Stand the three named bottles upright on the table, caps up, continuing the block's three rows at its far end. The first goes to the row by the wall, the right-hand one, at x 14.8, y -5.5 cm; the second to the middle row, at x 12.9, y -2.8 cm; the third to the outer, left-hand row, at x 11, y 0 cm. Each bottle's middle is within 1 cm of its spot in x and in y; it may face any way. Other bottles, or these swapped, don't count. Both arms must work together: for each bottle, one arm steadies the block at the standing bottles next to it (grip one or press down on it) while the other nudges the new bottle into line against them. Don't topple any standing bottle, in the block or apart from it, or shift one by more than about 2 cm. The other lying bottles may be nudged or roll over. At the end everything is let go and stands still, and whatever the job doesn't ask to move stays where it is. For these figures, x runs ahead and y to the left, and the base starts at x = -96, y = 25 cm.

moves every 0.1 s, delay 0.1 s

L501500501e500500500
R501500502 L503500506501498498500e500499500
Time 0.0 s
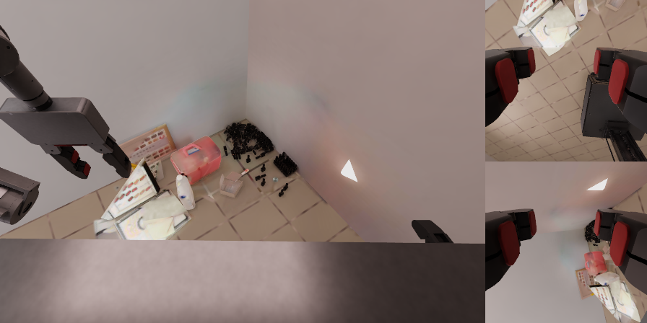C558 R614660291500539592499592461106e636554168 L392659345497600500600503499106e369594303 E500558

R501500502 L509499512501495494500e500499500
R501499502 L513499519501493491500e500498501
L517499525502491489500e501499500
L521497531503489487500e501499500
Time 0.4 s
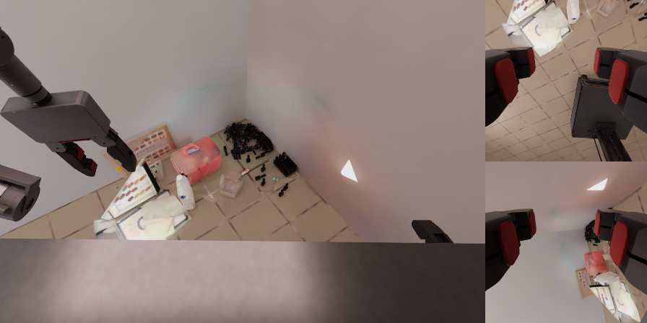C558 R614660291500539592499592461106e636554168 L397659352509600502599491509106e370594302 E500558

L524494537504488484500e502499500
L524491544505486481500e503500500
L524488550505485479500e503499501
L522484556505483478500e504498502
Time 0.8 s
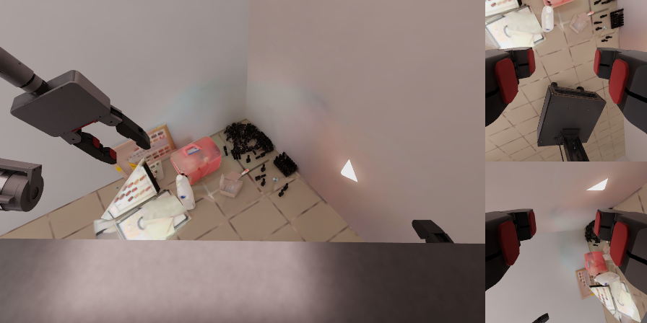C558 R614660291500539592499592461106e636554168 L408656370535593512589463527106e371594302 E500558

L519481561505482476500e505498502
L515478565506481475500e506499502
L510476568506479474500e508500501
L504476568506478473500e509500502
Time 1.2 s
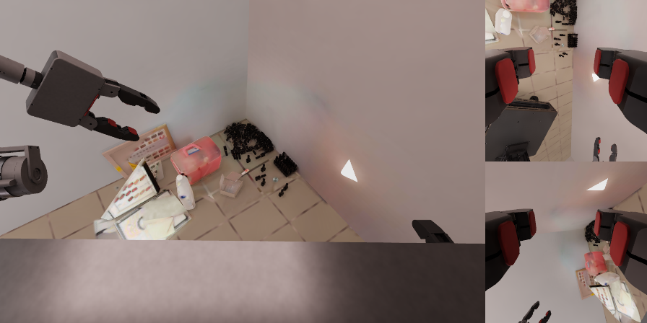C558 R614660291500539592499592461106e636554168 L415649393557576530564436543106e373594303 E500558

L499476567505478472500e509500502
L495479565504477471500e510498503
L492482563503477472500e512500503
L492488558501477472500e512499503
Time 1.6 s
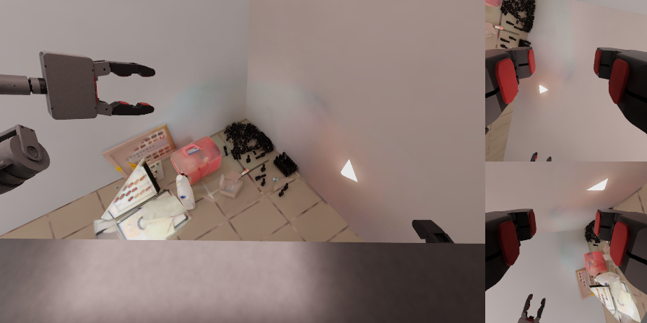C558 R614660291500539592499592461106e636554168 L416641425569542559508415552106e379594304 E500558

L493493553500477472500e514499503
L498498548499479472500e514497504
L505502543497481472500e512495505
L512504538495482473500e514496504
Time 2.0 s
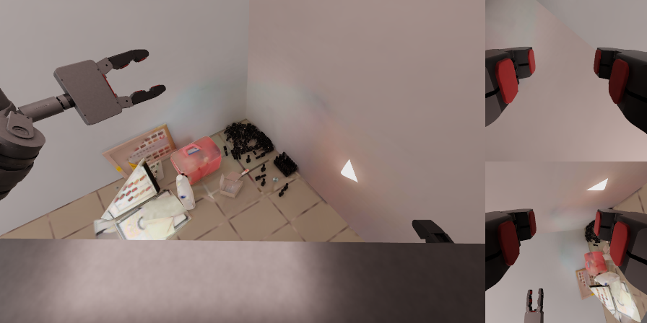C558 R614660291500539592499592461106e636554168 L416640443561519577463421549106e384594305 E500558

L521504533494484473500e518496505
L532504528493487474500e516495505
L539501524492489475500e518494505
L549496520492491477500e518493506
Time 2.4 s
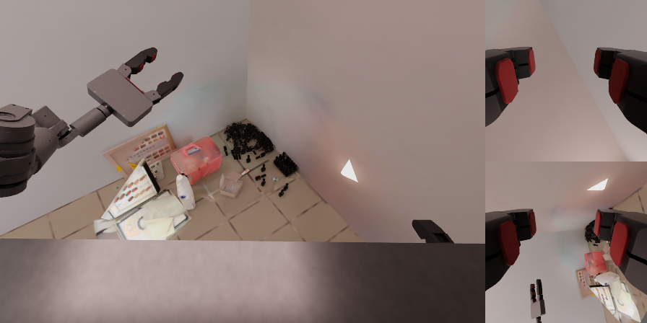C558 R614660291500539592499592461106e636554168 L427643456547506588426449543106e390592306 E500558

L554490517492494479500e515492505
L556483514492496480500e513492505
L556477511493497481500e511492504
L554474508494499483500e510494504
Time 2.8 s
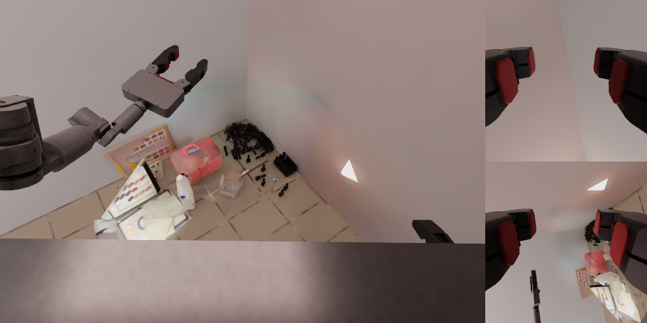C558 R614660291500539592499592461106e636554168 L451638462541504591411480540106e397590308 E500558

L550471505495500485500e509494503
L544471503496501488500e506494503
L537472503497501490500e505495503
L530475501498501493500e504496502
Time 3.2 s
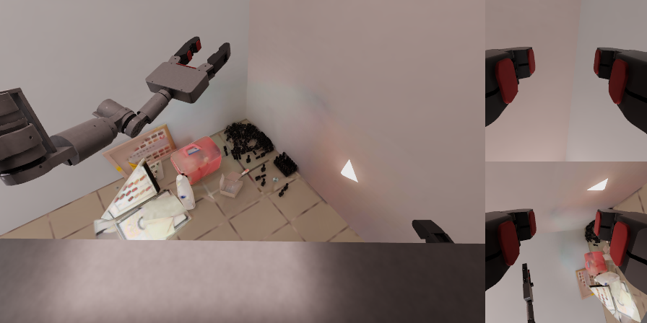C558 R614660291500539592499592461106e636554168 L473626463541502591409503541106e401588309 E500558

L520481501498501495500e501496502
L510488501499500496500e500497501
L503494501e500499501
L499498501
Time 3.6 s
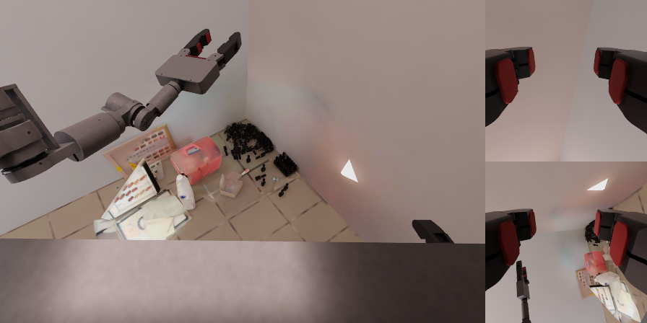C558 R614660291500539592499592461106e636554168 L481619463542500591410509542106e403587310 E500558

L498499501
L498498501
L498498501
L498499501
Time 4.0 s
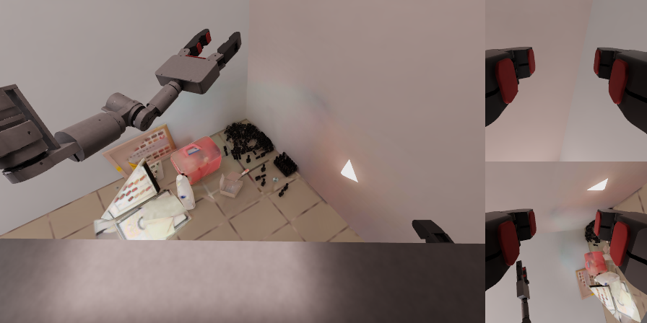C558 R614660291500539592499592461106e636555168 L481619463542501591410510542106e404586310 E500558

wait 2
R497500501502499501500 L499505500
R493499501503498502500 L500512500
R492497502504498502500 L500514500
R492497502504498501500 L502513499
R492498502504497501500 L503513499
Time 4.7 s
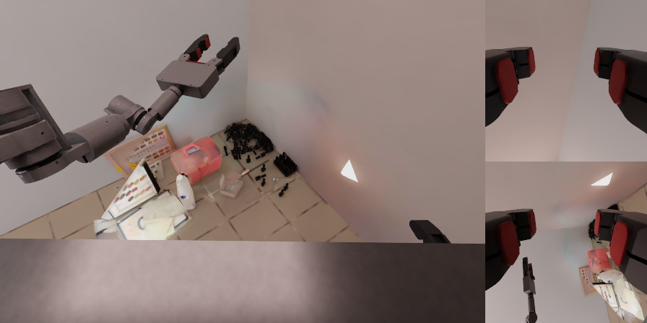C558 R612659291497535594498594465106e637558169 L480625464542501591410510541106e410586310 E500558

R492500501504497502500 L501515500
R492500501504498502500 L500515500e507510500
R494499501503498502500 L500513500e506507500
R494499501503498502500 L501513500
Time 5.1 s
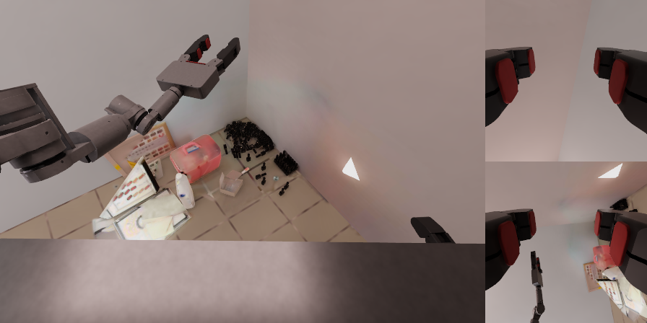C558 R613654289492530595497595470106e645559167 L483626459541501591409510541106e417587304 E500558

R493499502504498501500 L500513500
R492499501504498502500 L500515500
R492499501503498502500 L500515500
R492499502504497502500 L500515500
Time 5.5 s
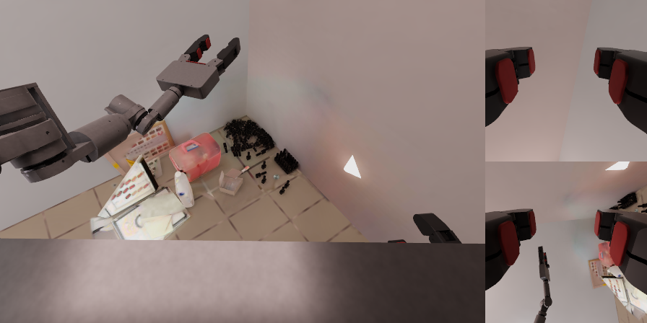C558 R601648286489524597495597476106e637560165 L477627458542501591410510542106e409588304 E500558

R492499501504497502500 L500515500
R492499501504498502500 L500515500
R493500502503498501500 L500513500e499509500
R493500502503498501500 L500513500e497512500
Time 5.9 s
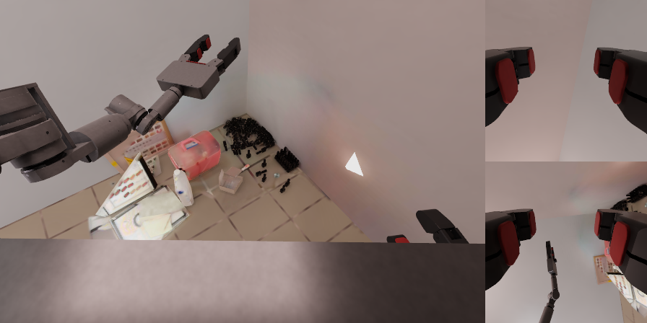C558 R603640288485519597493598480106e644557168 L482625459542501591410510542106e414585304 E500558

R493498501504498502500 L501514500
R492500501504498502500 L500516500
R492500501504498502500 L499516500
R492499501504497502500 L499515500
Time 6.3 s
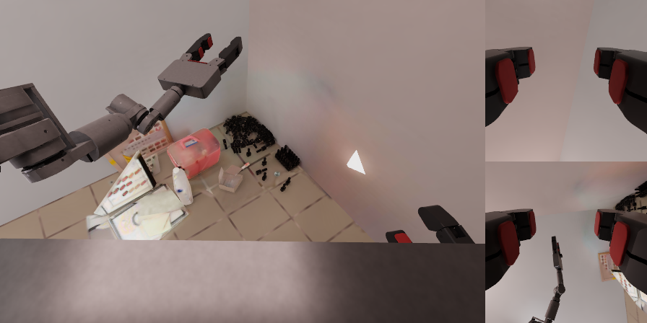C558 R594635289483513598491599486106e638559168 L479625460544500590411510544106e408587307 E500558

R492499502504497502500 L500515500
R492499502504498502500 L500515500
R493500501503498501500 L500513500e499510499
R493500501503498501500 L500513500e497513499
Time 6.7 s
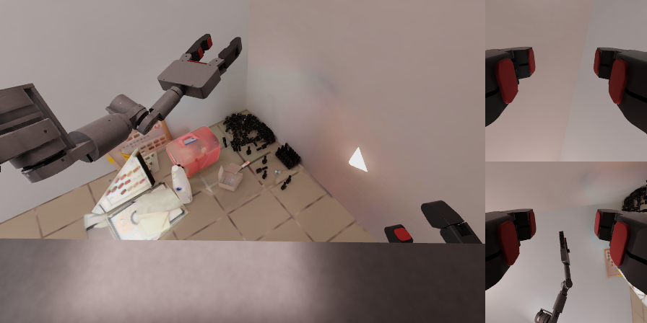C558 R598626293478507597490599491106e648556174 L483623462542501591410510542106e415584307 E500558

R493498501503498502500 L501514500
R492500501504498502500 L500516500
R492500501504498502500 L500515500
R492499502504497502500 L500515500
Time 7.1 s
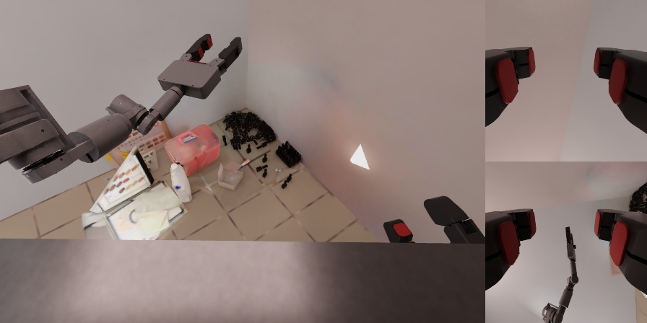C558 R593621289475501597487599496106e647558170 L482624457543500590410510542106e412586303 E500558

R492499502504497502500 L500515500
R492499501504498502500e499515500 L500515500e494519499
R493499501503498502500 L500513500e499511499
R494498502503498502500 L500515499e498514500
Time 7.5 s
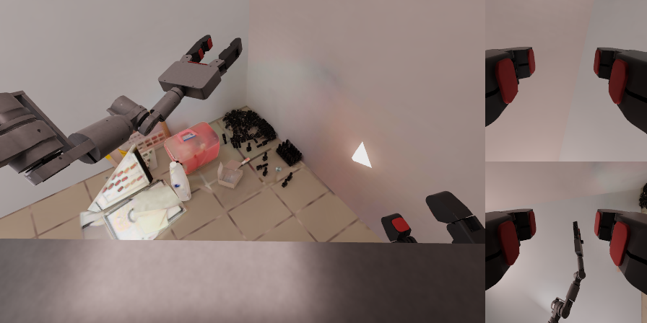C558 R587618291470494595484599501106e647564172 L479629457542501591410510542106e410591302 E500558

R493499501504498502500 L500515500
R492500501504498501500 L500515500
R492500502504498501500 L500515500
R492499502504498502500 L500516500
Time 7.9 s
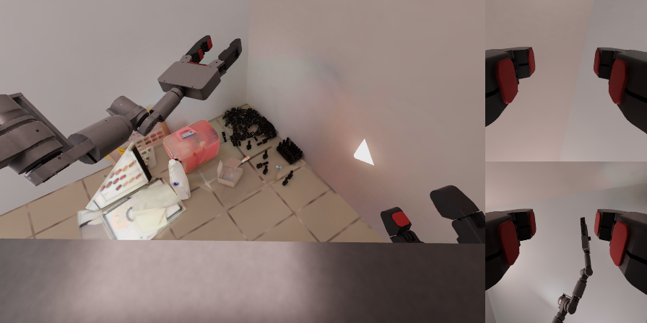C559 R586612289469489594482598505106e648564170 L481629456542501591410510542106e411590302 E500558

R492499501503497502500 L500516500
R492499501503497502500 L500515500
R493499501503498502500 L500513500e500510499
R494500501504498502500 L500513500e499513499
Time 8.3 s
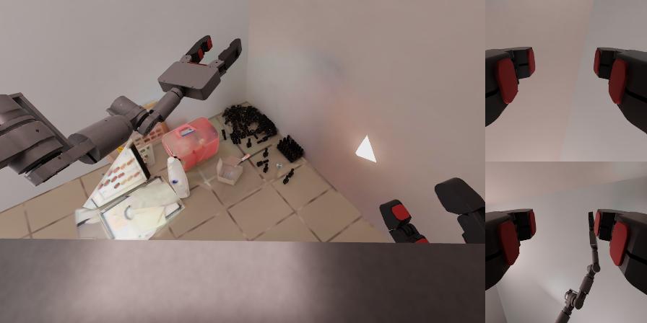C558 R587604293465483592479597509106e655563175 L484628458541501591409510541106e416589303 E500558

R493498501504498502500 L500514500
R492500501504498502500e499518499 L500516500
R492500501504498501500 L500516500
R492499502504498501500 L500515500
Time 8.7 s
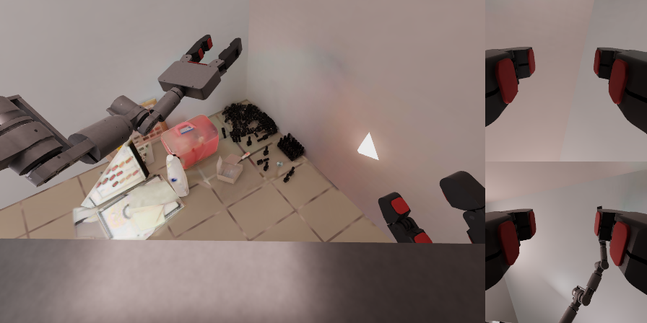C558 R579595295462476589476596515106e651563177 L480625459542500591409510541106e412587304 E500558

R492499502504497502500 L500515500
R492500501504497502500 L500515500
R493500501503498502500 L500513500e500511499
R493499501503498502500 L500513500e499514499
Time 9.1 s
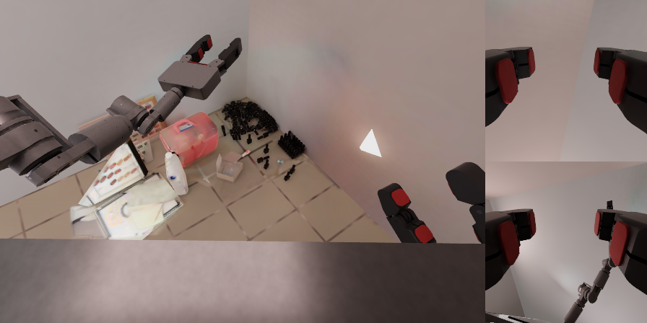C558 R578593291461471587473594520106e652569172 L484629456543500590410510543106e413591302 E500558

R492498501503498502500 L500514500
R492500501504498502500 L499517500
R492500501504498502500 L500516500
R492499502504498501500 L500515500
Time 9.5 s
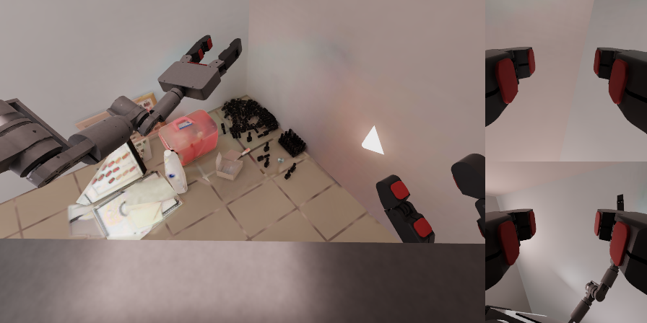C558 R569588293459465584470592524106e647572175 L477630457542500591410510542106e407593302 E500558

R492499502504497501500 L500515500
R492499501504497502500 L500515500
R494500501503498502500e494517497 L500513500
R493500501503498502500e494517496 L500513500
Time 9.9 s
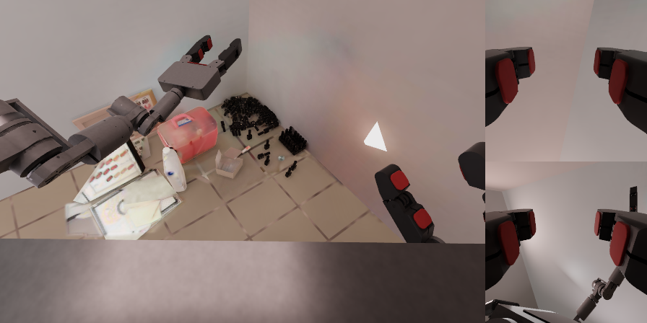C558 R570579295457459581467590528106e652572177 L481628458542501591410510542106e412591303 E500558

R493499501503498502500 L501514500
R492500501504498501500 L500516500
R492499501504498501500 L500515500
R492499501504498502500 L500515500e496519497
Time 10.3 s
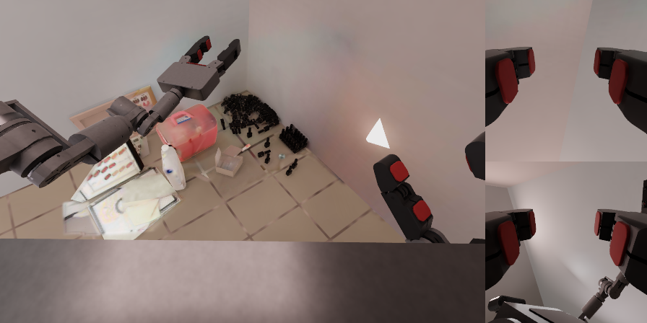C558 R569570295456454577464588531106e652572176 L482627458542501591410510542106e414588303 E500558

R492500502504497502500 L500515500e496520497
R492500502504497502500 L501516499
R493499501503498502500e493519499 L500513500
R493499501503498502500e493519498 L500513500
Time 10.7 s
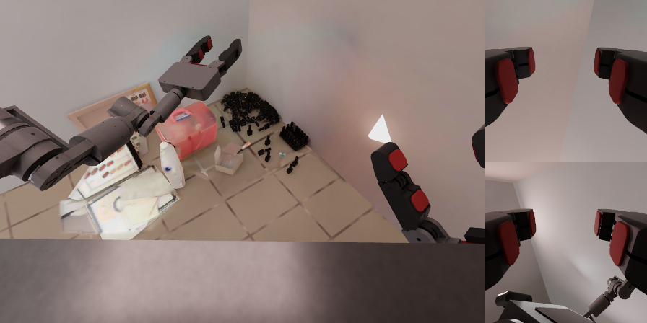C558 R566566302453448572459585534106e654580185 L482630464541501591409510541106e414592308 E500558

R493499501504498502500 L501514500
R492500501504498501500 L500516500
R492499501504498501500 L500515500
R492500501504498502500 L500515500
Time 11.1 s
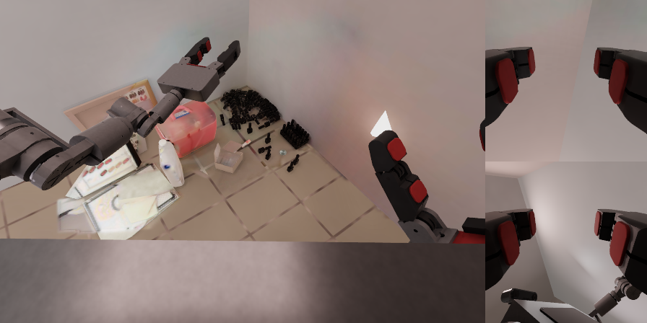C558 R561561298453444568457582538106e651583181 L479630459541501591409510541106e412592303 E500558

R492500502503497502500 L500516500
R492499502503497502500 L500515500
R494499501503498502500e490522500 L500513500
R494500501504498502500e488524499 L500513500e500514498
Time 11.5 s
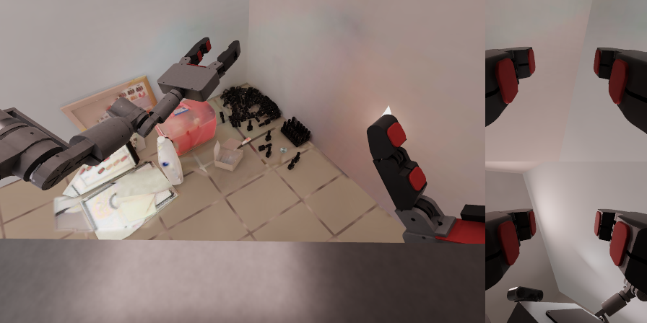C558 R558553300452439563453579540106e650587184 L480629461541501591409510541106e413591305 E500558

R492498501504498501500 L500515500
R492499501504498501500 L500516500
R492500501504498502500 L500516500
R492500502504498502500 L500515500
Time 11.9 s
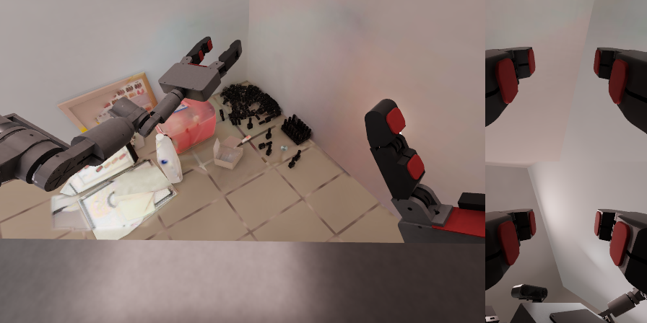C558 R553548299452435558450575543106e645594184 L479629459542500591410510542106e411593303 E500558

R492499502504498502500 L500515500
R492499501504498502500e489530505 L500515500
R494500501503498502500e488523504 L500513500
R494499501503498501500 L500513500
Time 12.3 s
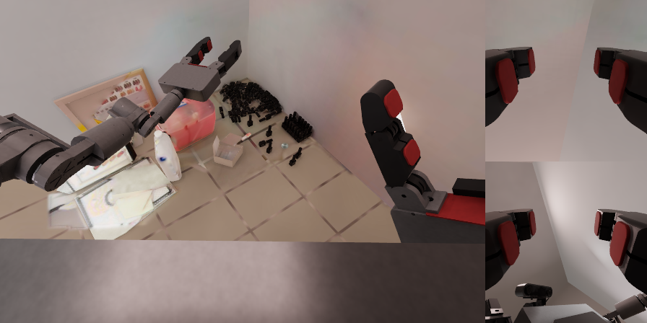C558 R555542299453429553446571546106e646604187 L486632459542501591410510542106e417594304 E500558

R492498501504498501500 L501515499
R492500501504497502500 L501516500
R492499501504497502500 L500515500
R492499501504498502500e484531509 L500515500
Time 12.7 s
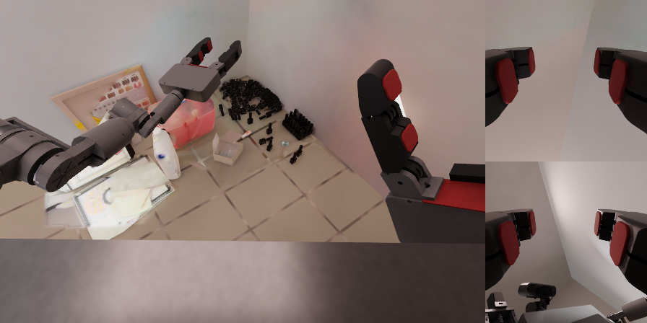C558 R546532305451426547443567547106e639604198 L479626464542500591409510541106e411589308 E500558

R492499502504498502500e482531509 L500515500
R492499502504498502500 L500516500
R494499501503498502500 L500514499
R494500501503498502500 L500513500
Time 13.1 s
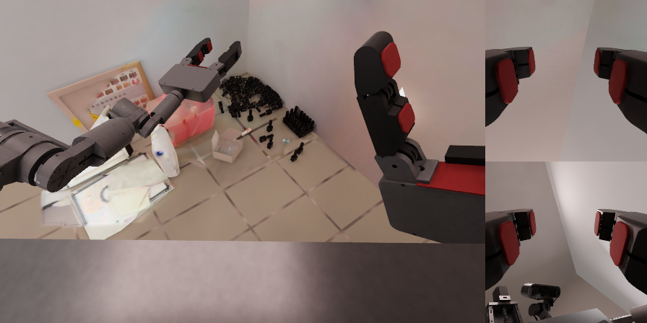C558 R545529298453422541440563550106e634616195 L483631457543501590410510542106e414593302 E500558

R493498501504498502500 L501514500
R492499501504498502500 L501515500
R492499501504498502500e484527515 L500515500
R492500501504497501500e483527516 L500515500
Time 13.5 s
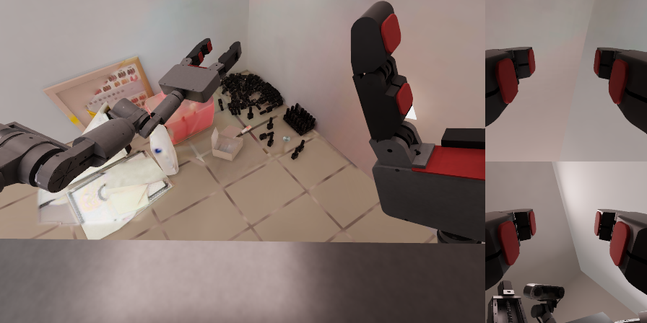C558 R541521301454418535436558550106e629621205 L481629459542501591410510542106e413592303 E500558

R492499501504497501500 L500516499
R493499501504498502500 L500515500
R494499501503498502500 L500512500
R494499501503498502500 L501512500
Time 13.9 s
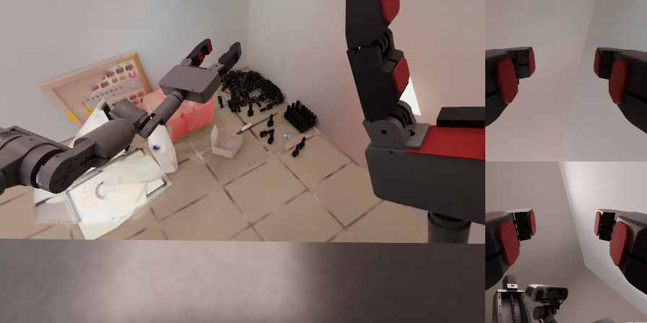C558 R543515302454416529433554551106e630625214 L484629459541501591409510541106e418592302 E500558

R494499501503499501500 L501511500
R495500501502499501500e487515511 L500511500
R496498501502498501500e486510509 L500509500
R496500500502499501500 L500509500
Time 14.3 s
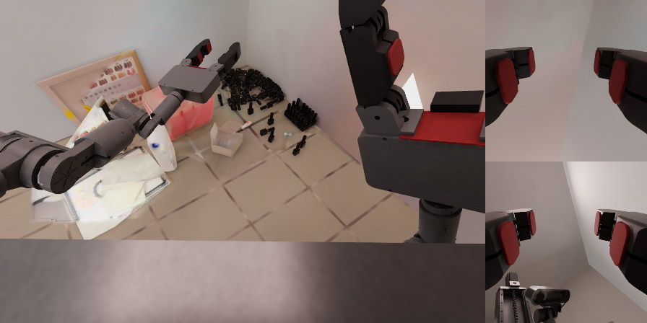C558 R536512301455414525431551551106e620629217 L481631458542501591410510542106e414594302 E500558

R496499500502499501500 L501508500
R497500500502499501500 L500507500
R497500500502499501500 L500506500
R498500500 L501506500
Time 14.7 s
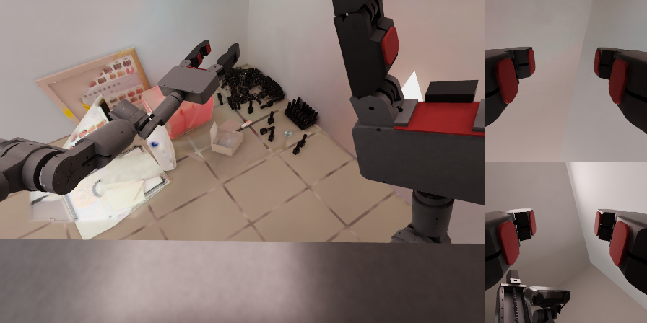C559 R535509300456413522430549552106e618630221 L482632457542501591410509542106e416595300 E500558

R498500500501499501500 L501507500
R498500501 L501505500
R498500501501500500500e492501502 L500504500
R498500500501499500500e491499502 L500504500
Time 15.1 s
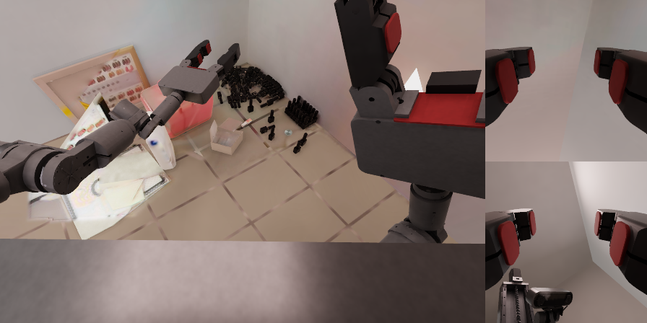C558 R527505301456412520428547551106e609629225 L472630457541501591409510541106e408593300 E500558

R498500500 L501504499
R498500500501500501500 L501504499
L501503500
R499500500 L501503500
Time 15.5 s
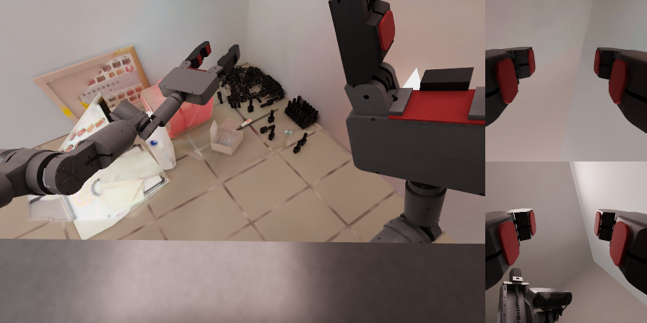C558 R526505302456412519428547551106e606630226 L472631457541501591409510540106e409593299 E500558

R499500500501499500500 L500503500
R499500500 L500503500
R498500500e493502502 L501503500
R498500500501500501500e492502501 L501504500
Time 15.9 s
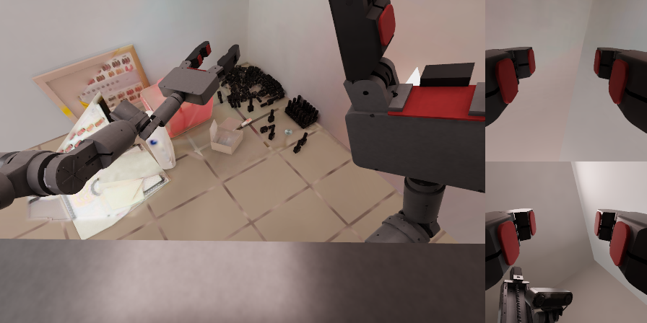C558 R531504303457412518428546552106e611630229 L479631459542501591409510541106e416593302 E500558

L501503500
R499500500 L501503500
R499500500501499500500 L501504500
L500503500
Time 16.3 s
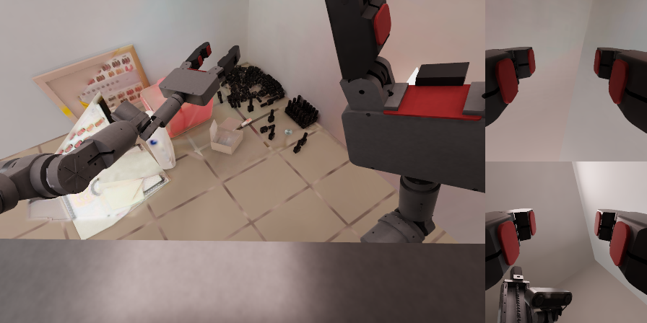C558 R531504303457411517427545552106e609630229 L479632459541502591409510541106e417593302 E500558

Re495501500
Re494501499
hold
hold
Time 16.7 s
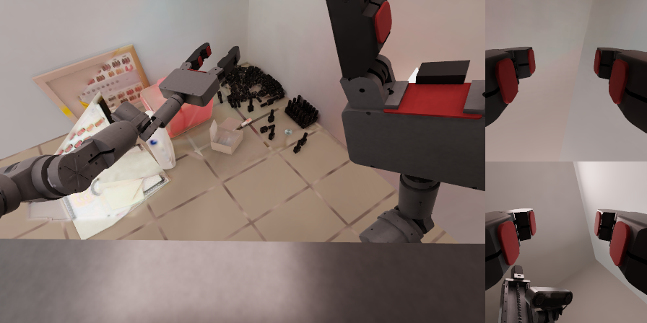C558 R531504303457411516427545552106e608630230 L479632459542502591409509541106e418593302 E500558

hold
hold
hold
hold
L497500502500499501500e500501500
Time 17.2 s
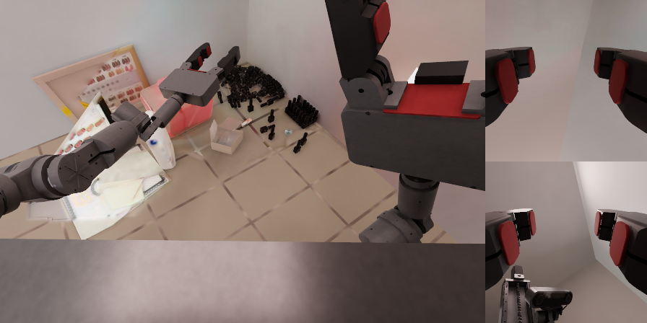C558 R530504303457411516427545552106e608630230 L479632459542502591409510541106e418593302 E500558

L490498507501497503500e500501500
L479497514501494505500e500501500
L470495519501492507500e500501499
L463493522501490509500e499502499
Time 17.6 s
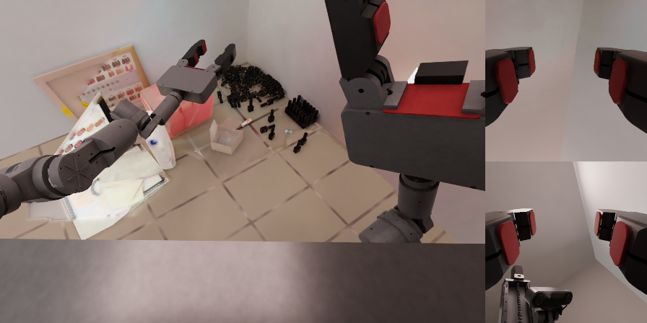C558 R530504303457411516427545552106e608630230 L473631463536503593407504536106e418593302 E500558

L459492522500488511500e498504497
L458493520498488511500e499505497
L461494516497489511500e499503498
L468496512495491511500e500502499
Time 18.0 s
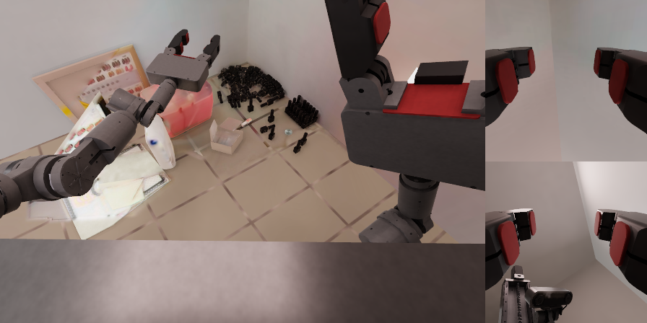C558 R530504303457411516427545552106e608630230 L455626473517508598403486518106e418594301 E500558

L478499506493493511500e500502498
L490502500492496511500e500503498
L505505493490500511500e499503498
L523507486489505509500e500503498
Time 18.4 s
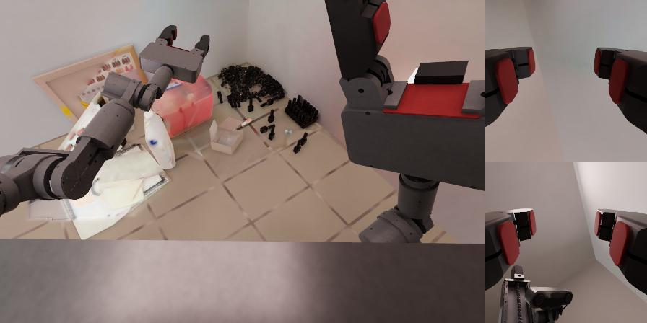C558 R530504303457411516427545552106e608630230 L449627474508523597406470514106e418595300 E500558

L538511478489509508500e500503498
L550510471489512508500e499502498
L560511464489516509500e500501499
L567509457491519509500e500501499
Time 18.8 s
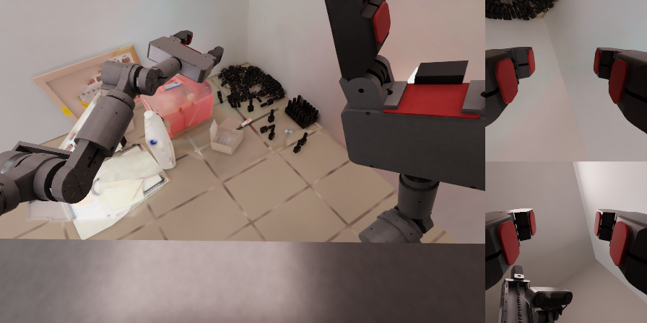C558 R530504303457411516427545552106e608630230 L469632461520540589415462536106e418596299 E500558

L569507451492521508500e499502499
L566505447493521507500e499502499
L561503446495520506500e499502499
L553502450497519506500e499502499
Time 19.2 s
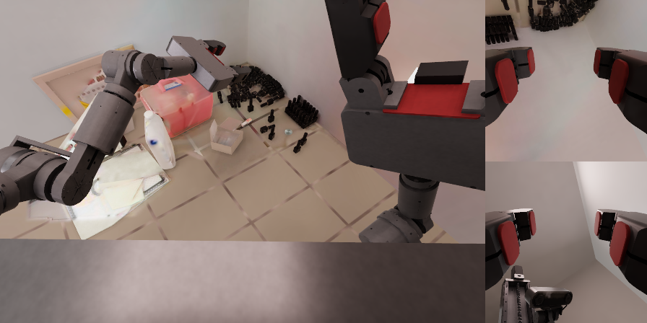C558 R530504303457411516427545552106e608630230 L497632439541551576435458564106e418596299 E500558

L542502456498516505500e500501499
L530502466498512503500e500501499
L517501480499507502500e500500500
L506501492e500500500
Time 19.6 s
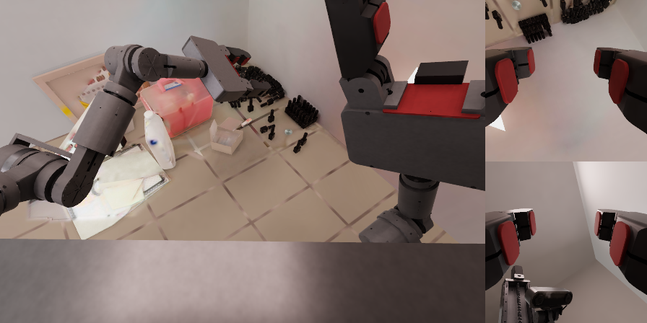C558 R530504303457411516427545552106e608630230 L511633424552555566450457575106e418596299 E500558

hold
hold
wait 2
L497504498500501502500e498500501
L488515493499503506500e494501501
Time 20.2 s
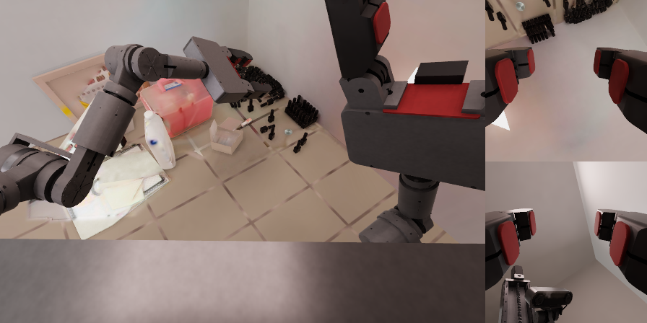C558 R530504303457411516427545552106e608630230 L511633424551555565452456576106e416596299 E500558

L475529484497506511500e489502502
L462541475495509516500e483502503
L451548466494512520500e478502503
L441551456493515523500e475503502
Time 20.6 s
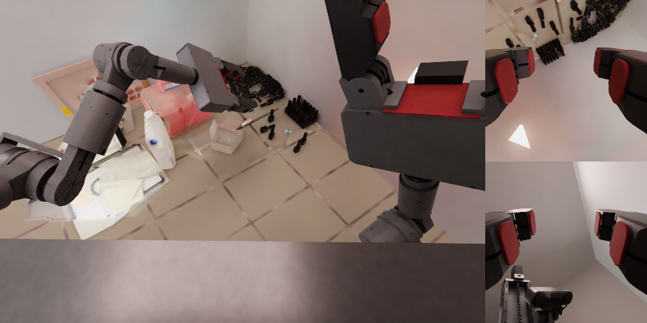C558 R530504303457411516427545552106e608630230 L496649414545570555473452583106e410597300 E500558

L431553447491517524500e472503501
L423550440490518524500e470502501
L418544434488519524500e469501500
L416536429487519523500e471499500
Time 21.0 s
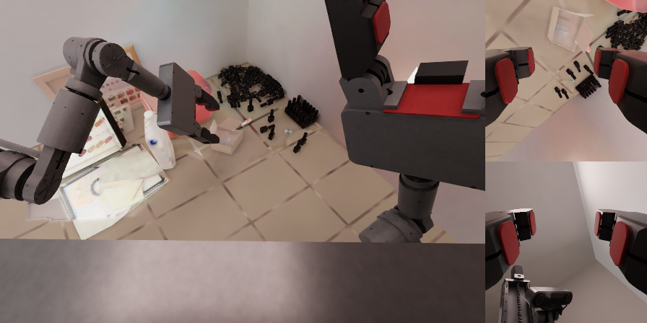C558 R530504303457411516427545552106e608630230 L468667393530588537509459591106e400598300 E500558

L418527429486519520500e471499498
L423519431485518517500e474498498
L431510437487516514500e477498497
L443504446488513511500e481499497
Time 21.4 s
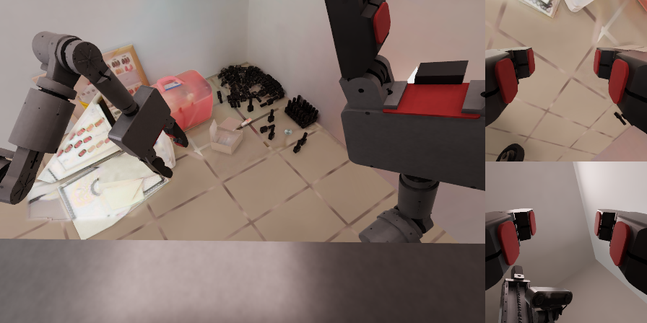C558 R530504303457411516427545552106e608630230 L434678363510599511543485589106e388597300 E500558

L458501459491509508500e487498499
L476499477495505505500e492499499
L491500491498502502500e497499500
hold
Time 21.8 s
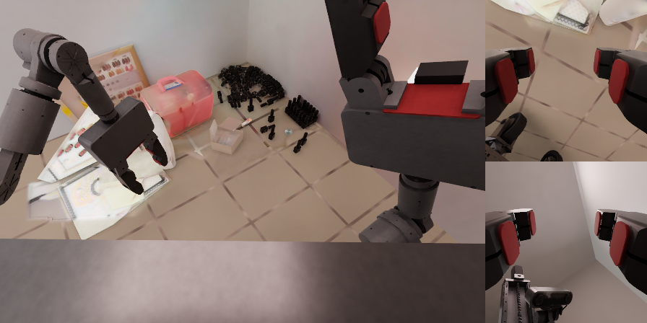C558 R530504303457411516427545552106e608630230 L418678349500600500554500584106e383596299 E500558

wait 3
B505499495
B510499490
B515498485
B518497482
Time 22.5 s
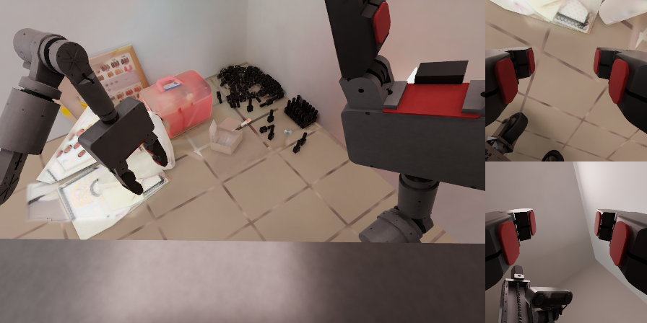C558 R531504303457411516427545552106e608630230 L418678349500600500554500584106e383596300 E500558

B519497480
B520496479
B519496478
B520496478
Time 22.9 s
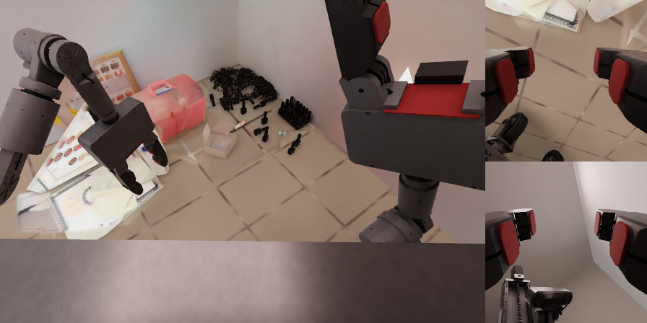C558 R536507304457411517427545552106e613633230 L423681350500600500555500584106e388600301 E500558

B520496478
B520496478
B520496478
B519496478
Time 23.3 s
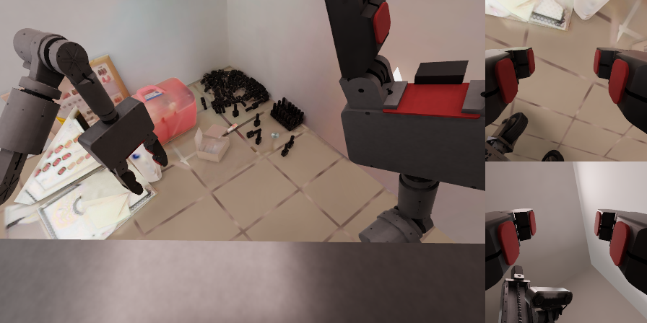C558 R532505302457411516427545552106e609631229 L419679348500600500554500584106e384598299 E500558

B519496478
B519496478
B519496478
B520496478
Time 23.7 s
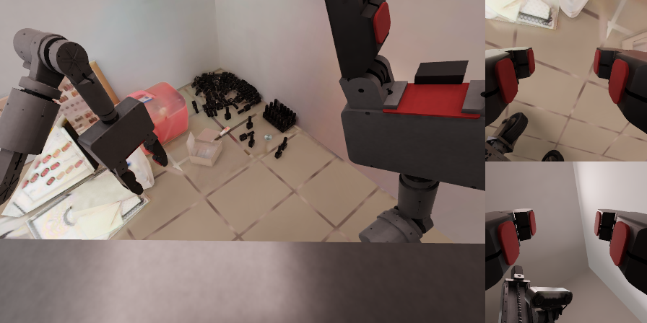C558 R533506303457411517427545552106e610632230 L421680349500600500555500584106e385598300 E500558

B520496478
B520496478
B520496478
B520496478
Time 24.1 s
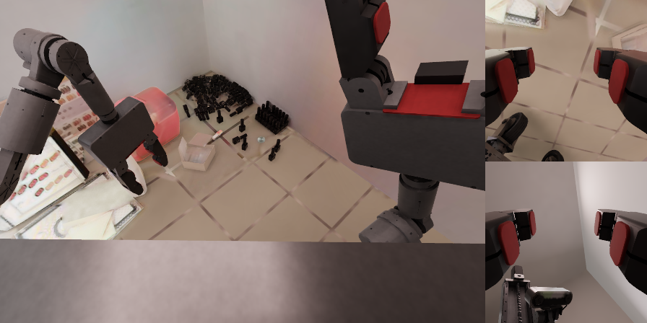C558 R533506305457411517428545553106e609632230 L421680352500600500555500583106e385598303 E500558

B519496478
B519497478
B519497478
B520497478
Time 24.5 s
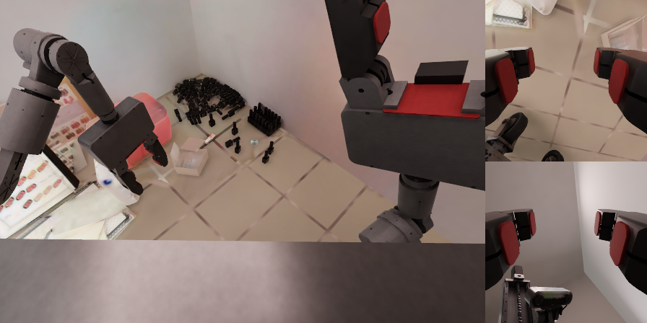C558 R531502304457411516427545552106e609628230 L419676349500600500554500584106e383595300 E500558

B520496478
B520496478
B520496478
B520496478
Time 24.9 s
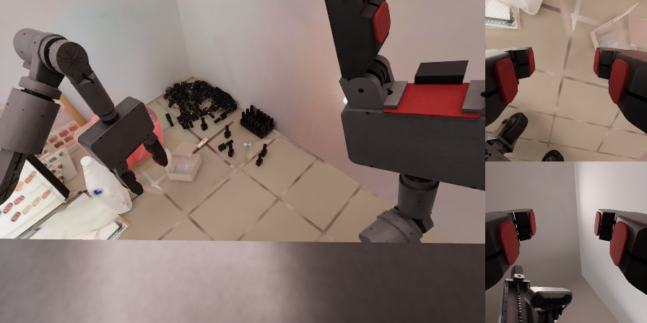C558 R531507300457411516427545552106e608633226 L418681345500600500554500584106e383599296 E500558

B520496478
B520496478
B520496478
B519497478
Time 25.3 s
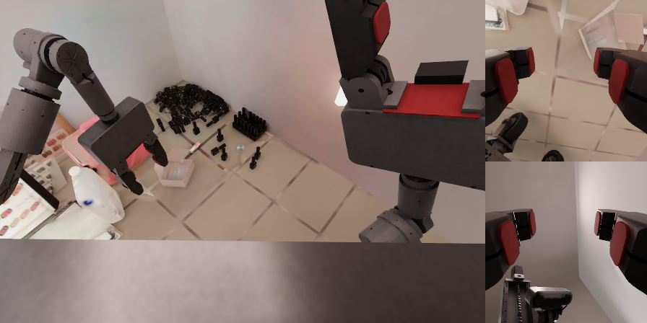C558 R531503302457411516427545552106e608629229 L419677348500600500554500584106e383595299 E500558

B519497478
B519497478
B520496478
B520496478
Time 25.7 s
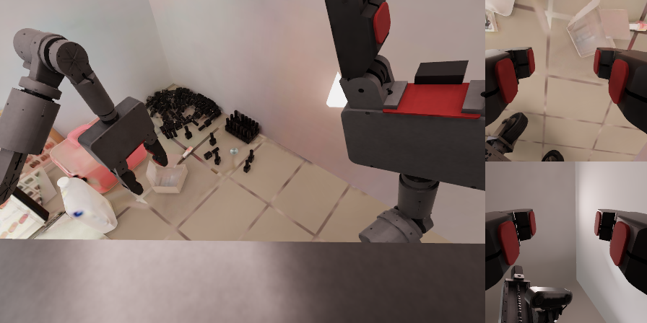C558 R532505303457411516427545552106e609632230 L419680348500600500554500584106e384598299 E500558

B520496478
B520496478
B520497478
B520497478
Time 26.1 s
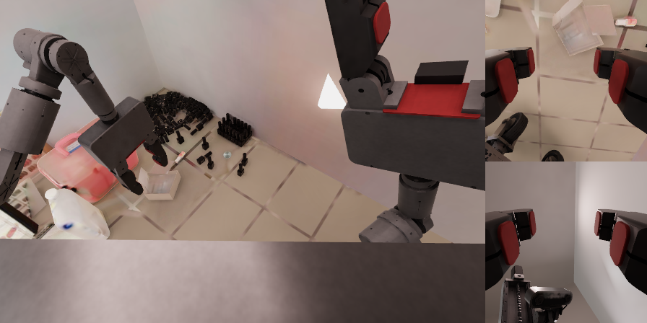C558 R528506305457411517428545553106e605632230 L416680352500600500555500583106e380599303 E500558

B520497478
B520496478
B520496478
B520496478
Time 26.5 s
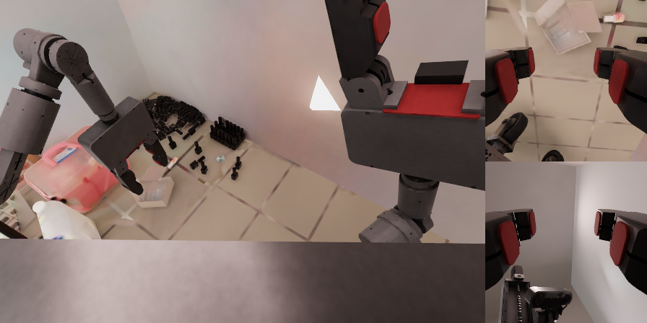C558 R532505305457411516427545552106e609632231 L419680350500600500554500584106e384598301 E500558

B520496478
B520497478
B520497478
B520497478
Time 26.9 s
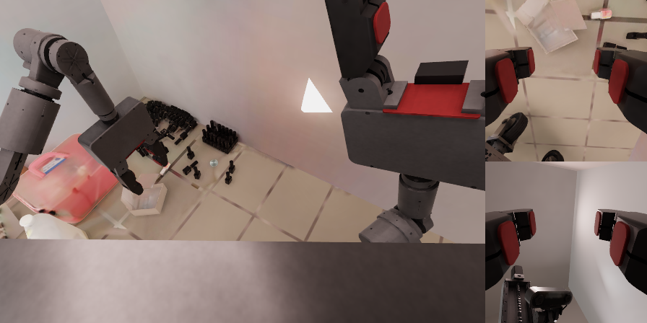C558 R532503303457411517428545553106e608630229 L420678350500600500555500583106e384596301 E500558

B520497478
B520496478
B520496478
B520496478
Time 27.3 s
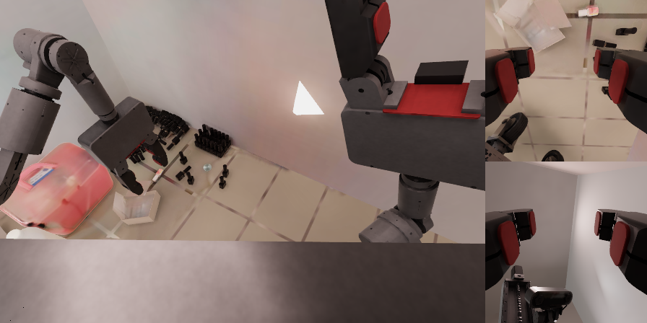C559 R531503300457411516427545552106e609629227 L418677345500600500554500584106e383595296 E500558

B520497478
B520497478
B519497478
B519497479
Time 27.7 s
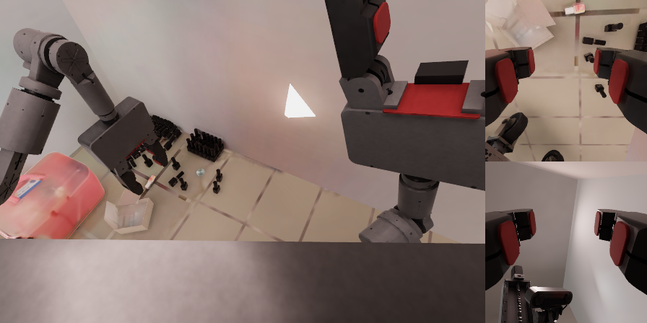C558 R530504305457411516427545552106e608631232 L417679350500600500554500584106e382597300 E500558

B519497479
B520497478
B520497478
B520497478
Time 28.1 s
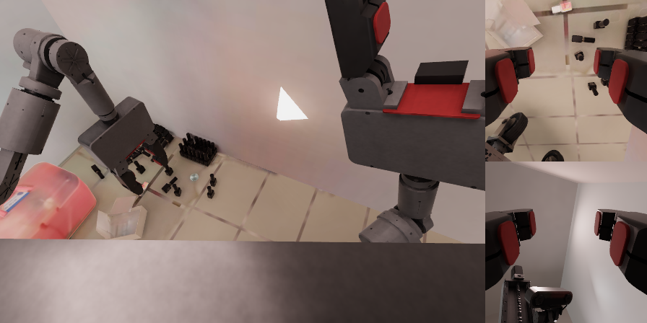C558 R532504303457411517427545552106e609630229 L420678349500600500555500584106e384596300 E500558

B520496478
B520496478
B520496478
B515498483
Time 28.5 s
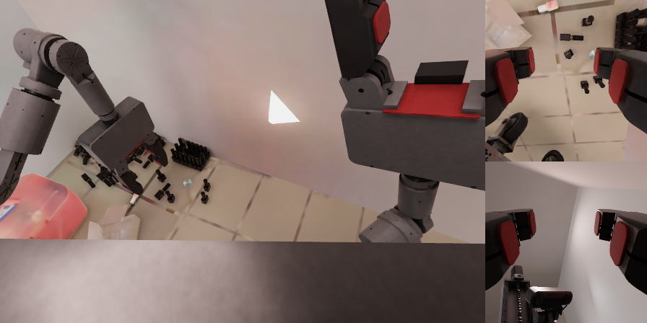C558 R531504303457411517428545553106e607631229 L419679349500600500555500583106e383597300 E500558

B510499489
B506499494
hold
hold
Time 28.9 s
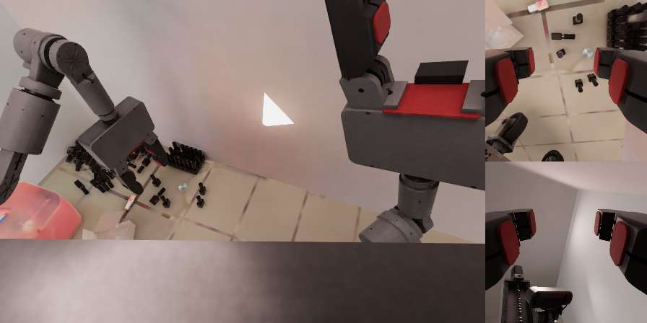C559 R535505298457411517427545552106e612632224 L423680344500600500555500584106e387598294 E500558

hold
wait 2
L497506501
L494511503
L492512503
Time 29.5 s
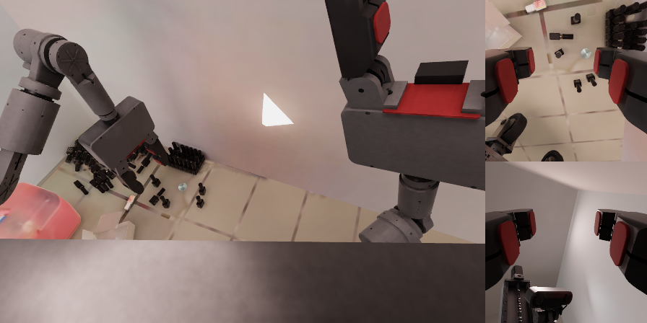C558 R530505302457411516427545552106e608631229 L417680349500600500554500584106e382597298 E500558

L492512502
L492512502
L492512502
L493511502
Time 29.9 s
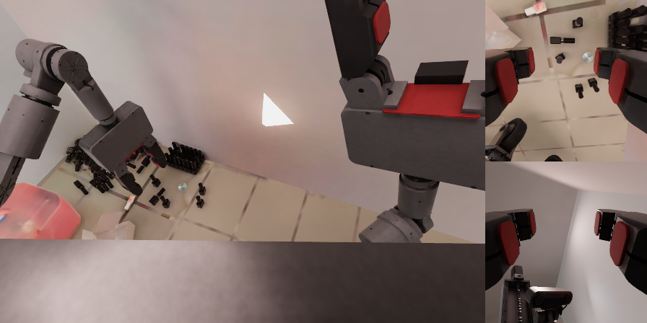C558 R530505302457411516427545552106e608631229 L414685349500600500555500584106e379599296 E500558

L494511502
L494512502
L494513502
L494513502
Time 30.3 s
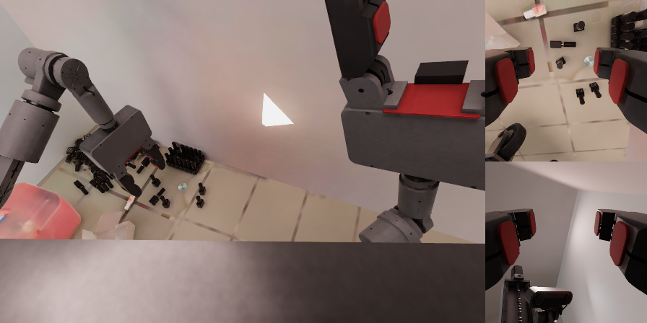C558 R530505302457411516427545552106e608631229 L411690350500600500555500584106e378600295 E500558

L495512501500501500500
L495511501
L496510501
L497507501
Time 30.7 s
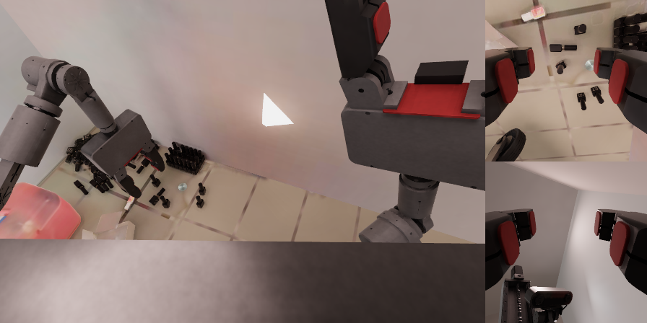C558 R530505302457411516427545552106e608631229 L409694351500600500555500583106e377601294 E500558

L499506500
L500507500
L499508500
L499507500
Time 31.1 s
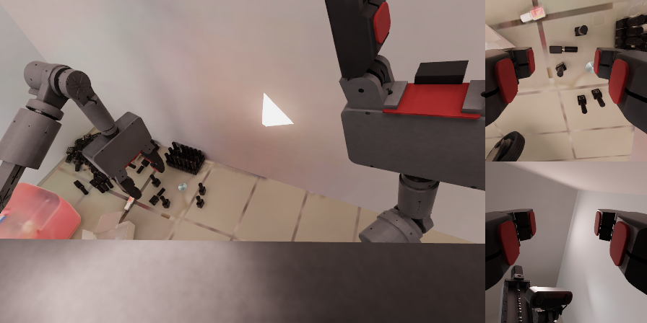C558 R530505302457411516427545552106e608631229 L409697351500600500555500584106e377602293 E500558

L500506500
L500506500
L500505500
L499505500
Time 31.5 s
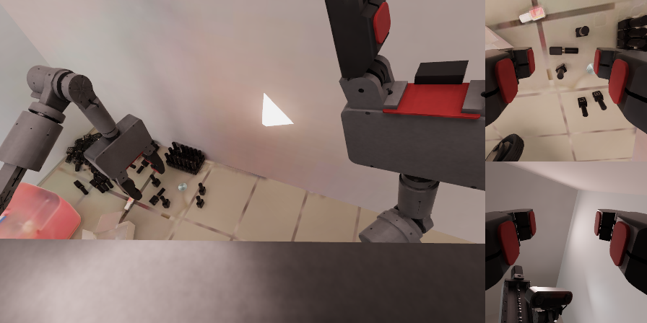C558 R530505302457411516427545552106e608631229 L408699351500600500555500584106e377603292 E500558

L499504500
L500504500
L500504501
L500503500
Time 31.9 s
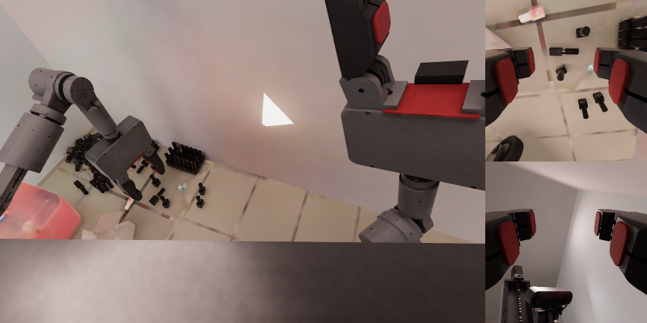C558 R530505302457411516427545552106e608631229 L408701351500600500555500584106e377603292 E500558

L500503500
L499503500
L499503500
L500503500
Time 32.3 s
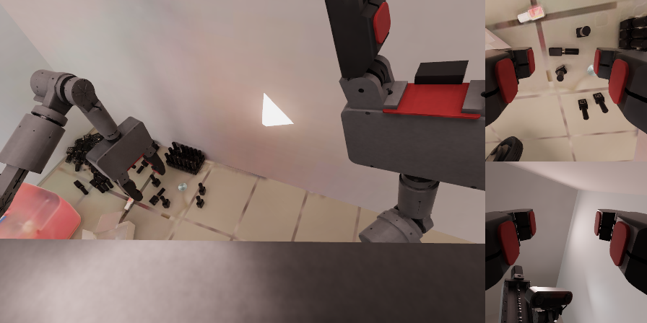C558 R530505302457411516427545552106e608631229 L408702351500600500555500584106e377604292 E500558

L500503500
L500503500
L500503500
L500503500
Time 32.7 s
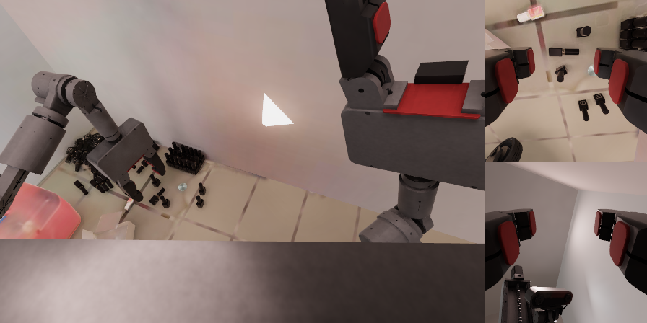C558 R530505302457411516427545552106e608631229 L408703351500600500555500584106e378604292 E500558

L499503500
L500502500
hold
hold
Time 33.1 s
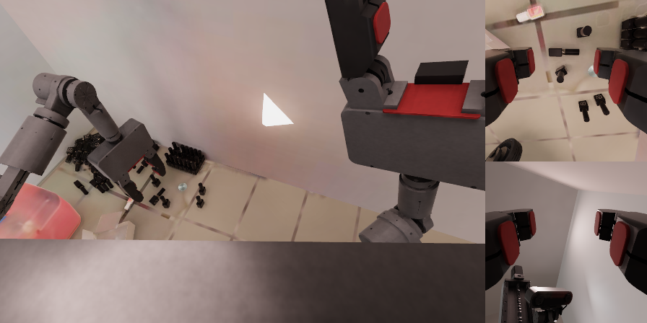C558 R530505302457411516427545552106e608631229 L408704351500600500555500584106e378605291 E500558

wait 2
L500507500
L500513500
L500514499
L500514499
L500515500
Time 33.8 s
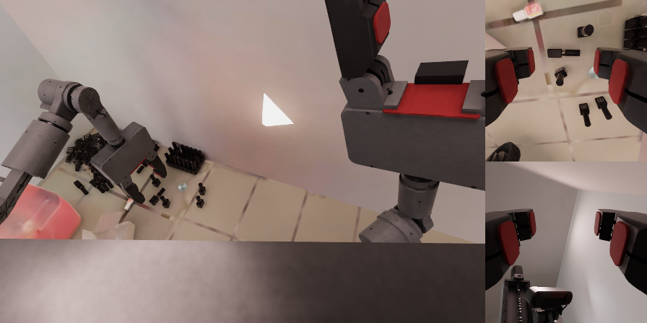C558 R530505302457411516427545552106e608631229 L408709351500600500555500584106e378606290 E500558

L500515500
L501514500
L501513500
L500513499
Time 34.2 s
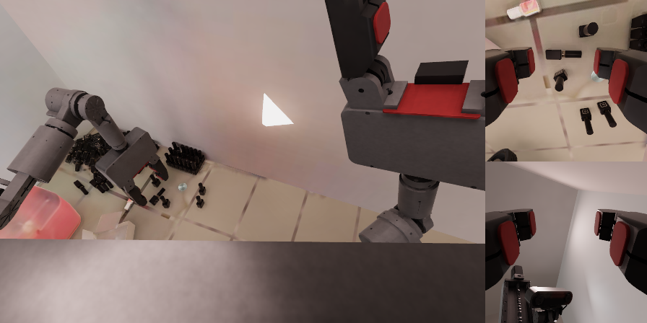C558 R530505302457411516427545552106e608631229 L408714351500600500555500584106e379607289 E500558

L500513499
L500513500
L500512500500499500500
L500510500
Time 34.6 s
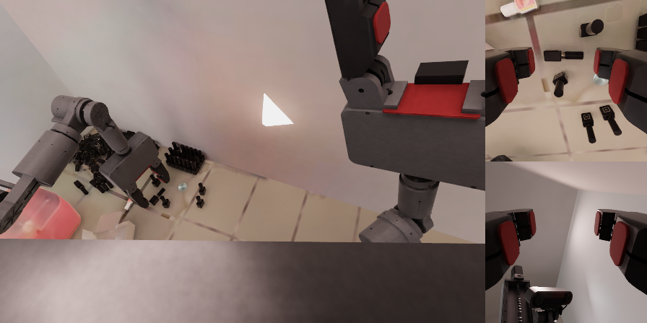C558 R530505302457411516427545552106e608631229 L408720351500600500555500584106e380608289 E500558

L501509500
L501508500
L500508500
L500507500
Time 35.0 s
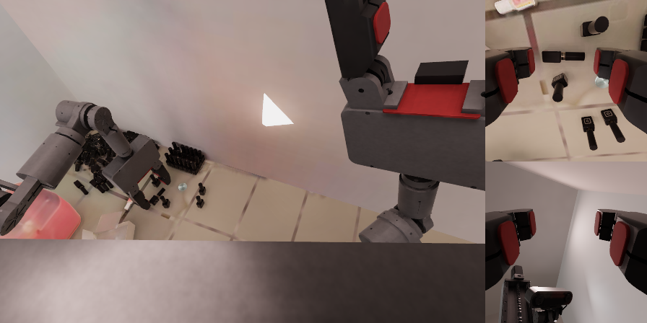C558 R530505302457411516427545552106e608631229 L408724351500600500554500584106e382609288 E500558

L500506500
L500506500
L500506500
L501505500
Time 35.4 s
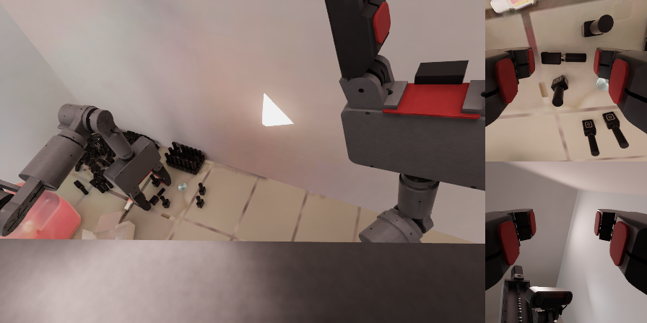C558 R530505302457411516427545552106e608631229 L408726351500600500554500584106e382609288 E500558

L501504500
L500504500
L500504499
L500503500
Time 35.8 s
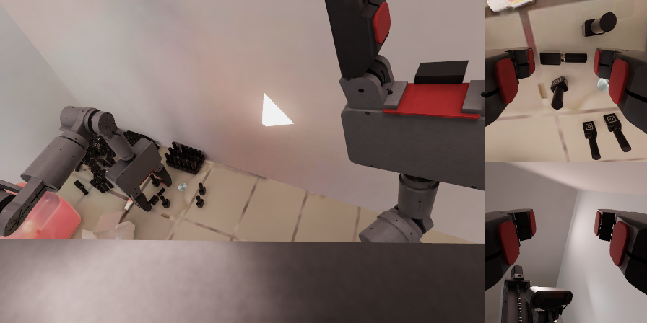C558 R530505302457411516427545552106e608631229 L408728351500600500554500584106e383610288 E500558

L500503500
L500503500
L500503500
L500503500
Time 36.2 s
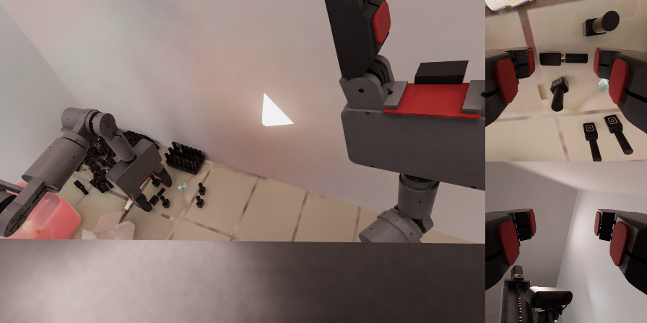C558 R530505302457411516427545552106e608631229 L408729351500600500554500584106e383610288 E500558

L500503500
L500502500
L500502500
L500503500
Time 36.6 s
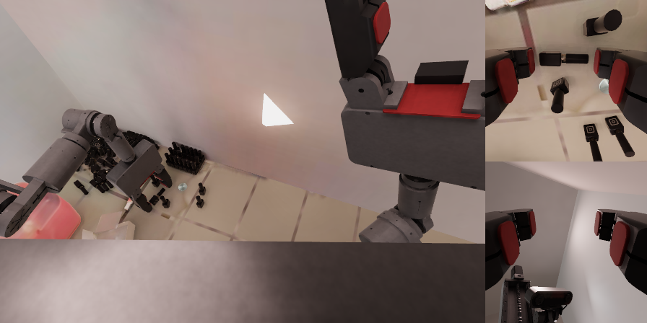C558 R530505302457411516427545552106e608631229 L408730350500600500554500584106e383610288 E500558

L500503500
L500503500
L500502500
L500501500500500500488
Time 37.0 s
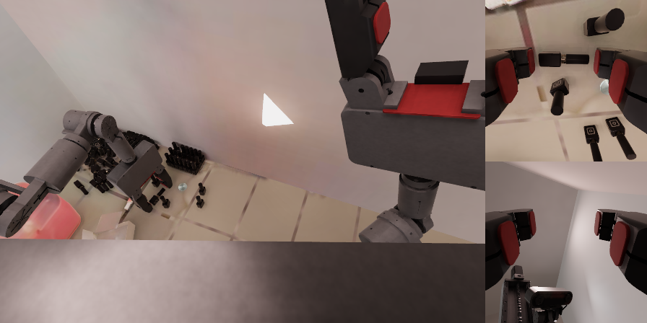C558 R530505302457411516427545552106e608631229 L408731350500600500554500584106e384610288 E500558

L500501500500500500488
L500501500
L501500500
hold
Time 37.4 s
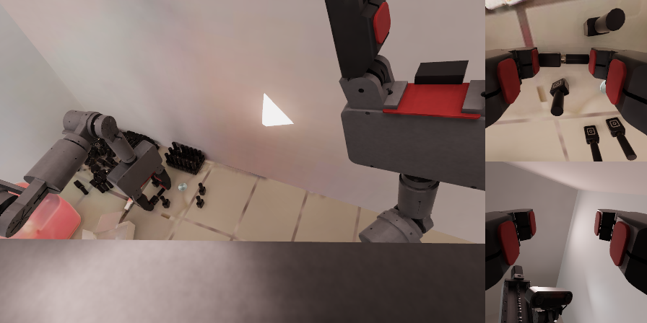C558 R530505302457411516427545552106e608631229 L408731350500600500554500584092e384610288 E500558

hold
hold
L500501501500500500491
L500501500500500500492
L500500500500500500509
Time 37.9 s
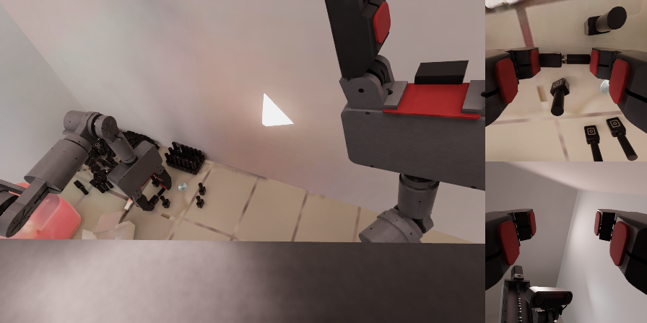C558 R530505302457411516427545552106e608631229 L408731350500600500554500584085e384610288 E500558

hold
hold
L500501500500500500510
hold
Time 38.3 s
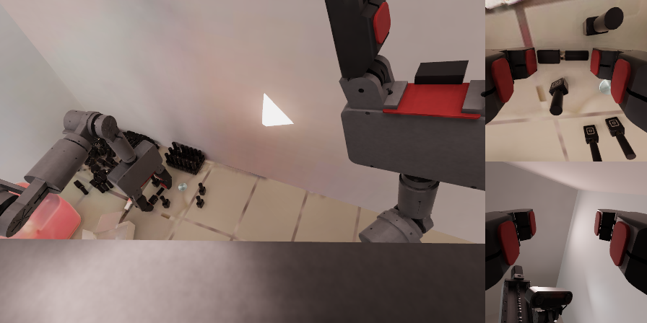C558 R530505302457411516427545552106e608631229 L408731351500600500554500584081e384610288 E500558

hold
L500500500500500500505
L500500500500500500505
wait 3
L500501500500500500493
L500501500500500500493
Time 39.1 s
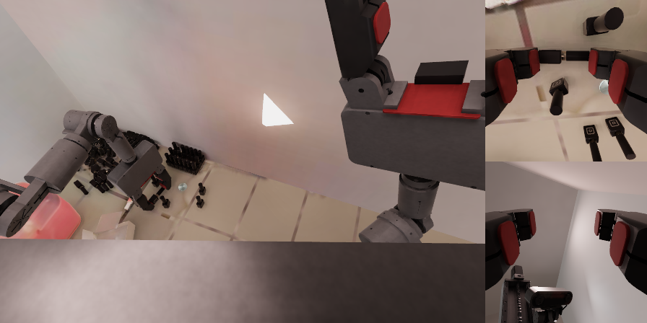C558 R530505302457411516427545552106e608631229 L408731351500600500554500584074e384610288 E500558

L499500500500500500507
hold
L500501500500500500506
L500501500500500500505
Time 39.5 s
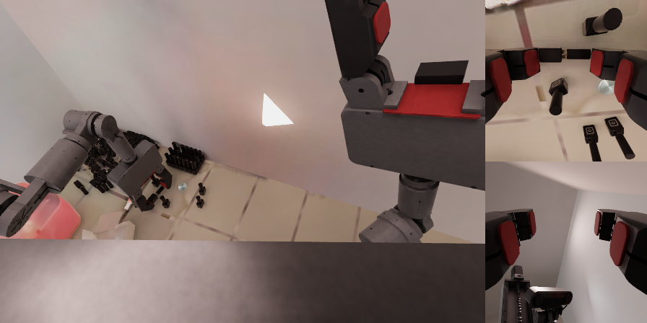C558 R530505302457411516427545552106e608631229 L408731351500600500554500584071e384610288 E500558

L500501500500500500506
L500501500500500500507
L501500500500500500505
L500500500500500500511
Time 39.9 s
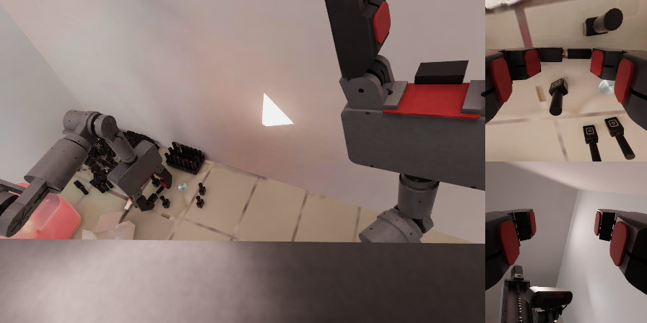C558 R530505302457411516427545552106e608631229 L408731351500600500554500584076e384610288 E500558

L500500501500500500506
L500501500500500500512
hold
L500501500500500500510
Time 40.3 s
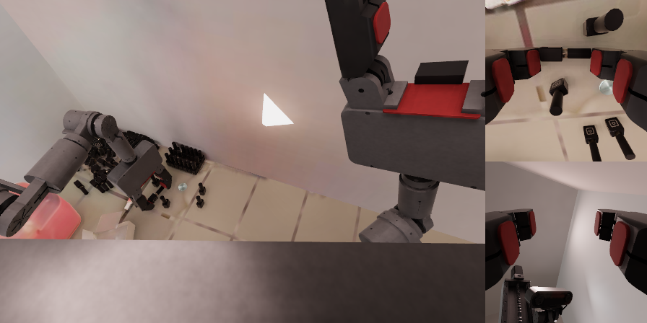C558 R530505302457411516427545552106e608631229 L408731351500600500554500584072e384610288 E500558

hold
L500500500500500500508
hold
L500501500500500500506
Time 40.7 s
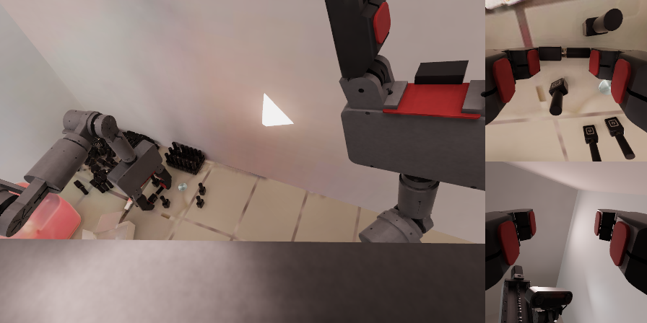C558 R530505302457411516427545552106e608631229 L408731351500600500554500584071e384610288 E500558

L500501500500500500505
L500500500500500500506
L500500500500500500506
L500501500500500500505
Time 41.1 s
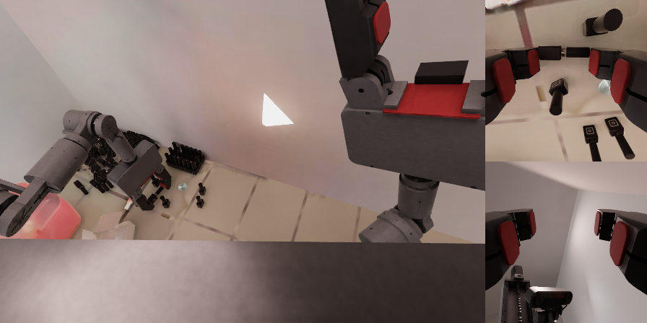C558 R530505302457411516427545552106e608631229 L408731351500600500554500584072e384610288 E500558

L500501500500500500512
L500500500500500500506
L500500500500500500512
L500500500500500500505
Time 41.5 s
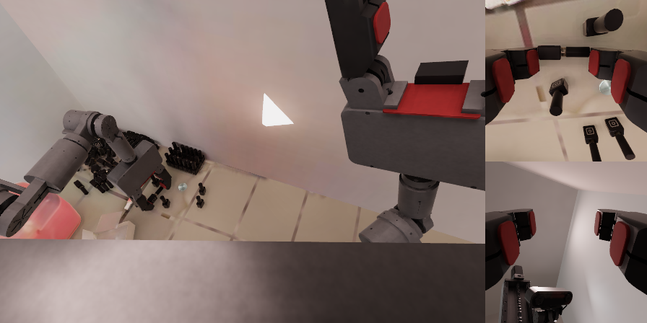C558 R530505302457411516427545552106e608631229 L408731351500600500554500584073e384610288 E500558

L500501500500500500511
hold
L500501499500500500510
hold
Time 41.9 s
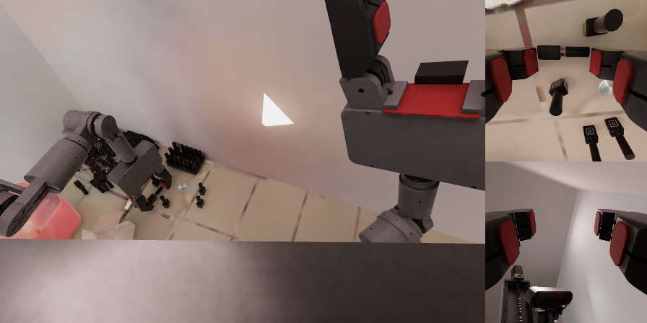C558 R530505302457411516427545552106e608631229 L408731351500600500554500584072e384610288 E500558

L500500500500500500509
hold
L500501500500500500507
hold
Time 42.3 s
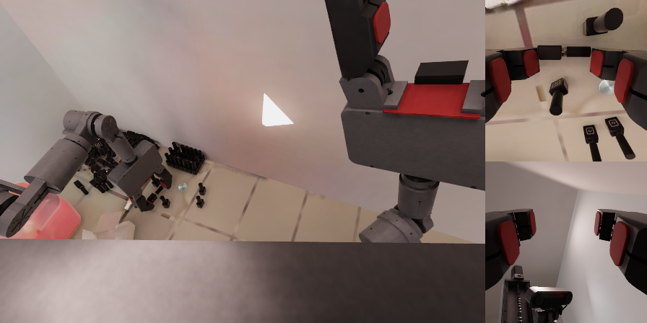C558 R530505302457411516427545552106e608631229 L408731351500600500554500584072e384610288 E500558

L500500500500500500506
L500500500500500500505
L500501500500500500505
L500501500500500500512
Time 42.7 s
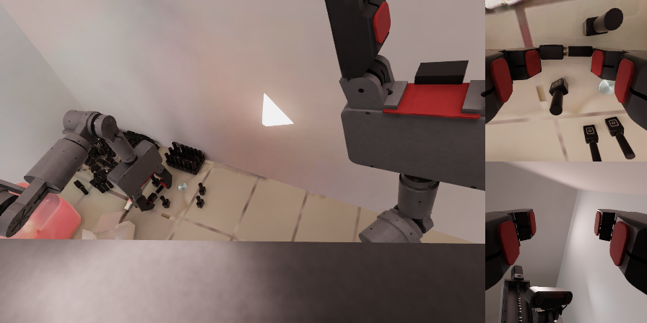C558 R530505302457411516427545552106e608631229 L408731351500600500554500584071e384610288 E500558

L500500501500500500505
L500500500499500500512
hold
L500501500500500500509
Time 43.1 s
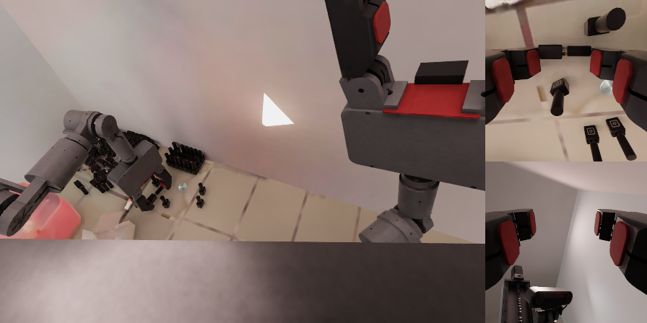C558 R530505302457411516427545552106e608631229 L408731350500600499554501584073e384610288 E500558

hold
L500500500500500500508
hold
L500501500500500500506
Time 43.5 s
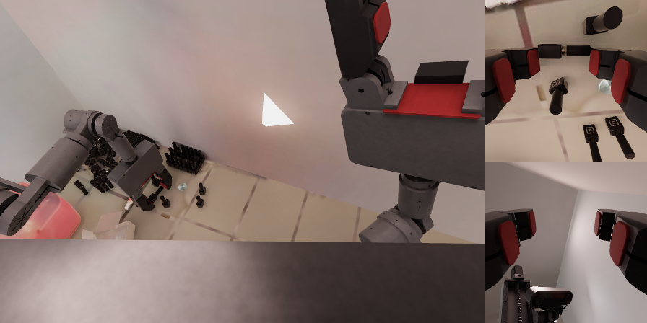C558 R530505302457411516427545552106e608631229 L408731351500600500554500584071e384610288 E500558

L500501500500500500505
L500501500500500500506
L500500500500500500509
L500500501500500500505
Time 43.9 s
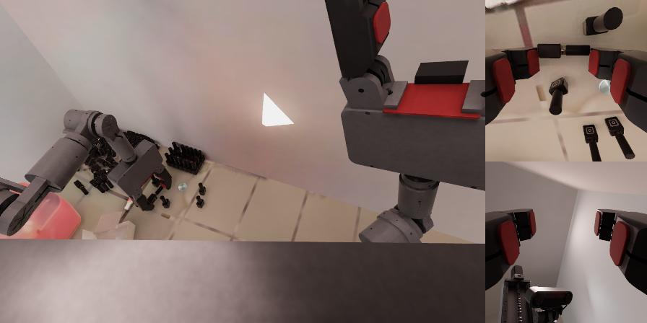C558 R530505302457411516427545552106e608631229 L408731351500600499554500584072e384610288 E500558

L500501500500500500512
hold
L500500500500500500512
hold
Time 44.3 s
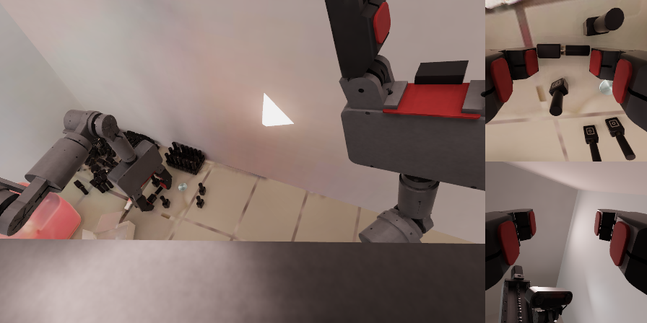C558 R530505302457411516427545552106e608631229 L408731351500600499554500584073e384610288 E500558

L500501500500500500509
hold
L500500500500500500508
hold
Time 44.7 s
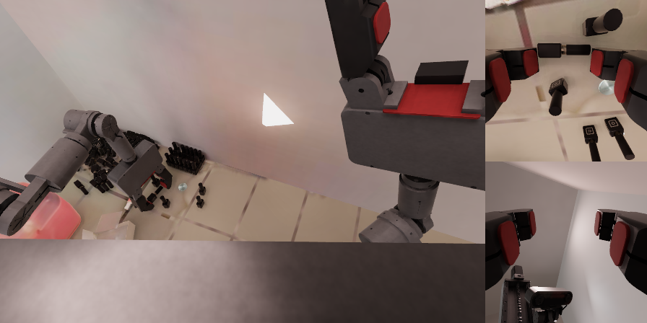C558 R530505302457411516427545552106e608631229 L408731351500600500554500584072e384610288 E500558

L500501500500500500506
L500501499500500500505
L500500500500500500506
L500500500500500500509
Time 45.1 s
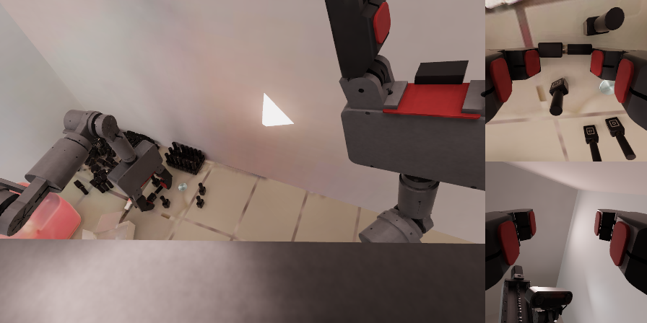C558 R530505302457411516427545552106e608631229 L408731350500600499554501584076e384610288 E500558

L500500500500500500505
L500501500500500500513
hold
L500500500500500500510
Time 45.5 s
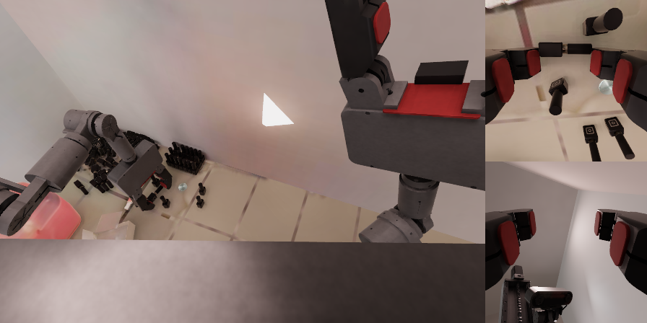C558 R530505302457411516427545552106e608631229 L408731351500600500554500584073e384610288 E500558

hold
L500501500500500500508
hold
L500501500500500500507
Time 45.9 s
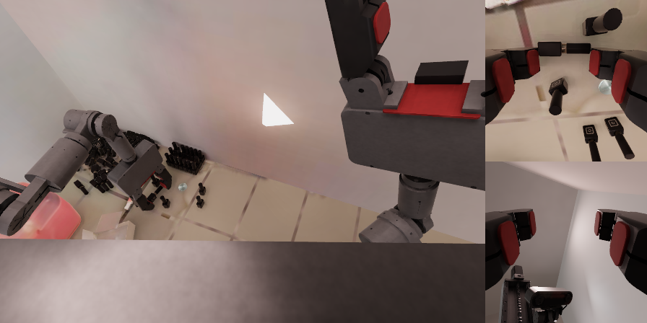C558 R530505302457411516427545552106e608631229 L408731351500600500554500584068e384610288 E500558

hold
L500500500500500500506
L500500500500500500505
L500501500500500500505
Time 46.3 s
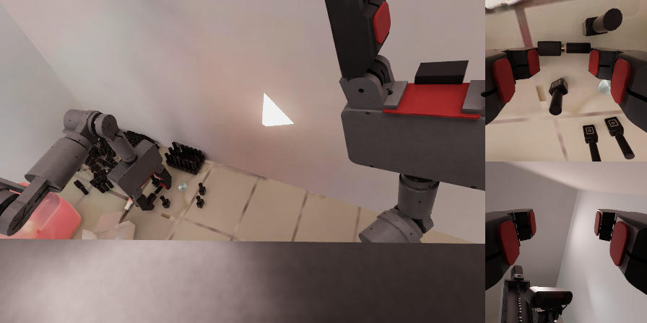C558 R530505302457411516427545552106e608631229 L408731351500600500554500584066e384610288 E500558

L500501500500500500511
L500500500500500500506
L500500500500500500510
L500501499500500500505
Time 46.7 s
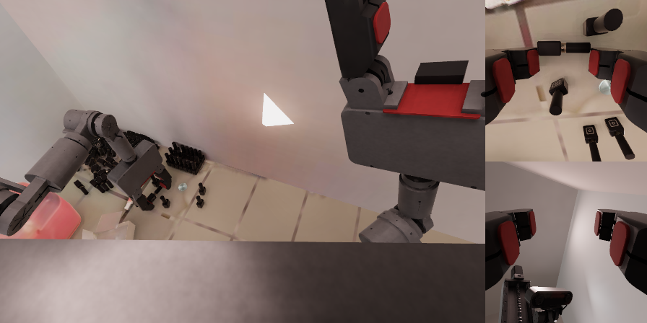C558 R530505302457411516427545552106e608631229 L408731351500600500554500584072e384610288 E500558

L500501500500500500513
hold
L500500500500500500510
hold
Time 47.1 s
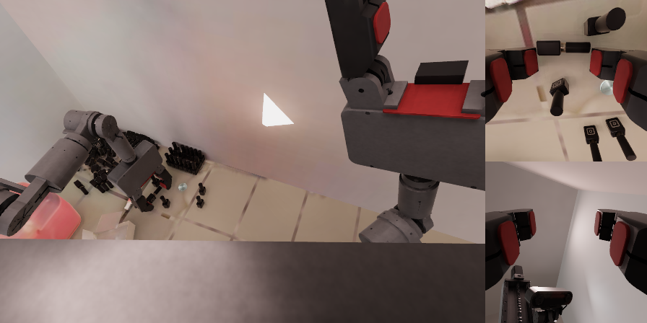C558 R530505302457411516427545552106e608631229 L408731351500600499554501584073e384610288 E500558

L500500500500500500508
hold
L500501500500500500506
L500501500500500500505
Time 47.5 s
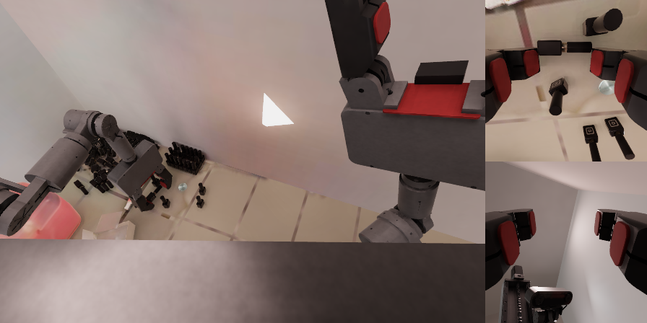C558 R530505302457411516427545552106e608631229 L408731351500600500554500584075e384610288 E500558

L500500500500500500506
L500500500500500500505
L500501500500500500505
L500501500500500500512
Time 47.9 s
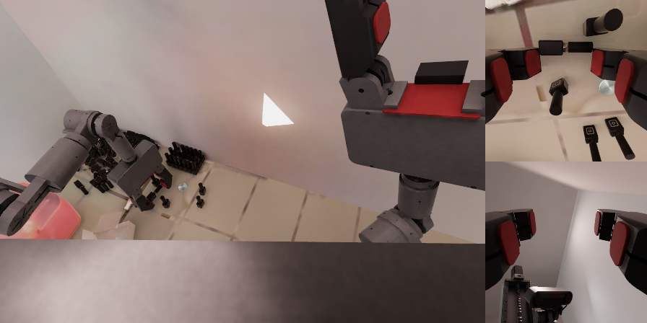C558 R530505302457411516427545552106e608631229 L408731351500600500554500584075e384610288 E500558

L500500501500500500506
L500500500500500500513
hold
L500501500500500500510
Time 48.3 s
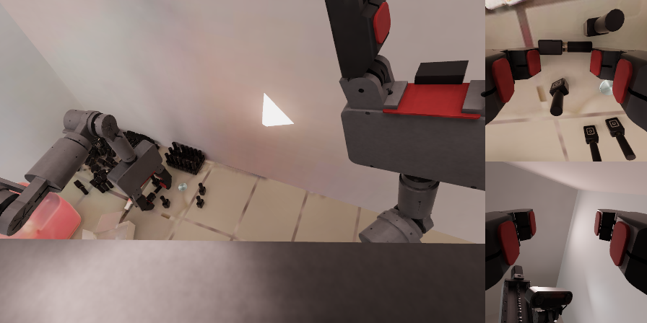C558 R530505302457411516427545552106e608631229 L408731351500600500554500584074e384610288 E500558

hold
L500500500500500500508
hold
L500501500500500500506
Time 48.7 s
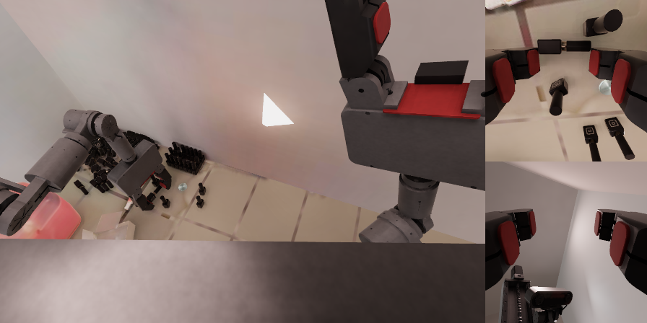C558 R530505302457411516427545552106e608631229 L408731351500600500554500584071e384610288 E500558

L500501500500500500505
L500500500500500500506
L500500500500500500506
L500501499500500500505
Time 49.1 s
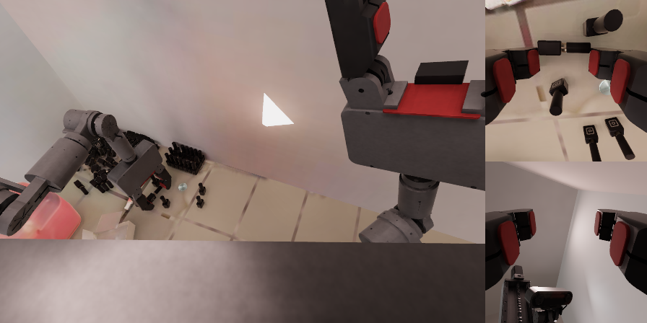C558 R530505302457411516427545552106e608631229 L408731351500600500554500584072e384610288 E500558

L500501500500500500512
L500500500500500500506
L500500500500500500511
hold
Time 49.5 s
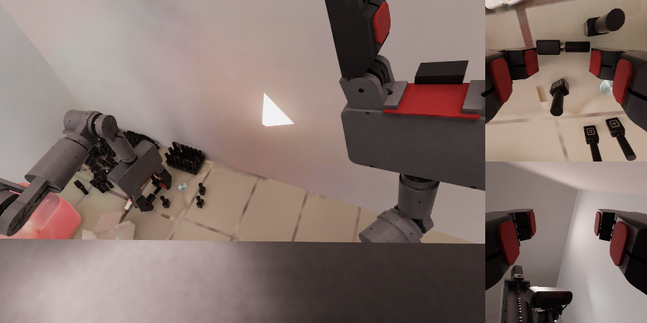C558 R530505302457411516427545552106e608631229 L408731351500600500554500584072e384610288 E500558

L500501500500500500509
hold
L500500500500500500508
hold
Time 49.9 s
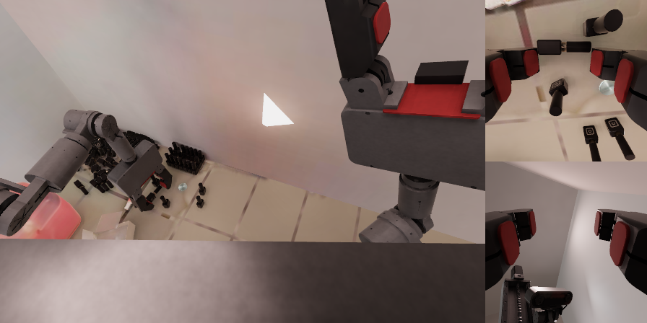C558 R530505302457411516427545552106e608631229 L408731351500600500554500584072e384610288 E500558

L500501500500500500506
L500501500500500500505
L500501500500500500506
L500500500500500500508
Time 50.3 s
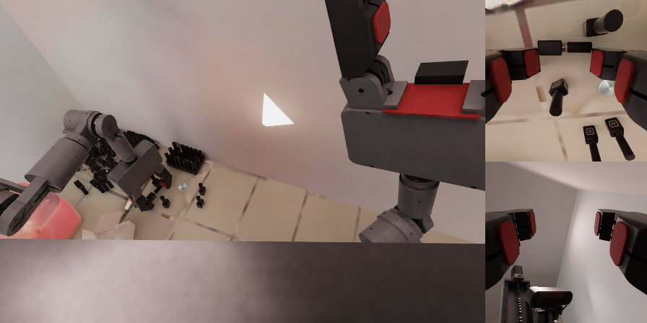C558 R530505302457411516427545552106e608631229 L408731351500600500554500584071e384610288 E500558

L500500500500500500505
L500500500500500500540
L500501500500500500540
L500501500500500500514
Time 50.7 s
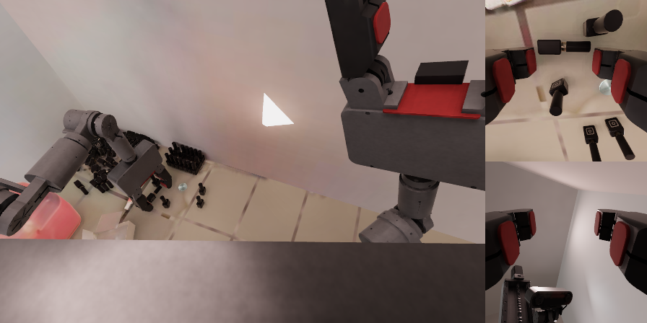C558 R530505302457411516427545552106e608631229 L408731351500600500554500584100e384610288 E500558

hold
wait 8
L496500502500503500500
L491500505500506500500
L493500503500503500480
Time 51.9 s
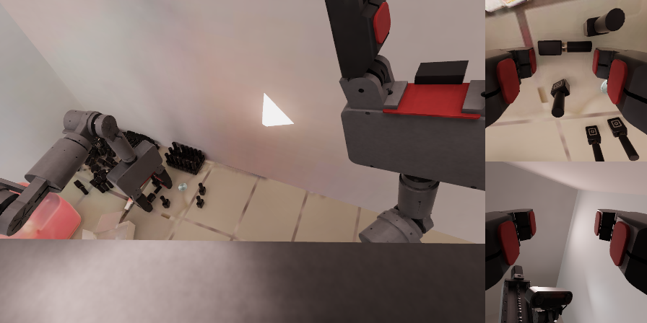C558 R530505302457411516427545552106e608631229 L407731351500600499557501582106e384610288 E500558

L497500500501500500480
L499500498500500500495
L499501497500500500486
L499500497500500500505
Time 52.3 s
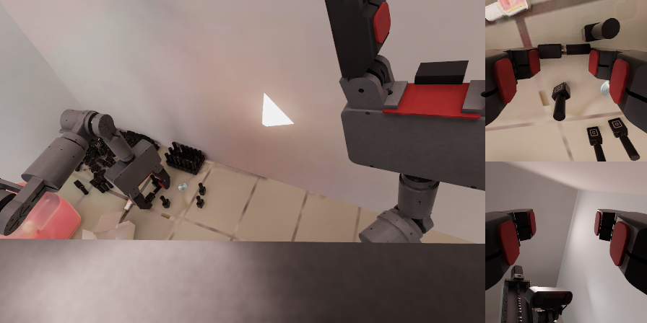C558 R530505302457411516427545552106e608631229 L406731352500600500558500581073e383609288 E500558

L499500497500500500507
L499500493500497500506
L501500488500493500510
L502501485500492500506
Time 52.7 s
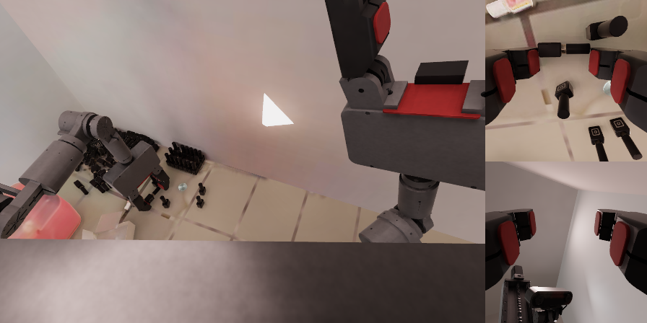C558 R530505302457411516427545552106e608631229 L406730349500600500556500583073e381611286 E500558

L502501485500493500512
L501501491500496500505
L499501490499495500511
L499500488500493500506
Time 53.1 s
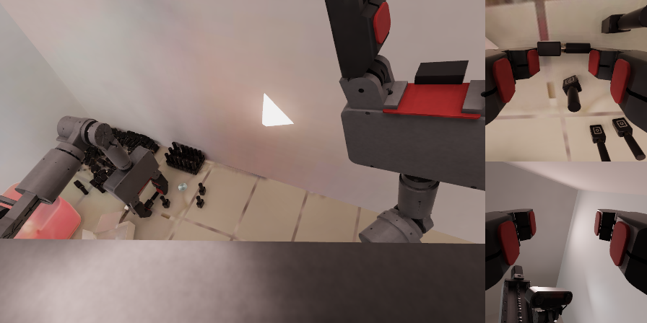C558 R530505302457411516427545552106e608631229 L406731344500600500547500588070e378614281 E500558

L499501485500492500511
L499501485500491500505
L499501491500495500512
L498501491500495500500
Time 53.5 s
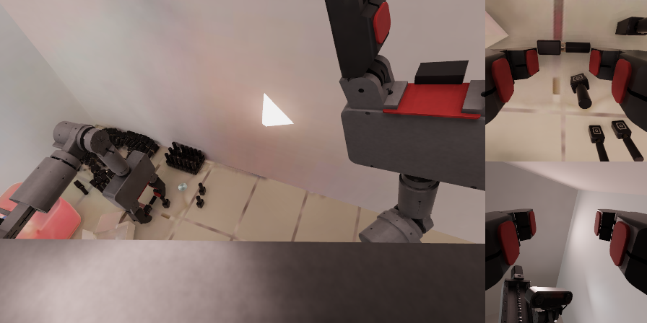C558 R530505302457411516427545552106e608631229 L406731339500600500538500593074e376616277 E500558

L498500488500492500511
L498501485499492500500
L497501485499492500510
L498501491500495500500
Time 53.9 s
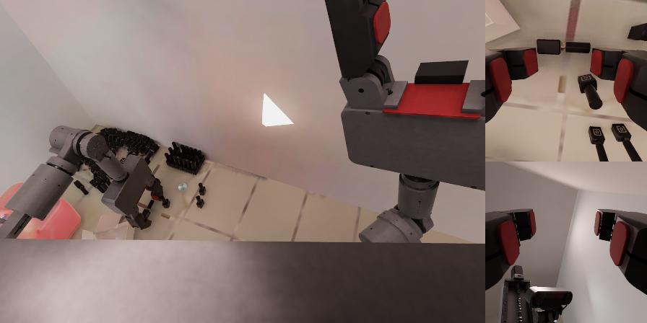C558 R530505302457411516427545552106e608631229 L405730333500600500526500597075e374618273 E500558

L499501491500495500508
L499500487500493500500
L499500486500492500507
L499501485500492500500
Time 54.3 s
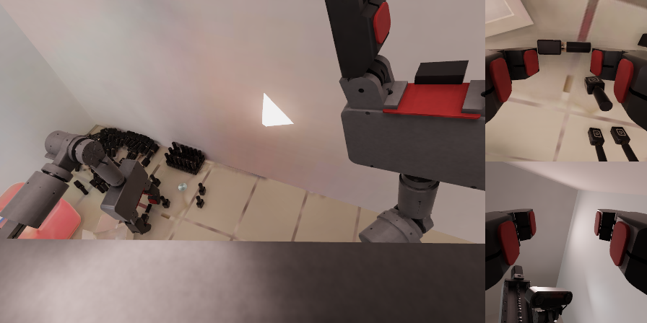C558 R530505302457411516427545552106e608631229 L405730328500600500517500599076e372619269 E500558

L500501490500495500507
L500501490500499500505
L501501488500500500507
L502501485500500500505
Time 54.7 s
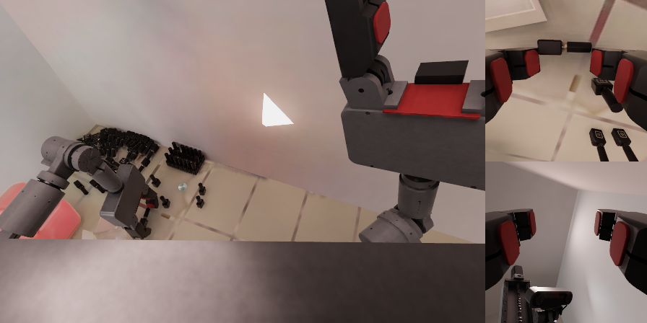C558 R530505302457411516427545552106e608631229 L405730324500600500513500599077e370621265 E500558

L502501486500500500506
L501501486500500500508
L501500490500500500506
L502501489499500500511
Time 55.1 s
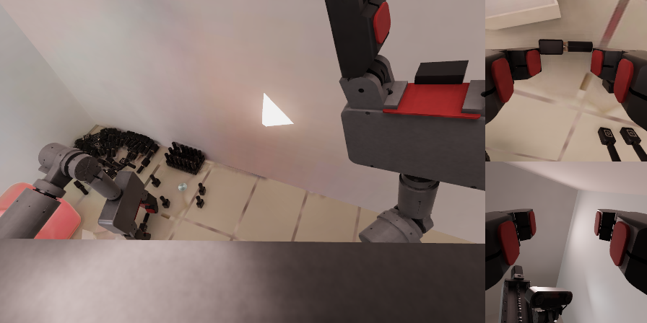C558 R530505302457411516427545552106e608631229 L405730319500600500513500599073e369621261 E500558

L503500487500500500506
L504500487500500500512
L504501486
L504501486500499500511
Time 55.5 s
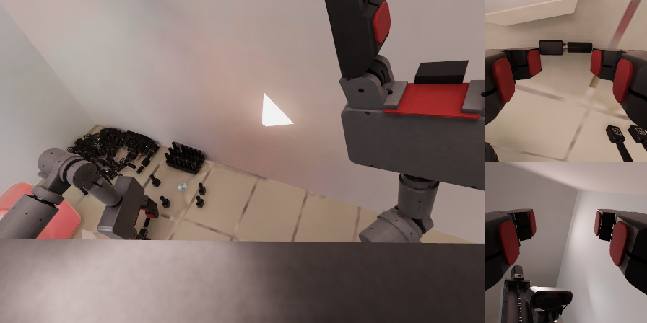C558 R530505302457411516427545552106e608631229 L407730314500600500513500599074e368622258 E500558

L503501490
L504501490500503500510
L506501489500505500500
L506501488500505500509
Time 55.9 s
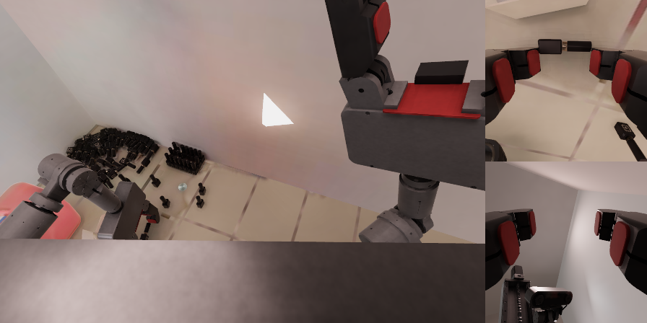C558 R530505303457411516427545552106e608631229 L409730309501600500515500599075e367623255 E500558

L506500487500506500500
L507500487500506500509
L505501492500504500500
L505501492500504500508
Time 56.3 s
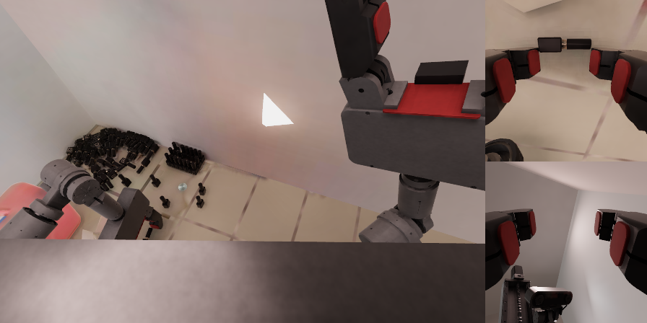C558 R530505303457411516427545552106e608631229 L412730304501600500523500597074e366623253 E500558

L507500490500505500500
L508500488500505500508
L508501488500505500500
L508501488500506500507
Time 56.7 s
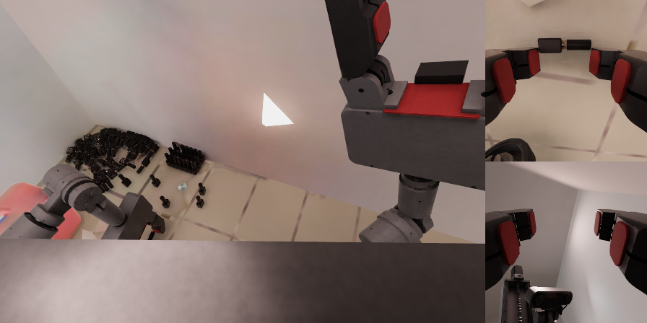C558 R530505303457411516427545552106e608631229 L414730299500600500530500595072e366623251 E500558

L506500492500504500500e497498503
L502500497500501500540e496497506
L500499500500500500537
L499495501500500500509
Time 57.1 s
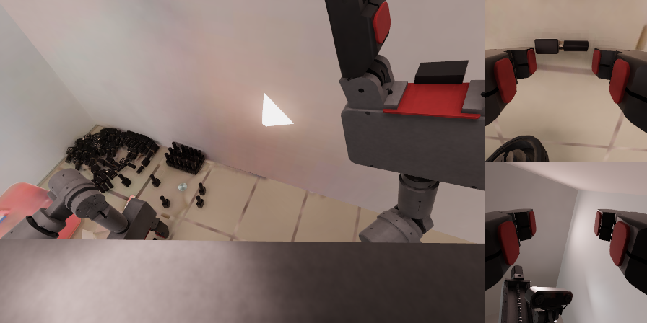C558 R530505303457411516427545552106e608631229 L417730296501600499534500594102e365622251 E500558

L500492501
L501473502
L501454503
L500470502
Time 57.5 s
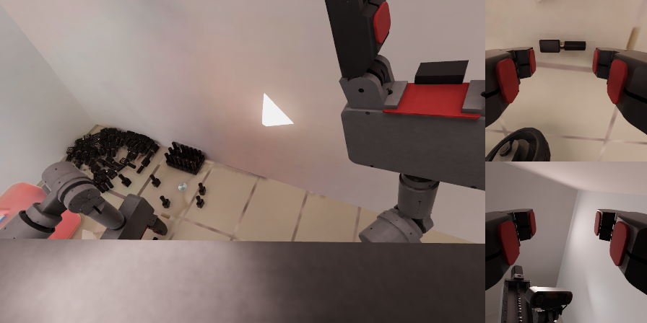C558 R530505303457411516427545552106e608631229 L417722296501600500534500594106e364621254 E500558

L499493500e496496508
Le497497505
hold
hold
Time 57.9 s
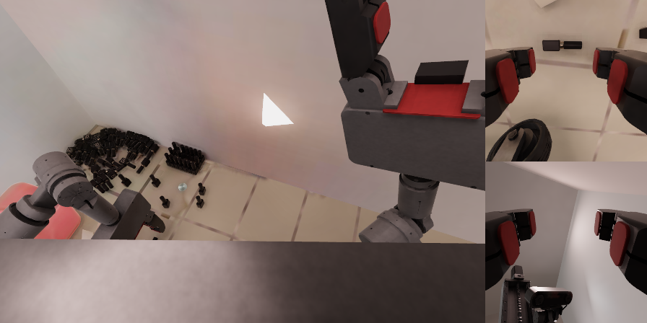C558 R530505303457411516427545552106e608631229 L416717297501600500534500594106e363620257 E500558

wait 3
L499501503500498501500e502501503
L496502509500494502500e506501507
L491503518499487503500e509501512
L488503525498481504500e513501518
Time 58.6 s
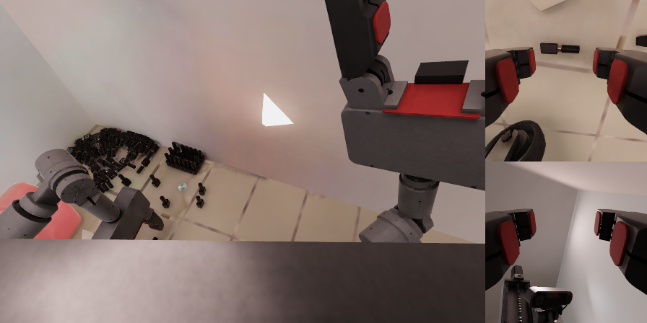C558 R530505303457411516427545552106e608631229 L414718300498600498524502597106e365620261 E500558

L486502529498476505500e517500522
L486500530498472505500e520498525
L488498527497469506500e522496528
L490496523496467507500e526493532
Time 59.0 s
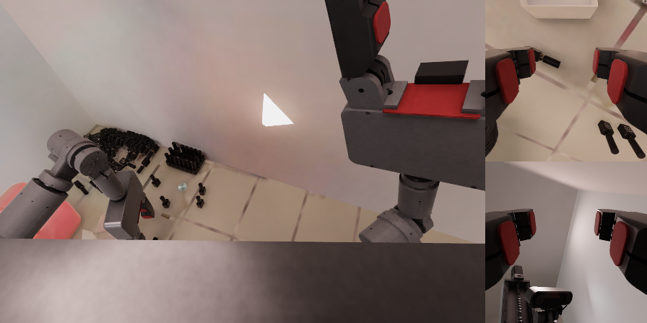C558 R530505303457411516427545552106e608631229 L408718312491599492483506598106e374618271 E500558

L495492519495467507500e527489533
L499488513494467507500e528486534
L504485507493468507500e529483532
L507482500492470508500e529481531
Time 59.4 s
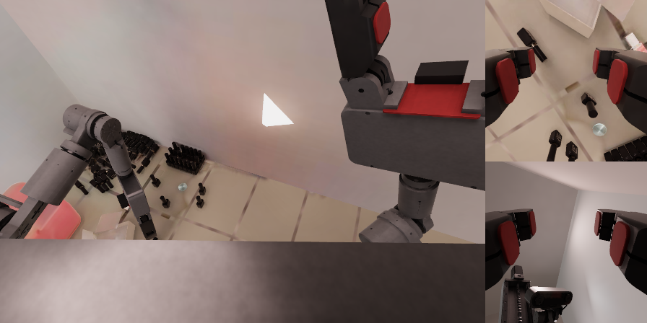C558 R530505302457411516427545552106e608631229 L407714317488597477436510577106e385613284 E500558

L510479495492473508500e528479528
L513478492492476508500e526479524
L513478489492479509500e524479521
L512478489493483508500e520481517
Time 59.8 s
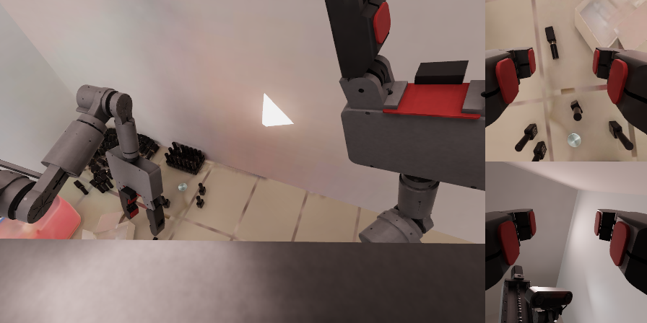C558 R530505302457411516427545552106e608631229 L411706314487592463414508550106e395606294 E500558

L510481490495487506500e515485512
L507485492496491505500e511489508
L504491495498495503500e507493505
L502497499e502498501
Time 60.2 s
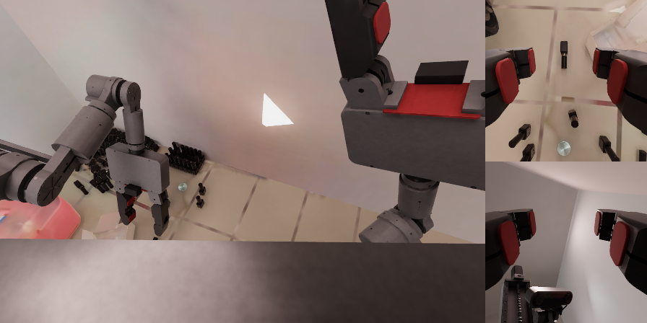C558 R530505302457411516427545552106e608631229 L415698310486588454406503534106e402599299 E500558

hold
hold
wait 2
L499506498e500502499
L499516494e499508495
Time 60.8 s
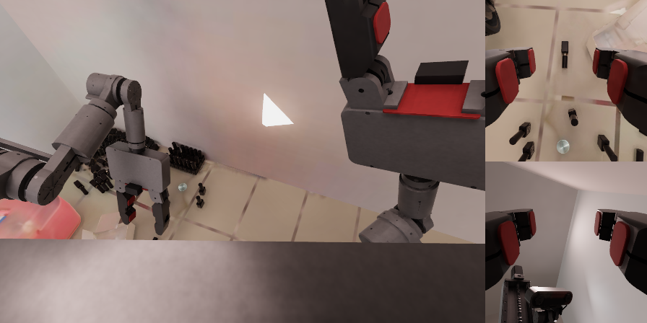C558 R530505302457411516427545552106e608631229 L415698310486588454406503533106e402599299 E500558

L498517494e498509494
L499509497e499505497
L500502499
hold
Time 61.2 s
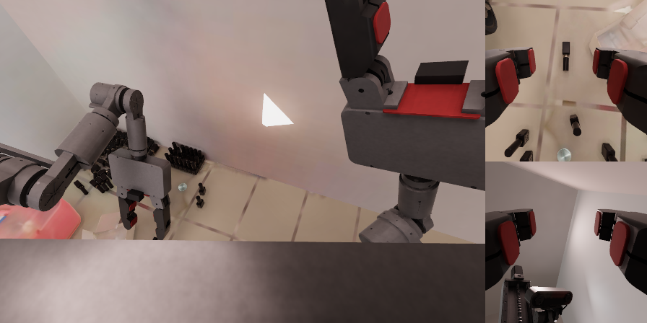C558 R530505302457411516427545552106e608631229 L415703308487588454406503533106e402601297 E500558

hold
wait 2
L499506499500500500489
L499512498500500500489
L499514497
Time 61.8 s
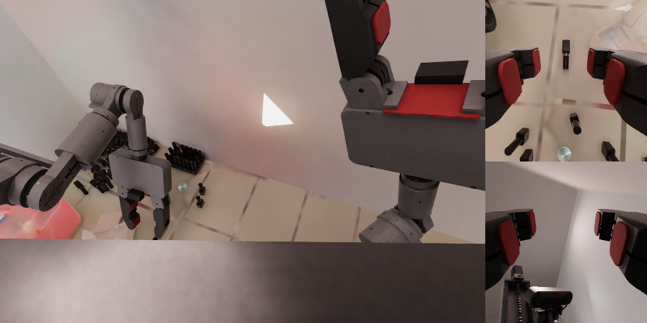C558 R530505302457411516427545552106e608631229 L415705308487588454406503533090e402602297 E500558

L498514497500500500507
L498511498
L499511498500501500490
L499513497500501500494
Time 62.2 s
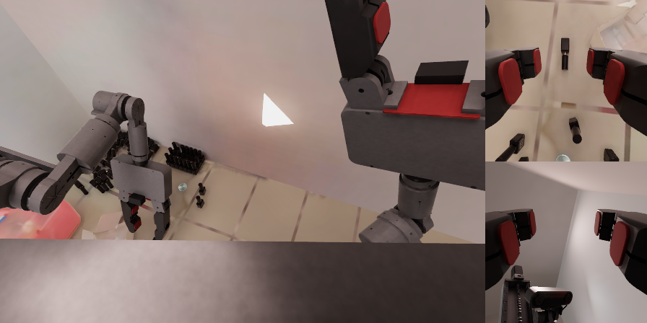C558 R530505302457411516427545552106e608631229 L414710307486588454406503533064e402603296 E500558

L498514497500500500510
L499514497
L499511498
L499511497500500500496
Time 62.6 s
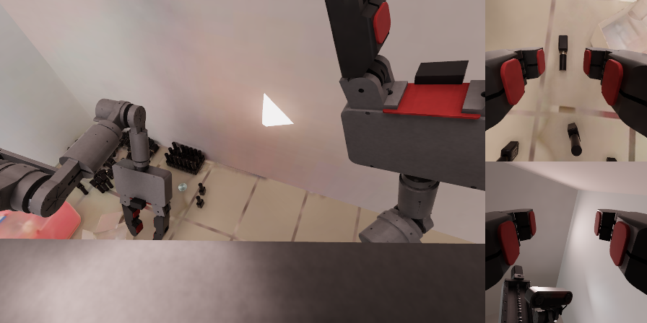C558 R530505302457411516427545552106e608631229 L413715305486588454406503533088e402604295 E500558

L499513496500500500487
L499513496
L499513496500501500506
L499514496500500500508
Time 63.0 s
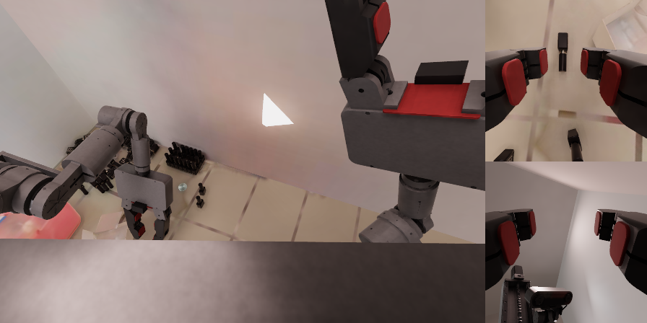C558 R530505302457411516427545552106e608631229 L413720304486588454406503533071e403605295 E500558

L499514496
L499513496
L499508498500501500508
L499508497500501500496
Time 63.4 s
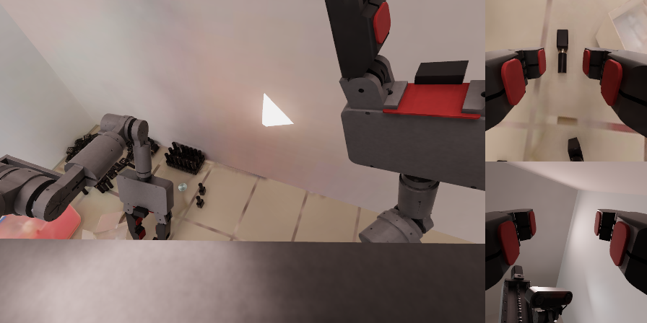C558 R530505302457411516427545552106e608631229 L412725302486587454406503533074e403606294 E500558

L499512497500500500490
L499509498
L500504500500500500490
L500503500500500500481
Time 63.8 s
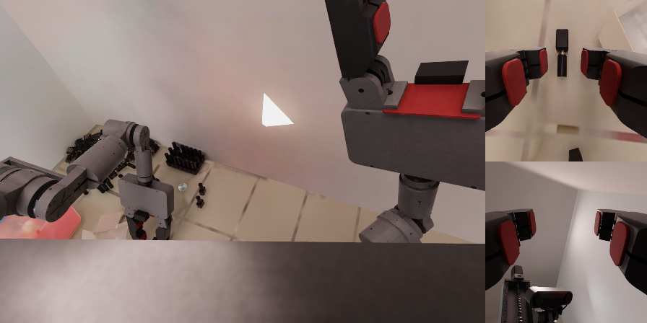C558 R530505302457411516427545552106e608631229 L412729301486587453406503533051e404606294 E500558

L500503500500500500472
L500503500500500500479
L500503501500500500484
L500502501500500500482
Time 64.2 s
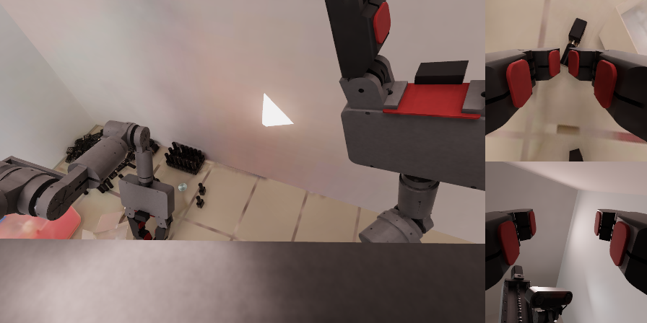C558 R530505302457411516427545552106e608631229 L412730300486587453406503533010e405605294 E500558

hold
hold
hold
hold
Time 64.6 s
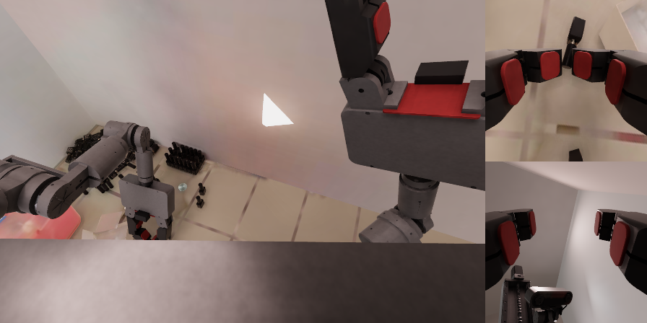C558 R530505302457411516427545552106e608631229 L412730301486587453406503533002e405604295 E500558

hold
L500499500
L500491500
L500483499
L500466498
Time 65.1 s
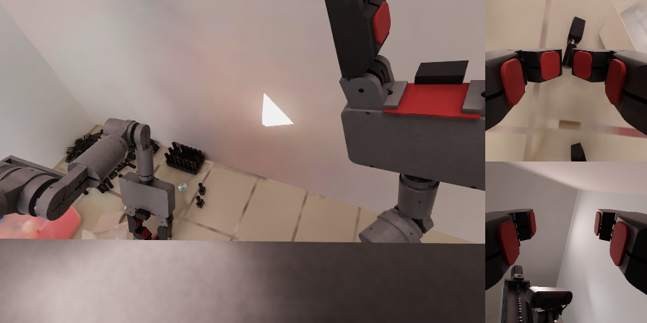C558 R530505302457411516427545552106e608631229 L413727302486588454406503534002e404605294 E500558

L500452498
L499448498
L499447498
L499447498
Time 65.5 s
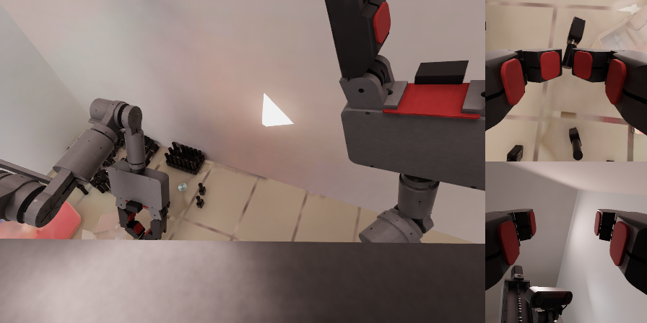C558 R530505302457411516427545552106e608631229 L413708301486587453406503533002e398608292 E500558

L500447499
L500470499
L500493499
hold
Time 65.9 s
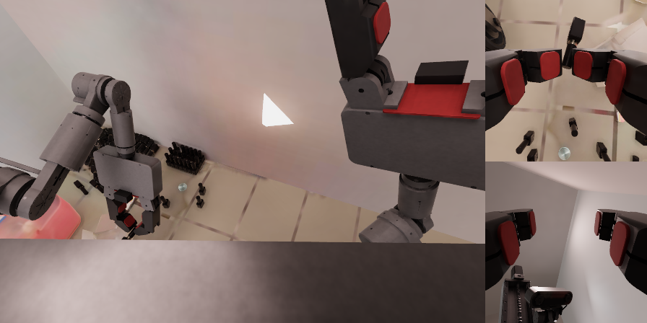C558 R530505302457411516427545552106e608631229 L413691302487588454406503533002e395605294 E500558

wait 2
L500506500
L501512500
L502514499
L502514499
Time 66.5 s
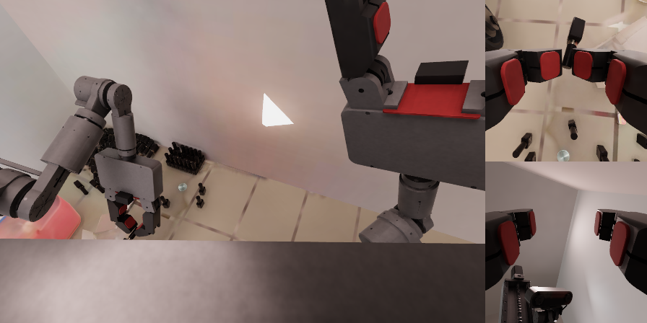C558 R530505302457411516427545552106e608631229 L413695301486587453406503533002e396606294 E500558

L502514499
L502514499
L502512499
L502512500
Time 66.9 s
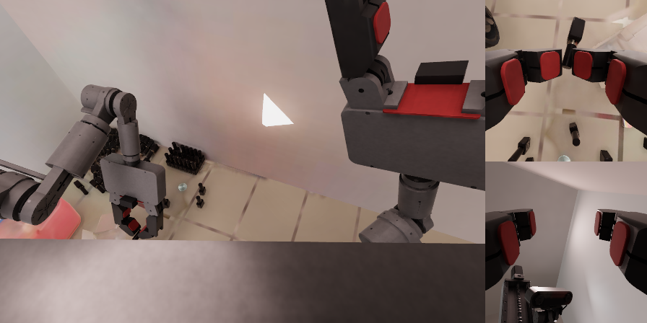C558 R530505302457411516427545552106e608631229 L413701301486587453406503533002e396607293 E500558

L502513500e499499501
L502514499e499500500
L503514499
L502514500
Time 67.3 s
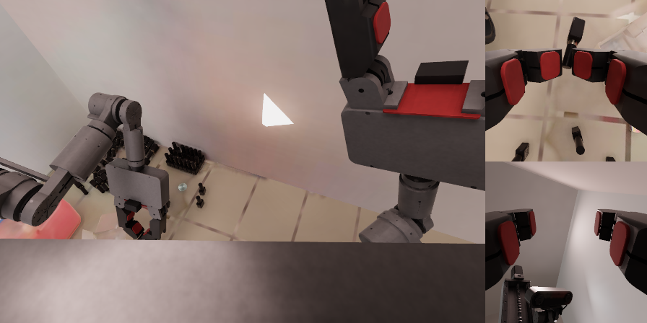C558 R530505302457411516427545552106e608631229 L414706300486587453406503533002e397607292 E500558

L502514499
L502512500
L502512499
L502513499
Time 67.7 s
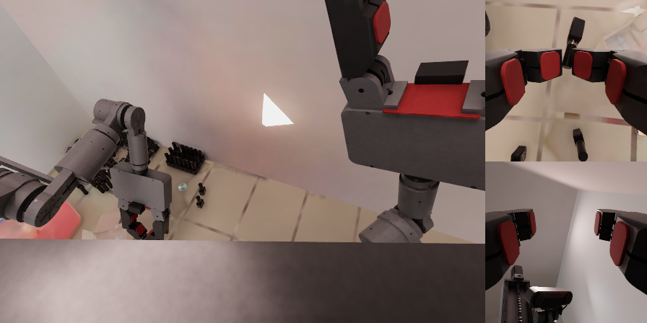C558 R530505302457411516427545552106e608631229 L415712300486587453406503533002e399608292 E500558

L502514500
L502514500
L502514499
L502514499
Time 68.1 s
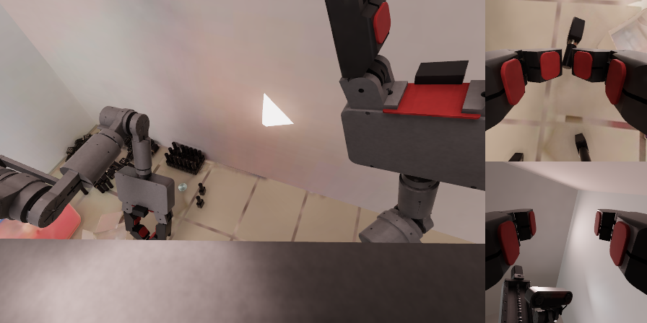C558 R530505302457411516427545552106e608631229 L416717300486587453406503533002e401608292 E500558

L502512500500501500498
L502512500
L502513500
L502514500
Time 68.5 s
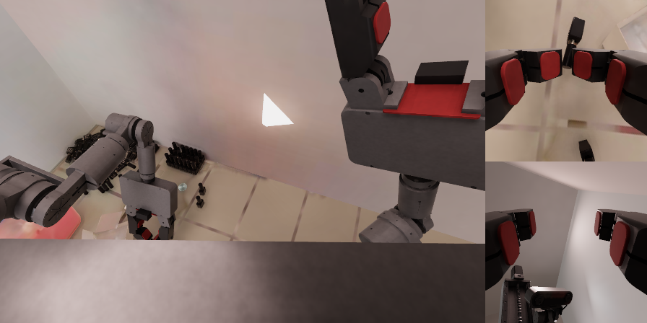C558 R530505302457411516427545552106e608631229 L417723299486587453406503534002e404607292 E500558

L502514500
L502513500
L501513501
L500513501
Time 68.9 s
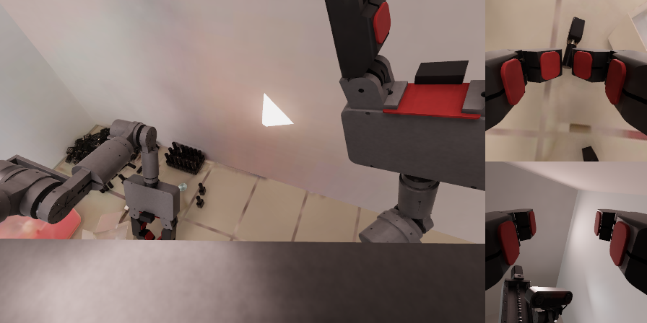C558 R530505302457411516427545552106e608631229 L417728299486587453406503534002e406606293 E500558

L500504501501500500528
L501496501501500500528
L500493499500500500540e497503498
L499492499499500500536
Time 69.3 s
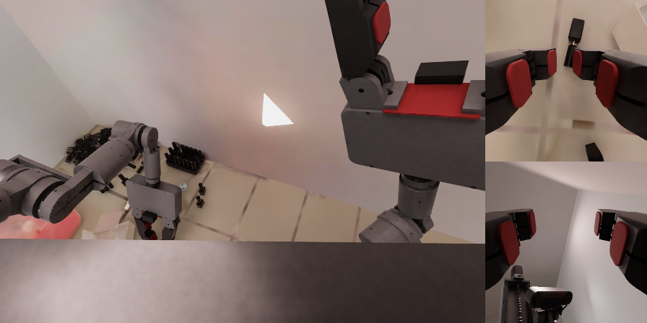C558 R530505302457411516427545552106e608631229 L418729300486588454406503534042e407606293 E500558

L500481500499502500540
L501470502500504500540
L500470505500508500524
L500473507500512500506
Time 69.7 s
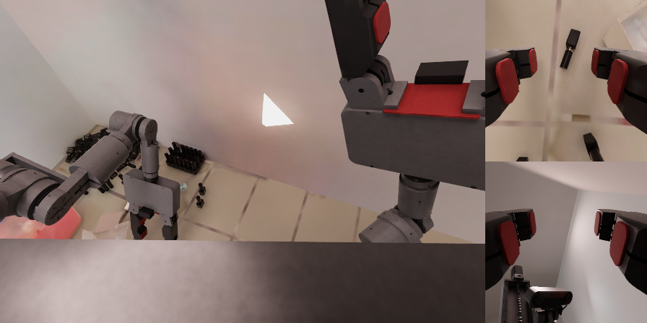C558 R530505302457411516427545552106e608631229 L418718301483588455408503540106e405606293 E500558

L500473508500513500500
L501473508500513500500
L501485505500507500500
L500497501
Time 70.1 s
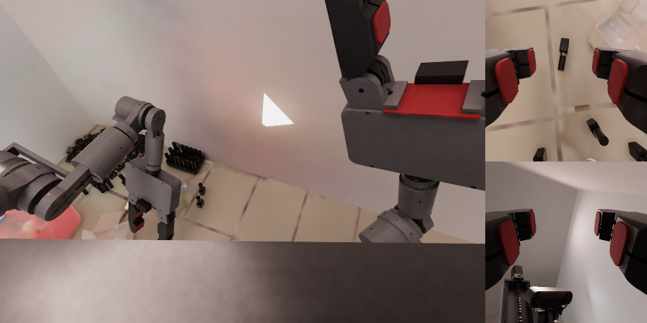C558 R530505302457411516427545552106e608631229 L418708304476588458416503555106e406604294 E500558

hold
hold
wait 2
L500507496500504500500e501505496
L499518488500510500500e502513488
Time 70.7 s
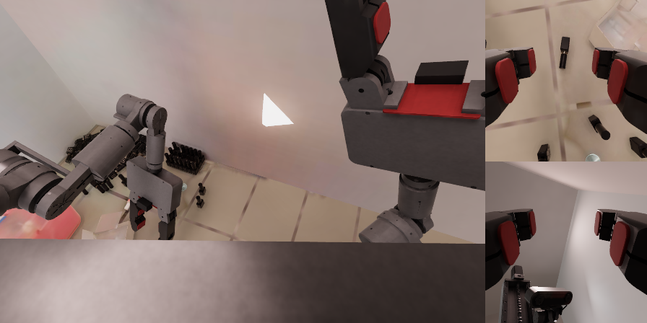C558 R530505302457411516427545552106e608631229 L418709303475588459417503556106e406605294 E500558

L499520486500511500500e502514487
L500510493500505500500e501507493
L500503498
hold
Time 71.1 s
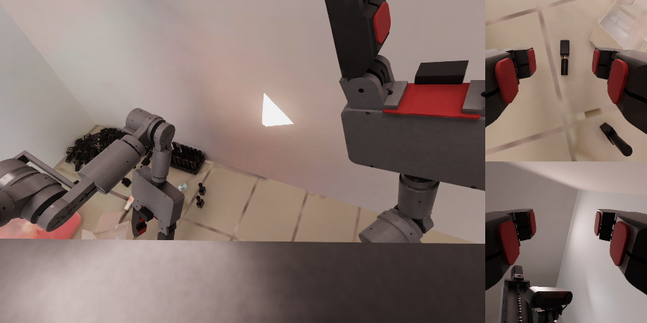C558 R530505302457411516427545552106e608631229 L417715299471587461423503564106e407608290 E500558

hold
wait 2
L501506500500501500481
L501512500500501500481
L501514500
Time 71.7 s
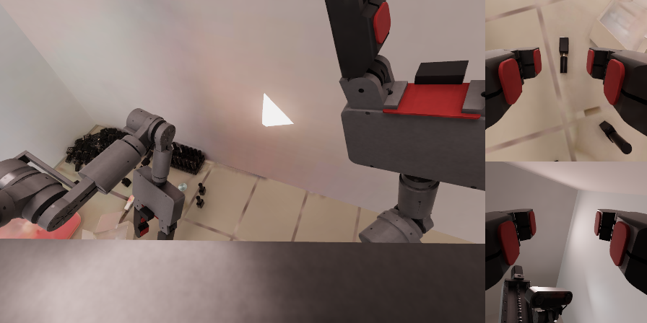C558 R530505302457411516427545552106e608631229 L417716300471587461423503564083e407608290 E500558

L501509500500501500506
L499509499500501500492
L497513497500500500484
L497514496
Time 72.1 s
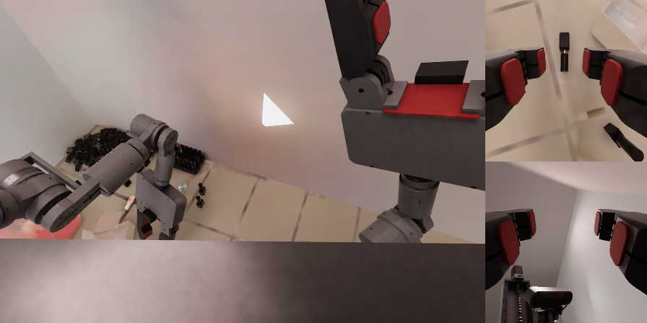C558 R530505302457411516427545552106e608631229 L417722299471587462424503564059e409609290 E500558

L498513496500500500509
L499511497
L498511497500500500491
L498513497500500500495
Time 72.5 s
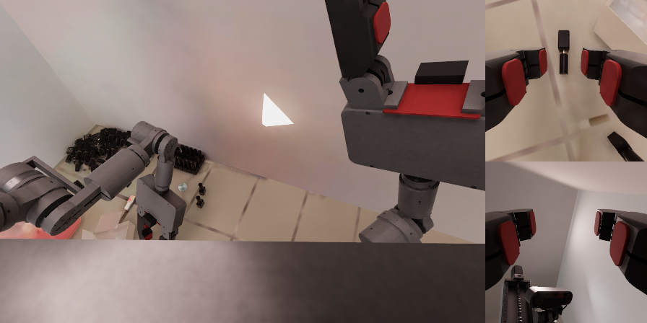C558 R530505302457411516427545552106e608631229 L416726298470587461423502564058e409610289 E500558

L498509498500500500513
L499504500500500500479
L500503500500500500478
L500503500500500500486
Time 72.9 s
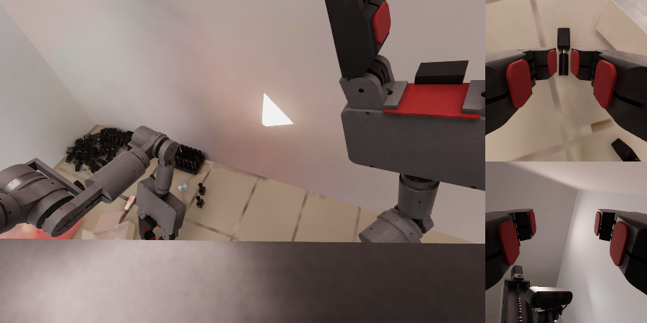C558 R530505302457411516427545552106e608631229 L415729297470587461423502564037e409610288 E500558

L500504500500500500485
L500503500500500500486
L500502500500501500483
hold
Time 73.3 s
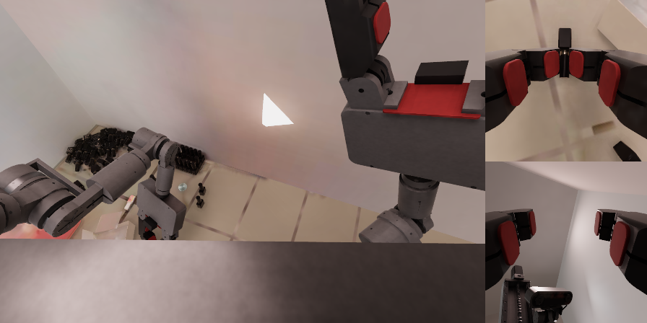C558 R530505302457411516427545552106e608631229 L415730296470587461423503564003e410610288 E500558

hold
hold
hold
L500499500
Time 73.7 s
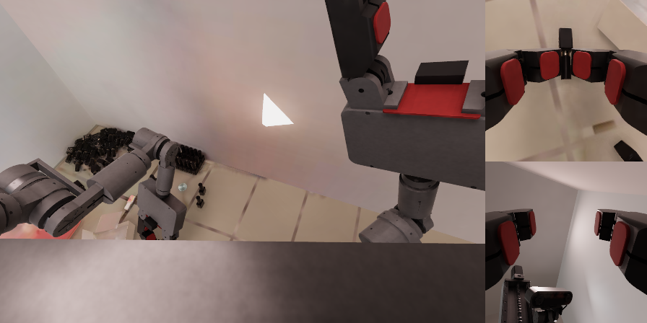C558 R530505302457411516427545552106e608631229 L416730297470587461424503565002e410610288 E500558

hold
L500491500
L500483500
L501466499
L500452499
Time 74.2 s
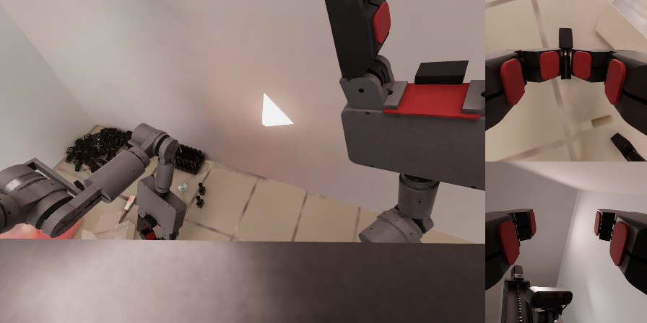C558 R530505302457411516427545552106e608631229 L416722297470587462424503565002e407610288 E500558

L499447499
L499447499
L499447499
L499447499
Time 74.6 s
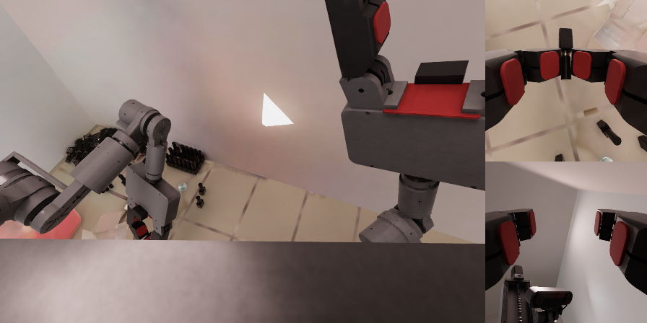C558 R530505302457411516427545552106e608631229 L416702297470587462424503565002e403609290 E500558

L499469500
L499492500
L500500499
hold
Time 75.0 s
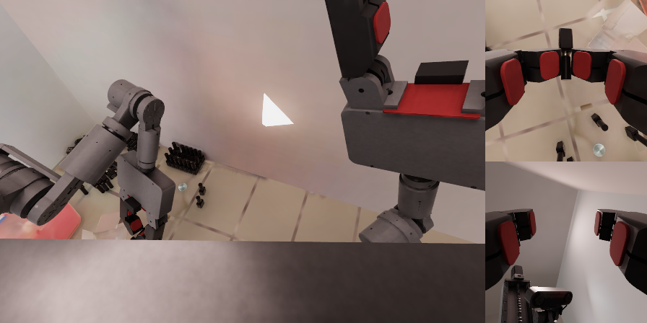C558 R530505302457411516427545552106e607631230 L416691297470588462424503565002e401607293 E500558

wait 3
B505503502
B509506504
B512509505
B515511506
B515512507
B515512508
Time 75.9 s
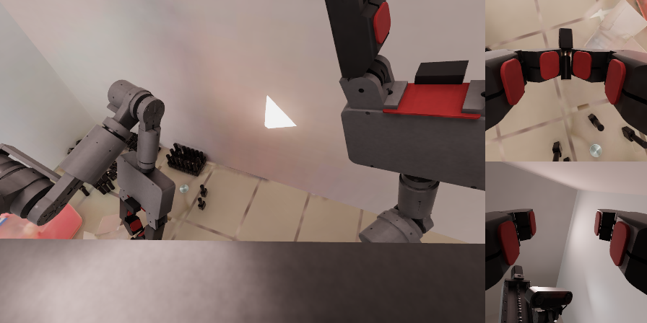C559 R531502302457411516426545551106e609628230 L417689295471588461423503564002e403604290 E500558

B515513508
B515513508
B514513508
B514513508
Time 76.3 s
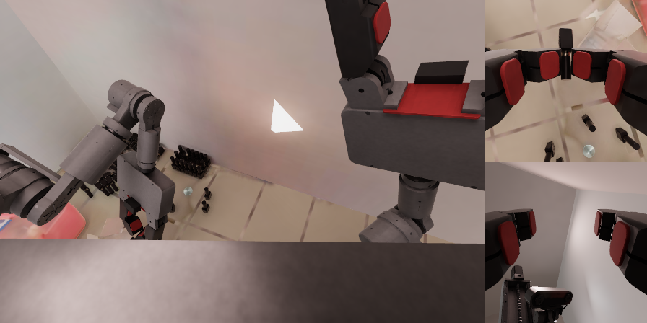C558 R530505304457411516427545552106e608632230 L416692298470588462424503565002e402607294 E500558

B514513508
B514513508
B515513508
B515513508
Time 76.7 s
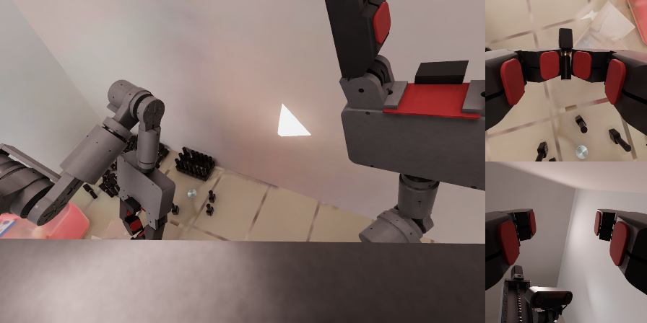C558 R531504304457411516427545552106e609631231 L417691299471588462424503565002e403606294 E500558

B515513508
B514514508
B514514508
B514514509
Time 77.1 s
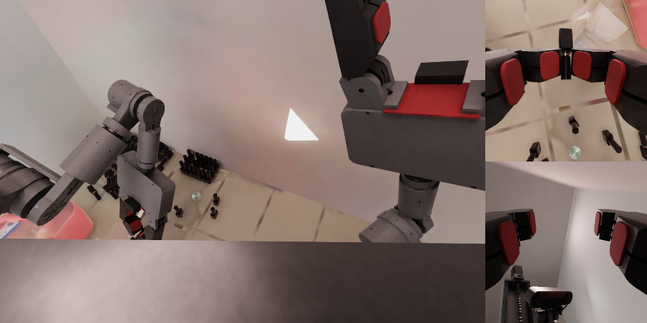C557 R528505304457411516427545552106e606631230 L415691299470588462424503565002e400607294 E500558

B514513508
B515513508
B515513508
B515513508
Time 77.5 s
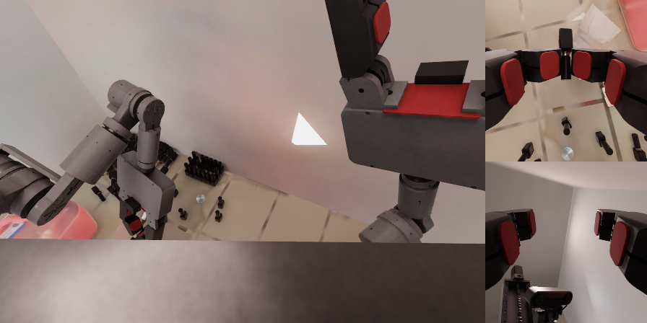C558 R528504304457411516427545551106e606630231 L415690298471588462424503564002e400606293 E500558

B515513508
B514513508
B514513509
B514513509
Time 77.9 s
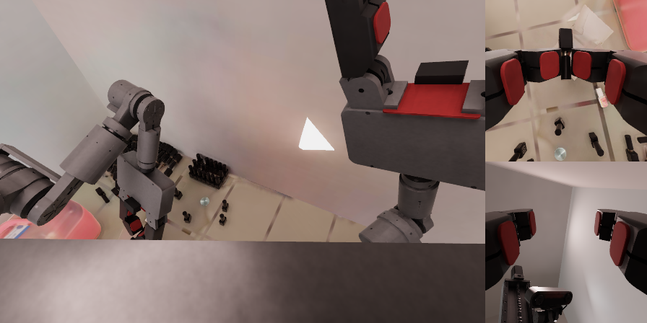C558 R529505307457411516427545552106e607632233 L416692301470588462424503565002e401607297 E500558

B514513508
B514513508
B515513508
B515513508
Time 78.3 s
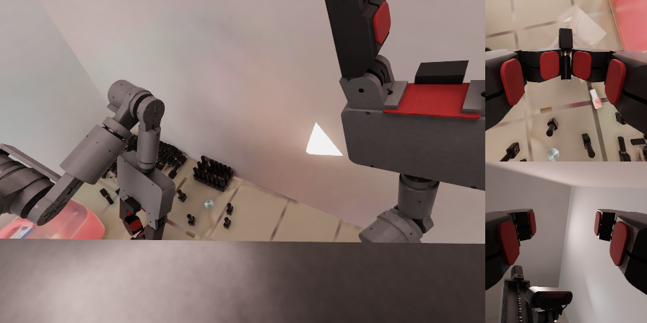C558 R530505304457411516427545552106e607632230 L416692299470588462424503565002e402607294 E500558

B515514508
B515514509
B514514508
B514513508
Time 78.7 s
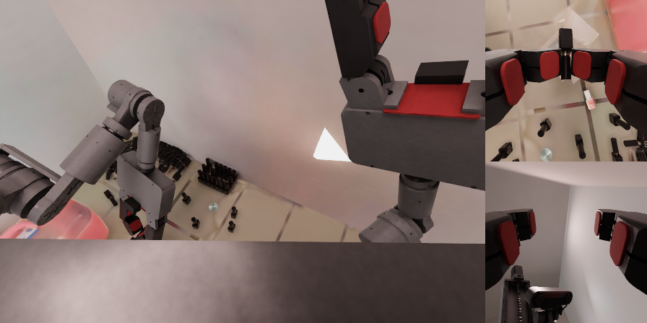C558 R530505302457411516427545551106e608631229 L416691296471588462424503564002e402607292 E500558

B511510506
B507507504
B504504503
hold
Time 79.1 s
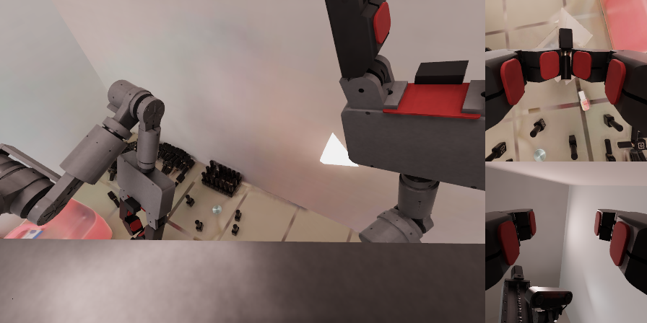C558 R533503304457411516427545552106e611629230 L419690299470588462424503565002e405605294 E500558

hold
hold
hold
L506502506502499498498e499501499
L522505521506496492498e499503498
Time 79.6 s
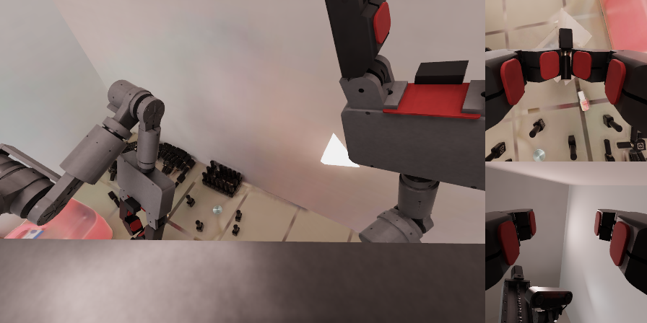C558 R529503305457411516427545551106e607629233 L416690300471588462423503564002e401605294 E500558

L539506541512492486498e499506496
L547502560517489482498e498508494
L544495574520486481498e497509494
L533486582521484483498e497508494
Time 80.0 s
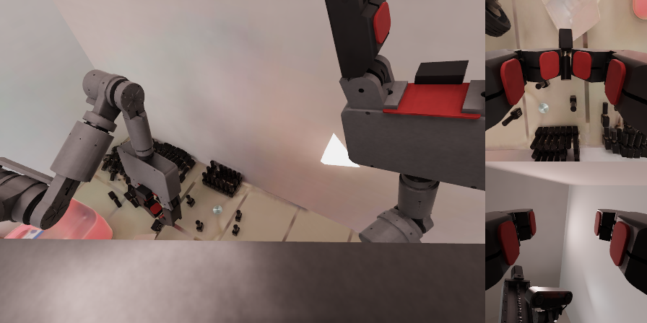C558 R529503305457411516427545551106e607629233 L435690324500598482415510553002e400608292 E500558

L518480579520485486498e497507495
L505479565516487490498e497506496
L499486539510492494498e498504498
L499495514504497498498e499502498
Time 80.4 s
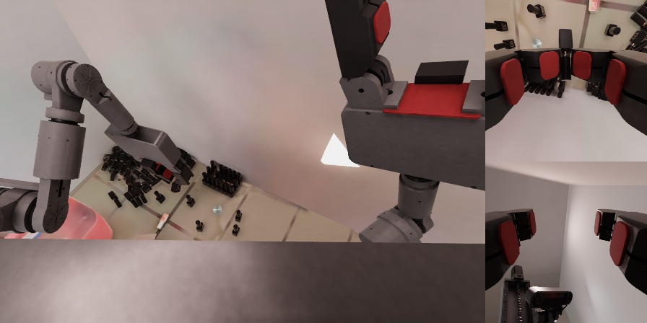C558 R529503305457411516427545551106e607629233 L439682352517598508408513538002e399610291 E500558

hold
hold
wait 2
L503502500500501499498e500501499
L512508500501504496498e500506493
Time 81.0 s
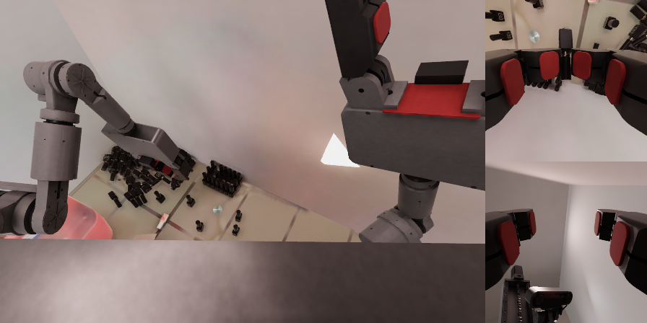C558 R529503305457411516427545551106e607629233 L439682352517598508408513538002e399611290 E500558

L524515499503507493498e500514485
L535519497505509490498e499520476
L543521495507510487498e499524468
L548520495509511484498e499526460
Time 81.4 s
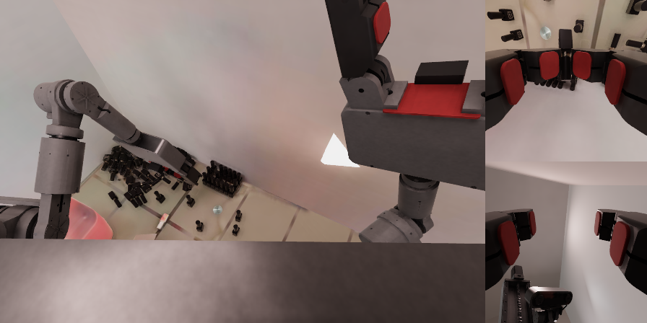C558 R529503305457411516427545551106e607629233 L451688351530595511415521549002e399616282 E500558

L548517495512510483498e499526453
L544512496514507483498e498525446
L537507497515504484498e498521442
L525502500516501486498e498517438
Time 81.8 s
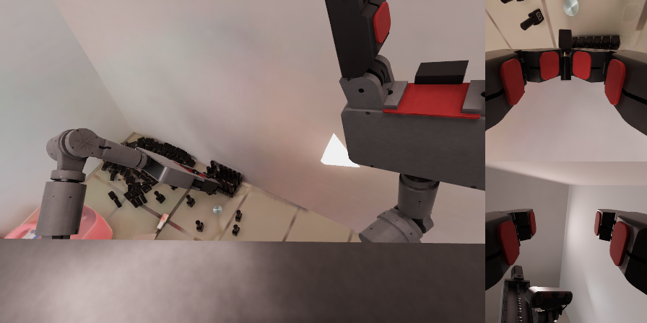C558 R529503305457411516427545551106e607629233 L472694350556579525430529566002e398627258 E500558

L510498502517498488498e498512435
L494496503518494491498e498506432
L479497503517491495498e498500432
L465498503515489498498e498495437
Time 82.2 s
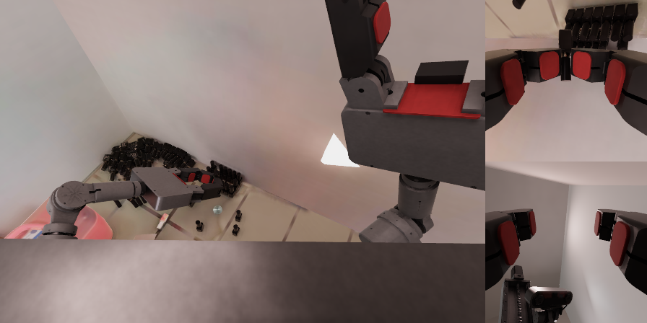C558 R529503305457411516427545551106e607629233 L471692352563561548429520567002e397630231 E500558

L453499501513488501498e498490442
L445501497511487504498e498487447
L443503493509488506498e499485452
L446504491506490506498e499485461
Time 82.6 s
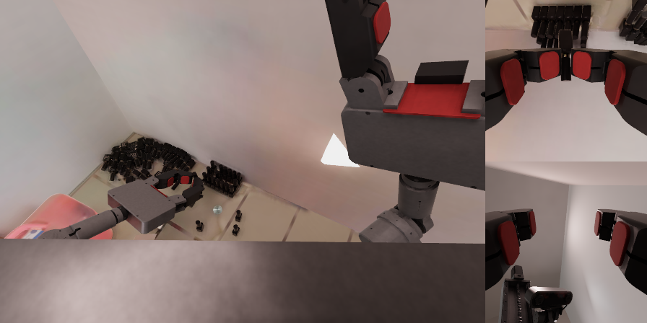C558 R529503305457411516427545551106e607629233 L452692352551554567418507558002e396627211 E500558

L453503491504491506498e499486470
L465503491503493505498e499488476
L479502494502496503498e499493487
L492501498e500498496
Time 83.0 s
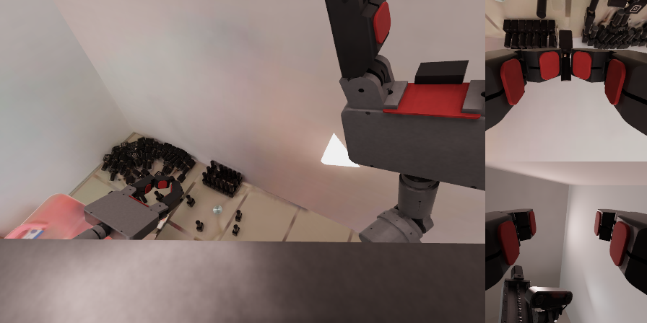C558 R529503305457411516427545551106e607629233 L432694348538553576412496547002e396621198 E500558

hold
hold
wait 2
R497501502499498500500e499501503
R489502508495491501500e498501510
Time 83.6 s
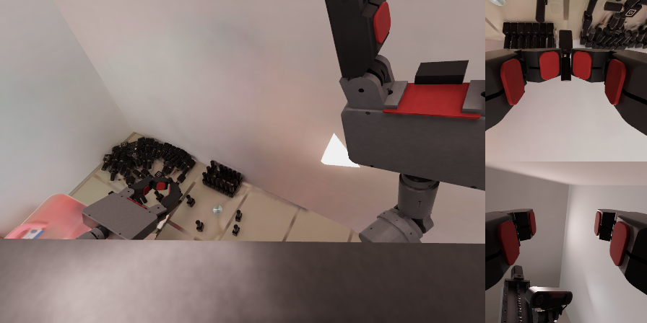C558 R529503305457411516426545551106e607629234 L432694348538553576412496547002e396620197 E500558

R477504515491483502500e498500520
R464508521486476501500e498499529
R451513524482470500500e499498535
R438520525480467498500e497495541
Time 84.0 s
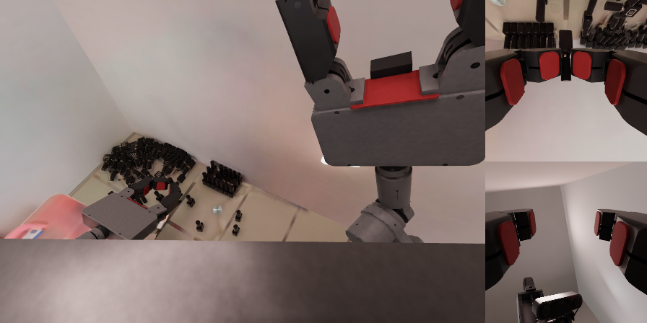C558 R514506313453414517414549512106e606628245 L432694348538553576412496547002e396621197 E500558

R427527525478465495500e496492545
R420535523475466493500e497489546
R417543520474468491500e497486545
R420551518474471489500e495484543
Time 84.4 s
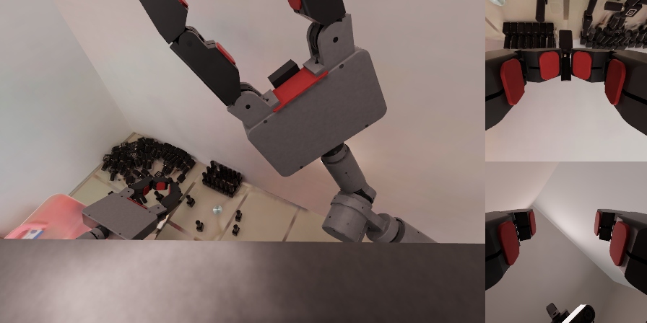C558 R480521323435426518429550451106e605624263 L432694348538553576412496547002e396621197 E500558

R428554517476475488500e496483538
R438554515478480489500e495483534
R451548513481486490500e497484527
R466538510486490492500e498488519
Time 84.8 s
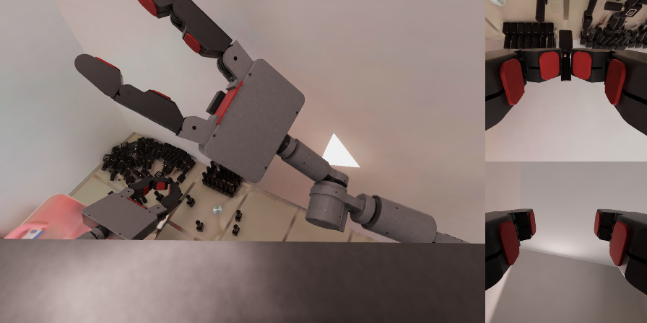C558 R455542329420443518454540420106e603618276 L432694348538553576412496547002e396621197 E500558

R482523507492495495500e499493511
R494509502497498498500e500498504
hold
hold
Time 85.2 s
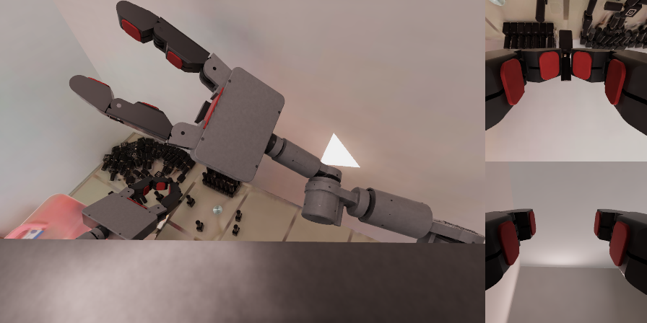C558 R448550331415450517463533413106e603615281 L432694348538553576412496547002e396621197 E500558

hold
hold
R499503502499500500500e499501500
R497509507494499500500e499500500
R495519514487496499500e499500501
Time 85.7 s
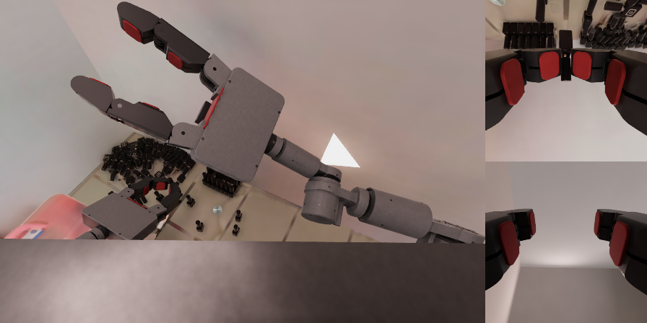C558 R448551332415450518463531413106e603615281 L432694348538553576412496547002e396621197 E500558

R493530520481494499500e499500501
R491540526475494499500e499499501
R490549529470493499500e499499502
R490558531466493500500e498499502
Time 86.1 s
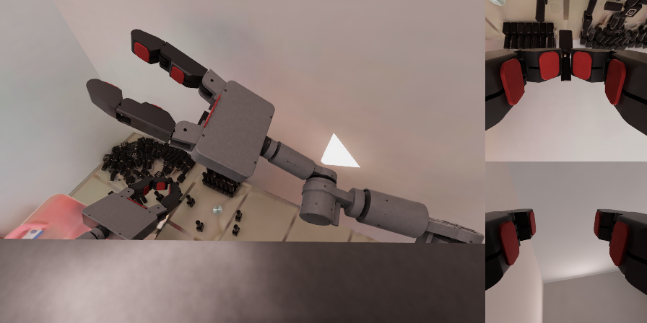C558 R444567343412459526473496404106e602615281 L432694348538553576412496547002e396621197 E500558

R491566532462494500500e498499502
R494574531459494501500e499498503
R497580529456495502500e499498503
R500584527455497503500e498499502
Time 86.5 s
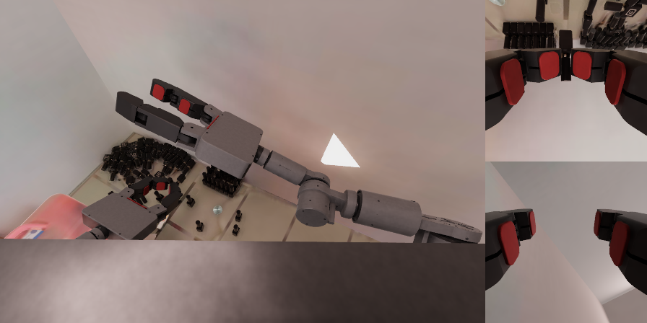C558 R441594355410475536481448417106e602614282 L432694348538553576412496547002e396621197 E500558

R504586524454499504500e498498503
R507587519454501504500e499498503
R511586515454503505500e498498503
R514583511455505506500e498499502
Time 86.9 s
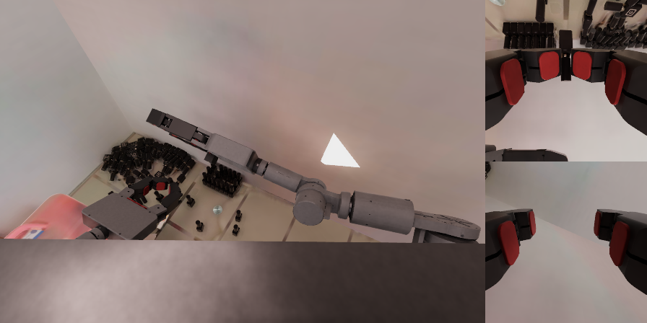C558 R444636365411502545487403479106e601613284 L432694348538553576412496547002e396621197 E500558

R516579507458507506500e498499502
R518573503460508506500e499499502
R519566501463509506500e499499502
R519558500467509505500e499499502
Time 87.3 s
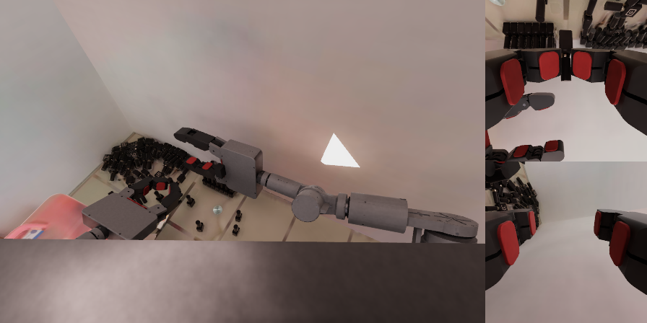C558 R451668367415523548497408539106e600613285 L432694348538553576412496547002e396621197 E500558

R518549498471509505500e499499502
R516541497476509505500e499499502
R513532498481507504500e499499501
R509522499486505503500e499500501
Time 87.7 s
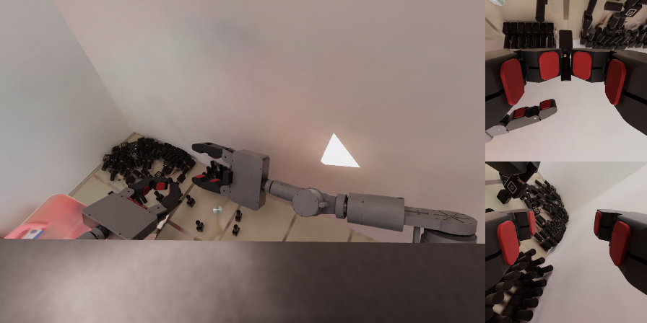C558 R458686365419535547509429570106e600612285 L432694348538553576412496547002e396621197 E500558

R505513499492503501500e500500501
R502505500e500500500
hold
hold
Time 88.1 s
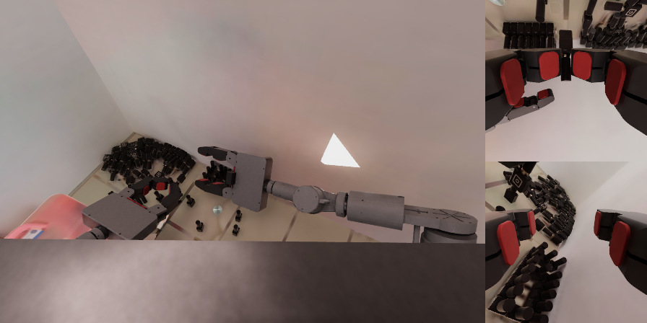C558 R460689366420538547512434574106e600612286 L432694348538553576412496547002e396621197 E500558

hold
hold
R500501506506498497500
R499501512511497493500
R499501508508498494500e494491511
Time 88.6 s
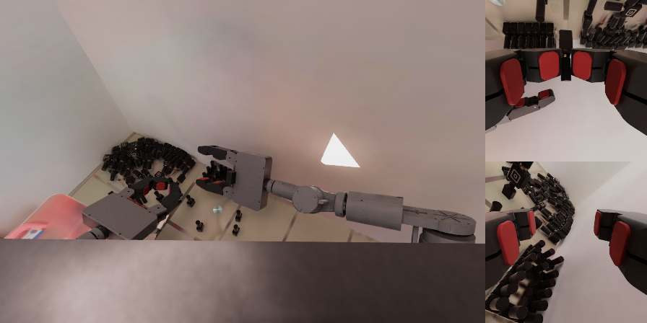C558 R460690367421538547508429570106e599612286 L432694348538553576412496547002e396621197 E500558

R499501509508498494500
R499502513511496492500
R499501510508497494500
R499501509508498494500
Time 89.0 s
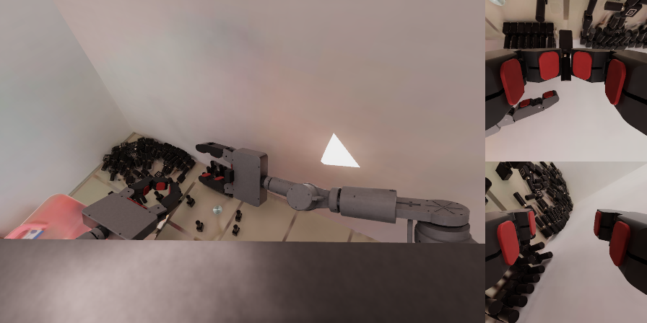C558 R460691372423539549497419559106e595608290 L432694348538553576412496547002e396621197 E500558

R499502512511497492500
R499501509508497494500
R499501509508497494500
R499501511510497493500
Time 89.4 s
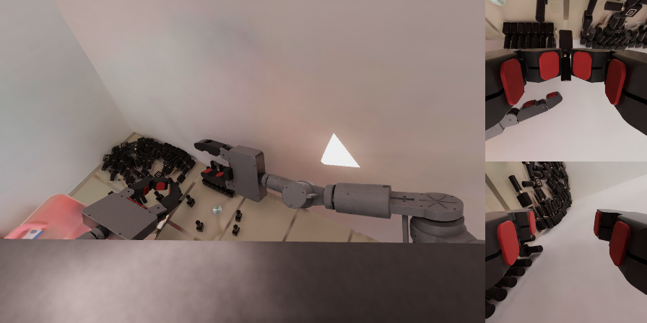C558 R459691376424541551486413548106e591606291 L432694348538553576412496547002e396621197 E500558

R499501509508498494500
R499501508507498495500
R499501508507498495500
R499501508507498495500
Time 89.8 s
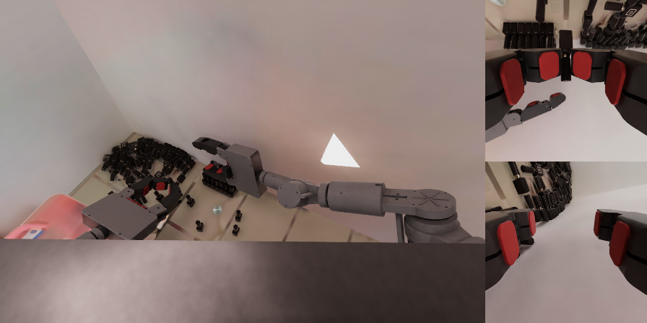C558 R459691380426540554477410536106e587605292 L432694348538553576412496547002e396621197 E500558

R499502507506498495500
R499503505506498496500
R499503505505498497500
R499502504504498497500
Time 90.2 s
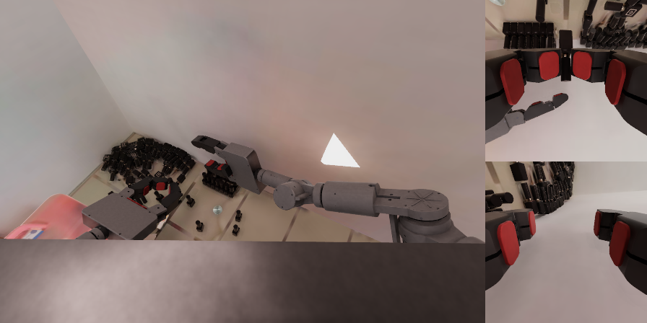C558 R459692384427540556471408527106e584605291 L432694348538553576412496547002e396621197 E500558

R499503501
R500505500
R500505500
R500504500
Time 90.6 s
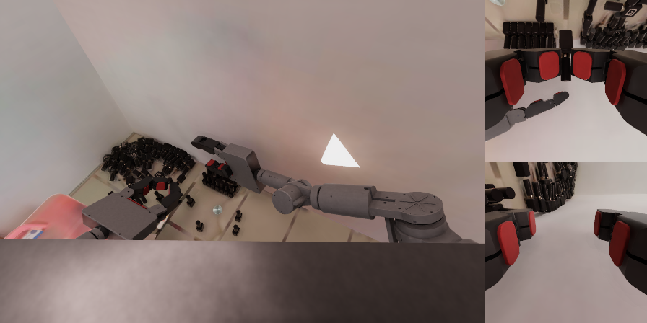C558 R459694384427540555469409526106e582605290 L432694348538553576412496547002e396621197 E500558

R500503500
R500502500
R500502500
R500503500
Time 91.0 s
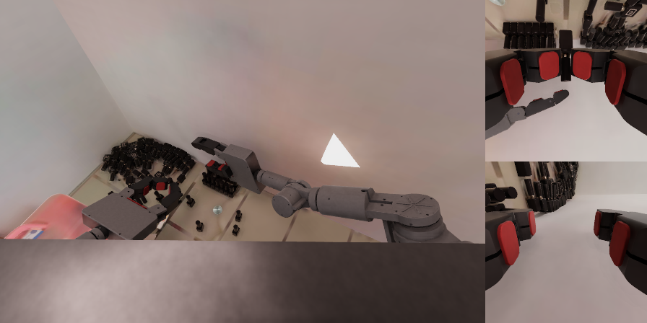C558 R459695384427540555468409525106e581606289 L432694348538553576412496547002e396621197 E500558

R500503499
R500503499
R501503500
hold
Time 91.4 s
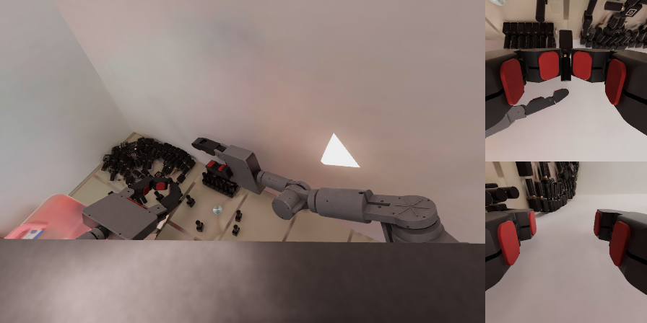C558 R459696384427540555469408525106e579606289 L432694348538553576412496547002e396621197 E500558

R500502500
R500502500
R501502499
R501503499
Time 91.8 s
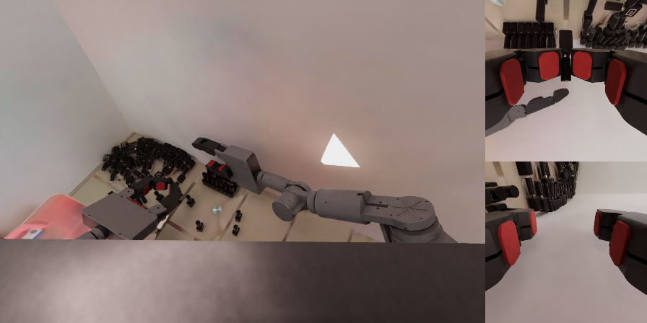C558 R459696384427540555469408525106e579606288 L432694348538553576412496547002e396621197 E500558

R501503499
R500503499
R500502499
hold
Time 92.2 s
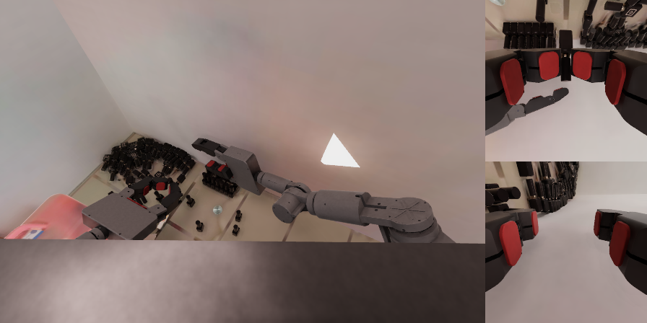C558 R459696383427540555469408525106e578606288 L432694348538553576412496547002e396621197 E500558

hold
hold
hold
L503505503
L505509507500499500498
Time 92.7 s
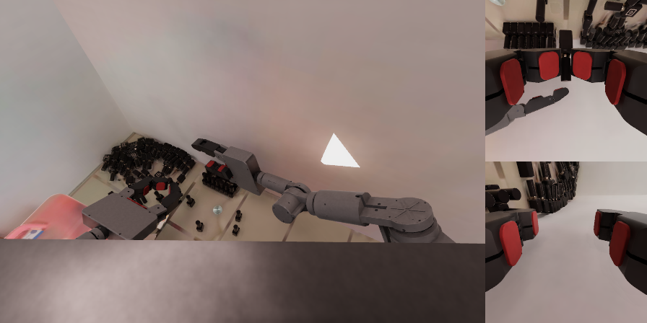C558 R459696383427540555469408525106e578606288 L432694348538553576412496547002e396621198 E500558

L505509509
L506509509500498500498
L506509509
L506509509500498500498
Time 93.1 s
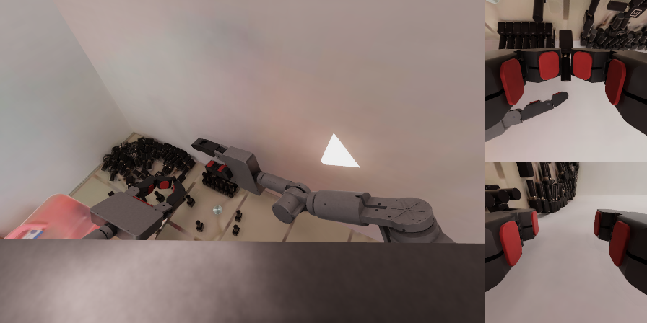C558 R459696383427540555469408525106e578606288 L435698352536553576411496545002e400622201 E500558

L505509510
L503505506
L504505505
L505509507500499500498
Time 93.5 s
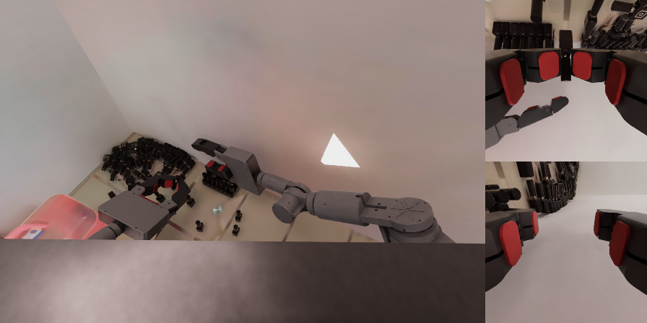C558 R459696383427540555469408525106e578606288 L437701355535553577410496544002e403624204 E500558

L505510508
L505510508500498500498
L505510509
L506510508
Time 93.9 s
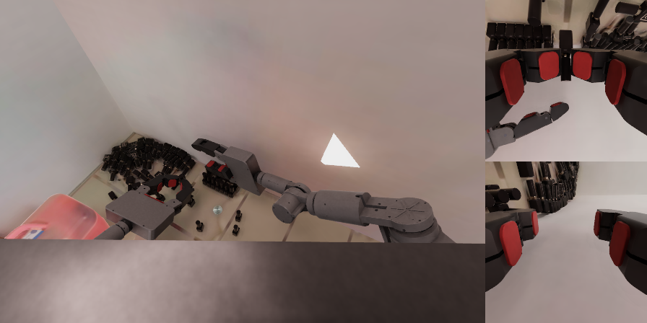C558 R459696383427540555469408525106e578606288 L440706358534554577409496542002e405625207 E500558

L505510508
L503506505
L503506505500499500498
L503510506
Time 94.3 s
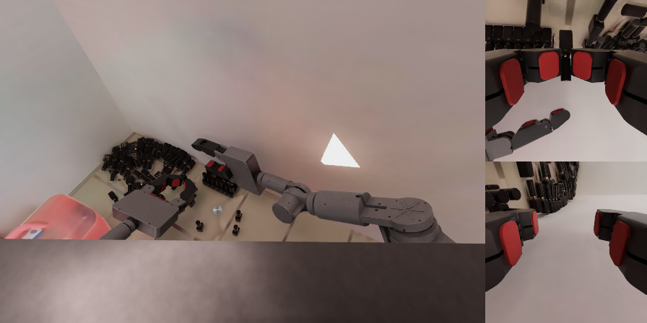C558 R459696383427540555469408525106e578606288 L441709360533554578409495542002e406626210 E500558

L503511507
L503511507
L504511507500499500498
L503507505
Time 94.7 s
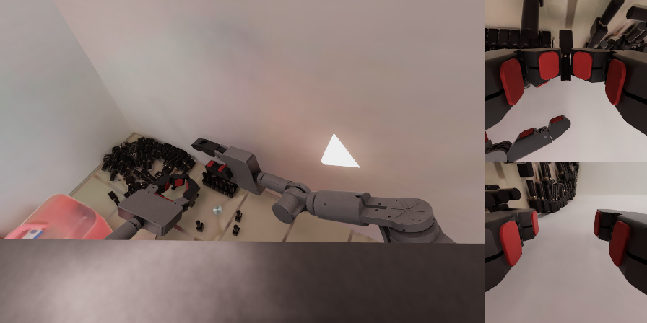C558 R459696383427540555469408525106e578606288 L442715363532554578409495541002e408627214 E500558

L502507505
L501512505
L501513506
L502511505
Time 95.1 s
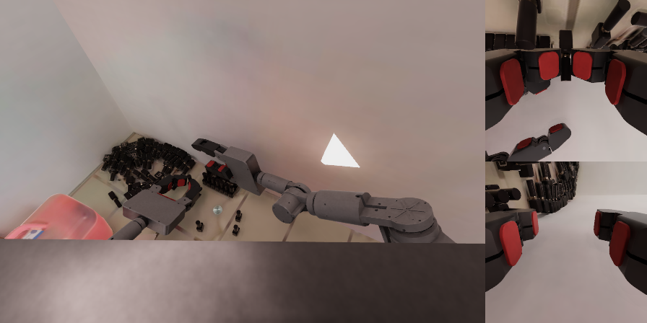C558 R459696383427540555469408525106e578606288 L443719365532554578409495541002e409628217 E500558

L501509503
L500509501
L500504500500500500540
L499500498500499500540
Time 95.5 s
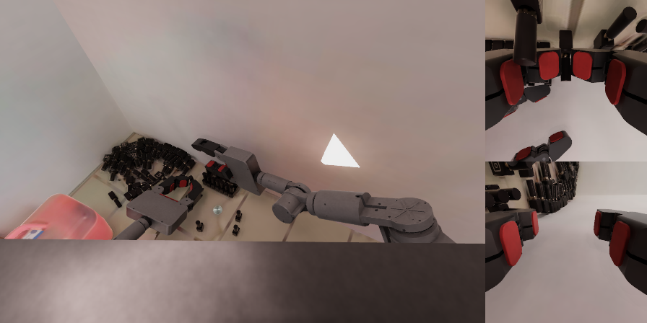C558 R459696383427540555469408525106e578606288 L444723366532554578409496541023e411628220 E500558

L499498497500500500540
L498498496500500500540
L495490487500500500540
L492481478500500500527
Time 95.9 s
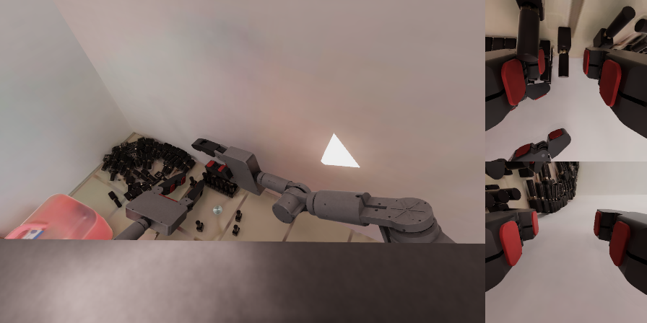C558 R459696383427540555469408525106e578606288 L443719364532553579408496540094e409627216 E500558

L492475477497500501514
L494483485496500502500
L493479483495501504500
L491465478493501504500
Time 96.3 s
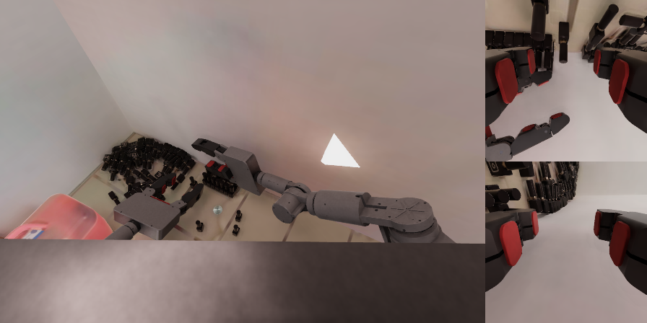C558 R459696383427540555469408525106e578606288 L440710357531556577408496540106e407625208 E500558

L489462474490500504500
L494480484494500503500
L497499494
L500502498
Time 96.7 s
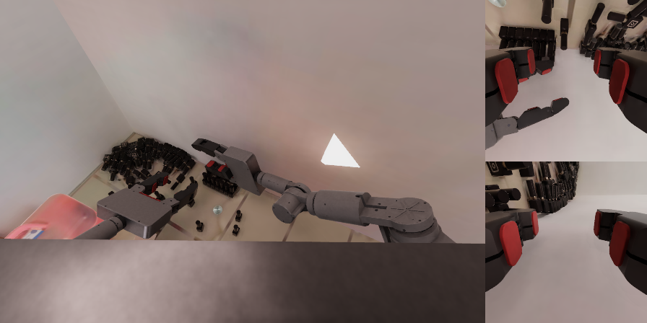C558 R459696383427540555469408525106e578606288 L437698350529564571408496540106e416622204 E500558

hold
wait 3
L498501500499507504500
L497503499498514507500
L496503500498516509500
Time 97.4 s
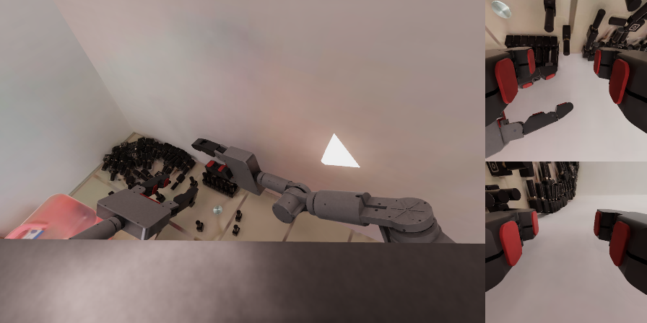C558 R459696383427540555469408525106e578606288 L437699349532567567413492549106e411624207 E500558

L496503500498516509500
L497503499498516509500
L496503500498515509500
L496503500498515509500
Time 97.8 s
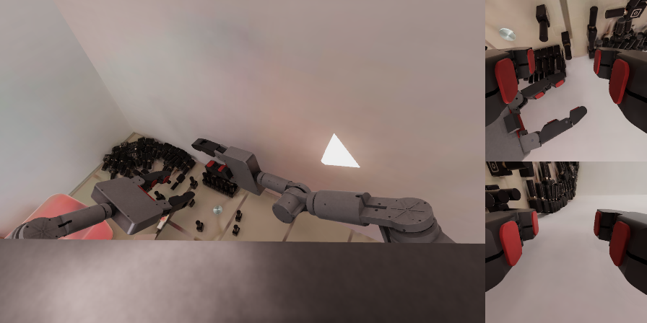C558 R459696383427540555469408525106e578606288 L435700349537573558427484566106e399629217 E500558

L496503499499516509500
L496503500499516509500
L497503500498516509500
L496503500498516509500
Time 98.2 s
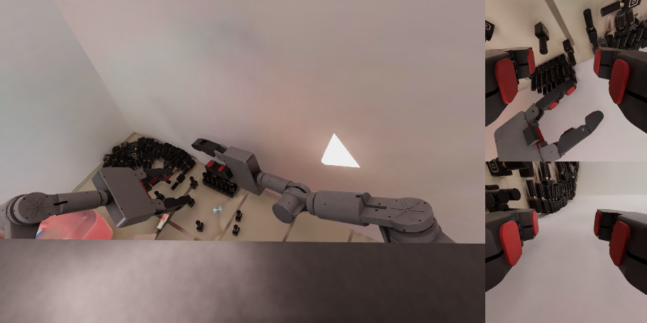C558 R459696383427540555469408525106e578606288 L434702348539580545450477584106e387630232 E500558

L496503500498515509500
L496502500498515509500
L496502500498516509500
L496503500498516508500
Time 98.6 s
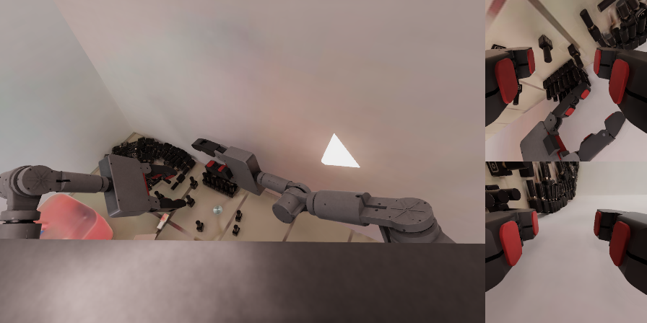C558 R459696383427540555469408525106e578606288 L433703348538586535472475593106e381629245 E500558

L496503500499515508500
L496502500499515509500
L497502500498516509500e493488533
L496503500498516509500e496487532
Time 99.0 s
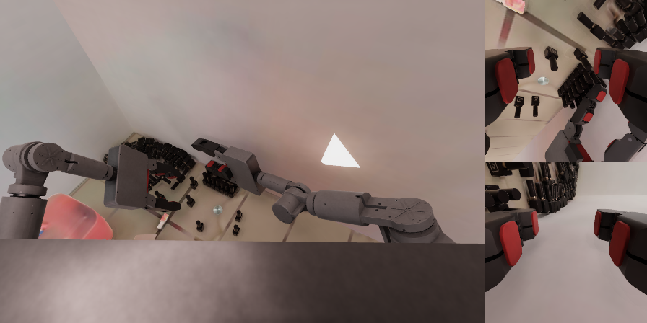C558 R459696383427540555469408525106e578606288 L432704347534591524497476597106e378625258 E500558

L495503501498516509500
L496503500498515509500
L496502501499515509500
L497502500499516509500
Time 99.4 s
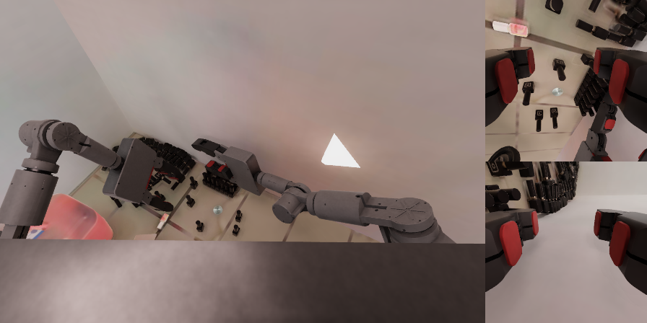C558 R459696383427540555469408525106e578606288 L429706347525596514524480595106e378620271 E500558

L497502500498516509500
L497503500498515509500
L498503501499515509500
L497506500499515508500
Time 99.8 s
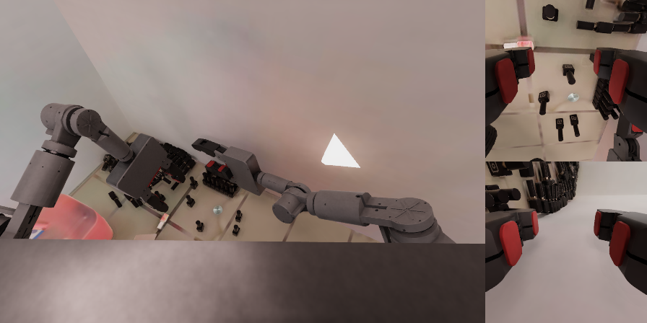C558 R459696383427540555469408525106e578606288 L428708346513599506551488586106e382615281 E500558

L496509500498514507500
L499511502499507504500
L502512503
L503513503
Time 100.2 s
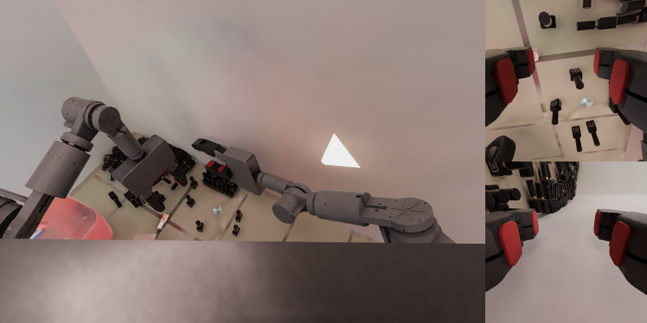C558 R459696383427540555469408525106e578606288 L427712348507600504561492579106e386613285 E500558

L502514503
L502514503
L502514503
L503513503
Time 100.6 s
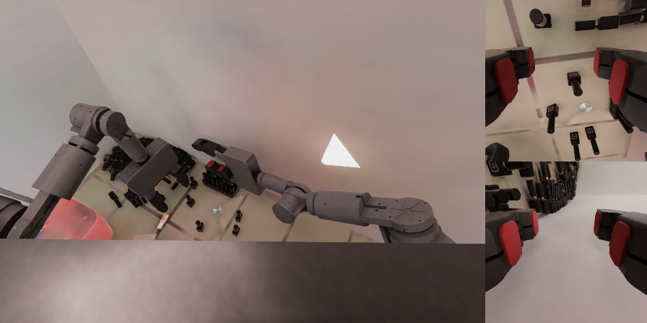C558 R459696383427540555469408525106e578606288 L428718349507600503561493579106e388613285 E500558

L502512503
L504509506503500498500
L507507509505500496500
L506505505503500497500
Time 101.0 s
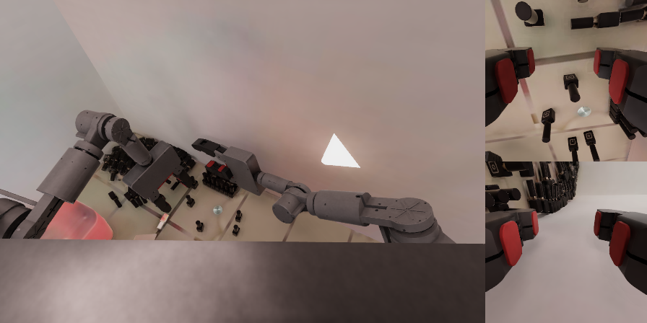C558 R459696383427540555469408525106e578606288 L430722350509599506561490579106e389614284 E500558

L504503506502500499500
L507502509
L509502511502500499500
L509502512
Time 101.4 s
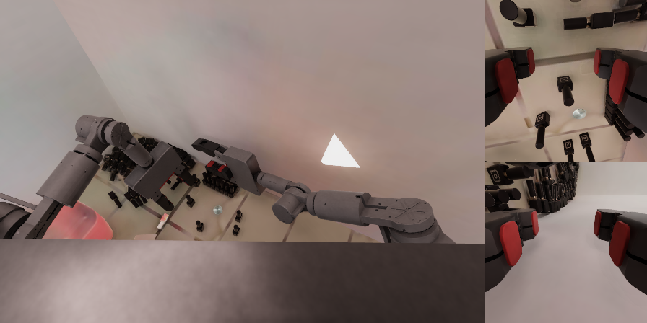C558 R459696383427540555469408525106e578606288 L432723353511599509561486578106e389615283 E500558

L508502511502500499500
L508501511
L507502510501500499500
L507502510501500498500
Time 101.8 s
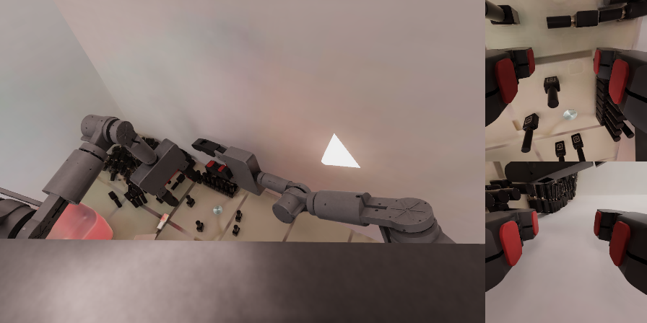C558 R459696383427540555469408525106e578606288 L436724358513599511560483578106e392614284 E500558

L507501510502500499500
L506501508
L505501507501500499500
L504501505
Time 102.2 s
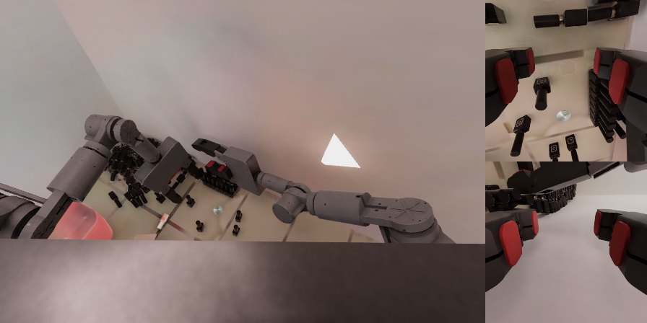C558 R459696383427540555469408525106e578606288 L438724362514598513560481578106e393614285 E500558

L504501505
L504501505501500499500
L504500505
L503500505
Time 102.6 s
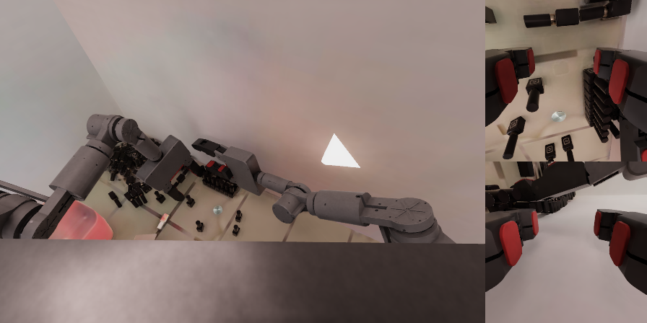C558 R459696383427540555469408525106e578606288 L440724364515598515560479577106e394613286 E500558

L503501504
L503501504501500500500
L503500504
L502501502
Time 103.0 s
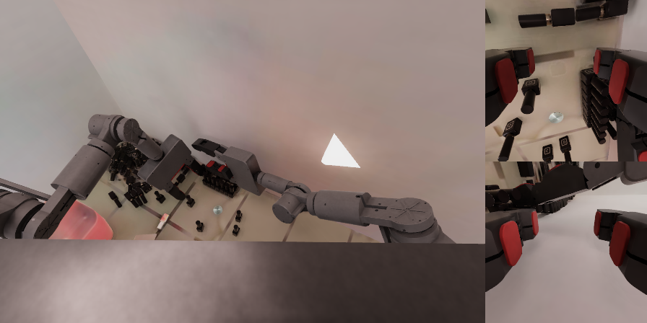C558 R459696383427540555469408525106e578606288 L441725366515598515560479577106e395612287 E500558

L502501502
L502500503501500499500
L502500503
L501500503
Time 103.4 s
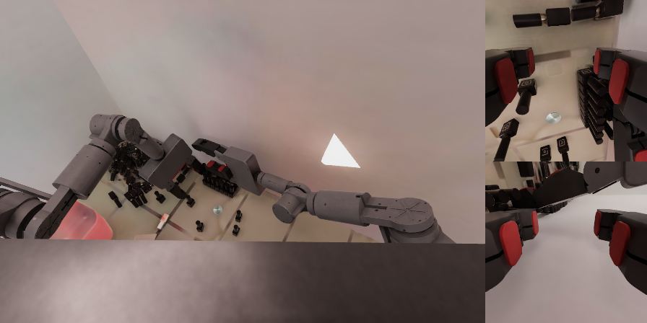C558 R459696383427540555469408525106e578606288 L442725367516597516560477577106e396612287 E500558

L501501502
L501501502
L502500502
L502500502
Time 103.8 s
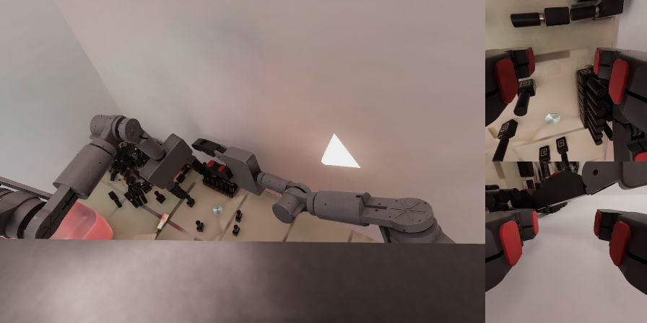C558 R459696383427540555469408525106e578606288 L442725367516597516560478577106e396612287 E500558

L501501502
L501501502
L501500502501500499500
L501500502
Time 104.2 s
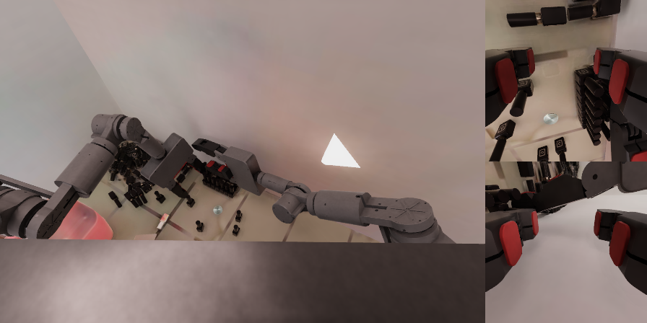C558 R459696383427540555469408525106e578606288 L443725369516597517560477577106e397612288 E500558

hold
hold
hold
hold
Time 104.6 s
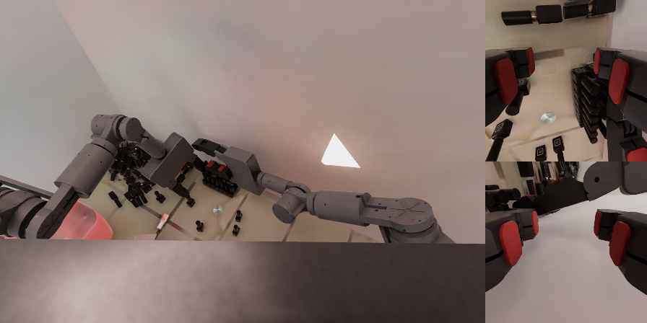C558 R459696383427540555469408525106e578606288 L444725369517597517559476577106e397612288 E500558

hold
L502501501
L502501502
L502500502
L503500502
L502500502
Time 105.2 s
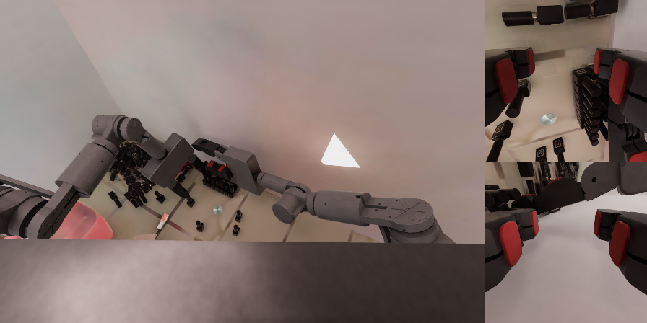C558 R459696383427540555469408525106e578606288 L444725369517597517559476577106e398611288 E500558

L502500502
L502500502
L502500501
L502500501
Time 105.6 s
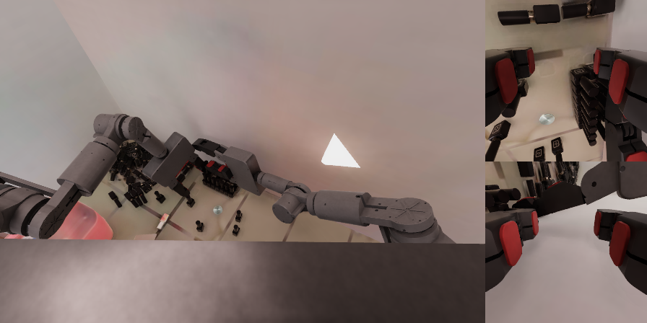C558 R459696383427540555469408525106e578606288 L444725370517597517559476577106e399611289 E500558

L502500502
L502500502
L502500502
L502500502
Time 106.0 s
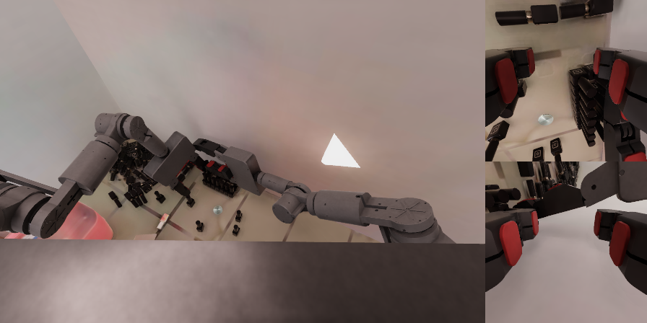C558 R459696383427540555469408525106e578606288 L445725371517597517559477577106e399610290 E500558

hold
hold
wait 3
L501501501
L502501503
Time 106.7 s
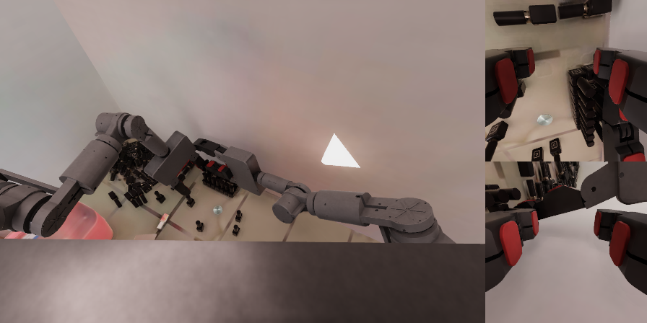C558 R459696383427540555469408525106e578606288 L445725371516597517559476577106e400610290 E500558

L502500503
L502500503
L501500502
hold
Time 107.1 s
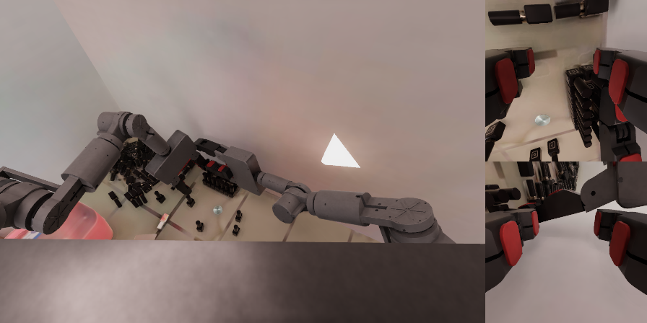C558 R459696383427540555469408525106e578606288 L446725372517597517560476577106e401609291 E500558

L496497497
L492493493
L486476488
L481461486
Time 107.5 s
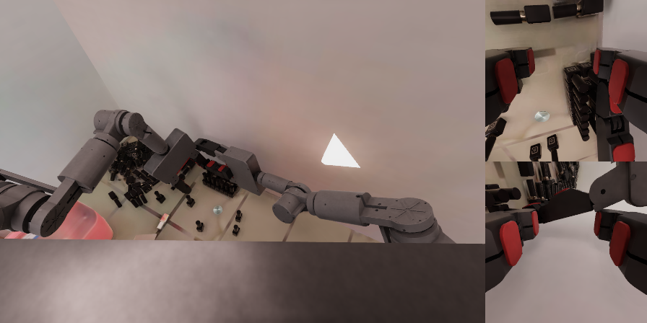C558 R459696383427540555469408525106e578606288 L445721371518597518560475577106e398610290 E500558

L476460483
L473461483
L471462484
L469464482
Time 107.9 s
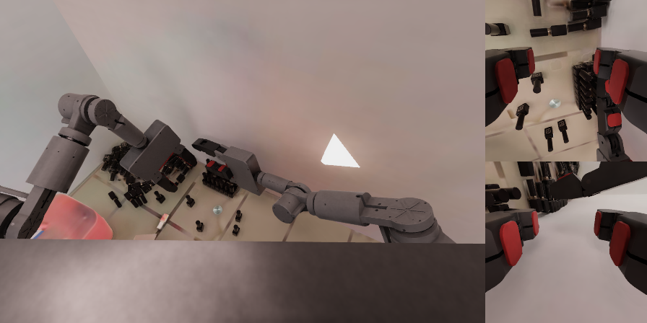C558 R459696383427540555469408525106e578606288 L433701364517597518560476576106e385611287 E500558

L482480490
L495496497
hold
hold
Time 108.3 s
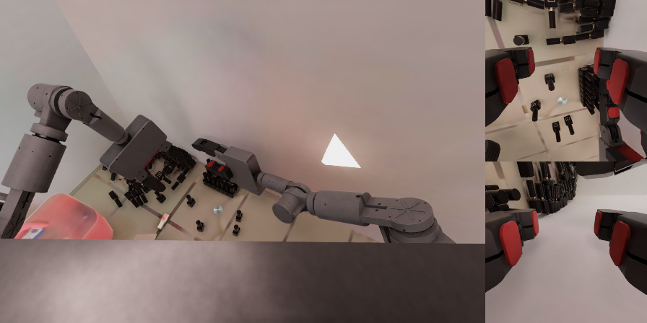C558 R459696383427540555469408525106e578606288 L427696362517597518559476577106e379611286 E500558

hold
L500501499501500501500e500500500
L498501497501501504500e498499501
L494500495501502507500e496495504
L491500493502504509500e493494504
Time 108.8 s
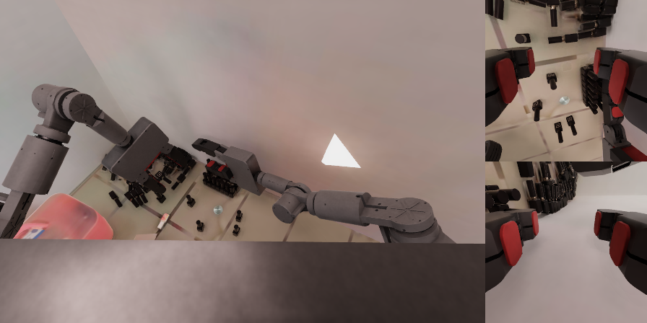C558 R459696383427540555469408525106e578606288 L428697360514597518561478576106e379610286 E500558

L488500490504505511500e490492503
L484500488504505513500e487490504
L480500487504506513500e487488505
L476500487506506514500e485487504
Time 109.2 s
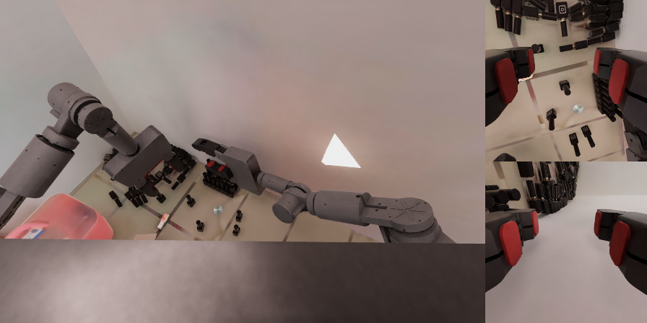C558 R459696383427540555469408525106e578606288 L422697355497597523571486569106e374605288 E500558

L473501485506506514500e484486505
L471499485506506513500e485485505
L469499485505506512500e485485504
L469499485505505511500e487486504
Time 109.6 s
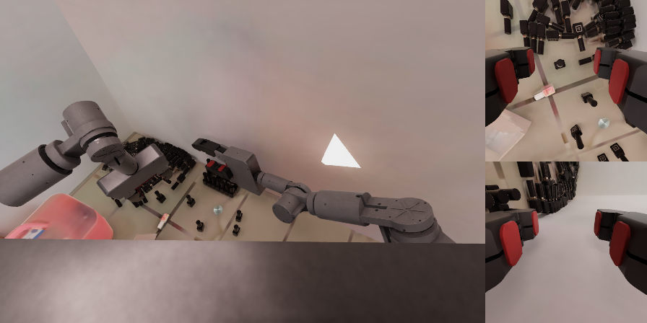C558 R459696383427540555469408525106e578606288 L409697348480593531579496562106e368600290 E500558

L472498487504504509500e488487503
L476498489503504507500e490489503
L481499491503503506500e493492502
L489499495502501503500e497496501
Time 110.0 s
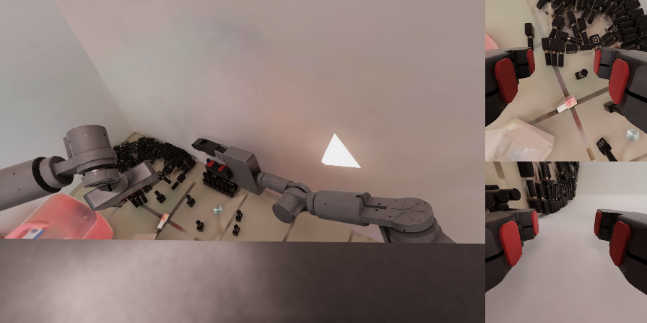C558 R459696383427540555469408525106e578606288 L399696344472589537582502558106e363595291 E500558

L497499498e498499500
hold
hold
hold
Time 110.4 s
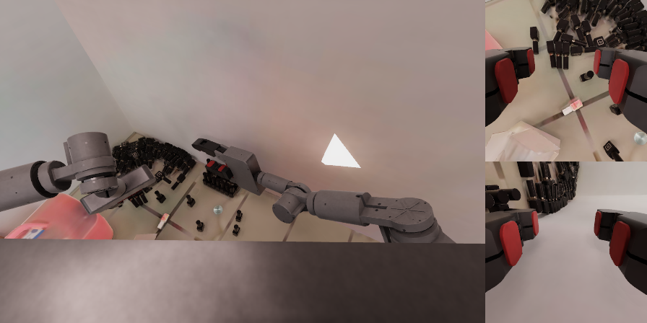C558 R459696383427540555469408525106e578606288 L398696343471588538582502557106e363595291 E500558

hold
L499506501e500502499
L498516504e500505496
L497517506e500505496
L499509502e500503498
hold
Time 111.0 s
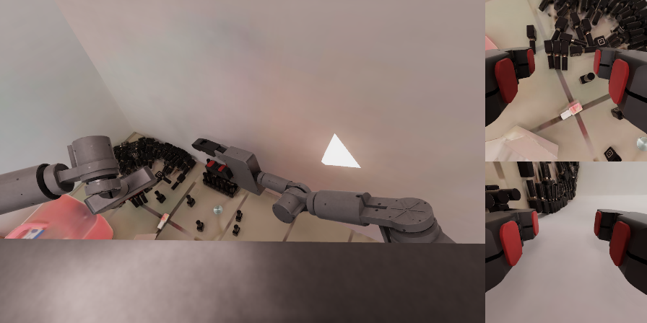C558 R459696383427540555469408525106e578606288 L397701345471588538582502557106e362595290 E500558

hold
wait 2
L498501506501498498500
L497501511502496496500
L496501513503496495500
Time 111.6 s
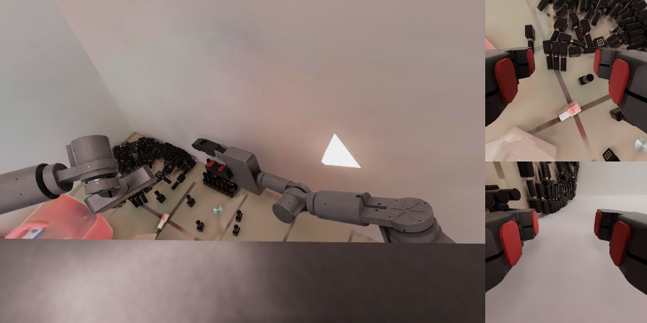C558 R459696383427540555469408525106e578606288 L396701346472588539581500559106e361595290 E500558

L496502513503496495500
L496503513502496496500
L496502513502496496500
L496502513503496495500
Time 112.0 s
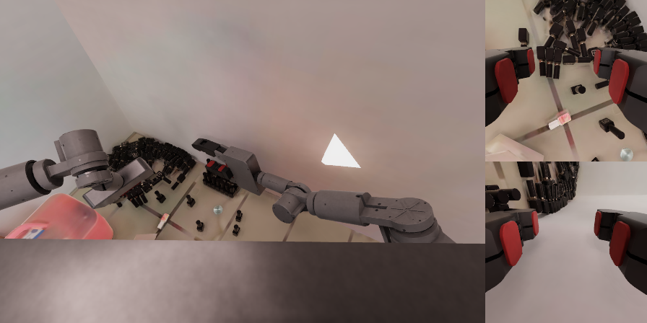C558 R459696383427540555469408525106e578606288 L395701353476588541577491564106e357594287 E500558

L496502513503496495500
L496502513503496495500
L496502513503496495500
L498502507501498497500
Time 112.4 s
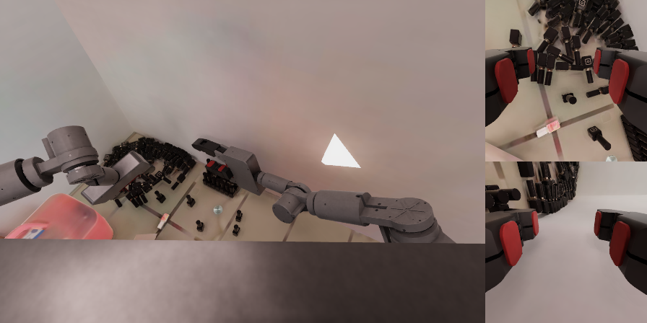C558 R459696383427540555469408525106e578606288 L393702358480588544572483567106e353593285 E500558

L498501507501498497500
L497501511502497496500
L496502513503496496500
L496502513503496495500
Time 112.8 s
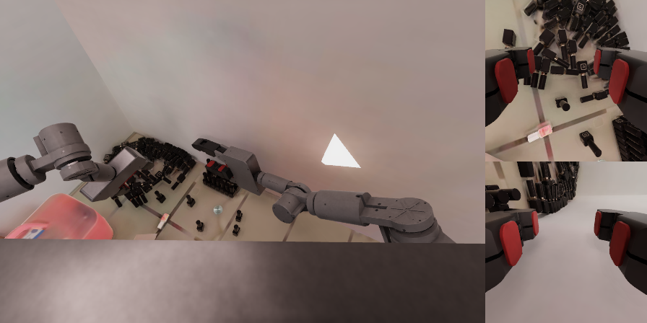C558 R459696383427540555469408525106e578606288 L392702363483587545568477570106e350592283 E500558

L497502513503496495500e493495497
L496502513503496496500
L497502513502496495500
L496502513502496495500
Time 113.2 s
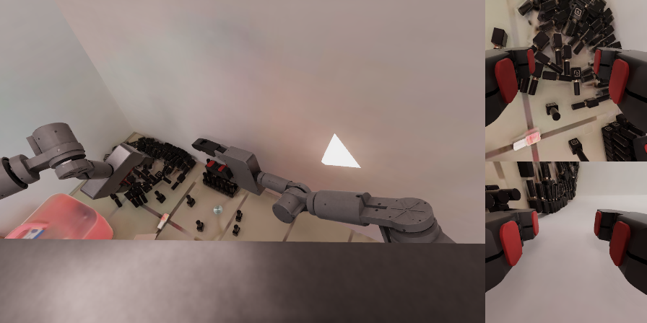C558 R459696383427540555469408525106e578606288 L390703369486587548562470573106e348591282 E500558

L496502513503496495500
L497503513503496495500
L498502506501498498500
L499505505501499498500
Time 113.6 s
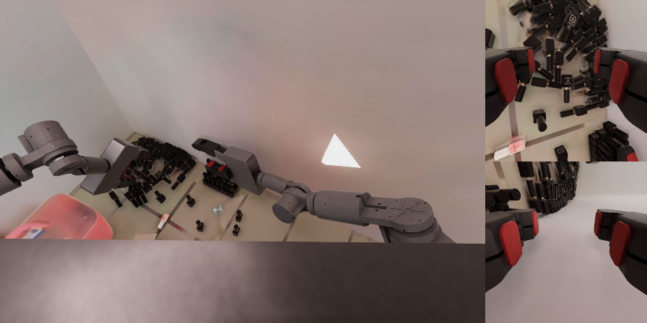C558 R459696383427540555469408525106e578606288 L389704373489586550556464574106e347591280 E500558

L498509508502497496500
L498510509502497496500
L498508508502498497500
L500510503
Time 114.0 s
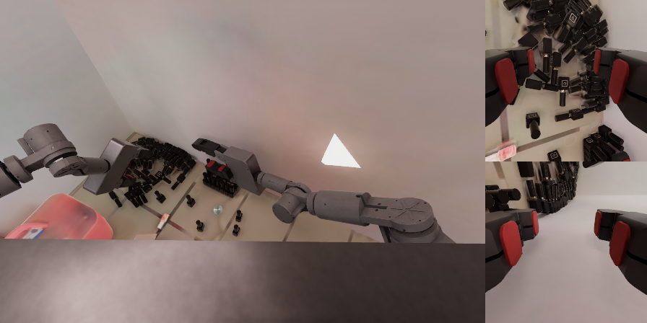C558 R459696383427540555469408525106e578606288 L388707376491585552552459575106e346592279 E500558

L501513500
L501515499
L502514499
L502509494
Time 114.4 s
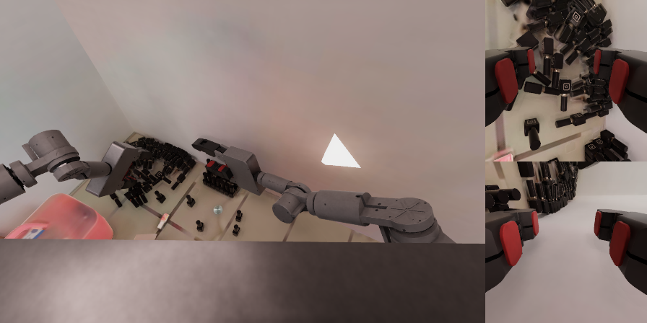C558 R459696383427540555469408525106e578606288 L387712377491585552551458575106e347594278 E500558

L502505490
L501504489
L501504489
L501504489
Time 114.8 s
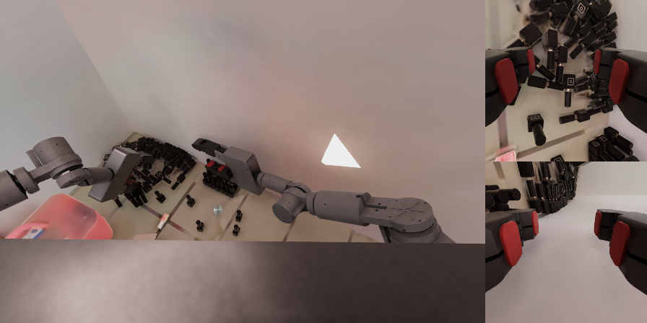C558 R459696383427540555469408525106e578606288 L389714374492585553551458575106e347595276 E500558

L501504489
L503503488
L506503487
L505502490
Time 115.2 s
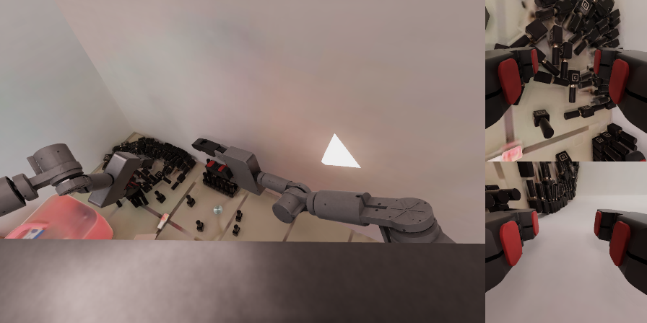C558 R459696383427540555469408525106e578606288 L390715370492584553551458575106e347596275 E500558

L504502489
L506503487
L504503490
L504502490
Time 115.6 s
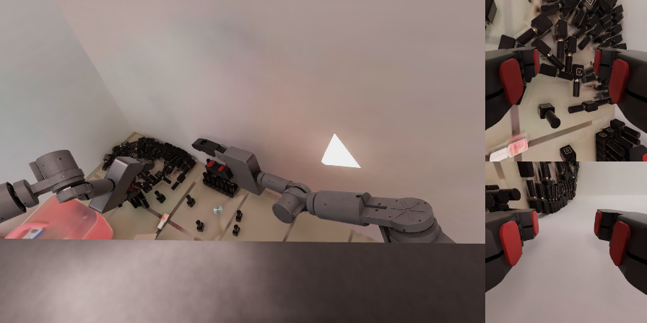C558 R459696383427540555469408525106e578606288 L392715365492584554552458574105e346597273 E500558

L508501488
L505501492
L505502492
L508502489
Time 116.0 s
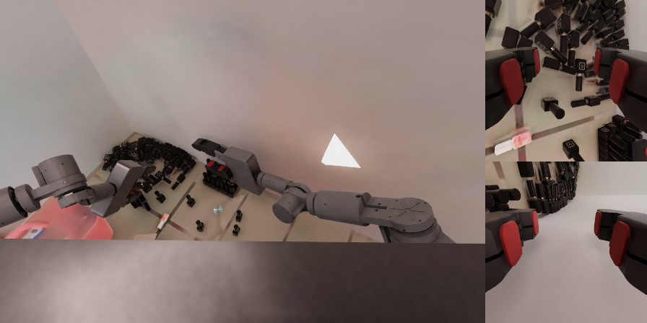C558 R459696383427540555469408525106e578606288 L394715362491584554551458575105e347598273 E500558

L506501491
L502501490
L500502486
L500502486
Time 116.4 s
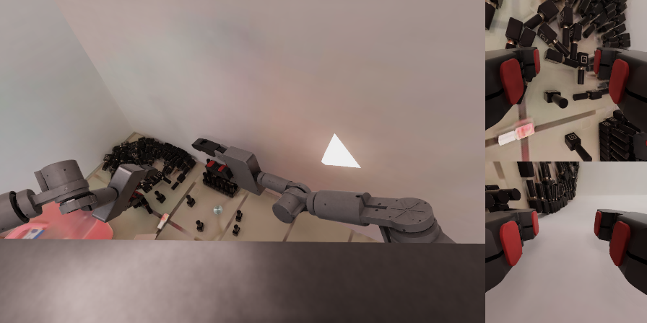C558 R459696383427540555469408525106e578606288 L397715358492584554551457574105e347599272 E500558

L500501486
L500501485
L500502485
L501493491
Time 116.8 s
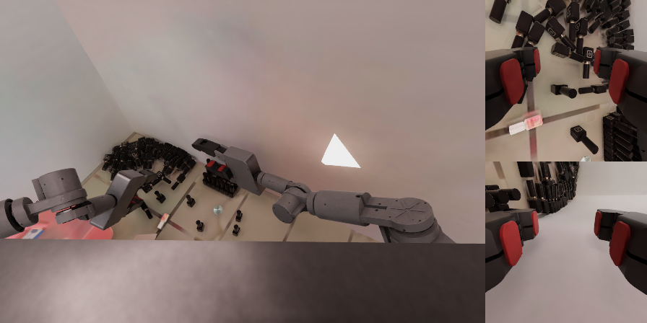C558 R459696383427540555469408525106e578606288 L397715353492584554551457574105e346599270 E500558

L501484495
L501487493498502503500
L503494489497504506500e507497515
L505496488496505507500e510498517
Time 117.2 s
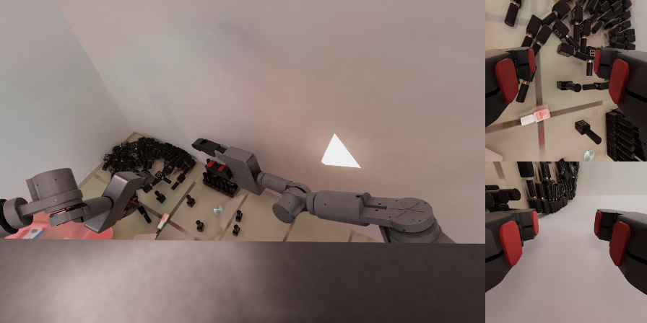C558 R459696383427540555469408525106e578606288 L396711347489585551555463575106e346597271 E500558

L504496493497504505500
L504496492498504504500
L505496489497505506500
L505497488496506507500
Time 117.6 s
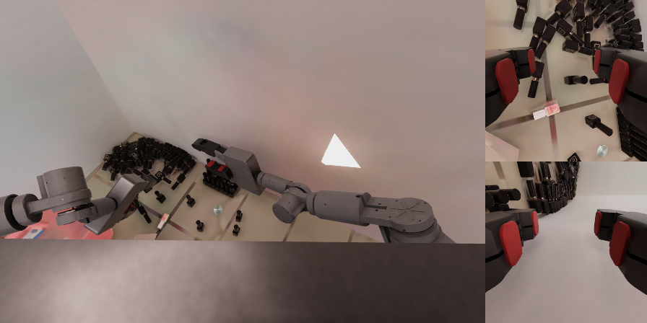C558 R459696383427540555469408525106e578606288 L398710344486587548562470573106e349597276 E500558

L504498491497504504500e508497513
L503497491497504504500e508496513
L504496489497505506500
L505496488497505507500
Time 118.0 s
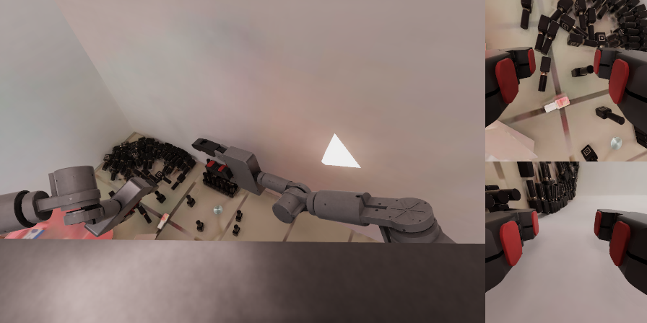C558 R459696383427540555469408525106e578606288 L400709339482588545569478569106e353598280 E500558

L504497492497504505500
L504497492497504504500
L504496489497505506500
L504496487496505507500e518498516
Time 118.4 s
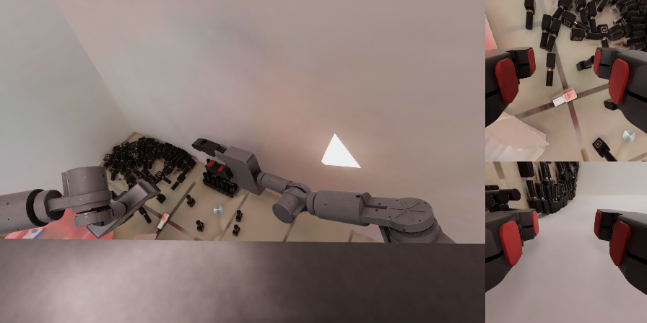C558 R459696383427540555469408525106e578606288 L401707334477588542576489565106e360599285 E500558

L504497491497504505500e514496514
L504496492498504504500
L505495490497504505500
L504495490497504505500
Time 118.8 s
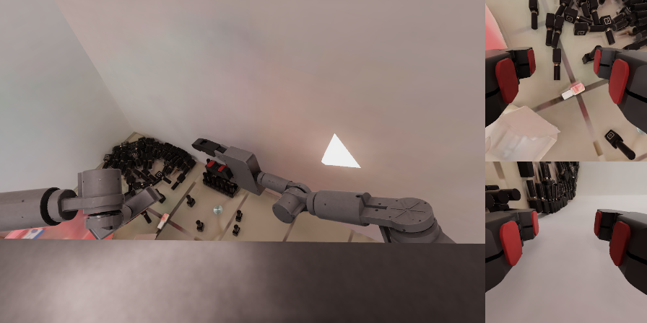C558 R459696383427540555469408525106e578606288 L403705330473588540580497560106e365599289 E500558

L504495491498504504500
L506481483499502503500e513495511
L509467475e515493514
L505479486
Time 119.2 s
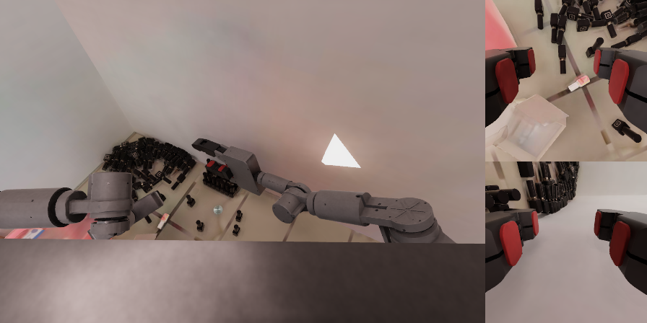C558 R459696383427540555469408525106e578606288 L406697323470587539582502557106e371599292 E500558

L501496497
hold
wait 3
L499505502e497500499
L497515504e494502496
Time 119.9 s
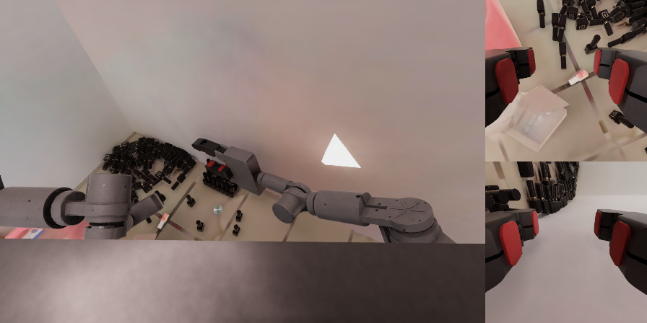C558 R459696383427540555469408525106e578606288 L407696322471587539582502557106e373598294 E500558

L497517505e494503495
L499509502e497502497
L500503500
hold
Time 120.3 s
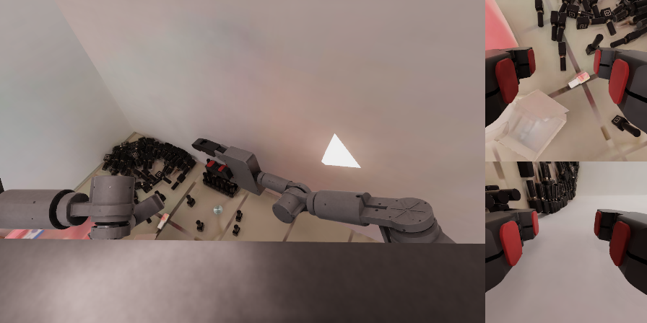C558 R459696383427540555469408525106e578606288 L406701323471587539582502557106e372599293 E500558

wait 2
L499506501500498500489
L497511502500496500489
L497513502500496499500
L498514502500496499506
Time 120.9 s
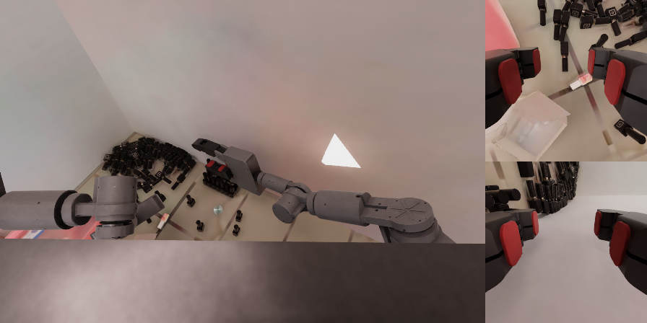C558 R459696383427540555469408525106e578606288 L405704324469588537580502560099e373600292 E500558

L499511502500496500500
L498511502500496500491e505501502
L498513502500496500495e504501501
L498514501499495500514
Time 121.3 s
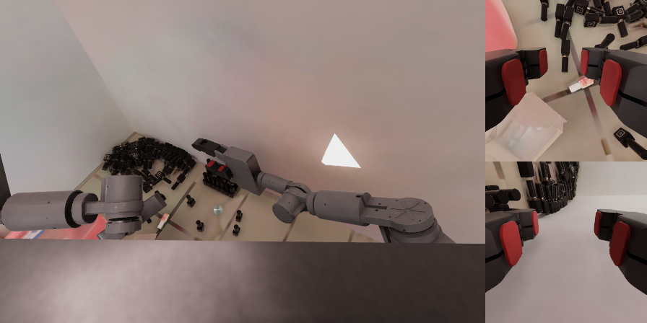C558 R459696383427540555469408525106e578606288 L403710325467587535576503565088e374602291 E500558

L498514501500495500500
L498511501500496500500
L498511502500499500495
L497513502500500500487
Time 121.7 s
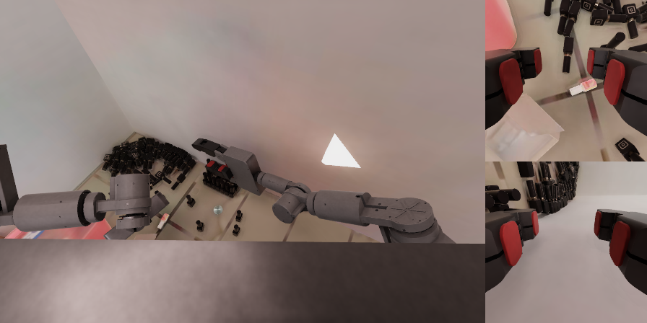C558 R459696383427540555469408525106e578606288 L402714326465587533572503569083e375603290 E500558

L498513503
L497513503
L497514503500500499508
L497514502
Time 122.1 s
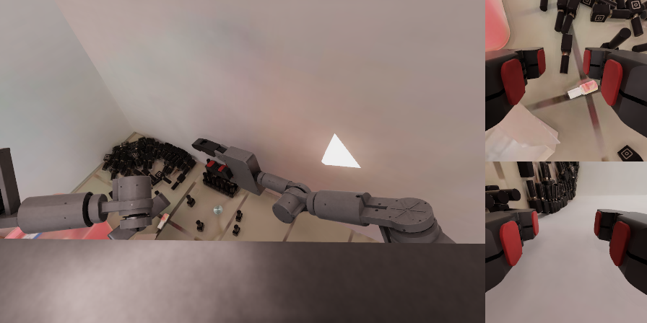C558 R459696383427540555469408525106e578606288 L402720327466588533572502569074e375604289 E500558

L497513502
L498508502500500500507
L498508502500500500496
L497512503500500500490
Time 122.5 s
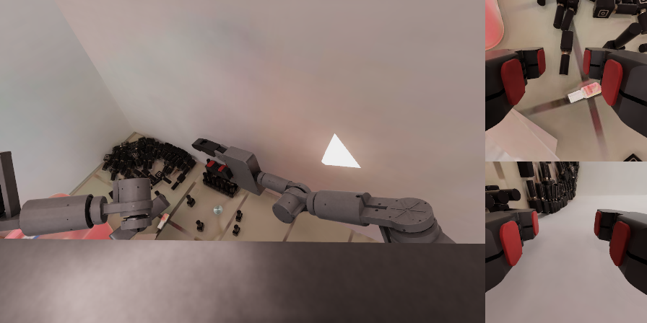C558 R459696383427540555469408525106e578606288 L401725328466588533572502569063e374605288 E500558

L498509501
L500504500500500500487
L500503500500500500484
L500503500500500500479
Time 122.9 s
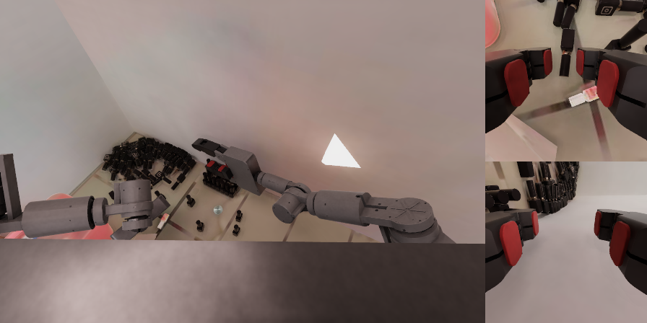C558 R459696383427540555469408525106e578606288 L400727329465587534572502569045e374606287 E500558

L500503499500500500479
L501502500500500500493
L500502500500500500490
hold
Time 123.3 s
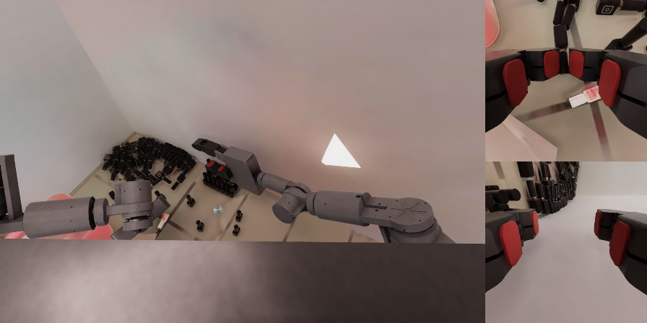C558 R459696383427540555469408525106e578606288 L400728328465588533572502569003e375606287 E500558

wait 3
L500499500
hold
L500491500
L500483500
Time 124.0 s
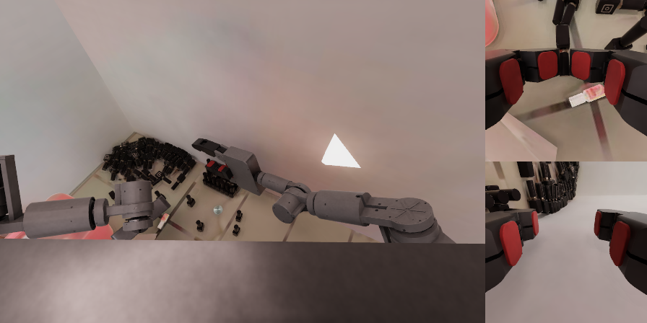C558 R459696383427540555469408525106e578606288 L401727328466588533572502569002e374605288 E500558

L502469502
L503457503
L512460512
L521466520
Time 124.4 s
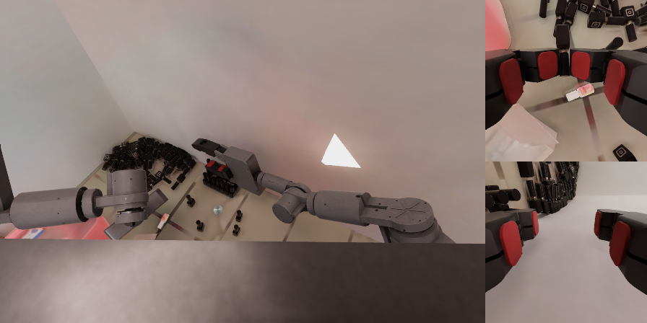C558 R459696383427540555469408525106e578606288 L401714329465588533572502569002e374601291 E500558

L527470524
L529472525
L529472525
L530471525
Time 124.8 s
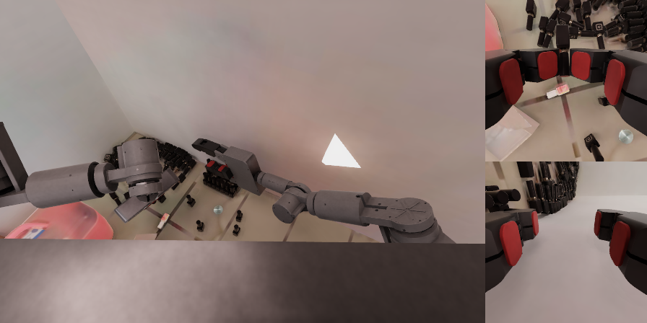C558 R459696383427540555469408525106e578606287 L414699341465588533572502569002e384597299 E500558

L517483514
L505496503
hold
hold
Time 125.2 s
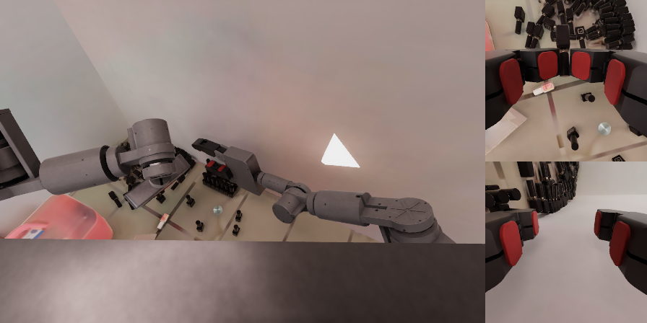C558 R459696383427540555469408525106e578606287 L420694345466588534572501569002e389594302 E500558

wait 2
L502500502501495494498
L505500504502490489498
L505501505502488487498
L506501505503488487498
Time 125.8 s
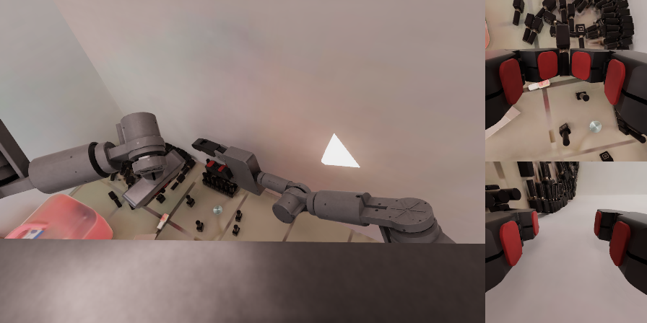C558 R459696383427540555469408525106e578606288 L421695346472590532565493576002e384594301 E500558

L505501504503488487498
L506501504502489486498
L506501505502489487498
L505501504502488487498
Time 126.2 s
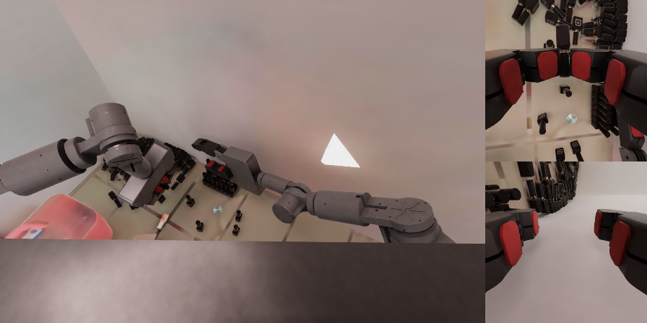C558 R459696383427540555469408525106e578606288 L423695349486594532545477586002e373595296 E500558

L505501504503488487498
L505501505503488487498
L506502504502488486498
L506502504502488486498
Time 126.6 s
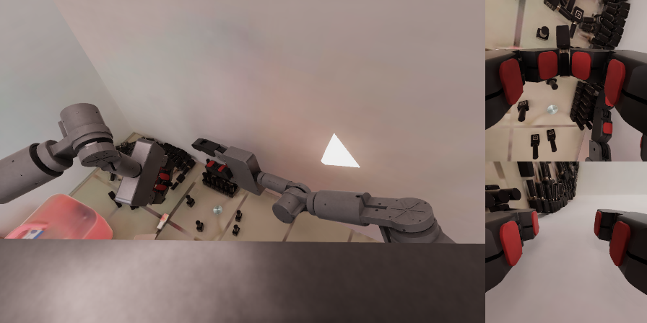C558 R459696383427540555469408525106e578606288 L426695351500594535523466591002e363596290 E500558

L505502504503488487498
L505502504503489487498
L505503503502489487498
L505503504502488487498
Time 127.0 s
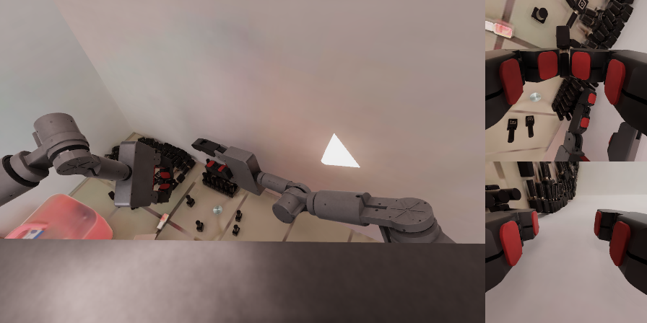C558 R459696383427540555469408525106e578606288 L429696353512591539499460592002e353597281 E500558

L506503503503488487498e480496481
L505503503503488487498e480495481
L506504505503489486498
L507505505502489486498
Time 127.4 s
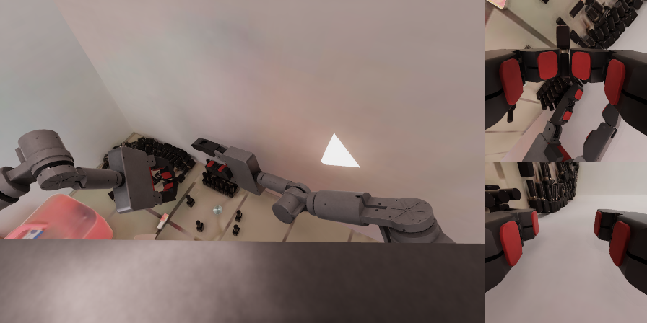C558 R459696383427540555469408525106e578606288 L431697354521587545478459589002e347597274 E500558

L508506505502488487498
L508507506503488487498
L508508505503489487498
L507508505503489487498
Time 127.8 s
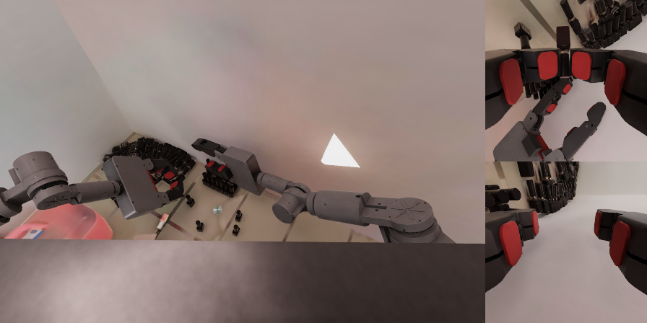C558 R459696383427540555469408525106e578606288 L435699356530579553454463581002e343600264 E500558

L507509505502488487498e500509481
L508509504502488487498e503512481
L508509505503489487498
L508509505503489487498
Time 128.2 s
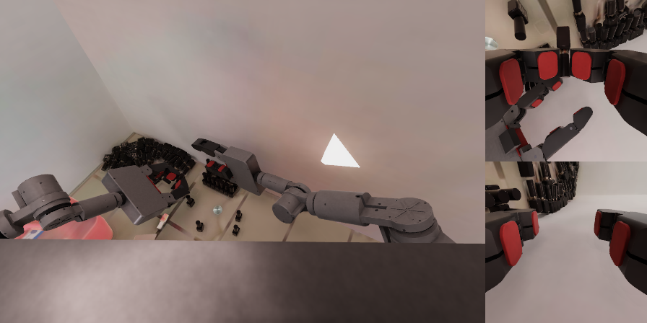C558 R459696383427540555469408525106e578606288 L437703359534571562434471570002e344604255 E500558

L508509505503488487498
L508509504503488487498
L509509503503489486498
L508510504502489486498
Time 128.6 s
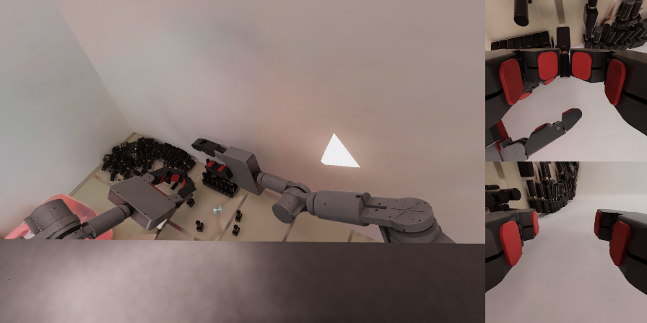C558 R459696383427540555469408525106e578606288 L441706362536560572417485553002e353615241 E500558

L507511504502491490498
L506512504502494493498
L506510504501495494498
L505510505500497497498
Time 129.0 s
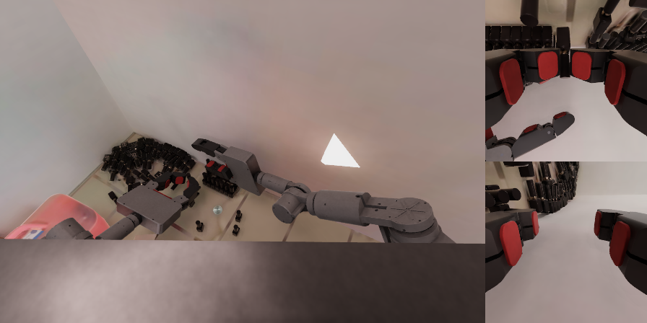C558 R459696383427540555469408525106e578606288 L443711364535554577411494544002e362621233 E500558

L504512505
L503512505
L503512505
L502509505
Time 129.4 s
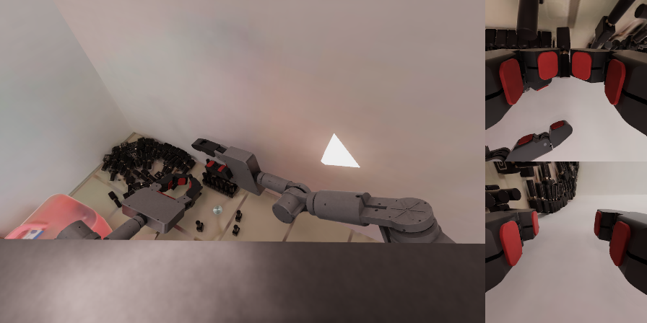C558 R459696383427540555469408525106e578606288 L444717366534554577410496543002e367623233 E500558

L501508502
L501510501
L500505499500501500540
L500499498500501500540
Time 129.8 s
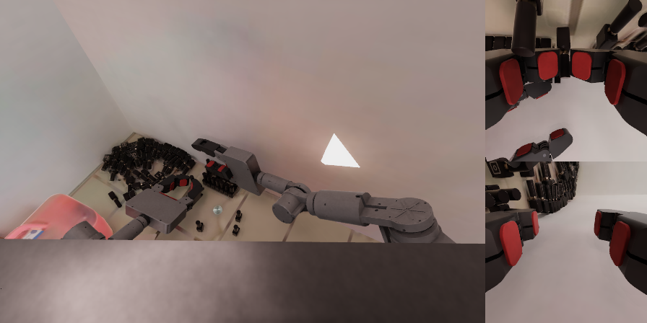C558 R459696383427540555469408525106e578606288 L445721366535554577410496543024e369624234 E500558

L499497498501500500540
L498497496500500500540
L495489487500500500540
L491481479500500500526
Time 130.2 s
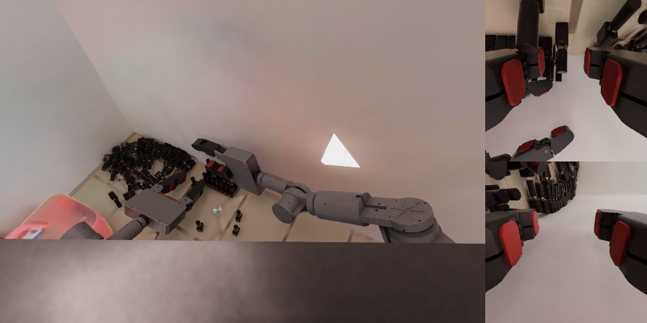C558 R459696383427540555469408525106e578606288 L445718365535553577410496543089e367623233 E500558

L489472475497500501512
L488466476493500503500
L489462476491500504500
L489459476490500504500
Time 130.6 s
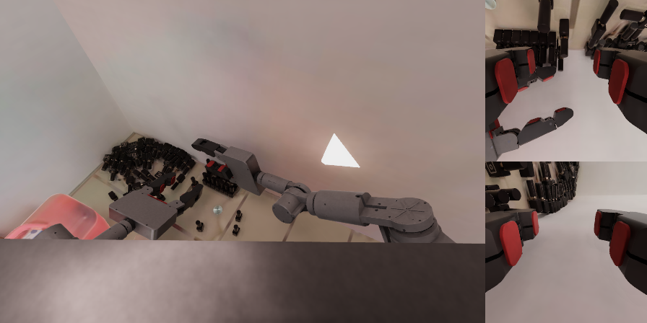C558 R459696383427540555469408525106e578606288 L440705355533559574410496544106e357617227 E500558

L493478485494500503500
L497496495e499499498
L498501500
hold
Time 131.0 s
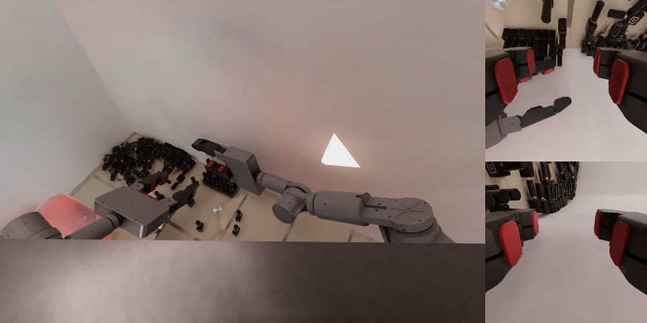C558 R459696383427540555469408525106e578606288 L437696350531565570410496544106e350613229 E500558

hold
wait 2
L500500502e501501501
L499500506500502503500e501501507
L497500512500504506500e500501517
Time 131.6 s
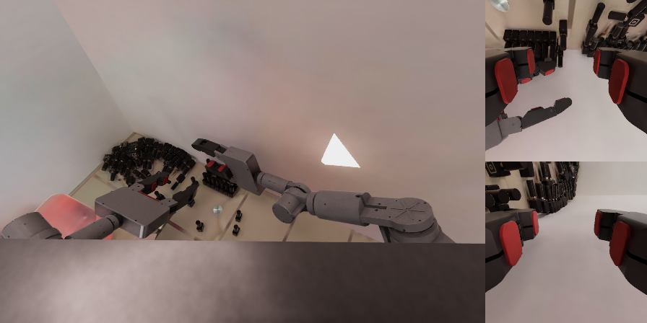C558 R459696383427540555469408525106e578606288 L437697351531565569411494545106e350613232 E500558

L496499517499506508500e499501526
L496497520499508510500e499499533
L496494521499511512500e499497538
L496491521498513513500e499493542
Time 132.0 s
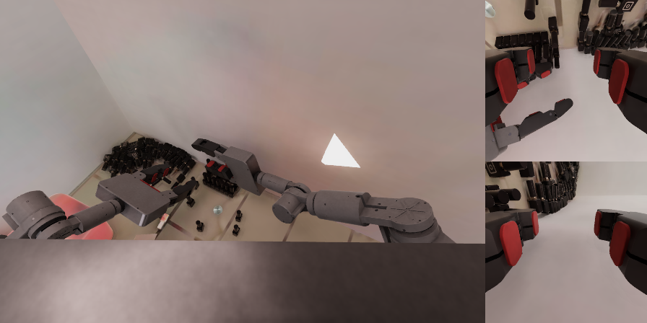C558 R459696383427540555469408525106e578606288 L436696358529570565417484554106e350613242 E500558

L497488518498515514500e499490545
L497483516498517515500e499485546
L497480512497518515500e499481546
L496476508498519514500e498478542
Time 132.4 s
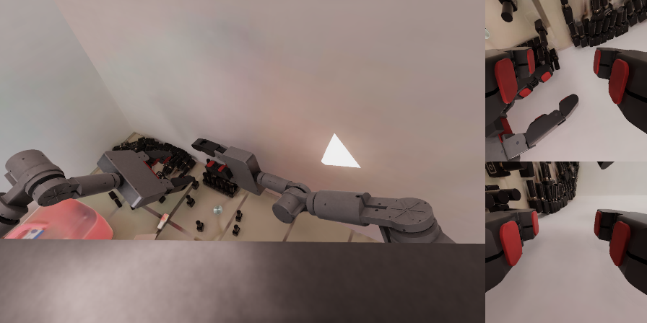C558 R459696383427540555469408525106e578606288 L434691365527578556438470572106e350608260 E500558

L495474504498519513500e498475538
L494473499497519513500e499474535
L493473497497518512500e499474531
L494474495498516510500e498476524
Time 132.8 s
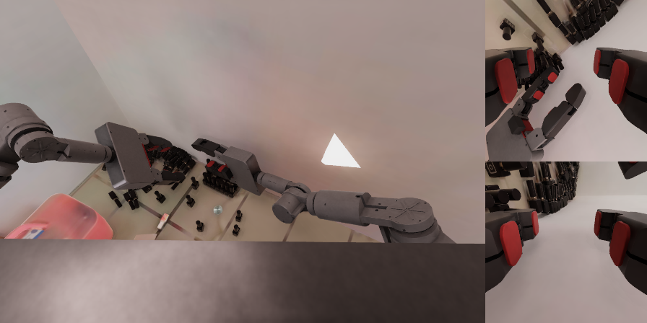C558 R459696383427540555469408525106e578606288 L432680366525586545468463587106e349598276 E500558

L494477495499514508500e498479518
L495483496499510505500e498484512
L497490497499506503500e499491507
L499497498e500497503
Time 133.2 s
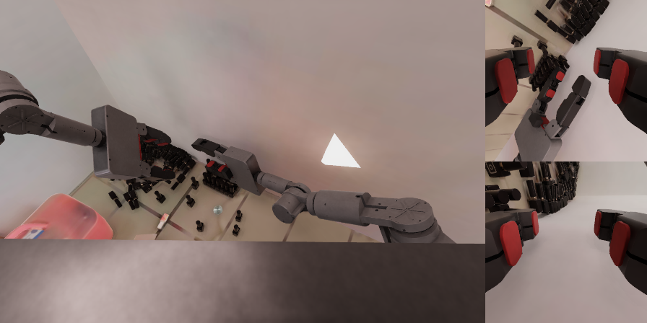C558 R459696383427540555469408525106e578606288 L430672364524589539488463592106e348590283 E500558

hold
hold
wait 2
L502503499499501500500e502500501
L505511494497505502500e506501505
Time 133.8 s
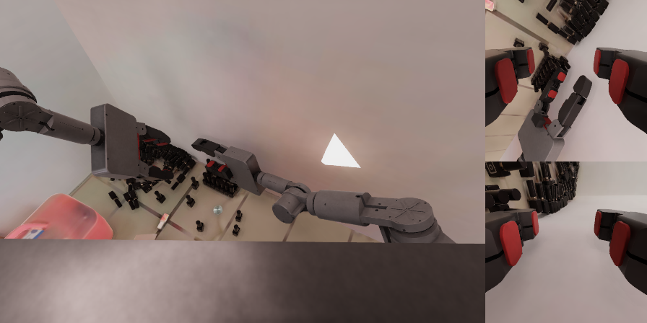C558 R459696383427540555469408525106e578606288 L429672363524589538490463592106e349589284 E500558

L508521489496511505500e511500510
L511529484494516507500e515499514
L511534481493519508500e519498518
L508535479492521509500e521496519
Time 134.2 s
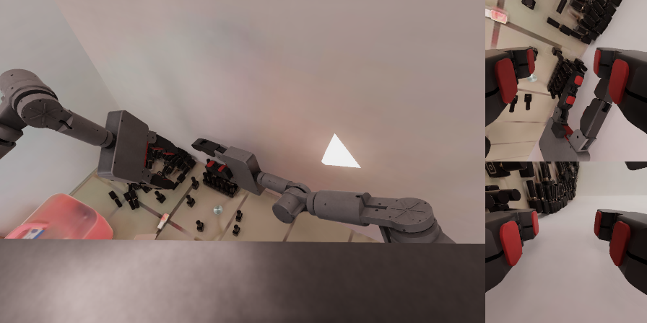C558 R459696383427540555469408525106e578606288 L433684357521594525514472595106e355589290 E500558

L502535478492523510500e522494520
L497532481493523510500e521493518
L493527485494521509500e520493516
L490520489496518508500e517492514
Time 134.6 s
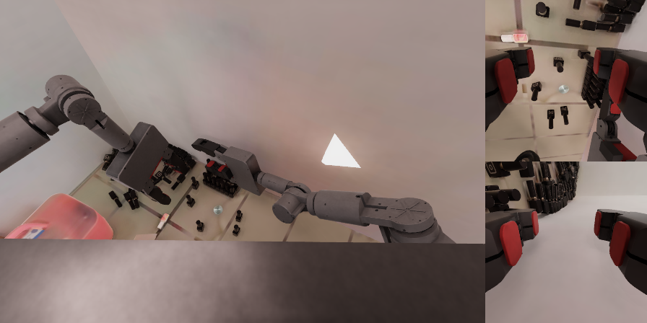C558 R459696383427540555469408525106e578606287 L432697349514599510545485588106e363587297 E500558

L490514493497513507500e513493510
L493508497498508504500e509496507
L498503499499503501500e503499502
hold
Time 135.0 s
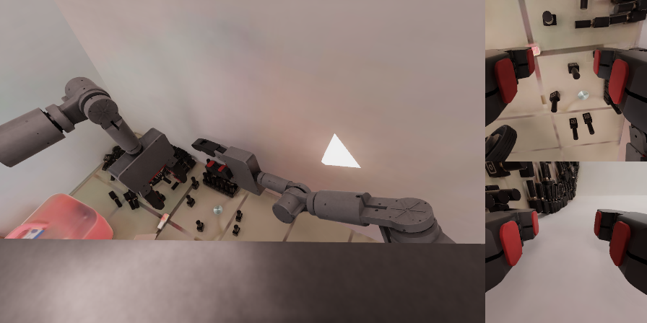C558 R459696383427540555469408525106e578606287 L429702346507600504560493580106e368584300 E500558

hold
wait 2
L500506501
L500512502
L501514502
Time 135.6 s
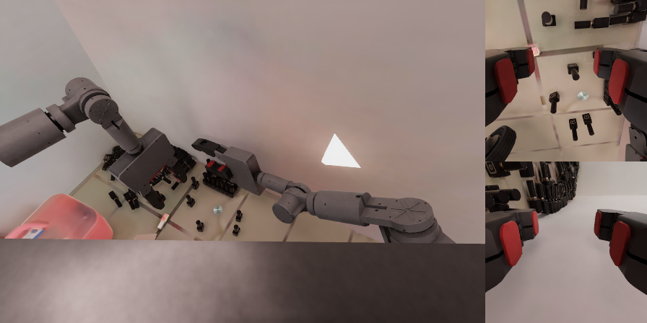C558 R459696383427540555469408525106e578606287 L429703347507600504560493580106e368585300 E500558

L501514501
L501514501
L501514501e506512496
L501512501e505512496
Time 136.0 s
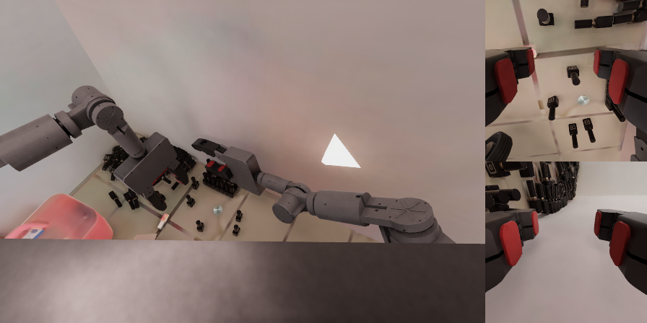C558 R459696383427540555469408525106e578606287 L429710347507600504560493580106e370588300 E500558

L501513501
L501514501
L501514501
L501514501
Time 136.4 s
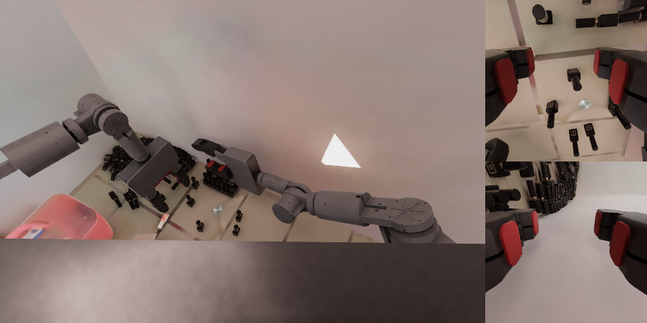C558 R459696383427540555469408525106e578606287 L429716347507600503560493580106e373592299 E500558

L501514502
L501514502
L501512501
L504509504503500498500
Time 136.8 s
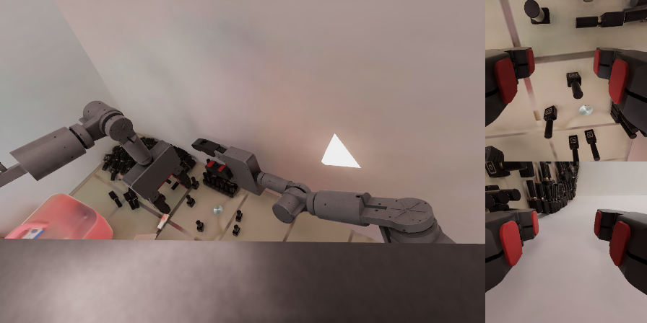C558 R459696383427540555469408525106e578606287 L429721348507600503560493580106e374594298 E500558

L506507509506500497500
L504504507504500498500
L503503506502500499500
L506502508
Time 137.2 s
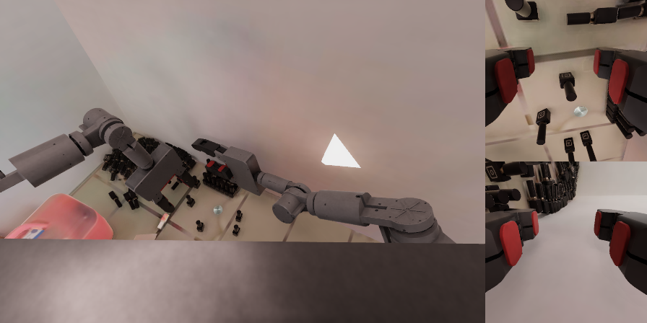C558 R459696383427540555469408525106e578606287 L432723351510599509560486579106e373596296 E500558

L506502509501500499500
L506501508
L506501507501500499500
L505501507
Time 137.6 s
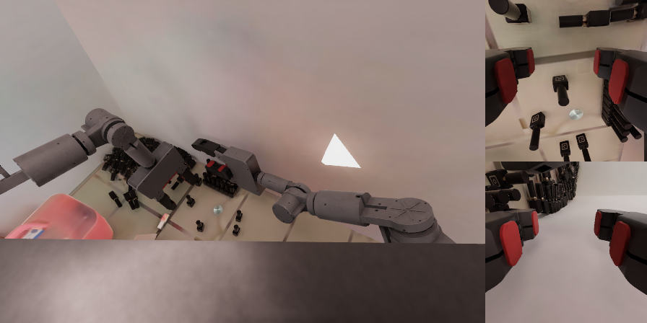C558 R459696383427540555469408525106e578606287 L433724354511599510560485579106e375596296 E500558

L503501505
L504500504501500499500
L504501505
L503501505
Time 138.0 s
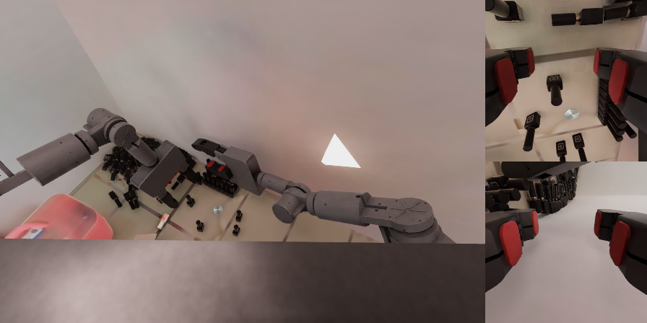C558 R459696383427540555469408525106e578606287 L436724357512599512559483579106e376596297 E500558

L502501504
L503501503
L502500503501500500500
L502500503
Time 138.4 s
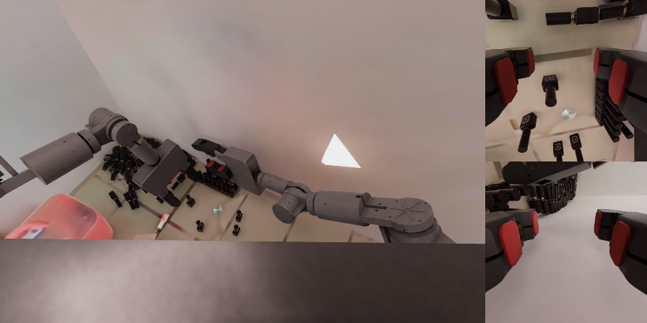C558 R459696383427540555469408525106e578606287 L437724358512599512559483579106e378596297 E500558

L502501503
L502501503
L502500502
L501500502501500499500
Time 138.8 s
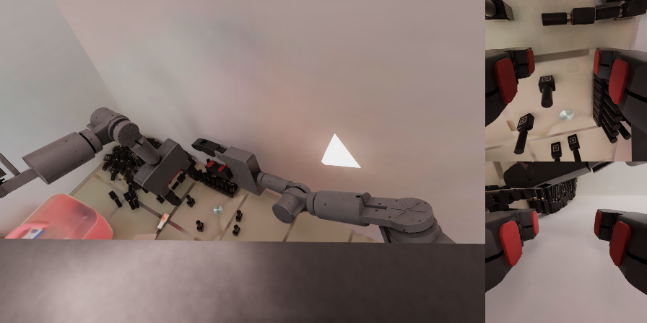C558 R459696383427540555469408525106e578606287 L437725359512598512559483579106e379596298 E500558

L501501502
L502501502
L501501502
L501500502
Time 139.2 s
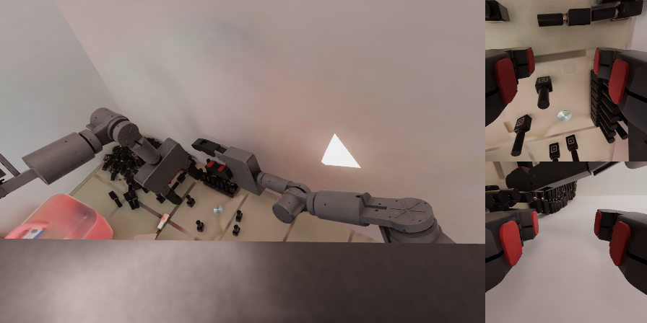C558 R459696383427540555469408525106e578606287 L438725360513598514559481579106e379596298 E500558

L502500502
L502500502
L502500502
L501501502
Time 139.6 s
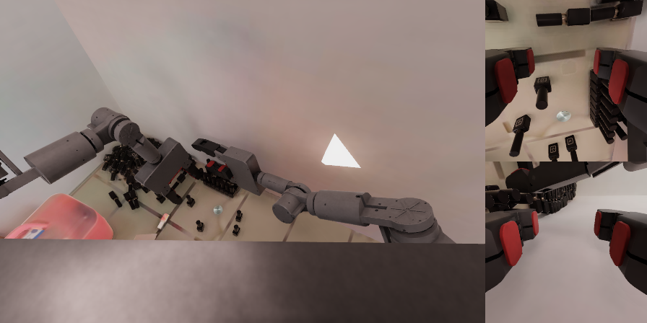C558 R459696383427540555469408525106e578606287 L438725361513598513559482579106e380596298 E500558

hold
hold
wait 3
L502500501
L503500503
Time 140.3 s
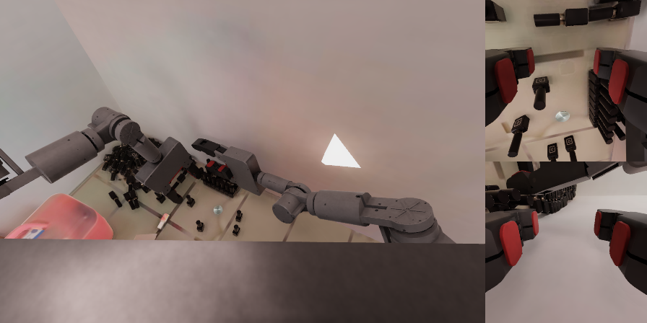C558 R459696383427540555469408525106e578606287 L438725361513598513559482579106e380596298 E500558

L503500503
L503500503
L503500503
L502500502
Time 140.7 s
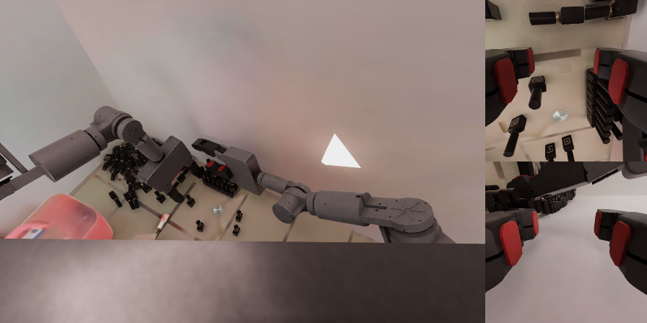C558 R459696383427540555469408525106e578606287 L440725363513598513559482579106e382596299 E500558

L502500502
L501500502
L502500502
L502501501
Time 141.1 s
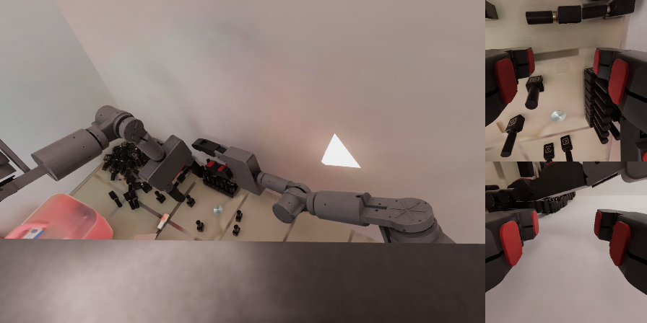C558 R459696383427540555469408525106e578606287 L441725363513598513559482579106e383596299 E500558

L502500502
L502500502
L502500502
L501500502
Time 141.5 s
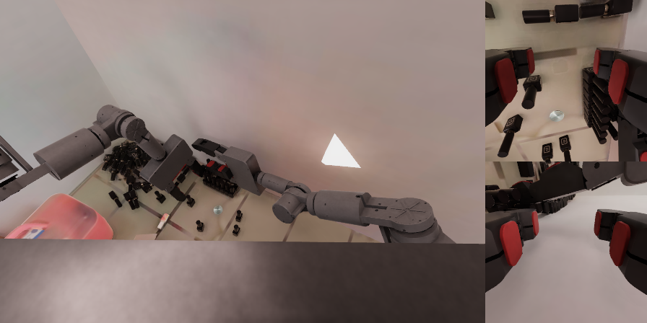C558 R459696383427540555469408525106e578606287 L441725364513598513559482579106e385596300 E500558

L501500502
L501500502
hold
hold
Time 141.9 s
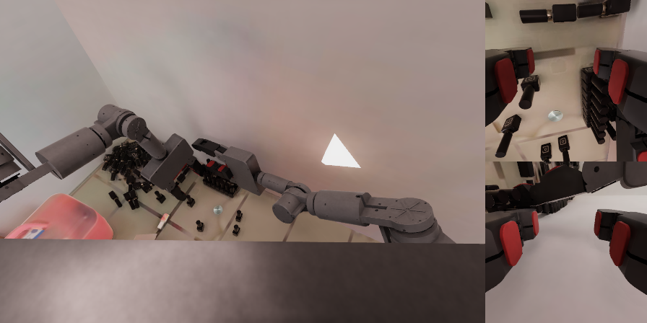C558 R459696383427540555469408525106e578606287 L442725365513598513559482579106e385596300 E500558

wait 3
L496497496
L492493493501500499500
L486476489
L481460486
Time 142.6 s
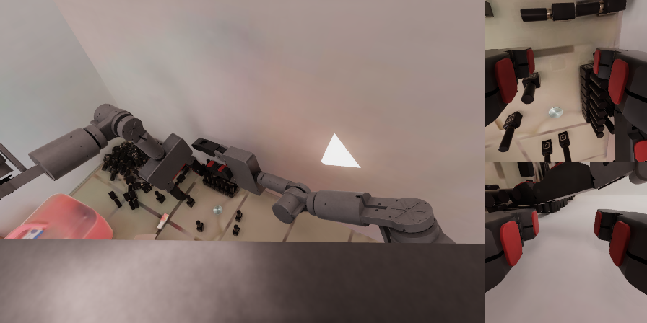C558 R459696383427540555469408525106e578606287 L441721363514598514559480578106e380595299 E500558

L476457485
L472460485
L470462484
L469463483
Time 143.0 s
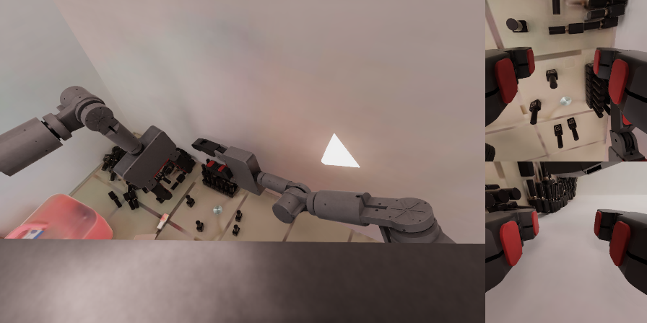C558 R459696383427540555469408525106e578606288 L431704357514598515559480578106e364588297 E500558

L482479490
L494495498
hold
hold
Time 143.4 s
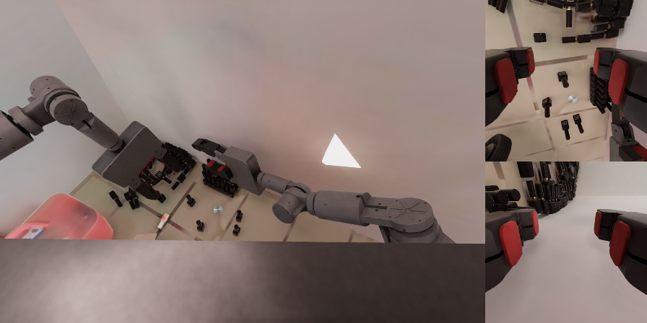C558 R459696383427540555469408525106e578606288 L423696354514598515559480578106e356583294 E500558

hold
L497502494500501503500e502499502
L486507480500505509500e503497504
L471509467501509517500e504494505
L458505464505512522500e505492508
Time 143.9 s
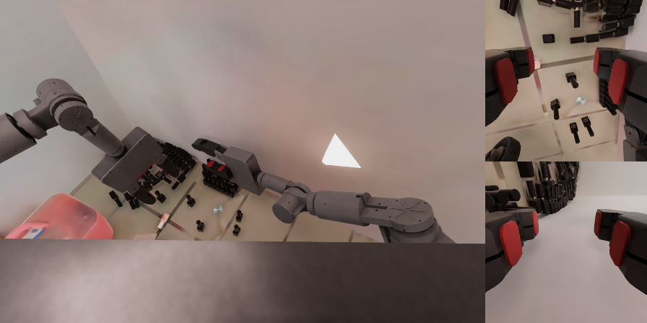C558 R459696383427540555469408525106e578606288 L417699344502599514566489574106e357582296 E500558

L450496471509513524500e504489508
L450486483512513522500e505488509
L458479494513512518500e504488508
L471479501511509512500e504490507
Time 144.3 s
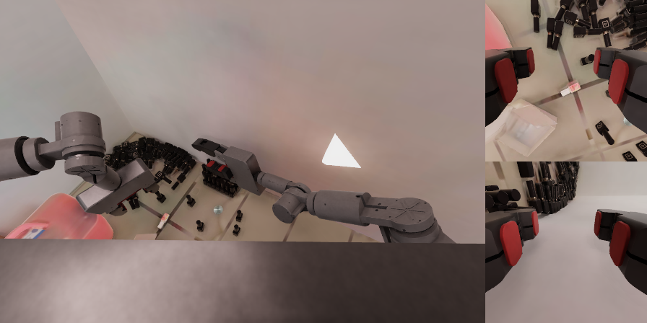C558 R459696383427540555469408525106e578606288 L400695336477593529579501561106e359578298 E500558

L483485503508506507500e502494504
L493494502503502502500e501498501
hold
hold
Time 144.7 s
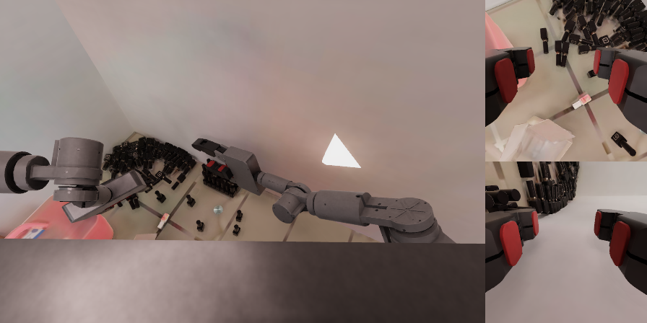C558 R459696383427540555469408525106e578606288 L394690336472588539584502555106e360576300 E500558

hold
hold
L499506502e501503499
L498516504e500507497
L498517505e500507497
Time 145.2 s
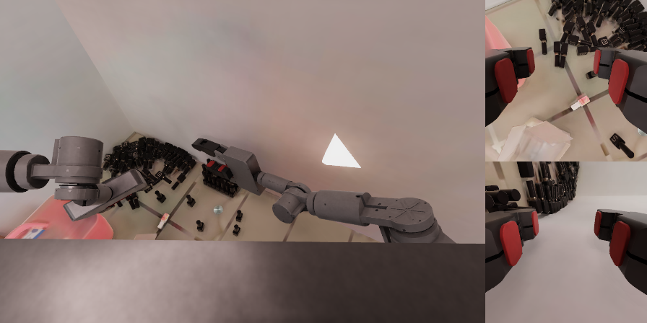C558 R459696383427540555469408525106e578606288 L394692337472588539583502555106e359576300 E500558

L499508502e500504498
hold
hold
hold
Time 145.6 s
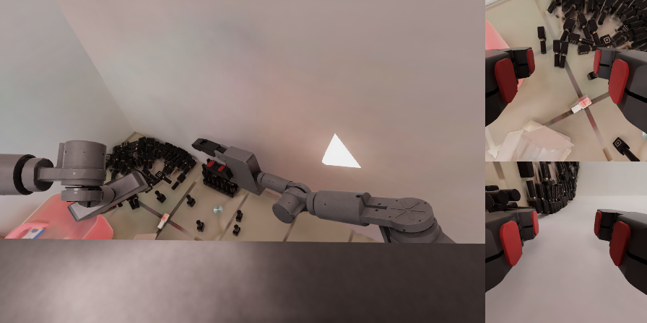C558 R459696383427540555469408525106e578606288 L393695338472588539583502555106e359577299 E500558

hold
L498502506501498498500
L496503511502495497500
L495503513503494496500
L495504512503494496500e489510488
L495503511503495497500e491513488
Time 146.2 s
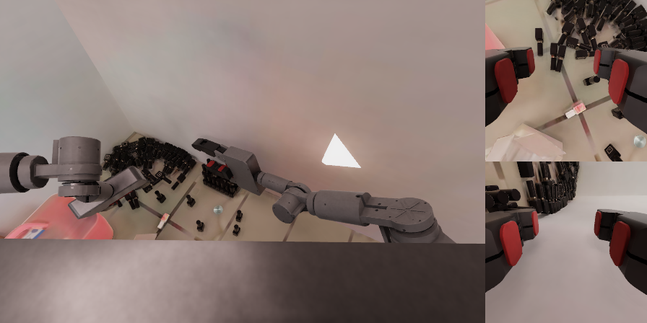C558 R459696383427540555469408525106e578606288 L392696342474588540580497560106e356577297 E500558

L495504510502495497500
L495504512502494496500
L496503513503494496500
L495503513503494496500
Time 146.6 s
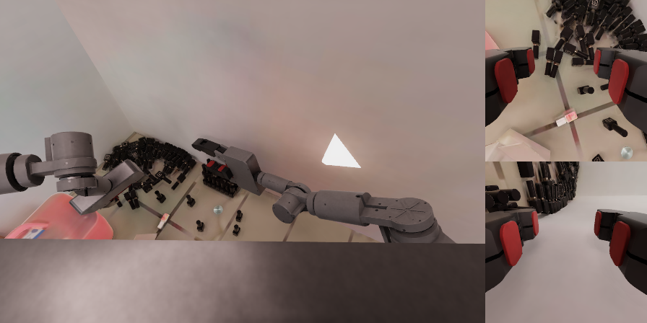C558 R459696383427540555469408525106e578606288 L390697347475588541574490567106e353580293 E500558

L496503511503495497500e494507491
L496503511503495497500e495508491
L495504512502495496500
L495503512502494496500
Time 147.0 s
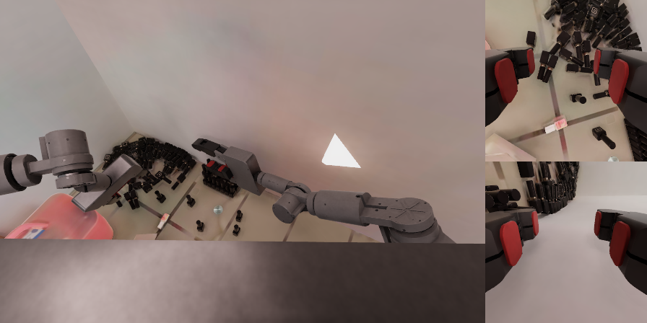C558 R459696383427540555469408525106e578606288 L388699352476587543568484572106e351582290 E500558

L495503512503494496500
L495503511503495497500
L496503511502495497500
L496504512502495496500
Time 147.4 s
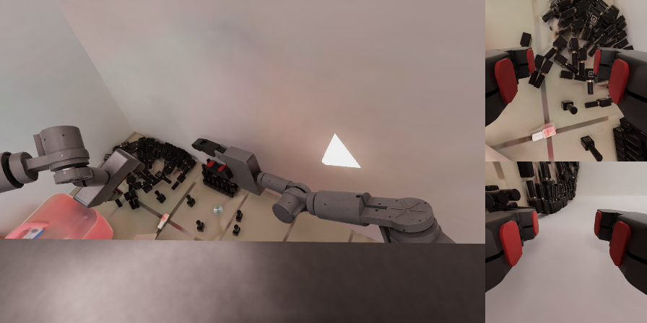C558 R459696383427540555469408525106e578606288 L386700357477587544561477576106e349582289 E500558

L495504513503494496500
L495503513503494496500
L496503511503495497500
L496503511503495497500
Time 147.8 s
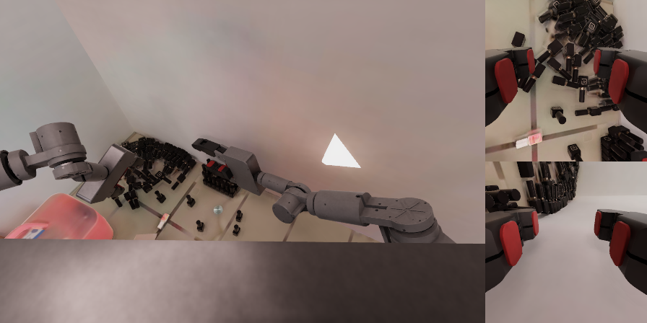C558 R459696383427540555469408525106e578606288 L384701363479586546553471580106e348583287 E500558

L496503512502495496500
L496503513502494496500
L495503513503494496500
L496503511503495496500e498506495
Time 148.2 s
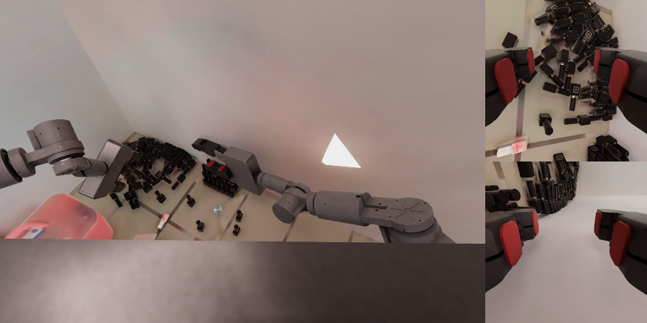C558 R459696383427540555469408525106e578606288 L382703369479586547543465583106e348584286 E500558

L496506509502495497500
L496510508502495497500
L498510509502496497500
L498509508502497497500
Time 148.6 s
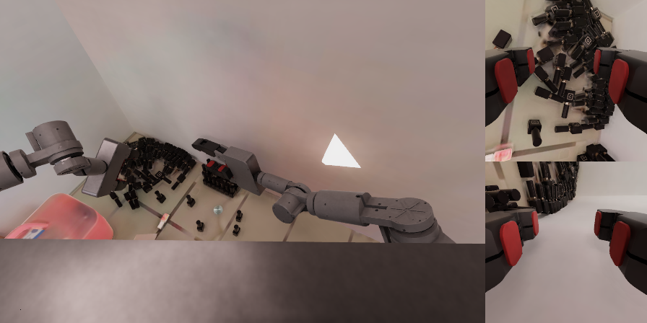C558 R459696383427540555469408525106e578606288 L379706372480585548535460585106e348587285 E500558

L500511504
L500513500
L500514499
L502514499
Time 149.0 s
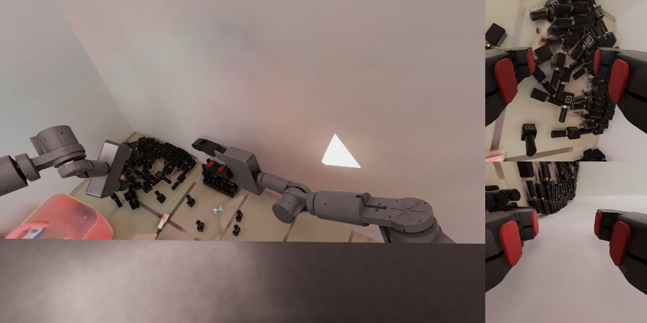C558 R459696383427540555469408525106e578606288 L379711374480585549533458585106e349589284 E500558

L502509500
L502504496
L501502493
L502503492
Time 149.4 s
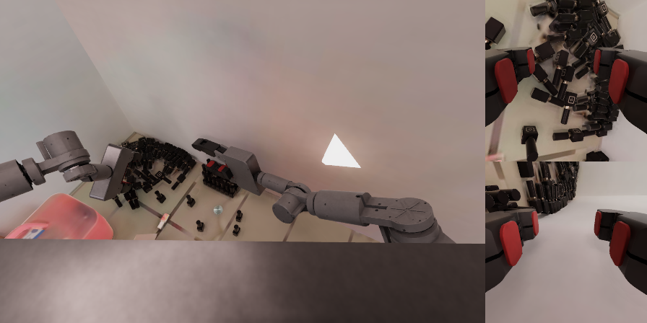C558 R459696383427540555469408525106e578606288 L380713373481585550533458585106e350590284 E500558

L502503491
L501503491
L502503491
L502503491
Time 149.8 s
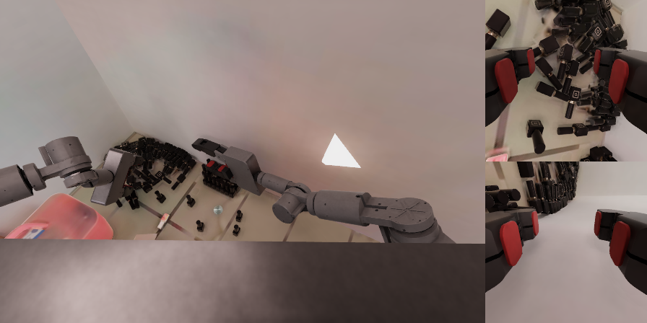C558 R459696383427540555469408525106e578606288 L382714369481584550534458584106e349591282 E500558

L501503491
L504503489
L506502488
L505502490
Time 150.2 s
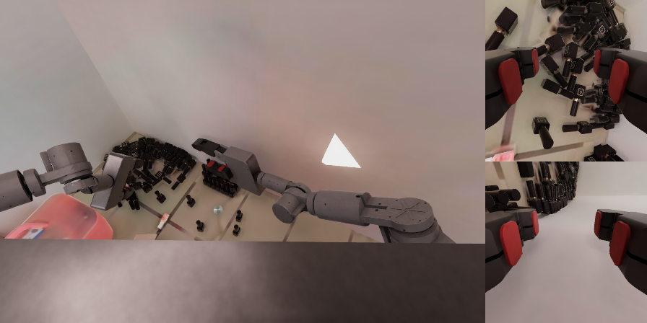C558 R459696383427540555469408525106e578606288 L382715366481584550534458584106e349592281 E500558

L505502490
L506502488
L506502490
L506502490
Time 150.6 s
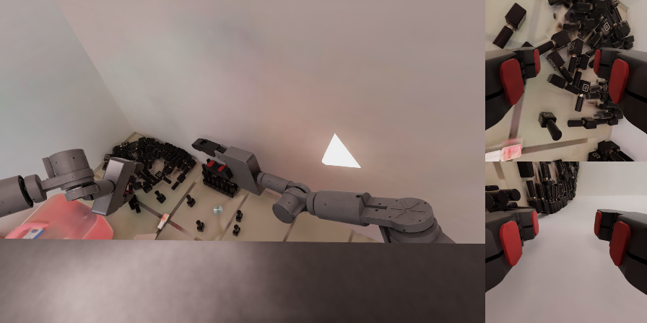C558 R459696383427540555469408525106e578606288 L384715362480584550534458584105e349593280 E500558

L508501488
L509501487
L506501491
L506501491
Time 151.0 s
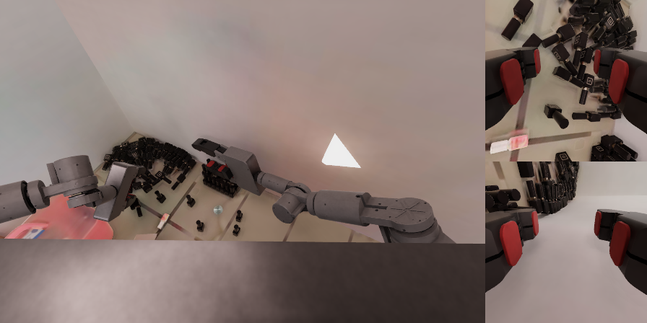C558 R459696383427540555469408525106e578606288 L387715357480584550534458584105e350595280 E500558

L508501489
L509502488
L506502491
L504492495
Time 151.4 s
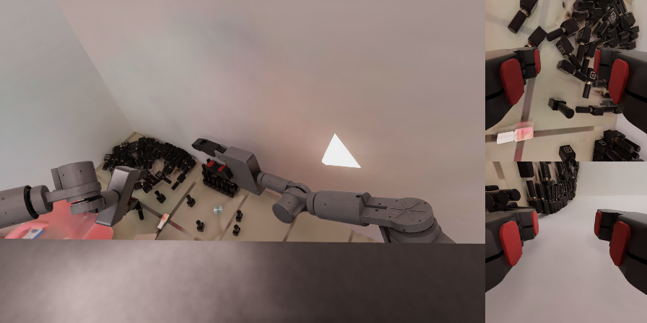C558 R459696383427540555469408525106e578606288 L390715354480584550534458584105e351596280 E500558

L502483497
L502487493498504503500
L503494489497508506500
L504496489497510506500
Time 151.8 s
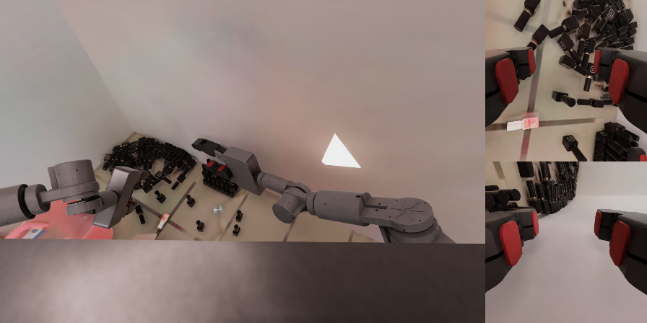C558 R459696383427540555469408525106e578606288 L391711351480585549538461584106e351594281 E500558

L505496488496510506500
L504496488496510506500
L504497488497510505500
L504496488497510505500e503492510
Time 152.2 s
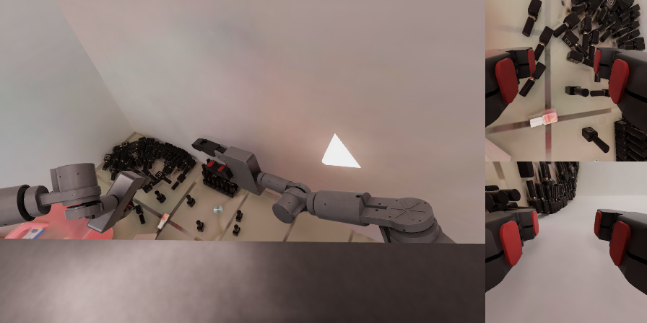C558 R459696383427540555469408525106e578606288 L393710344480586547555470578106e352593284 E500558

L504496488496510506500e506492513
L504496489496510506500
L504496488497510506500
L504496488497510506500
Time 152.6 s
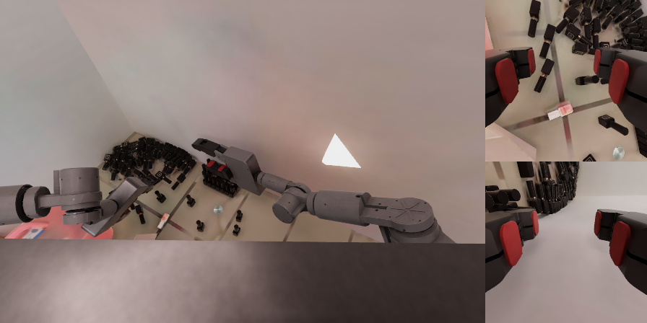C558 R459696383427540555469408525106e578606288 L395708339479587545569480570106e353591287 E500558

L505496489496510506500
L504496488496510506500
L504497487496510506500
L504497488497509506500e510493513
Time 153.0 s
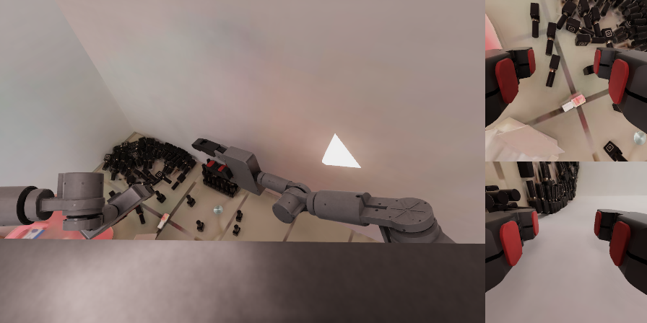C558 R459696383427540555469408525106e578606288 L396707334478587544579489561106e356590289 E500558

L504496488497510506500e511492514
L504495489496511506500
L504495490496509505500
L503497494498505503500
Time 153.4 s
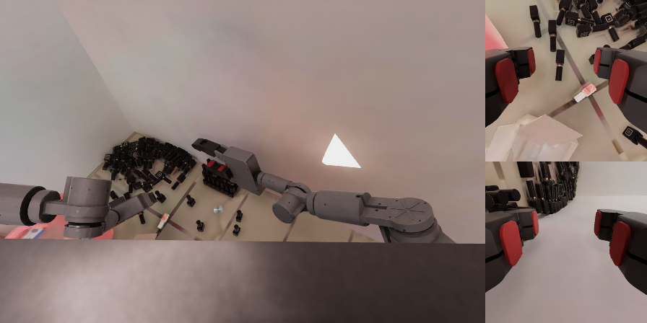C558 R459696383427540555469408525106e578606288 L398705329477588542588501547106e360588294 E500558

L505482486
L509465474500501501500
L505478482
L501495496
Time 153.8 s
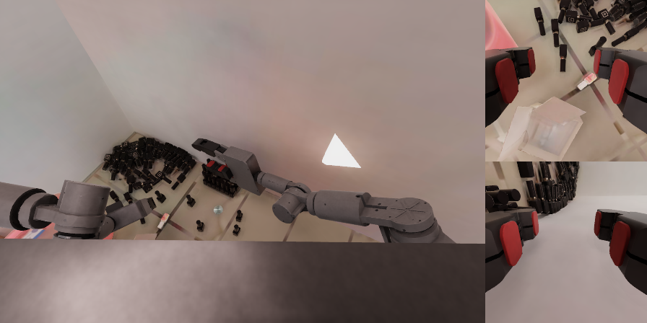C558 R459696383427540555469408525106e578606288 L401697322477588542589502545106e363588296 E500558

Le500496503
Le500496503
hold
hold
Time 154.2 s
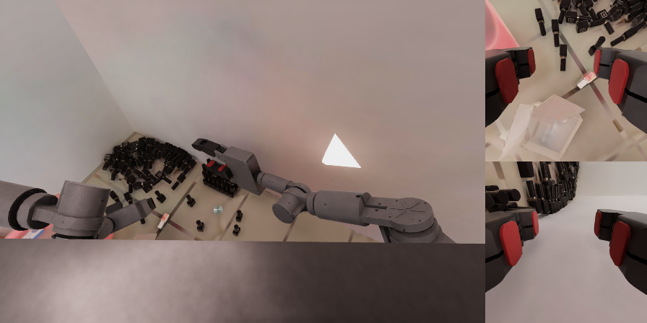C558 R459696383427540555469408525106e578606288 L401696322476587542589503545106e364587297 E500558

hold
L498506501500500500489
L497512502500501500489
L497513503
L497513503500500500506
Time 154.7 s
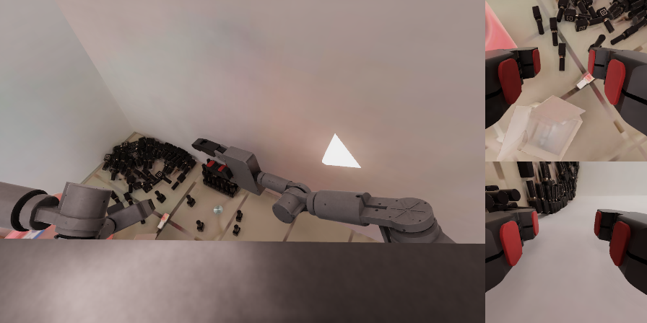C558 R459696383427540555469408525106e578606288 L401699322477587543590502544099e364588296 E500558

L498513503
L498514502
L498510502500500500506e500497502
L498510502500500500493e500496503
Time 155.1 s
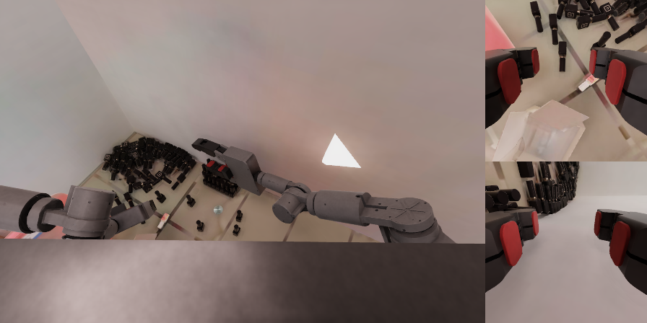C558 R459696383427540555469408525106e578606288 L399704323477587543590502544098e363589295 E500558

L497512503500500500488
L498513503
L498514502500501500507
L497514502
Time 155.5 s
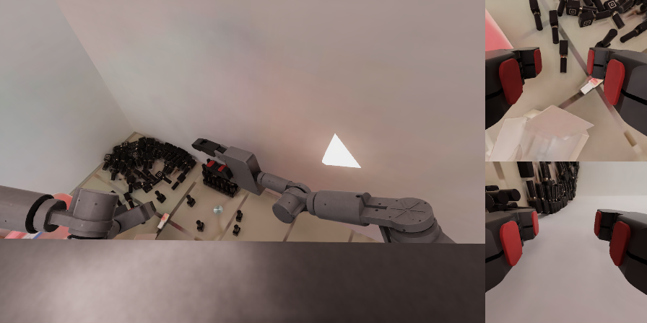C558 R459696383427540555469408525106e578606288 L398709325477587543590502544088e363589295 E500558

L497513503
L499510502500500499506
L499510502500500500491
L498512504500500500485e503500502
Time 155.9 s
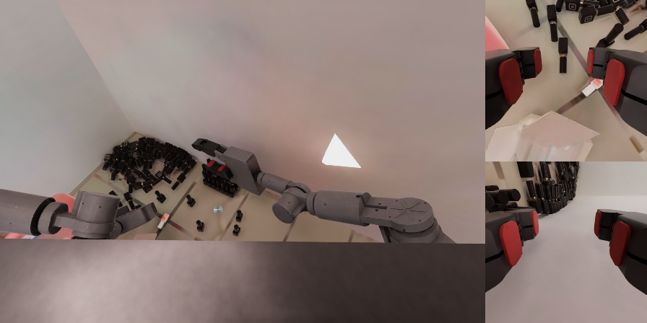C558 R459696383427540555469408525106e578606288 L397715326477587543590502544072e362590294 E500558

L498513504e502500502
L499513504500500500510
L498514503
L499514503
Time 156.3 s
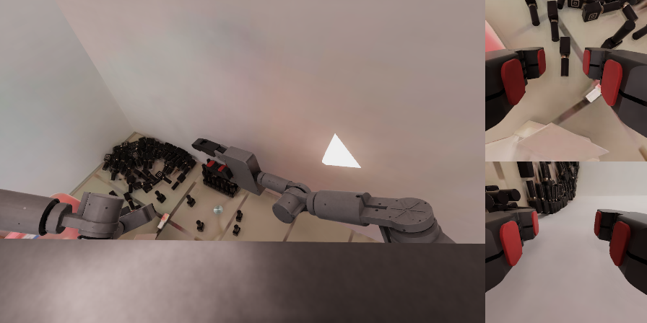C558 R459696383427540555469408525106e578606288 L396720327477587543590502544064e363591294 E500558

L499513504500500500505
L499513504
L498513504500500500492
L499509502499500500493
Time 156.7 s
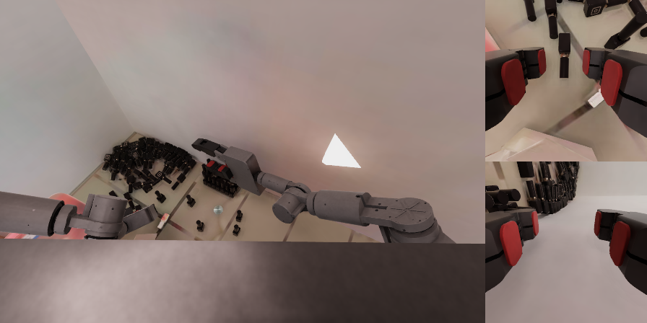C558 R459696383427540555469408525106e578606288 L395726329476587543590503544053e364593293 E500558

L500505500500500500488
L501503500500500499484
L501503500500500499481
L500503501500500500476
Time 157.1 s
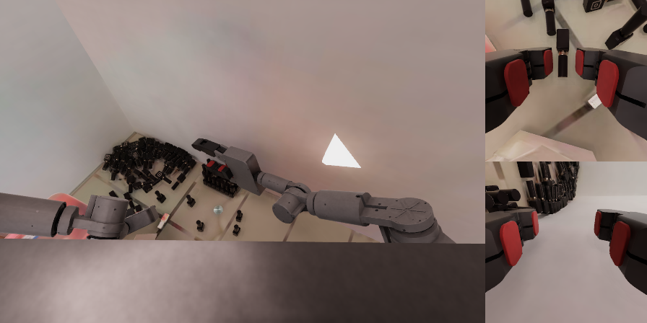C558 R459696383427540555469408525106e578606288 L396728329478588543590502543033e364594292 E500558

L500502500500500500492
L500502500500500500487
hold
hold
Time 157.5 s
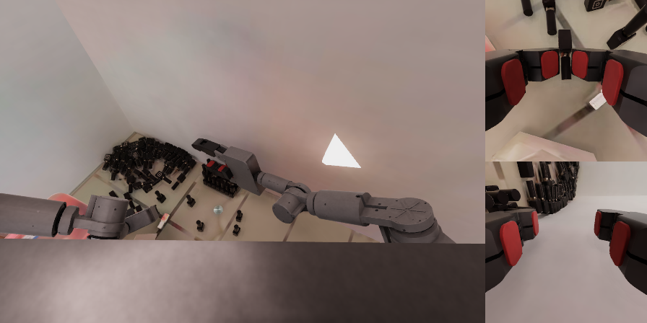C558 R459696383427540555469408525106e578606288 L395728329477588542590502544003e364594292 E500558

hold
hold
L500499500
hold
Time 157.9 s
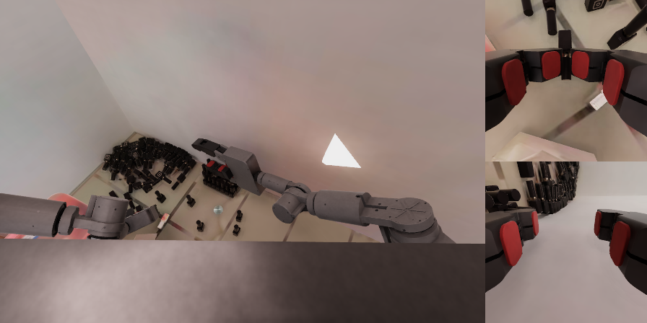C558 R459696383427540555469408525106e578606288 L395728329477588542590502544002e364594292 E500558

L500491500
L500483500
L503469502
L502456503
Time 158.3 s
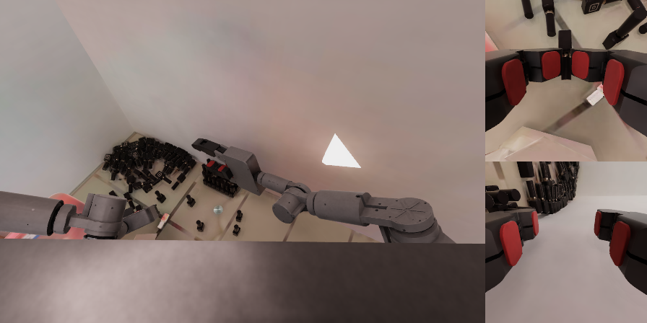C558 R459696383427540555469408525106e578606288 L396721329477588542590502543002e364591294 E500558

L513459511
L523466519
L528470523
L530472523
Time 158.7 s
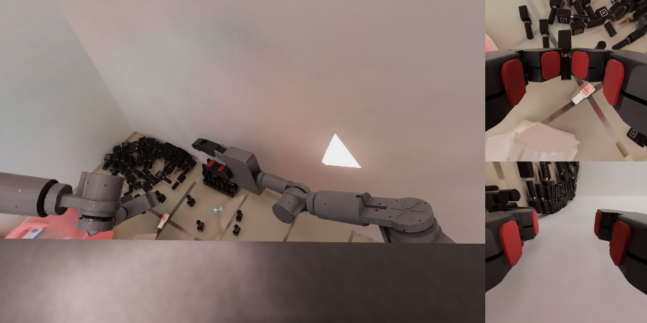C558 R459696383427540555469408525106e578606288 L404705336477588542590502544002e367585300 E500558

L531472523e520500509
L531472523e521503507
L517484513
L504496502
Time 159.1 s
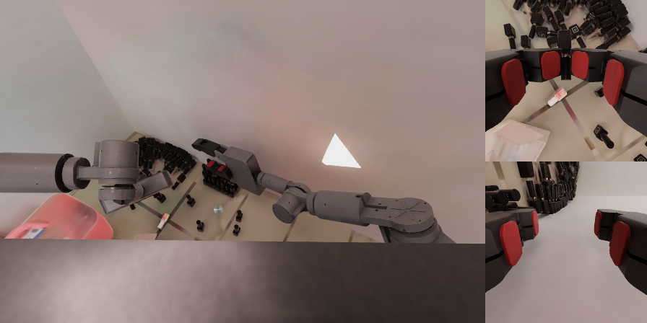C558 R459696383427540555469408525106e578606287 L415695345478587543590502544002e373583303 E500558

hold
hold
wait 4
R500498501 L503501502500495494498
R499496501 L506501504500489489498
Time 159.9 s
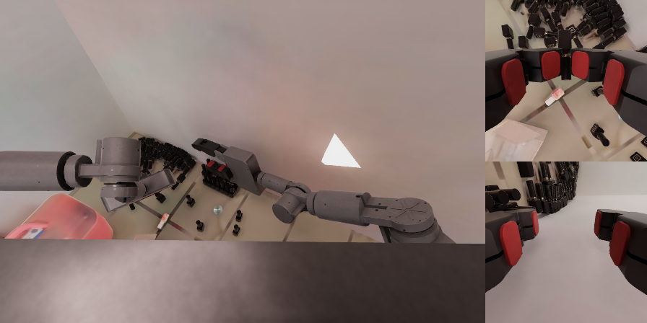C558 R459696383427540555469408525106e578606288 L416695345478588542589500545002e373583303 E500558

R499495501 L507501504501487487498
R500495500 L508500504501487486498e477509484
R500495500 L507501505500487486498e477510483
R499495500 L505502504500488487498
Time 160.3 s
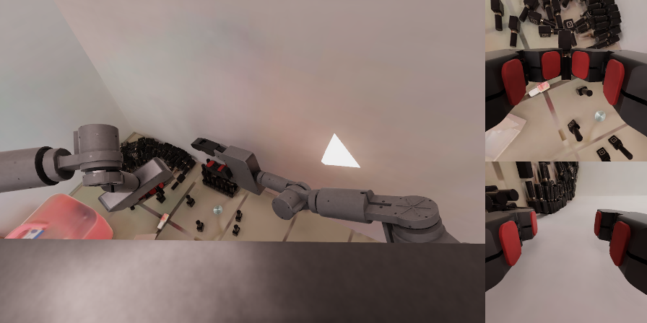C558 R458695383427540555469408525106e581606289 L419695346488591540578484561002e365585299 E500558

R499495499 L506501504501488487498
R499496498 L507501504500487487498
R498496498 L507501504500487487498
R499496497 L507501504501487486498
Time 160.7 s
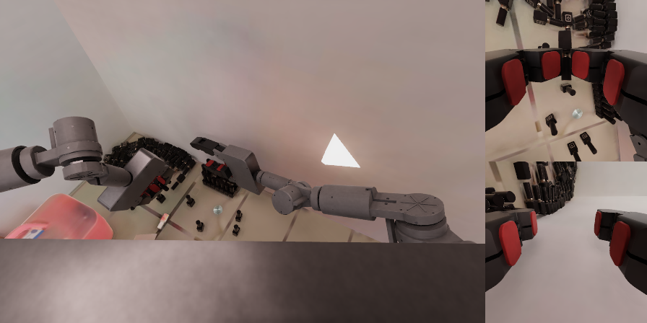C558 R458693382427540555469408525106e583605290 L421695349499592539560470574002e356585293 E500558

R498497497 L506502503501488486498
R498498497 L506502504500488487498
R498498496 L506502504500487487498
R498499496 L507502504500487487498
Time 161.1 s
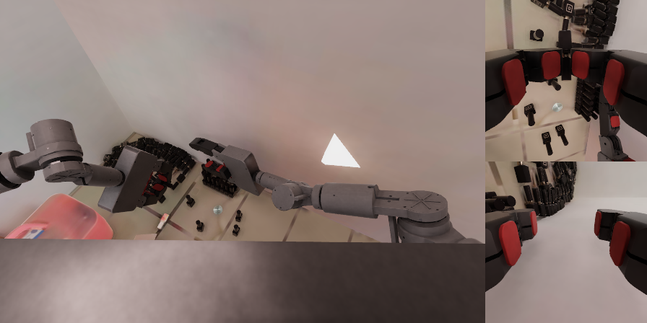C558 R457692380427540555469409525106e584605291 L425696351511590541535458584002e348586285 E500558

R497500496 L506502504500488487498
R498500496 L507502504501488486498e485496485
R497500496 L506503503501487486498e487496485
R497500496 L506502504500487487498
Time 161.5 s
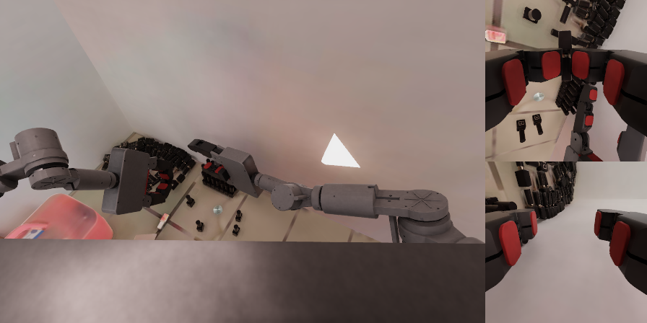C558 R456692378427541555469409526106e584604291 L428697352522587545509453588002e342586278 E500558

R498500496 L507503504500488487498
R498500496 L507504504501488487498
R497500496 L508505504501487487498
R498500496 L509506505500487486498
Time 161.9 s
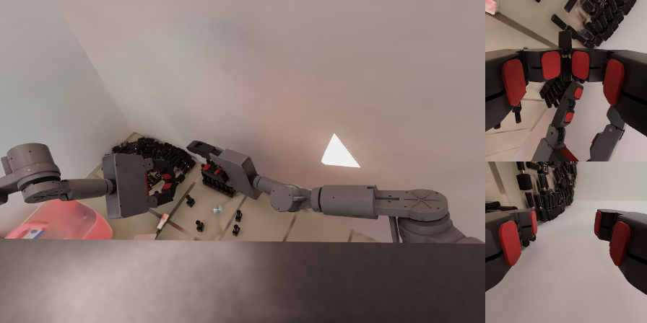C558 R456692377427541555468409526106e584604292 L431698354528582549486453587002e339587272 E500558

R498500496 L510507505500488486498
R498500497 L509507505501488487498
R498500497501500499500 L508508504501488487498
R498501497 L509508505500488487498e504515485
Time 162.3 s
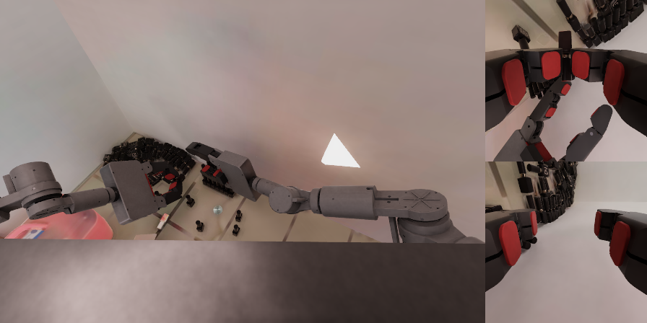C558 R455692375427541555468409525106e584604292 L435701356536574557457459580002e339594264 E500558

R498501497 L509509504500487487498e506518484
R498501497 L509509505501487487498
R499502498 L510509504501488487498
R499502497 L509509504501488487498
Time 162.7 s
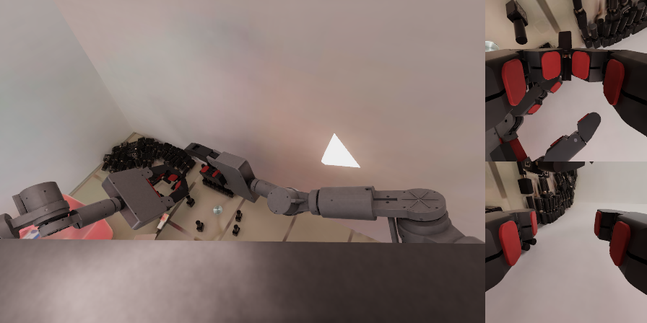C558 R454693374427541555468409524106e583604291 L438704359537567565435469570002e343602255 E500558

R499502498 L509510503500488487498
R500502500 L510509503500488486498
R499503500 L509509504501488486498
R499503500 L509510503501488487498
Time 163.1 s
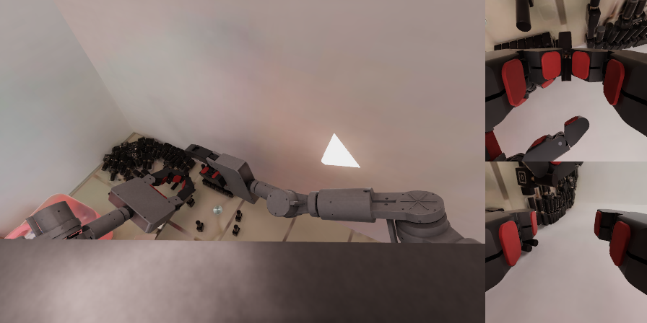C558 R454693374428541556467409524106e583605291 L441707361538559571420482557002e350612244 E500558

R500503499 L508511503500490490498
R500502499 L507512504500492492498
R500502500 L506510503500494494498
L505510503500498497498
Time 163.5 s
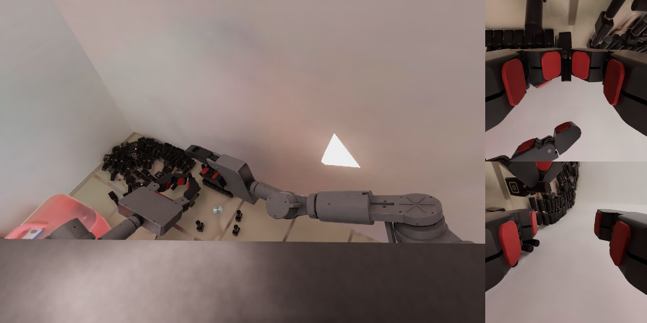C558 R454694374428540556468409524106e582606290 L444712363535554577411494545002e361621234 E500558

L503512504
R499501500 L503512506
L503512506
R500501500 L503510505
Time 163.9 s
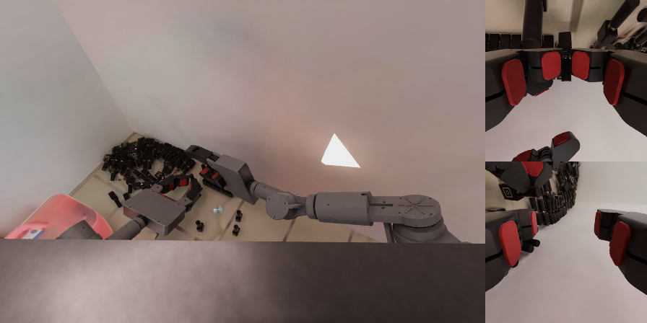C558 R453695374428540556468409524106e581606289 L445718365535553577410496544002e367623234 E500558

R501502500 L502510502
R500503499 L501510501
R500503499 L500505500500500500540
R501502500 L499499498500500500540
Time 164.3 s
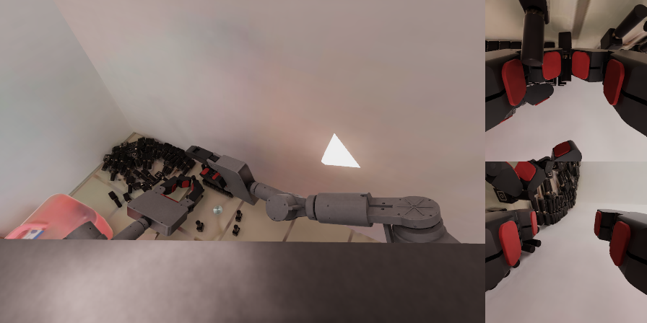C558 R454695374428540556468409524106e581606289 L446722365535554577411496544013e369624235 E500558

R501502500 L498498496500500500540
R500502500 L498497496500500500540
L497495493500500500540
R500502499 L496492491500500500527
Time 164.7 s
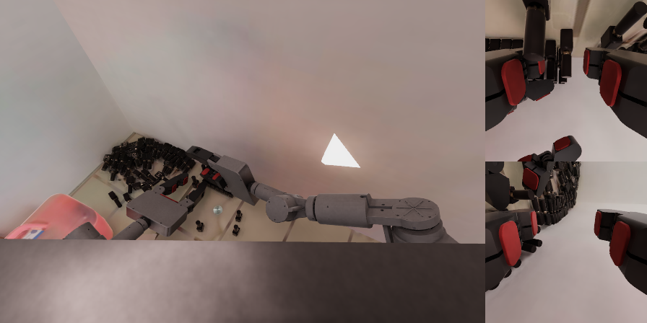C558 R454696374428540556468408524106e581607288 L446720364536553577411495544095e368624233 E500558

R500502499 L496492490500500500513
L495492490
R500501500 L496492491
L496491492499500500500
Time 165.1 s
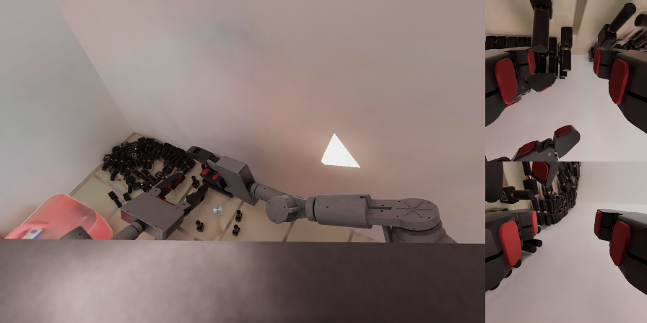C558 R454696374427540556468408524106e581607288 L444716360536553577411495545106e365622230 E500558

R500502500 L497489492498500501500
L496489493497500501500
L496489493
L496489493498500501500e491494497
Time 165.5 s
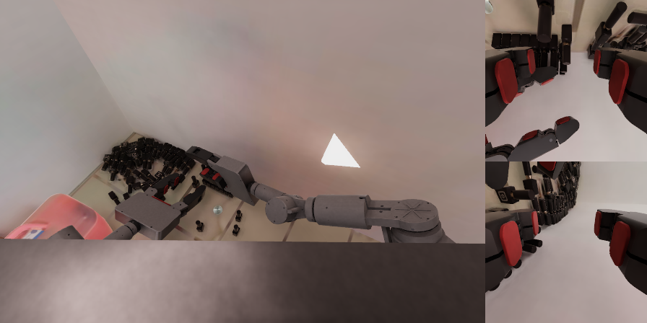C558 R454696374427540556468408524106e580607287 L442711357535556575411496545106e359619229 E500558

R501501500 L496489494498500502500
L498491493498499501500
L498496496
L498496497498500500500e492496505
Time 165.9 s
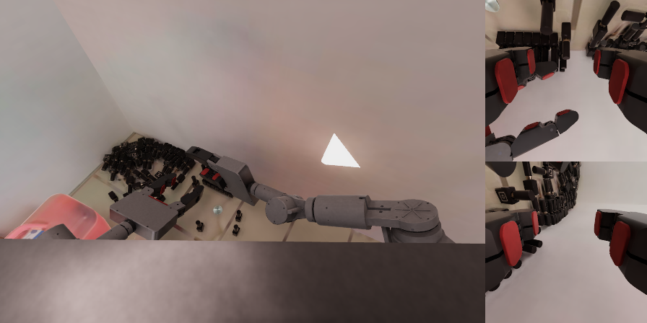C558 R454696374427540556468408524106e580607287 L442707354534557574410496544106e356617228 E500558

R500501499 L498493497e490494507
L498492496498500501500
L498493497
L498494497
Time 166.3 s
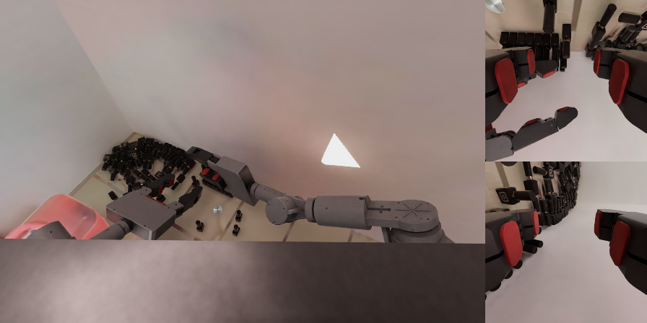C558 R454697373427540556468408524106e580607287 L441704353534560573410496544106e353615230 E500558

L498495497499500501500
L498496497
L499497497498500501500
L499496498
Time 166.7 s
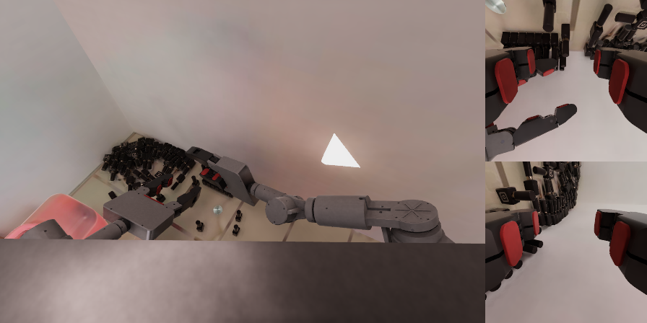C558 R454697373427540556468408524106e580607287 L440703351533561572410496544106e352614230 E500558

L499496499
L499497498
L499497498
L499497499499500500500
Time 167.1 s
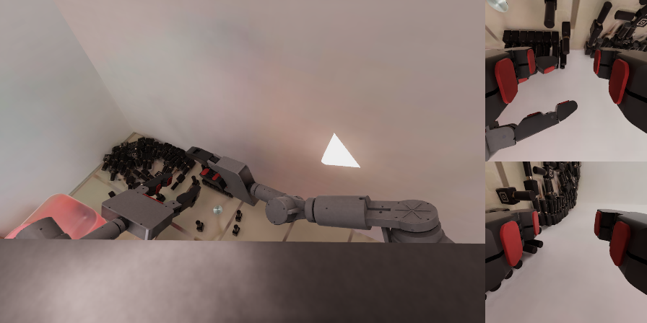C558 R454697373427540556468408524106e580607287 L440701351533562571411496545106e350613231 E500558

L500498499
L499498499
L499498499
L500498499499500501500
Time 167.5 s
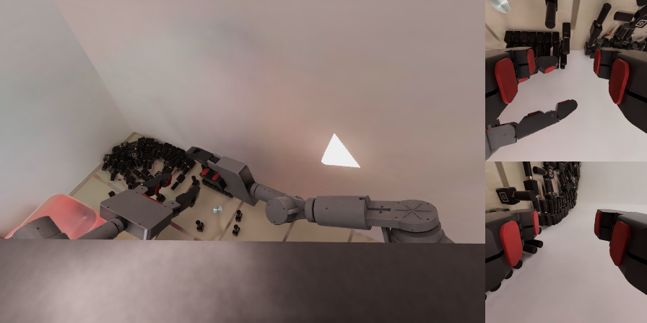C558 R454697373427540556468408524106e580607287 L440700350533563571411496545106e350613231 E500558

L500498499
L499498499
R500501500 L500498499
L500498499
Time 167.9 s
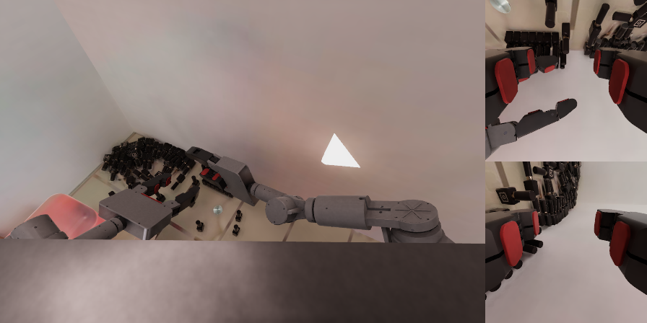C558 R454697373427540556468408524106e580607287 L439699350532563570411496545106e349612232 E500558

L499498499
L499498499
L500498499499500500500
Le497498505
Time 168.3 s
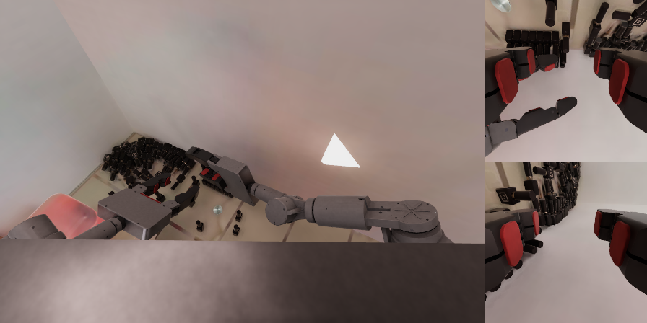C558 R454697373427540556468408524106e580607287 L439698349532564570411496545106e348612232 E500558

hold
hold
hold
hold
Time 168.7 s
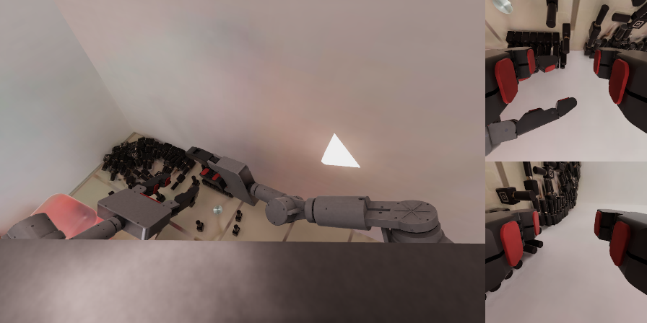C558 R454697373427540556468408524106e580607287 L439698349532564570411496545106e348612233 E500558

L498500503500500501500e501501502
L491499511501500504500e503503504
L483497521503500508500e506505507
L476493531504500511500e509508512
L468490538504499514500e511509515
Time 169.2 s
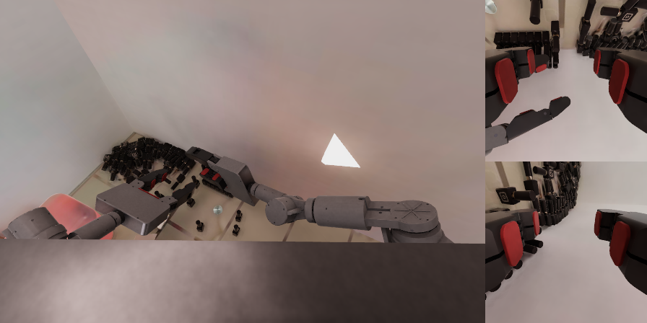C558 R454697373427540556468408524106e580607287 L432697357525565572412485545106e350613236 E500558

L463487542504499516500e514511519
L459484543503499518500e516511522
L457481542502499519500e518510526
L457478539500500519500e520509528
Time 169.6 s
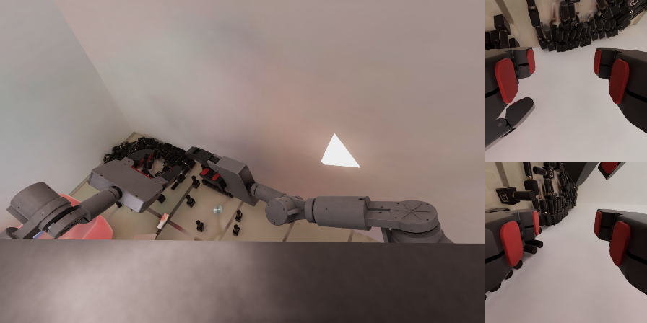C558 R454697373427540556468408524106e580607287 L417691373509566575418463543106e356617244 E500558

L458476534498500519500e522508530
L462476527496500518500e523506533
L467476520494501517500e523503534
L473477514492503515500e523500533
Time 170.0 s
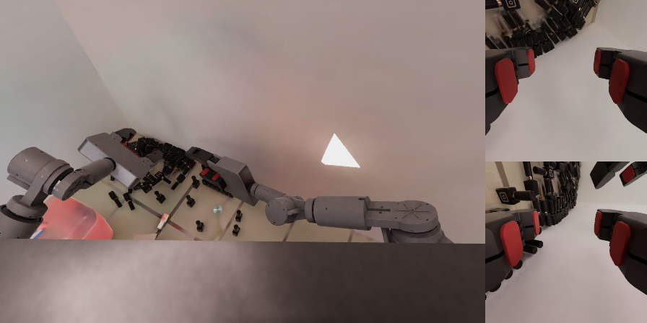C558 R454697373427540556468408524106e580607287 L398680387488569571434441547106e366620258 E500558

L480478508491504512500e522498532
L487479502491504510500e521496531
L493481498490505508500e521494530
L498483495490507507500e520493527
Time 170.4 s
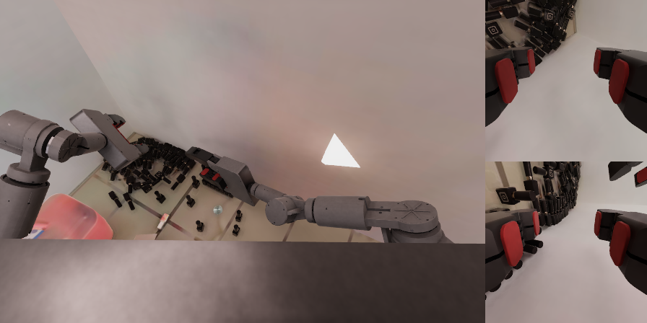C558 R454697373427540556468408524106e580607287 L391673389481575563446438557106e374619270 E500558

L503484493491507505500e517492523
L506487492492506503500e515492520
L507489493494506502500e512493516
L506492494495505501500e508495511
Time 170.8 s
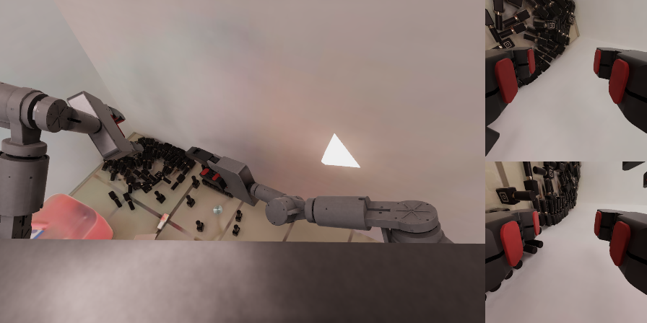C558 R454697373427540556468408524106e580608287 L392667386482582555457443570106e381616280 E500558

L503496496497502501500e505496507
L501498499e502499502
hold
hold
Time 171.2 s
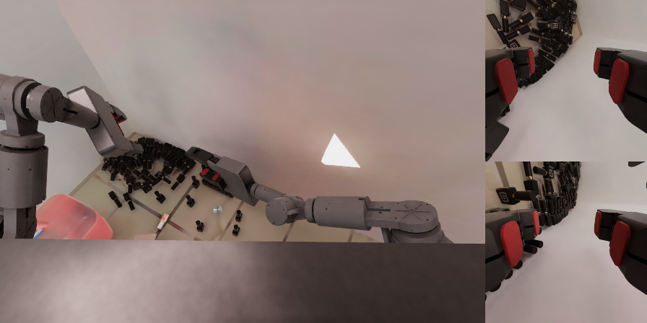C558 R454697373427540556468408524106e580608287 L394665385483583552459445573106e383615283 E500558

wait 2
L501501500500501500500e500500500
L503505498498503501500e501501500
L505511494496507502500e502500500
L508515492494510503500e503501500
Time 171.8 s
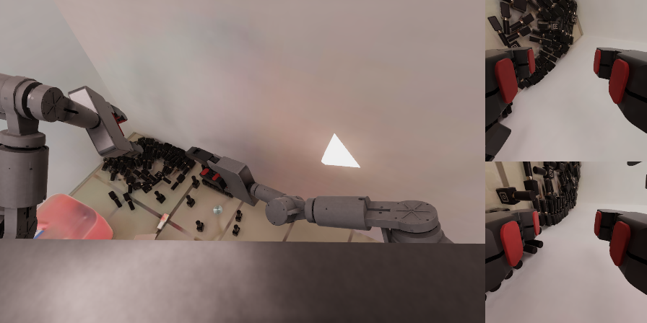C558 R454697373427540556468408524106e580608287 L394666384483584551463446576106e384615283 E500558

L511519490492513504500e505501501
L514521488491515504500e506501501
L516523485491517504500e506501500
L518525483490520504500e506502499
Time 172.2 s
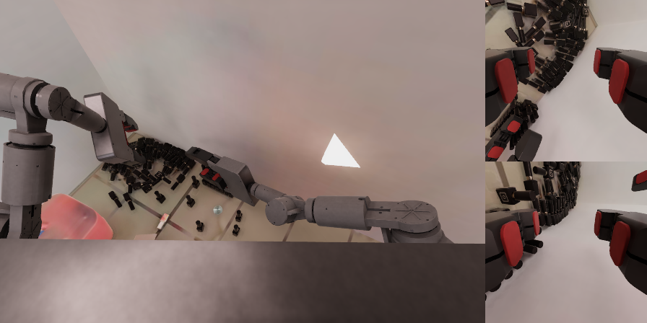C558 R454697373427540556468408524106e580608287 L399675379488589544483455587106e386615283 E500558

L520526482490521504500e508501500
L521527480490522503500e508502500
L522526478490523502500e508501500
L523525477490524501500e508501500
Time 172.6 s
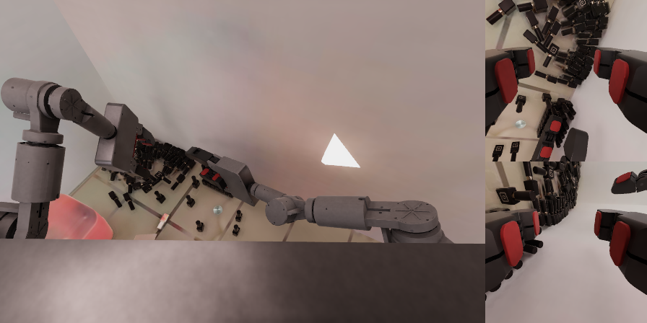C558 R454697373427540556468408524106e580608287 L407686371495595532515469594106e389616282 E500558

L523523477490524500500e508501501
L523521477491523500500e508501501
L522519477493521499500e507501499
L521516479494520498500e506502498
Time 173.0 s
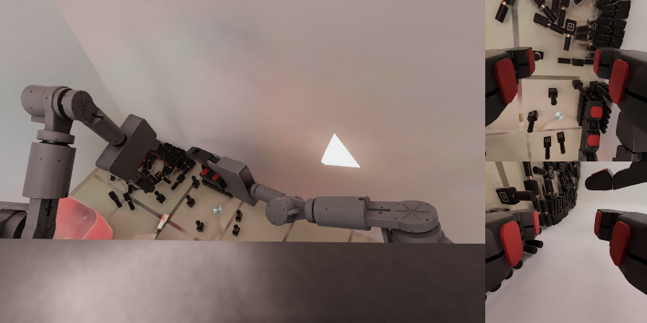C558 R454697373427540556468408524106e580608287 L418696360504598517550483585106e393616283 E500558

L520514481495518498500e506501500
L517512483496515498500e505501500
L513509487496513498500e504500500
L510506490497509499500e503500501
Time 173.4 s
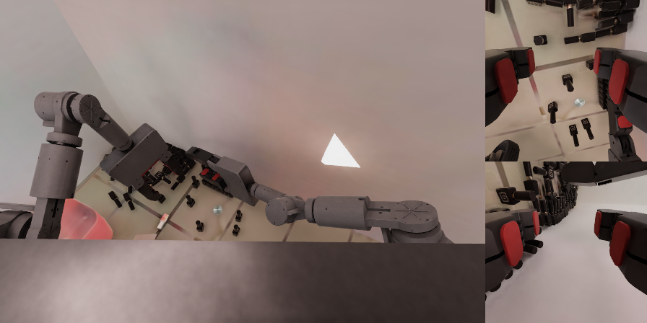C558 R454697373427540556468408524106e580608287 L424702353509599509567487573106e394617282 E500558

L506503494499505499500e501501499
L502501499e500501499
hold
hold
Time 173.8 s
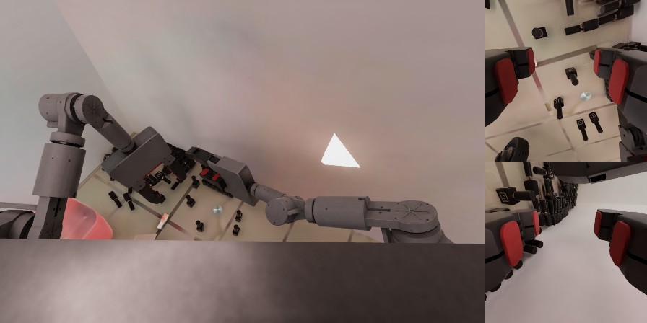C558 R454697373427540556468408524106e580608287 L426702351511599507572487568106e395617282 E500558

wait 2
L501506500
L501512501
L501514501
L501514501
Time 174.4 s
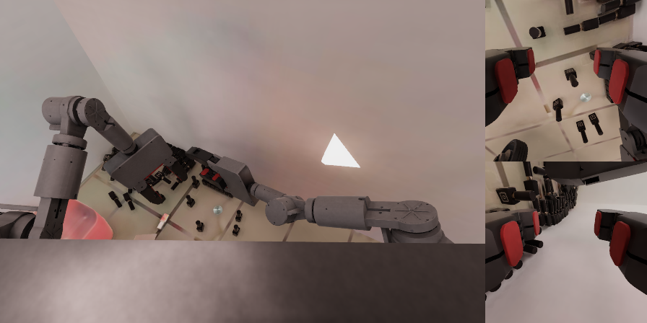C558 R454697373427540556468408524106e580608287 L427706351512599507572487568106e396617282 E500558

L501514501
L501514501
L502512501
L501512502
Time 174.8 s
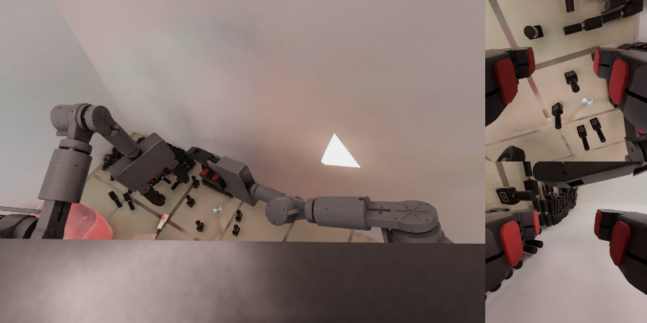C558 R454697373427540556468408524106e580608287 L427711352512599507572487568106e396618280 E500558

L501513502
L501514501
L501513501
L501511501
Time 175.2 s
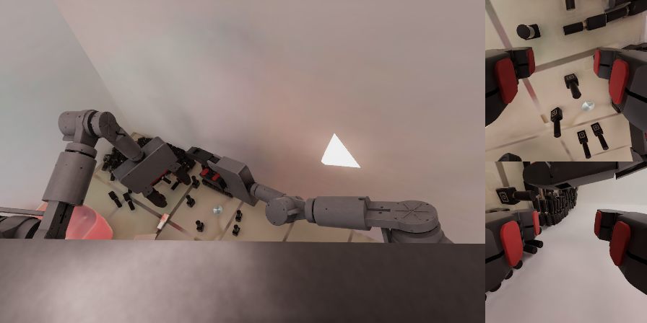C558 R454697373427540556468408524106e580608287 L428717352512599507572487568106e397618280 E500558

L501510501
L501509501
L501509501
L501506501
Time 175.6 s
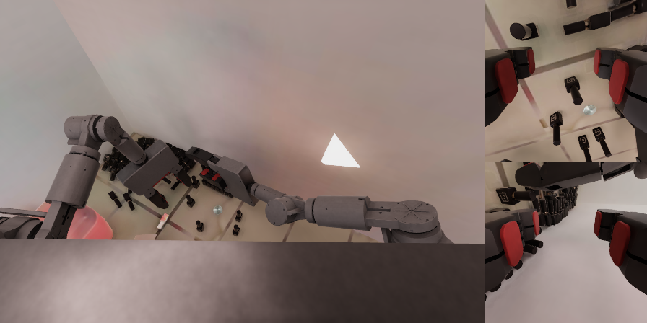C558 R454697373427540556468408524106e580608287 L428721352512599507572487568106e398619279 E500558

L502504502501500499500
L503503503502500498500
L503503503502500498500
L504503503502500498500
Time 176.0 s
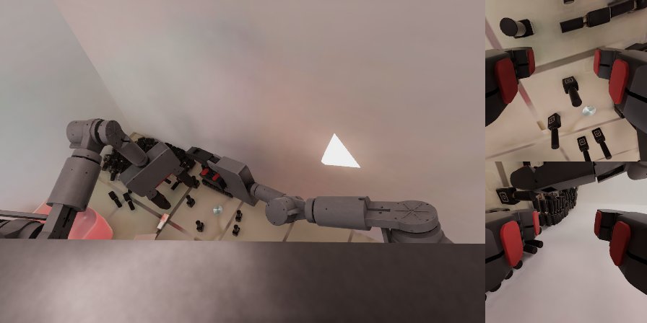C558 R454697373427540556468408524106e580608287 L430723353514599509572484568106e398620278 E500558

L503503503502500499500
L502502502502500499500
L502501503
L502501502
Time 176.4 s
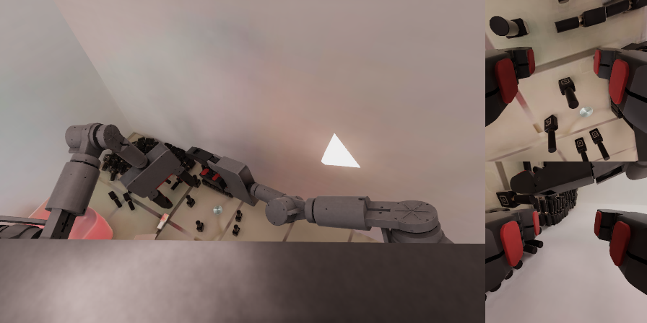C558 R454697373427540556468408524106e580608287 L431724354515598511571481568106e397621276 E500558

L502501503
L502500503
L502500502
L502501502
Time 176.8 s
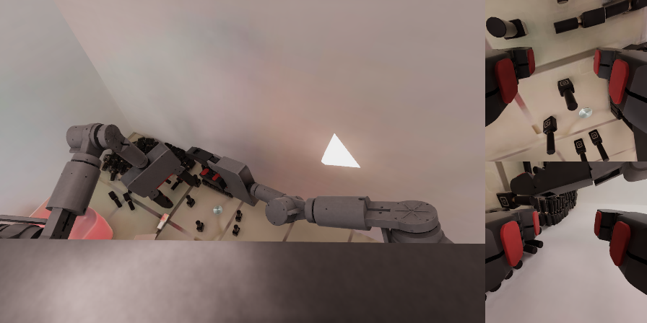C558 R454697373427540556468408524106e580608287 L431724355515598511571481568106e398620277 E500558

L501501502
L501500502
L501500502
L502500502
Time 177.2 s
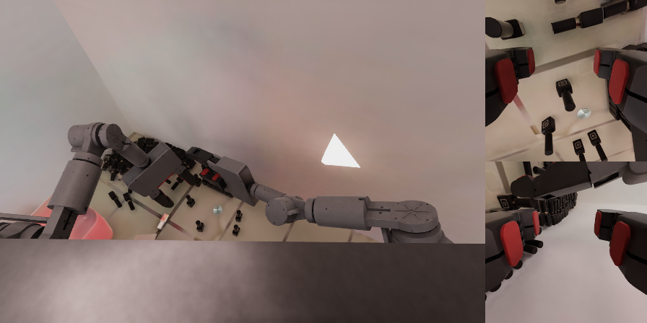C558 R454697373427540556468408524106e580608287 L432725356515598511571481568106e398620277 E500558

L502500502
L502501502
L501501502
L501500502
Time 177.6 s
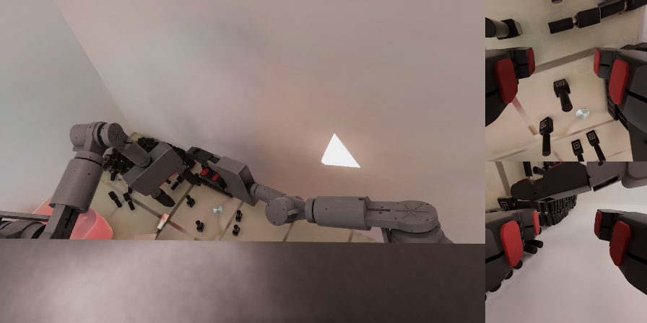C558 R454697373427540556468408524106e580608287 L433725357516598511571481568106e399619278 E500558

hold
hold
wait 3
L502500501
L503500502
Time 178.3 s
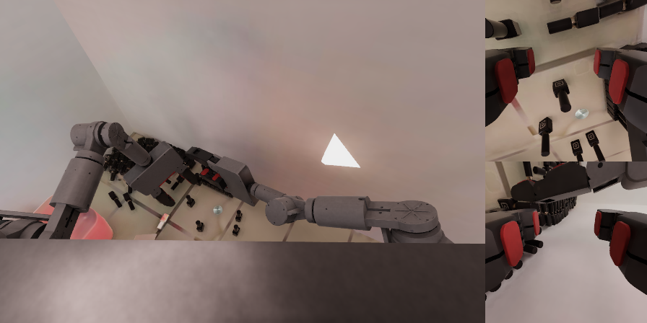C558 R454697373427540556468408524106e580608287 L433725357515598511571481568106e399619278 E500558

L503500502
L502500502
L502500502
L502500502
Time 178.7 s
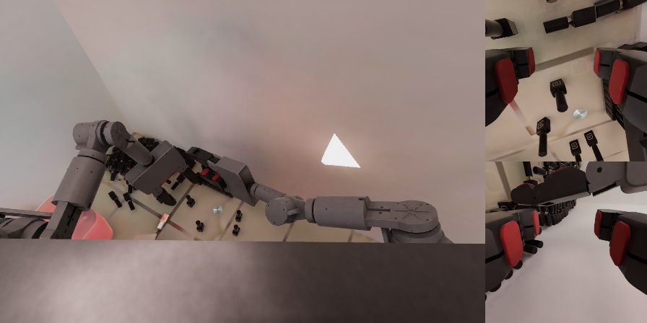C558 R454697373427540556468408524106e580608287 L434725358515598511571481568106e400619279 E500558

L502500502
L503500502
L502500501
L502500501
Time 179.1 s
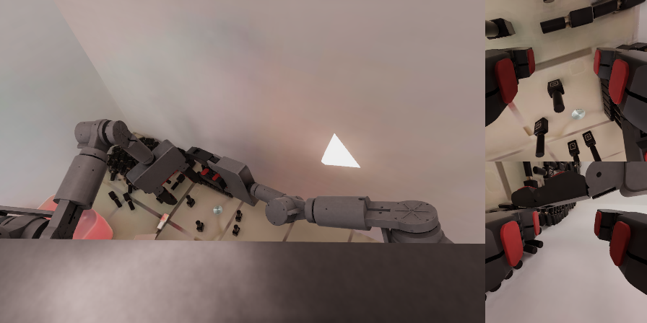C558 R454697373427540556468408524106e580608287 L435725358515598511571481568106e401618280 E500558

L502500502
L502500502
L502500501
L503500501
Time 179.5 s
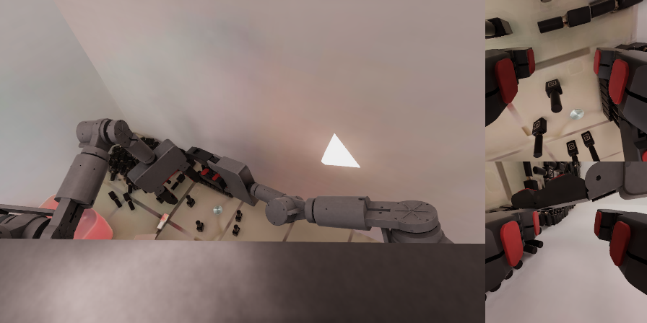C558 R454697373427540556468408524106e580608287 L435725359515598511571481568106e401618281 E500558

L503500502
L501500501
L500500500
hold
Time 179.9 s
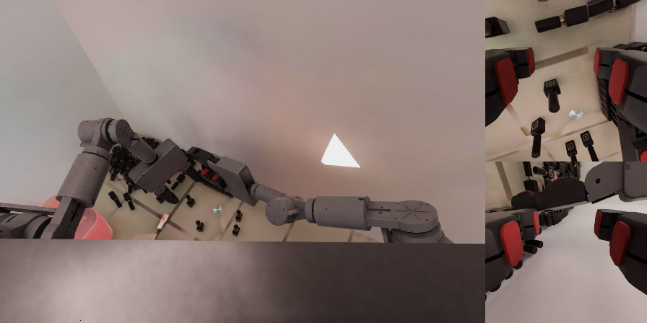C558 R454697373427540556468408524106e580608287 L436725360515598511571481568106e401618281 E500558

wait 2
L496496498
L492493495
L494495495
R499498501 L495493496
R499497501 L494489497
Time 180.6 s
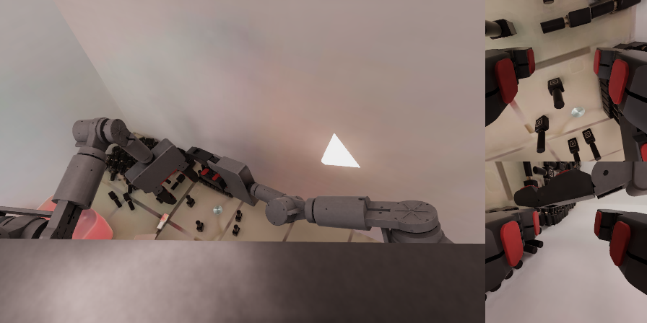C558 R454697373427540556468408524106e580607287 L434722358515598511571481567106e400618280 E500558

R499497501500500501500 L494488498
R499496501 L494488497
R499495502501500501500 L494488497
R499496501 L494488497
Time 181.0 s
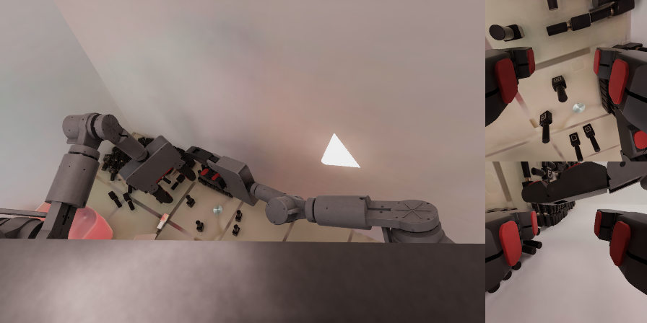C558 R453696373427539555469408524106e581607287 L432716357515598512571481567106e398619279 E500558

R499496501501500501500 L495488497
R499498501 L496491498
R496486504503500503500 L486479494
R492474506505500506500 L475465490
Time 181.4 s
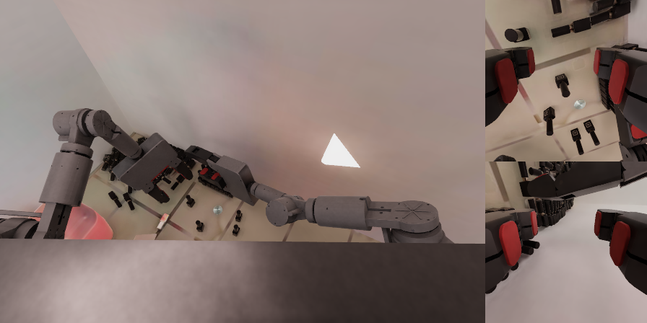C558 R453693374426537557471407522106e581608287 L429710355516598511572481567106e394619279 E500558

R491467507506500507500 L469461488
R491462507506500508500 L468462489
R495477505504500505500 L481480493
R499494501 L495496498
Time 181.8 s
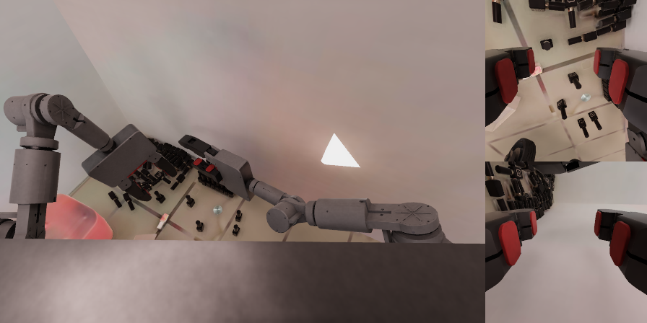C558 R449680377423525559480403516106e581608286 L417697352515598512571481568106e387618279 E500558

hold
hold
hold
hold
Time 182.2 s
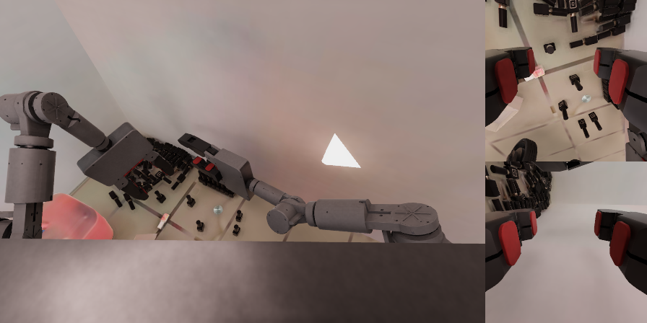C558 R449680377423524559481403515106e581608286 L416696352515598512571481568106e386618280 E500558

hold
hold
hold
hold
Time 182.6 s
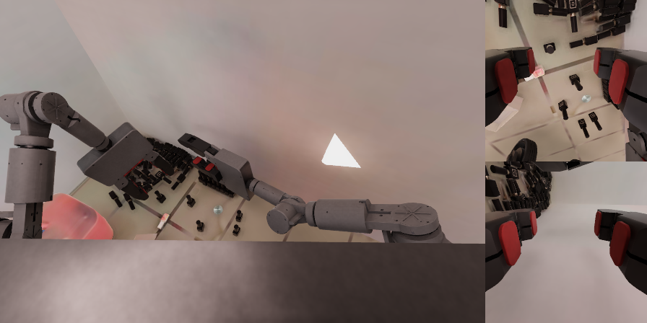C558 R449680377423524559481403515106e581608286 L416696352515598512571481568106e386618280 E500558

hold
hold
hold
hold
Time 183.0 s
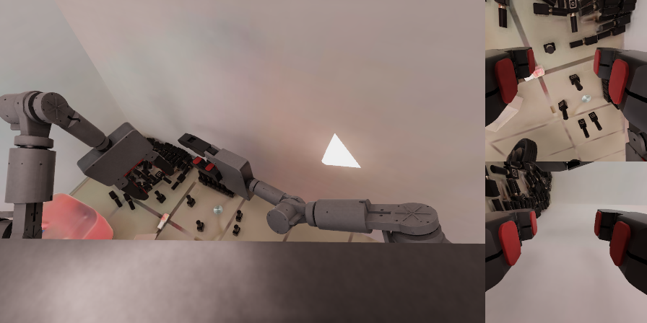C558 R449680377423524559481403515106e581608286 L416696352515598512571481568106e386618280 E500558

hold
hold
hold
hold
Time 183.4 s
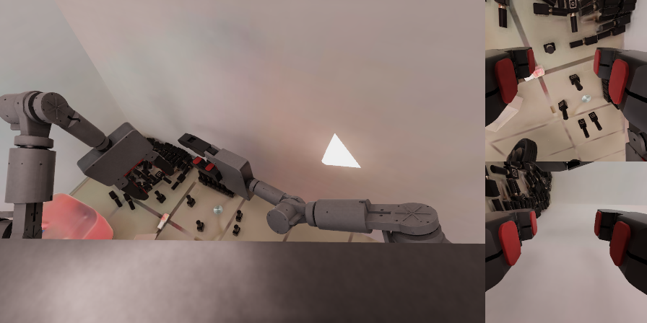C558 R449680377423524559481403515106e581608286 L416696352515598512571481568106e386618280 E500558

done
